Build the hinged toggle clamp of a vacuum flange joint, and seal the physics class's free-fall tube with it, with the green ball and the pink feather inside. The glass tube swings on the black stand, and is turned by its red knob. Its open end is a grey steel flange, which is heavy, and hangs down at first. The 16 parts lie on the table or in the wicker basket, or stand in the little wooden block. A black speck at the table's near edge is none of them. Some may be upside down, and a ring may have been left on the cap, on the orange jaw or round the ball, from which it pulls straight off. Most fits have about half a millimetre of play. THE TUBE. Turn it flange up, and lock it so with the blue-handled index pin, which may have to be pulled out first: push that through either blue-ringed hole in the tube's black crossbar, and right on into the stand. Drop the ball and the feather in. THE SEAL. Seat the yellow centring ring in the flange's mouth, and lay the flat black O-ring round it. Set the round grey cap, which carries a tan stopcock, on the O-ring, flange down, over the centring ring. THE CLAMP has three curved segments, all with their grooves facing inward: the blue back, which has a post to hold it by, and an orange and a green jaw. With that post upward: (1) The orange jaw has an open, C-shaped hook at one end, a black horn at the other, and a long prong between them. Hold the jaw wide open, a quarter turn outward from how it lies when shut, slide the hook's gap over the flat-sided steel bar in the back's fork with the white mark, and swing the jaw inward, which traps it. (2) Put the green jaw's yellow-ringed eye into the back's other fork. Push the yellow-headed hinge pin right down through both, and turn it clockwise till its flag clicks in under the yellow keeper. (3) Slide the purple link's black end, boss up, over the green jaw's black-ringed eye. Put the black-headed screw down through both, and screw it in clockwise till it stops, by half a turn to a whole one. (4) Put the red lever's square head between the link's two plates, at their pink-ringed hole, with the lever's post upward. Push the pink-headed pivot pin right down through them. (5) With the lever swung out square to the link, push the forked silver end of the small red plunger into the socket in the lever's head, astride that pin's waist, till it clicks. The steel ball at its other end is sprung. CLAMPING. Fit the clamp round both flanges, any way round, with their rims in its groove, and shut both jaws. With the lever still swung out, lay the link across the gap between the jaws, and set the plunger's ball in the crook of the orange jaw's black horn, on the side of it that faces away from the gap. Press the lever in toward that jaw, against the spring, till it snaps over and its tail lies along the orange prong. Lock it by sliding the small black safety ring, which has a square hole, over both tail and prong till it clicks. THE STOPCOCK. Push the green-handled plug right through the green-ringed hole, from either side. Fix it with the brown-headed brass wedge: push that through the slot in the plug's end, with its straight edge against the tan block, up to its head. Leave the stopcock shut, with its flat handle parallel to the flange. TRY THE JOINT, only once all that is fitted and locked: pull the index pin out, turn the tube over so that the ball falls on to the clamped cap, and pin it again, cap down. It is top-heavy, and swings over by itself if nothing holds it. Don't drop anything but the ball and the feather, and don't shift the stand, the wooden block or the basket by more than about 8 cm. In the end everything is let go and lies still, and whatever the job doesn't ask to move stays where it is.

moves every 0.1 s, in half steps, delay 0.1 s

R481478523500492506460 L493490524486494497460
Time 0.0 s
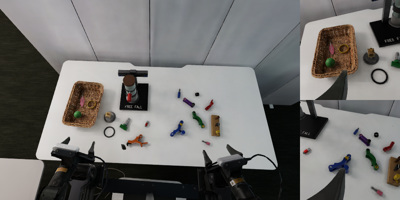C566 R573682279483552584598498521100 L428681287506552585598515484099

R462458546501484510460 L486480547470490492460
R438432583503476518460 L497468592462482492460
R423414608505474524464 L506462616462478496478
R444434583505482518476 L513470597476482499491
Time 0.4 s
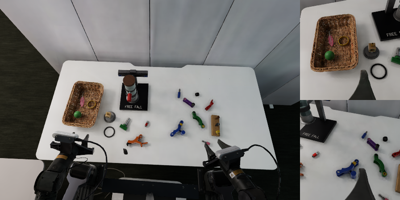C566 R567677286473553580596504529046 L427680296503567574599510487049

R449442593505486520491 L541474604486484503500
R446448611503490522500 L560480617490482508500
R441454641503494526500 L586492624493482512500
R440462653503500528500 L606502619499486514500
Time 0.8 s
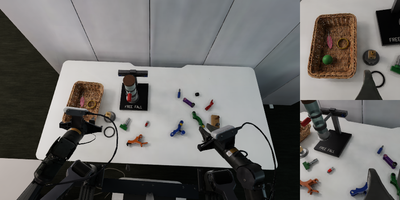C566 R557669302460550577591515538030 L435677314496575566599512493044

R448486659501508524500 L625514602505492514500
R452506661499512520500 L633522591509494512500
R460534656495516514500 L642534573513498511500
R468552652495520512500 L645538561516500509500
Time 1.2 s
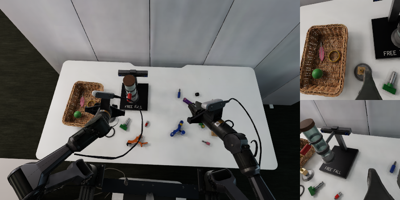C566 R548669328456547577590527535030 L455681330486575565598521497044

R475578641492524506500 L626536542516502507500
R481590633492526500500 L606530529514502503500
R488606619490528495500 L563514517510502501500
R493618606490528491500 L535502510506500500500
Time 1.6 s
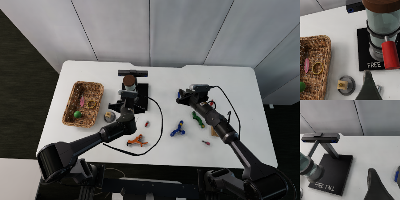C566 R543684350464552578592532521030 L475689337484570569596526496044

R503632590489530487500 L514494505
R508640578487530483500 L508492504
R515646561487530479500 L506494504
R520650549487528475500 L506494504
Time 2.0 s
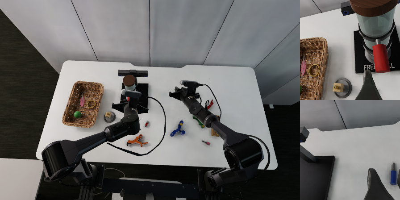C566 R543708364481561577597526504030 L477689337484569570597526496044

R528654531487528471500 L504496502
R533656518484526469500
R532632506487522471500
R532606498489518475500
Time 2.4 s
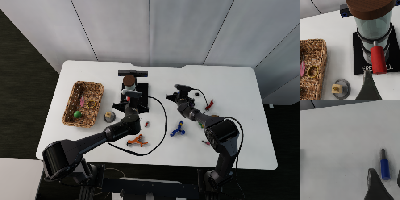C566 R547734368502570572599510488030 L478688338485569571597525496044

R520558499495512484500
R510524501500506492500
R504502504
R502496506
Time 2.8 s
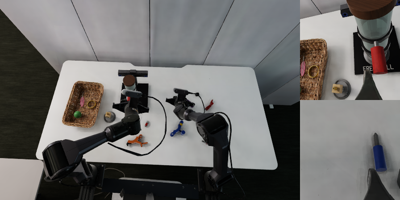C566 R550745367512572568598501482030 L478688338484569571597526497044

R502498504
R502498504
hold
hold
hold
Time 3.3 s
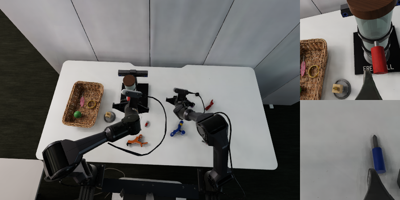C566 R550744368512571569598501481030 L478688338484569571597526497044

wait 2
R505512512 L497508512
R507522520 L493516522
R511526525500498498500 L491520528
R513524523 L493520526500500498500
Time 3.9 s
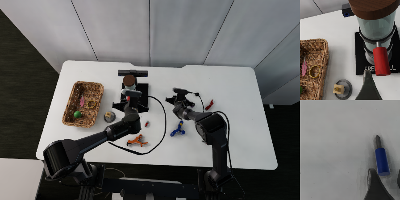C566 R550746369512571569598500482030 L477689339483568571596527498044

R515518519 L495520522
R511516515 L497520518
R509514514 L497520516
R507514514 L497520514
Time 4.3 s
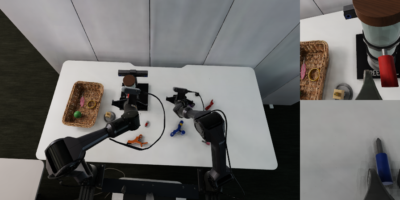C566 R551749372513571570599499483030 L476691343482568571597526499044

R507514514 L497522512
R505514512 L497520512
R504510508 L498516508
R502508504 L498512504
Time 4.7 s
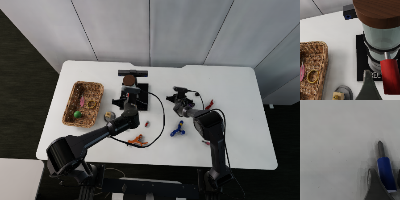C566 R552751374513570570598499483030 L475693345482568571597526499044

R502504500 L498510500
R502504500 L498510500
R504504500 L498510500
R504504500 L500508500
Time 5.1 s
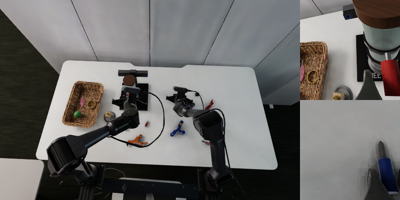C566 R552751375513570570598499483030 L475693345483568571596526499044

L500506500
hold
hold
hold
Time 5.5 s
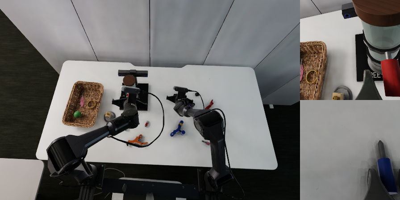C566 R552752375512571569598500483030 L475694345483569571597526498044

hold
hold
R502502500500500500471 L504500498500500500460
R502506500500500500471 L508498498500500500460
R502506500500500500485 L506498498500500500470
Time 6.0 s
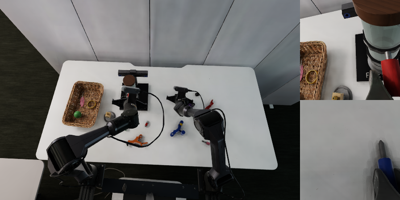C566 R552752375512571569599500483016 L475694345484569571597526498025

R502504498500500500486 L506498498500500500479
R502504498498500500486 L506498498500500500479
R502504498 L506498498500500500479
R502504496 L506498498
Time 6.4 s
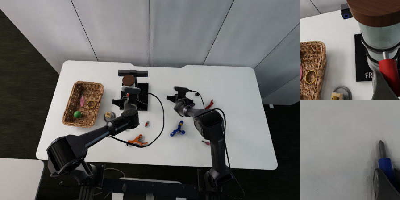C566 R552752375512571570599500483015 L476695345484569571597526497021

R502504498 L506498498
R502504498 L506498498
R502504498 L504498498
R500504498
R500504498
R500504498
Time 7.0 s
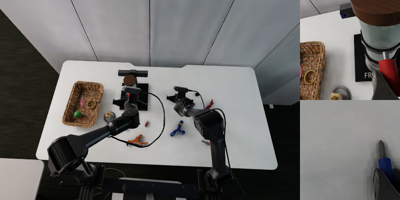C566 R552752375512571569599500483015 L476695345484569571597526497021

R500504498
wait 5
L512500499
L522502501
L532506500
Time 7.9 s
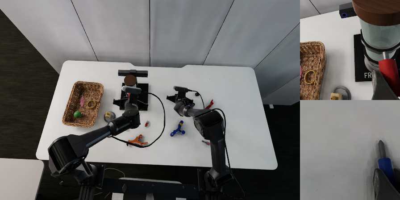C566 R552752375512571569599500483015 L477695345483569571596526497021

L538510500
L544516500
L546522500
L546530500
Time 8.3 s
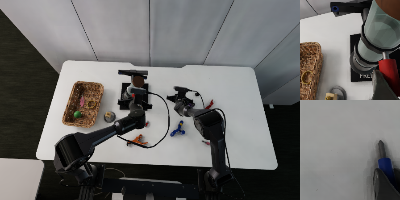C566 R552752375512571569599500483015 L482696345482568571596528497021

L546536500
L540546500
L536552500
L528560501
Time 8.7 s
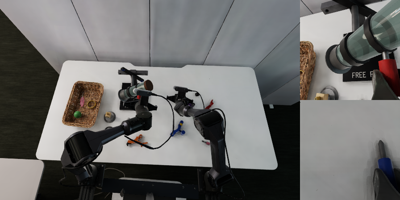C566 R552752375512571569599500483015 L488701345482568571596528497021

L522566501
L510572501
L498574502
L486574503
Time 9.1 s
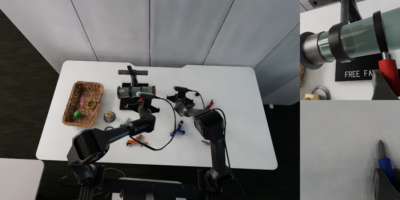C566 R552752375512571569599500483015 L491709345483568571596527497021

L478572503
R494468500502500502490 L466568504
R488434501504500504490 L458566504
R452406508519502521490 L450558503
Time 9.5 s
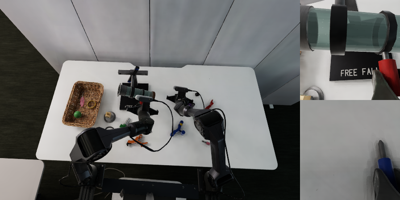C566 R552752375512572568599500483015 L490717345485568572597524497021

R421380524534504536490 L442552503
R387370528543504552490 L440544503496498506490
R373370524545500558490 L436536501496498506490
R367372515543496562490 L436526501496498506490
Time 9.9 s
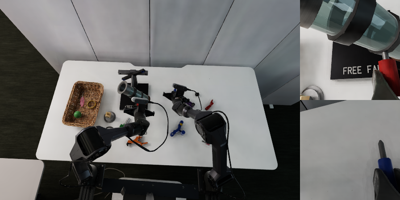C566 R540740376500566575596522481015 L485723345486568572597523497021

R364370507539494566490 L438520501496498506490
R361370493534490570490 L452514500496498504490
R359368483528486573490 L464508500
R358370471522482575490 L476506501
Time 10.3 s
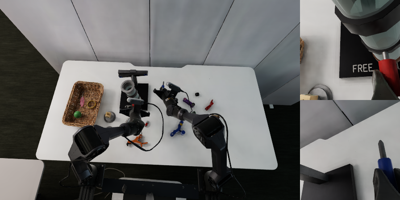C566 R519728375477552582582556487015 L479725345485568571597525497021

R358372461516478575490 L480504501
R387386478513480561490 L484504501
R416400498512484547490 L484502501
R450416511513490529490 L488502501
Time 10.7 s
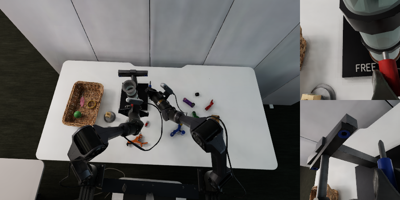C566 R500718370455540580559581493015 L477725345484569571597526497021

R471430511515494519490 L492502500
R482446507514496509490
R486450507514496507490
R488450507514498507490
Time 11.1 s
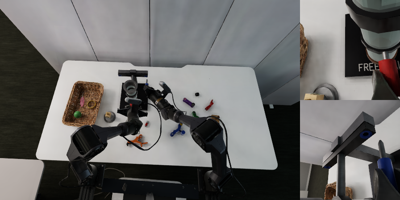C566 R497714370450536579552585494015 L476726345483569571597526497021

R488450507514498507490
R490454506512498505490
R492462504510498505490
R494472502506500504490
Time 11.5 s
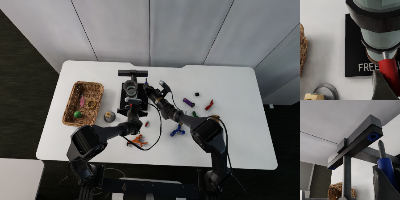C566 R496711371449532580551586498015 L476726345483569571597526497021

R498486500
R498496498
hold
hold
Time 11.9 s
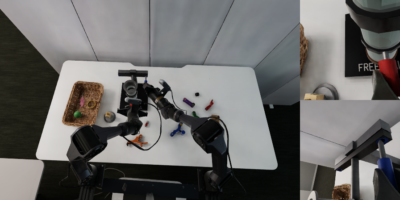C566 R495708372449530581550587500015 L476726345484569570597526497021

hold
hold
hold
hold
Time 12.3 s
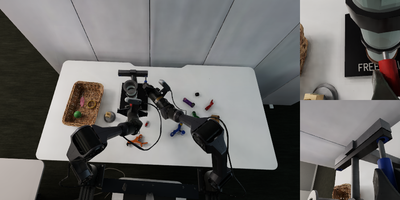C566 R495708371449530581550587499015 L476726345484569570597526497021

hold
R498506498
R494510496
R494510498
R496510498
R500510500
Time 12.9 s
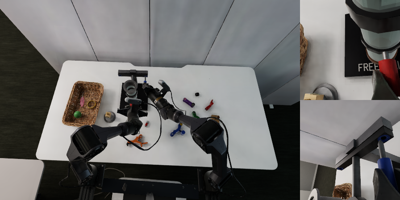C566 R494708371449530581550587500015 L476726345484569570597526497021

R500512502
R500512502
R500512502
R500510500
R500504502
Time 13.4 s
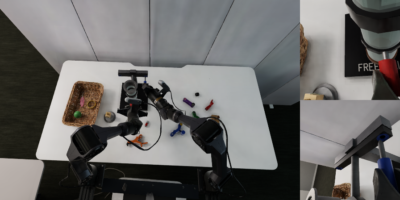C566 R494709371449530581550587500016 L476726345484569570597526497021

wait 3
R506502504
R510504507
R510504507
R506502506
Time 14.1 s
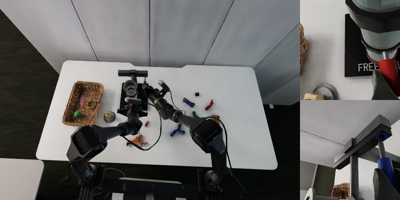C566 R494709371449530580550587500016 L476726345484569570597526497021

R506500504
R504500504
R504500504
R504500504
R504500504
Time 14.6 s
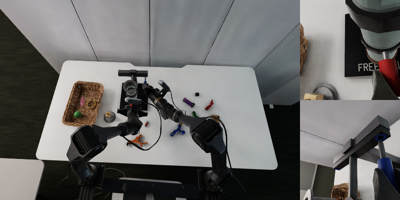C566 R495710371449530580550587500016 L476726345484569570597526497021

hold
hold
hold
hold
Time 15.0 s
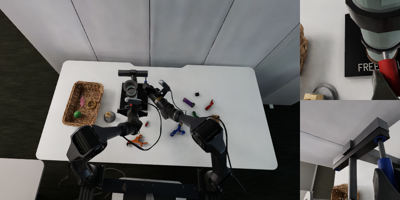C566 R495710372449530581550587500016 L476726345484569570597526497021

R500500504
R500500508502502500490
R501500510
R501502510
R501500512
R503498514
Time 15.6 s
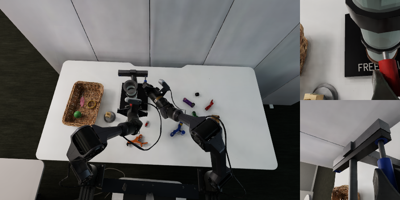C566 R495710373449529581549587500016 L476726345484569570597526497021

R502500510
R500500506
hold
hold
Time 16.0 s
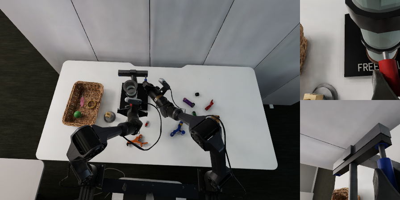C566 R495710375449529581549587500016 L476726345484569570597525497021

hold
hold
R500500506
R501500512
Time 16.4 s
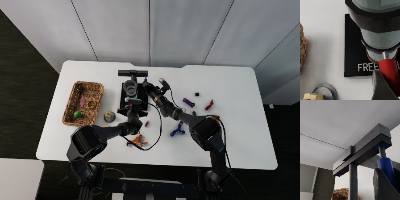C566 R495710375449529581549587500016 L476726345484569570597525497021

R501500514
R501500516
R501500516
R501500516
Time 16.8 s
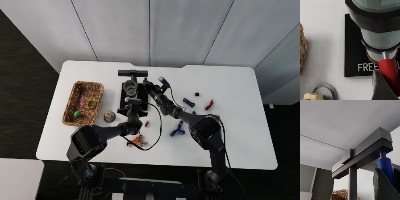C566 R495710377449529581550587500016 L476726345484569570597525497021

R503498516
R505498516
R507496518
R509496514
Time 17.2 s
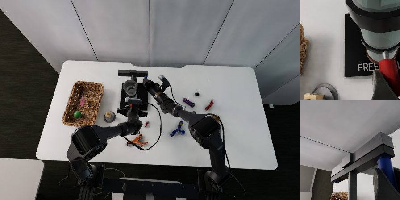C566 R495710380449529581550586500016 L476726345484569570597525497021

R509494512
R508496510
R508496508
R508494508
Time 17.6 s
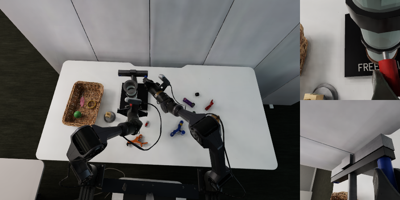C566 R495710380449530580550586500016 L476726345484569570597526497021

R508494508
R508496508
R508496508
R508496508
R508494508
R504496504
R500498500
R496500498500500500490
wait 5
R502500500500500500534 L500500500500500500540
R506500504500502500534 L500500500500500500540
R521494473498500496526 L503478474500500500537
R537488442496500494506 L503456448498502502517
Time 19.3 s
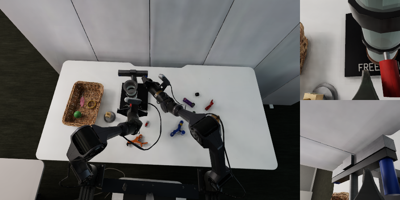C566 R495709380449529581550586501045 L476725345484569570597525498055

R569490406485496479500 L460446426494494504500
R590492387478492465500 L412448416488484509500
R598516375470486451500 L365478441477468513500
R600542371463482444500 L346504468467456514500
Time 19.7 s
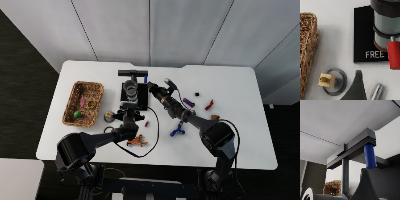C566 R506706367451541577560580496048 L469718335480572567597524503065

R594580373457476440500 L337526486456448510500
R588606379453474438500 L337536488450446505500
R590618383449472440500 L345536484449444491500
R592618383449468438500 L355534481451444480500
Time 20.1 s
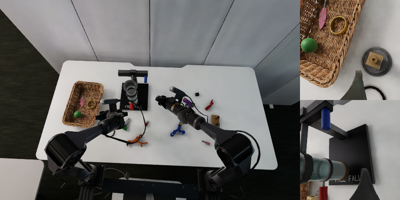C566 R520716348460570559583555490048 L442722332460583539591531527065

R598606377447466441500 L365534475456444470500
R602594371445468445500 L375534474464446460500
R609578366445466447500 L381526480478448451500
R613566362443466447500 L385520488489448444500
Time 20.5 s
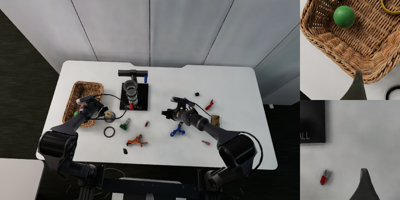C566 R535731331477592531597525495048 L417727327467594503581527552065

R602546377450470456500 L387520522503456448500
R589532393456476464500 L384524552514462455500
R559518429471486477500 L407528571517476471500
R536510456483492487500 L430532576513488483500
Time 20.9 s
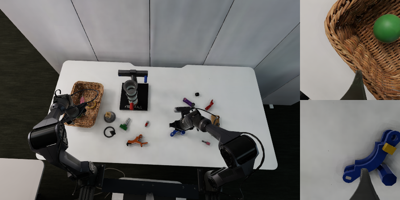C566 R549738314495600505600504507048 L397731329494600495566508574065

R521506475492496492500 L465522554510498492500
R515506479494498494500 L486510533506504498500
R515504481496500494500 L497500516506504500500
R513504481496500496500 L499498512504504500500
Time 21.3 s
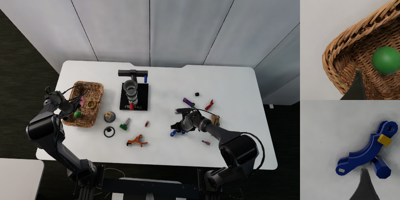C566 R551738313498600502600502509048 L391735335500600498562502578065

R511504483496500496500 L499498512504504500500
R507504490 L499496512504506502500
R504502494 L499498510504504502500
L498498506
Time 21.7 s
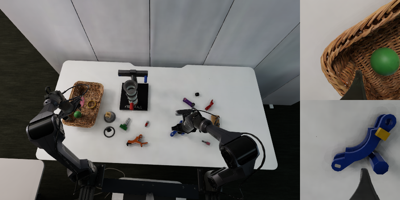C566 R552738311500600500599500510048 L391735336500600499563501577065

L500498504
hold
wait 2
L504514504
L508528506
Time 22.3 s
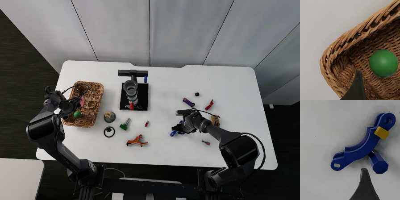C566 R553738310500600500600500510048 L390735337499600500564500577065

L510536505
L510538501
L510534498
L508530494
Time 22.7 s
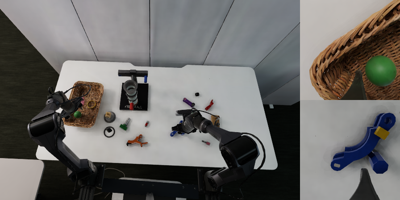C566 R553738310500600500600500510048 L391739339499600502565500576065

L508526492
L505526490
L506526492
L506524492
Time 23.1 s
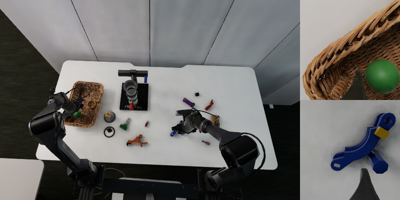C566 R553738310500600500600500510048 L391742339499600502565500576065

L505518490
L505514490
L505510490
L505510490
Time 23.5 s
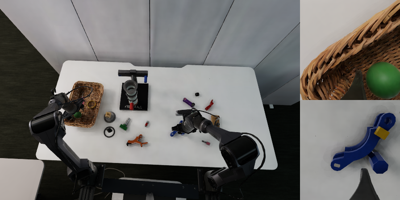C566 R553738310500600500600500510048 L391744339499600502565500576065

L505510490
L505510490
L506508492
L504504496
hold
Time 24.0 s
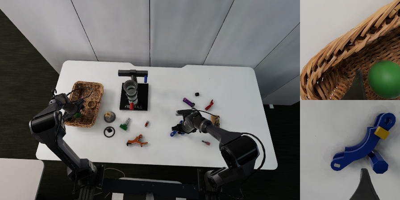C566 R553738310500600500600500510048 L392745338499600500565500576065

hold
L500500500500502498495
L500500500500502498495
L500500498500502500492
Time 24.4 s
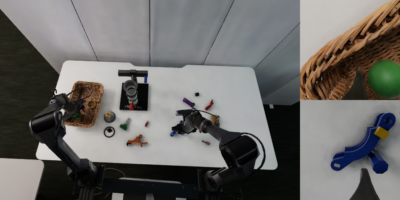C566 R553738310500600500600500510048 L392745338500600500564500577062

L498498498500502500492
L498498500500500500492
L498498500500500500492
L498498500500500500492
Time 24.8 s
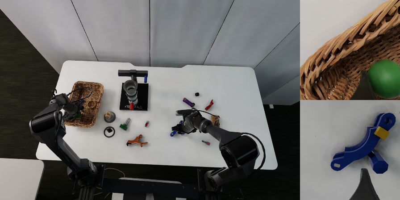C566 R553738310500600500600500510048 L392745338500600500565500576051

L498498500500500500492
L498498500500500500492
L498498500500500500492
L500500500500500500495
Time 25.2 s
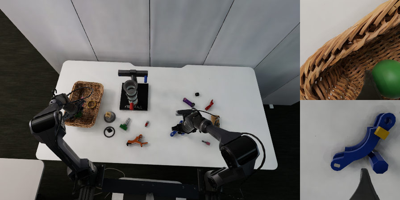C566 R553738310500600500600500510048 L392745338500600500565500576043

L500500500500500500495
L500498502500500500506
L500500500
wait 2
L504466506502502502500
L508432508502506502500
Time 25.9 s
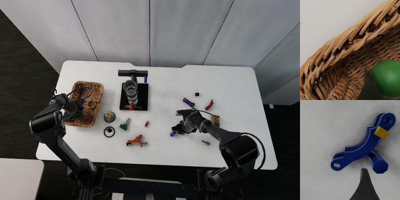C566 R553738310500600500600500510048 L392745338500600500565500576043

L540400530510524503500
L571384551518544505500
L599384557522558507500
L613386556526564507500
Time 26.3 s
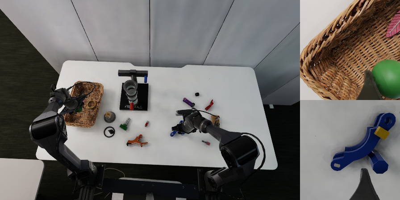C566 R553738310500600500600500510048 L399731344498600507575497566043

L620388544526564507500
L624388536526564507500
L625386522526562505500
L627386512528562505500
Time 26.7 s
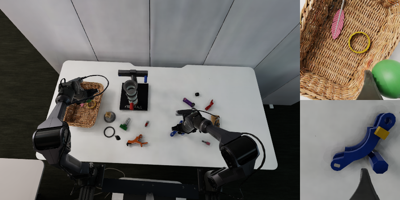C566 R553738310500600500600500510048 L418713351500598522594493534043

L628386498528562505500
L628386490530562504500
L634394489530564502500
L640402493532566502500
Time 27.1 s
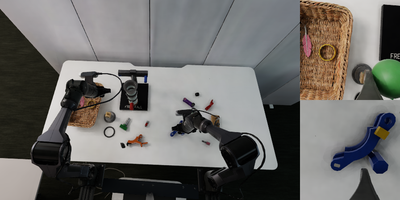C566 R553738310500600500600500510048 L438695352508593536600492499043

L651424508534566500500
L657444522534564500500
L638460527532554498500
L618472528528542499500
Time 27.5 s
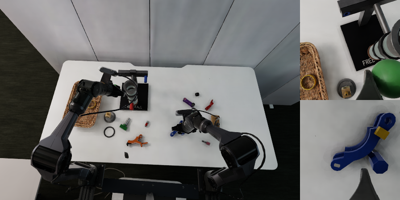C566 R553738310500600500600500510048 L462684353522587545592497462043

L571482518518524497500
L539488514512512497500
L516490509506504498500
L510490507506502498500
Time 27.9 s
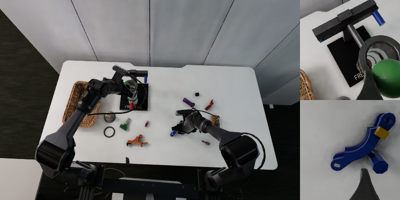C566 R553738310500600500600500510048 L472683355528583548586500449043

L510490507
L510492507
L508492506
L504494504
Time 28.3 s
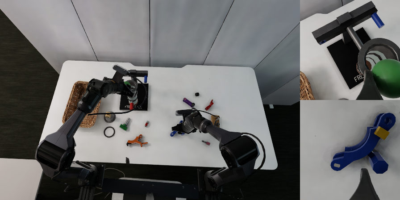C566 R553738310500600500600500510048 L473682355529582549586500448043

hold
hold
hold
L511508511
L517514521
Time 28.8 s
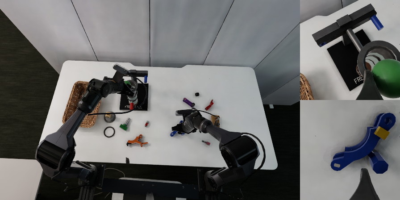C566 R553738310500600500600500510048 L474682356529582549585500448043

L521518525
L517516523
L511512515
L502512510
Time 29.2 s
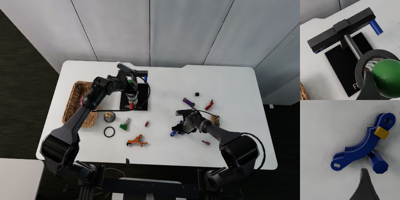C566 R553738310500600500600500510048 L477685359530582549585500447043

L496514506
L494518504
L494524500
L492528498
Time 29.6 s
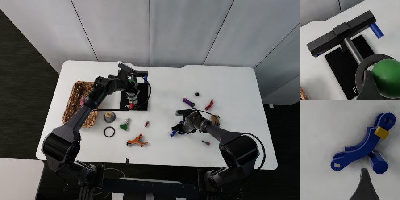C566 R553738310500600500600500510048 L478685361531581550585500447043

L492526498
L492520498
L492514496
L492512496
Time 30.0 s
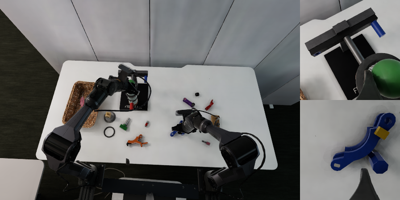C566 R553738310500600500600500510048 L478688361530581550585500448043

L492510496
L492510496
L492508498
L494506498
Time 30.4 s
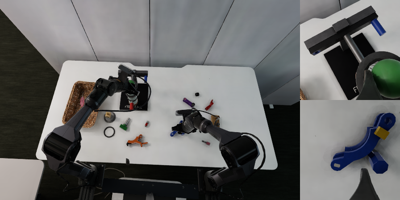C566 R553738310500600500600500510048 L478689360530581550585500448043

hold
hold
hold
hold
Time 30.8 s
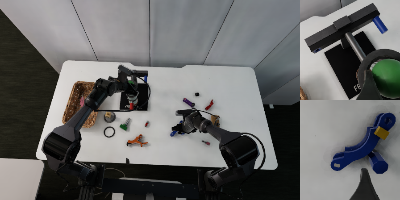C566 R553738310500600500600500510048 L477689360530582549585500448043

L500500500500500500520
L500500500500500500520
L500500500500500500512
hold
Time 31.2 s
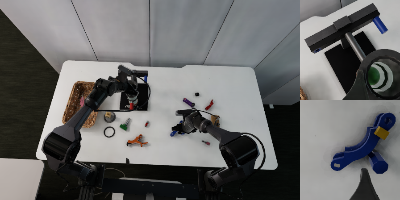C566 R553738310500600500600500510048 L477689360530582549585500448062

hold
hold
L486474499498498500500
L472448497498494502500
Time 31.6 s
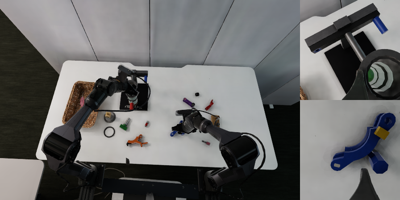C566 R553738310500600500600500510048 L477689360530582549585500448062

L421456490494486504500
L377476484490478504500
L349518486486472507500
L347550486484470507500
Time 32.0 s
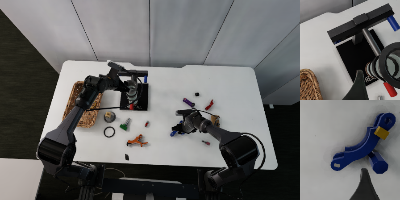C566 R553738310500600500600500510048 L463683360524583550590501456062

L357576493482470505500
L368586501484470505500
L372590502488470503500
L372596498488470503500
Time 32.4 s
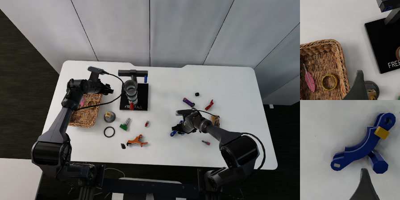C566 R553738310500600500600500510048 L439695359512588546596500473062

L373600492488470501500
L373602488488470501500
L380608496488472501500
L386612504488474501500
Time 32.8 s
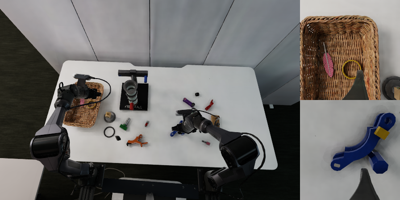C566 R553738310500600500600500510048 L417711358504591542600500491062

L390618510490476501500
L394622509490476501500
L414606504492480500500
L428586502494484500500
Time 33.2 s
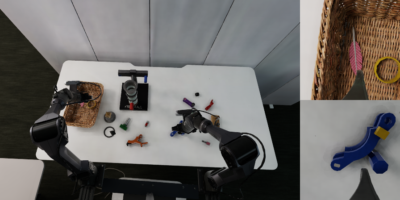C566 R553738310500600500600500510048 L399731358498594535600500505062

L458546504500490500500
L480518507
L494502508
L498500504
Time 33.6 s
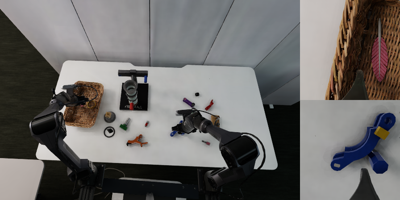C566 R553738310500600500600500510048 L392739358496594534599500512062

hold
hold
hold
hold
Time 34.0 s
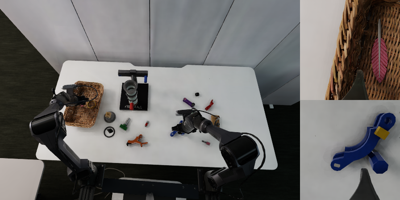C566 R553738310500600500600500510048 L392739358496594534599500511062

hold
hold
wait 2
L504514506498502500495
L506524510498502498495
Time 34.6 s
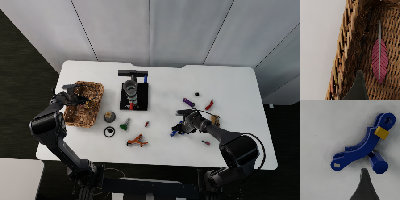C566 R553738310500600500600500510048 L392739358496594534599500511062

L507528512500502498492
L509522512502502500492
L507518512502502502492
L505516512502502502492
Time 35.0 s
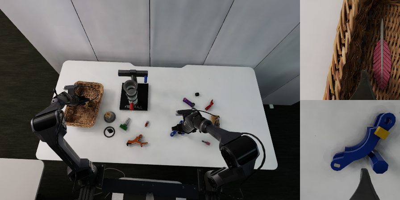C566 R553738310500600500600500510048 L393743359497594534599499511051

L505516512500502500494
L503514512
L502512510
L504508506
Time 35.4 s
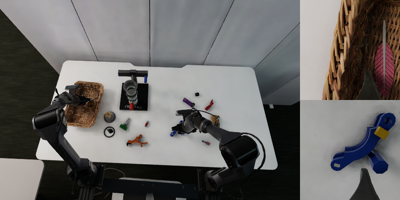C566 R553738310500600500600500510048 L393746360497594533599499511044

L504504506
L504500504
L504498504
L504498504
L504498504
L504498504
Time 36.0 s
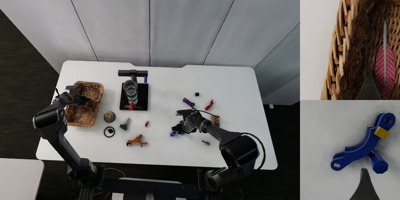C566 R553738310500600500600500510048 L393747361498594533599499511044

hold
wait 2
L498504500
L500506502
L500510502
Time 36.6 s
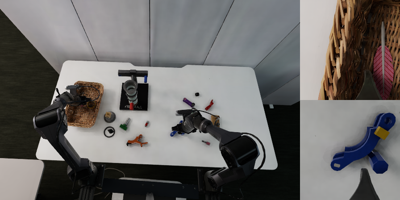C566 R553738310500600500600500510048 L393747361497594534599499510044

L500512502
L500514502
L500512502
L500508502
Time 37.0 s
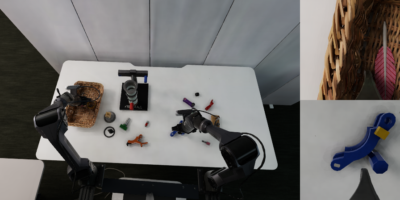C566 R553738310500600500600500510048 L393748362497594534599499510044

L500508500
L500510498
L502508498
L502508498
L502508498
L500500500
hold
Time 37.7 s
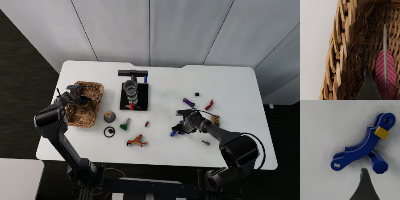C566 R553738310500600500600500510048 L393748363497594535599499510044

hold
L502502496
L502502496
L502502496500500500495
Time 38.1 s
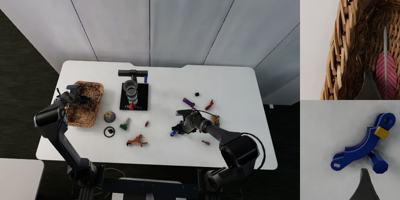C566 R553738310500600500600500510048 L393748363497594535599499510044

L502500496500502500495
L502500496500502500492
L498502494500500500492
L498502496500500500492
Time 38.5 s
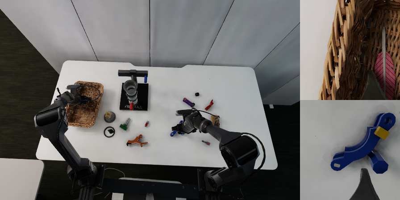C566 R553738310500600500600500510048 L393748363497594535600499510035

L500502496500498500492
L500502496500498500492
L500500496500498500492
L498502496500500500492
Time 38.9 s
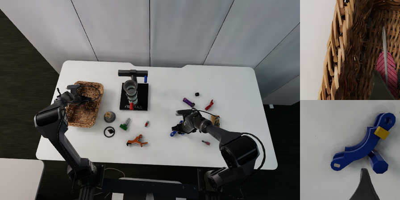C566 R553738310500600500600500510048 L393748363497594535600500510026

L500502498498500500495
L502502498498500500495
L502500498498500500506
hold
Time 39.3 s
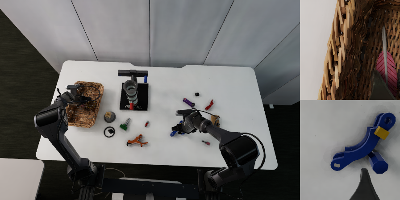C566 R553738310500600500600500510048 L393748363497593535599499510025

hold
hold
L500466498
L502430496
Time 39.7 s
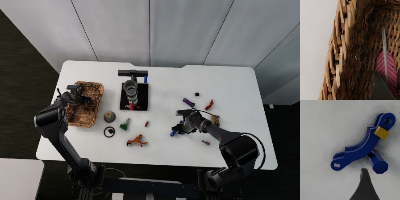C566 R553738310500600500600500510048 L393748363497594535599500511025

L512380503502492494500
L519344517507484490500
L546344534515464473500
L574362542516448459500
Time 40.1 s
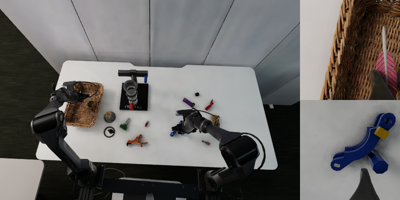C566 R553738310500600500600500510048 L395733361499595533599496516025

L598382541513440447500
L610390541513436441500
L616392536509436437500
L618392532507436436500
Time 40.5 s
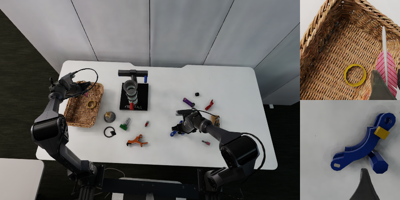C566 R553738310500600500600500510048 L409717366511592537584471546025

L620394528505438432500
L621394526502440430500
L621394520498444428500
L621394516494446428500
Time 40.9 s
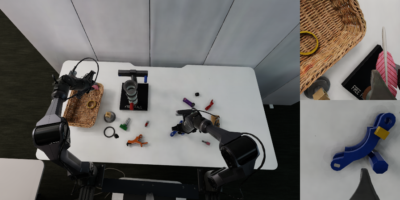C566 R553738310500600500600500510048 L427705368528586542549449571025

L621390508488450426500
L622388504486452425500
L622384496482456425500
L622382490478460425500
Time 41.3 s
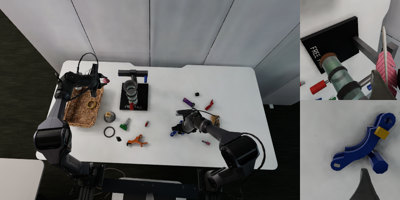C566 R553738310500600500600500510048 L445692369545577545505447585025

L617378480474464423500
L617376474470466423500
L614388464464472424500
L612400460462476424500
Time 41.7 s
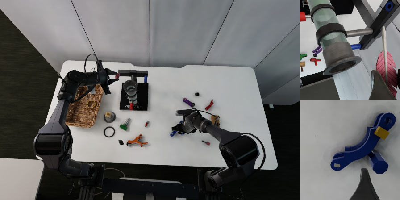C566 R553738310500600500600500510048 L463678366562564545468468589025

L584466464469482437500
L558528467476488451500
L527566483489494471500
L508570500501494486500
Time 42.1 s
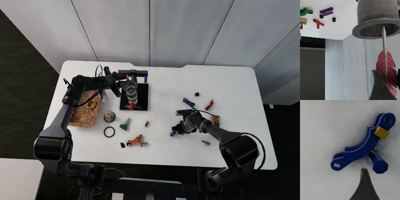C566 R553738310500600500600500510048 L476677358576552539454500589025

L501536510508494494500
L497508514508494496500
L499488514508496496500
L501484512506496496500
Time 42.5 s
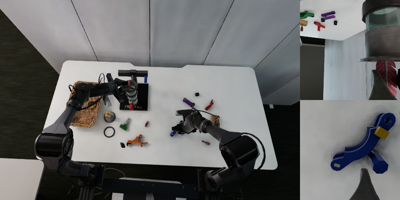C566 R553738310500600500600500510048 L476686358577550540453501588025

L501484510504496498500
L499486510
L499486510
L500488508
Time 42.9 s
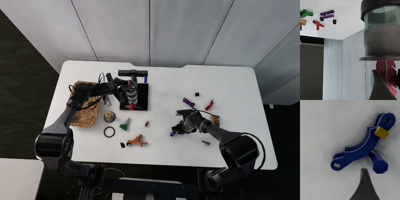C566 R553738310500600500600500510048 L476686358577549541452501588025

L500488506
L500490504
L500494502
L500496500
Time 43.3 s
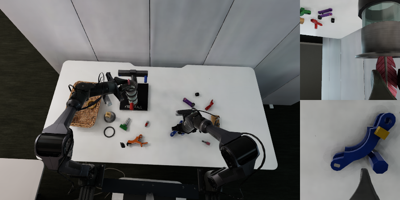C566 R553738310500600500600500510048 L476685359577548542451500587025

hold
hold
L500498500502500500540
L500498500500500500540
L500498500500500500537
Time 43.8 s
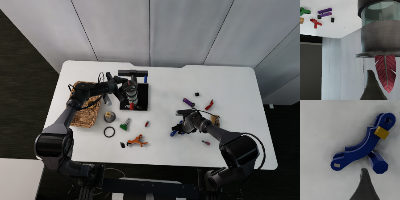C566 R553738310500600500600500510048 L476684359577548543451500587048

L500500498500502500517
L500500498500502500506
hold
L475498477498504506500
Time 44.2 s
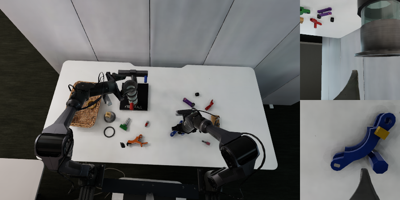C566 R553738310500600500600500510048 L476684359577548543451500587075

L450496454495508514500
L428534422484516539500
L419582394473526561500
L405616397468528576500
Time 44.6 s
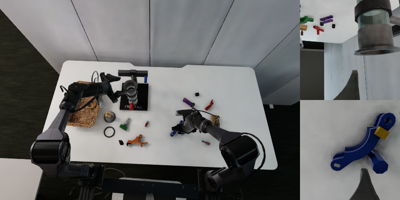C566 R553738310500600500600500510048 L468684353572557539455496589075

L391626407466528584500
L379628444470526586500
L374626472474528587500
L372618502478532587500
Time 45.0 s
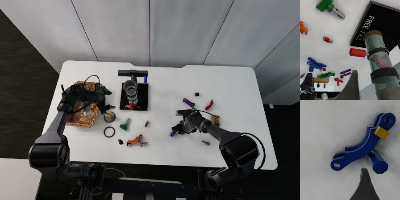C566 R553738310500600500600500510048 L451701341544588519471493596075

L371608521482534587500
L370590539488538587500
L372578550490540587500
L377580564496544582500
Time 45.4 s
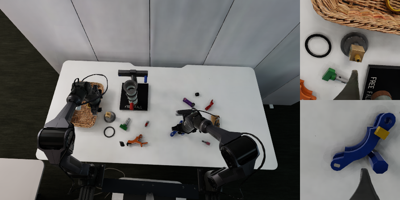C566 R553738310500600500600500510048 L431718344502600505494495600075

L386590574498544580500
L415594560501538560500
L442592547502532542500
L471560525501520522500
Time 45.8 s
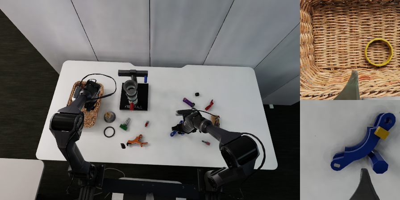C566 R553738310500600500600500510048 L414732354465593508517498599075

L488536507499512512500
L496516496496506506500
L500512494496504504500
L500512494496504502500
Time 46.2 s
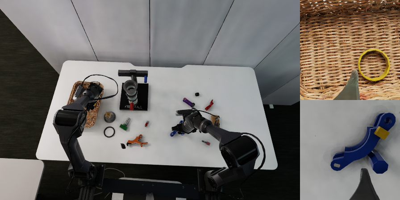C566 R553738310500600500600500510048 L411736357460591511522497597075

L500512494496504502500
L500512494
L500508496
hold
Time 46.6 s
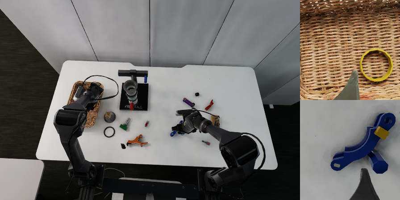C566 R553738310500600500600500510048 L411737356460591511524499597075

hold
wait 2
L494514500
L488526503
L484532503
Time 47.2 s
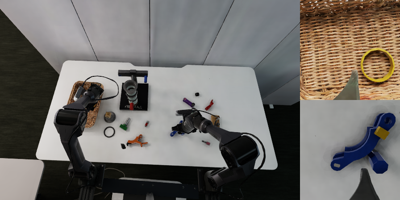C566 R553738310500600500600500510048 L411739356460591510524500597075

L482528503
L484520501
L484516501
L486516501
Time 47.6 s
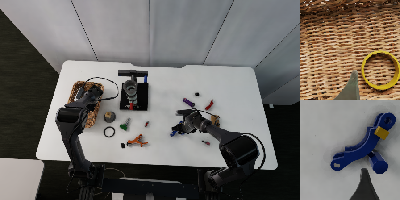C566 R553738310500600500600500510048 L410743357460591511525499597075

L486516501
L486516501
L486514501
L490508501
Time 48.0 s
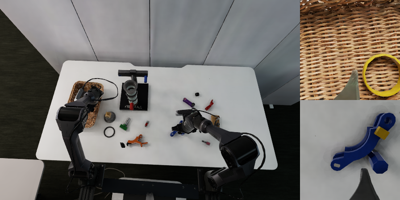C566 R553738310500600500600500510048 L409746357460591511525499597075

L492504498
L492500498
L492500498
L494500498
L494500500
L494500500
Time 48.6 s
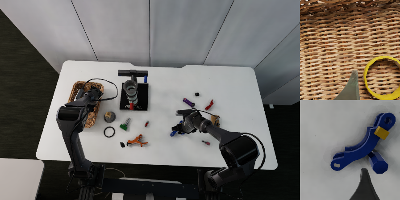C566 R553738310500600500600500510048 L408747357460591511525499597075

hold
hold
hold
hold
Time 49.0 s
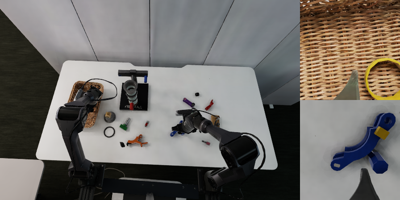C566 R553738310500600500600500510048 L408747357460591511524499597075

L500498500500498500494
L500498500500498500494
L500498500500498500488
L500498500500498500488
L500498500500498500488
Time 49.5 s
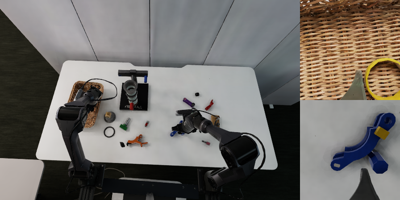C566 R553738310500600500600500510048 L408747357460591511524499597062

L500500500500498500488
L500500500500500500488
L500498500500500500488
L500500500500500500494
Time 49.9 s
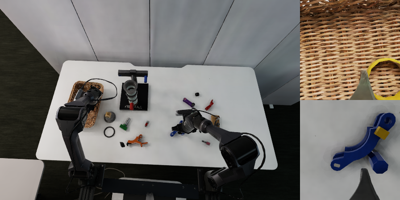C566 R553738310500600500600500510048 L408747357460591511524499597053

L500500500500500500494
L500500500500500500494
L500500500500500500504
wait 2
L504462502500502502500
L508424506
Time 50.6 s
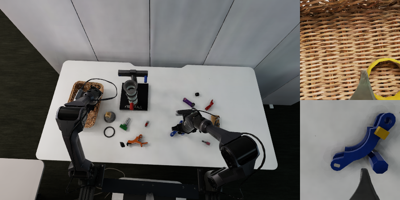C566 R553738310500600500600500510048 L408747357460591511524499597053

L517374515500512502500
L531342522500520500500
L555332517498534498500
L573334510498542496500
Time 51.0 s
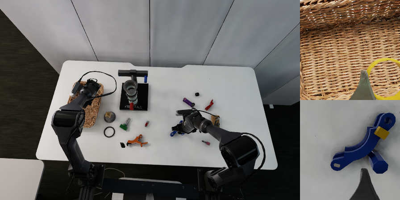C566 R553738310500600500600500510048 L409728360459590513529499596053

L602354497498560494500
L622368490500572494500
L635380477504584496500
L641384471506590496500
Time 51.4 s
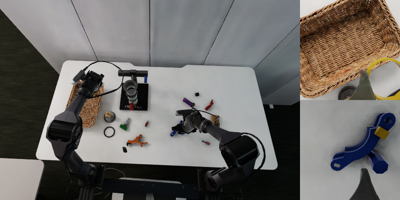C566 R553738310500600500600500510048 L425704361468591525557498582053

L638386459510592498500
L636388449510594499500
L636406461510594501500
L639426475508594504500
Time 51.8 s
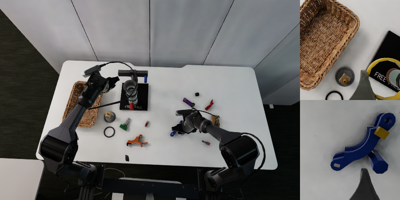C566 R553738310500600500600500510048 L447686355486590540590495544053

L649464509504594506500
L660492532501594510500
L644516537499580510500
L624526532498568508500
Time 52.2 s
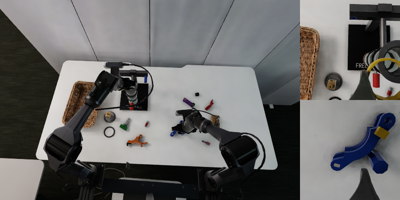C566 R553738310500600500600500510048 L470680357504590544600498495053

L575516516500540504500
L538504506500522500500
L518496501502508498500
L512494499
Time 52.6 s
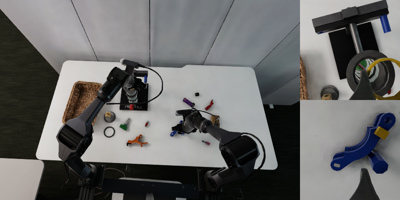C566 R553738310500600500600500510048 L481683360510591540596501473053

L510496499
L510496499
L508496500
L508496502
L506498502
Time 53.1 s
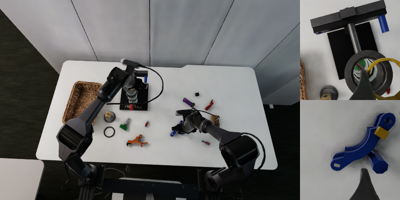C566 R553738310500600500600500510048 L482683359511591540596501473053

L504498502
L502498502
hold
hold
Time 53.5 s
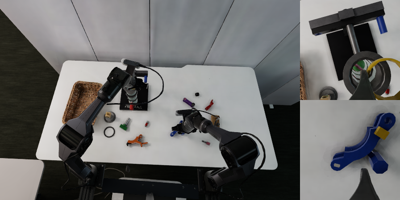C566 R553738310500600500600500510048 L482683359512591541596500472053

hold
hold
L486504503
L478506505
L472508507
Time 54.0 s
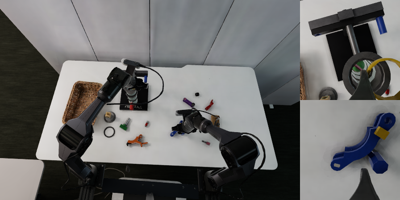C566 R553738310500600500600500510048 L482683359512590541596500471053

L470506507
L472506507
L478504507
L486506503
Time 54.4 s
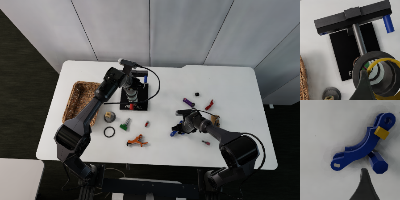C566 R553738310500600500600500510048 L478685361512591541596500472053

L492512502
L494516502
L494512502
L492506500
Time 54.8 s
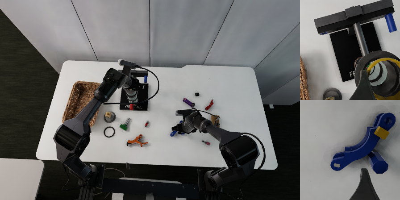C566 R553738310500600500600500510048 L478686361512590541596500471053

L492502500
L492500502
L492498502
L492498502
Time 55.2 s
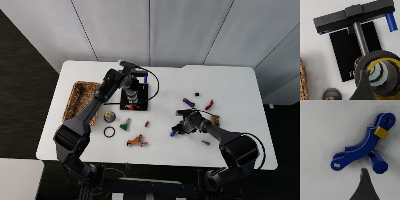C566 R553738310500600500600500510048 L478687361512591541596500471053

L494498500
hold
hold
hold
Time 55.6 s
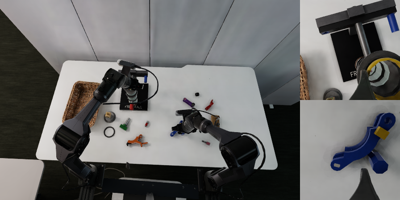C566 R553738310500600500600500510048 L477687361512590541596500472053

L500504500
L500506500
L500510500
L500512500
L500512502
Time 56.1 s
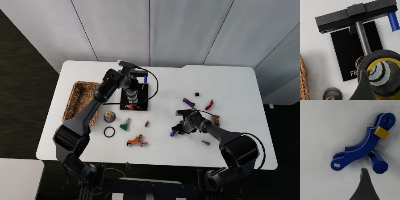C566 R553738310500600500600500510048 L477688361512591541596500472053

L502512502
L502510502
L500512502
L500510502
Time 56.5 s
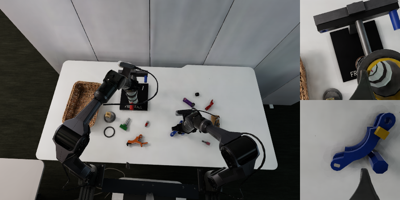C566 R553738310500600500600500510048 L477689361512590541596500471053

L500510500
L498510500
L498510500
L498510500
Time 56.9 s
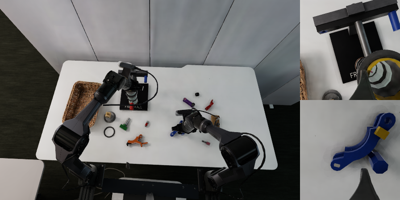C566 R553738310500600500600500510048 L477690361513590542596500471053

L498510500
L498510500
L498510500
L498510500
L500508500
L500508498
L500508498
L500508498
L500506498
L500502500500500502535
L500498500500500500535
L489470487500502500524
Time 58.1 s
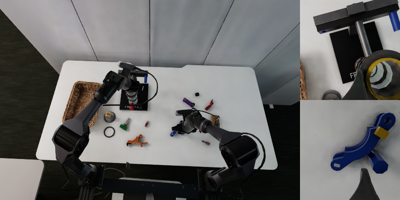C566 R553738310500600500600500510048 L477690361513590542596499472073

L479442473500504500505
L445438435
L417444402
L406498389502504500500
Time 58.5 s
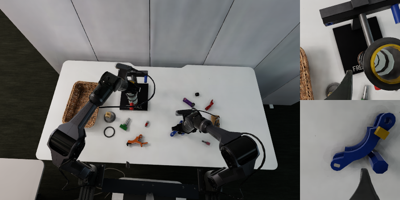C566 R553738310500600500600500510048 L471686355512591540596500472087

L410546392
L425578402504502498500
L435590409506500496500
L444594415508500496500
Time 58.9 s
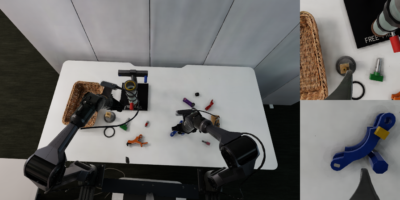C566 R553738310500600500600500510048 L455696335510592537596501472087

L448598421510500496500
L459612442510498496500
L468624462510498498500
L475632471512498497500
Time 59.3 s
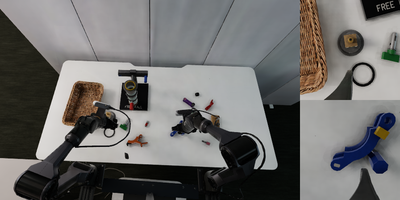C566 R553738310500600500600500510048 L445717319510593536596500473087

L477636473512498497500
L478608469510498498500
L480578469510498498500
L491536488510498498500
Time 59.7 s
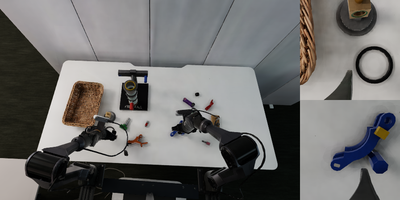C566 R553738310500600500600500510048 L440740310510592537597500475087

L500510504510502498500
L505496516508502500500
L503494516506502500500
L503494512
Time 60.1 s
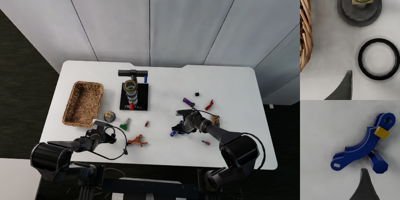C566 R553738310500600500600500510048 L439744308510591540597499477087

L503494512
L503494512
L502496510
L502496510
L502496508
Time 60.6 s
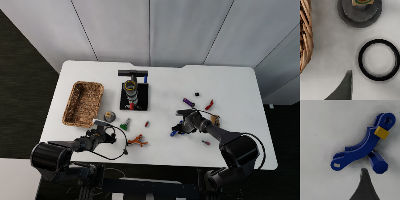C566 R553738310500600500600500510048 L439743309510591540597500476087

L500498506
hold
hold
hold
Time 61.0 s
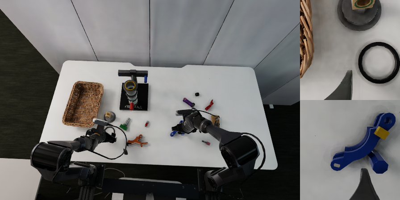C566 R553738310500600500600500510048 L440743310510591541597500476087

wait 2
L504514508
L505524514
L507528518
L505524518
L505518514
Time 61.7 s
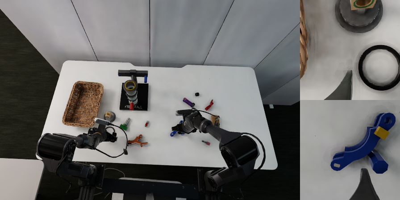C566 R553738310500600500600500510048 L440747312511591541597500475087

L503516512
L502516508
L502516508
L502516508
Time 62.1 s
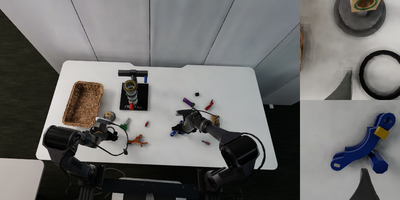C566 R553738310500600500600500510048 L441750313511591541597500475087

L502514506
L500508504
L500504502
hold
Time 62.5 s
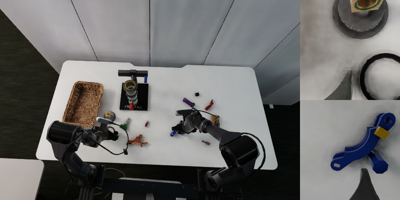C566 R553738310500600500600500510048 L441752314511591541597500475087

hold
L500500498500498500495
L500500498500498500495
L500500498500500500490
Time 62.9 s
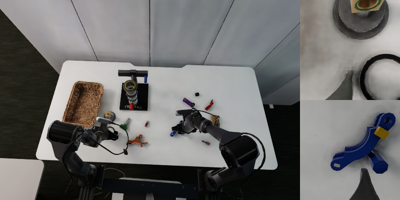C566 R553738310500600500600500510048 L441752315511590541597500475084

L500500498500500500490
L500502498498500500490
L500502498498500500490
L500502498498500500490
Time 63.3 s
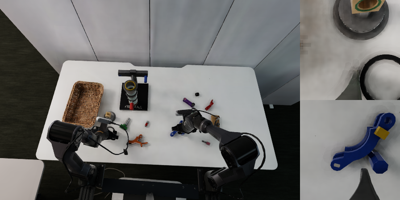C566 R553738310500600500600500510048 L441752315511590541597500476070

L500500498500500500490
L500500498500500500490
L500500498498500500495
L500500498500500500495
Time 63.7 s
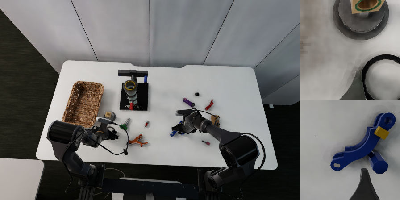C566 R553738310500600500600500510048 L441752315511590541597500476066

L500500498500500500495
L500502498500500500505
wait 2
L500470502
L502440508
L513398525498504500500
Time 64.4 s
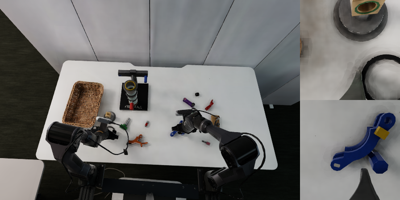C566 R553738310500600500600500510048 L441749315511590542597500475066

L522372541
L526350539498506500500
L525340525498508500500
L531340524496508500500
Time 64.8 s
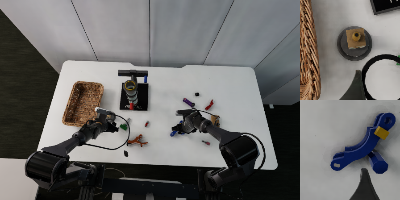C566 R553738310500600500600500510048 L445729322512590543596500473066

L538344534496508500500
L549354556498508502500
L554362569500508502500
L560370575500508502500
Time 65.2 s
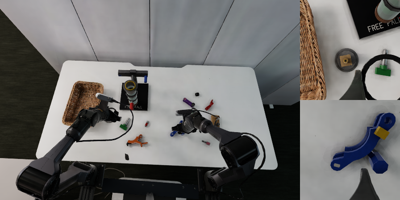C566 R553738310500600500600500510048 L453704330515590541595499468066

L562374575498508502500
L574402582498508502500
L585428592498508504500
L580468584500506504500
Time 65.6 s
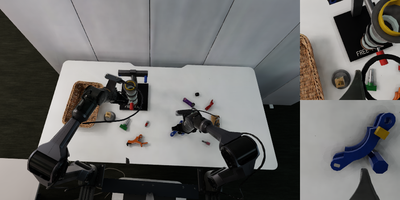C566 R553738310500600500600500510048 L466685345518590541593499463066

L568496573
L536504542
L511500519
L496494506
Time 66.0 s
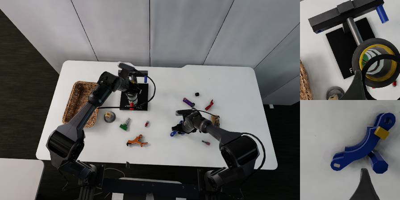C566 R553738310500600500600500510048 L477685356518590540592500460066

L494490502
L494490502
L494490502
L494492502
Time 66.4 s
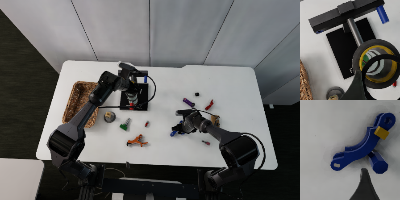C566 R553738310500600500600500510048 L477684356517590540592500460066

L496494502
hold
hold
hold
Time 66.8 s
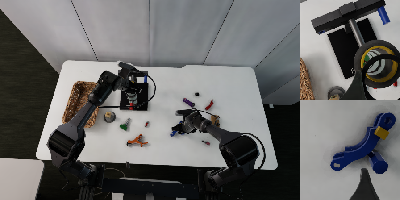C566 R553738310500600500600500510048 L476684356517590540592501461067

hold
L503500512500500498500
L503498520
L503500526500498496500
L503502522
L503502518
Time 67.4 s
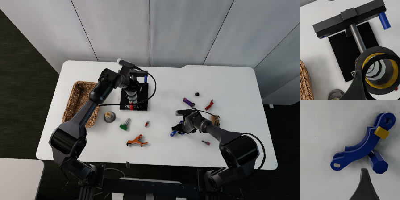C566 R553738310500600500600500510048 L477683359517590541592501462067

L504508510
L504516504
L504520502
L504518502
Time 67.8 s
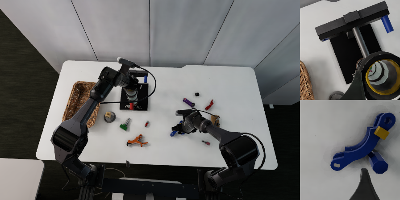C566 R553738310500600500600500510048 L477683361516590541593500462067

L504514502
L504510502
L504508502
L504508502
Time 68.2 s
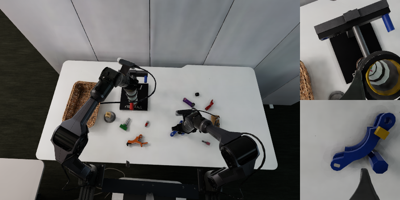C566 R553738310500600500600500510048 L477684361516590541593501462067

L504508502
L504508502
L502506502
hold
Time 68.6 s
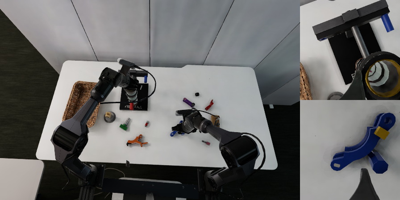C566 R553738310500600500600500510048 L477685361517590541593499462067

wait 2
L500504500
L500508500
L500510500
L500510500
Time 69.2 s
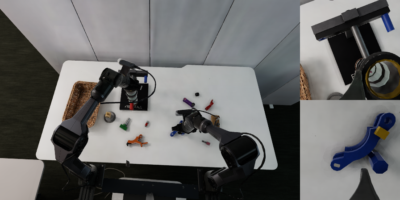C566 R553738310500600500600500510048 L477686361517590540592499462067

L500510500
L500512500
L498512500
L498514500
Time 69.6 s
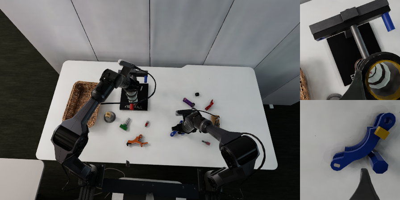C566 R553738310500600500600500510048 L477688361518590540592499462067

L498512500
L498512500
L496512498
L496512498
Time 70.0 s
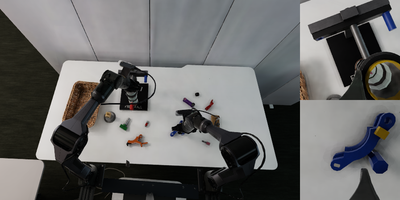C566 R553738310500600500600500510048 L477689361518589541592499462067

L496512498
L498512498
L498512498
L498512498
L498510498
L498510498
L500504498500500500514
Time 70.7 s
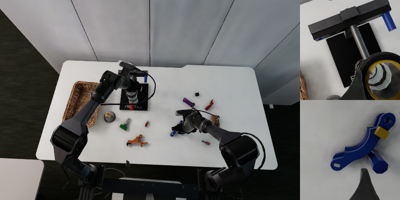C566 R553738310500600500600500510048 L477689361519589542592499462067

L504498498500502500513
L504498498500502500508
L504494498
L489464487502500500500
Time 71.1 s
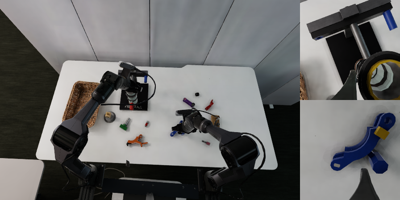C566 R553738310500600500600500510048 L477691361518589541592499462079

L477438475502498500500
L443442435504494498500
L413452400506492498500
L398500393508490498500
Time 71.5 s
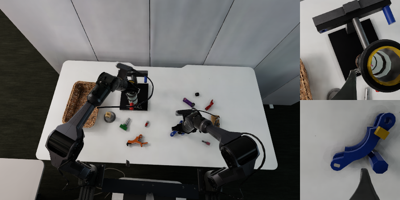C566 R553738310500600500600500510048 L472686355518589541593499463079

L403538407510488498500
L421582452514486497500
L435610489516486497500
L442622507518486495500
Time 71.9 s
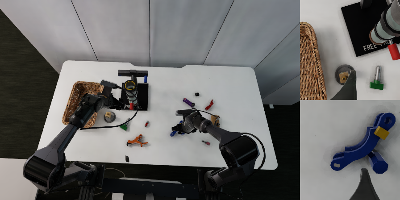C566 R553738310500600500600500510048 L456697340514589544595499470079

L440624507518486497500
L437622489518484497500
L434620471516484497500
L444592463516486497500
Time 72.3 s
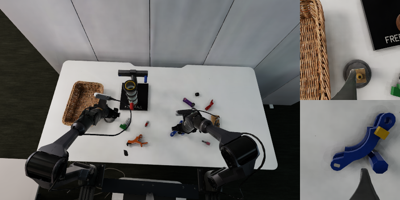C566 R553738310500600500600500510048 L445720336511586550598500479079

L454568462514490497500
L475528483512494497500
L492506500510498499500
L501492512508500500500
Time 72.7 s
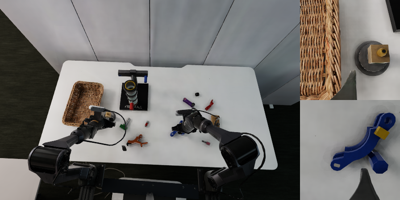C566 R553738310500600500600500510048 L438733329508584554599500485079

L501490512
L502492508
L502494508
L502494508
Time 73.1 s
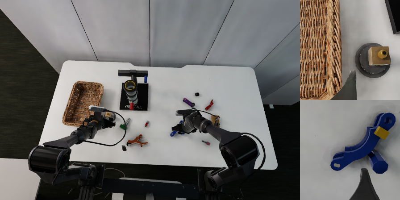C566 R553738310500600500600500510048 L437732330508583556599500485079

L502494506
L502494506
L502494506
L502496506
L502496504
L500496504
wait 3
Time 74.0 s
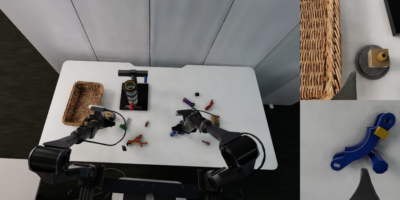C566 R553738310500600500600500510048 L438732330508582556599500485079

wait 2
L502510506500502500495
L505522514500502500495
L507534524500502500490
L507538526500502500490
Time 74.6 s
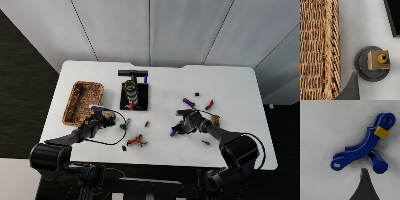C566 R553738310500600500600500510048 L438733332509582556599500485073

L505536524500502500490
L505532520502500500490
L505526518502500500490
L503518512500500502491
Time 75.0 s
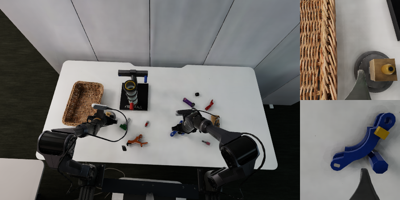C566 R553738310500600500600500510048 L439739335510582557599499484057

L502516508500500502494
L502518508
L500520508
L502520510
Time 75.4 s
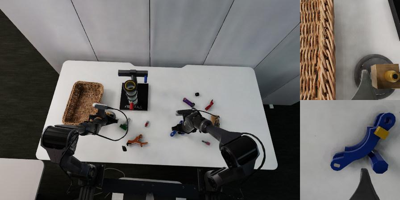C566 R553738310500600500600500510048 L440741337509582557599500484050

L500518508
L500512504
L500508500
L500506500
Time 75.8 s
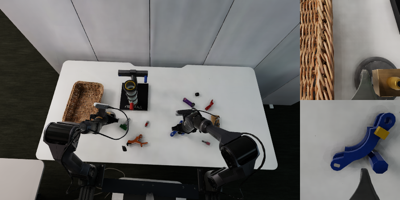C566 R553738310500600500600500510048 L440743339509581557599500484050

L500506498
L500506498
L500504498
hold
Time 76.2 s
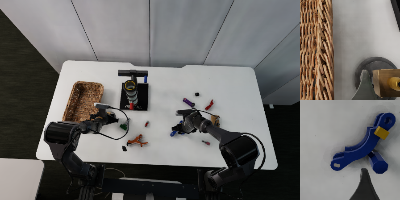C566 R553738310500600500600500510048 L440743339509582557599500484050

hold
L500502500500500500460
L500502500500500500460
L500500500500500500464
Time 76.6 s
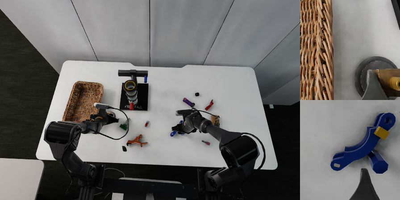C566 R553738310500600500600500510048 L440743339509582557599500484032

L500500498498500500473
L500500498498500500472
L500500498498500500472
hold
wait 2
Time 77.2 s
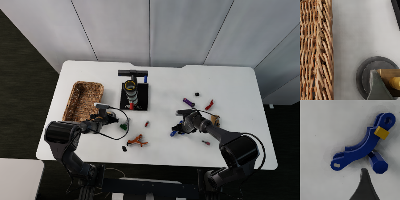C566 R553738310500600500600500510048 L440743339509582557599500484028

hold
hold
L500464498
L500426498
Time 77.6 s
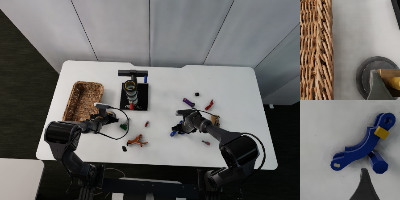C566 R553738310500600500600500510048 L440743338509582556599500484028

L502410502502500498490
L506408506504502496490
L508438506504502496490
L508464504
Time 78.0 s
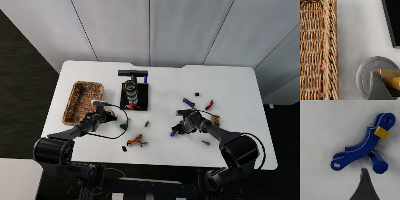C566 R553738310500600500600500510048 L440731337509583555599499485028

L504480504
L502482508
L499472510508502502490
L495462512512500503490
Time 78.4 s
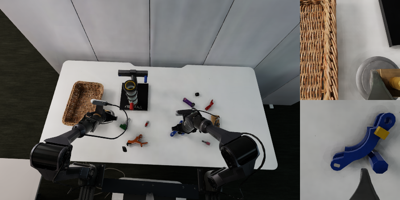C566 R553738310500600500600500510048 L440729336509584554599499485028

L496434506514498505490
L496430504518494507490
L496436508522492509490
L492404504537486516490
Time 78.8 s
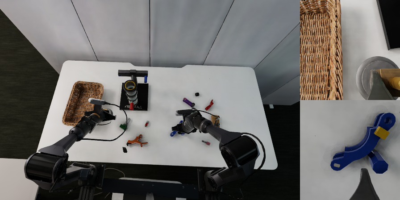C566 R553738310500600500600500510048 L439721336506581558599503486028

L502364508539482516490
L512330509537478512490
L542332506514484503490
L566346501496492494490
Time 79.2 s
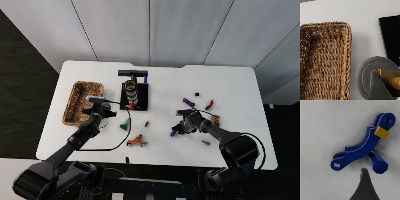C566 R553738310500600500600500510048 L441701338494569572599513495028

L600372491479508487490
L621388486471520483490
L629420524473526485490
L627442562477524489490
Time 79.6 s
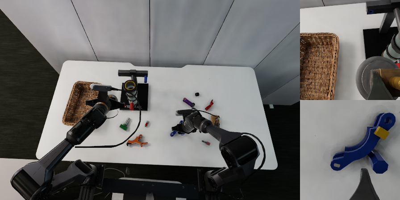C566 R553738310500600500600500510048 L456679338500576565600506493028

L604468581486520491490
L584480580492516492490
L549490552498510496490
L519492527
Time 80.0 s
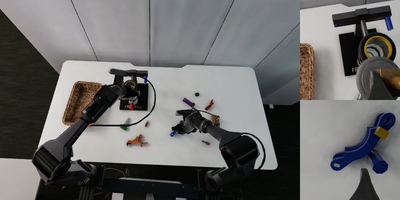C566 R553738310500600500600500510048 L474675349510582556598501481028

L503492512
L501490510
L501488510
L501488510
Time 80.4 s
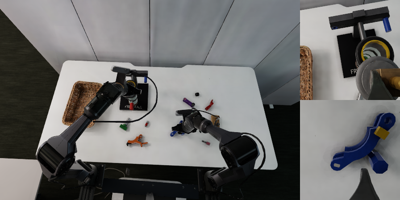C566 R553738310500600500600500510048 L475675350510583555598501480028

L500490508
L502494506
L502496504
L504496504
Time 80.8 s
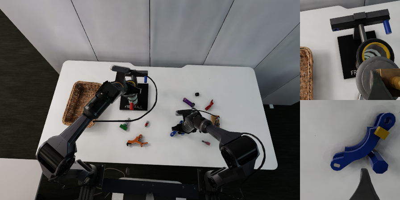C566 R553738310500600500600500510048 L474674351510582556598501481028

L504496504
L502498504
hold
hold
hold
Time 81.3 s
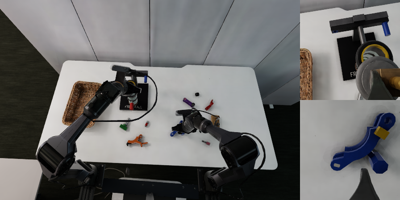C566 R553738310500600500600500510048 L475674352511582557598500481028

hold
L505502518
L510502534
L510502532
L507500530500500498490
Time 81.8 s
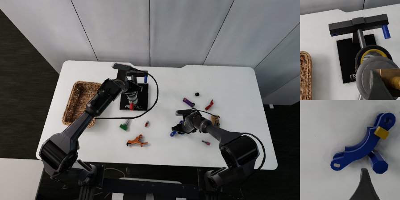C566 R553738310500600500600500510048 L476674355511582557598501480028

L507500526
L507500524
L507500520
L505498518
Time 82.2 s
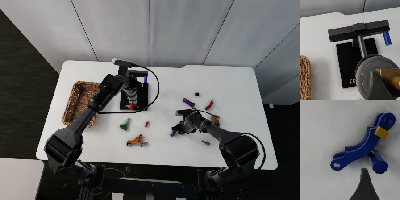C566 R553738310500600500600500510048 L477675359511582557598500481028

L505504512
L502510504
L500516500
L500514500
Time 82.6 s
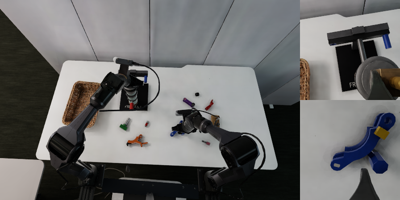C566 R553738310500600500600500510048 L478675362512581557598500480028

L498510498
L498506496
L498506496
L498506496
L498506496
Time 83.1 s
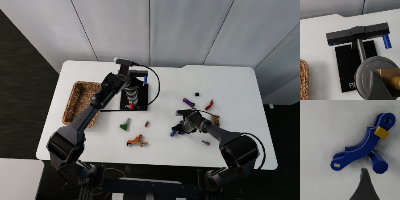C566 R553738310500600500600500510048 L478676362512581557598500480028

L498504496
hold
hold
hold
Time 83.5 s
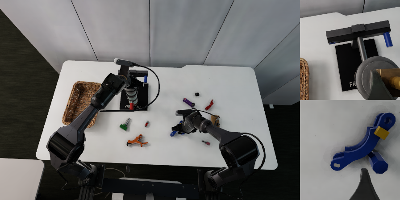C566 R553738310500600500600500510048 L477677361511582556598500480028

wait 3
L500502500
L500506500
L500512502
L500512502
L500512502
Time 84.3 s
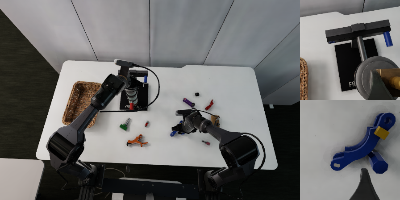C566 R553738310500600500600500510048 L478678361512582556598499480028

L500512502
L500512500
L500516500
L500516500
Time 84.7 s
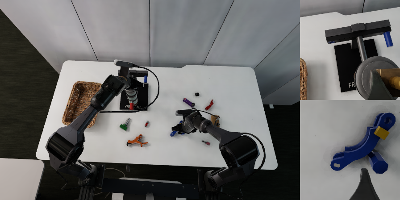C566 R553738310500600500600500510048 L477679361512581557598499480028

L502516500
L502514502
L502514500
L502514500
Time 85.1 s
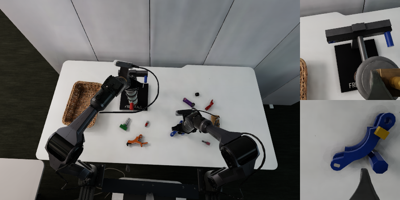C566 R553738310500600500600500510048 L477679361512581557598499480028

L502514500
L502514500
L502512500
L502512500
L502510500
L502510500
L502504500500500500522
L500498500500500500522
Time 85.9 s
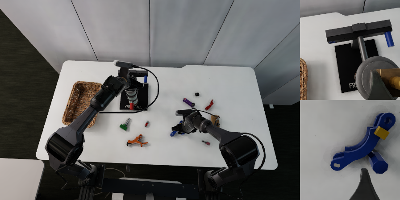C566 R553738310500600500600500510048 L477680361512581558598499481029

L497474476500502500518
L490442452498504502500
L484454413491526514500
L476478381485548525500
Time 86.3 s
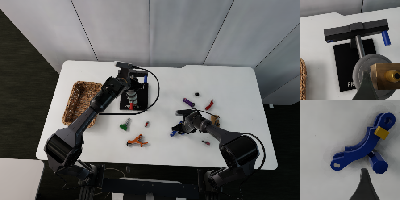C566 R553738310500600500600500510048 L478677358513581557598499479049

L477516371480566531500
L484546373478574533500
L495572392477578529500
L503586406479580525500
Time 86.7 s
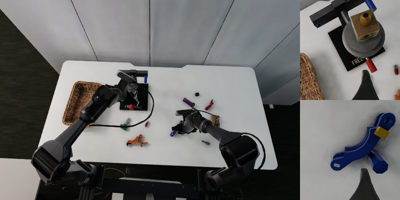C566 R553738310500600500600500510048 L475680341517588544584510447049

L512604419481582521500
L519614431483582515500
L517620433487584511500
L512626429486584509500
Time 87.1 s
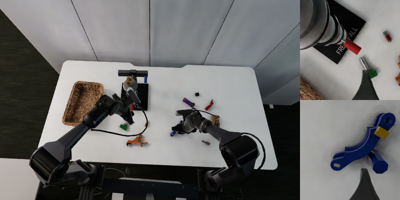C566 R553738310500600500600500510048 L477699327522595524550511414049

L500628420486582507500
L494626416488582503500
L481620409490580501500
L473614403490578501500
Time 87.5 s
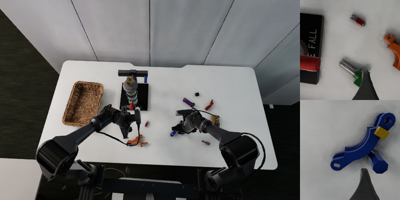C566 R553738310500600500600500510048 L476722313524597506506504400049

L470590413492564498500
L470570425494552498500
L482536457498532496500
L493514480498514496500
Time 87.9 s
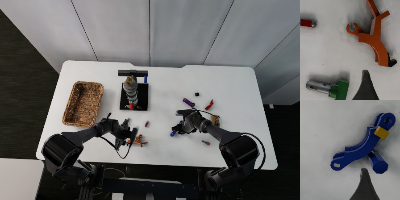C566 R553738310500600500600500510048 L471737299523597493471500404049

L502500494
L502496496
L502496494
L502496494
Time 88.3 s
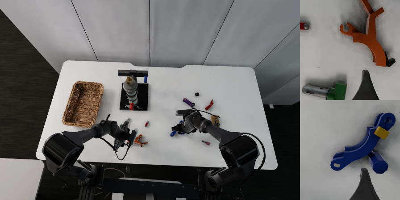C566 R553738310500600500600500510048 L470739299524597494468502405049

L502496494
L502496494
L500496494
L500498496
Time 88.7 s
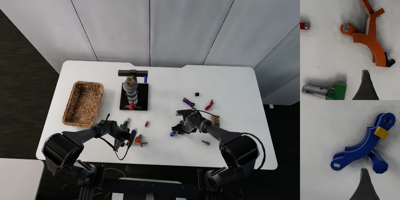C566 R553738310500600500600500510048 L470738299525597493468501405049

hold
hold
hold
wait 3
R502514498 L506512500500502500487
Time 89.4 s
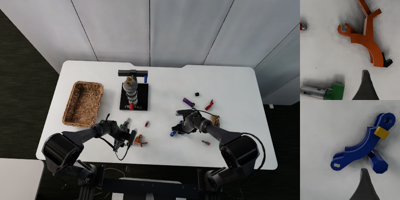C566 R553738310500600500600500510048 L470738298525597492468500405049

R502524498 L512524499500502500487
R504532494 L514532499502502500493
R502534496 L514532501
R502526498 L510526501
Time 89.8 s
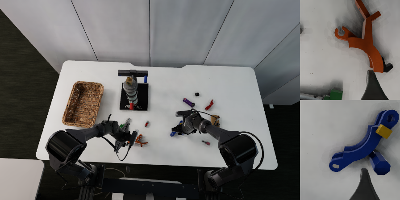C566 R553741309500600500600500510048 L472741297525596490467499406036

R502522500 L504524498
R502522500 L502524494
R502524500 L502524494
R502524500 L502524494
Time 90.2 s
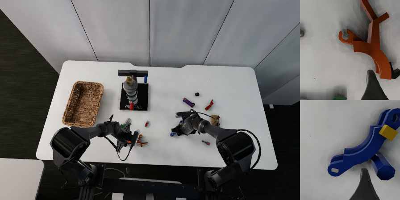C566 R553744309500600500600500510048 L473744298526596492467501405036

R502522500 L500522496
R504516500 L498518496
R504512500 L496512496
R504508500 L496510494
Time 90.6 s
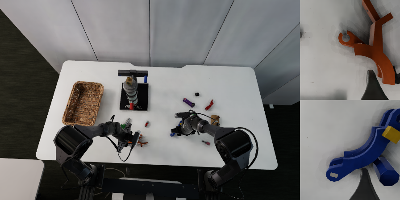C566 R553746309500600500600500510048 L474746298526596492468501405036

R504508500 L496508494
R504508500 L496508494
R504506500 L496508494
R502504500 L496506496
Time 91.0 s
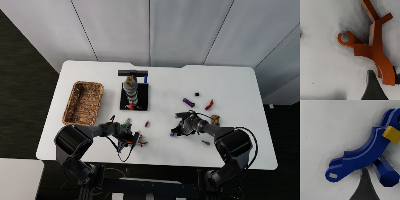C566 R553747309500600500600500510048 L474747298525596492467501405036

L498504498
hold
R500502498500502500460 L500502500500500502463
R500500500500502500460 L498500500498500502464
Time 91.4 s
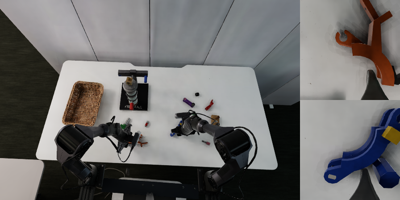C566 R553747309500600500600500510041 L474747297525597492467501406029

R500500500500502500467 L498500500498500500478
R500500500500500500480 L500500500500502500485
R500500500500500500480 L500500500500502500485
R500500500500500500480 L498500500500502500485
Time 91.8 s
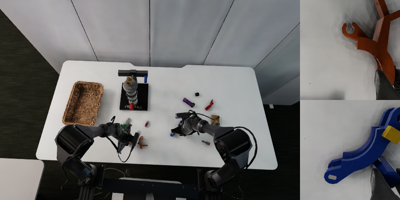C566 R553747309500600500600500509022 L474747297525597492468500405015

hold
hold
hold
hold
L510476505
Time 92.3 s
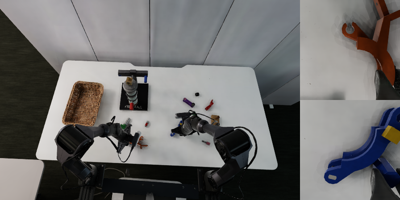C566 R553747309500600500600500509022 L474747297525597492467501406015

L522454509
L549452518498496500490
L573460524
L586468528500494498490
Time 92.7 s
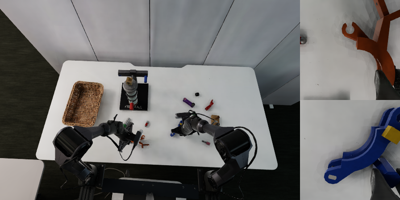C566 R553747309500600500600500509022 L478743299524597491466500406015

L563480519500494498490
L565486513500494498490
L575490508
L589488510500494498490
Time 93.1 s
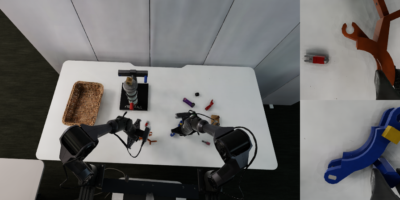C566 R553747309500600500600500509022 L488740302524597492468500405015

L569488509
L566488503500494498490
L566492499
L570492496500494498490
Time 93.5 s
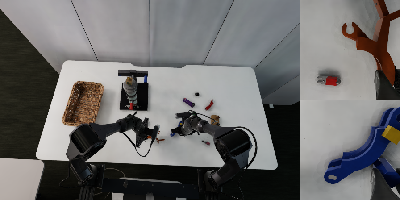C566 R553747309500600500600500509022 L499740303524597492470500405015

L564490497
L552490497
L540498498
L532504498
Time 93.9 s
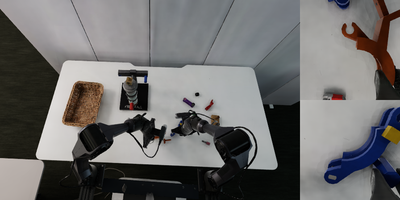C566 R553747309500600500600500509022 L508740303524597492472499404015

L526506499
L526504499
L526502501
L528502501502496496490
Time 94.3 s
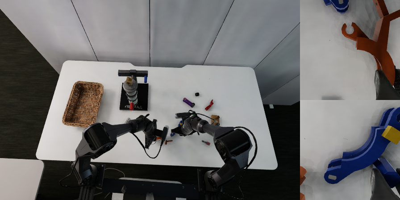C566 R553747309500600500600500509022 L510743302523597491471498404015

L528502503504496494490
L524498505504496494490
L520492507504498494490
L520490507504496494490
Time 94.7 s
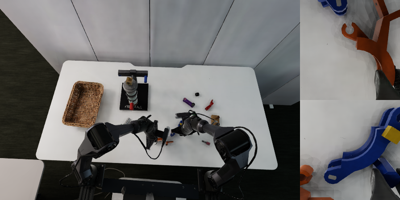C566 R553747309500600500600500509022 L511745301522597490471497404015

L520488507504496494490
L518490505504498494490
L516490505504498494490
L514490505504498494490
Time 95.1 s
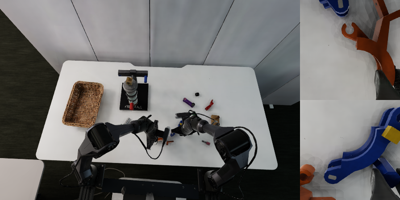C566 R553747309500600500600500509022 L512744302523597491472498404015

L510492503
L508492502
L506494500
L504494500
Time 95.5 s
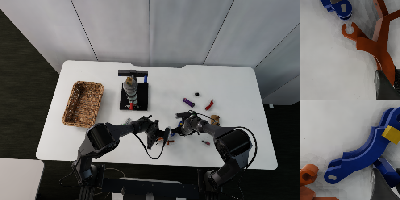C566 R553747309500600500600500509022 L513744302524597492472499404015

L502496500
hold
hold
hold
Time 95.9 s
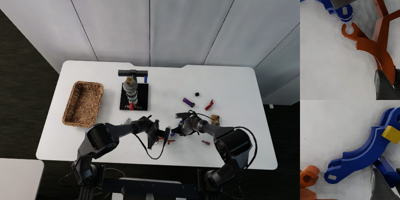C566 R553747309500600500600500509022 L513744302525597493473500404015

hold
L500508502
L502514502
L502516502
L502522502
L502524502500502504490
L502524502
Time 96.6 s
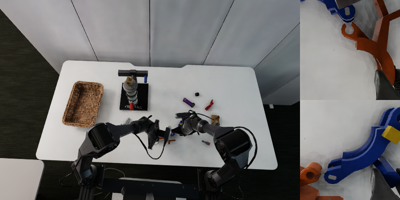C566 R553747309500600500600500509022 L514745302526596493474500404015

L500518500
L498514500
L496510500
L496510500
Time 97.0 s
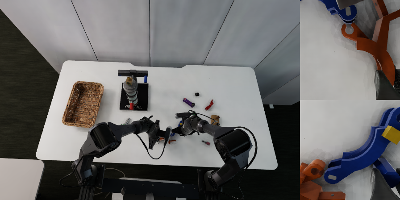C566 R553747309500600500600500509022 L515746303525597493474500404015

L496510500
L496510500
L496508500
L498504500
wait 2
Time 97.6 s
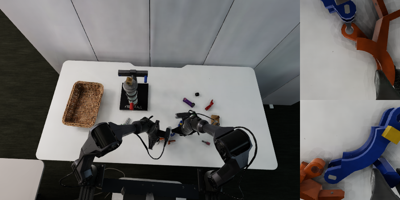C566 R553747309500600500600500509022 L514747302524597493473500404015

L502504500
L504506498498498498490
L508504498
L512504495
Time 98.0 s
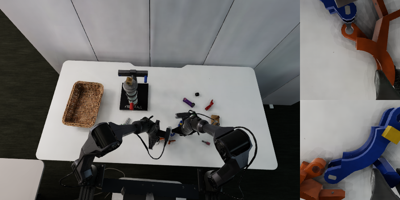C566 R553747309500600500600500509022 L515747303524597493473500404015

L516504495
L518504493
L522504493
L526504491
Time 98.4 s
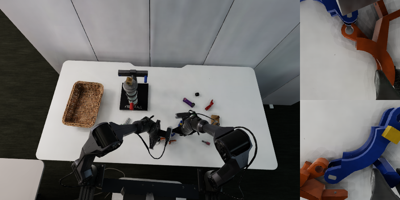C566 R553747309500600500600500509022 L516747303524597493473499404015

L528504491
L500500500
L500500500
hold
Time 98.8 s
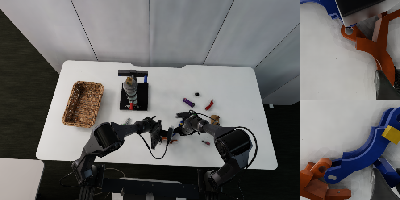C566 R554747309500600500600500509022 L517747303524597493474499403015

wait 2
L504500498
L508502496
L512500493
L514500493
L518500493
L522500491
L522500491
L520500493
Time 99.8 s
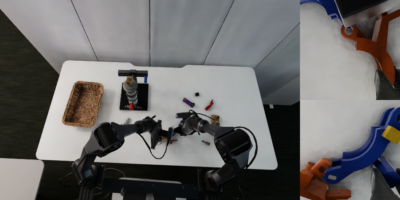C566 R554747309500600500600500509022 L517747303524597492474499403015

L520500493
L520500493
L520500493
L520500495
L520500495
L520500493
L510502498502500500490
L502502500
L500502500
L494502502500500500490
L488502503
L484502503
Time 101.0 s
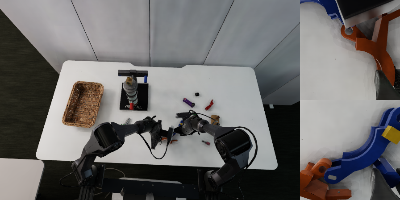C566 R554747310500600500600500509022 L517747303524597492474498403015

L484502503
L482500503500500500490
L480496501500504498490
L482496501
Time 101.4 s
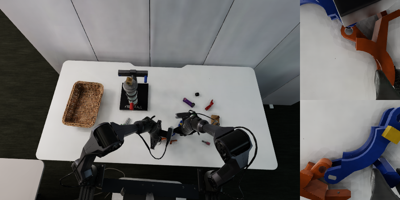C566 R553747309500600500600500509022 L517747303525597492473499404015

L484498501
R504500502 L488498501
R504500502 L488498501
R504500502 L488496501
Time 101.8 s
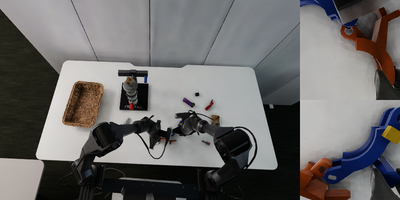C566 R553747309500600500600500509022 L516747303526596492472500404015

L488498501
L488498501
L492498498
L498498498
L502498496
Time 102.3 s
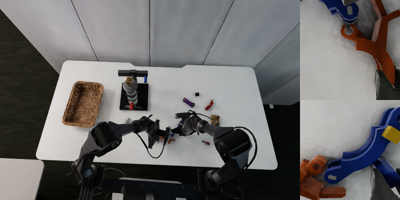C566 R553747309500600500600500509022 L514747303526596492472500404015

hold
hold
hold
hold
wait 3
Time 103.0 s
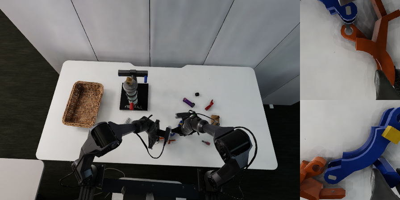C566 R553747309500600500600500509022 L515747303526596492472499404015

hold
hold
L500500498502502502490
L498500496502506502490
L500500496
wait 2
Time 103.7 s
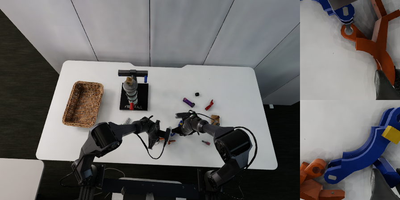C566 R553747309500600500600500509022 L515747303525597493471500404015

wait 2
L502502498500498500490
L506504498498496498490
L510504498
L514502499
L518504497
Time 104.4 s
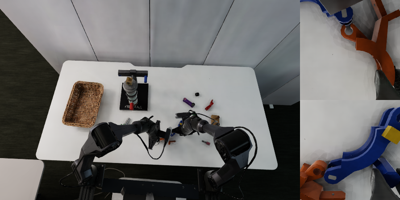C566 R553747309500600500600500509022 L515747302525597492470500405015

L520504497
L522504495
L522502495
L520502497
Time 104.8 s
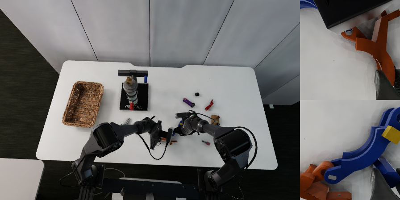C566 R553747309500600500600500509022 L518747302525596492471500404015

L520502495
L516502497
L510502498
L506502498
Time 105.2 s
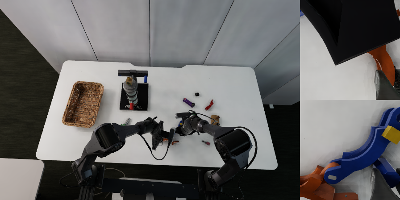C566 R553747309500600500600500509022 L520747302525596492471500404015

L504502500
L504504500
L504502500
L504502500
L504502500
hold
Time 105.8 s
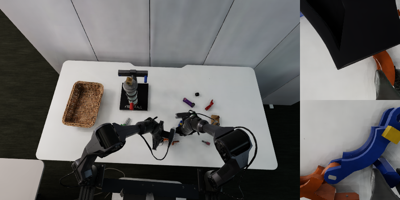C566 R553747309500600500600500509022 L520747301525596492472499404015

hold
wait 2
L498502504500508500490
L496502508500514500490
L493502514500520500490
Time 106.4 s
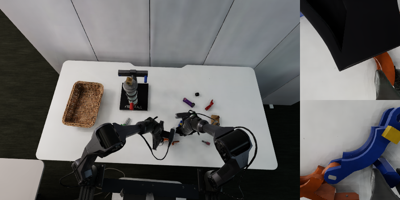C566 R553747309500600500600500510022 L520747302525596491470499404015

L493502514500520500490
L493502516500522500490
L493502516500522500490
L493502516500524500490
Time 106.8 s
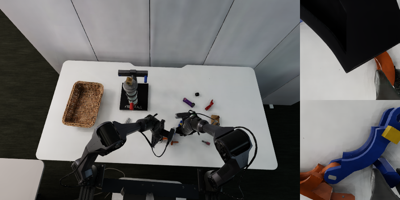C566 R553747309500600500600500510022 L519747304523597489459500409015

L493502518498526500490
L493502518498526500490
L495502518498526500490
L495502518500526500490
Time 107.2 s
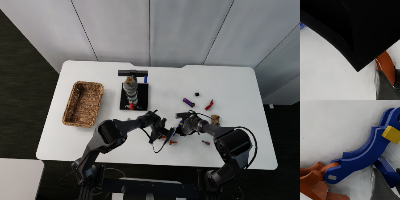C566 R553747309500600500600500510022 L519747306521597485446499416015

L495502518500526500490
L497502518500526500490
L497502520500526500490
L499500520500526500490
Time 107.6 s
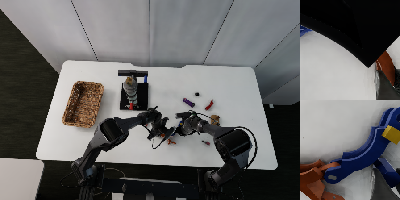C566 R553747309500600500600500510022 L519747309519596482434499425015

L499502520500526502490
L499502520500526502490
L499502520500526500490
L499502518500526500490
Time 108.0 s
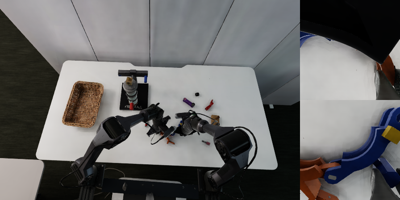C566 R553747309500600500600500510022 L519747312515597479423499437015

L499502512500516500490
L498502508500506500490
L498502504
L498502502
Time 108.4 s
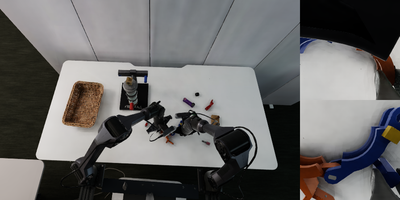C566 R553747309500600500600500510022 L520747314514597478417499444015

L498502502
L498502502
L498502502
L498502502
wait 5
L500500498500500500516
L504498496502502500516
L475486517502502502513
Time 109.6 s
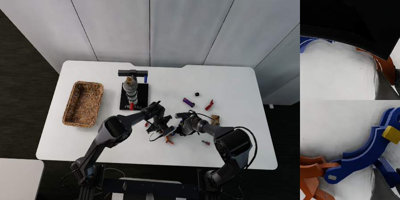C566 R553747309500600500600500509022 L520747314514597478417499444023

L444472539
L424452546508486504500
L414436544516470505500
L442462533528450501500
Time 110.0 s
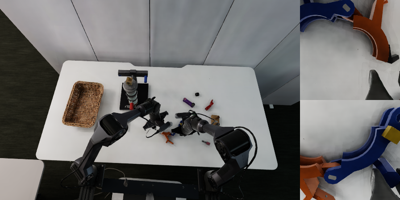C566 R553747309500600500600500509022 L513743319515597481420501440030

L475492529540436494500
L499510524541428482500
L511508517541428470500
L518492503534432456500
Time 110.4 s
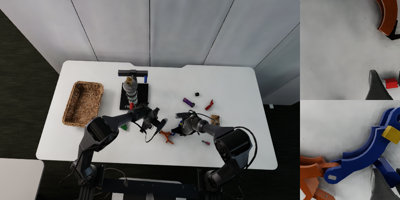C566 R553747309500600500600500509022 L507742323521598505446516417030

L526478491527434445500
L530462468515442433500
L536450452506450424500
L535438430492462418500
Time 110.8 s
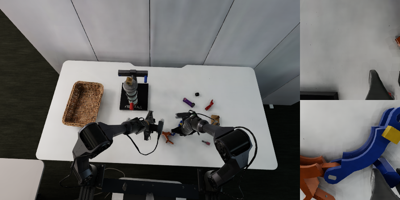C566 R553747309500600500600500509022 L510741320540587529489536408030

L532430414482468417500
R496480496500512500490 L527428395468480418500
R492460494500522500490 L520428383460486418500
R486454491498548502490 L513454399463492432500
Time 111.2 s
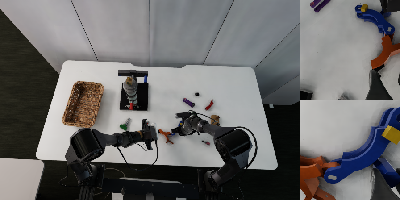C566 R553747309500600500600500507022 L513733307567567532522523405030

R479456489498566502490 L510478417469498447500
R477462487500580502490 L507490450482502469500
R477462485500584502490 L504494470491504484500
R477472485500584500490 L505494482498506492500
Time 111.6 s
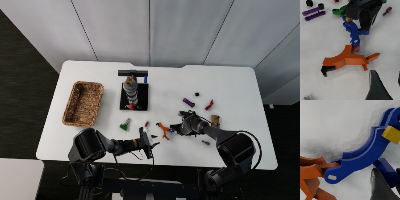C566 R550742308499600500596501472022 L514730297581552527531502405030

R477480487500584500490 L503496484500506496500
R477494489500584500490 L501498484500506498500
R479506489500584500490 L501498486
R479514487500584500490 L501498488
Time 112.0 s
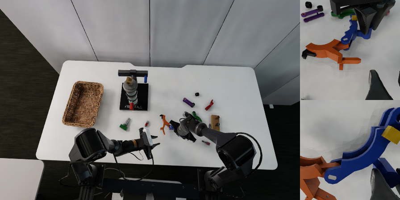C566 R546740306499600500572501431022 L514729296582551526530500405030

R479520487500584500490 L502496492
R484528491502566500490 L500498496
R490538493502550500490
R498528494500526498490
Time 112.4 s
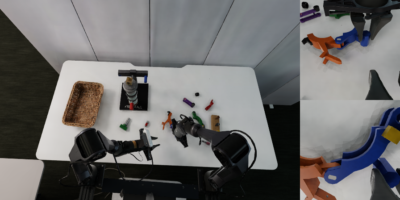C566 R542744304499600500536501407022 L514729295583550524528500404030

R502514494500512498490
R504502496
R504498496
R506500494
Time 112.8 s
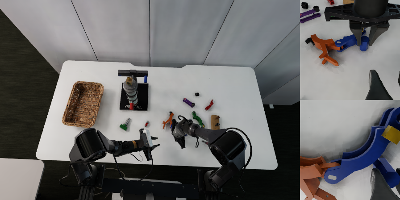C566 R541747304498600501527501404022 L514729295583550524528500404030

R506500494
R504498496
R502498496
hold
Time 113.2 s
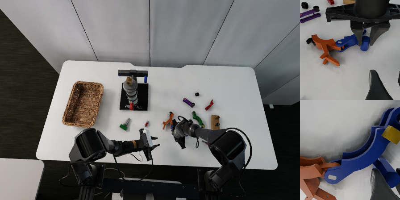C566 R542747304499600501528501404022 L514729295583550524528500404030

R500500500
R500502502
R500506502
R500508500
R500510500
R500512500
R500510500
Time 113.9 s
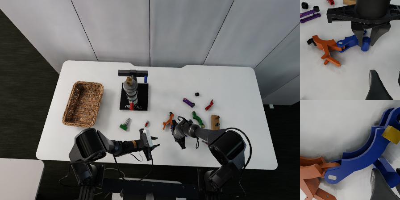C566 R542747304499600501528501404022 L514729295583550524528500404030

R500500500
hold
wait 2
R500502500500500500522 L500500500500500500518
R500502500500500500522 L500500500500500500518
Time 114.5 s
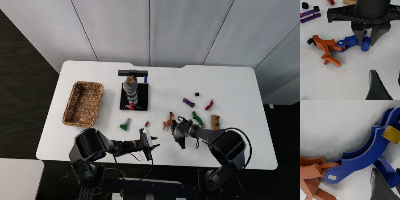C566 R542747304499600501528501404023 L514729295583550525528500404034

R500502500500500500518 L500500500500500500509
hold
hold
hold
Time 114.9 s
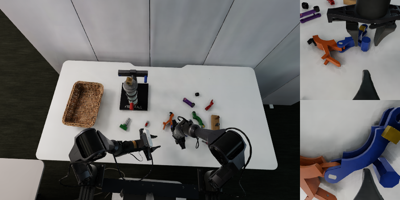C566 R542747304499600501528501404043 L514729295583550525528500404048

hold
R506472506500494500500 L529512511
R511442513500486500500 L557524521
R526438533500458500500 L596544531
R541448550500436498500 L616562534
R551464556498420498500 L604568529
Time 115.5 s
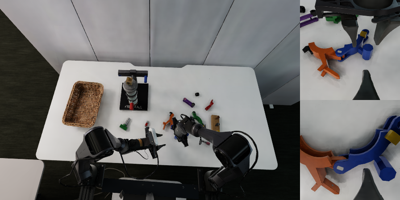C566 R544741307499600502541502409043 L524733298584549524527501404048

R555470557498416498500 L585564522
R559472555498414500500 L549544512
R561476553498414500500 L522526505
R565488549498412500500 L508514502
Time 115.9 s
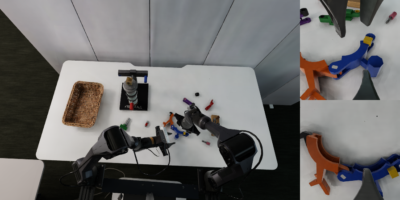C566 R553737316500600501578501437043 L536741301584549524527501404048

R566498547498412500500 L504510500
R572510542498412500500 L504510500
R574518542498412500500 L504510500
R578520540500414500500 L504508500
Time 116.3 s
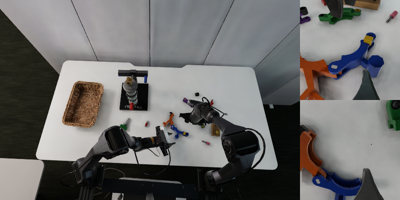C566 R565738323501600500598500482043 L537742301583550524527501404048

R580522540502414500500 L502504502
R570518533502426500500
R558514529504438500500
R533506522504464502500
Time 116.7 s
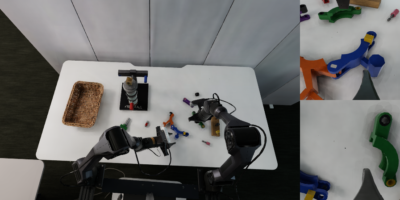C566 R578742327501600498596499528043 L537742301583550524528500404048

R515500517504482502500
R503498514504496502500
R501496512
R501496512
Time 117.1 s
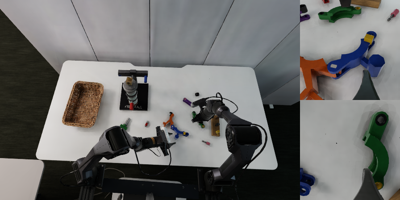C566 R581742328502600498592499539043 L537742301583550524528500404048

R501496510
R501498510
R500498506
hold
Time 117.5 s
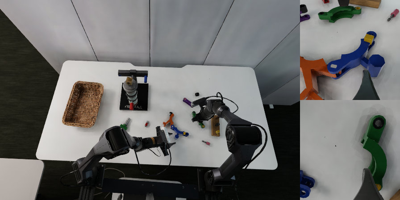C566 R581742330501600500592499538043 L537742301583550524528500404048

hold
hold
L512506507
L521512513
L525516517
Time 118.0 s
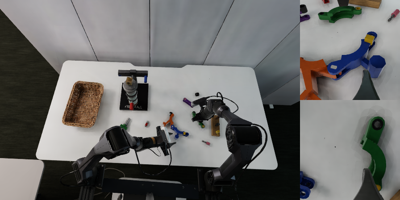C566 R581742330501600500592499538043 L538743302583550524528500404048

L521514515500498498500
L516512509
L514508505
L514506505
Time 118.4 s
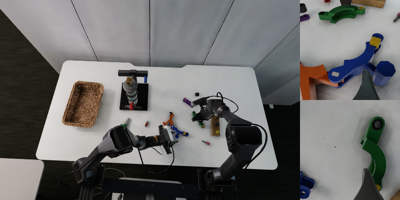C566 R581742330501600500592499538043 L541745304583550525529500404048

L516506505
L516508503
L514508501
L508506500
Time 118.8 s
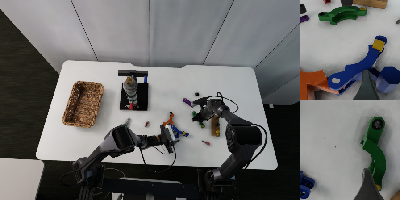C566 R581742330501600500592499538043 L544747306583550525529500404048

L504502496
L502500496
L502500496
L502500496
L502500496
hold
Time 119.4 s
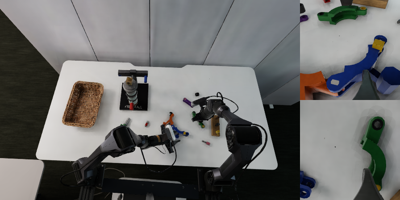C566 R581742330501600500592499538043 L544747306583550525529500404048

hold
hold
L500500500500500500460
L500500500500500500460
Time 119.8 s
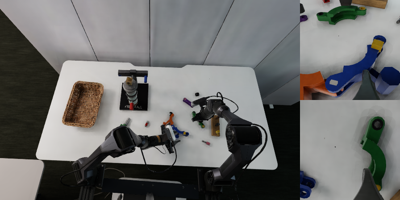C566 R581742330501600500592499538043 L545747305583550525529500404040

L500500500500500500467
L500500500500500500479
L500500500500500500479
L500500500500500500479
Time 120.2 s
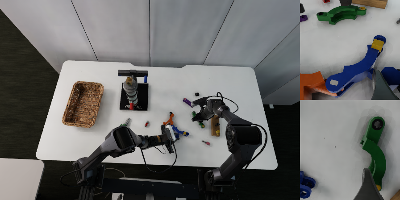C566 R581742330501600500592499538043 L545747305583550525529500404022

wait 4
R500516498500498500493
R500528498500498500493
R500536496
R499538490
R499532488
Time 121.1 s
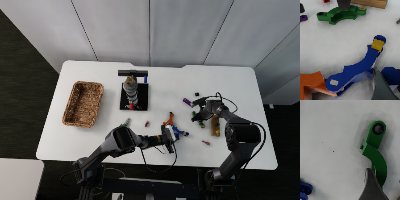C566 R581745331501600501592499539037 L545747305583550525529500404022

R499528490
R499524490
R499526490
R501526488
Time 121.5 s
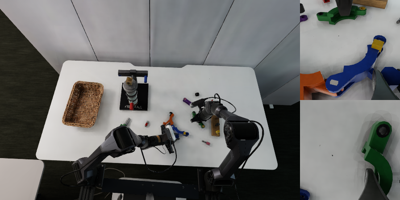C566 R581749331501600501592499539037 L545747305583550525529500404022

R501524488
R501518488
R501512490
R499508490
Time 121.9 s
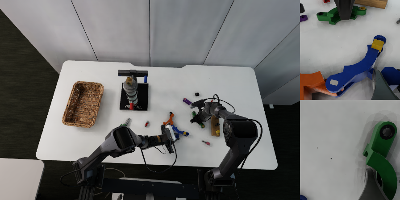C566 R581751331500600501592499539037 L545747305583550525529500404022

R499508490
R501508490
R501508490
R499506490
R500504494
hold
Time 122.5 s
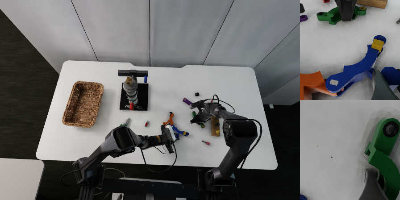C566 R581752330500600500592499539037 L545747305583550525529500404022

hold
R500500500498500500464
R500500500498500500464
R500498500500500500479
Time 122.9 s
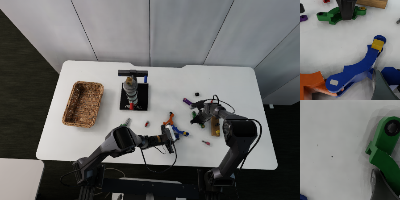C566 R581752329500600500592500539019 L545747305583550525529500404022

R500498500500500500485
R500498500500500500485
R500498500500500500485
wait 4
R492480496500512500490
R482460491500524500490
R467462480500552500490
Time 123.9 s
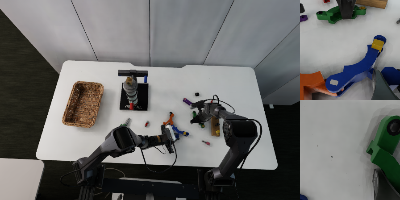C566 R581751329500600500593500536016 L545747305583550525529500404022

R452476468500572500490
R448492459500586500490
R450498454500590500490
R458510464502574500490
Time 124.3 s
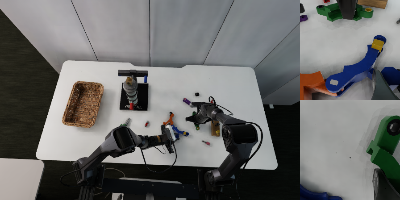C566 R574747324501600499600499497016 L545747305583550525529500404022

R467524476504556500490
R479520489504530500490
R488512497504512500490
R496506498
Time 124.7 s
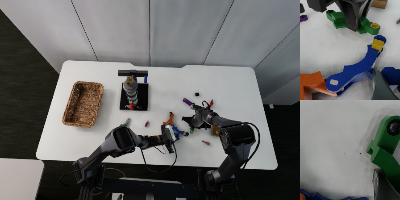C566 R569750320501600500594499467016 L545747305583550525529500404022

R498504498
R498504498
R498504498
R498504498
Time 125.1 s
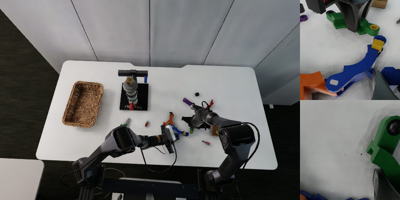C566 R569750320501600500594499467016 L545747305583550525529500404022

hold
hold
hold
hold
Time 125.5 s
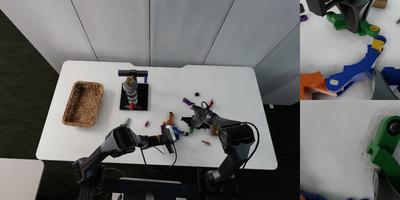C566 R568750320501600501595499467016 L545747305583550525529500404022

hold
R496504498498502498490
R494510498
R492514498496502498490
R496508500
R496502504
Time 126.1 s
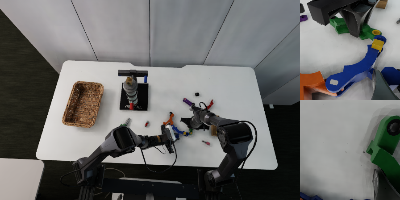C566 R568752319502600498594497467016 L545747305583550525529500404022

R498500506
R498500506
R498500506
R498500506
R498500506
hold
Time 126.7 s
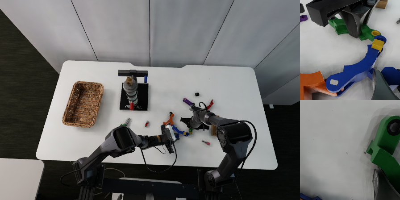C566 R567752319502600499594498466016 L545747305583550525529500404022

hold
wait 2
R498498498
R494498496
R490500495
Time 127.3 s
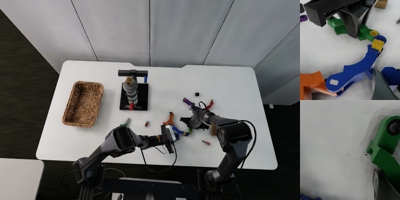C566 R567752320502600499594498467016 L545747305583550525529500404022

R486500493
R488498493
R488500491
R487500489
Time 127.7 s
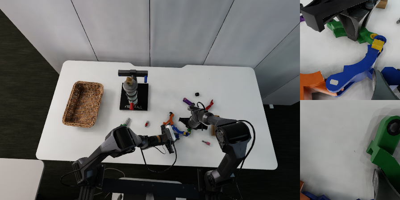C566 R565752319502600499594498467016 L545747305583550525529500404022

R491500488
R491500486
R489500485
R491500486
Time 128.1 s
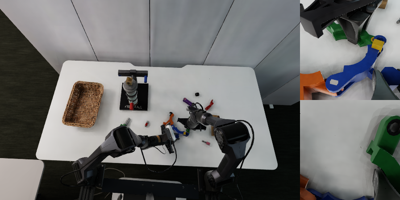C566 R563752319502600499594498467016 L545747305583550525529500404022

R495498488
R499498490
R501500490
R501500490
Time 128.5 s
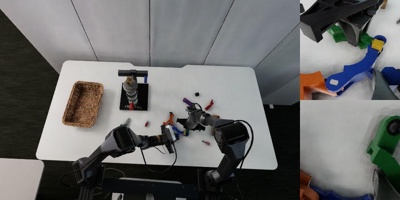C566 R562752318502600499594498467016 L545747305583550525529500404022

R501498490
R501498490
R502500494
hold
hold
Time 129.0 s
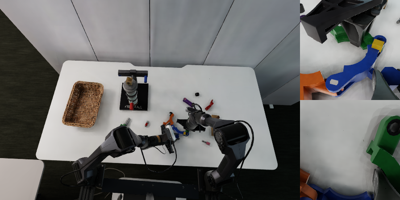C566 R562752317502600499594497467016 L545747305583550525529500404022

hold
R500500500500500500519
R500500500500500500519
R506468502500494500515
R512436505500490500500
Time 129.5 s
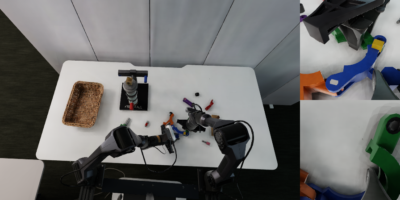C566 R562752317502600499594497467034 L545747305583550525529500404022

R538418508500466500500
R559416511498444500500
R573432510498428502500
R575446508498422502500
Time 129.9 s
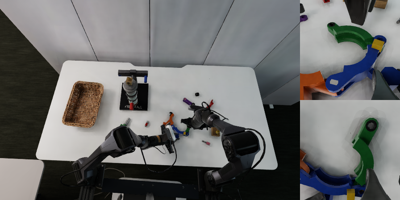C566 R569741317503600499599497487034 L545747305583550525529500404022

R574464504498420502500
R574474502498418502500
R574480498500418502500
R574482496500418504500
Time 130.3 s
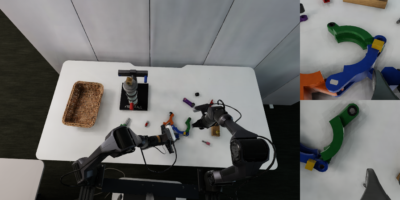C566 R582736317503600498595498531034 L545747305583550525529500404022

R572484490500418504500
R571488484500418502500
R569488479500418502500
R569488475500418502500
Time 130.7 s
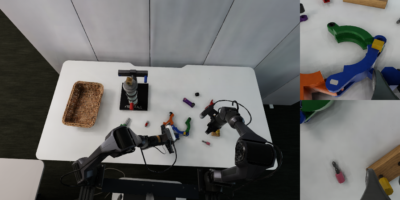C566 R594734315503600499572499570034 L545747305583550525529500404022

R557490475500430502500
R545492478500442502500
R525494487500466502500
R512494493500484502500
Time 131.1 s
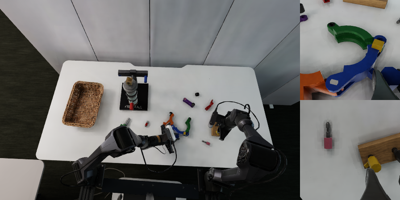C566 R604733312503600500541499591034 L545747305583550525529500404022

R502496498
hold
hold
hold
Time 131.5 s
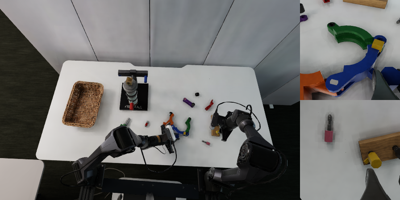C566 R605733311503600500536499593034 L545747305583550525529500404022

hold
hold
hold
hold
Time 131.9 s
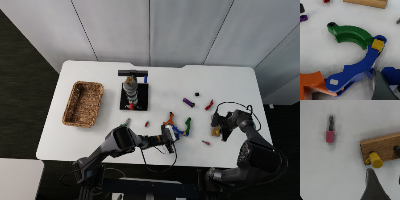C566 R605732311502600500537499593034 L545747305583550525529500404022

hold
R500514500500500502500
R498528500
R498536498
R496538496500498502500
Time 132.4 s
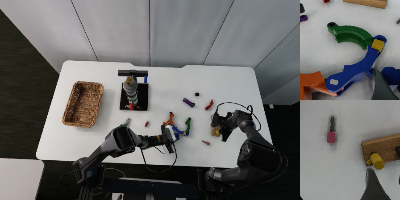C566 R604734311501600499537500593034 L545747305583550525529500404022

R498532498
R498528500
R498528500
R498528500
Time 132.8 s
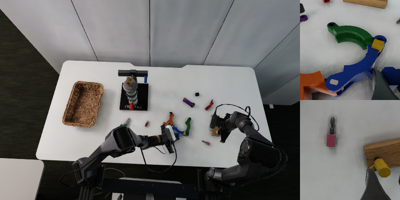C566 R604738310500600500536500593034 L545747305583550525529500404022

R498528500
R498526500
R498520500
R498514500
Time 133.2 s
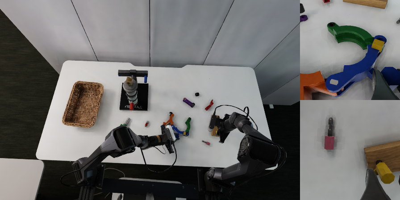C566 R604740310500600500536500593034 L545747305583550525529500404022

R498510498
R498510498
R498510498
R498510500
R498508500
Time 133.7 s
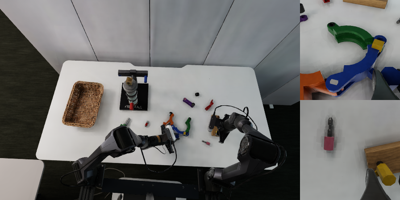C566 R604741310500600500536500593034 L545747305583550525529500404022

R498504500
hold
hold
R498500500498500500466
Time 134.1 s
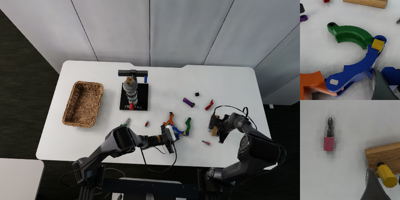C566 R604742310500600500536500593034 L545747305583550525529500404022

R500500500498500500466
R500500500500500500481
R500500502500500500487
R500500502500500500487
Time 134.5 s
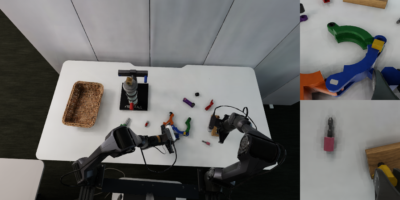C566 R604742310500600499536501593014 L545747305583550525529500404022

R500500500500500500487
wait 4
R500490500
R500482500
R500468502
R500454502
R480442507500508500490
R460434510500516500490
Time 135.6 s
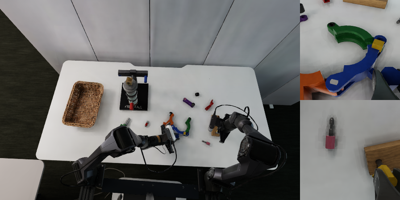C566 R603738310500600499537501593014 L545747305583550525529500404022

R419448514500534500490
R387466516500548500490
R368478507500558498490
R364482499500562498490
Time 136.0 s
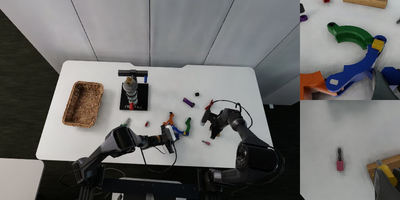C566 R589732313499600499553501585014 L545747305583550525529500404022

R367486481500562498490
R368488469500562498490
R402508467502550498490
R432524471502538498490
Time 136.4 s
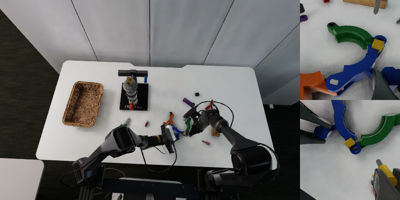C566 R565731311499600499577501564014 L545747305583550525529500404022

R471522483502520498490
R490512499504510500490
R500504502
hold
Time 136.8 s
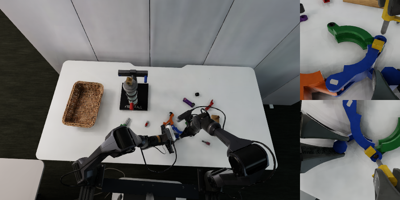C566 R559733307500600499585501553014 L545747305583550525529500404022

hold
hold
hold
hold
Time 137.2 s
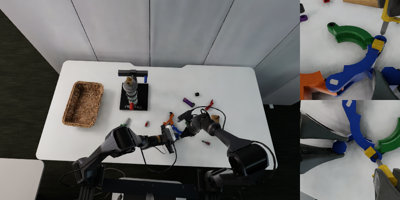C566 R559734307500600500585500553014 L545747305583550525529500404022

hold
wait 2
R500504502
R500510502
R500512502
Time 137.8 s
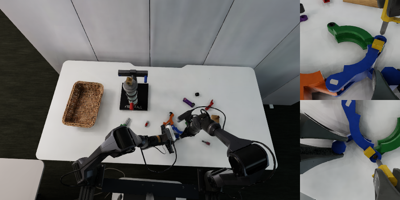C566 R559734308500600500585500553014 L545747305583550525529500404022

R500510500
R502506500
R502506498
R502504498
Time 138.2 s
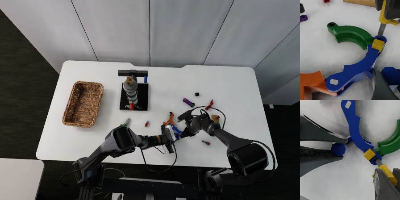C566 R559735308500600501585500553014 L545747305583550525529500404022

R502504498
R502504498
hold
hold
hold
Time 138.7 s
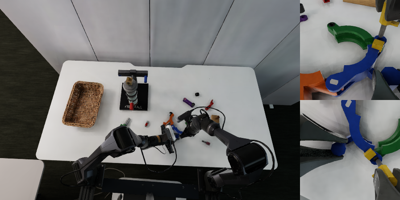C566 R559735308500600500585500553014 L545747305583550525529500404022

hold
R498504498
R498506498498498500490
R498510498
R498510500
R498512502
R498512502
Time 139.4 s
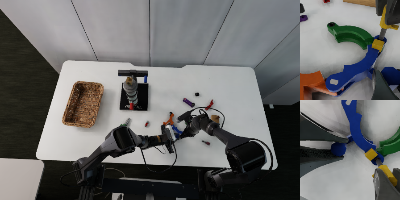C566 R559737307500600499585500553014 L545747305583550525529500404022

R498514502
R500516500
R500516500
R500516500
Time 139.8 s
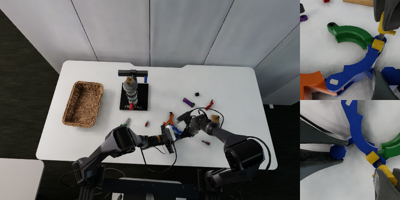C566 R559739308500600499584500554014 L545747305583550525529500404022

R500518500
R500516500
R500516498
R502516496
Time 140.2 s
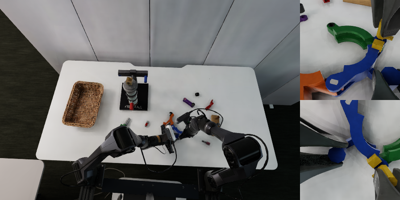C566 R559742308500600499584500554014 L545747305583550525529500404022

R502516494
R502512494
R502508492
R504510492
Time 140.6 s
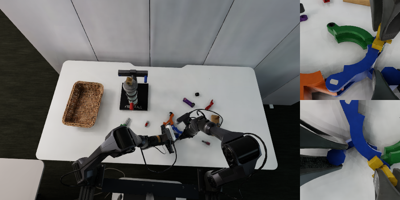C566 R559743308500600500584500554014 L545747305583550525529500404022

R500500500
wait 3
R500502498500542500490
R498502498498582502490
R498500500498616502490
R500500498498628502490
R500500498498632502490
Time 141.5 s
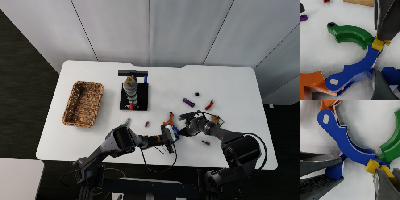C566 R559743307499600500599501514014 L545747305583550525529500404022

R498500498498632502490
R498502498498608502490
R498502498498586502490
R498500498498570502490
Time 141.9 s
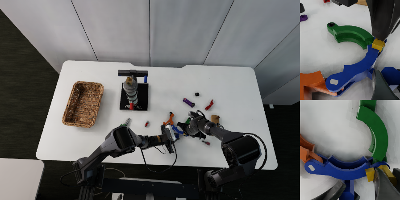C566 R559743308498600500586502448014 L545747305583550525529500404022

R498500498498564502490
R498500498498564502490
R498502500500566502490
R498502500500546500490
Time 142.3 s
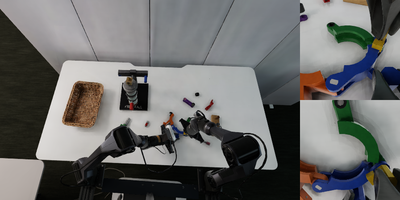C566 R559743308498600501563502422014 L545747305583550525529500404022

R498500500500526500490
R498500498498510500490
R500500500500500500490
hold
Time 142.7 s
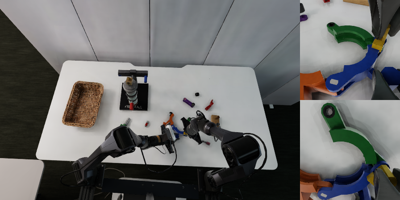C566 R559743308498600501553502415014 L545747305583550525529500404022

hold
hold
R500500498500502500523
R500500498500500500523
R500500498500500500518
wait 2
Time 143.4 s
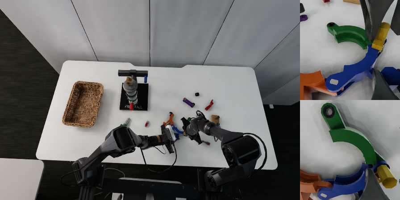C566 R559743308498600501553502415036 L545747305583550525529500404022

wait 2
R502472502500492500500
R506444506500482502500
R509438514504456504500
R511444519506434506500
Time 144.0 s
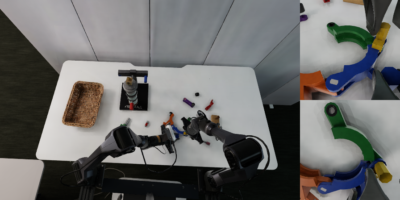C566 R559739308498600501558502419036 L545747305583550525529500404022

R509456530508420508500
R506462538508416508500
R501470562512414507500
R498476580514414507500
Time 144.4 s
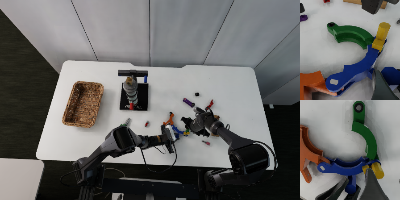C566 R561733312494600503586506449036 L545747305583550525529500404022

R499486600516414505500
R500494610516414503500
R506498614518414503500
R510500614518414501500
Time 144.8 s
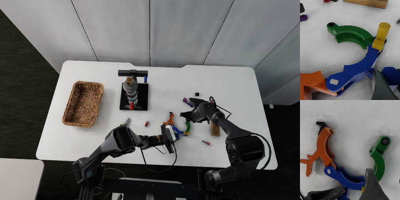C566 R562732327489599507599511495036 L545747305583550525529500404022

R514504611520414501500
R518506609522414499500
R523516605524416497500
R527524601526416497500
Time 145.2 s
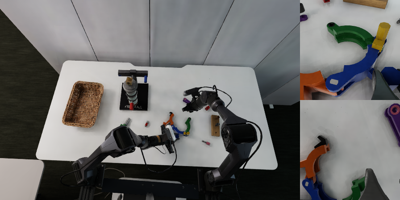C566 R564735345485598511590509542036 L545747305583550525529500404022

R526536581524428497500
R523544563522440497500
R514528539516464497500
R507508530512484499500
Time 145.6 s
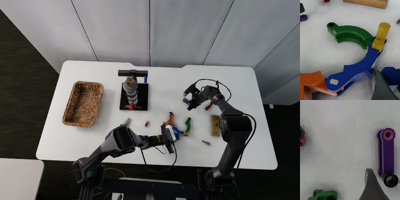C566 R569742356482597513567502574036 L545747305583550525529500404022

R503492522508496502500
R503488520506500502500
R503490518
R503490516
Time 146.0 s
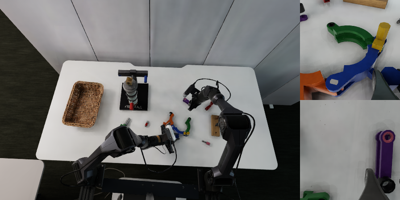C566 R569744357482597514564501577036 L545747305583550525529500404022

R501492512
R500494506
hold
hold
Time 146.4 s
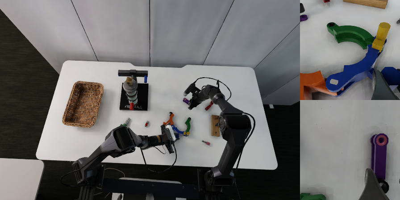C566 R569743359481597516564500577036 L545747305583550525529500404022

hold
R488512509
R477520515502498500500
R471526517
R469524516
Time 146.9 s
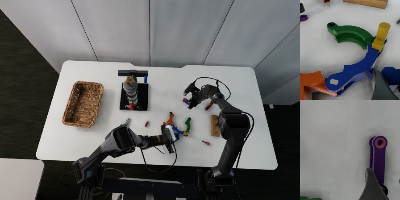C566 R569744360481597516564499577036 L545747305583550525529500404022

R471520513500498500500
R479514511
R484514509
R486516505
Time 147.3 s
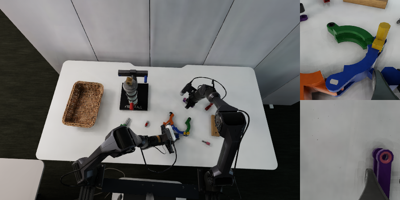C566 R565748362481597516563499578036 L545747305583550525529500404022

R488518505
R488518505
R488516505
R490510502
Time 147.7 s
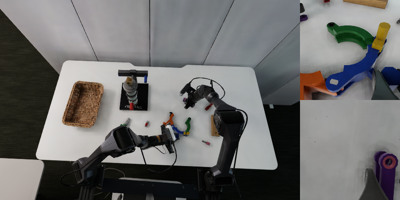C566 R565750363481597516563500578036 L545747305583550525529500404022

R490504502
R490502501
R490500501
R490502501
R490502501
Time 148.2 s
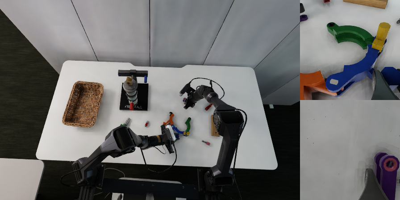C566 R565751363481597516563499578036 L545747305583550525529500404022

R492502500
R496502500
hold
hold
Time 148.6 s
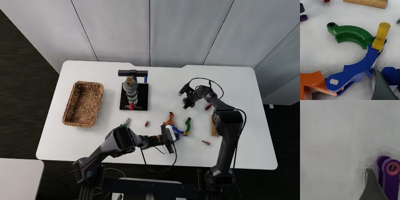C566 R564751363481597516563499578036 L545747305583550525529500404022

R500500500500500500464
R500500500500500500464
R500498500500500500479
R500500500500500500486
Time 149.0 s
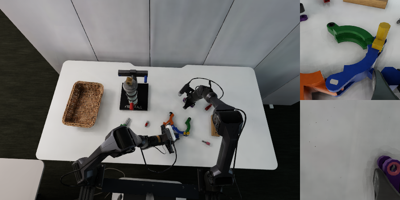C566 R563751363481597516563499578015 L545747305583550525529500404022

R500500500500500500486
R500498500500500500486
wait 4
R504480496498510498490
R507460490496520498490
R515462479494546496490
R524476467492564492490
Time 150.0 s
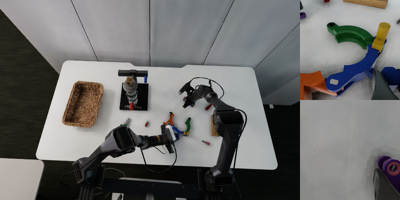C566 R564748364482597518569499572015 L545747305583550525529500404022

R528494459490578493490
R530500460494582494490
R528494469502584496490
R525490471506584498490
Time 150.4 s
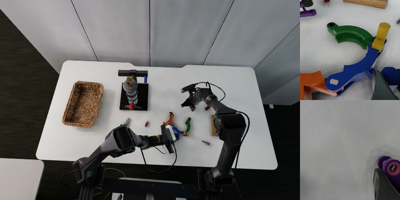C566 R567747357493598517593500537015 L545747305583550525529500404022

R521490473510584499490
R519492473512582503490
R513510477512562503490
R509526482510544503490
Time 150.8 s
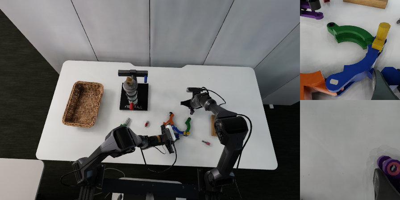C566 R570746352503598522600499490015 L545747305583550525529500404022

R503522490506520500490
R502512494504508500490
R502508496
R504506494
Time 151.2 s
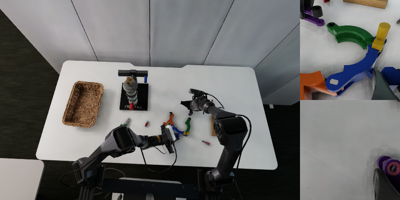C566 R570748351505597526597502475015 L545747305583550525529500404022

R504506494
R504506492
R504504494
R502502496
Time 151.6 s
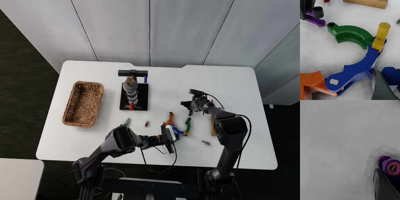C566 R570749351505597525597501476015 L545747305583550525529500404022

hold
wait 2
R498504498
R496510496498500498490
R494514494
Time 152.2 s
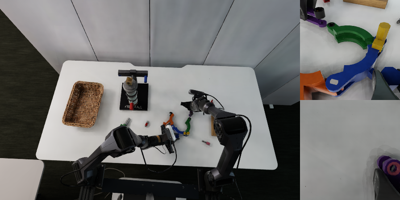C566 R570749350506597525597501476015 L545747305583550525529500404022

R492514492496498498490
R494510494
R496506496
R498504498
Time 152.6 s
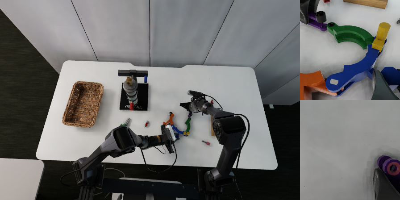C566 R569751350506597524597500477015 L545747305583550525529500404022

hold
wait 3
R498500496
R498500494
R497500488
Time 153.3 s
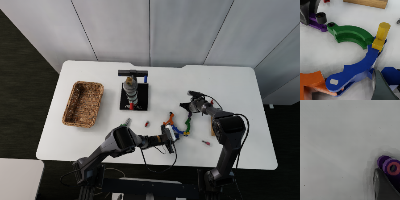C566 R569751349506597524597499477015 L545747305583550525529500404022

R497500482
R497502482
R497500480
R497502478
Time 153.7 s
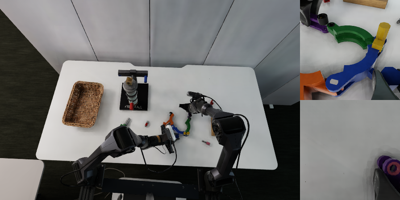C566 R568751348506597524597500477015 L545747305583550525529500404022

R497500480
R499500480
R499502478
R499500480
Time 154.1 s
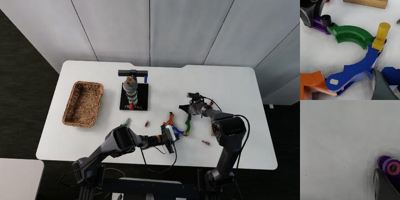C566 R568751346506597524597500477015 L545747305583550525529500404022

R499500484
R499500490
R502500492
R502500492
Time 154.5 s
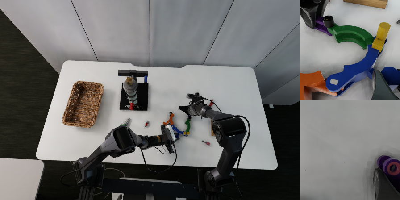C566 R567751345506597524597500477015 L545747305583550525529500404022

R502500492
R502500494
hold
hold
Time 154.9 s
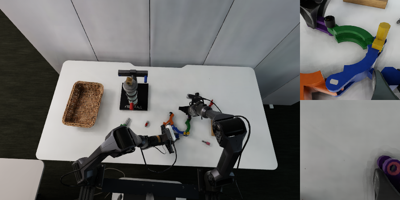C566 R567751344506597524597499477015 L545747305583550525529500404022

hold
R504500498
R508500498
R506502500
R506500502
hold
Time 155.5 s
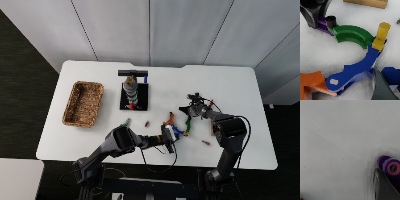C566 R568751343506597524597499477015 L545747305583550525529500404022

hold
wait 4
R505500514
R507500524
R507498526
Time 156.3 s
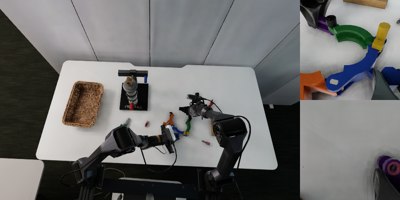C566 R568751344506597524598499478015 L545747305583550525529500404022

R505498526
R501498524
R501498524
R501498524
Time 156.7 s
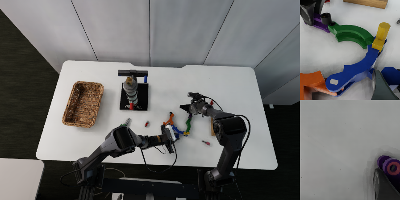C566 R569751347506597524598499478015 L545747305583550525529500404022

R501498518
R503494516502504502490
R505490512502506504490
R502492510502506502490
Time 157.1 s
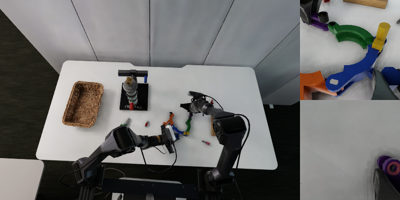C566 R570751349506597524597499478015 L545747305583550525529500404022

R501492510
R499492510
R499492510
R499492510
R499492510
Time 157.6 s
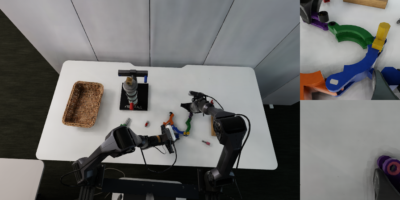C566 R571751349506597524597500476015 L545747305583550525529500404022

R498492508
R496496506
R498496504
hold
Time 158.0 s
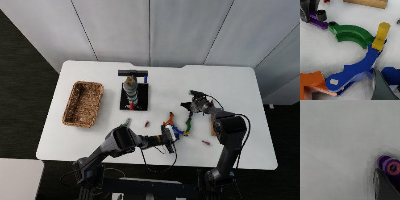C566 R571751350506597524597500475015 L545747305583550525529500404022

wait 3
R498504496
R498506492500502500490
R500506492
R498506492
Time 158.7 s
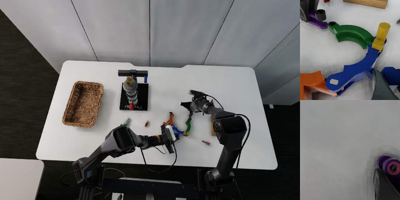C566 R571750350506597524597500474015 L545747305583550525529500404022

R498506494
R496504494
R496504494
R496506494
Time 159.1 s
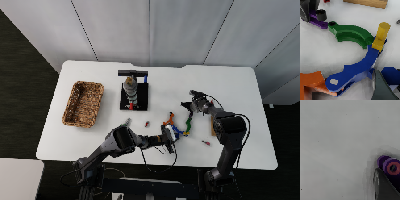C566 R571751350507597524596500473015 L545747305583550525529500404022

R496504496
hold
hold
hold
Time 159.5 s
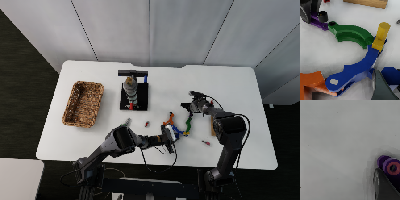C566 R571751349507597524597500474015 L545747305583550525529500404022

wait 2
R500500498
R500500494
R498500490
R495500486
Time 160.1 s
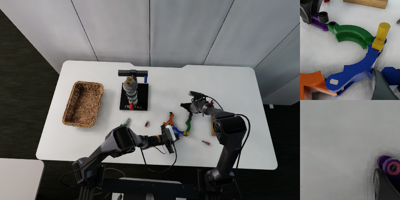C566 R570751348506597524597500474015 L545747305583550525529500404022

R495500488
R495500486
R497500484
R497500486
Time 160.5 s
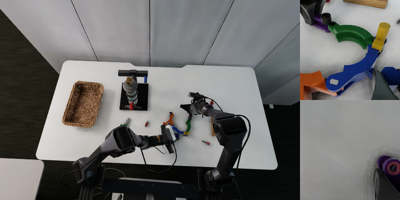C566 R570751346506597524597500474015 L545747305583550525529500404022

R497500486
R495500486
R495500486
R498500492
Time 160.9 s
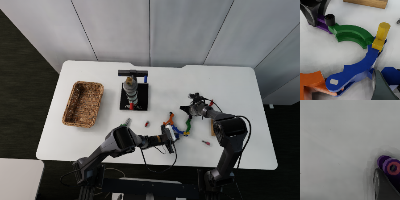C566 R569751344506597524597500474015 L545747305583550525529500404022

hold
hold
hold
R500500500500500500522
R500500500500500500522
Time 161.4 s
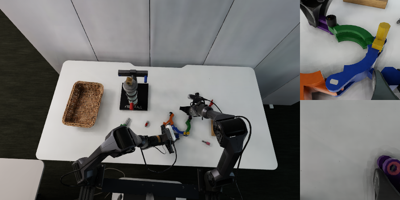C566 R569751343506597524597500474017 L545747305583550525529500404022

R512466499500496498517
R524432497498494494500
R561416481487476489500
R594420465477462483500
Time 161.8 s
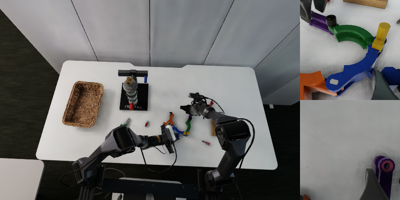C566 R570745344507596526598499478036 L545747305583550525529500404022

R610442452469446484500
R609462444467438488500
R599480439468432496500
R591488437470430502500
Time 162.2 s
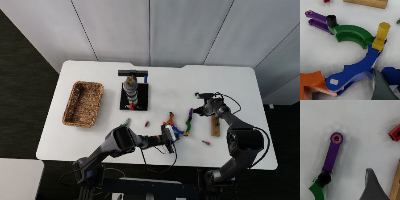C566 R587736336510599513599489508036 L545747305583550525529500404022

R579490434474428507500
R570490428477426511500
R553492435483436513500
R539494442487446513500
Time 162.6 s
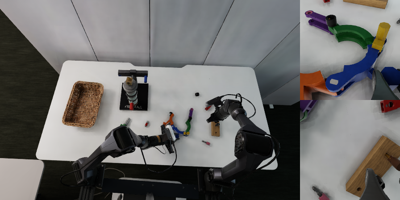C566 R602734327505600504588494547036 L545747305583550525529500404022

R518496463491468510500
R505498480494486508500
R498498490496496506500
R498498494
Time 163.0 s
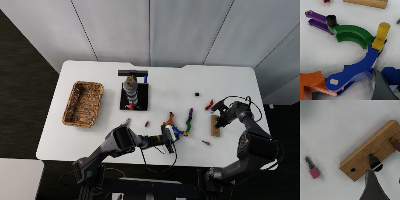C566 R606733322501600500578499563036 L545747305583550525529500404022

R498500494
R498500494
R500500496
hold
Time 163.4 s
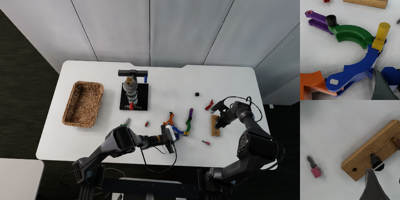C566 R605733321500600500578501563036 L545747305583550525529500404022

hold
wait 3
R500514502
R498528502
R498536502500502498500
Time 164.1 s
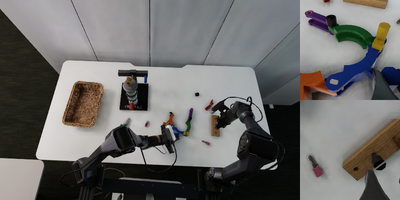C566 R605733321499600499578502562036 L545747305583550525529500404022

R496538500
R496532498
R498528498
R498526500
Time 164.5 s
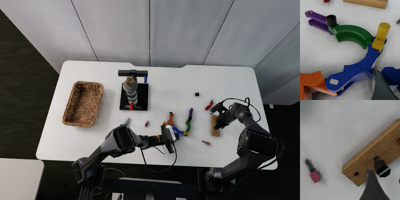C566 R605738321499600499579502562036 L545747305583550525529500404022

R498526498
R496528498
R496526498
R496520498
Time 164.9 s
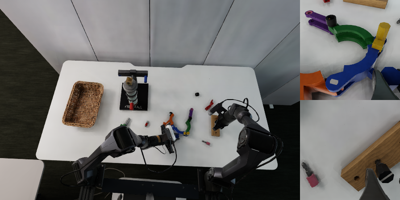C566 R605741321499600499579502561036 L545747305583550525529500404022

R496514498
R496510498
R496510498
R496508498
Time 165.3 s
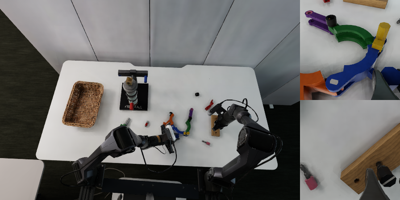C566 R605742321499600499579502561036 L545747305583550525529500404022

R498504498
hold
hold
R502500500502500500465
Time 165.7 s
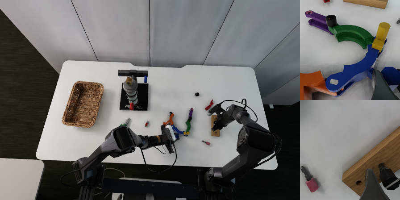C566 R605743321499600499579502561036 L545747305583550525529500404022

R500500500500500500465
R500500500500500500480
R502498500500500500485
R502498500500500500485
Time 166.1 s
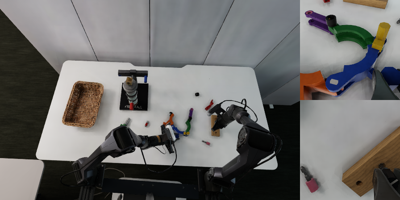C566 R605743321499600499579502561017 L545747305583550525529500404022

R500498500500500500485
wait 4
R500490500
R500482500
R502468502
R500454502
R489438511502490500490
R475428517502478498490
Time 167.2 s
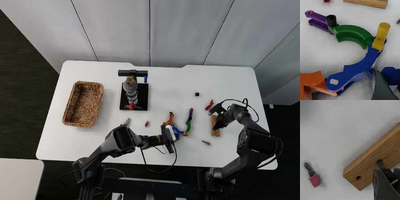C566 R604739321499600499579501561017 L545747305583550525529500404022

R438442533502452498490
R408460543502430498490
R386476544502416498490
R378482542502412498490
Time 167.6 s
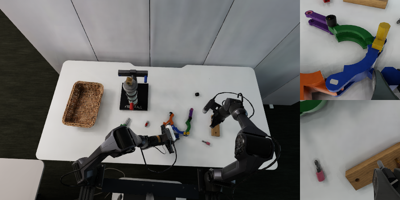C566 R594731326500600500560500580017 L545747305583550525529500404022

R373488532502412498490
R371490523500412498490
R399508513500432498490
R426528508500450498490
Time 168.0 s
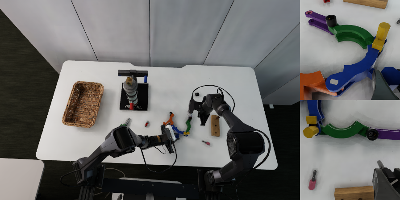C566 R573729332500600502516498599017 L545747305583550525529500404022

R462526504500472498490
R484514507502486498490
R494504506502494500490
R498502504
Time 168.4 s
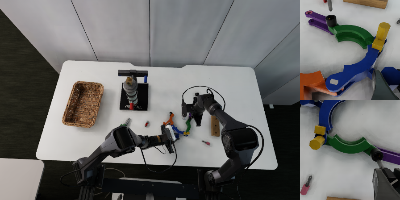C566 R567732332501600501500499600017 L545747305583550525529500404022

R498502504
R498502504
hold
hold
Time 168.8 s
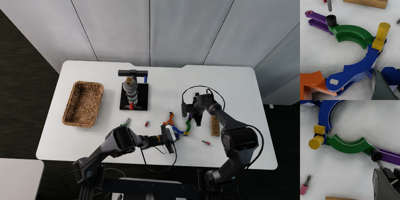C566 R567732332501600501499499600017 L545747305583550525529500404022

hold
hold
R498504502496500500490
R500510502490500501490
R500510502490500501490
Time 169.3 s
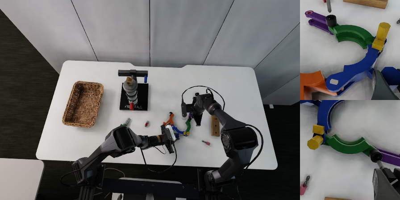C566 R567733333501600501499499600017 L545747305583550525529500404022

R502506498492502500490
R500502494494502500490
R500500494
R500498494
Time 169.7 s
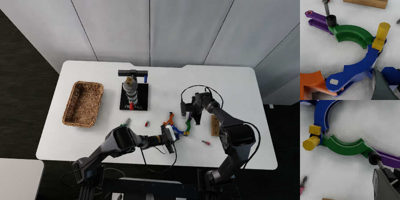C566 R566734334501600499498501600017 L545747305583550525529500404022

R502498494
R502498494
R500498496
hold
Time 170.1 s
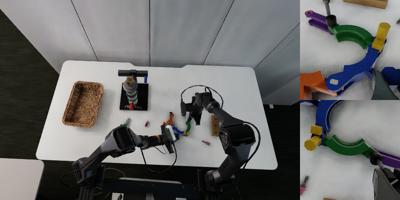C566 R566734333501600498498502600017 L545747305583550525529500404022

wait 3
R502502498
R500504496502498500490
R500504496
R500502496
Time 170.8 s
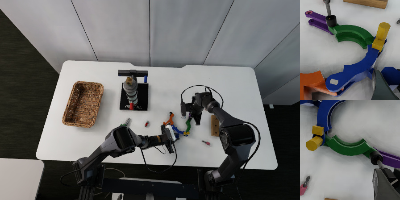C566 R566734333501600497498503600016 L545747305583550525529500404022

hold
hold
hold
hold
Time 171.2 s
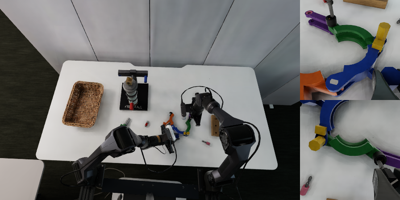C566 R566735332501600496498504600016 L545747305583550525529500404022

hold
hold
hold
hold
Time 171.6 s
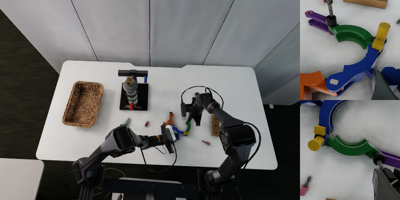C566 R566735332501600497498503600016 L545747305583550525529500404022

hold
R502506502500500502490
R502512506500502504490
R502510506
R502514502
R500518500
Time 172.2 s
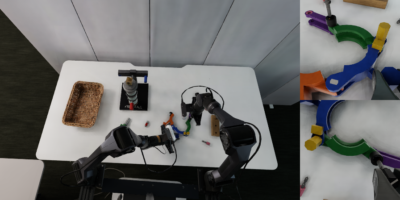C566 R566735333500600499497501600016 L545747305583550525529500404022

R500522498
R500522498
R500520496
R500518498
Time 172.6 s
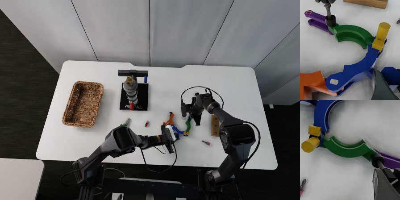C566 R566737333500600499497501600016 L545747305583550525529500404022

R500518498
R500518498
R502518496
R502520496
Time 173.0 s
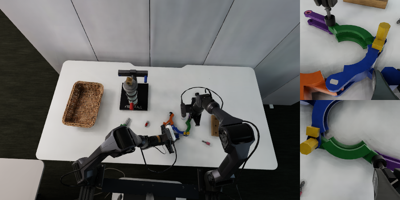C566 R566738333500600499497501600016 L545747305583550525529500404022

R502516496
R500514498
R500510498
R500510498
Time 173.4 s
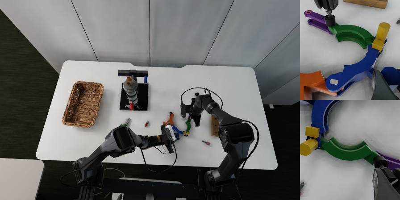C566 R566739333500600498497502600016 L545747305583550525529500404022

R500510498
R500510498
R500510498
R500506500
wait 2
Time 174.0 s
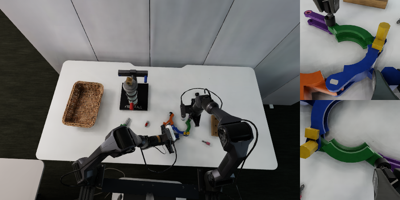C566 R566741333499600497498503600016 L545747305583550525529500404022

hold
R500500502
R498500504500498498490
R498502506
R500502506
R500502508
R501504510
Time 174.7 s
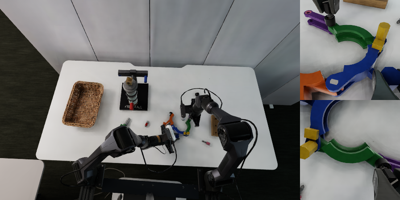C566 R566741333499600497498503600016 L545747305583550525529500404022

R501504510
R501504510
R501504510
R501504512
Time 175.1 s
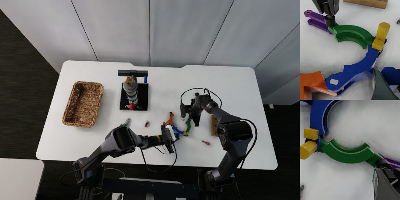C566 R566741333500600496498504600016 L545747305583550525529500404022

R501506512
R503508512
R500510508
R498512506
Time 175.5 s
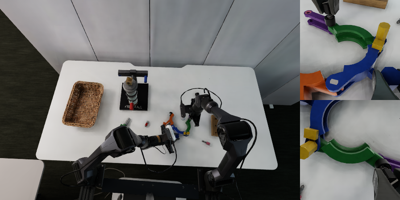C566 R566741333500600496498504600016 L545747305583550525529500404022

R498514506
R498514506
R498514506
R498514506
R498514506
R498514506
R498514504
R498514506
R500514506
R500514506
R498502506
R498492504
R498492504
R500494504
R500494504
R500494504
R498494504
R498494504
R500494504
R500494504
R500496504
R500496504
R500496504
R500496504
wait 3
R500498506
R500498508
R500500508
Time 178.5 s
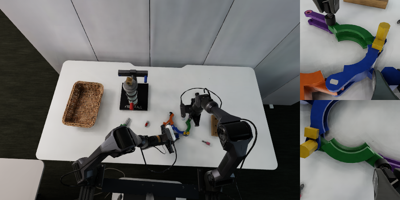C566 R566741333500600496498504600016 L545747305583550525529500404022

R502502510
R502504510
R502506510
R502508510
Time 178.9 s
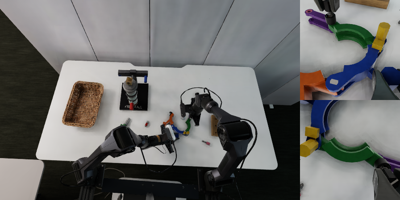C566 R566740333500600496498504600016 L544747306583550526530500405022

R502508510
R502508510
R503508512
R503510512
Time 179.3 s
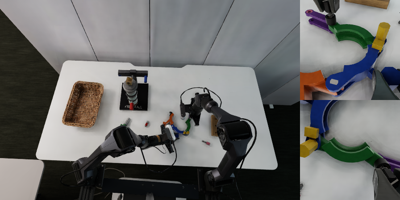C566 R566741334500600496498504600016 L544747306583550526530500405022

R503510512
R500512508
R498514504
R498516504
R498516504
R500516504
R502516504
R500516504
R500516504
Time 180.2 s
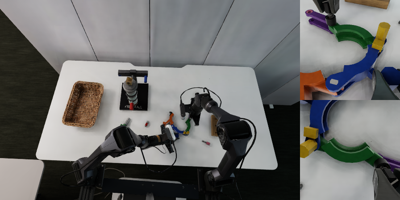C566 R566741334500600496498504600016 L544747306583550526530500405022

R500514504
R500512504
R500510504
R500512504
R500500504
R500488504
R500490504
R500490502
R500490502
R500490502
R500490502
R500490502
R500492502
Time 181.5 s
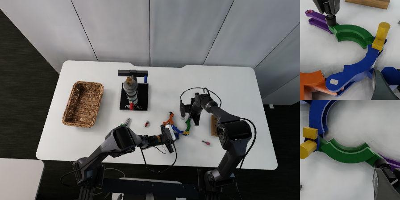C566 R566741334500600496498504600016 L544747306583550526530499405022

R500494504
R498494504
R498496504
R498496504
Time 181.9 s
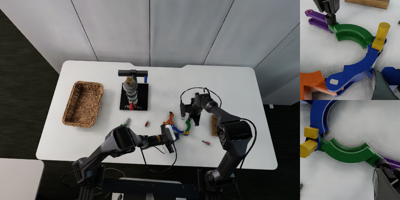C566 R566741333500600496498504600016 L545747306583550526530499405022

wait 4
R502500506504500502490
R504500510
R502502510
R503504512
R503504512
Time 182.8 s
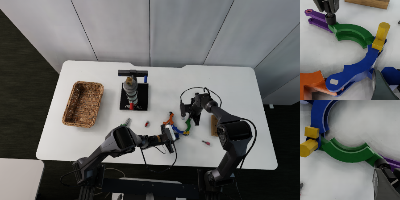C566 R566741333500600496497504600016 L545747306583550526530500405022

R503506514
R503506516
R503508516
R503508516
R505508516
R505508516
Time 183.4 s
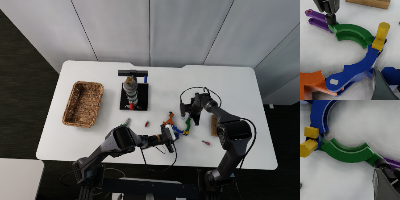C566 R566741334500600496497504600016 L544747306583550526530499405022

R505510516
R503512512
R500512508
R500514506
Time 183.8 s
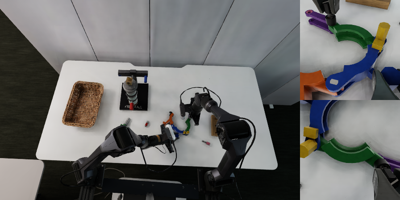C566 R566741334500600496497504600016 L544747306583550526530499405022

R500514506
R500514506
R500512506
R500512506
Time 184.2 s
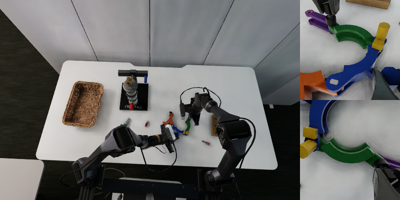C566 R566742334500600496497504600016 L544747306583550526530499405022

R500512506
R500512506
R500512506
R500512506
R500510506
R500498506
R500488506
R502488506
R502490506
R500494506
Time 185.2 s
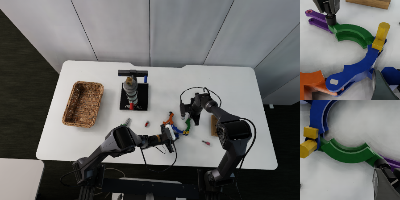C566 R566741334500600496497504600016 L544747306583550526530499405022

R500494506
R500496506
R500496506
R502496506
R502496506
R500488502
R500478498
R500472494
R499468490 L498504500
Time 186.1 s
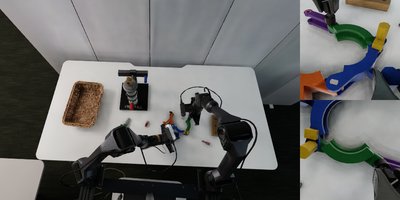C566 R566739334499600497497503600016 L545746306583548526530500405022

R497470486498500500490 L498506500
R499478472490500501490 L497500510
R500498460484500499490 L491498524500492500490
R502510456482500497490 L491498526500492500490
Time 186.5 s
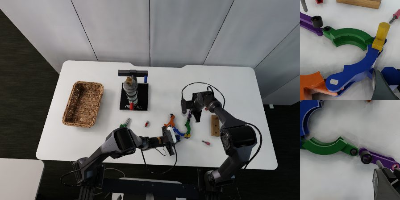C566 R565731338498600506497494600016 L546747302584550523526500403022

R502516456480500497490 L493500524500492500490
R502518456480500497490 L493500520
R502520456480500497490 L495500516
R502520456480500497490 L497500512
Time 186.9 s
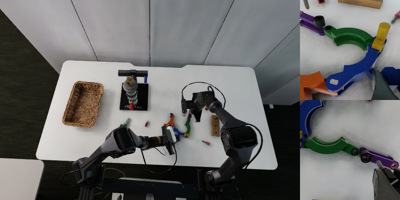C566 R566731338498600506498494600016 L545747304584550523527500404022

R502518462482500499490 L498500508
R502516470486500499490
R501514480492500498490
R498508490
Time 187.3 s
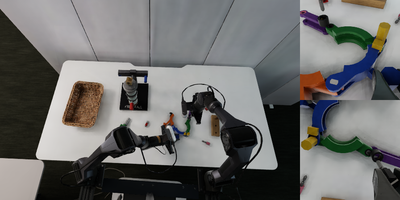C566 R566732334499600500498500600016 L545747305583550525528500404022

R498504496
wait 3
R498504506
R499506510504500498490
R499508514506500498490
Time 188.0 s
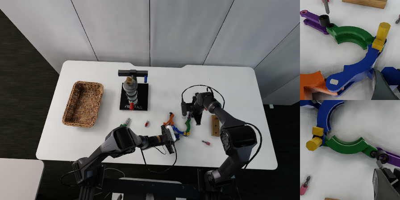C566 R566733333499600498498502600016 L545747305583550525529500404022

R497506518510500496490
R499510518508500498490
R501514514506500498490
R502514510
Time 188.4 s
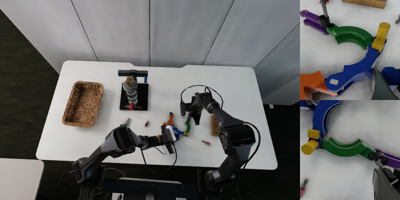C566 R565735334501600499499501600017 L545747305583550525529500404022

R502514508
R502520508
R502520508
R502520508
R502520508
R502520508
R502520508
R502520508
R502520508
R502520508
R502520508
R502512506
R502506504
R502498502
R502492502
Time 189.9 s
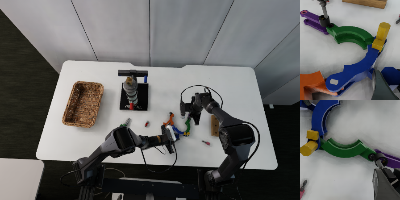C566 R565735334501600499499501600017 L545747305583550525529500404022

R504494508
R507496512502500502490
R507496516
R505496516
R505496514
R505494512
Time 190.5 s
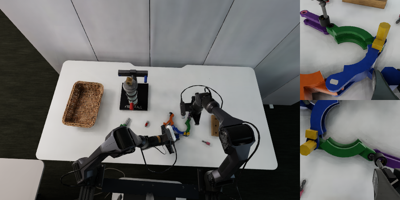C566 R566735334501600499499501600017 L545747305583550525529500404022

R503494512
R503496512
R500496508
R500498504
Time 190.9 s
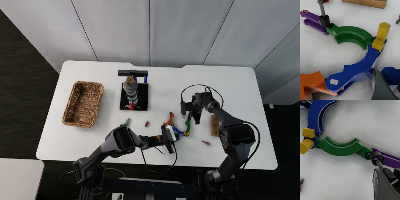C566 R566735335500600500499500600017 L545747305583550525529500404022

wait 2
R498504500
R496510498
R496514498
R496516498
R498516496
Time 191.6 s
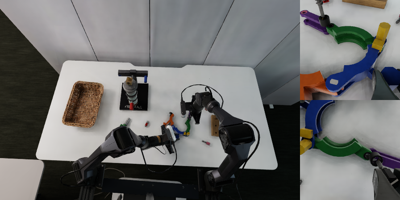C566 R566735336500600501499499600017 L545747305583550525529500404022

R498518494
R498514490
R495514486
R495514484
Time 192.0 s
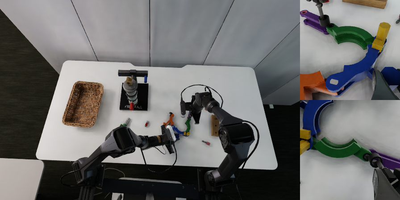C566 R566736336500600501499499600017 L545747305583550525529500404022

R495510484
R495506484
R495504484
R495502482
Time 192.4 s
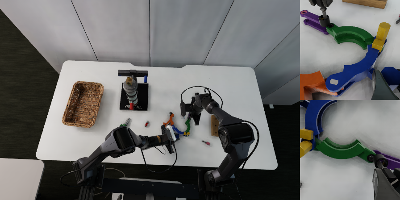C566 R566738334500600500499500600017 L545747305583550525529500404022

R493500484
R493498488
R494498492
R494498492
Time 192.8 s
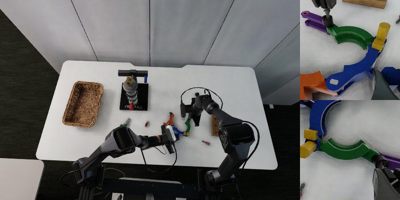C566 R566738333500600500499500600017 L545747305583550525529500404022

R494498492
R496498494
R498498498
hold
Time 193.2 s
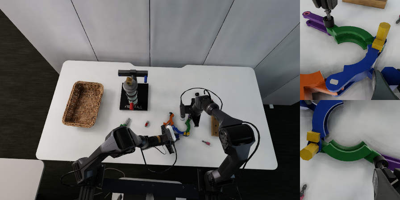C566 R565738332500600500499500600017 L545747305583550525529500404022

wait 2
R498500498
R498500496
R496500496
R498500496
hold
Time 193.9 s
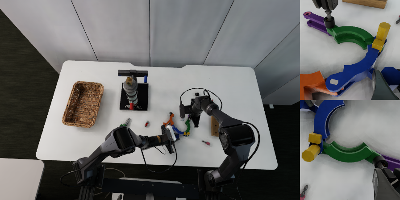C566 R565738332500600500499500600017 L545747305583550525529500404022

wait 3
R502502504
R504502506
R506504506
R506504508
R504504508
R504504506
R504504506
R504504506
R504504506
R504502506
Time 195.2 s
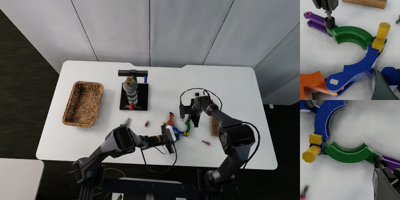C566 R565738332500600500499500600017 L545747305583550525529500404022

R502502506
R502500504
hold
hold
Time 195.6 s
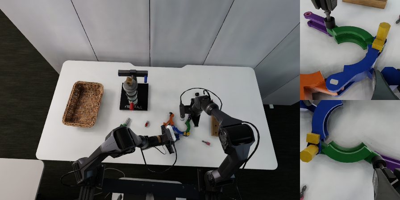C566 R565738332500600500499500600017 L545747305583550525529500404022

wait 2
R500502500
R500506500
R500508500
R500508500
R500508500
R500508498
R500508498
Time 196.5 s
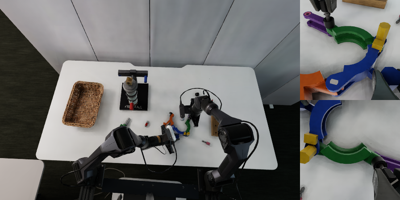C566 R565739333500600500499500600017 L545747305583550525529500404022

R500510498
R500508498
R500508498
R500508498
R500506498
R500504496
R502502496
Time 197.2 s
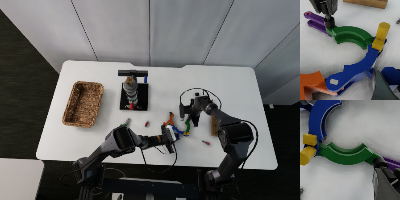C566 R565740333500600501499499600017 L545747305583550525529500404022

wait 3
R500502498
R500504498
R500506498
R500508498
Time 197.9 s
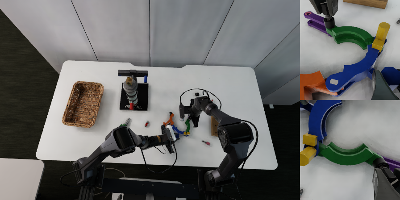C566 R565741333500600501499499600017 L545747305583550525529500404022

R500510498
R500510498
R500512498
R500514498
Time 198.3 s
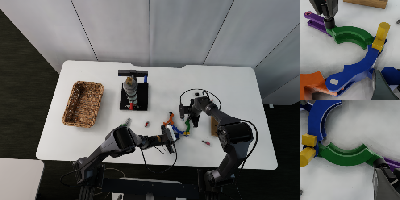C566 R565741333500600501499499600017 L545747305583550525529500404022

R500514498
R500512498
R500508498
R500508498
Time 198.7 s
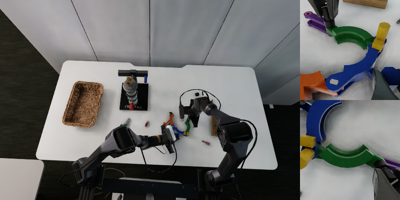C566 R565742333500600501499499600017 L545747305583550525529500404022

R500508498
R500508498
R500508498
R500508498
R500508498
R500508498
R500508498498544500490
R500508500498586500490
R500508498498620502490
R498508498498628502490
R498508498498630502490
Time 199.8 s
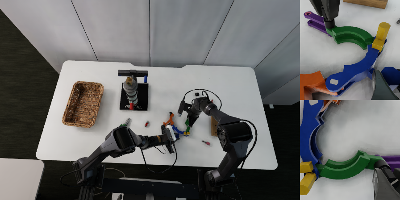C566 R565742332500600500542500591017 L545747305583550525529500404022

R498508498498632502490
R498508498498632502490
R500508498498632502490
R500508498496632502490
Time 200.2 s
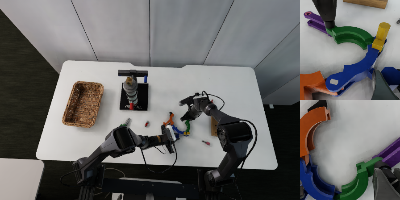C566 R565743332499600500592501538017 L545747305583550525529500404022

R498508498496632502490
R498508498496632502490
R498508498496632502490
R498506496496632502490
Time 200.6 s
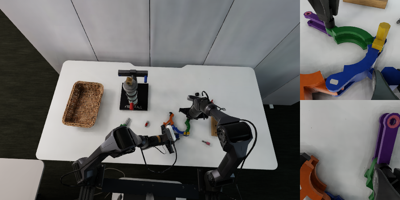C566 R564743332498600500594502466017 L545747305583550525529500404022

R498506496496632502490
R498506496496632502490
R498506496496632502490
R498506496496632502490
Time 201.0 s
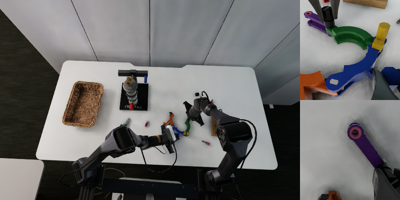C566 R564743332497600501546502411017 L545747305583550525529500404022

R498506496496632502490
R496506496496590500490
R496506496498548500490
R496504496498516500490
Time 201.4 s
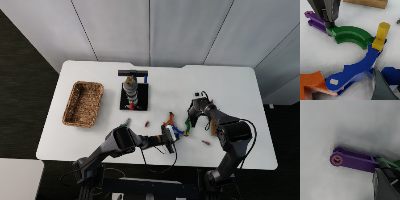C566 R564744333497600502485501401017 L545747305583550525529500404022

R496504498
R496504498
R496504498
R496504498
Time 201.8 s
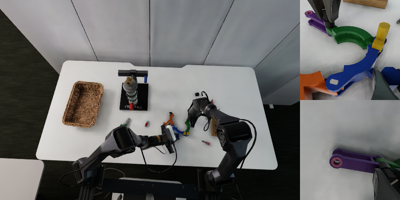C566 R564744333497600502481501402017 L545747305583550525529500404022

R498504498
R496502498498498498514
R496498498498498498510
R498498498498454498507
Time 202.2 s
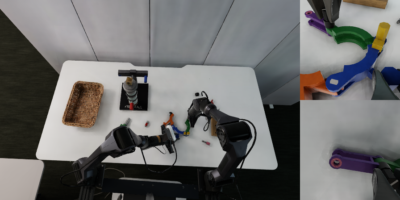C566 R564744332497600501481500402022 L545747305583550525529500404022

R498490504504410498500
R500488506504372498500
R500488506504360498500
R502488506504356498500
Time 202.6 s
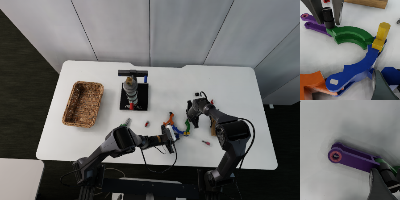C566 R563745332498600499526500403026 L545747305583550525529500404022

R504488508506358498500
R504488506506358498500
R504488506504358498500
R504488504504358498500
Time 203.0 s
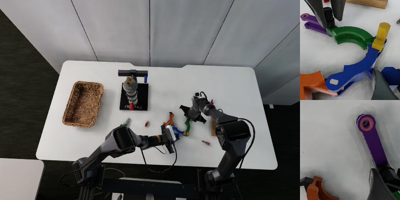C566 R564745331498600498587501450026 L545747305583550525529500404022

R504488506506356498500
R502488506506358498500
R502488506506358498500
R504488506506358500500
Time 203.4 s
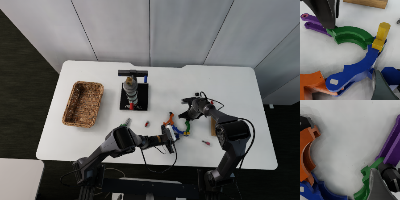C566 R564745331500600498596501527026 L545747305583550525529500404022

R504488506506358500500
R504488506504358500500
R502488506504360500500
R502488504504360500500
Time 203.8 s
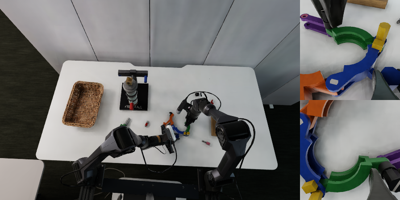C566 R565745331501600499548501588026 L545747305583550525529500404022

R500488506504360500500
R500488506504360500500
R500488504504362500500
R500488502502406500500
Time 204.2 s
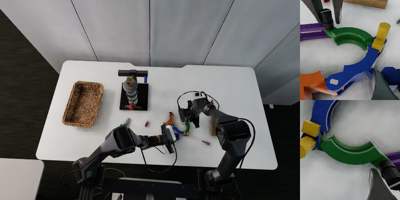C566 R565745333501600501472499596026 L545747305583550525529500404022

R500488502500450500500
R500488500500484502500
R500488500
R500488500
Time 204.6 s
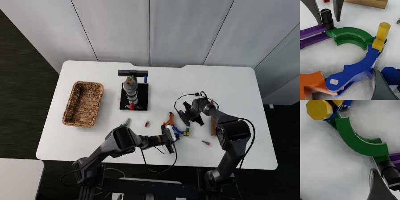C566 R565745333500600502444499583026 L545747305583550525529500404022

R500488500
R502490500
R502490500
R502492502
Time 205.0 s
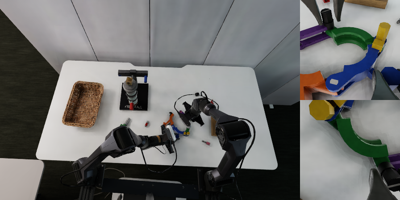C566 R565745333500600501443499582026 L545747305583550525529500404022

R500494502
R500496504
R500498504
R500498504
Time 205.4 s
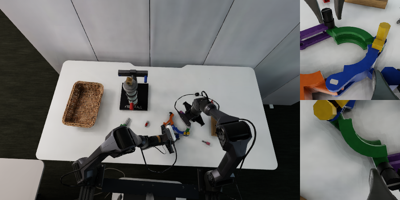C566 R565744333500600501443499582026 L545747305583550525529500404022

hold
R500500502502500500475
R500500502500500500475
R500502502500500500484
R500500502500500500484
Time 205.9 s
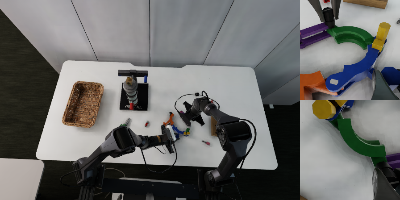C566 R565744333500600501443499582018 L545747305583550525529500404022

R500502500500500500484
R500502500
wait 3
R500502500500546500490
R500504502500592500490
R500504502498628502490
R500506500498638502490
R500506500498640502490
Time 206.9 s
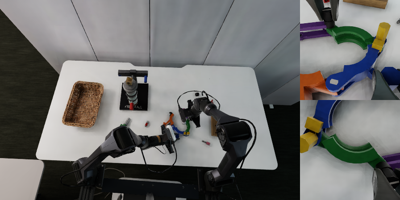C566 R565744333500600501487499599018 L545747305583550525529500404022

R500506500498642502490
R500506498498642502490
R498506498498640502490
R498506496498640502490
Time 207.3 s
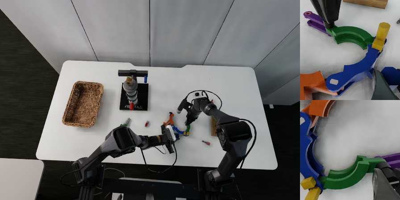C566 R565744332499600500561501579018 L545747305583550525529500404022

R500508496498640502490
R502508496496640500490
R502506496496640500490
R502508496496640500490
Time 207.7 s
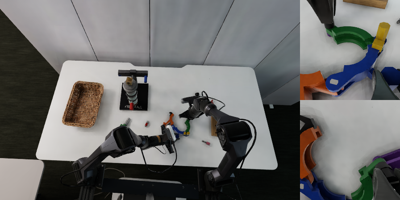C566 R564744332498600500599502511018 L545747305583550525529500404022

R502508496496640500490
R500508494496640500490
R500508494496640500490
R500508492496614500490
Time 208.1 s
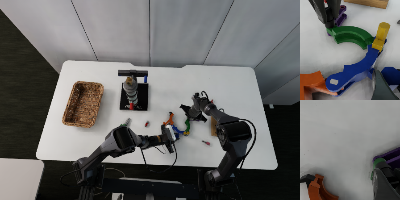C566 R564744333497600500578502438018 L545747306583550525529500404022

R500508492496590500490
R500508492496570500490
R500510492496564500490
R500510492496564500490
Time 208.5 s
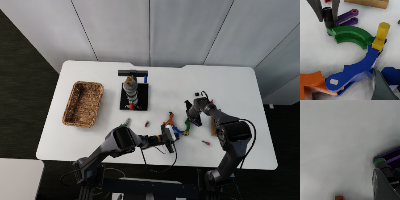C566 R564744333497600501537502407018 L545747306583550526530500404022

R500510492496564500490
R500510492496544500490
R498510492496524498490
R498508492498510498490
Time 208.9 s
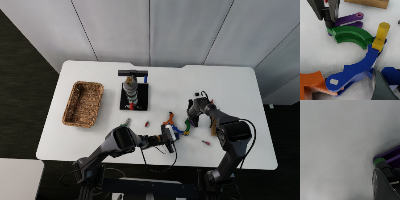C566 R564744333497600502510502401018 L545747306583550526530500404022

R498508494498508498490
R500500500500500500490
hold
hold
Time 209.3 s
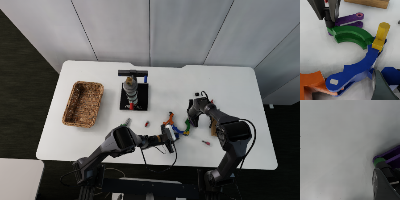C566 R564744333497600502508502400018 L545747306583550526530500405022

hold
R500500502500500500520
R500500502500500500520
R500500500500500500515
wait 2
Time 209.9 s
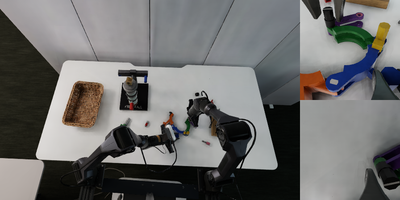C566 R564744333497600502508502400036 L545747306583550526530500405022

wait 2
R504474508500490498500
R507446518502480498500
R514440537502452494500
R521444555502430492500
R529456565499416490500
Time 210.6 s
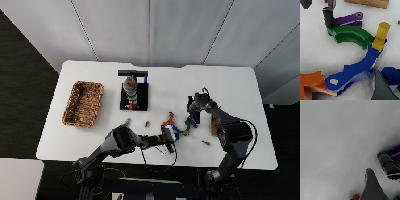C566 R564738338498600503522503403036 L545747306583550526530500404022

R535466562497410488500
R539476550495408486500
R540482542495406484500
R544490530493406484500
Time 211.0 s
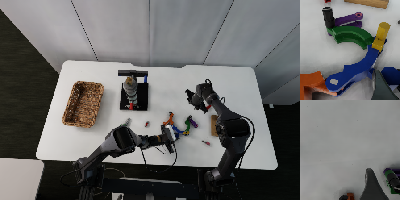C566 R568732348501600503565502424036 L545747306583550526530500404022

R545498520493408484500
R547504512491408484500
R549506510491408484500
R549504510489408485500
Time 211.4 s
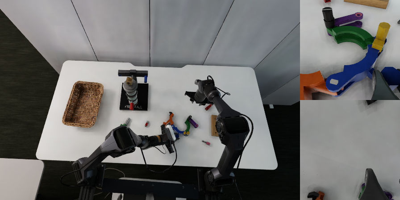C566 R574732352506600502594495466036 L545747306583550526529500404022

R549504510489408485500
R549502510487408487500
R549504510487410487500
R548502508485410487500
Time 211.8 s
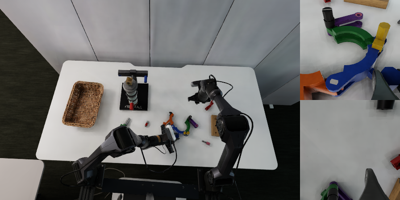C566 R581734354512599501598488516036 L545747306583550526529500404022

R548502508485410485500
R548502508483408485500
R550502505483408485500
R550502505481410487500
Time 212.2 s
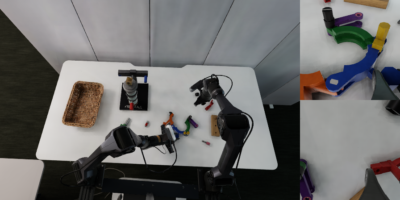C566 R588735355518598501577486562036 L545747306583550526529500404022

R550502505481410487500
R550502507479410487500
R550502505477410487500
R544500506481424489500
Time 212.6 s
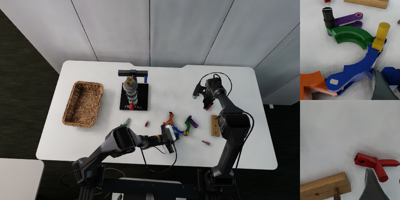C566 R595736356523597501537491592036 L545747306583550526529500404022

R538498502484436491500
R526498501490462493500
R516496501494480494500
R510496499498492496500
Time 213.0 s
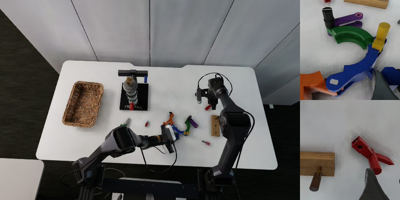C566 R599736357526597501506498600036 L545747306583550526529500404022

R508496500
R508496498
R508496498
R506496498
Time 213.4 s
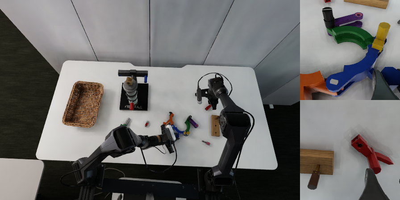C566 R600736357526596501504498600036 L545747306583550526529500404022

R506498498
R504498498
hold
hold
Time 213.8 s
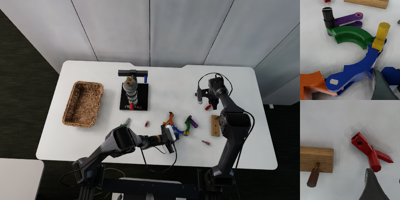C566 R600736357527596501504498600036 L545747306583550526529500404022

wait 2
R504514496
R506526492498502500500
R508534492
R508536496
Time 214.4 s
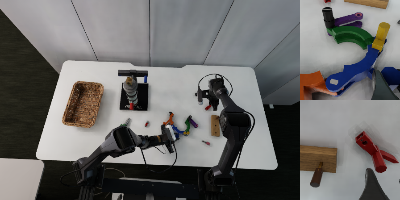C566 R601737356527596499504500600036 L545747306583550526529500404022

R506534500
R504530502
R502528502
R502528502
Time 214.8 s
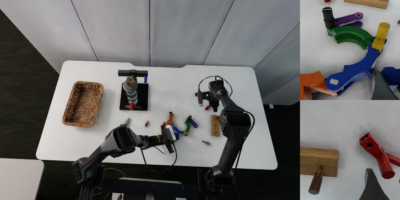C566 R602741355527596499504500600036 L545747306583550526529500404022

R502530504
R502528504
R502522502
R500516502
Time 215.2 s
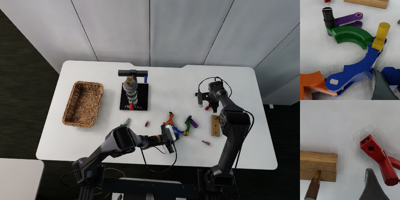C566 R603744355528596499504500600036 L545747306583550526529500404022

R500512502
R498510502
R498510502
R498512502
R498510502
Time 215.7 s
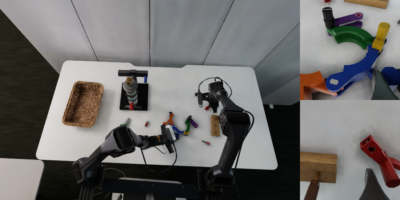C566 R603744355527596499504500600036 L545747306583550526529500404022

R498506502
hold
hold
hold
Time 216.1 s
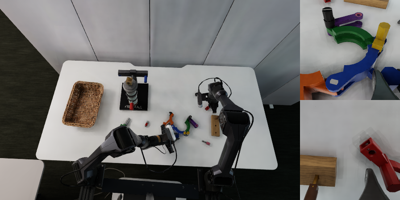C566 R603746355527596499504500600036 L545747306583550526529500404022

R500500500500502500464
R500500500500502500464
R500500500500502500479
R500500500500500500487
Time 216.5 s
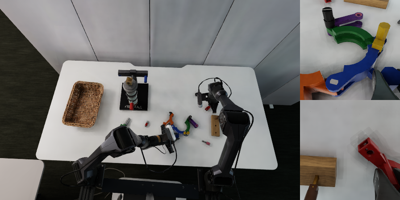C566 R603746355527596499505500600014 L545747306583550526529500404022

R500500500500500500487
R500500502500500500487
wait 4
R498470496504512502490
R493440488506522504490
R487424475512548507490
R480418461517570513490
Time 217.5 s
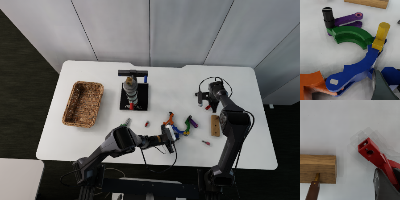C566 R603742355527596500511497599014 L545747306583550526529500404022

R475428447517584517490
R473436441517590517490
R471438439515592519490
R469440439515592519490
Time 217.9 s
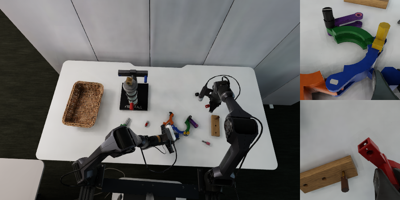C566 R600730349520598500553489584014 L545747306583550526529500404022

R467442440513592519490
R467444440511592519490
R465446438509592520490
R465448436509592522490
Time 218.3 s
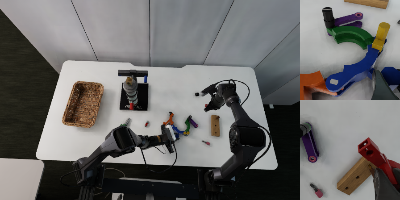C566 R595721340511599501588490547014 L545747306583550526529500404022

R463450434507592522490
R463452434505592524490
R463454432503592524490
R461458432501590524490
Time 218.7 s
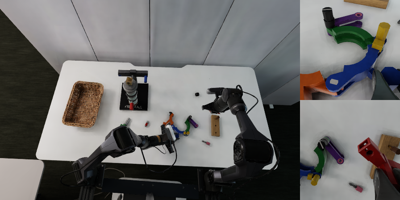C566 R590714330502600503600499498014 L545747306583550526529500404022

R458460430499590524490
R458464430497590526490
R457472434495590526490
R457480436493590528490
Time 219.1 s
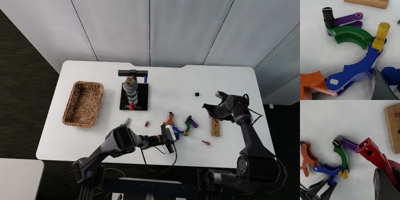C566 R584708321492599506586510450014 L545747306583550526529500404022

R454530456487588529490
R451574476481586529490
R455608486479586527490
R462622494479588523490
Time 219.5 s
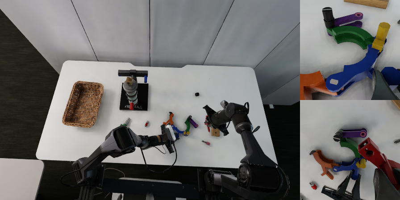C566 R577713314480598504551514415014 L545747306583550526529500404022

R469622484477588517490
R475620475475588513490
R481606477480568507490
R485596483486550505490
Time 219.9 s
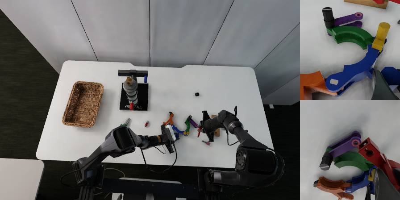C566 R573733311474596502505503400014 L545747306583550526529500404022

R490558493494526502490
R492528496498512502490
R492508496
R492502492
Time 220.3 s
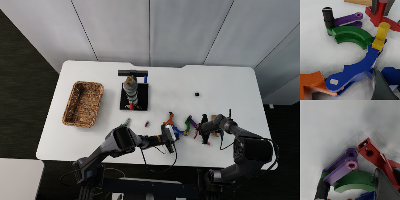C566 R572743311474596503488500401015 L545747306583550526529500404022

R492502492
R492502492
R494502492
R496502494
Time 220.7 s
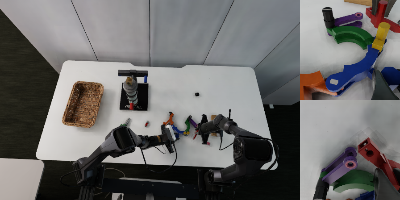C566 R571743310473596503488500401015 L545747306583550526529500404022

hold
hold
hold
hold
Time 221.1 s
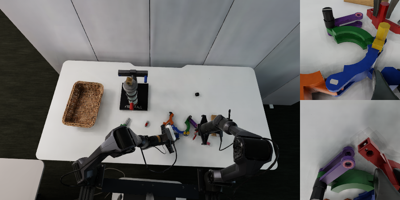C566 R571743310473596503488499401015 L545747306583550526529500404022

R500504504500498498490
R498508506500494498490
R499512510500494498490
R499514514500492498490
R501508516502494498490
R503502514
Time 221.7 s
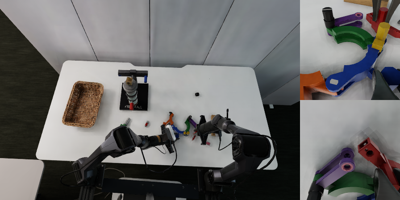C566 R570745310473596500491498400015 L545747306583550526529500404022

R502500510
R502500510
R502500510
R502498508
R502498506
R502500504
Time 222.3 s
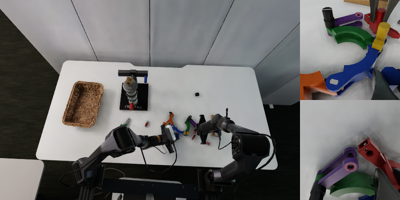C566 R570746311473596501491499400015 L545747306583550526529500404022

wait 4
R500500504
R498500508
R495500510
R491500510
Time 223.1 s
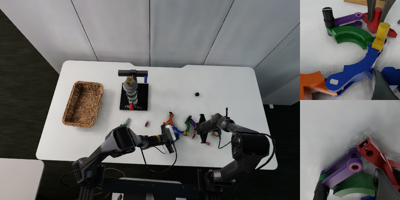C566 R570746312474597502492500400015 L545747306583550526529500404022

R489500511
R487500511
R487500511
R486500509
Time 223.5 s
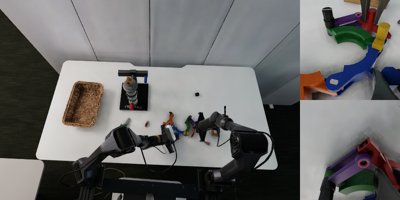C566 R569746315474597502493500400015 L545747306583550526529500404022

R486500509
R484500507
R488500503
R492500498
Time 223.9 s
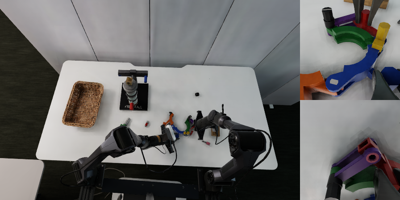C566 R567746317474597503493501400015 L545747306583550526529500404022

R496500494
R498500492
R498500492
R498500492
R498500492
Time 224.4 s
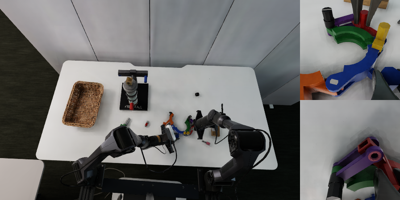C566 R567746317474597503493501400015 L545747306583550526529500404022

R498500494
hold
hold
hold
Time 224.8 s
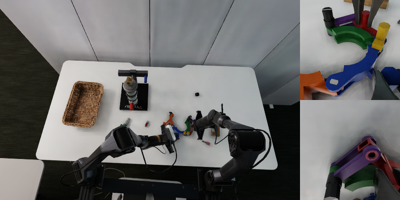C566 R566746317474596501492499400015 L545747306583550526529500404022

hold
R502500498
R506502498
R506502498
R504500498
R502500498
R502500498
R504500498
R504502498
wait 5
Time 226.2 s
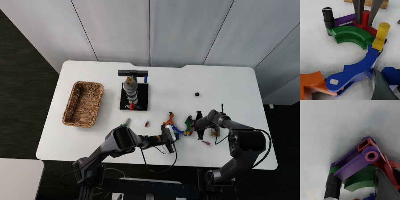C566 R567746317474596501492499400015 L545747306583550526529500404022

hold
R502502496
R502502496
R502502496
R502502496
R502502496
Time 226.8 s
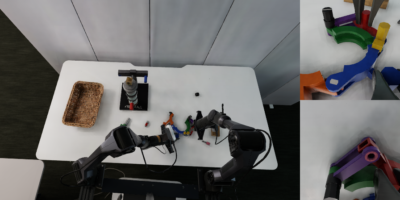C566 R567746316474596501493500400015 L545747306583550526529500404022

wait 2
R498500500500500500521
R496498500500500500521
R496460500500500500516
R496420508
R543426480493508512500
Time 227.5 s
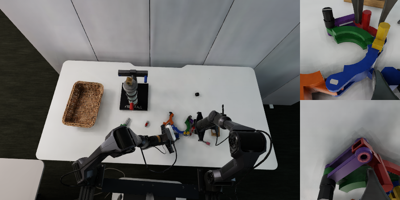C566 R567744314474596500492498400034 L545747306583550526529500404022

R592450453485516523500
R614484424490524541500
R608504408499530554500
R580520414519536559500
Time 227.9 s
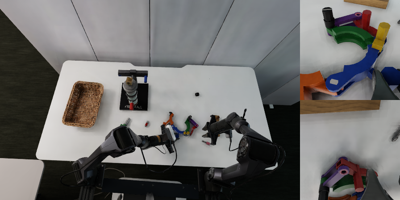C566 R582738305461592497481489403034 L545747306583550526529500404022

R561530429533540558500
R540524454540538542500
R531516472541536528500
R518506491529522513500
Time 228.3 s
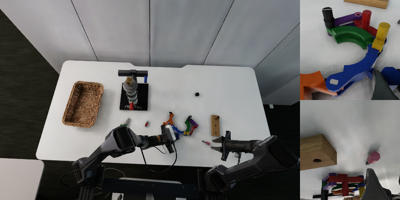C566 R593743292438576521461493408034 L545747306583550526529500404022

R510498503516510505500
R502496508508502504500
R502494510
R502494508
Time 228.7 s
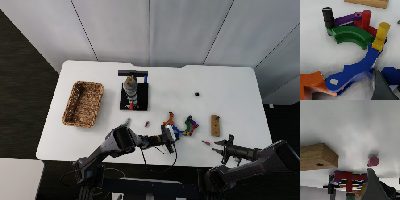C566 R595744291438572531455500411034 L545747306583550526529500404022

R502494510
R502496508
R502498506
R502498504
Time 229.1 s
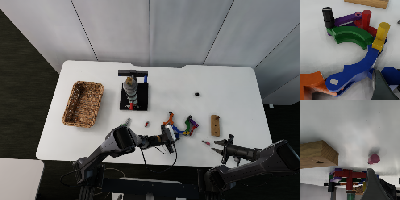C566 R594743291437570532455500411034 L545747306583550526529500404022

R504500502
R504500502
hold
hold
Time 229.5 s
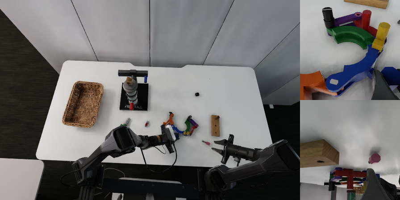C566 R594743291436570532455500411034 L545747306583550526529500404022

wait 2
R490512508498498498500
R483520513498496498500
R481526515496496496500
R483526513496496494500
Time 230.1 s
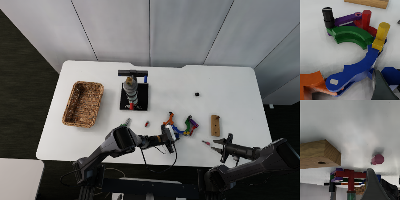C566 R593745293436570532455500411034 L545747306583550526529500404022

R486522509496498494500
R486520505
R484518501
R482518501
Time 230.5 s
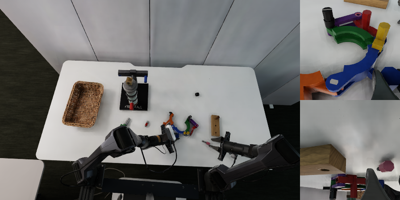C566 R592747296438572531456501410034 L545747306583550526529500404022

R482518499
R484516499
R488512497
R492508494
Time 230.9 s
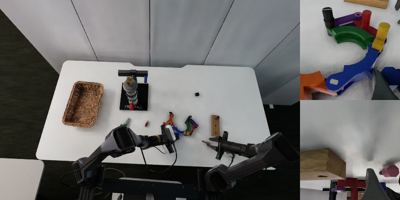C566 R590749297438572531456501410034 L545747306583550526529500404022

R494506492
R494506492
R494506492
R494506492
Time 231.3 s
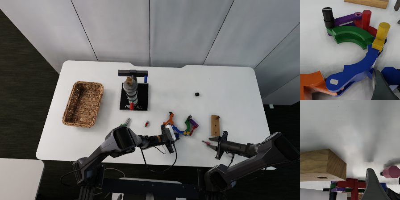C566 R590750297438572531456501410034 L545747306583550526529500404022

R494504494
R496502496
hold
hold
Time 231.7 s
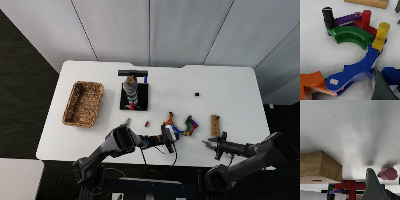C566 R589750296438572530456500410034 L545747306583550526529500404022

R500500500500500500466
R500500500500500500466
R500500500500500500481
R500500500500500500488
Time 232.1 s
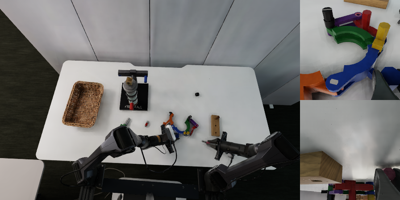C566 R589750296438573530456500410013 L545747306583550526529500404022

R500500500500500500488
R500500500500500500488
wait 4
R500472500502494496490
R498442502502490492490
R498440506505468476490
R492450506506448464490
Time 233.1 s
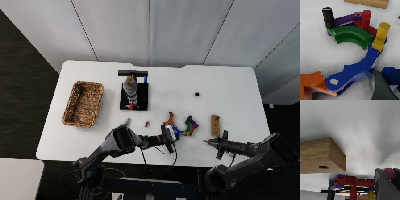C566 R590746297441575528460503408013 L545747306583550526529500404022

R494466508510434455490
R501474512513430449490
R513478519517430445490
R517476523519432443490
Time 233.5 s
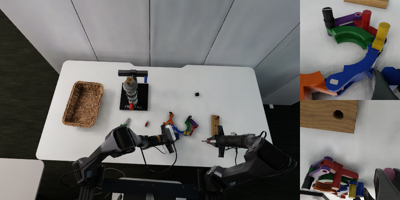C566 R586741297451586513497513401013 L545747306583550526529500404022

R517474527523432443490
R518474533525432443490
R516472535529432442490
R514470535531432444490
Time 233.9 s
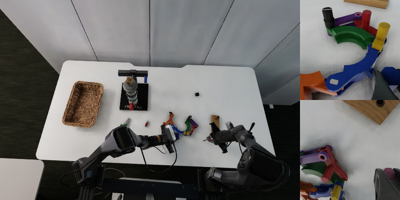C566 R587737300474596508541519411013 L545747306583550526529500404022

R510468536535432446490
R508468538537432448490
R504468540540432450490
R502466542542432454490
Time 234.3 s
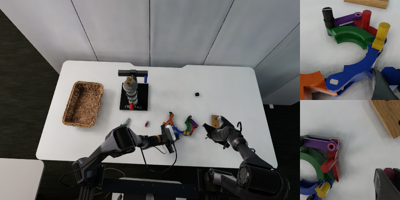C566 R587734303496598519577515438013 L545747306583550526529500404022

R496466546542432458490
R490466549544430462490
R484470549542434468490
R480472547539436472490
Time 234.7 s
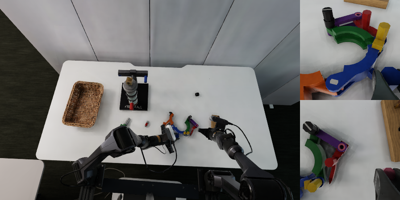C566 R587731308507592539596504474013 L545747306583550526529500404022

R476474543535442480490
R472476541531442484490
R468480540526446493490
R468486538520446495490
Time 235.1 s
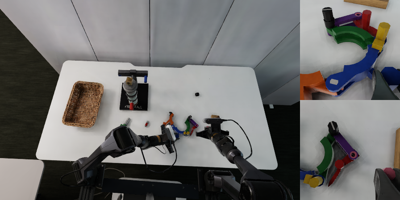C566 R583729313501584555600495506013 L545747306583550526529500404022

R466492534512446501490
R463496530508446506490
R465508530504450508490
R469520528504456508490
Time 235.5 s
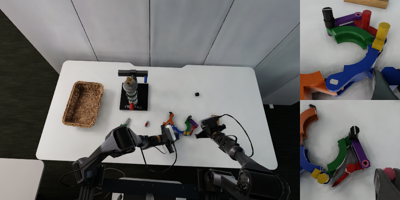C566 R578730317484581556593494535013 L545747306583550526529500404022

R481522523504472506490
R493518518506484502490
R501504520508496502490
R505496518508500500490
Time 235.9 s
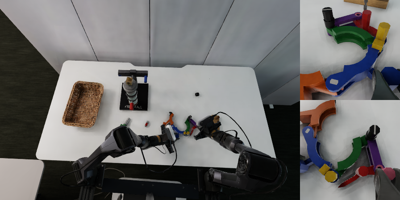C566 R574735318473581552587497550013 L545747306583550526529500404022

R505492516506502502490
R503492512
R503492512
R503490512
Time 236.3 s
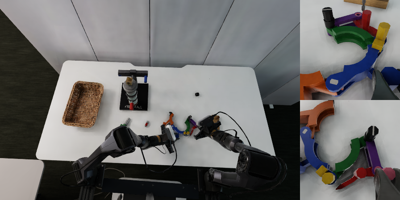C566 R575735319473581553587496550013 L545747306583550526529500404022

R502492510
R502494510
R500496506
R500498504
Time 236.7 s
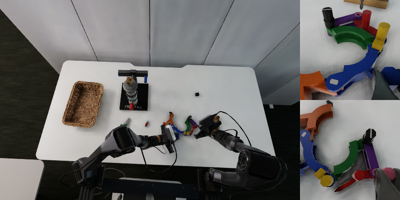C566 R575735320473580554587496549013 L545747306583550526529500404022

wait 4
R498502502
R498506506500498500490
R498510506
R498512506
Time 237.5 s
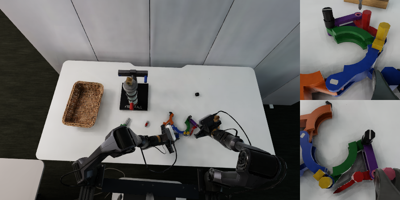C566 R575735320473580554587497549013 L545747306583550526529500404022

R498508504
R500504502
R498500502
hold
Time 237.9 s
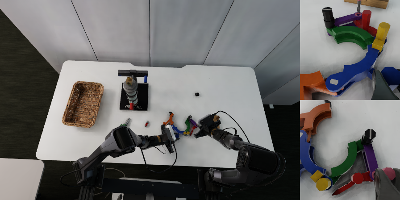C566 R575737321472580554587497549013 L545747306583550526529500404022

hold
R502502500498500502490
R504504500494500506490
R502504500494500506490
R500506498496500504490
R500508498
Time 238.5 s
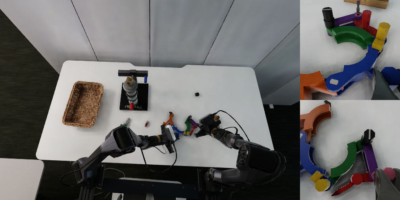C566 R575737321471580553587500549013 L545747306583550526529500404022

R502508498
R502508498
R502508498
R502506498
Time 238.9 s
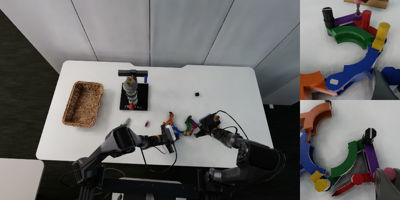C566 R575738321470580552587500550013 L545747306583550526529500404022

R502504496
R500502496
R500502496
R500502496
R500502496
R500502496
R500502496
R500502496
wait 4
R502504500
R502506500502500502490
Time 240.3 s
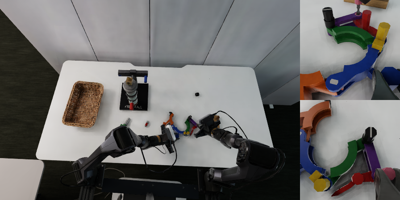C566 R575739321470580552587500549013 L545747306583550526529500404022

R502512500
R500514500
R500514502
R500516502
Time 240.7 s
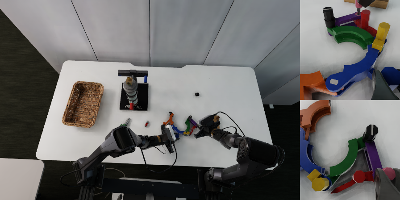C566 R576741321470579553587501549013 L545747306583550526529500404022

R500516502
R500514502
R500514498
R498514496
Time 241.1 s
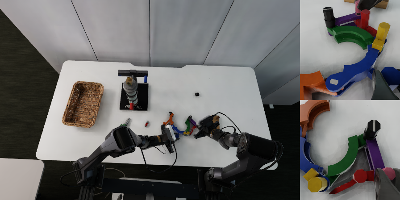C566 R576743321470579553587501549013 L545747306583550526529500404022

R498514494
R498510496
R498508494
R498510492
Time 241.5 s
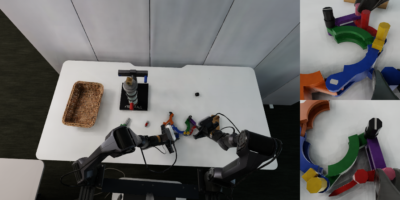C566 R575744321469578554587500549013 L545747306583550526529500404022

R500510492
R500510492
R500510492
R500510492
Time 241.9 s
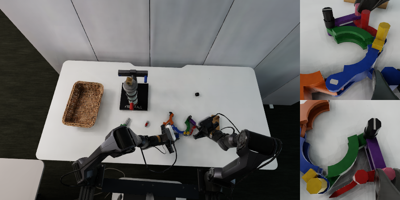C566 R575744321469578555587500549013 L545747306583550526529500404022

R500508492
R500510492
R500510492
R500508492
R500504496498500498514
R500498500500500500512
R505482488500500500509
R511462477
R482424505509494490500
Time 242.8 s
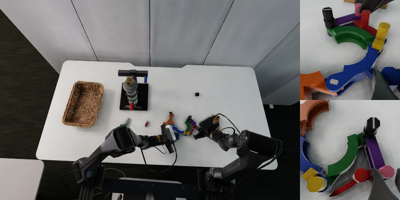C566 R576743320470577555588500548024 L545747306583550526529500404022

R452394534519488479500
R423380566523496483500
R416374586524506491500
R406378591514522505500
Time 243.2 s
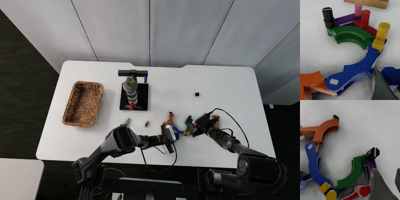C566 R568728325473575560584487553024 L545747306583550526529500404022

R398382589505532516500
R386404576485544527500
R377424564472554533500
R376472534452558534500
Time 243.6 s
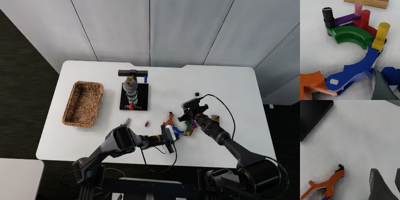C566 R550711340478573565592494538024 L545747306583550526529500404022

R380508510439558531500
R389542486429556524500
R392562469425552518500
R398580453422548510500
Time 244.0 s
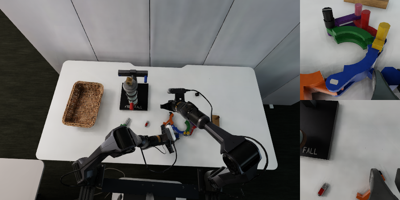C566 R530714342484588544599515506024 L545747306583550526529500404022

R401590445420546506500
R403600437418544502500
R404604431418542500500
R417590436430532498500
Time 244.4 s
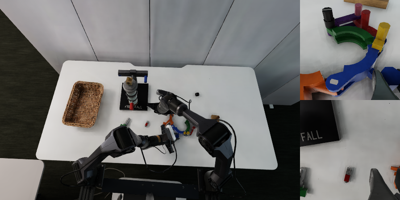C566 R515731335488599505596513474024 L545747306583550526529500404022

R431572443440526497500
R458534462464514498500
R477506479484508499500
R488488491
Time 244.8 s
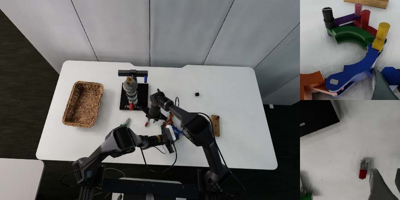C566 R505745327489597477591501459024 L545747306583550526529500404022

R490484499
R492484498
R492484498
R494486498
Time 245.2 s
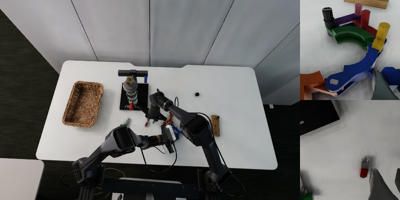C566 R505744326489597476591500458024 L545747306583550526529500404022

R496490498
R498492500
R498494502
R500496502
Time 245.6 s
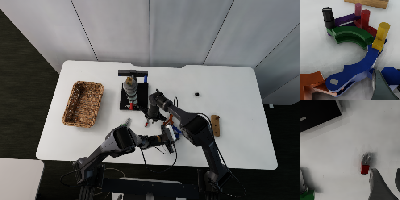C566 R504743326489596476591500458024 L545747306583550526529500404022

hold
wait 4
R486512493
R473522485
R473522485
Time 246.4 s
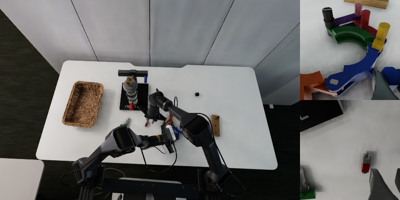C566 R503743325489597476591500458024 L545747306583550526529500404022

R471528485500502502500
R473530489
R474530491
R475528489
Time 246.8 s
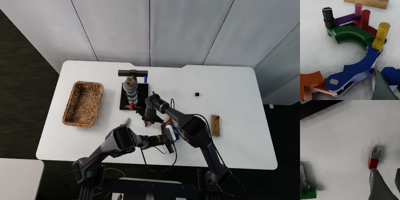C566 R500745323489596476591500458024 L545747306583550526529500404022

R484522495
R488522497
R492524498
R492526498
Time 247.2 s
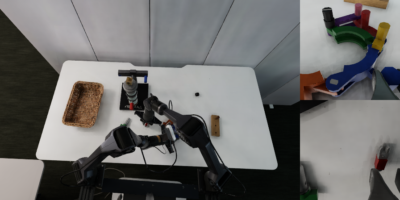C566 R498748321489596476591500458024 L545747306583550526529500404022

R494528496
R496530494
R496526494
R500522494
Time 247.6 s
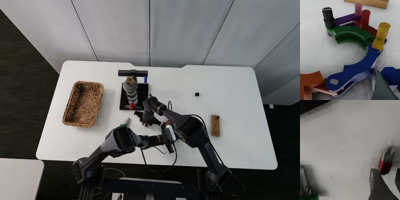C566 R497750322488597477591501458024 L545747306583550526529500404022

R500518494
R500516494
R500516494
R500516494
R502514496
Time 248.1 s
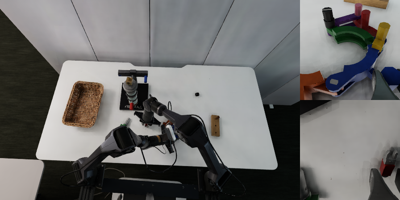C566 R497751321488597477591501458024 L545747306583550526529500404022

R500508498
hold
hold
R500500500500502500476
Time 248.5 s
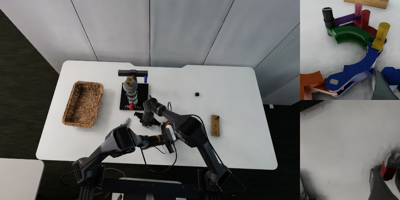C566 R496752321488596477590501457024 L545747306583550526529500404022

R500500500500502500476
R500500500500502500490
R502500500500500500490
R502500500500500500490
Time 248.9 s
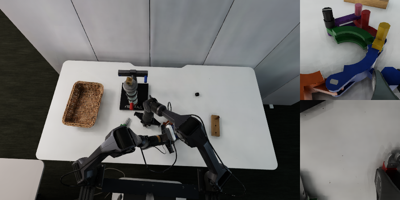C566 R496752321488596477590501457011 L545747306583550526529500404022

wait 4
R521474515
R540446532
R573438554508476502490
R602438573518450503490
R614456574526426503490
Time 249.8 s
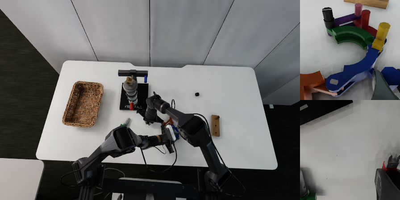C566 R502746325487597477592503461011 L545747306583550526529500404022

R615470566528414501490
R611478558528408499490
R605478559528408499490
R603476557528408497490
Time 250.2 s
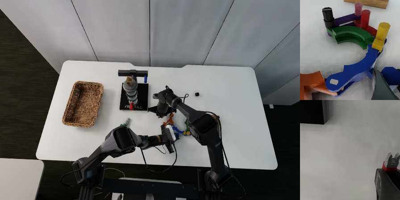C566 R521743334494599484600507506011 L545747306583550526529500404022

R605474555526408495490
R607474549522406491490
R606472547519406487490
R606472541517406485490
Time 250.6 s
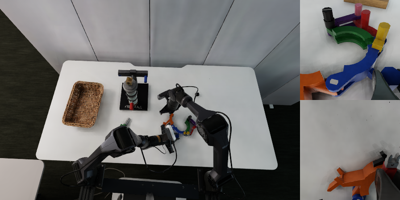C566 R537740340501600494584502554011 L545747306583550526529500404022

R608472537517406483490
R608472531513408481490
R606470529511408479490
R605472521509408478490
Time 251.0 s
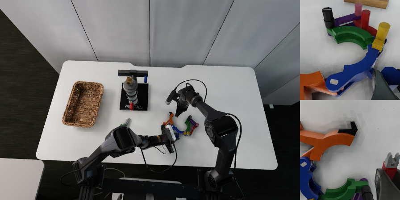C566 R554737344510600502547494588011 L545747306583550526529500404022

R605474513507408478490
R602484495503408476490
R601494481501408474490
R594502463499408474490
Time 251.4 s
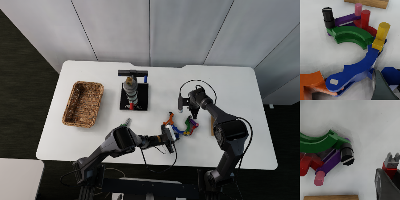C566 R570735344517598509499491600011 L545747306583550526529500404022

R588506452497408474490
R573528446497412476490
R561546445495414480490
R532566468497442486490
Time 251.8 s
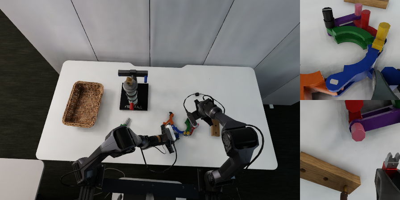C566 R583739334522596515451498587011 L545747306583550526529500404022

R511576489502466494490
R500552508504488498490
R499526510504496500490
R501506510
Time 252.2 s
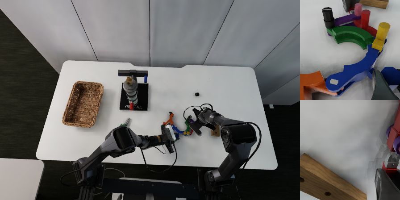C566 R585749330522596518435500576011 L545747306583550526529500404022

R504500508
R504500506
R504500504
R504500504
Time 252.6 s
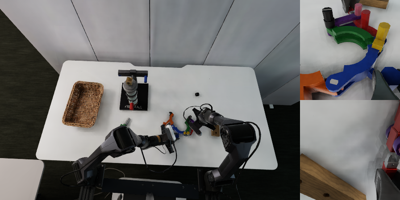C566 R585750330522596519435500576011 L545747306583550526529500404022

R502500504
R500500504
R500498504
R500498504
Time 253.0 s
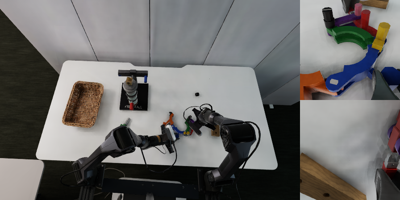C566 R586750331523596519435500576011 L545747306583550526529500404022

R500498504
R498498504
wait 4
R498500498500498500490
R494498496500496500490
R492498492
R492498490
R491500488
R491498488
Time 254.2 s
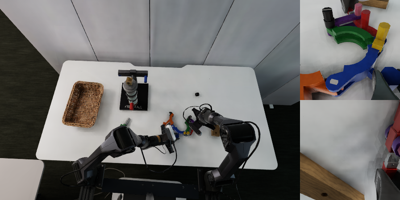C566 R585750331523595519434500575011 L545747306583550526529500404022

R491498488
R491498488
R493498488
R493498488
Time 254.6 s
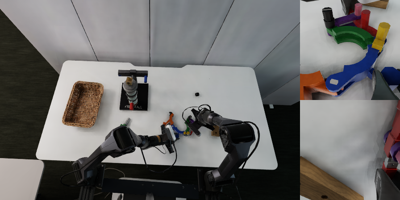C566 R584750330523595519434501575011 L545747306583550526529500404022

R496496490
R496496492
R498498494
R498498494
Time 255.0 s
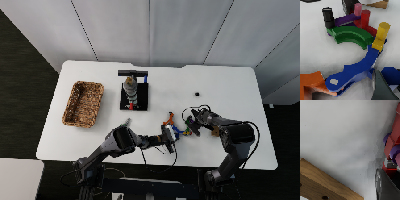C566 R584750329523595519434501575011 L545747306583550526529500404022

R498498494
R498498494
hold
hold
hold
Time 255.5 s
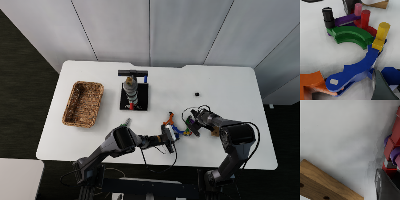C566 R583750329523595519434501575011 L545747306583550526529500404022

hold
R500500500494504504490
R500502500490508508490
R498500500492506508490
R498500500494504504490
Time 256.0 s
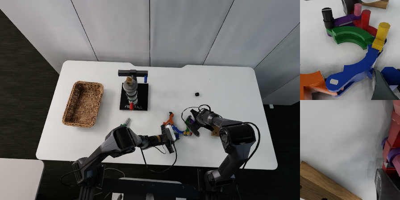C566 R582750329520596518434500575011 L545747306583550526529500404022

R500500498
R500500498
R500502498
hold
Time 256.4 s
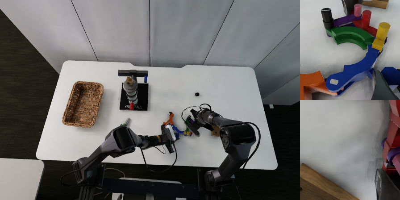C566 R582750328519597516435500576011 L545747306583550526529500404022

R500504498
R500506498
R500506498
R500508496
R500510496
R498510496
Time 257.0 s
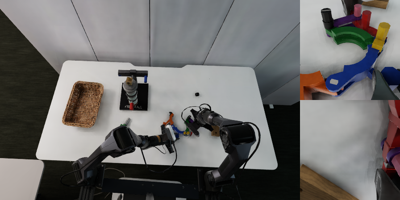C566 R581750328519597516435500576011 L545747306583550526529500404022

R498510496
R498510494
R498508492
R496506490
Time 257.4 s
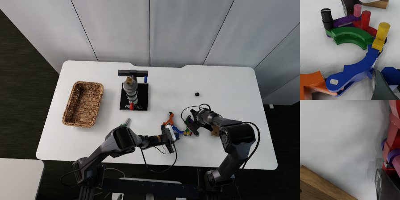C566 R581750328519597516435500576011 L545747306583550526529500404022

R493504488
R496502490
R496502492
R498502492
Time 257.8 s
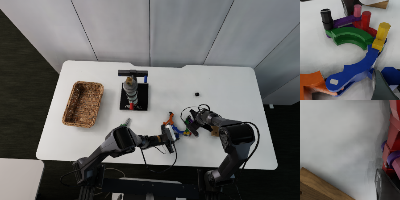C566 R580750328519597516435500576011 L545747306583550526529500404022

R498502492
R498502492
R498502492
R500502492
R502502496
R502502496
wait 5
R496500498500498498490
R492500498498496498490
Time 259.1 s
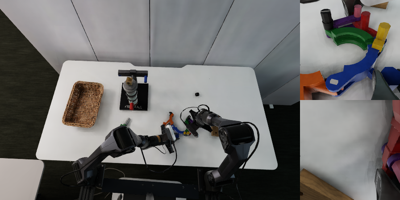C566 R580750327519597516435500576011 L545747306583550526529500404022

R488500495
R486500493
R486500495
R488500497
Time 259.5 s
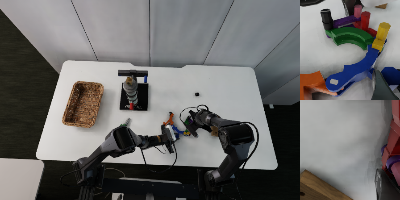C566 R579750326520597515435502576011 L545747305583550525529500404022

R490500497
R490500497
R490502497
R490502497
R490500497
R490500497
R490502497
R496500498500498500520
R502500500500500500520
R502466500502514502515
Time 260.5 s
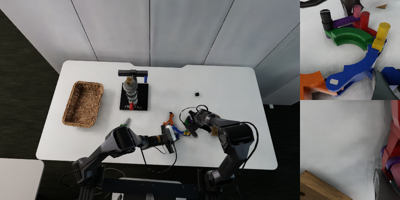C566 R579750326520597515435502576022 L545747305583550525529500404022

R500432506506526504500
R496416506512562509500
R492416508519592515500
R488424505523616519500
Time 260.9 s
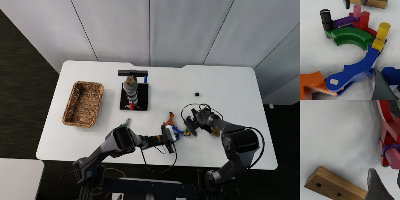C566 R580742324521597512452500588030 L545747305583550525529500404022

R486430503523624521500
R482444501521626521500
R480456501521626521500
R480474503521626521500
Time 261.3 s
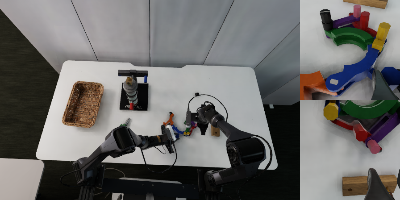C566 R578732322519598507519489598030 L545747305583550525529500404022

R480488505521626519500
R480496509519626517500
R480498507517628517500
R482502507515628517500
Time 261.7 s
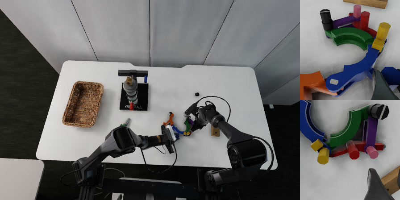C566 R575731319514599504578486560030 L545747305583550525529500404022

R482504507515628515500
R484506505513628513500
R484506503511628513500
R484508501509628512500
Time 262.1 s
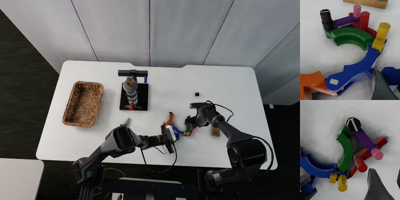C566 R572732318509600501599491493030 L545747305583550525529500404022

R484510501509628512500
R484510499506628510500
R484510499504628510500
R484510499502628508500
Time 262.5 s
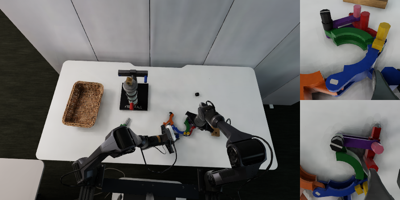C566 R569733316504600499570496429030 L545747305583550525529500404022

R486510499502628508500
R488510501502610506500
R490508504502592504500
R492506508502554502500
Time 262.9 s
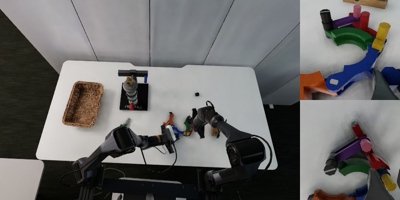C566 R567734315500600497510497401030 L545747305583550525529500404022

R497504510504526502500
R497502512504508502500
R499502514
R499502512
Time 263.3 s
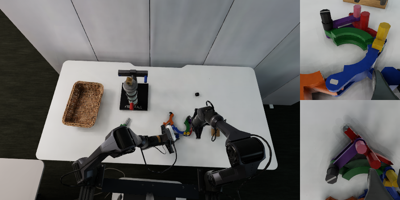C566 R566735315499600497493497400030 L545747305583550525529500404022

R501502512
R501500512
R501500510
R500498508
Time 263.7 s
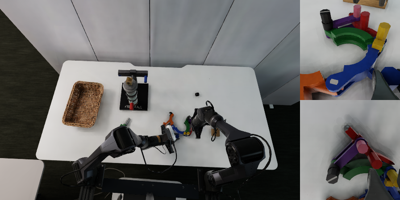C566 R566735315499600497493497400030 L545747305583550525529500404022

R500498506
R500498504
hold
hold
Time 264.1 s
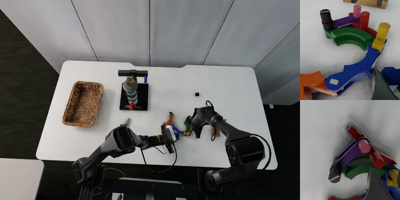C566 R566735316499600498493498400030 L545747305583550525529500404022

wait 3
R502516502502500498500
R504528502
R506536500
R508536496
R510530492
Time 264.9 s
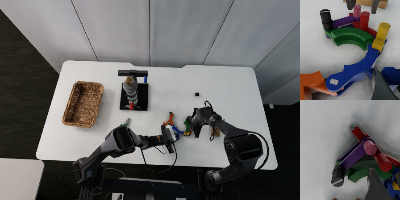C566 R565739317498600500492500400030 L545747305583550525529500404022

R510524492
R507522490
R507522490
R507524490
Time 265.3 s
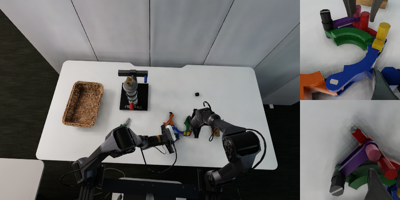C566 R566742317499600500492500400030 L545747305583550525529500404022

R507522490
R507516490
R507510490
R507506490
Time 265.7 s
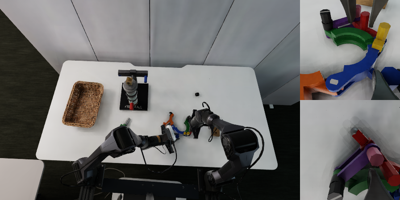C566 R566745317499600500492500400030 L545747305583550525529500404022

R507504490
R506504492
R504502494
hold
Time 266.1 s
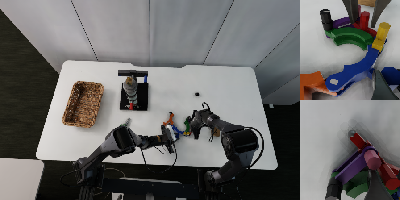C566 R566745316499600499493499400030 L545747305583550525529500404022

hold
hold
R500500500500500498471
R500500500500500498471
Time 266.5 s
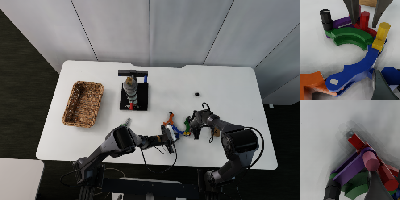C566 R567745316500600499493499400023 L545747305583550525529500404022

R498500500500500500484
R498500502500500500487
R498500500500500500487
R498500500500500500487
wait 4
R514498505500474500490
R531498510500450500490
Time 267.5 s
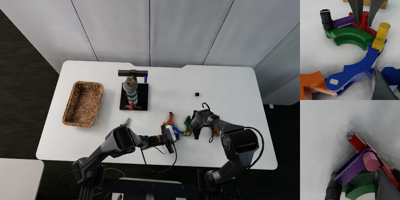C566 R567745316500600499493499400014 L545747305583550525529500404022

R541498518500430500490
R547498524500424500490
R543498528500422500490
R542498532500420498490
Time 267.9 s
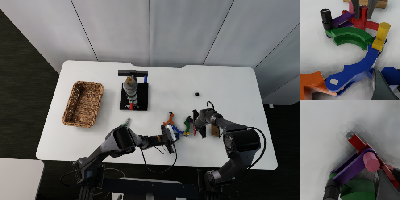C566 R573745318500600499528499404014 L545747305583550525529500404022

R538498534500420498490
R536498536498420498490
R534496538498420498490
R530498541498420498490
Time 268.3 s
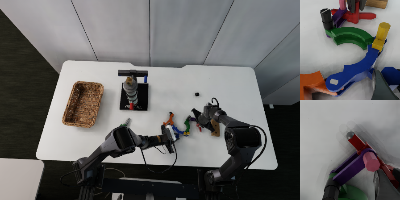C566 R578745324501600499566499424014 L545747305583550525529500404022

R524498541498420500490
R522498543498420500490
R516498545498422500490
R510498546498422500490
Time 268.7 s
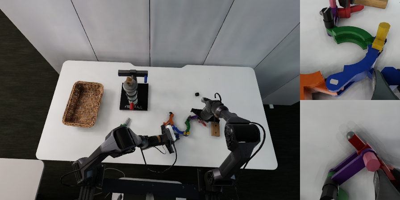C566 R582745330502600499592498460014 L545747305583550525529500404022

R502498546500422500490
R496498546500422500490
R490498547498422500490
R486500547498422502490
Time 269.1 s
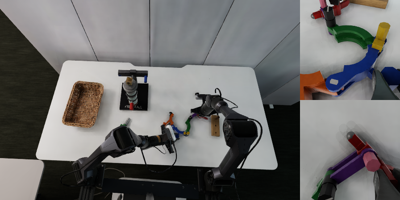C566 R583745337503600499600497503014 L545747305583550525529500404022

R482500543498424502490
R478500543500424502490
R472500539500424502490
R468500536500424502490
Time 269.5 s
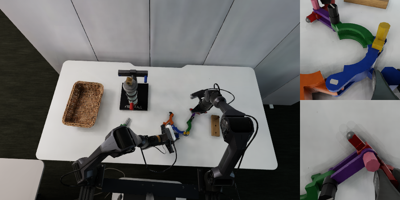C566 R582745344503600498590498543014 L545747306583550526529500404022

R462502532500424502490 L502500496
R459502528500424502490 L502500496
R455502522498424502490 L502498496
R453502516498424502490 L502498496
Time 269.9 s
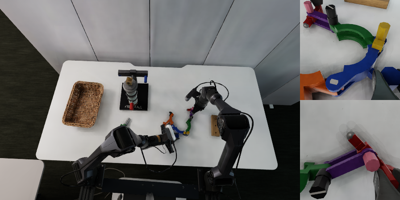C566 R579745349504600499564498576014 L545747306583550526530500404022

R484502503498442502490
R516502491498460502490
R539502480498474502490
R553502469496480502490
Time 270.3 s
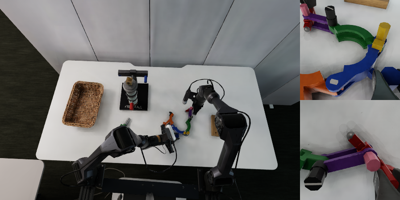C566 R576745351503600501538498592014 L545747306583550526529500404022

R556502461496480500490
R552502455496480500490
R515502471496442500490
R479502485494404500490 L498500504
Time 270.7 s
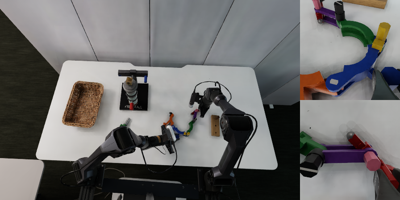C566 R584745347503600502528497596014 L545747305583550525529500404022

R453502490494378500490 L498500504
R439502491492368498490 L498500504
R456502492494408500490 L498500504
R476502493494450500490
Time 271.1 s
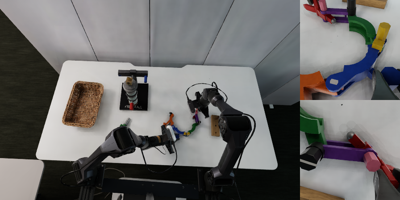C566 R579745347503600502468499595014 L545747305583550525529500404022

R492502492496484500490
R496502492496494500490
R496502492
R494502492
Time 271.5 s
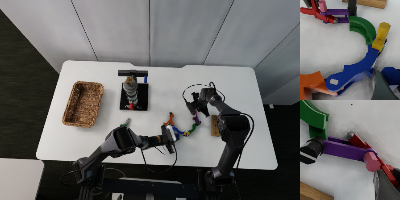C566 R577745347503600502456499590015 L545747305583550525529500404022

R496502492
R498502492
R498500494
R498500496
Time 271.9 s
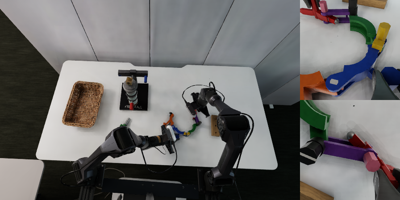C566 R577745347503600501455500589015 L545747305583550525529500404022

hold
hold
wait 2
R500500500500502500514
R500500502500500500508
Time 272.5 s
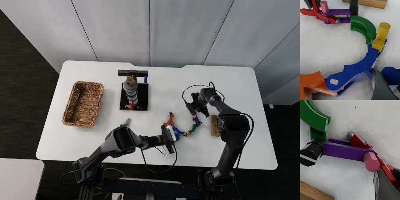C566 R577745346503600500454501589015 L545747305583550525529500404022

R504468500506514504505
R508432504512526507500
R516420503525554517500
R522424503535578524500
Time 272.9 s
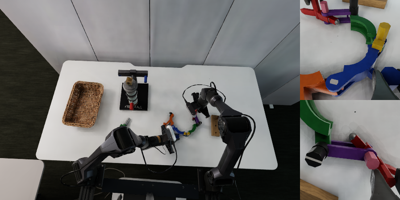C566 R576741345500600502460499592022 L545747305583550525529500404022

R528436505542594530500 L500488500
R529442513548600530500 L500476498
R531442516548600530500 L502464510500492500490
R531442514548600532500 L505452520500486498490
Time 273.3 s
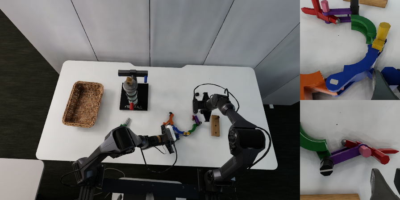C566 R579732342491597521509480598022 L544747305582552525529500404022

R533440514548600534500 L514452545500466494490
R535440512548600534500 L523454563502452492490
R533440512548600536500 L532458580503438490490
R533440510550598536500 L535462590505430490490
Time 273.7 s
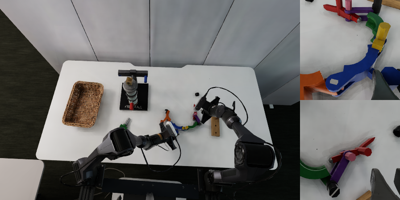C566 R582726341492589545561468573022 L544744313574554540547500412022

R532442508550596538500 L533468596506426492490
R530444508552594539500 L531470601506424492490
R528446507552594541500 L527476593508430494490
R530448502552594543500 L522484581508438496490
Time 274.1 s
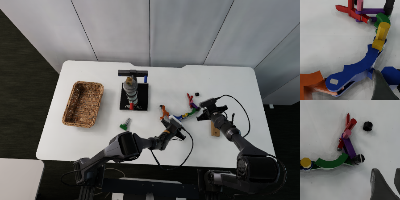C566 R584721340504576565593474525022 L548744328552554566578500438022

R530452498554594543500 L515492561508452496490
R530454496556592543500 L508500546510464498490
R530458493560592541500 L505504526508480500490
R529466489560592537500 L505502512508490500490
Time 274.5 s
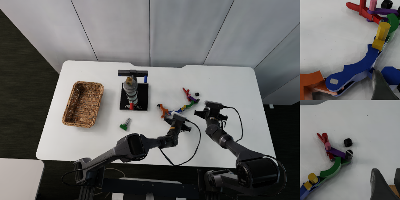C566 R586716339522561576596499473022 L550747338535553578591500460022

R525474487553578527500 L504500502508496500490
R523476489547564518500 L504504500506498500490
R520478493532540506500 L502502498
R516476501522522501500
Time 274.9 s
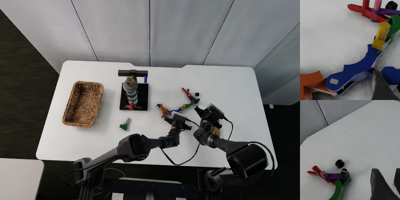C566 R588715337545548575576523440022 L551747339533551580593500462022

R510476505514510497500 L502500496
R506478510510504498500 L502500496
R506478510510502496500 L502500496
R506478510510502496500
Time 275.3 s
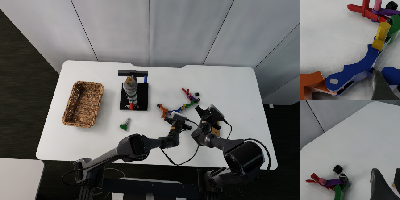C566 R588715336548546575573526437022 L551747339532551580593500462022

R506482508508502498500
R502488506
R500494504
R500496502
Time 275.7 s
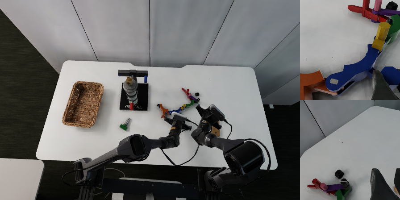C566 R589713337550543576572528437022 L551747339532550580593501463022

hold
hold
hold
hold
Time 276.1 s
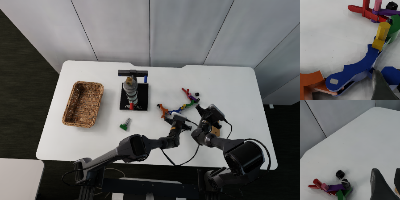C566 R589712337549542576573528437022 L551747339532550581593501463022

R500498500500500500527 L502500500500500500521
R500498500500500500527 L502498500500500500521
R500498500500500500515 L491480472500500498517
L477460449
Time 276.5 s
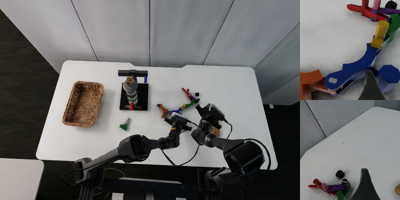C566 R589712337549542576573528437048 L551748338532550580593501462041

L467412448499508486500
L464370460499516474500
L452348470494524466500
L446348469488530465500
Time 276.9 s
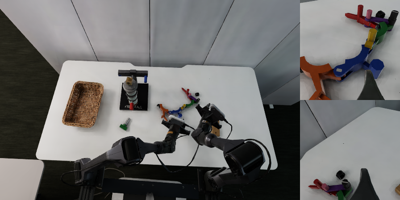C566 R589712337549542576573528437049 L546734330540548578590495457042

L432362459478536469500
L421372452473540473500
R470516502494494498500 L416376460469540488500
R440532505490488497500 L412376470470540500500
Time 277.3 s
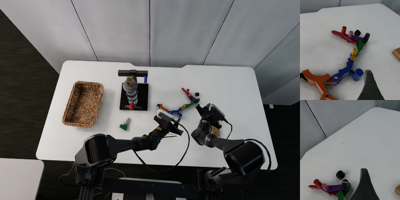C566 R589712338549542576573528438049 L536709323563546563577474442042

R402554503482480491500 L393392485475530517500
R380568498479474487500 L371410492481522529500
R371576484477472483500 L354436499488508537500
R371578476479472481500 L344446506492496540500
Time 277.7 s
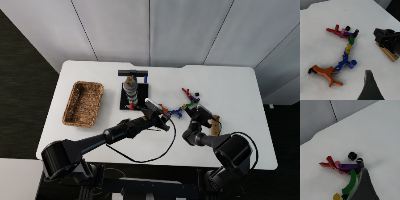C566 R572720338541547578581520445049 L520690321569557545568470433042

R384590466483474481500 L336456510496484540500
R396602459485474481500 L332460510496478540500
R426598460489480485500 L330464507496472538500
R446586465493486488500 L328466503498468538500
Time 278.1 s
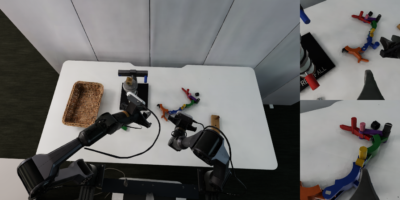C566 R553734333533551580591505459049 L495682323553571547577485437042

R475552477498494494500 L352472497498468530500
R489524489 L374478496499472524500
R500508496 L422486496499480514500
R502504498 L458492498498488506500
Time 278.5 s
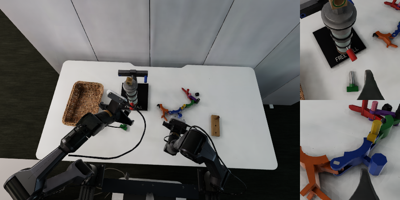C566 R548742330531552580593501463049 L473677323533578554586499449042

R502504496 L482496499498494502500
R504506496 L490496501
R502504498 L490496499
R502502498 L490496499
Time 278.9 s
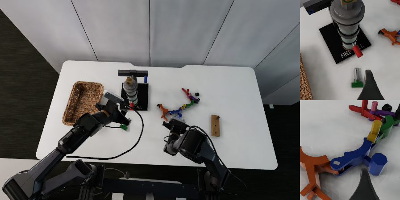C566 R548743330531551580593501463049 L470677322530579554587500451042

L492496498
L496498500
hold
hold
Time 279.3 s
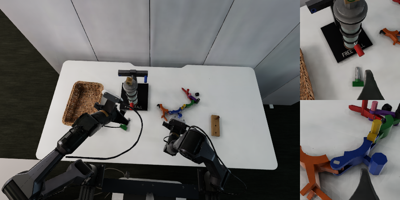C566 R548743330531551580593501463049 L469676322529579554588500452042

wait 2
R509508514
R513516525
R514518533
R512514533
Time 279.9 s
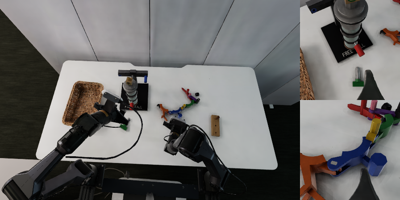C566 R549744331532551580593500463049 L469676323529579554588500452042

R507512530
R503508522
R501508518
R501508518
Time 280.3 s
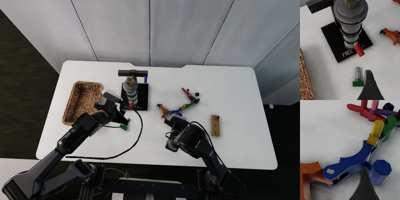C566 R551746335532551580593500463049 L469676323529579554588500452042

R503508520
R505508522
R503508520
R501506514
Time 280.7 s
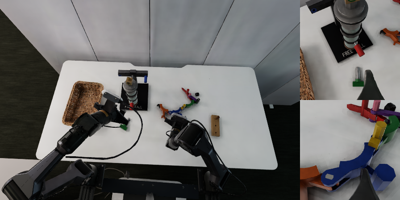C566 R551747337532551580593500463049 L469676323529579554588500452042

R498504508
R498502506
R498502506
R498502504
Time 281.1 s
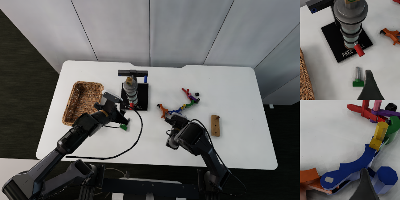C566 R552748338532551580593500463049 L469676323529579554588500452042

R498502502
hold
R500502500500500500460 L500500500500500500460
R500502500500500500460 L500500500500500500460
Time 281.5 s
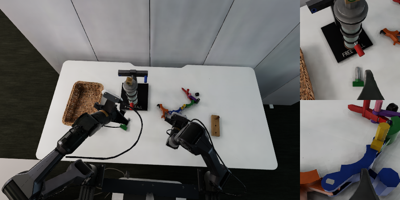C566 R551748339531551580593501463042 L469676323529579554588500452034

R500502500500500500466 L500500500500500500473
R500500500500502500479 L500500500500500500493
R500500500500500500480
R500500500500500498480
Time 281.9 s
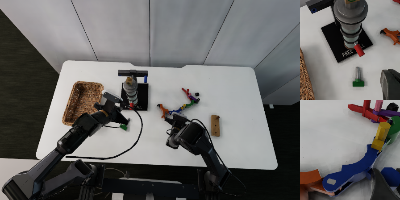C566 R551748339531551580593501463022 L469676323529579554588500452000

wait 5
R500472498
R498444498
R500410500500498500490
R504384504502494500490
R504370508506486500490
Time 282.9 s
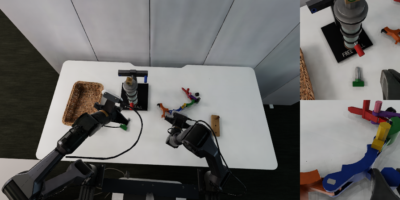C566 R551741338531554578593500463022 L469676323529579554588500452000

R505368512508480498490
R501374516508474498490
R499376520506470498490
R491380524506464498490
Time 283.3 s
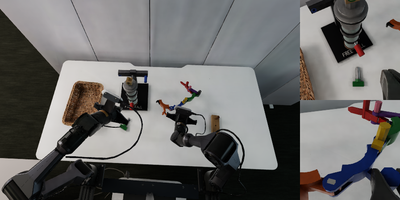C566 R550723340522554581596501474022 L469676323529579554588500452000

R483382527508460498490
R475390529508458498490
R468392534510456499490
R462398538510456499490
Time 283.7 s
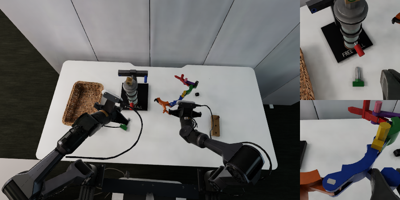C566 R548709343505555583600501494022 L469676323529579554588500452000

R460400538510456499490
R458406536510456499490
R456412534512456499490
R452416534512456501490
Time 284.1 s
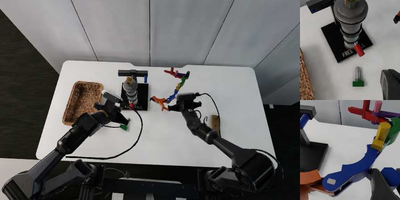C566 R542699348485555582599502517022 L469676323529579554588500452000

R448420535510456501490
R440422537510454501490
R432430537510454501490
R418440538508450502490
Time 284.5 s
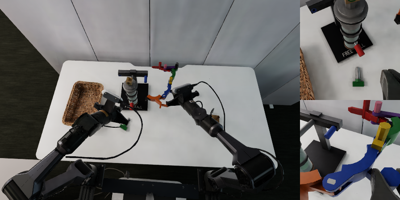C566 R533691354465553577592503540022 L469676323529579554588500452000

R408444537508448502490
R391452531508446502490
R381458526508448502490
R395466517506462504490
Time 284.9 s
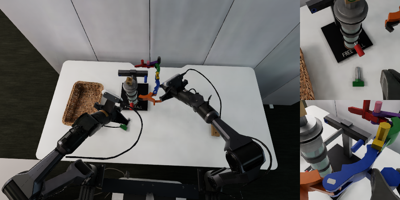C566 R518687360445553565577503563022 L469676323529579554588500452000

R410472509506474504490
R442472501506484504490
R468466498506492506490
R488462499506498506490
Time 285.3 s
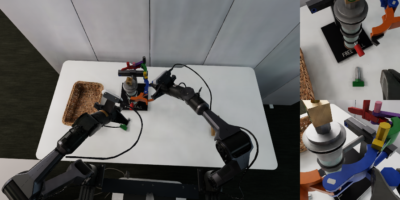C566 R506689362437554556567503574022 L469676323529579554588500452000

R492458500508500506490
R492458500506500506490
R492458500506500506490
R494464498506500506490
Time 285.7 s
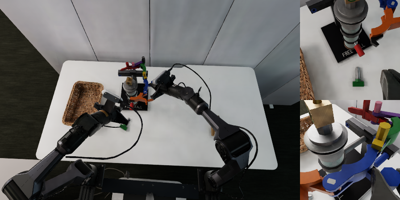C566 R505688363436553556567503574022 L469676323529579554588500452000

R498472498504500504490
R498482498
R500490500
hold
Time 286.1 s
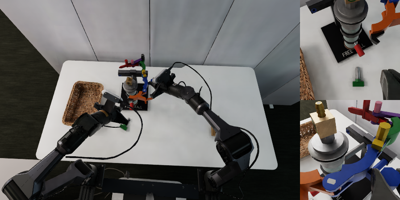C566 R505684363435551557567502574022 L469676323529579554588500452000

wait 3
R490508499
R480516497502498500490
R482514497
R482520501
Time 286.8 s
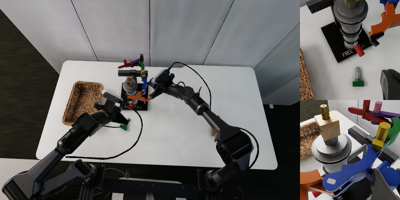C566 R503684362434550556566502575022 L469676323529579554588500452000

R486528503
R486532503
R488530503
R488526503
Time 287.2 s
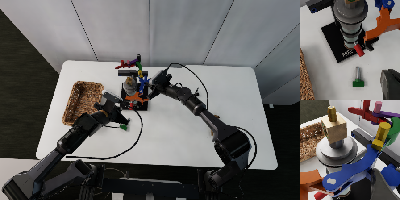C566 R500685361433548557566502576022 L469676323529579554588500452000

R488526503
R486524503
R488520503
R492516504
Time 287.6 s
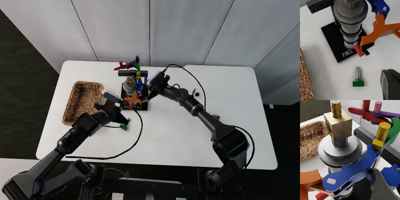C566 R498687361434549556565501576022 L469676323529579554588500452000

R496510506
R500510508
R500510508
R500512506
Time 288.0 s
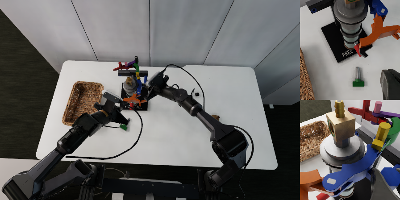C566 R497687361434549556565501576022 L469676323529579554588500452000

R502512506
R500510504
R500506502
hold
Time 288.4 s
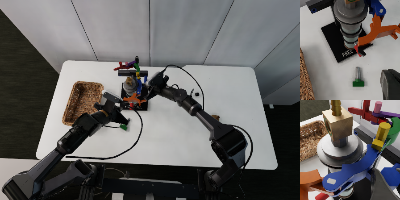C566 R497688362434550557566502575022 L469676323529579554588500452000

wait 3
R498500500
R496502500
R492502498
R490500499
R488498501
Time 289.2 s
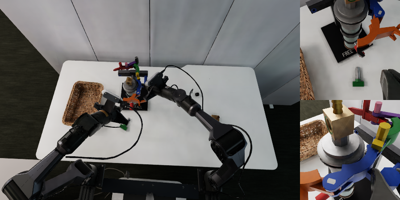C566 R496689361435550557566502575022 L469676323529579554588500452000

R488496501
R488498503
R486498501
R490498501
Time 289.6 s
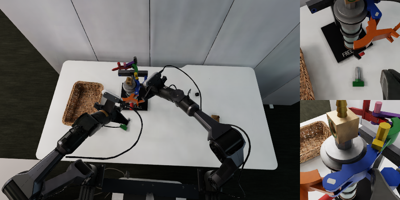C566 R494689361434550557566502575022 L469676323529579554588500452000

R496500500
hold
hold
L505516514
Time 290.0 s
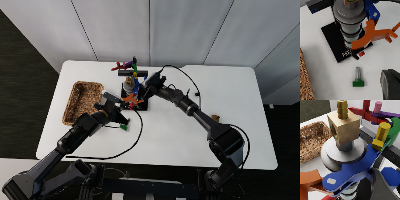C566 R493688361435550557567502575022 L469676323529579554588500452000

L507532526
L512548537
L516560541
L514570535
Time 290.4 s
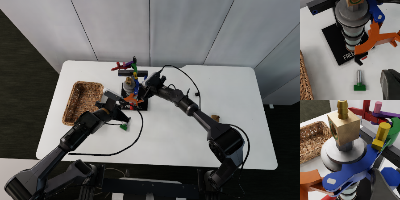C566 R493688361435550557566502575022 L470680326529578555588500453000

L510578532
L506558532
L504536538
L494516542
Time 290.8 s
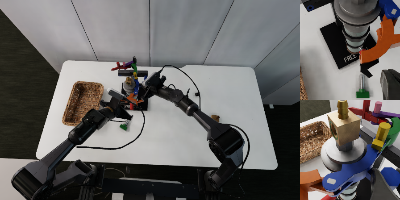C566 R493688361435550557566502575022 L471689332529579554588500453000

L484508545
L479502551
L479502555
L488502539
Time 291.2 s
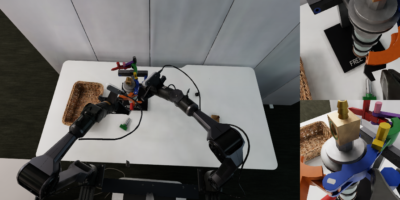C566 R493688361435550557566502575022 L467691339529579554588500453000

L492502538
L494502538
L494504538
L495504526
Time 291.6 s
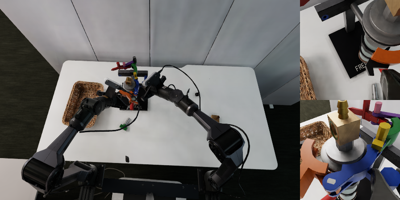C566 R493688361435550557566502575022 L465690345529579554588500453000

L501506522
L503506522
L505506522
L505506522
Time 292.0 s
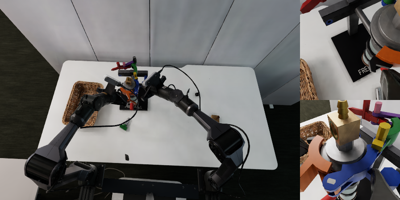C566 R493688361435550557566502575022 L464691348529579554588500452000

L505504522
L503504516
L507506512
L511506511
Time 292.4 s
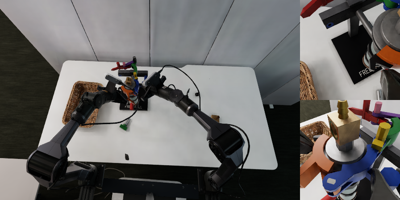C566 R493688361435550557566501575022 L465691350529579553588500452000

L509504512
L509504512
L509504512
L507504512
L507504512
L507504512
L507504512
L507502512
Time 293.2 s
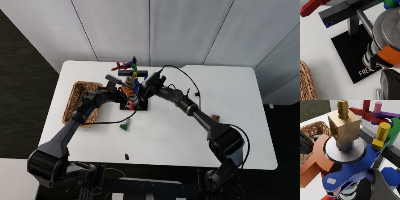C566 R493688361435550557566501575022 L465691350529580553588500452000

L507502512
L507502512
L494492500502500500532
L481482489500500500532
L474462501500504500522
L465444516500508498500
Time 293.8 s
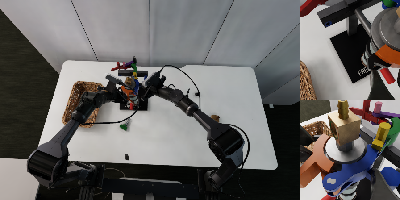C566 R493688361435550557566501575022 L465690350530580552588499452029

L463436562504520494500
L471446594503532488500
L484468623505534488500
L497480634507530488500
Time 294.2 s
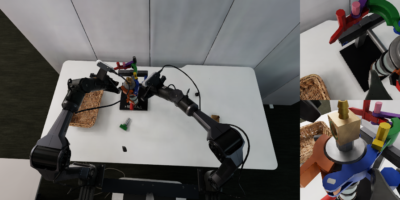C566 R493688361435550557566501575022 L458679363537576553583498444031

L508494614505522490500
L511502592504518492500
L510506548500512496500
L507506516498508498500
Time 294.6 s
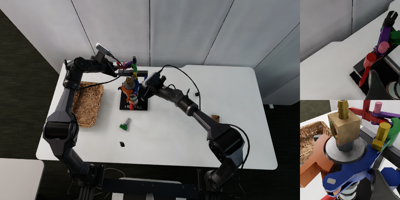C566 R493688361435550557566501575022 L457678383546572552576497436031

L506506496496504498500
L504504494
L504504492
L504504492
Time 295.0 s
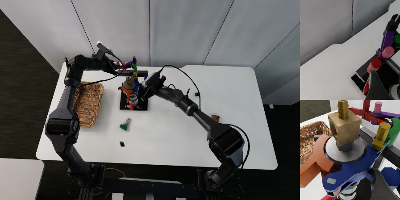C566 R493688361435550557566501575022 L458678385547572552576497435031

L504504494
L502504496
hold
hold
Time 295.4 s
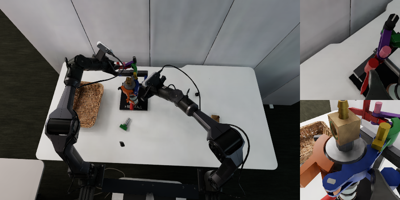C566 R493688361435550557566501575022 L458678384548572550575496434031

hold
L505512512500502500500
L507522520
L507524526
L507518526502502500500
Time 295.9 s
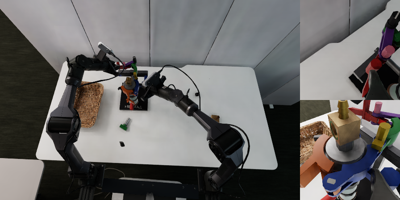C566 R493688361435550557566501575022 L459681386549572549574495433031

L507510524
L509504520
L511504517
L513502517
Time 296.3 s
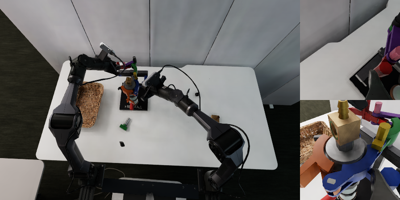C566 R493688361435550557566501575022 L459685388549573547574494433031

L515502517
L515500517
L511496513
L509494512
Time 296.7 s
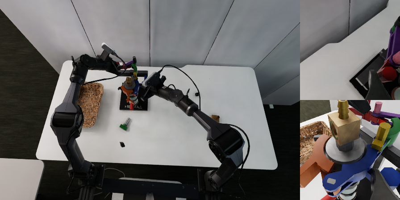C566 R493688361435550557566501575022 L461687389550573547573494432031

L504492510
L504490510
L504490508
L504490508
L504492506
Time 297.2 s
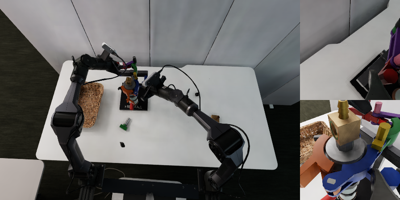C566 R493688361435550557566501575022 L461687390549573548573494432031

L504494504
L502496502
hold
L500498500500502500469
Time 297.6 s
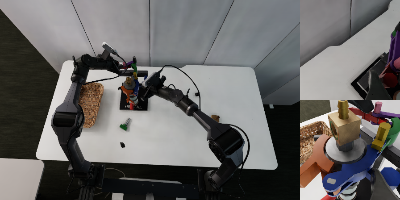C566 R493688361435550557566501575022 L462686391549572549574495432031

L500498500500502500469
L500500500500500500483
L500504498498500500486
L500502498498500498486
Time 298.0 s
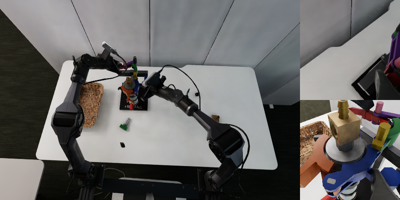C566 R493688361435550557566501575022 L462686391549572549574496432014

L500502498498500500486
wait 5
L485496487504494504490
L471492477506486508490
L456492468506480508490
L448494467504476506490
L448494467504476504490
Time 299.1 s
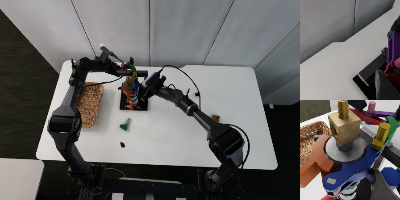C566 R493688361435550557566501575022 L458686387545572553577498437014

L450494466504474502490
L452494462504474502490
L454494460506474502490
L460494456506474504490
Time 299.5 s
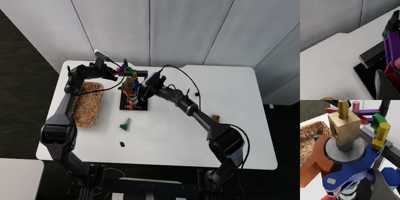C566 R493688361435550557566501575022 L453685380538573557584498446014

L466494454506476504490
L462494456504484504490
L462494458504494502490
L464496458504502502490
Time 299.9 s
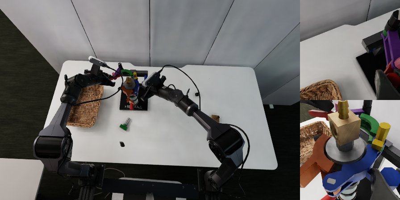C566 R493688361435550557566501575022 L448685371532573561589499455014

L466496456506504502490
L478496451504506502490
L485498449502508502490
L491498450502508500490
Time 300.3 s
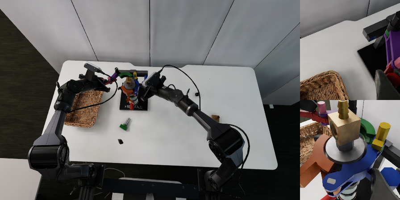C566 R493688361435550557566501575022 L443685364532572561588500453014

L494498456502506500490
L496498464502506500490
L495498476
L497498480
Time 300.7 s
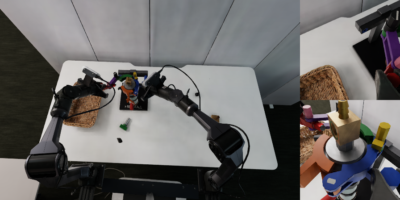C566 R493688361435550557566501575022 L443685358535572559586500449014

L499498482
L499498480502502500490
L499498480
L501498478
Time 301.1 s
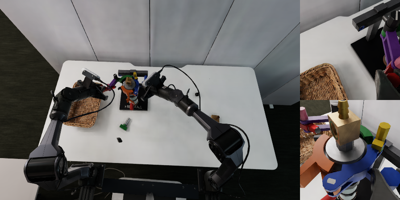C566 R493688361435550557566501575022 L443684355536572559585500448014

L501498480
L499498486
L498500492
L496498496
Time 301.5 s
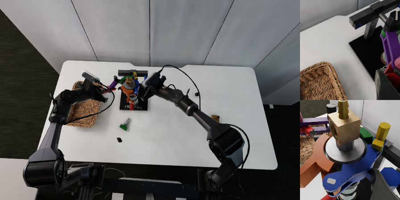C566 R493688361435550557566501575022 L444684353536572559585500447014

L496498498
L496498498
L496498498
hold
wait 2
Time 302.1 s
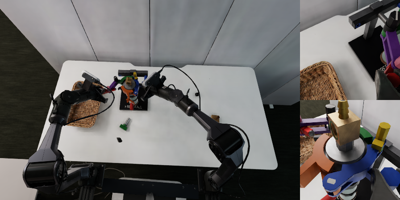C566 R493688361435550557566501575022 L444684352537572559585500447014

hold
hold
L507502488504492498490
L515504475508482496490
L518502469508474498490
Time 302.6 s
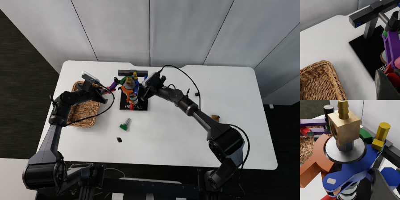C566 R493688361435550557566501575022 L444684351536571560586500449014

L520500469506472498490
L517496479504470500490
L515496485502468500490
L515496487502468502490
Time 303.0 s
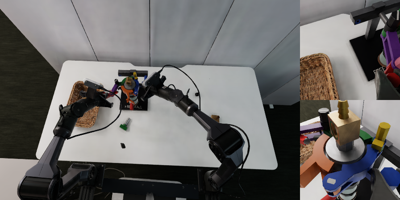C566 R493688361435550557566501575022 L448685346527569567593500463014

L515496487502468502490
L515496489502466502490
L515498489502466502490
L510496492502476502490
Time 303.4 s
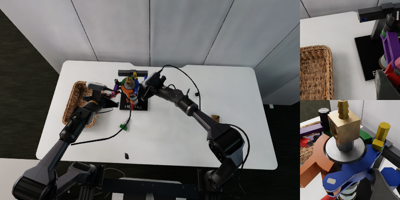C566 R493688361435550557566501575022 L451685344514569571598500481014

L508496494502478502490
L510496494500478504490
L512496493500478504490
L512496493500478504490
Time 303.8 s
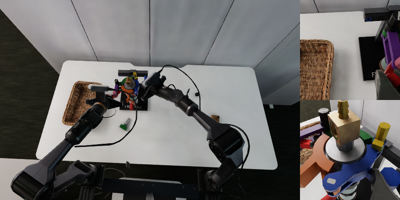C566 R493688361435550557566501575022 L453685342505569572600499494014

L512496493500476504490
L512496493500478504490
L512496495500486504490
L508496498500494504490
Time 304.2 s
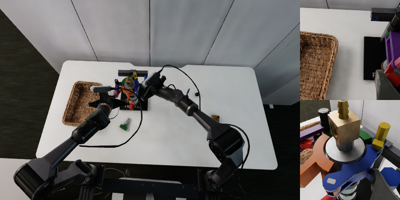C566 R493688361435550557566501575022 L454685342495569572600500507015

L506496498
L506496498
L508496500
L508496500
L508496500
L508496500
L508496500502502504514
L508496500502502504514
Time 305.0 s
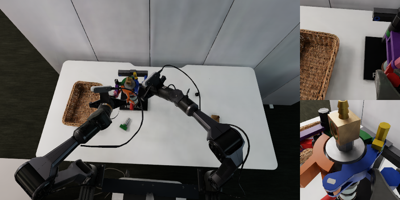C566 R493688361435550557566501575022 L454685342493569572600500509015

L508496500502502504511
L500496502
L496496504
L496498504
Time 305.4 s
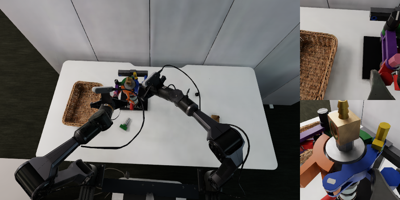C566 R493688361435550557566501575022 L456684341494569572600501508027

L500498504
L502498504
L516500497
L531502488
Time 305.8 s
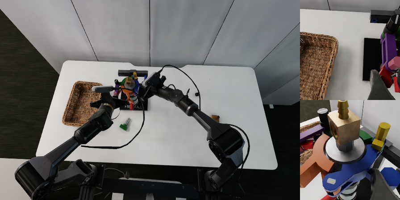C566 R493688361435550557566501575022 L456683341493568573600501508027

L539502488
L544502492
L548504498
L552504501
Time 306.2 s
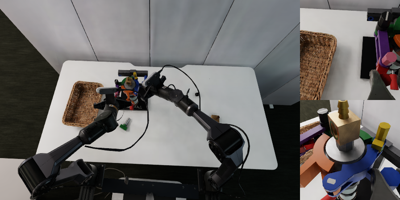C566 R493688361435550557566501575022 L460683340490568572599503510027

L546502504500504496500
L544502506500506494500
L540502508500506496500
L538502508500504496500
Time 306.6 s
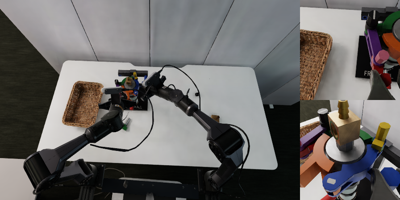C566 R493688361435550557566501575022 L465684340490569572599503511027

L532502506
L528502507
L526502507
L524502507
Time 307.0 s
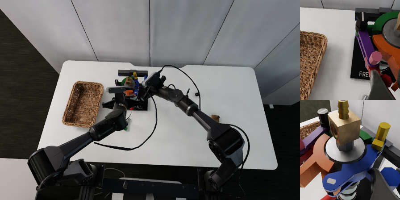C566 R493688361435550557566501575022 L469684341491569572599502510027

L520502507
L516502505
L516500503
L516500501
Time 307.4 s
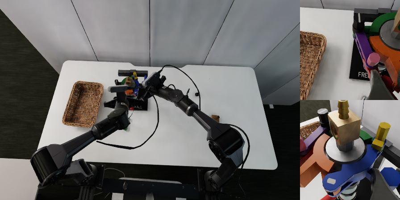C566 R493688361435550557566501575022 L470684342490569572599503511027

L516502501502506498500
L516500501502506496500
L516502501500506496500
L514502501500506498500
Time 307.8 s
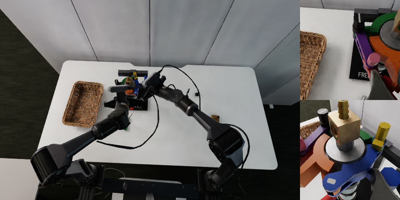C566 R493688361435550557566501575022 L470684342490569572599503511027

L514500501
L514500501
L512500501
L512500501
L506502500500512498472
L500502500500520500472
L504502500502528498485
L502502500502530500485
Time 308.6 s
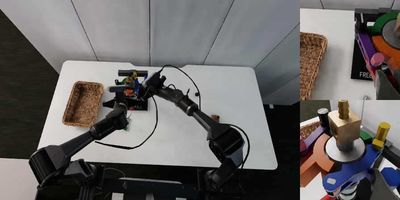C566 R493688361435550557566501575022 L469684342492569572600504508015

L504504500502534500485
L506504500500536500490
L508504502500530500490
L512504501502520498490
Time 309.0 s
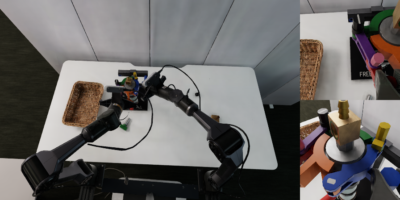C566 R493688361435550557566501575022 L467684341502570572600504494015

L514504503502512498490
L514504503502510498490
L516504503502510498490
L516504503502510498490
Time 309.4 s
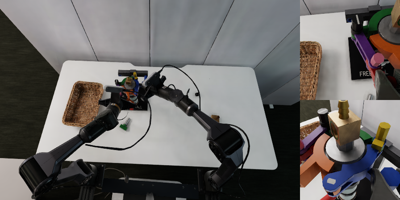C566 R493688361435550557566501575022 L467684341504570572599504491015

L516504503502510498490
L514504503502508498490
L514504503502508498490
L516504503502508498490
L516504503502508498490
L516504503502508498490
L512500503500508496490
L508496502498506492490
L506490502496504492490
L504486502496498490490
L510488501498492490490
L514490501498488492490
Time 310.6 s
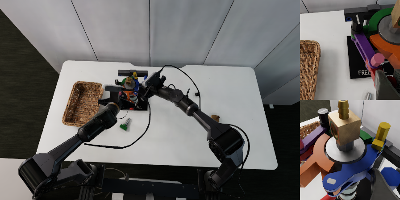C566 R493688361435550557566501575022 L467683341506571570600502490015

L512490501500490494490
L510490499502496496490
L510492499
L510492499
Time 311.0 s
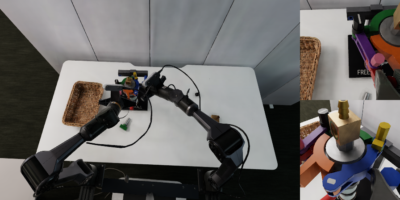C566 R493688361435550557566501575022 L467683341503572570600500496015

L510492499
L508492500
L508492500
L508492500
L510492499500496498490
L514490501500488498490
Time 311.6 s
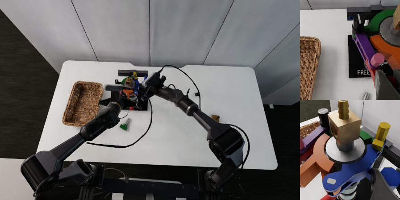C566 R493688361435550557566501575022 L467683341502572570600500496015

L516492503500482498490
L516492503502480496490
L518492503502476496490
L518494503502474496490
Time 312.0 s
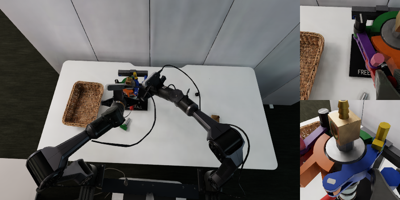C566 R493688361435550557566501575022 L469683342494572569600501507015

L518494503502474496490
L516496503502474498490
L512496501502484498490
L508496500502492498490
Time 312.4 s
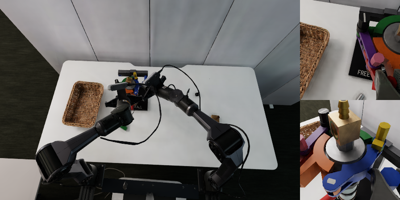C566 R493688361435550557566501575022 L471683342484572568598501522015

L508496500
L506496500
L506496500
L506496498
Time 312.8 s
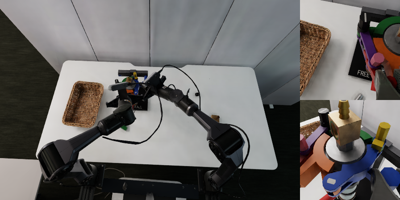C566 R493688361435550557566501575022 L471683343482572567597501524015

L506496498
L506496500
R502500502500500500522 L500498500500500500514
R504500506500502500522 L496500500500500500512
R504502504500500500518 L499470478502502500510
R506506504504498494500 L494444454502504502500
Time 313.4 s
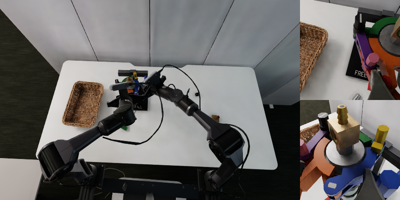C566 R493687362434549557567504574042 L472682343484571568597500523027

R533496484504498492500 L471446441516528499500
R558482465503498490500 L445464439528550495500
R601510477497506484500 L438510457534562500500
R634544497491516478500 L459538478536568506500
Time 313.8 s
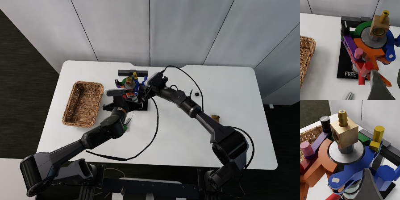C566 R497684359435549558569506572043 L474673334507563577599490499027

R653582516485524475500 L489550475536572506500
R657600522481526473500 L506554460534576506500
R657602516479528473500 L514560425532576504500
R657600510479528475500 L517564401530576502500
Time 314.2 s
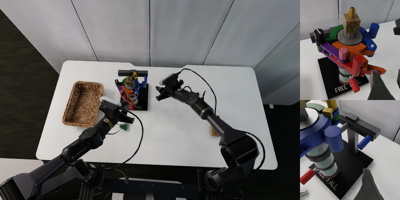C566 R519694361448559561579507560043 L476678328545545577588492453027

R655602510479528475500 L511562397522562501500
R653602514479528475500 L505556404516550499500
R647610525477530477500 L493542442508526502500
R644620533477528477500 L483532479502506504500
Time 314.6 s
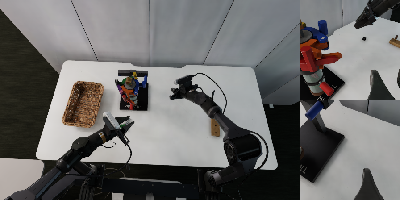C566 R542707364465571561590507543043 L482683310575532557561498421027

R642626533477528479500 L474528505498492508500
R640620535479526481500 L471528513496486508500
R640616529481526481500 L471528515494486508500
R641614523481524483500 L471528515494484508500
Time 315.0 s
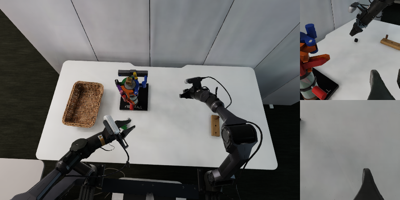C566 R562726370481581556597506524043 L483684307579531553556500417027

R623600512483520485500 L475526513494486506500
R604584503487514487500 L481518511496490506500
R566552499491504488500 L490510506498494502500
R540528496495498488500 L496502504
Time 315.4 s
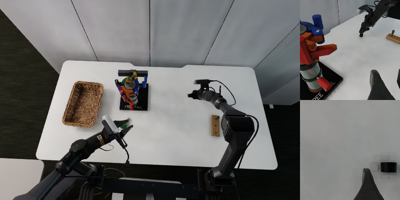C566 R579741372492586550599504509043 L480687309575534557560500420027

R524514497498494490500
R518510495500492492500
R516510493500492492500
R516512493498492492500
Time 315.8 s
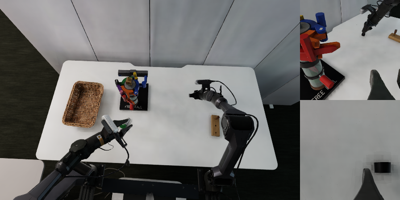C566 R581742373493586550600503508043 L479687309574535558562499421027

R514512491498494492500
R510510492498496494500
R504506494
R502504496
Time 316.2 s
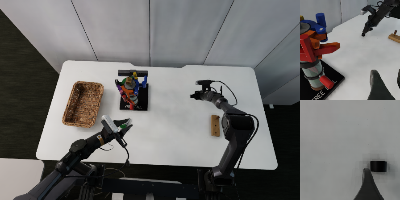C566 R583743373495587550599500511043 L479687309574534558562499421027

R500504496
hold
hold
hold
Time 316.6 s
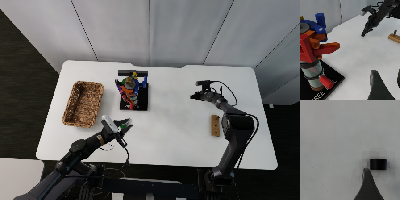C566 R583743372495587549599499511043 L479687309574534558562499421027

hold
R498514506
R497526512
R495530514
R493522518
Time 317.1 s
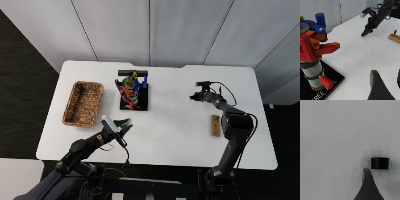C566 R583747372495588548599499511043 L479687309574534558562499421027

R491512520
R493506520
R493506520
R491506520
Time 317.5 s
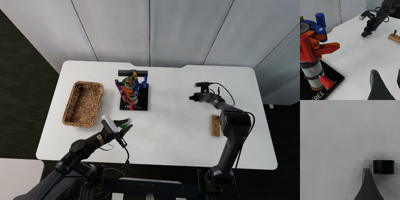C566 R583751373496588548599499510043 L479687309574534558562499421027

R491506520
R491504518
R491500516
R491496512
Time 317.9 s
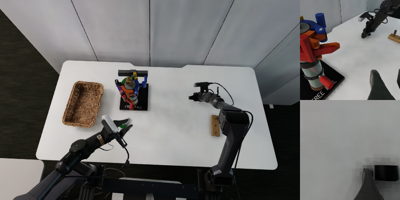C566 R583753375496588548599499510043 L479687309574534558562499421027

R491492510
R491492510
R491492510
R491492510
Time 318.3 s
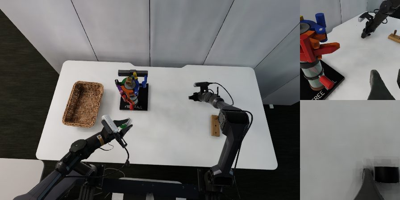C566 R583753375496587548599499510043 L479687309574534558562499421027

R490494506
R494496504
R496498502
hold
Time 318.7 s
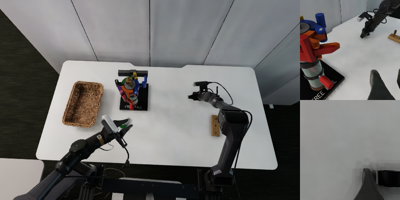C566 R582752376495587549599499511043 L479687309574534558562499421027

hold
R500500500500500502460
R500500500500500502460
R502500498500500500473
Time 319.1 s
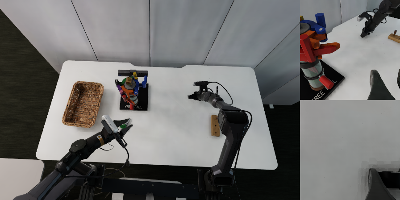C566 R582752376495587549599500511026 L479687309574534558562499421027

R504502498498500500477
R504502498498500500477
R502502498498500500477
hold
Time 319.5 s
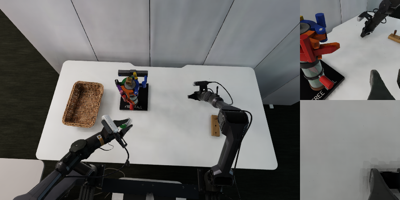C566 R582752376495587550599500511024 L479687309574534558562499421027

hold
hold
hold
hold
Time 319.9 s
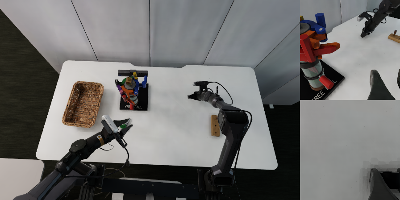C566 R582752376495587549599500511024 L479687309574534558562499421027

R492466498
R484432497500496500490
R443406489502488502490
R399392485504478502490
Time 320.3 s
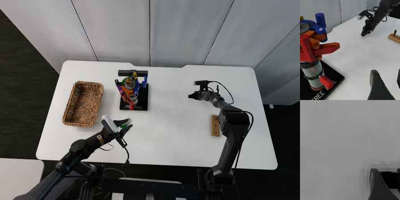C566 R581748375494588548599501511024 L479687309574534558562499421027

R364398471502470504490
R353410453498468504490
R359416437498468502490
R364418427498468502490
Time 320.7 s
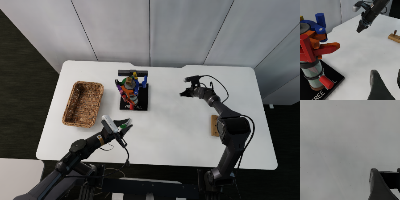C566 R560731372485587548596502527024 L479687309574534558562499421027

R372418418498468502490
R377418412498468502490
R377420408498468500490
R375424408498468500490
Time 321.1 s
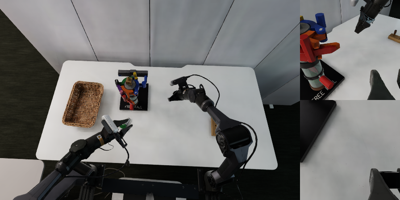C566 R539717360475587543590503544024 L479687309574534558562499421027

R370428414500468498490
R366426423502466498490
R366422423504468500490
R370422418504468500490
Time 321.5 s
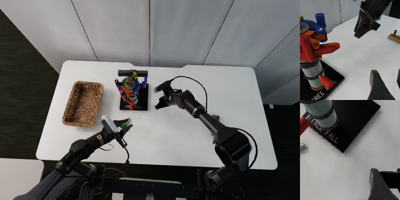C566 R517707346469588537579503561024 L479687309574534558562499421027

R373422410504470500490
R379422406504470500490
R397438437504478500490
R414458468502486500490
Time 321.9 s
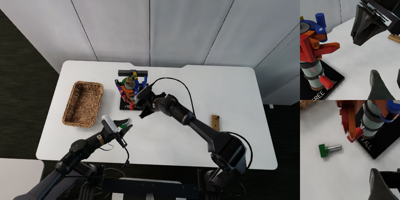C566 R496694332463587533568501574024 L479687309574534558562499421027

R450484493500494498490
R478498499
R494500498
R496498496
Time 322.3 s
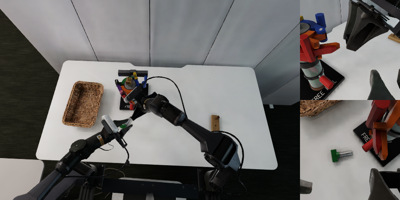C566 R488691330462587531565500576024 L479687309574534558562499421027

R496498496
R496498496
R496498498
hold
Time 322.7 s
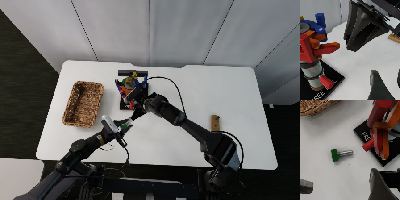C566 R488691330463587531565500576024 L479687309574534558562499421027

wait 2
R496502502
R492508506498500502490
R492510506
R488506509
R489502511
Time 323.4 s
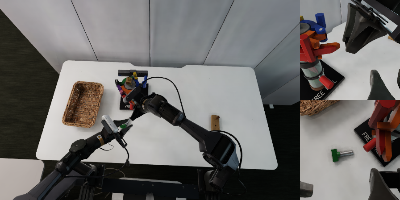C566 R487692330463588531564500577024 L479687309574534558562499421027

R491498510
R496500506
hold
hold
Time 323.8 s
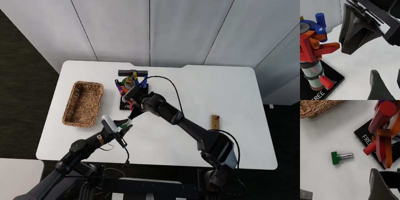C566 R485692331462587531564500577024 L479687309574534558562499421027

hold
R496502498
R490500495496498502490
R490500497
R494500496
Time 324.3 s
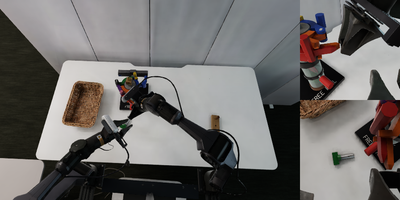C566 R485692331462587531564501577024 L479687309574534558562499421027

hold
R500502496
hold
hold
hold
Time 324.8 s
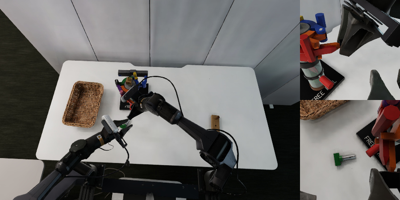C566 R484692331461587530564502577024 L479687309574534558562499421027

hold
hold
hold
R498500504
R494500508
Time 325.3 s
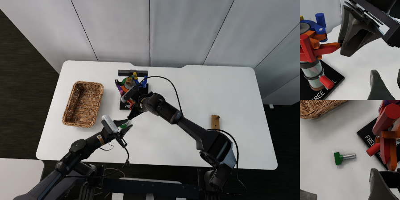C566 R484692331461587529564502577024 L479687309574534558562499421027

R493500510
R493500510
R495500510
R494500508
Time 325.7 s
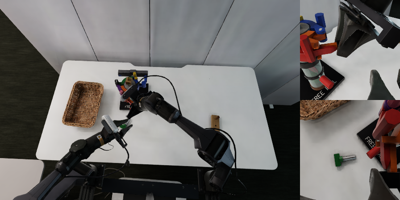C566 R483692332462588529564502577024 L479687309574534558562499421027

R496498506
R496498504
R496498504
R496498504
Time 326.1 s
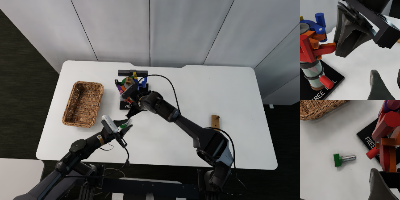C566 R483692333462588529564502577024 L479687309574534558562499421027

R496498504
R498498504
hold
R494498506
R490500508
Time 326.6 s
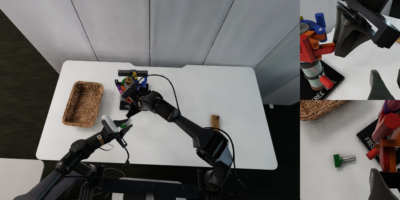C566 R482692333462588529564502577024 L479687309574534558562499421027

R489500511
R489500511
R489500511
R490500508
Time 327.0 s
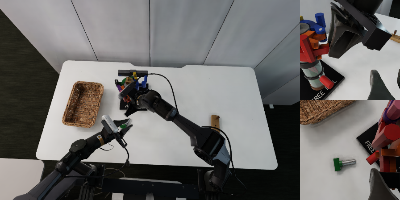C566 R480692335461587530564502577024 L479687309574534558562499421027

R490500508
R489500511
R487498513
R485496513
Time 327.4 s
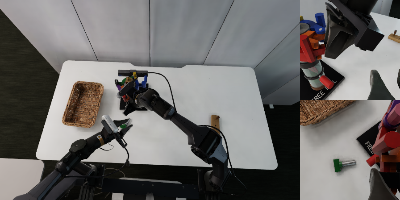C566 R479692336462588529564502577024 L479687309574534558562499421027

R485492515
R483488515
R481488517506500504490
R481488517506500506490
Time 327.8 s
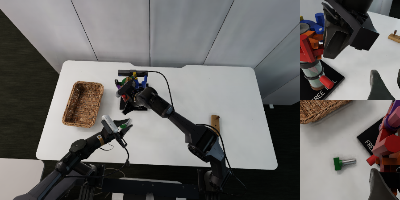C566 R479692336464590527564503577024 L479687309574534558562499421027

R481488517508500506490
R481488517508500508490
R481488517508500508490
R481488517508500510490
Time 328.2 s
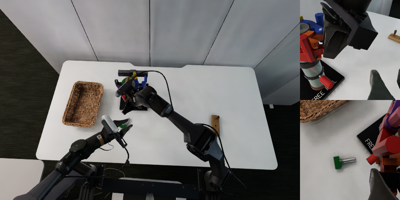C566 R479692336465590526564503577024 L479687309574534558562499421027

R481488517510500509490
R481488517510500509490
R481488517510500509490
R481488517510500509490
R481488517508500510490
R487488513511502511490
R491488510513502511490
R489490513513502511490
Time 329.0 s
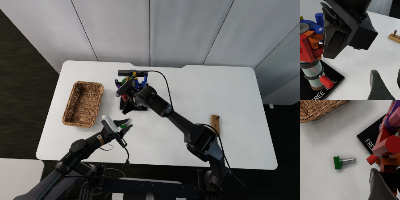C566 R478692336465590526564502577024 L479687309574534558562499421027

R489490511510502509490
R492490508506500506490
R492490506506500504490
R490488508506500504490
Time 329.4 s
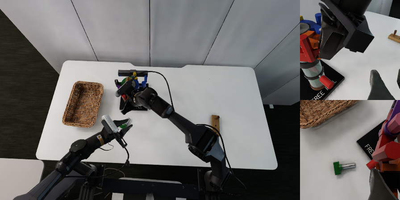C566 R477692337462588529564502577024 L479687309574534558562499421027

R489488511506502504490
R489486513506502504490
R487486513506500504490
R485484515508500506490
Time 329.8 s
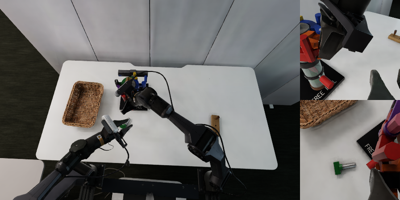C566 R477692337462588529564503576024 L479687309574534558562499421027

R483484515510500507490
R483484515510500507490
R483484515510500507490
R483484515510500507490
R483484515510500507490
R483484515510500507490
R483484515510500507490
R483484515510500507490
R483484515510500507490
R489486513508500506490
R493490510506500504490
R496494508504500502490
R500498506502502502490
R500498506
R500498506
R500498508
R500498508
R500498508
R500498506
R498498506
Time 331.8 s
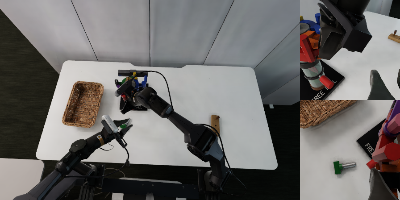C566 R477692337463588528565503576024 L479687309574534558562499421027

R498498504
R498498504
R498498500500500500516 L500500500500500500531
R498500498500500500516 L500500500500500500531
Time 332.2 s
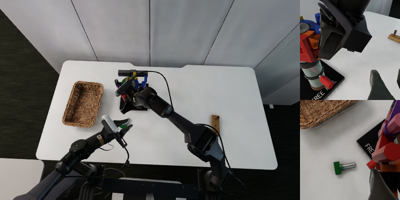C566 R477692337462588529565503576025 L479687309574534558562499421034

R519478485500500500513 L500500500500500500518
R549462470496502498500
R580470462490508504500
R596482463485514513500
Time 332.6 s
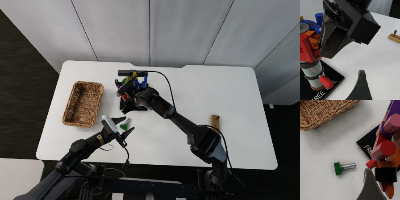C566 R479689336460587530565503576039 L479687309574534558562499421058

R603506473481524521500
R601520479481528525500
R601526479483534529500
R603528481486538531500
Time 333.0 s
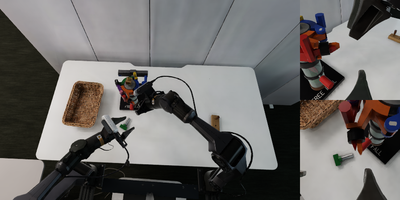C566 R496689333454584530574517565039 L479687309574534558562499421058

R607530481490544533500 L508516508494498498500
R609532482492550534500 L517530517488496495500
R619536482496558534500 L518560533480488497500
R625540482500562532500 L514586543476482501500
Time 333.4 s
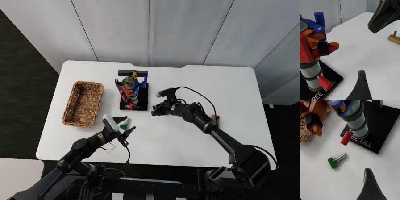C566 R514694331449576541584534542039 L481689311574535558563496422058

R635546481504570530500 L498610546475474511500
R643552483505574526500 L486626545475470521500
R649560482507578518500 L464642532474466533500
R651566482507578514500 L447652521474466543500
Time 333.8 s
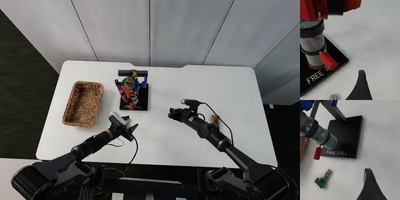C566 R537702329459566563588546509039 L480708318562551560574490433058

R651570480504578502500 L424652502475468553500
R649572480500576494500 L411650488475472559500
R649578480495574480500 L413620480479478555500
R645586479489570471500 L423594476482484547500
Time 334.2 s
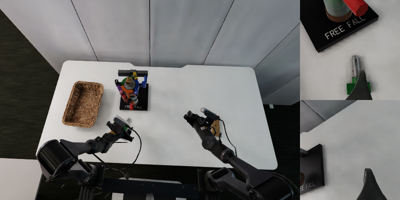C566 R562712328492561578583548472039 L469733317533574558585504447058

R639590477482566459500 L449554485492490530500
R633588473478562451500 L474526491497496516500
R623582476475556447500 L488508499500500506500
R615576482475554445500 L494502500
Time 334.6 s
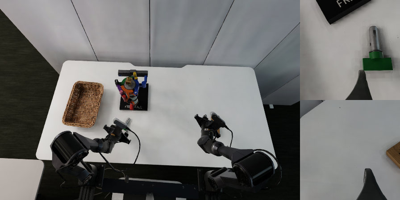C566 R587725325537563568574525437039 L462741315518582555586515451058

R588564498482538461500 L496502500
R570556506487524477500 L494502498
R536538506492510492500 L496502500
R510526505494504502500 L496502500
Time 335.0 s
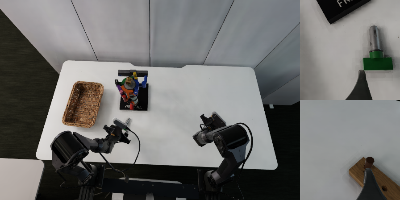C566 R603734325565555553562502422039 L461742315517582555586515451058

R496518504496500504500
R494516500496500506500
R494516498496500506500
R492516498496498506500
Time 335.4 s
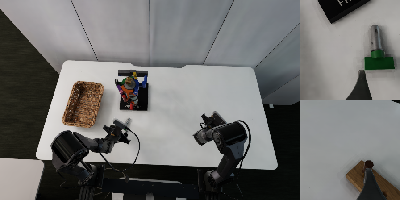C566 R604735325566554552561501421039 L461742315517582555586515451058

R492514498496498506500
R494512498496498506500
R496510498
R498504498
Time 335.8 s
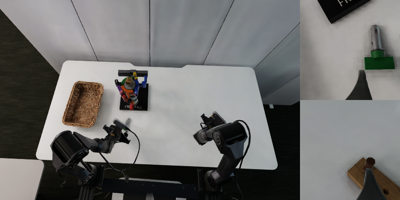C566 R604736325564556552562501421039 L461742315517582555586515451058

hold
hold
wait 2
R507508516502500496491 L502514510
R511514527502498494491 L503524518502498498500
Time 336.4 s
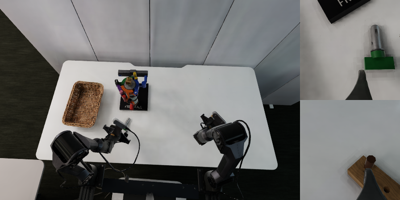C566 R604737325564557551562501421037 L461742315517582555585516451058

R514516533504498494495 L507524522
R512510533506498494500 L511518525504496494500
R511506527506498494500 L513512525504498494500
R509500520504500494500 L511506521504498496500
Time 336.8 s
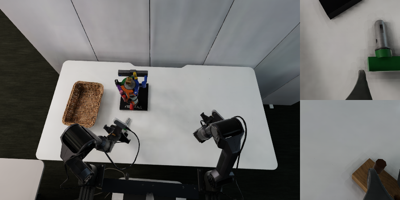C566 R605740329564556552563501422031 L460747317516582555586516451058

R511500515504500494500 L513504519504498496500
R513500513 L511506519
R515502513 L511508519
R515502515 L511508519
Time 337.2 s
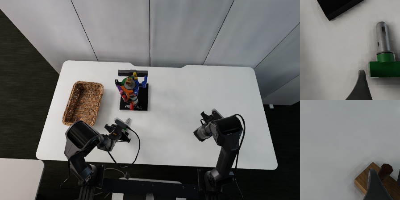C566 R606741331565555553563500422031 L461749318516582555586516451058

R515502513 L511506519
R511500511 L511502517
R506496508 L511498513
R502494506 L509496512
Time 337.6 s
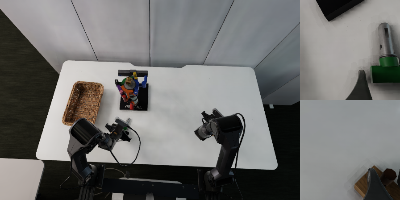C566 R608743333565555553563500422031 L461751320516582555586516451058

R502494506 L508496510
R502494504 L508496510
R502494504 L508496510
R502496504 L506496508
L504498504
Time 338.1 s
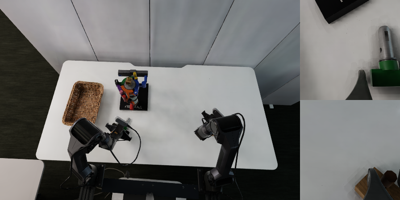C566 R608742333565554553563500422031 L462750321517581556586515452058

hold
hold
R500500500500500500470 L502500500500500500460
R500500500500500500470 L500500500500500500460
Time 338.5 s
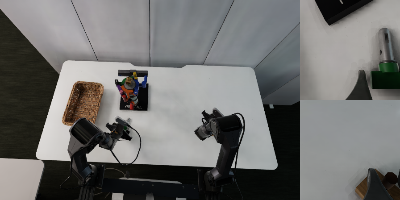C566 R608742333566553553563500422024 L462750321517581556587515452052

R500500500500500500484 L500500500500500500460
R500500500500500500489 L500500500500500500460
R500500500500500500489 L500500500500500500460
R500500500500500500489
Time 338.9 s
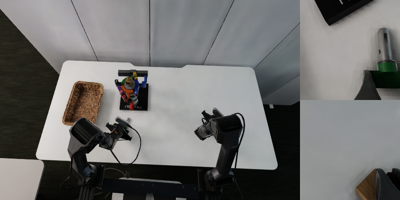C566 R608742333566553553563500422012 L462750321517581556587515452046

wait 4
R498490500 L502476498
R498482500 L502452498
R498468500 L501422486499500490490
R498458500 L499406474499500480490
R484442501502492508490 L498400460499500472490
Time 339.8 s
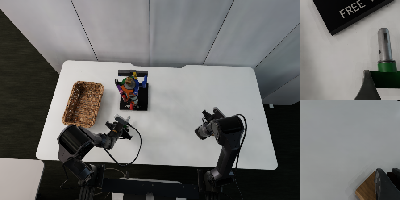C566 R609739334566552554563501422012 L464741321521579558587513452046

R470430504505484514490 L495404450498500470490
R434412507509466524490 L497404448502502468490
R404400511516452531490 L499404450506504468490
R381390516518438533490 L500398452508504470490
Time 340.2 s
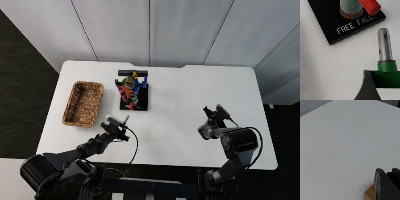C566 R603725336556554563569512428012 L465723316535571561588497452046

R367386521520430531490 L500392456511506471490
R359388523517426521490 L502384464507506478490
R355390521515424513490 L507374472505506482490
R349392526510422503490 L508374494496502494490
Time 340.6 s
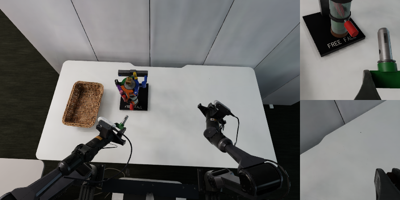C566 R584706340521551583585533458012 L466704310549560563585486449046

R345392528510422498490 L502384510488496507490
R341398530505420490490 L501404528479490519490
R339404528503422484490 L500420542473486525490
R337412528503422478490 L499442556470478532490
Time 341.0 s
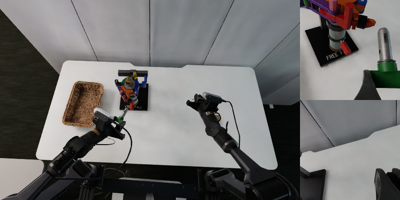C566 R560688346485546588594535497012 L468683313546564561586484451046

R335422528501422472490 L497452562470474534490
R333436528500424466490 L496460572472468533490
R337442526502428464490 L496468578476466533490
R345452526502436464490 L498484578483472527490
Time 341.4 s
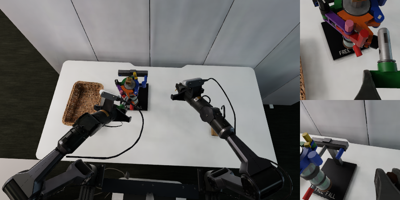C566 R533674353457547577590521538012 L470675325526580554594493466046

R353454523504440464490 L500502576489480519490
R383466518506452468490 L499514558493488510490
R408476511507462474490 L498520546496494506490
R448488503505478484490 L495512524
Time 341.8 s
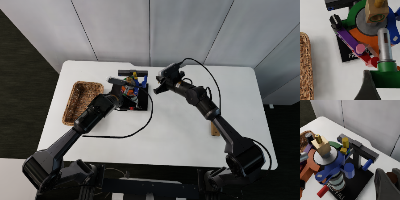C566 R510667359444554563577505563012 L471676336513585551597500476046

R476496495501488490490 L495504512
R494500492500494494490 L496494506
R498498492500496496490 L496492506
R496498492 L496492506
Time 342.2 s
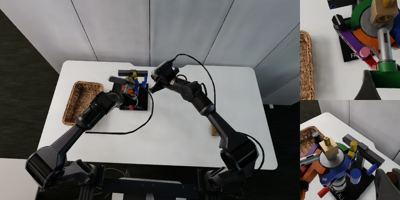C566 R506666360443555561573501568012 L471678338511586550597501477046

R496498492 L496492506
R498498494 L498494504
R498498496 L498496502
R500496498
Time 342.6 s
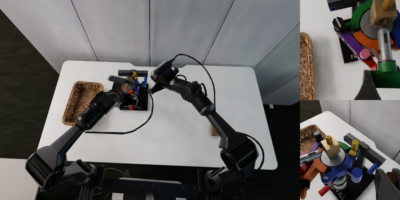C566 R506667359443556560573501569012 L471677339511586550597501477046

hold
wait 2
L504498502502496498490
L510496503502492498490
L516496503502490496490
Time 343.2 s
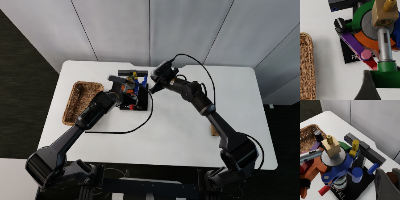C566 R506666359443556560572501569012 L471677339511585551597501477046

L514498501502492498490
L508502498
L504504496
L504504496
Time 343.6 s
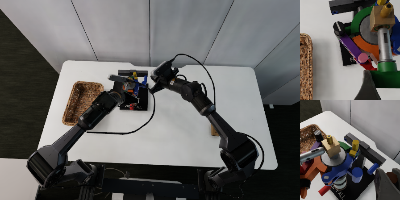C566 R506666359443556560572501569012 L472676340510584553598500481046

L504504496
L502504496
L500504498
hold
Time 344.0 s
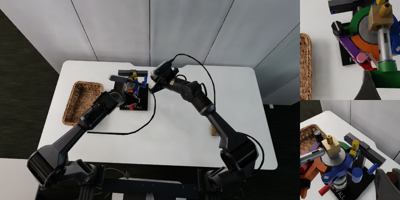C566 R506666359443556560572501569012 L473676340510584553598500481046

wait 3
L496502502500498498490
L494504508502496498490
L494504508
L496504506
L496504506
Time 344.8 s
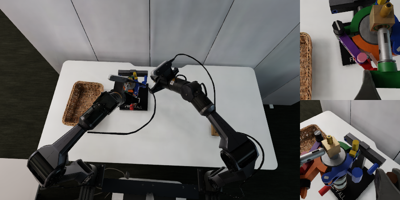C566 R506666359443556560572501569012 L473676340509584553598500482046

L498504504
L498506504
L498504504
L498504504
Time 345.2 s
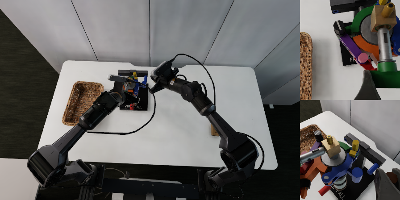C566 R506666359443556560572501569012 L473676340509584553599500483046

hold
hold
hold
hold
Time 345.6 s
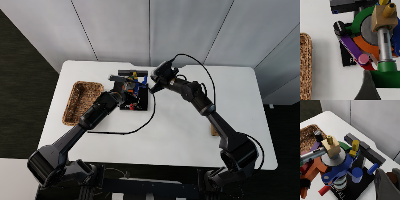C566 R506666359443556560572501569012 L472677340510584554599500483046

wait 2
L502500502
L506500502504500498490
L504500506
L502500510
L504500508504500500490
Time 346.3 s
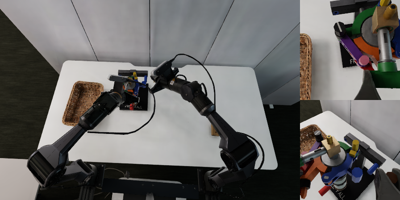C566 R506666359443556560572501569012 L473677341510583555599499483046

L504502508506500500490
L504504510508500500490
L504504510508500498490
L502504508508500500490
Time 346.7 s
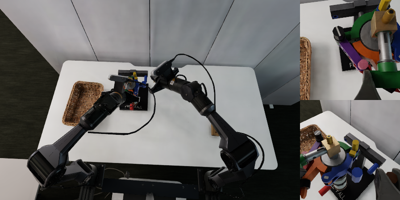C566 R506666359443556560572501569012 L473677343511581557599499483046

L502504508508500498490
L500504506506500498490
L500504506506500500490
L498502504
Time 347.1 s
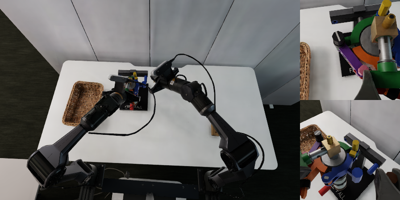C566 R506666359443556560572501569012 L474678344512579561598499482046

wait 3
L500500504
L502500510502500498490
L503500514
L505500518
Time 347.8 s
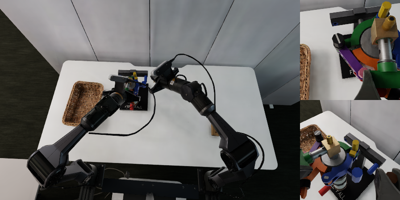C566 R506666359443556560572501569012 L474678345512578562598499482046

L505500518
L505498520
L505498522
L505498518
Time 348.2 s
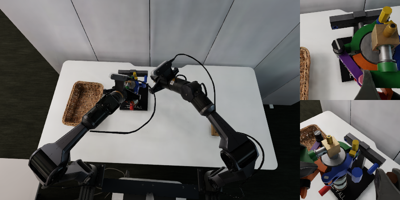C566 R506666359443556560572501569012 L474678348512577563598499482046

L505498516
L505498516
L505498516
L505498516
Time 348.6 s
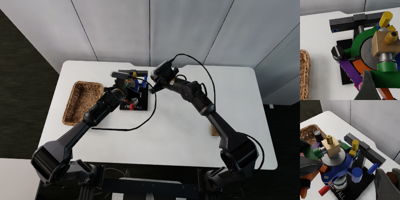C566 R506666359443556560572501569012 L474678350512577563598500482046

L505498514
L505498512
L502498508
L502498506
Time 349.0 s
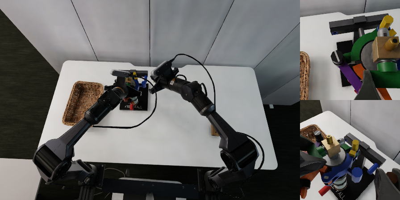C566 R506666359443556560572501569012 L475678352512577563598499482046

L502498504
L502498504
L502498504
hold
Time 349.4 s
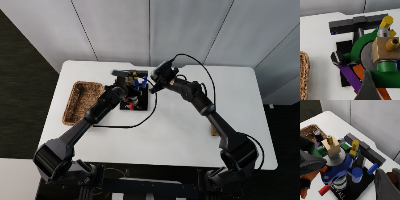C566 R506666359443556560572501569012 L475678352512577563598499482046

hold
hold
hold
hold
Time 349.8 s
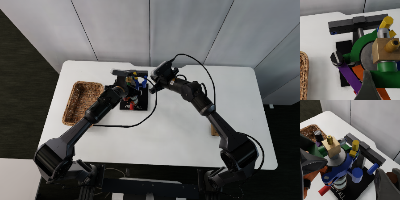C566 R506666359443556560572501569012 L475678352512577562598499482046

L502500500500500500518
L504500498500502500518
L495472474498502500516
L486448451498504500500
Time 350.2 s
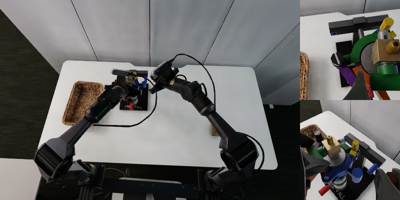C566 R506666359443556560572501569012 L475678353512577562598499482062

L461436440490518501500
L445436437482534501500
L449438440486550499500
L463438442492562494500
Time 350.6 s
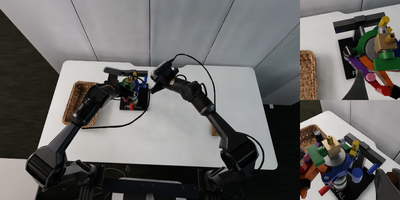C566 R506666359443556560572501569012 L468668346518580558596498473063

L490460454501570490500
L510480465507574488500
L519520489513570485500
L522552503515566483500
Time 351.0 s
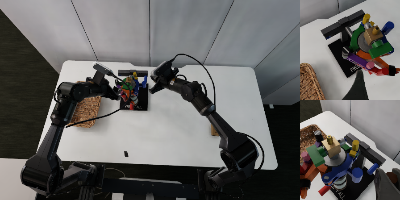C566 R506666359443556560572501569012 L464661342540577549581494442063

R466490510498502498490 L511570523521552479500
R435478521498504496490 L500570540529540477500
R390476534498518498490 L488554543531524478500
R364486541498530498490 L484540539529514483500
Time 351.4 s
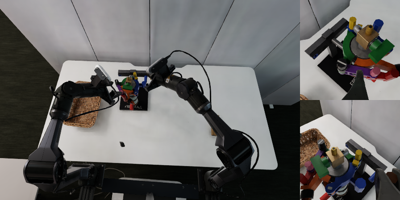C566 R499661361443555561573499568012 L463671346561567543561496421063

R376508534498532500490 L491522522517506487500
R399524523498528502490 L500510506508504492500
R447528515498518502490 L508506496502502494500
R478522509498512500490 L508506494
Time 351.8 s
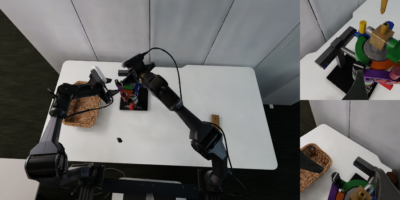C566 R478660365452554569582499558012 L461674351566558548557502418063

R496514506498506498490 L510508492
R500510506 L508506492
R498512504 L508504494
R498514502 L506502496
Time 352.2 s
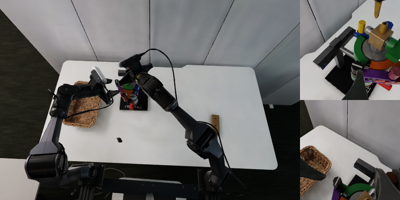C566 R477661366454554571583499555012 L461675351567558547557501418063

R498514502 L504500496
R500508500 L504500498
R500504500
hold
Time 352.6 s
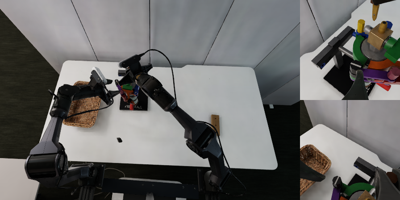C566 R477662366455555570584499555012 L461675350567558547557500418063

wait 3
R498506500
R498510500
R496516500
R494516500
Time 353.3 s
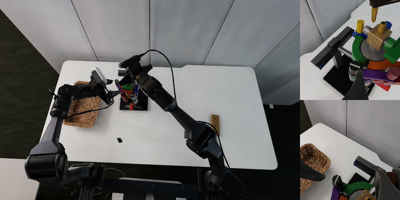C566 R477664366455556570584498555012 L462675350567558547557500418063

R496506500
R496498500
R498494500
R498490500
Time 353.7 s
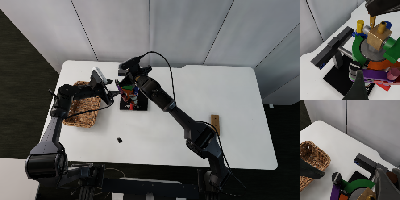C566 R477666366456557570584498554012 L462675350567558547557500418063

R498492500
R498490500
R498492500
R500492500
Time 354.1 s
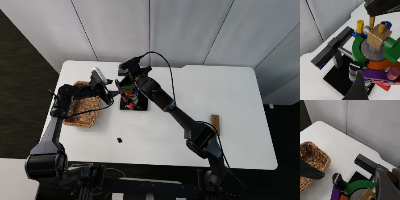C566 R476666366455556570584498555012 L462675350567558547557500418063

R500494500
R502496500
hold
hold
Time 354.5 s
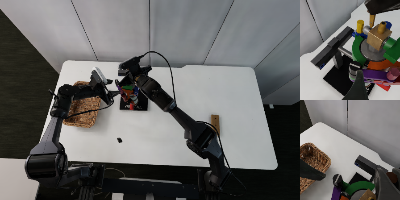C566 R476665366455555570584499555012 L462675350567558547557500418063

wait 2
R502504502
R504508504
R504510504
R504510504
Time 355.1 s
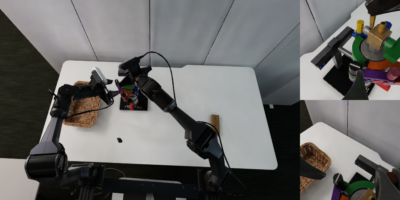C566 R476666366455555570583498555012 L462675350567558547557500418063

R504508506
R506508506
R506508506
R506510504
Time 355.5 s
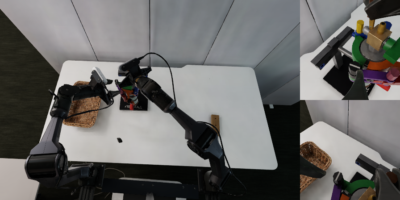C566 R476667366454555570583498556012 L462675350567558547557500418063

R506510504
R506510504
R504512504
R504512504
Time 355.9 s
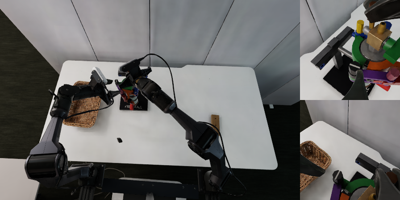C566 R476669366454555570583498555012 L462675350567558547557500418063

R504508504
R506508504
R506508504
R506508504
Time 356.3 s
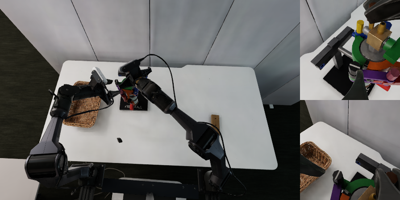C566 R476669366454554570583499555012 L462675350567558547557500418063

R504508504
R504508504
R504508502
R502508502
R502506502
R502506500
R502506500
R502506500
R500506500
R500502500
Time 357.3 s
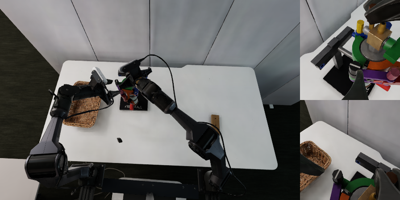C566 R476670366454555570583499555012 L462675350567558547557500418063

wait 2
R500500500500500500514
R500500500500500500508
R500500500500500500505
hold
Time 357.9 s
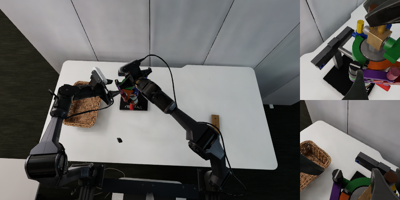C566 R476670366455555570583499555021 L462675350567558547557500418063

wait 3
R498492500
R496482498
R500462494
R503442490
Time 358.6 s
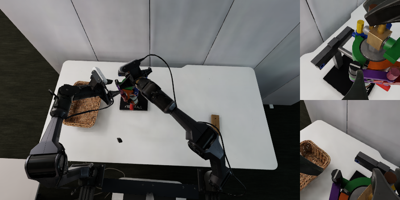C566 R477669366455556570584498554020 L462675350567558547557500418063

R501450490
R498470490
R494488492
R492494492
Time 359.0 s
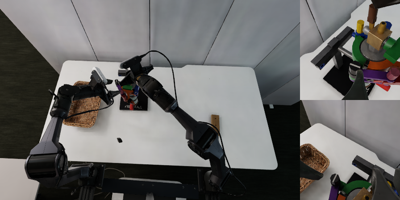C566 R478663366456555571584498554020 L462675350567558547557500418063

R492492492
R492492492
R492492494
R494494494
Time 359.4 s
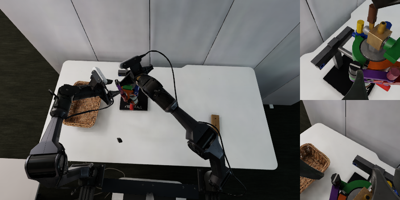C566 R478663366456555571584498554020 L462675350567558547557500418063

R496496496
hold
hold
hold
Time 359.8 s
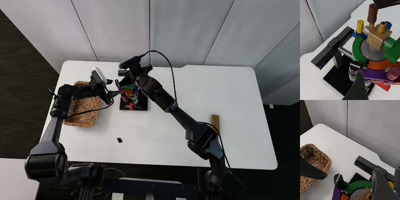C566 R477662365455555570584499555020 L462675350567558547557500418063

hold
R500500500500500500481
R500500500500500500481
R500500500500500500494
hold
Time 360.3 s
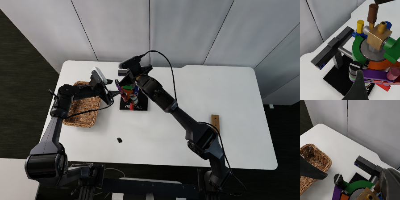C566 R477662365455555570584499555000 L462675350567558547557500418063

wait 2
R500504500
R500506500
R502524502498502498500
R504540502496502496500
R504542502496502496500
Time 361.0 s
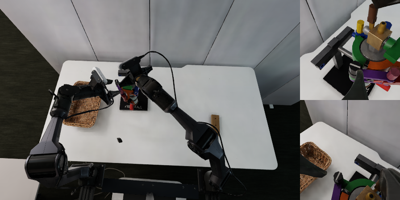C566 R477665365456557569584498555000 L462675350567558547557500418063

R504534504496502498500
R506536504496502496500
R508546504494502494500
R510554503494504492500
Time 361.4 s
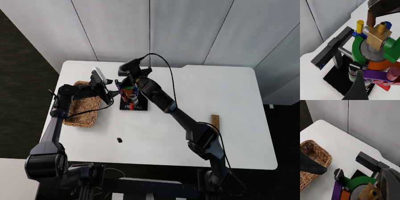C566 R477667365455556569583499555000 L462675350567558547557500418063

R512562503492504492500
R514568503489504489500
R514572501487504487500
R514570501487504487500
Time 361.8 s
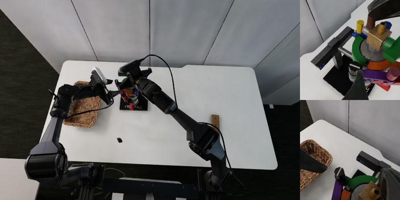C566 R476669364454556569583499555000 L462675350567558547557500418063

R514568503487504487500
R514570503485506487500
R516576501485506487500
R516580501483506485500
R516584501483506485500
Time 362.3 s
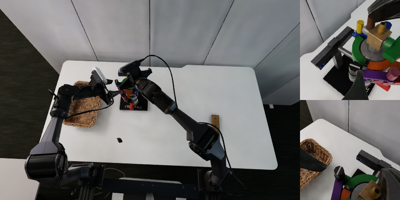C566 R477669364455556569583499555000 L462675350567558547557500418063

R516584501483504483500
R516582501485504485500
R516582501485504485500
R514582499483504485500
R516582499483506483500
R516582499483506483500
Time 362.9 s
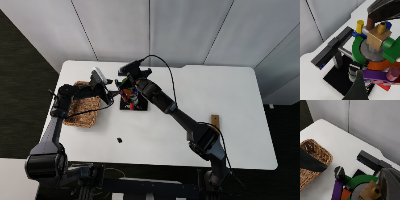C566 R476669364454556569583499555000 L462675350567558547557500418063

R516580501483506485500
R516580501483504485500
R510556499489502489500
R502532496494502494500
R500512496496500496500
R498496496498500498500
R498484496
R498472496
R500464498
R502464500
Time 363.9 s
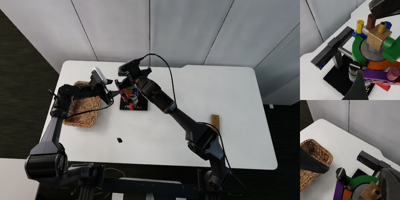C566 R476666364455557569583499555000 L462675350567558547557500418063

R502480500
R500496500
R500506500
R500506500
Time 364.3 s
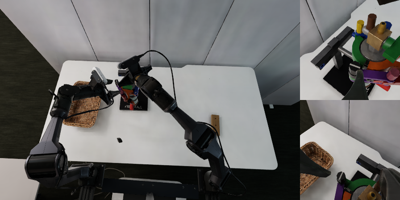C566 R476662364455557569583499555000 L462675350567558547557500418063

R500504500
R500504500
R498504500
hold
hold
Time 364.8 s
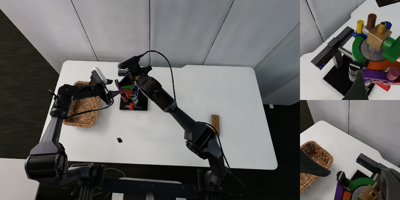C566 R476663364455558568583499555000 L462675350567558547557500418063

hold
hold
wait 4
R528494497498508508538 L478524491503498520481
R554490491499514516538 L457548484506498538481
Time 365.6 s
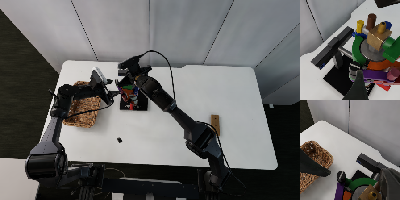C566 R476663363455558568583499555005 L461675350567558547557501418058

R587490472498520530527 L423574476513498563490
R610484456500524540507 L396590469516500581500
R617508438494520548500 L382582470522502589500
R612534422491516553500 L378568472525506591500
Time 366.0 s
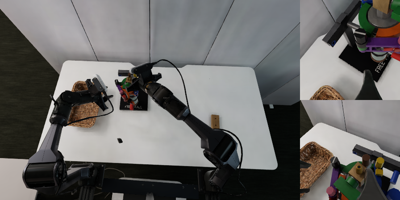C566 R489664356454555570587513547038 L450685346545572552553525419044

R575586440483508561500 L385546476529512591500
R542626464475506565500 L391530477531518591500
R531644484470508574500 L404518493532524588500
R538646492466512580500 L414512506534528586500
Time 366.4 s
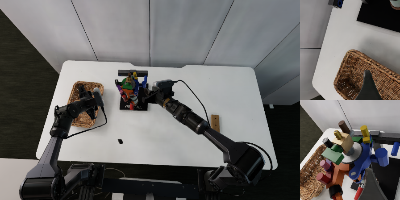C566 R501680346443547567581544538038 L432692342512577563527558423044

R558626491466522586500 L442520543536538580500
R576608488466528586500 L468530572536546574500
R556572529472528578500 L516548585533560562500
R528544571478528571500 L554562583531570553500
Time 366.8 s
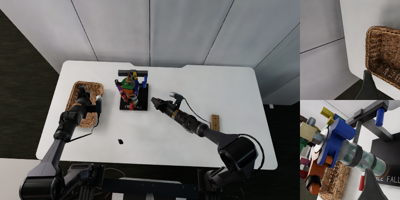C566 R509702345433533566557581517038 L423695349496565576483575436044

R478518613483518555500 L597576557526582537500
R445504635488512541500 L628582534521590521500
R438496625493506528500 L652586492514594503500
R447504601493504518500 L660586464508592492500
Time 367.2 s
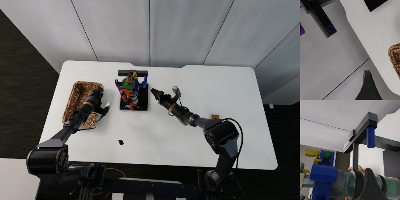C566 R505706362433520571532595503038 L437707358519554582445575464044

R471512558493502510500 L659578428501590480500
R487512523494500504500 L653570404497586472500
R496508502 L627552397493572470500
R498504498 L599536403491560472500
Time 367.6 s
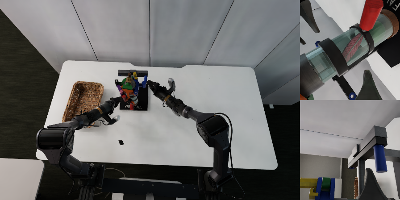C566 R500707373433518572525597499038 L462718349560548564442581493044

L559520433493538482500
L530512458494520490500
L513510475494508496500
L507510482494504498500
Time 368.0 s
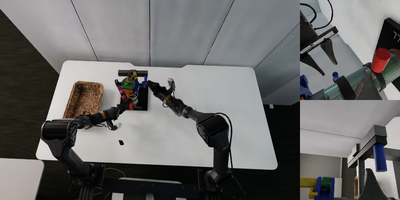C566 R500707372433518572525597499038 L471720341575543550450586502044

L505510484494504498500
L505510484494504498500
L505508486496504498500
L504506492
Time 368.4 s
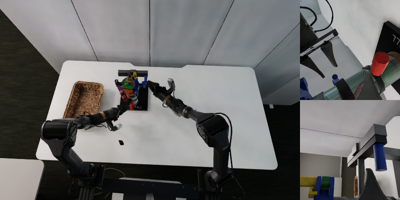C566 R500708372432518571525597499038 L471721340576543549450586502044

L502504496
hold
hold
hold
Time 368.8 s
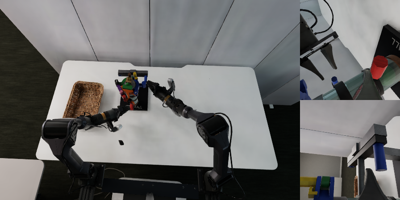C566 R500708372432518571525597499038 L472722339577543548450587501044

R493504512 L510502509
R485506523502502500500 L519506515
R481506527 L523506521
R479502521 L519502529
R483500515 L511502527502494502500
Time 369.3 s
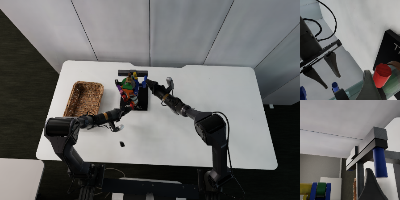C566 R498709376433518572526597500038 L475723339578543545451587501044

R485498513 L509504526502494502500
R487500513 L507506524502494502500
R487500513 L507508524502496504500
R485500513 L507508526
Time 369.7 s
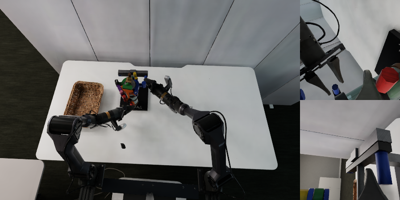C566 R496709378433518572526596500038 L477724341578542546452588501044

R487500511 L507506524
R490498506 L503504520
R494496502 L499502516
R494496500 L497502516
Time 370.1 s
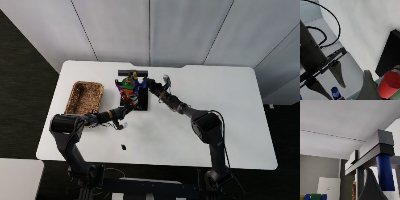C566 R495710380433518572527596500038 L479725342578543546451587501044

R496496500 L495500516
R496496500 L495500514
R498496500 L495500514
L497500512
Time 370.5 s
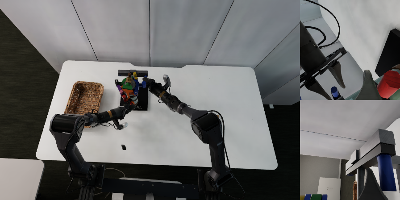C566 R494710380433518572526596500038 L479725342577543546451587501044

L498500508
hold
hold
R500500500500500498463 L500500500500500500460
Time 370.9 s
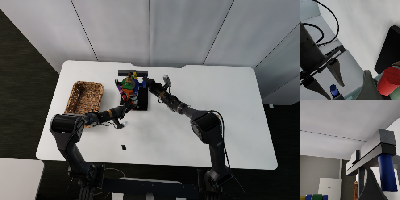C566 R494710380433518572526597500038 L479725344576544548450587501044

R500500500500500498463 L500500500500500500460
R500498500500500500478 L500500500500500500470
R500500500500500500485 L500500500500500498479
R500500500500500500485 L500500500500500498479
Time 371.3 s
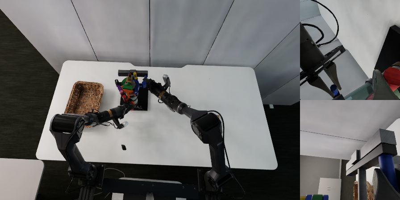C566 R494710380433518572526597500016 L479725344576544548450587501021

R500500500500500500485 L500500500500500500479
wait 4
R500500494
R499500488
R499500478
R498502470
R498502464
R500502460
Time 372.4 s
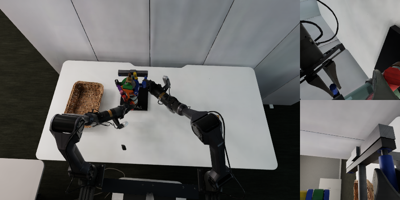C566 R494710377433518572526597499016 L479725344576544548450587501021

R500502460
R498500462
R529502485502506500490
R558500505502514500490
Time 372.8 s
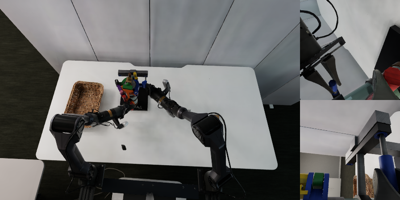C566 R494711371433519572526596498016 L479725344576544548450587501021

R604496545504522500490
R638492577504530500490
R638490579504528500490
R619490566504524500490
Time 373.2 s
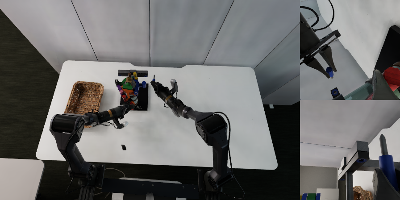C566 R509712378443521579527596494016 L479725344576544548450587501021

R568488539504514500490
R529488517504504500490
R506490504
R504492502
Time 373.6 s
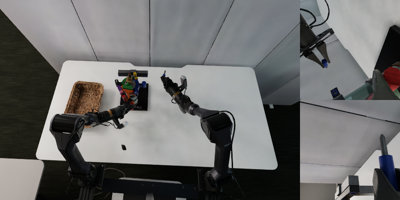C566 R520712385450520584526596492016 L479725344576544548450587501021

R502492502
R502492502
R502492502
R502492502
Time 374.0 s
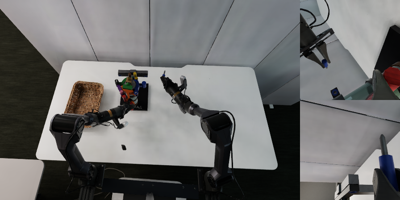C566 R520712384449520584526596493016 L479725344576544548450587501021

R504492502
R502492502
R500494502
R500496500
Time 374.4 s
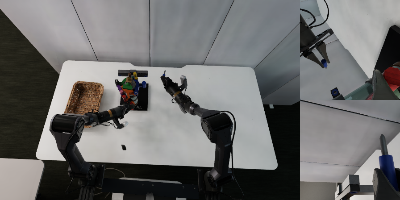C566 R520711385449520584526596493016 L479725344576544548450587501021

hold
hold
hold
hold
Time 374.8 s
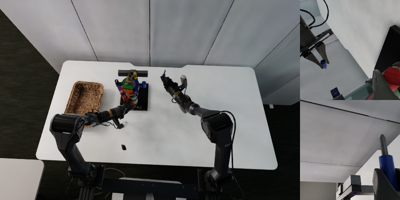C566 R520711385449519584526596494016 L479725344576544548450587501021

hold
L488498501
L474498503
L464494502
L456490502
L454484502
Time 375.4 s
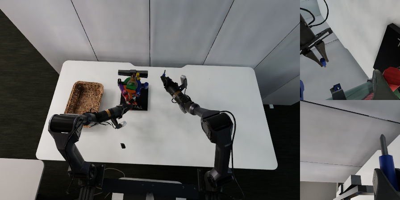C566 R520711385449519584526596494016 L476725344577543547451587501021

L452478502
L454470500
L456464500
L464458502
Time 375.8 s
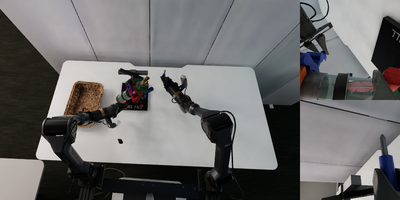C566 R520711385449519584526596494016 L469721344577543547451587501021

L468452502
L476448501
L482444501
L494444500
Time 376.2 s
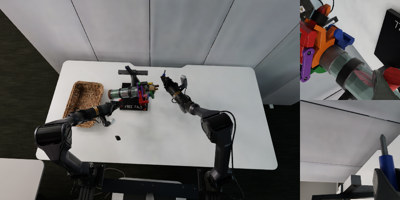C566 R520711385449519584526596494016 L464713344577542547452587501021

L504444500
L514448499
L518454499
L524464499498500508490
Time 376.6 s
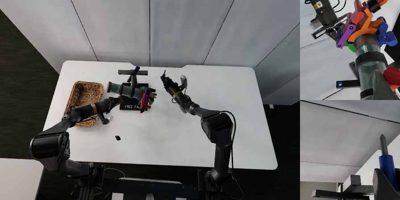C566 R520711385449519584526596494016 L466701344579539547455589501021

L524474499499500510490
L522484499501498512490
L522488499501496512490
L520492499501496510490
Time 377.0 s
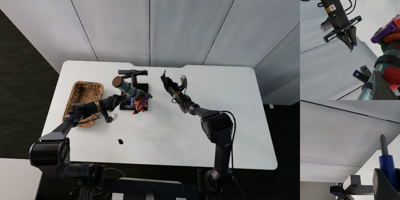C566 R520711385449519584526596494016 L472695344579540546454589501021

L516496499500496508490
L512498499500496508490
L506500500500496506490
L506500500
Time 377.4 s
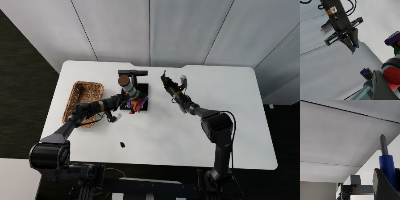C566 R520711385449519584526596494016 L476694344578542546452588501021

L508500500
L510500499
L510500499
L504502500
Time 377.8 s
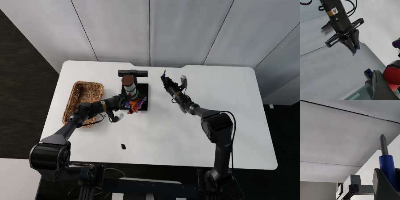C566 R520711385449519584526596494016 L478694344578543546451587501021

hold
hold
L496502500
L496502500
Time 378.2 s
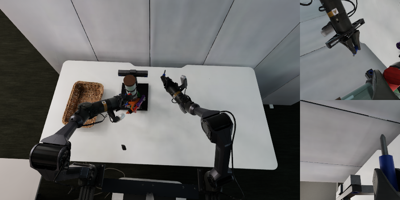C566 R520711385449519584526596494016 L479694344577543546451587501021

L496502500
L496502500
L496500500
hold
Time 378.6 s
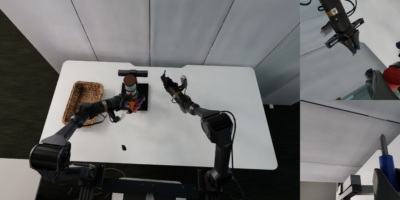C566 R520711385449519584526596494016 L479694344577543547450587501021

hold
hold
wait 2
L484502501
L470504502
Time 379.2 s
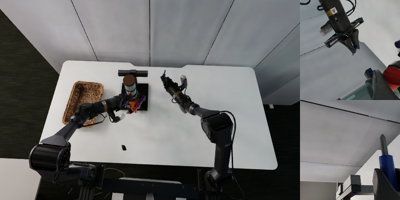C566 R520711385449519584526596494016 L479694344576544547450587501021

L458510502
L450516503
L448526503
L446534503
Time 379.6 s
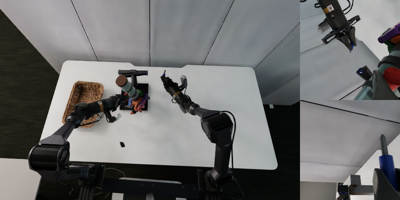C566 R520711385449519584526596494016 L473695344577543548450587501021

L448546503
L450556503
L458566502
L466570502
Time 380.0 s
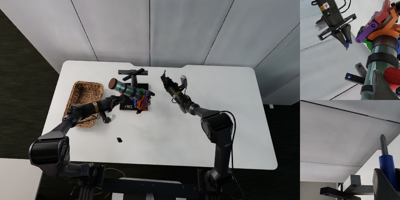C566 R520711385449519584526596494016 L468699344579540547454589501021

L472564501501500510490
L480568501501500512490
L484572501501500514490
L488572501501500514490
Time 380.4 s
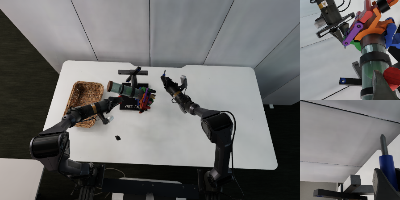C566 R520711385449519584526596494016 L465702344580537548457590501021

L492568500499502516490
L496566500499502516490
L500562500499504514490
L504560500499504514490
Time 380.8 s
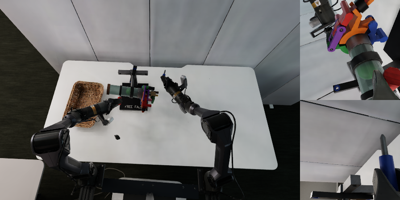C566 R520711385449519584526596494016 L463706344579537549456590501021

L508558500497504512490
L510550499497504510490
L510542499496504508490
L510534499496504508490
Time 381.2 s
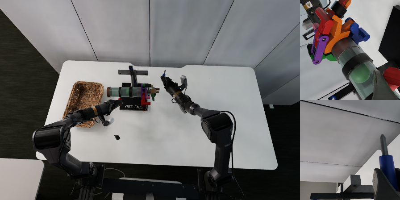C566 R520711385449519584526596494016 L463711344578539549454589502021

L508530500496504506490
L508526500496502506490
L508526500498502506490
L508526500496504504490
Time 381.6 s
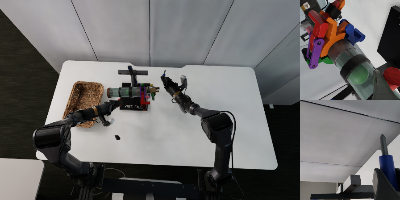C566 R520711385449519584526596494016 L463711344577540549453588502021

L508524500496504504490
L508524500
L508524500
L508534494494504506490
L507544486490506508490
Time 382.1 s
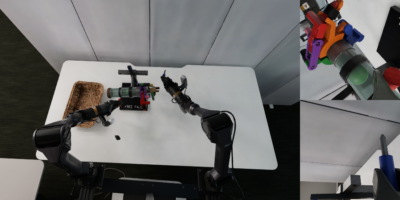C566 R520711385449519584526596494016 L463712344577540549453588502021

L507542488490506508490
L509548484488506509490
L511554481489506511490
L513558479489508511490
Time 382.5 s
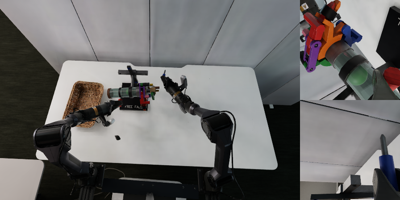C566 R520711385449519584526596494016 L463712344577541549452588502021

L513554479488506509490
L515550479488506507490
L519548481490506504490
L519546481490506504490
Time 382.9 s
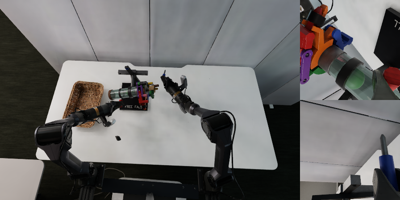C566 R520711385449519584526596494016 L464715344576542549451587502021

L521546481490506504490
L523542481492506502490
L521538481492506502490
L519534481492506502490
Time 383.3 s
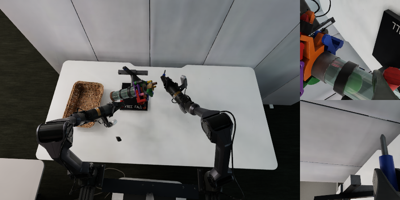C566 R520711385449519584526596494016 L465717344576543549450587502021

L513530481490506502490
L513530481490506502490
L513528481490506502490
L511528481490506502490
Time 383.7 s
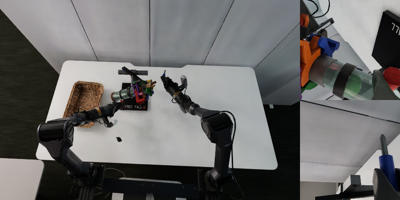C566 R520711385449519584526596494016 L466718344576543549450586502021

L511528481490506502490
L513528481490506502490
L501520484490504502490
L489510485490504504490
L481498487488502505490
L477492487488500505490
L481486489488500505490
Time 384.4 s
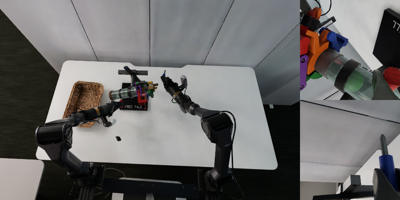C566 R520711385449519584526596494016 L464715344576543549450587502021

L484482491488498507490
L492476492488498507490
L498472496490496506490
L508472500492496506490
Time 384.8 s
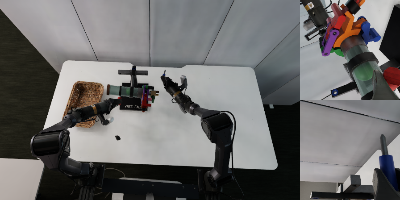C566 R520711385449519584526596494016 L464705344577542549451587501021

L516474501494496508490
L526476501494498506490
L532476502496498504490
R485500475500496500490 L536480500
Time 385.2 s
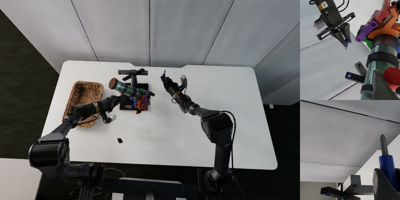C566 R520711385449519584526596494016 L469697344577542548451587501021

R471500447500492500490 L540484500498500502490
R471500447502492500490 L530490498
R457498440502488500490 L526496499498502500490
R451496436502486502490 L524496499
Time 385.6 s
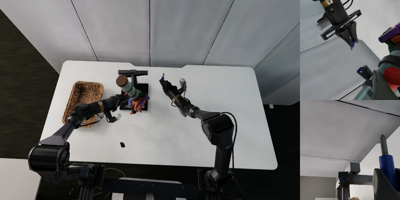C566 R518711378446520582527596494016 L475694344576544548450586501021

R444496427502486502490 L528496499
R457496444502490502490 L522498499498502498490
R446496469500490502490 L514500499
R439494489500490502490 L508500500
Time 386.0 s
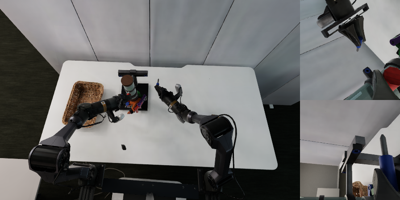C566 R510711368440519578527596497016 L477694344576544548449586502021

R434494495500490500490 L508500500
R438502499498490500490 L508500500
R450512499496492498490 L508500500
R466516500496496498490 L506500500
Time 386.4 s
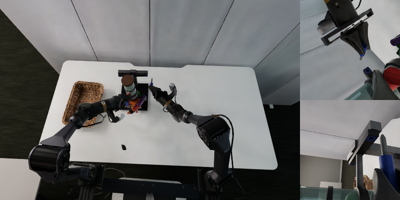C566 R502708367436516575526597501016 L478694344576544548449586501021

R472516503 L506500500
R474514507496498500490 L504500500
R475512511
R477510511496496500490
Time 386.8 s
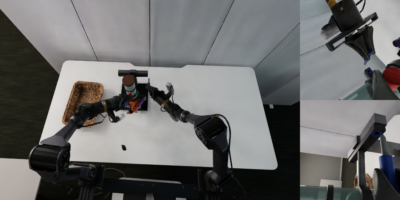C566 R498708368435516574526597501016 L478694344576544548449586501021

R476512509494496498490
R476512509494496498490
R478514507496496498490
R482514503
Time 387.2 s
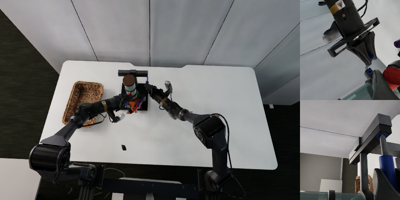C566 R496708370434516573525597501016 L478694344576544547450586501021

R484514499
R486514497
R488512497
R488512497
R488512497
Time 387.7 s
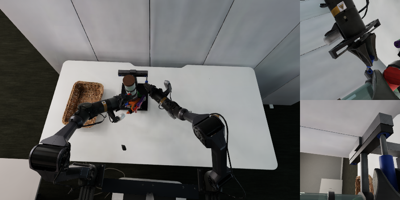C566 R495708371434516573525597501016 L478694344576544547450586501021

R490510497
R494508498
R498504500
hold
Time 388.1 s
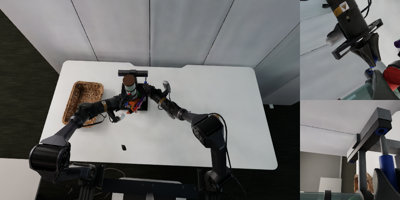C566 R494710370433518572526597500016 L478694344576544547450586501021

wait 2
R504500506
R507500512
R507498514
R507500516
R509500518
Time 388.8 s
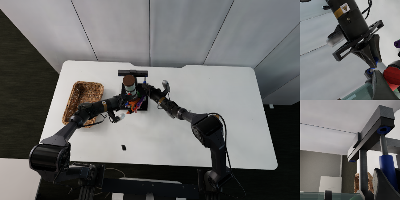C566 R493709371432518571525597500016 L478694344576544547450586501021

R509502518
R509502518
R511500521
R513498521
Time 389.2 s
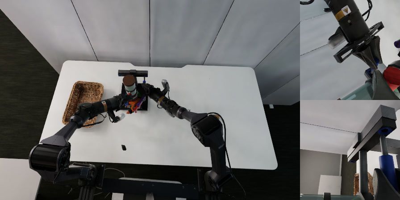C566 R492710371431518570526597501016 L478694344576544547450586501021

R517496523500506500490
R519496523500508502490
R519494523500508502490
R519494523500508502490
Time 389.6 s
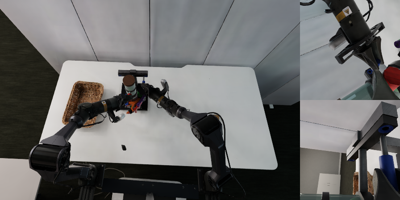C566 R491710371431519570527596501016 L479694344576544547450587501021

R521494523500508502490
R521494523500508502490
R521494523500508502490
R521494523500508502490
R521494523500508502490
R515496511500506502490
R508498502500504500490
R504498496500502500490
R502500492
R504500492500500500490
R508496492500504502490
R514490491502508504490
R516488497502508504490
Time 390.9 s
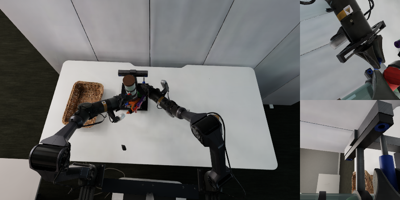C566 R492712371431520570527596499016 L479694344576544547450587501021

R518486505504506504490
R514484507
R514484507
R510486505
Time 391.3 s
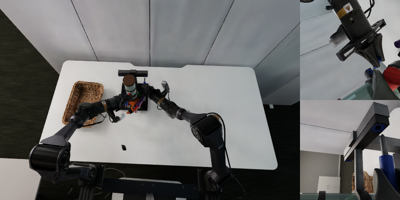C566 R492711370432520571527596499016 L479694344576544547450587501021

R510486505
R510486503
R510486503
R510488503
R508494502
R504498500
hold
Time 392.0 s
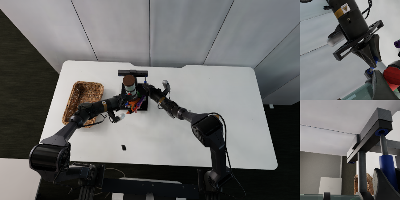C566 R493710371433518572525597500016 L479694344576544547450587501021

hold
hold
R502498502
R504496502
R504498504
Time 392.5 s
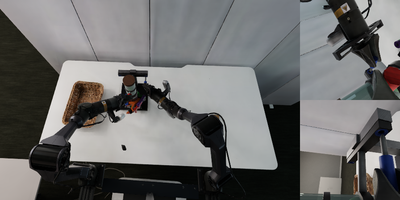C566 R494710371433518572526597500016 L479694344576544547450587501021

R504500504
R502502506
R500502508
R498500508
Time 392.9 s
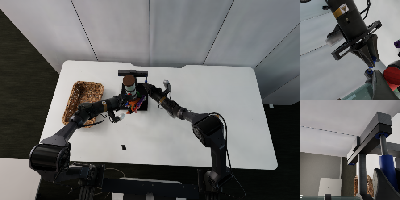C566 R495709372433517572526597500016 L479694344576544547450587501021

R499500510
R499502510
R498502508
R500504508
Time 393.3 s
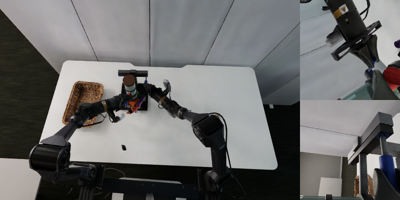C566 R494709372433517572525597501016 L479694344576544547450587501021

R500502508
R500502508
R500504508
R502504506
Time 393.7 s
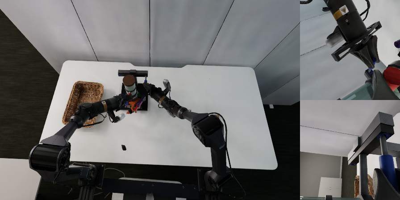C566 R494709372433517572525597500016 L479694344576544547450587501021

R502502504
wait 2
R500500504
R500500508
R501498512
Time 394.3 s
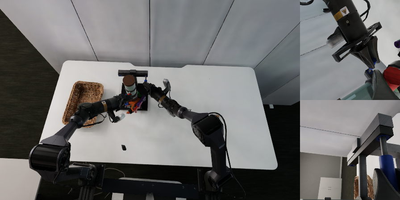C566 R494709373433518572525597500016 L479694344576544547450587501021

R501498516
R503498514
R503498514
R503498514
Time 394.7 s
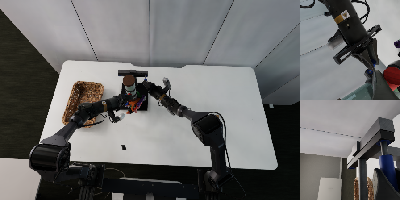C566 R494709375433518572526597500016 L478694344576544547450587501021

R503498518
R503498518
R503498514
R503498514
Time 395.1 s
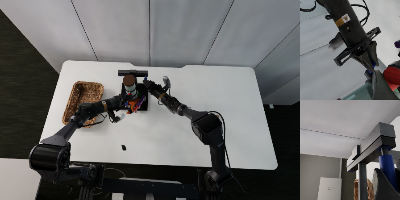C566 R494709377433518572526597500016 L479694344577544547450587501021

R503496514
R505494516
R509492516500504500490
R513490515
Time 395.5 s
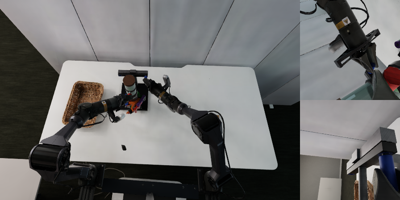C566 R494709379433518572526597500016 L479694344577544547450587501021

R513490513502504502490
R513490513
R513490511
R513490511
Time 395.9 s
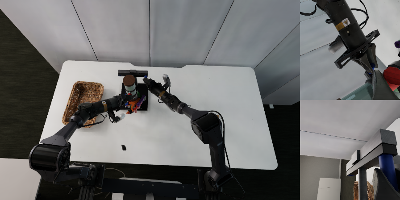C566 R494709380433519572526597499016 L479694344577544547450587501021

R513490511
R512490509
R510490509
R510492509
R510492509
R506494506
R500496502
R496498498
R496498498
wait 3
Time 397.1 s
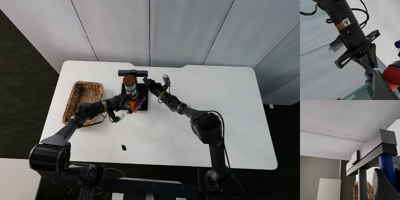C566 R494709380433518572526597500016 L479694344577544547450587501021

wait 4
R502498502500502500522 L498500500500500500523
R504498504500502500522 L496500502500498500523
R529494483500502498517 L468482494500494498519
R537494448500500494500 L439466485502488498500
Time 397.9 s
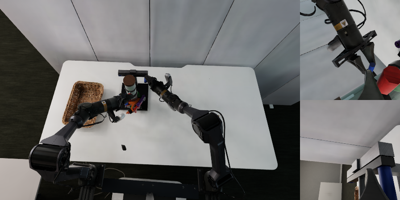C566 R498708383436517575525597499037 L478694344576544548450587501042

R570486450503506476500 L409446515503460490500
R597480469506514462500 L394436545505438484500
R622478488505520450500 L377438564505420478500
R632486491501522444500 L363440569503412474500
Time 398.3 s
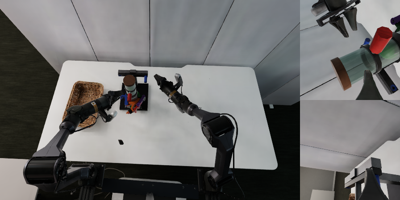C566 R514702381445519581535594501037 L464687347566540564455589491043

R633496477495520442500 L352450551498408470500
R633502467491518440500 L346458536496408468500
R630506451485516443500 L346472512492410464500
R627508442481514443500 L345482494490412462500
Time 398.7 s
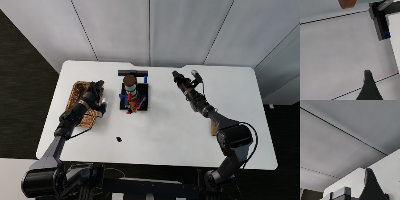C566 R541696381466530589560580496037 L441679356532533589478594473043

R622512426477512443500 L354496471486416457500
R620514416473508445500 L362506457486418455500
R611520400469504447500 L377520440483420449500
R605524389467502450500 L390530427481424447500
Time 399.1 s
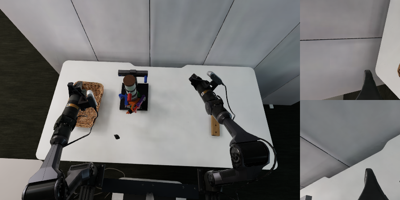C566 R567692373487544589579559482037 L417679352496537593513592464043

R590528373464496452500 L414542414479428441500
R581532366460494456500 L431550407479430437500
R565538353458488460500 L461556402479436433500
R552542343456484462500 L483560401478442429500
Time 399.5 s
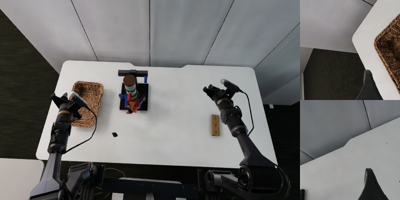C566 R587691355504557582590534472037 L402686339473553581555577468043

R528548334454476468500 L515560403480448425500
R512552331455472472500 L537560406482452421500
R485556329455462476500 L568552412482460417500
R467560329457458480500 L586544420484464415500
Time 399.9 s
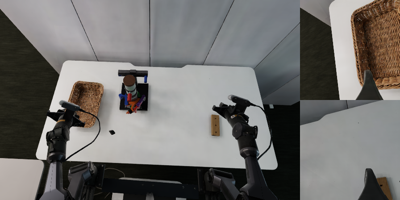C566 R597693329511570571596511475037 L404696323476572565588544484043

R453558354463456486500 L591528439488474424500
R446556381470460492500 L586516454493482436500
R454544424478470499500 L557504473498490460500
R466534458484480503500 L531500488501496480500
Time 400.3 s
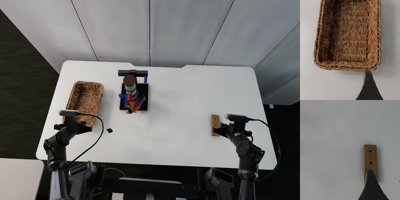C566 R595697308507579561600499491037 L416701313497582557600507497043

R473528479488486505500 L514498495502500492500
R475524485490490504500 L508496498
R475524485490492504500 L506496500
R477526485490492504500 L506496500
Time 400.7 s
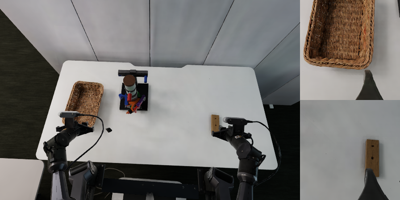C566 R594698306505580560600498494037 L418701312500582557600501499043

R481522487492492502500 L506496500
R488514491494494500500 L504498500
R494506496
hold
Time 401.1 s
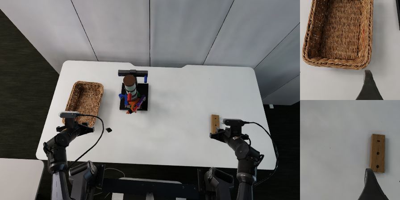C566 R591701304502582557600500497037 L419701312501582557600500499043

hold
hold
hold
hold
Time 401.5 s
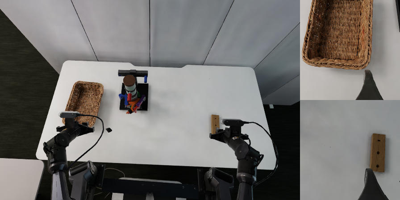C566 R591701304502582557600499498037 L419701312501582558600500498043

hold
hold
hold
hold
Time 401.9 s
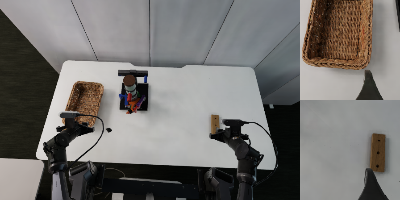C566 R591701304502582557600499498037 L419701312501582558600500498043

hold
hold
hold
hold
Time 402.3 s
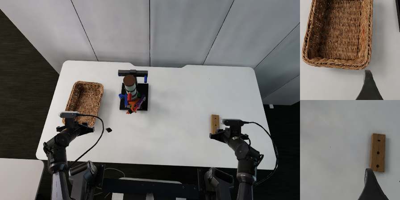C566 R591701304502582557600499498037 L419701312501582558600500498043

hold
hold
hold
hold
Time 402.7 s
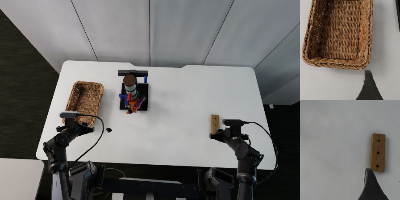C566 R591701304502582557600499498037 L419701312501582558600500498043

done
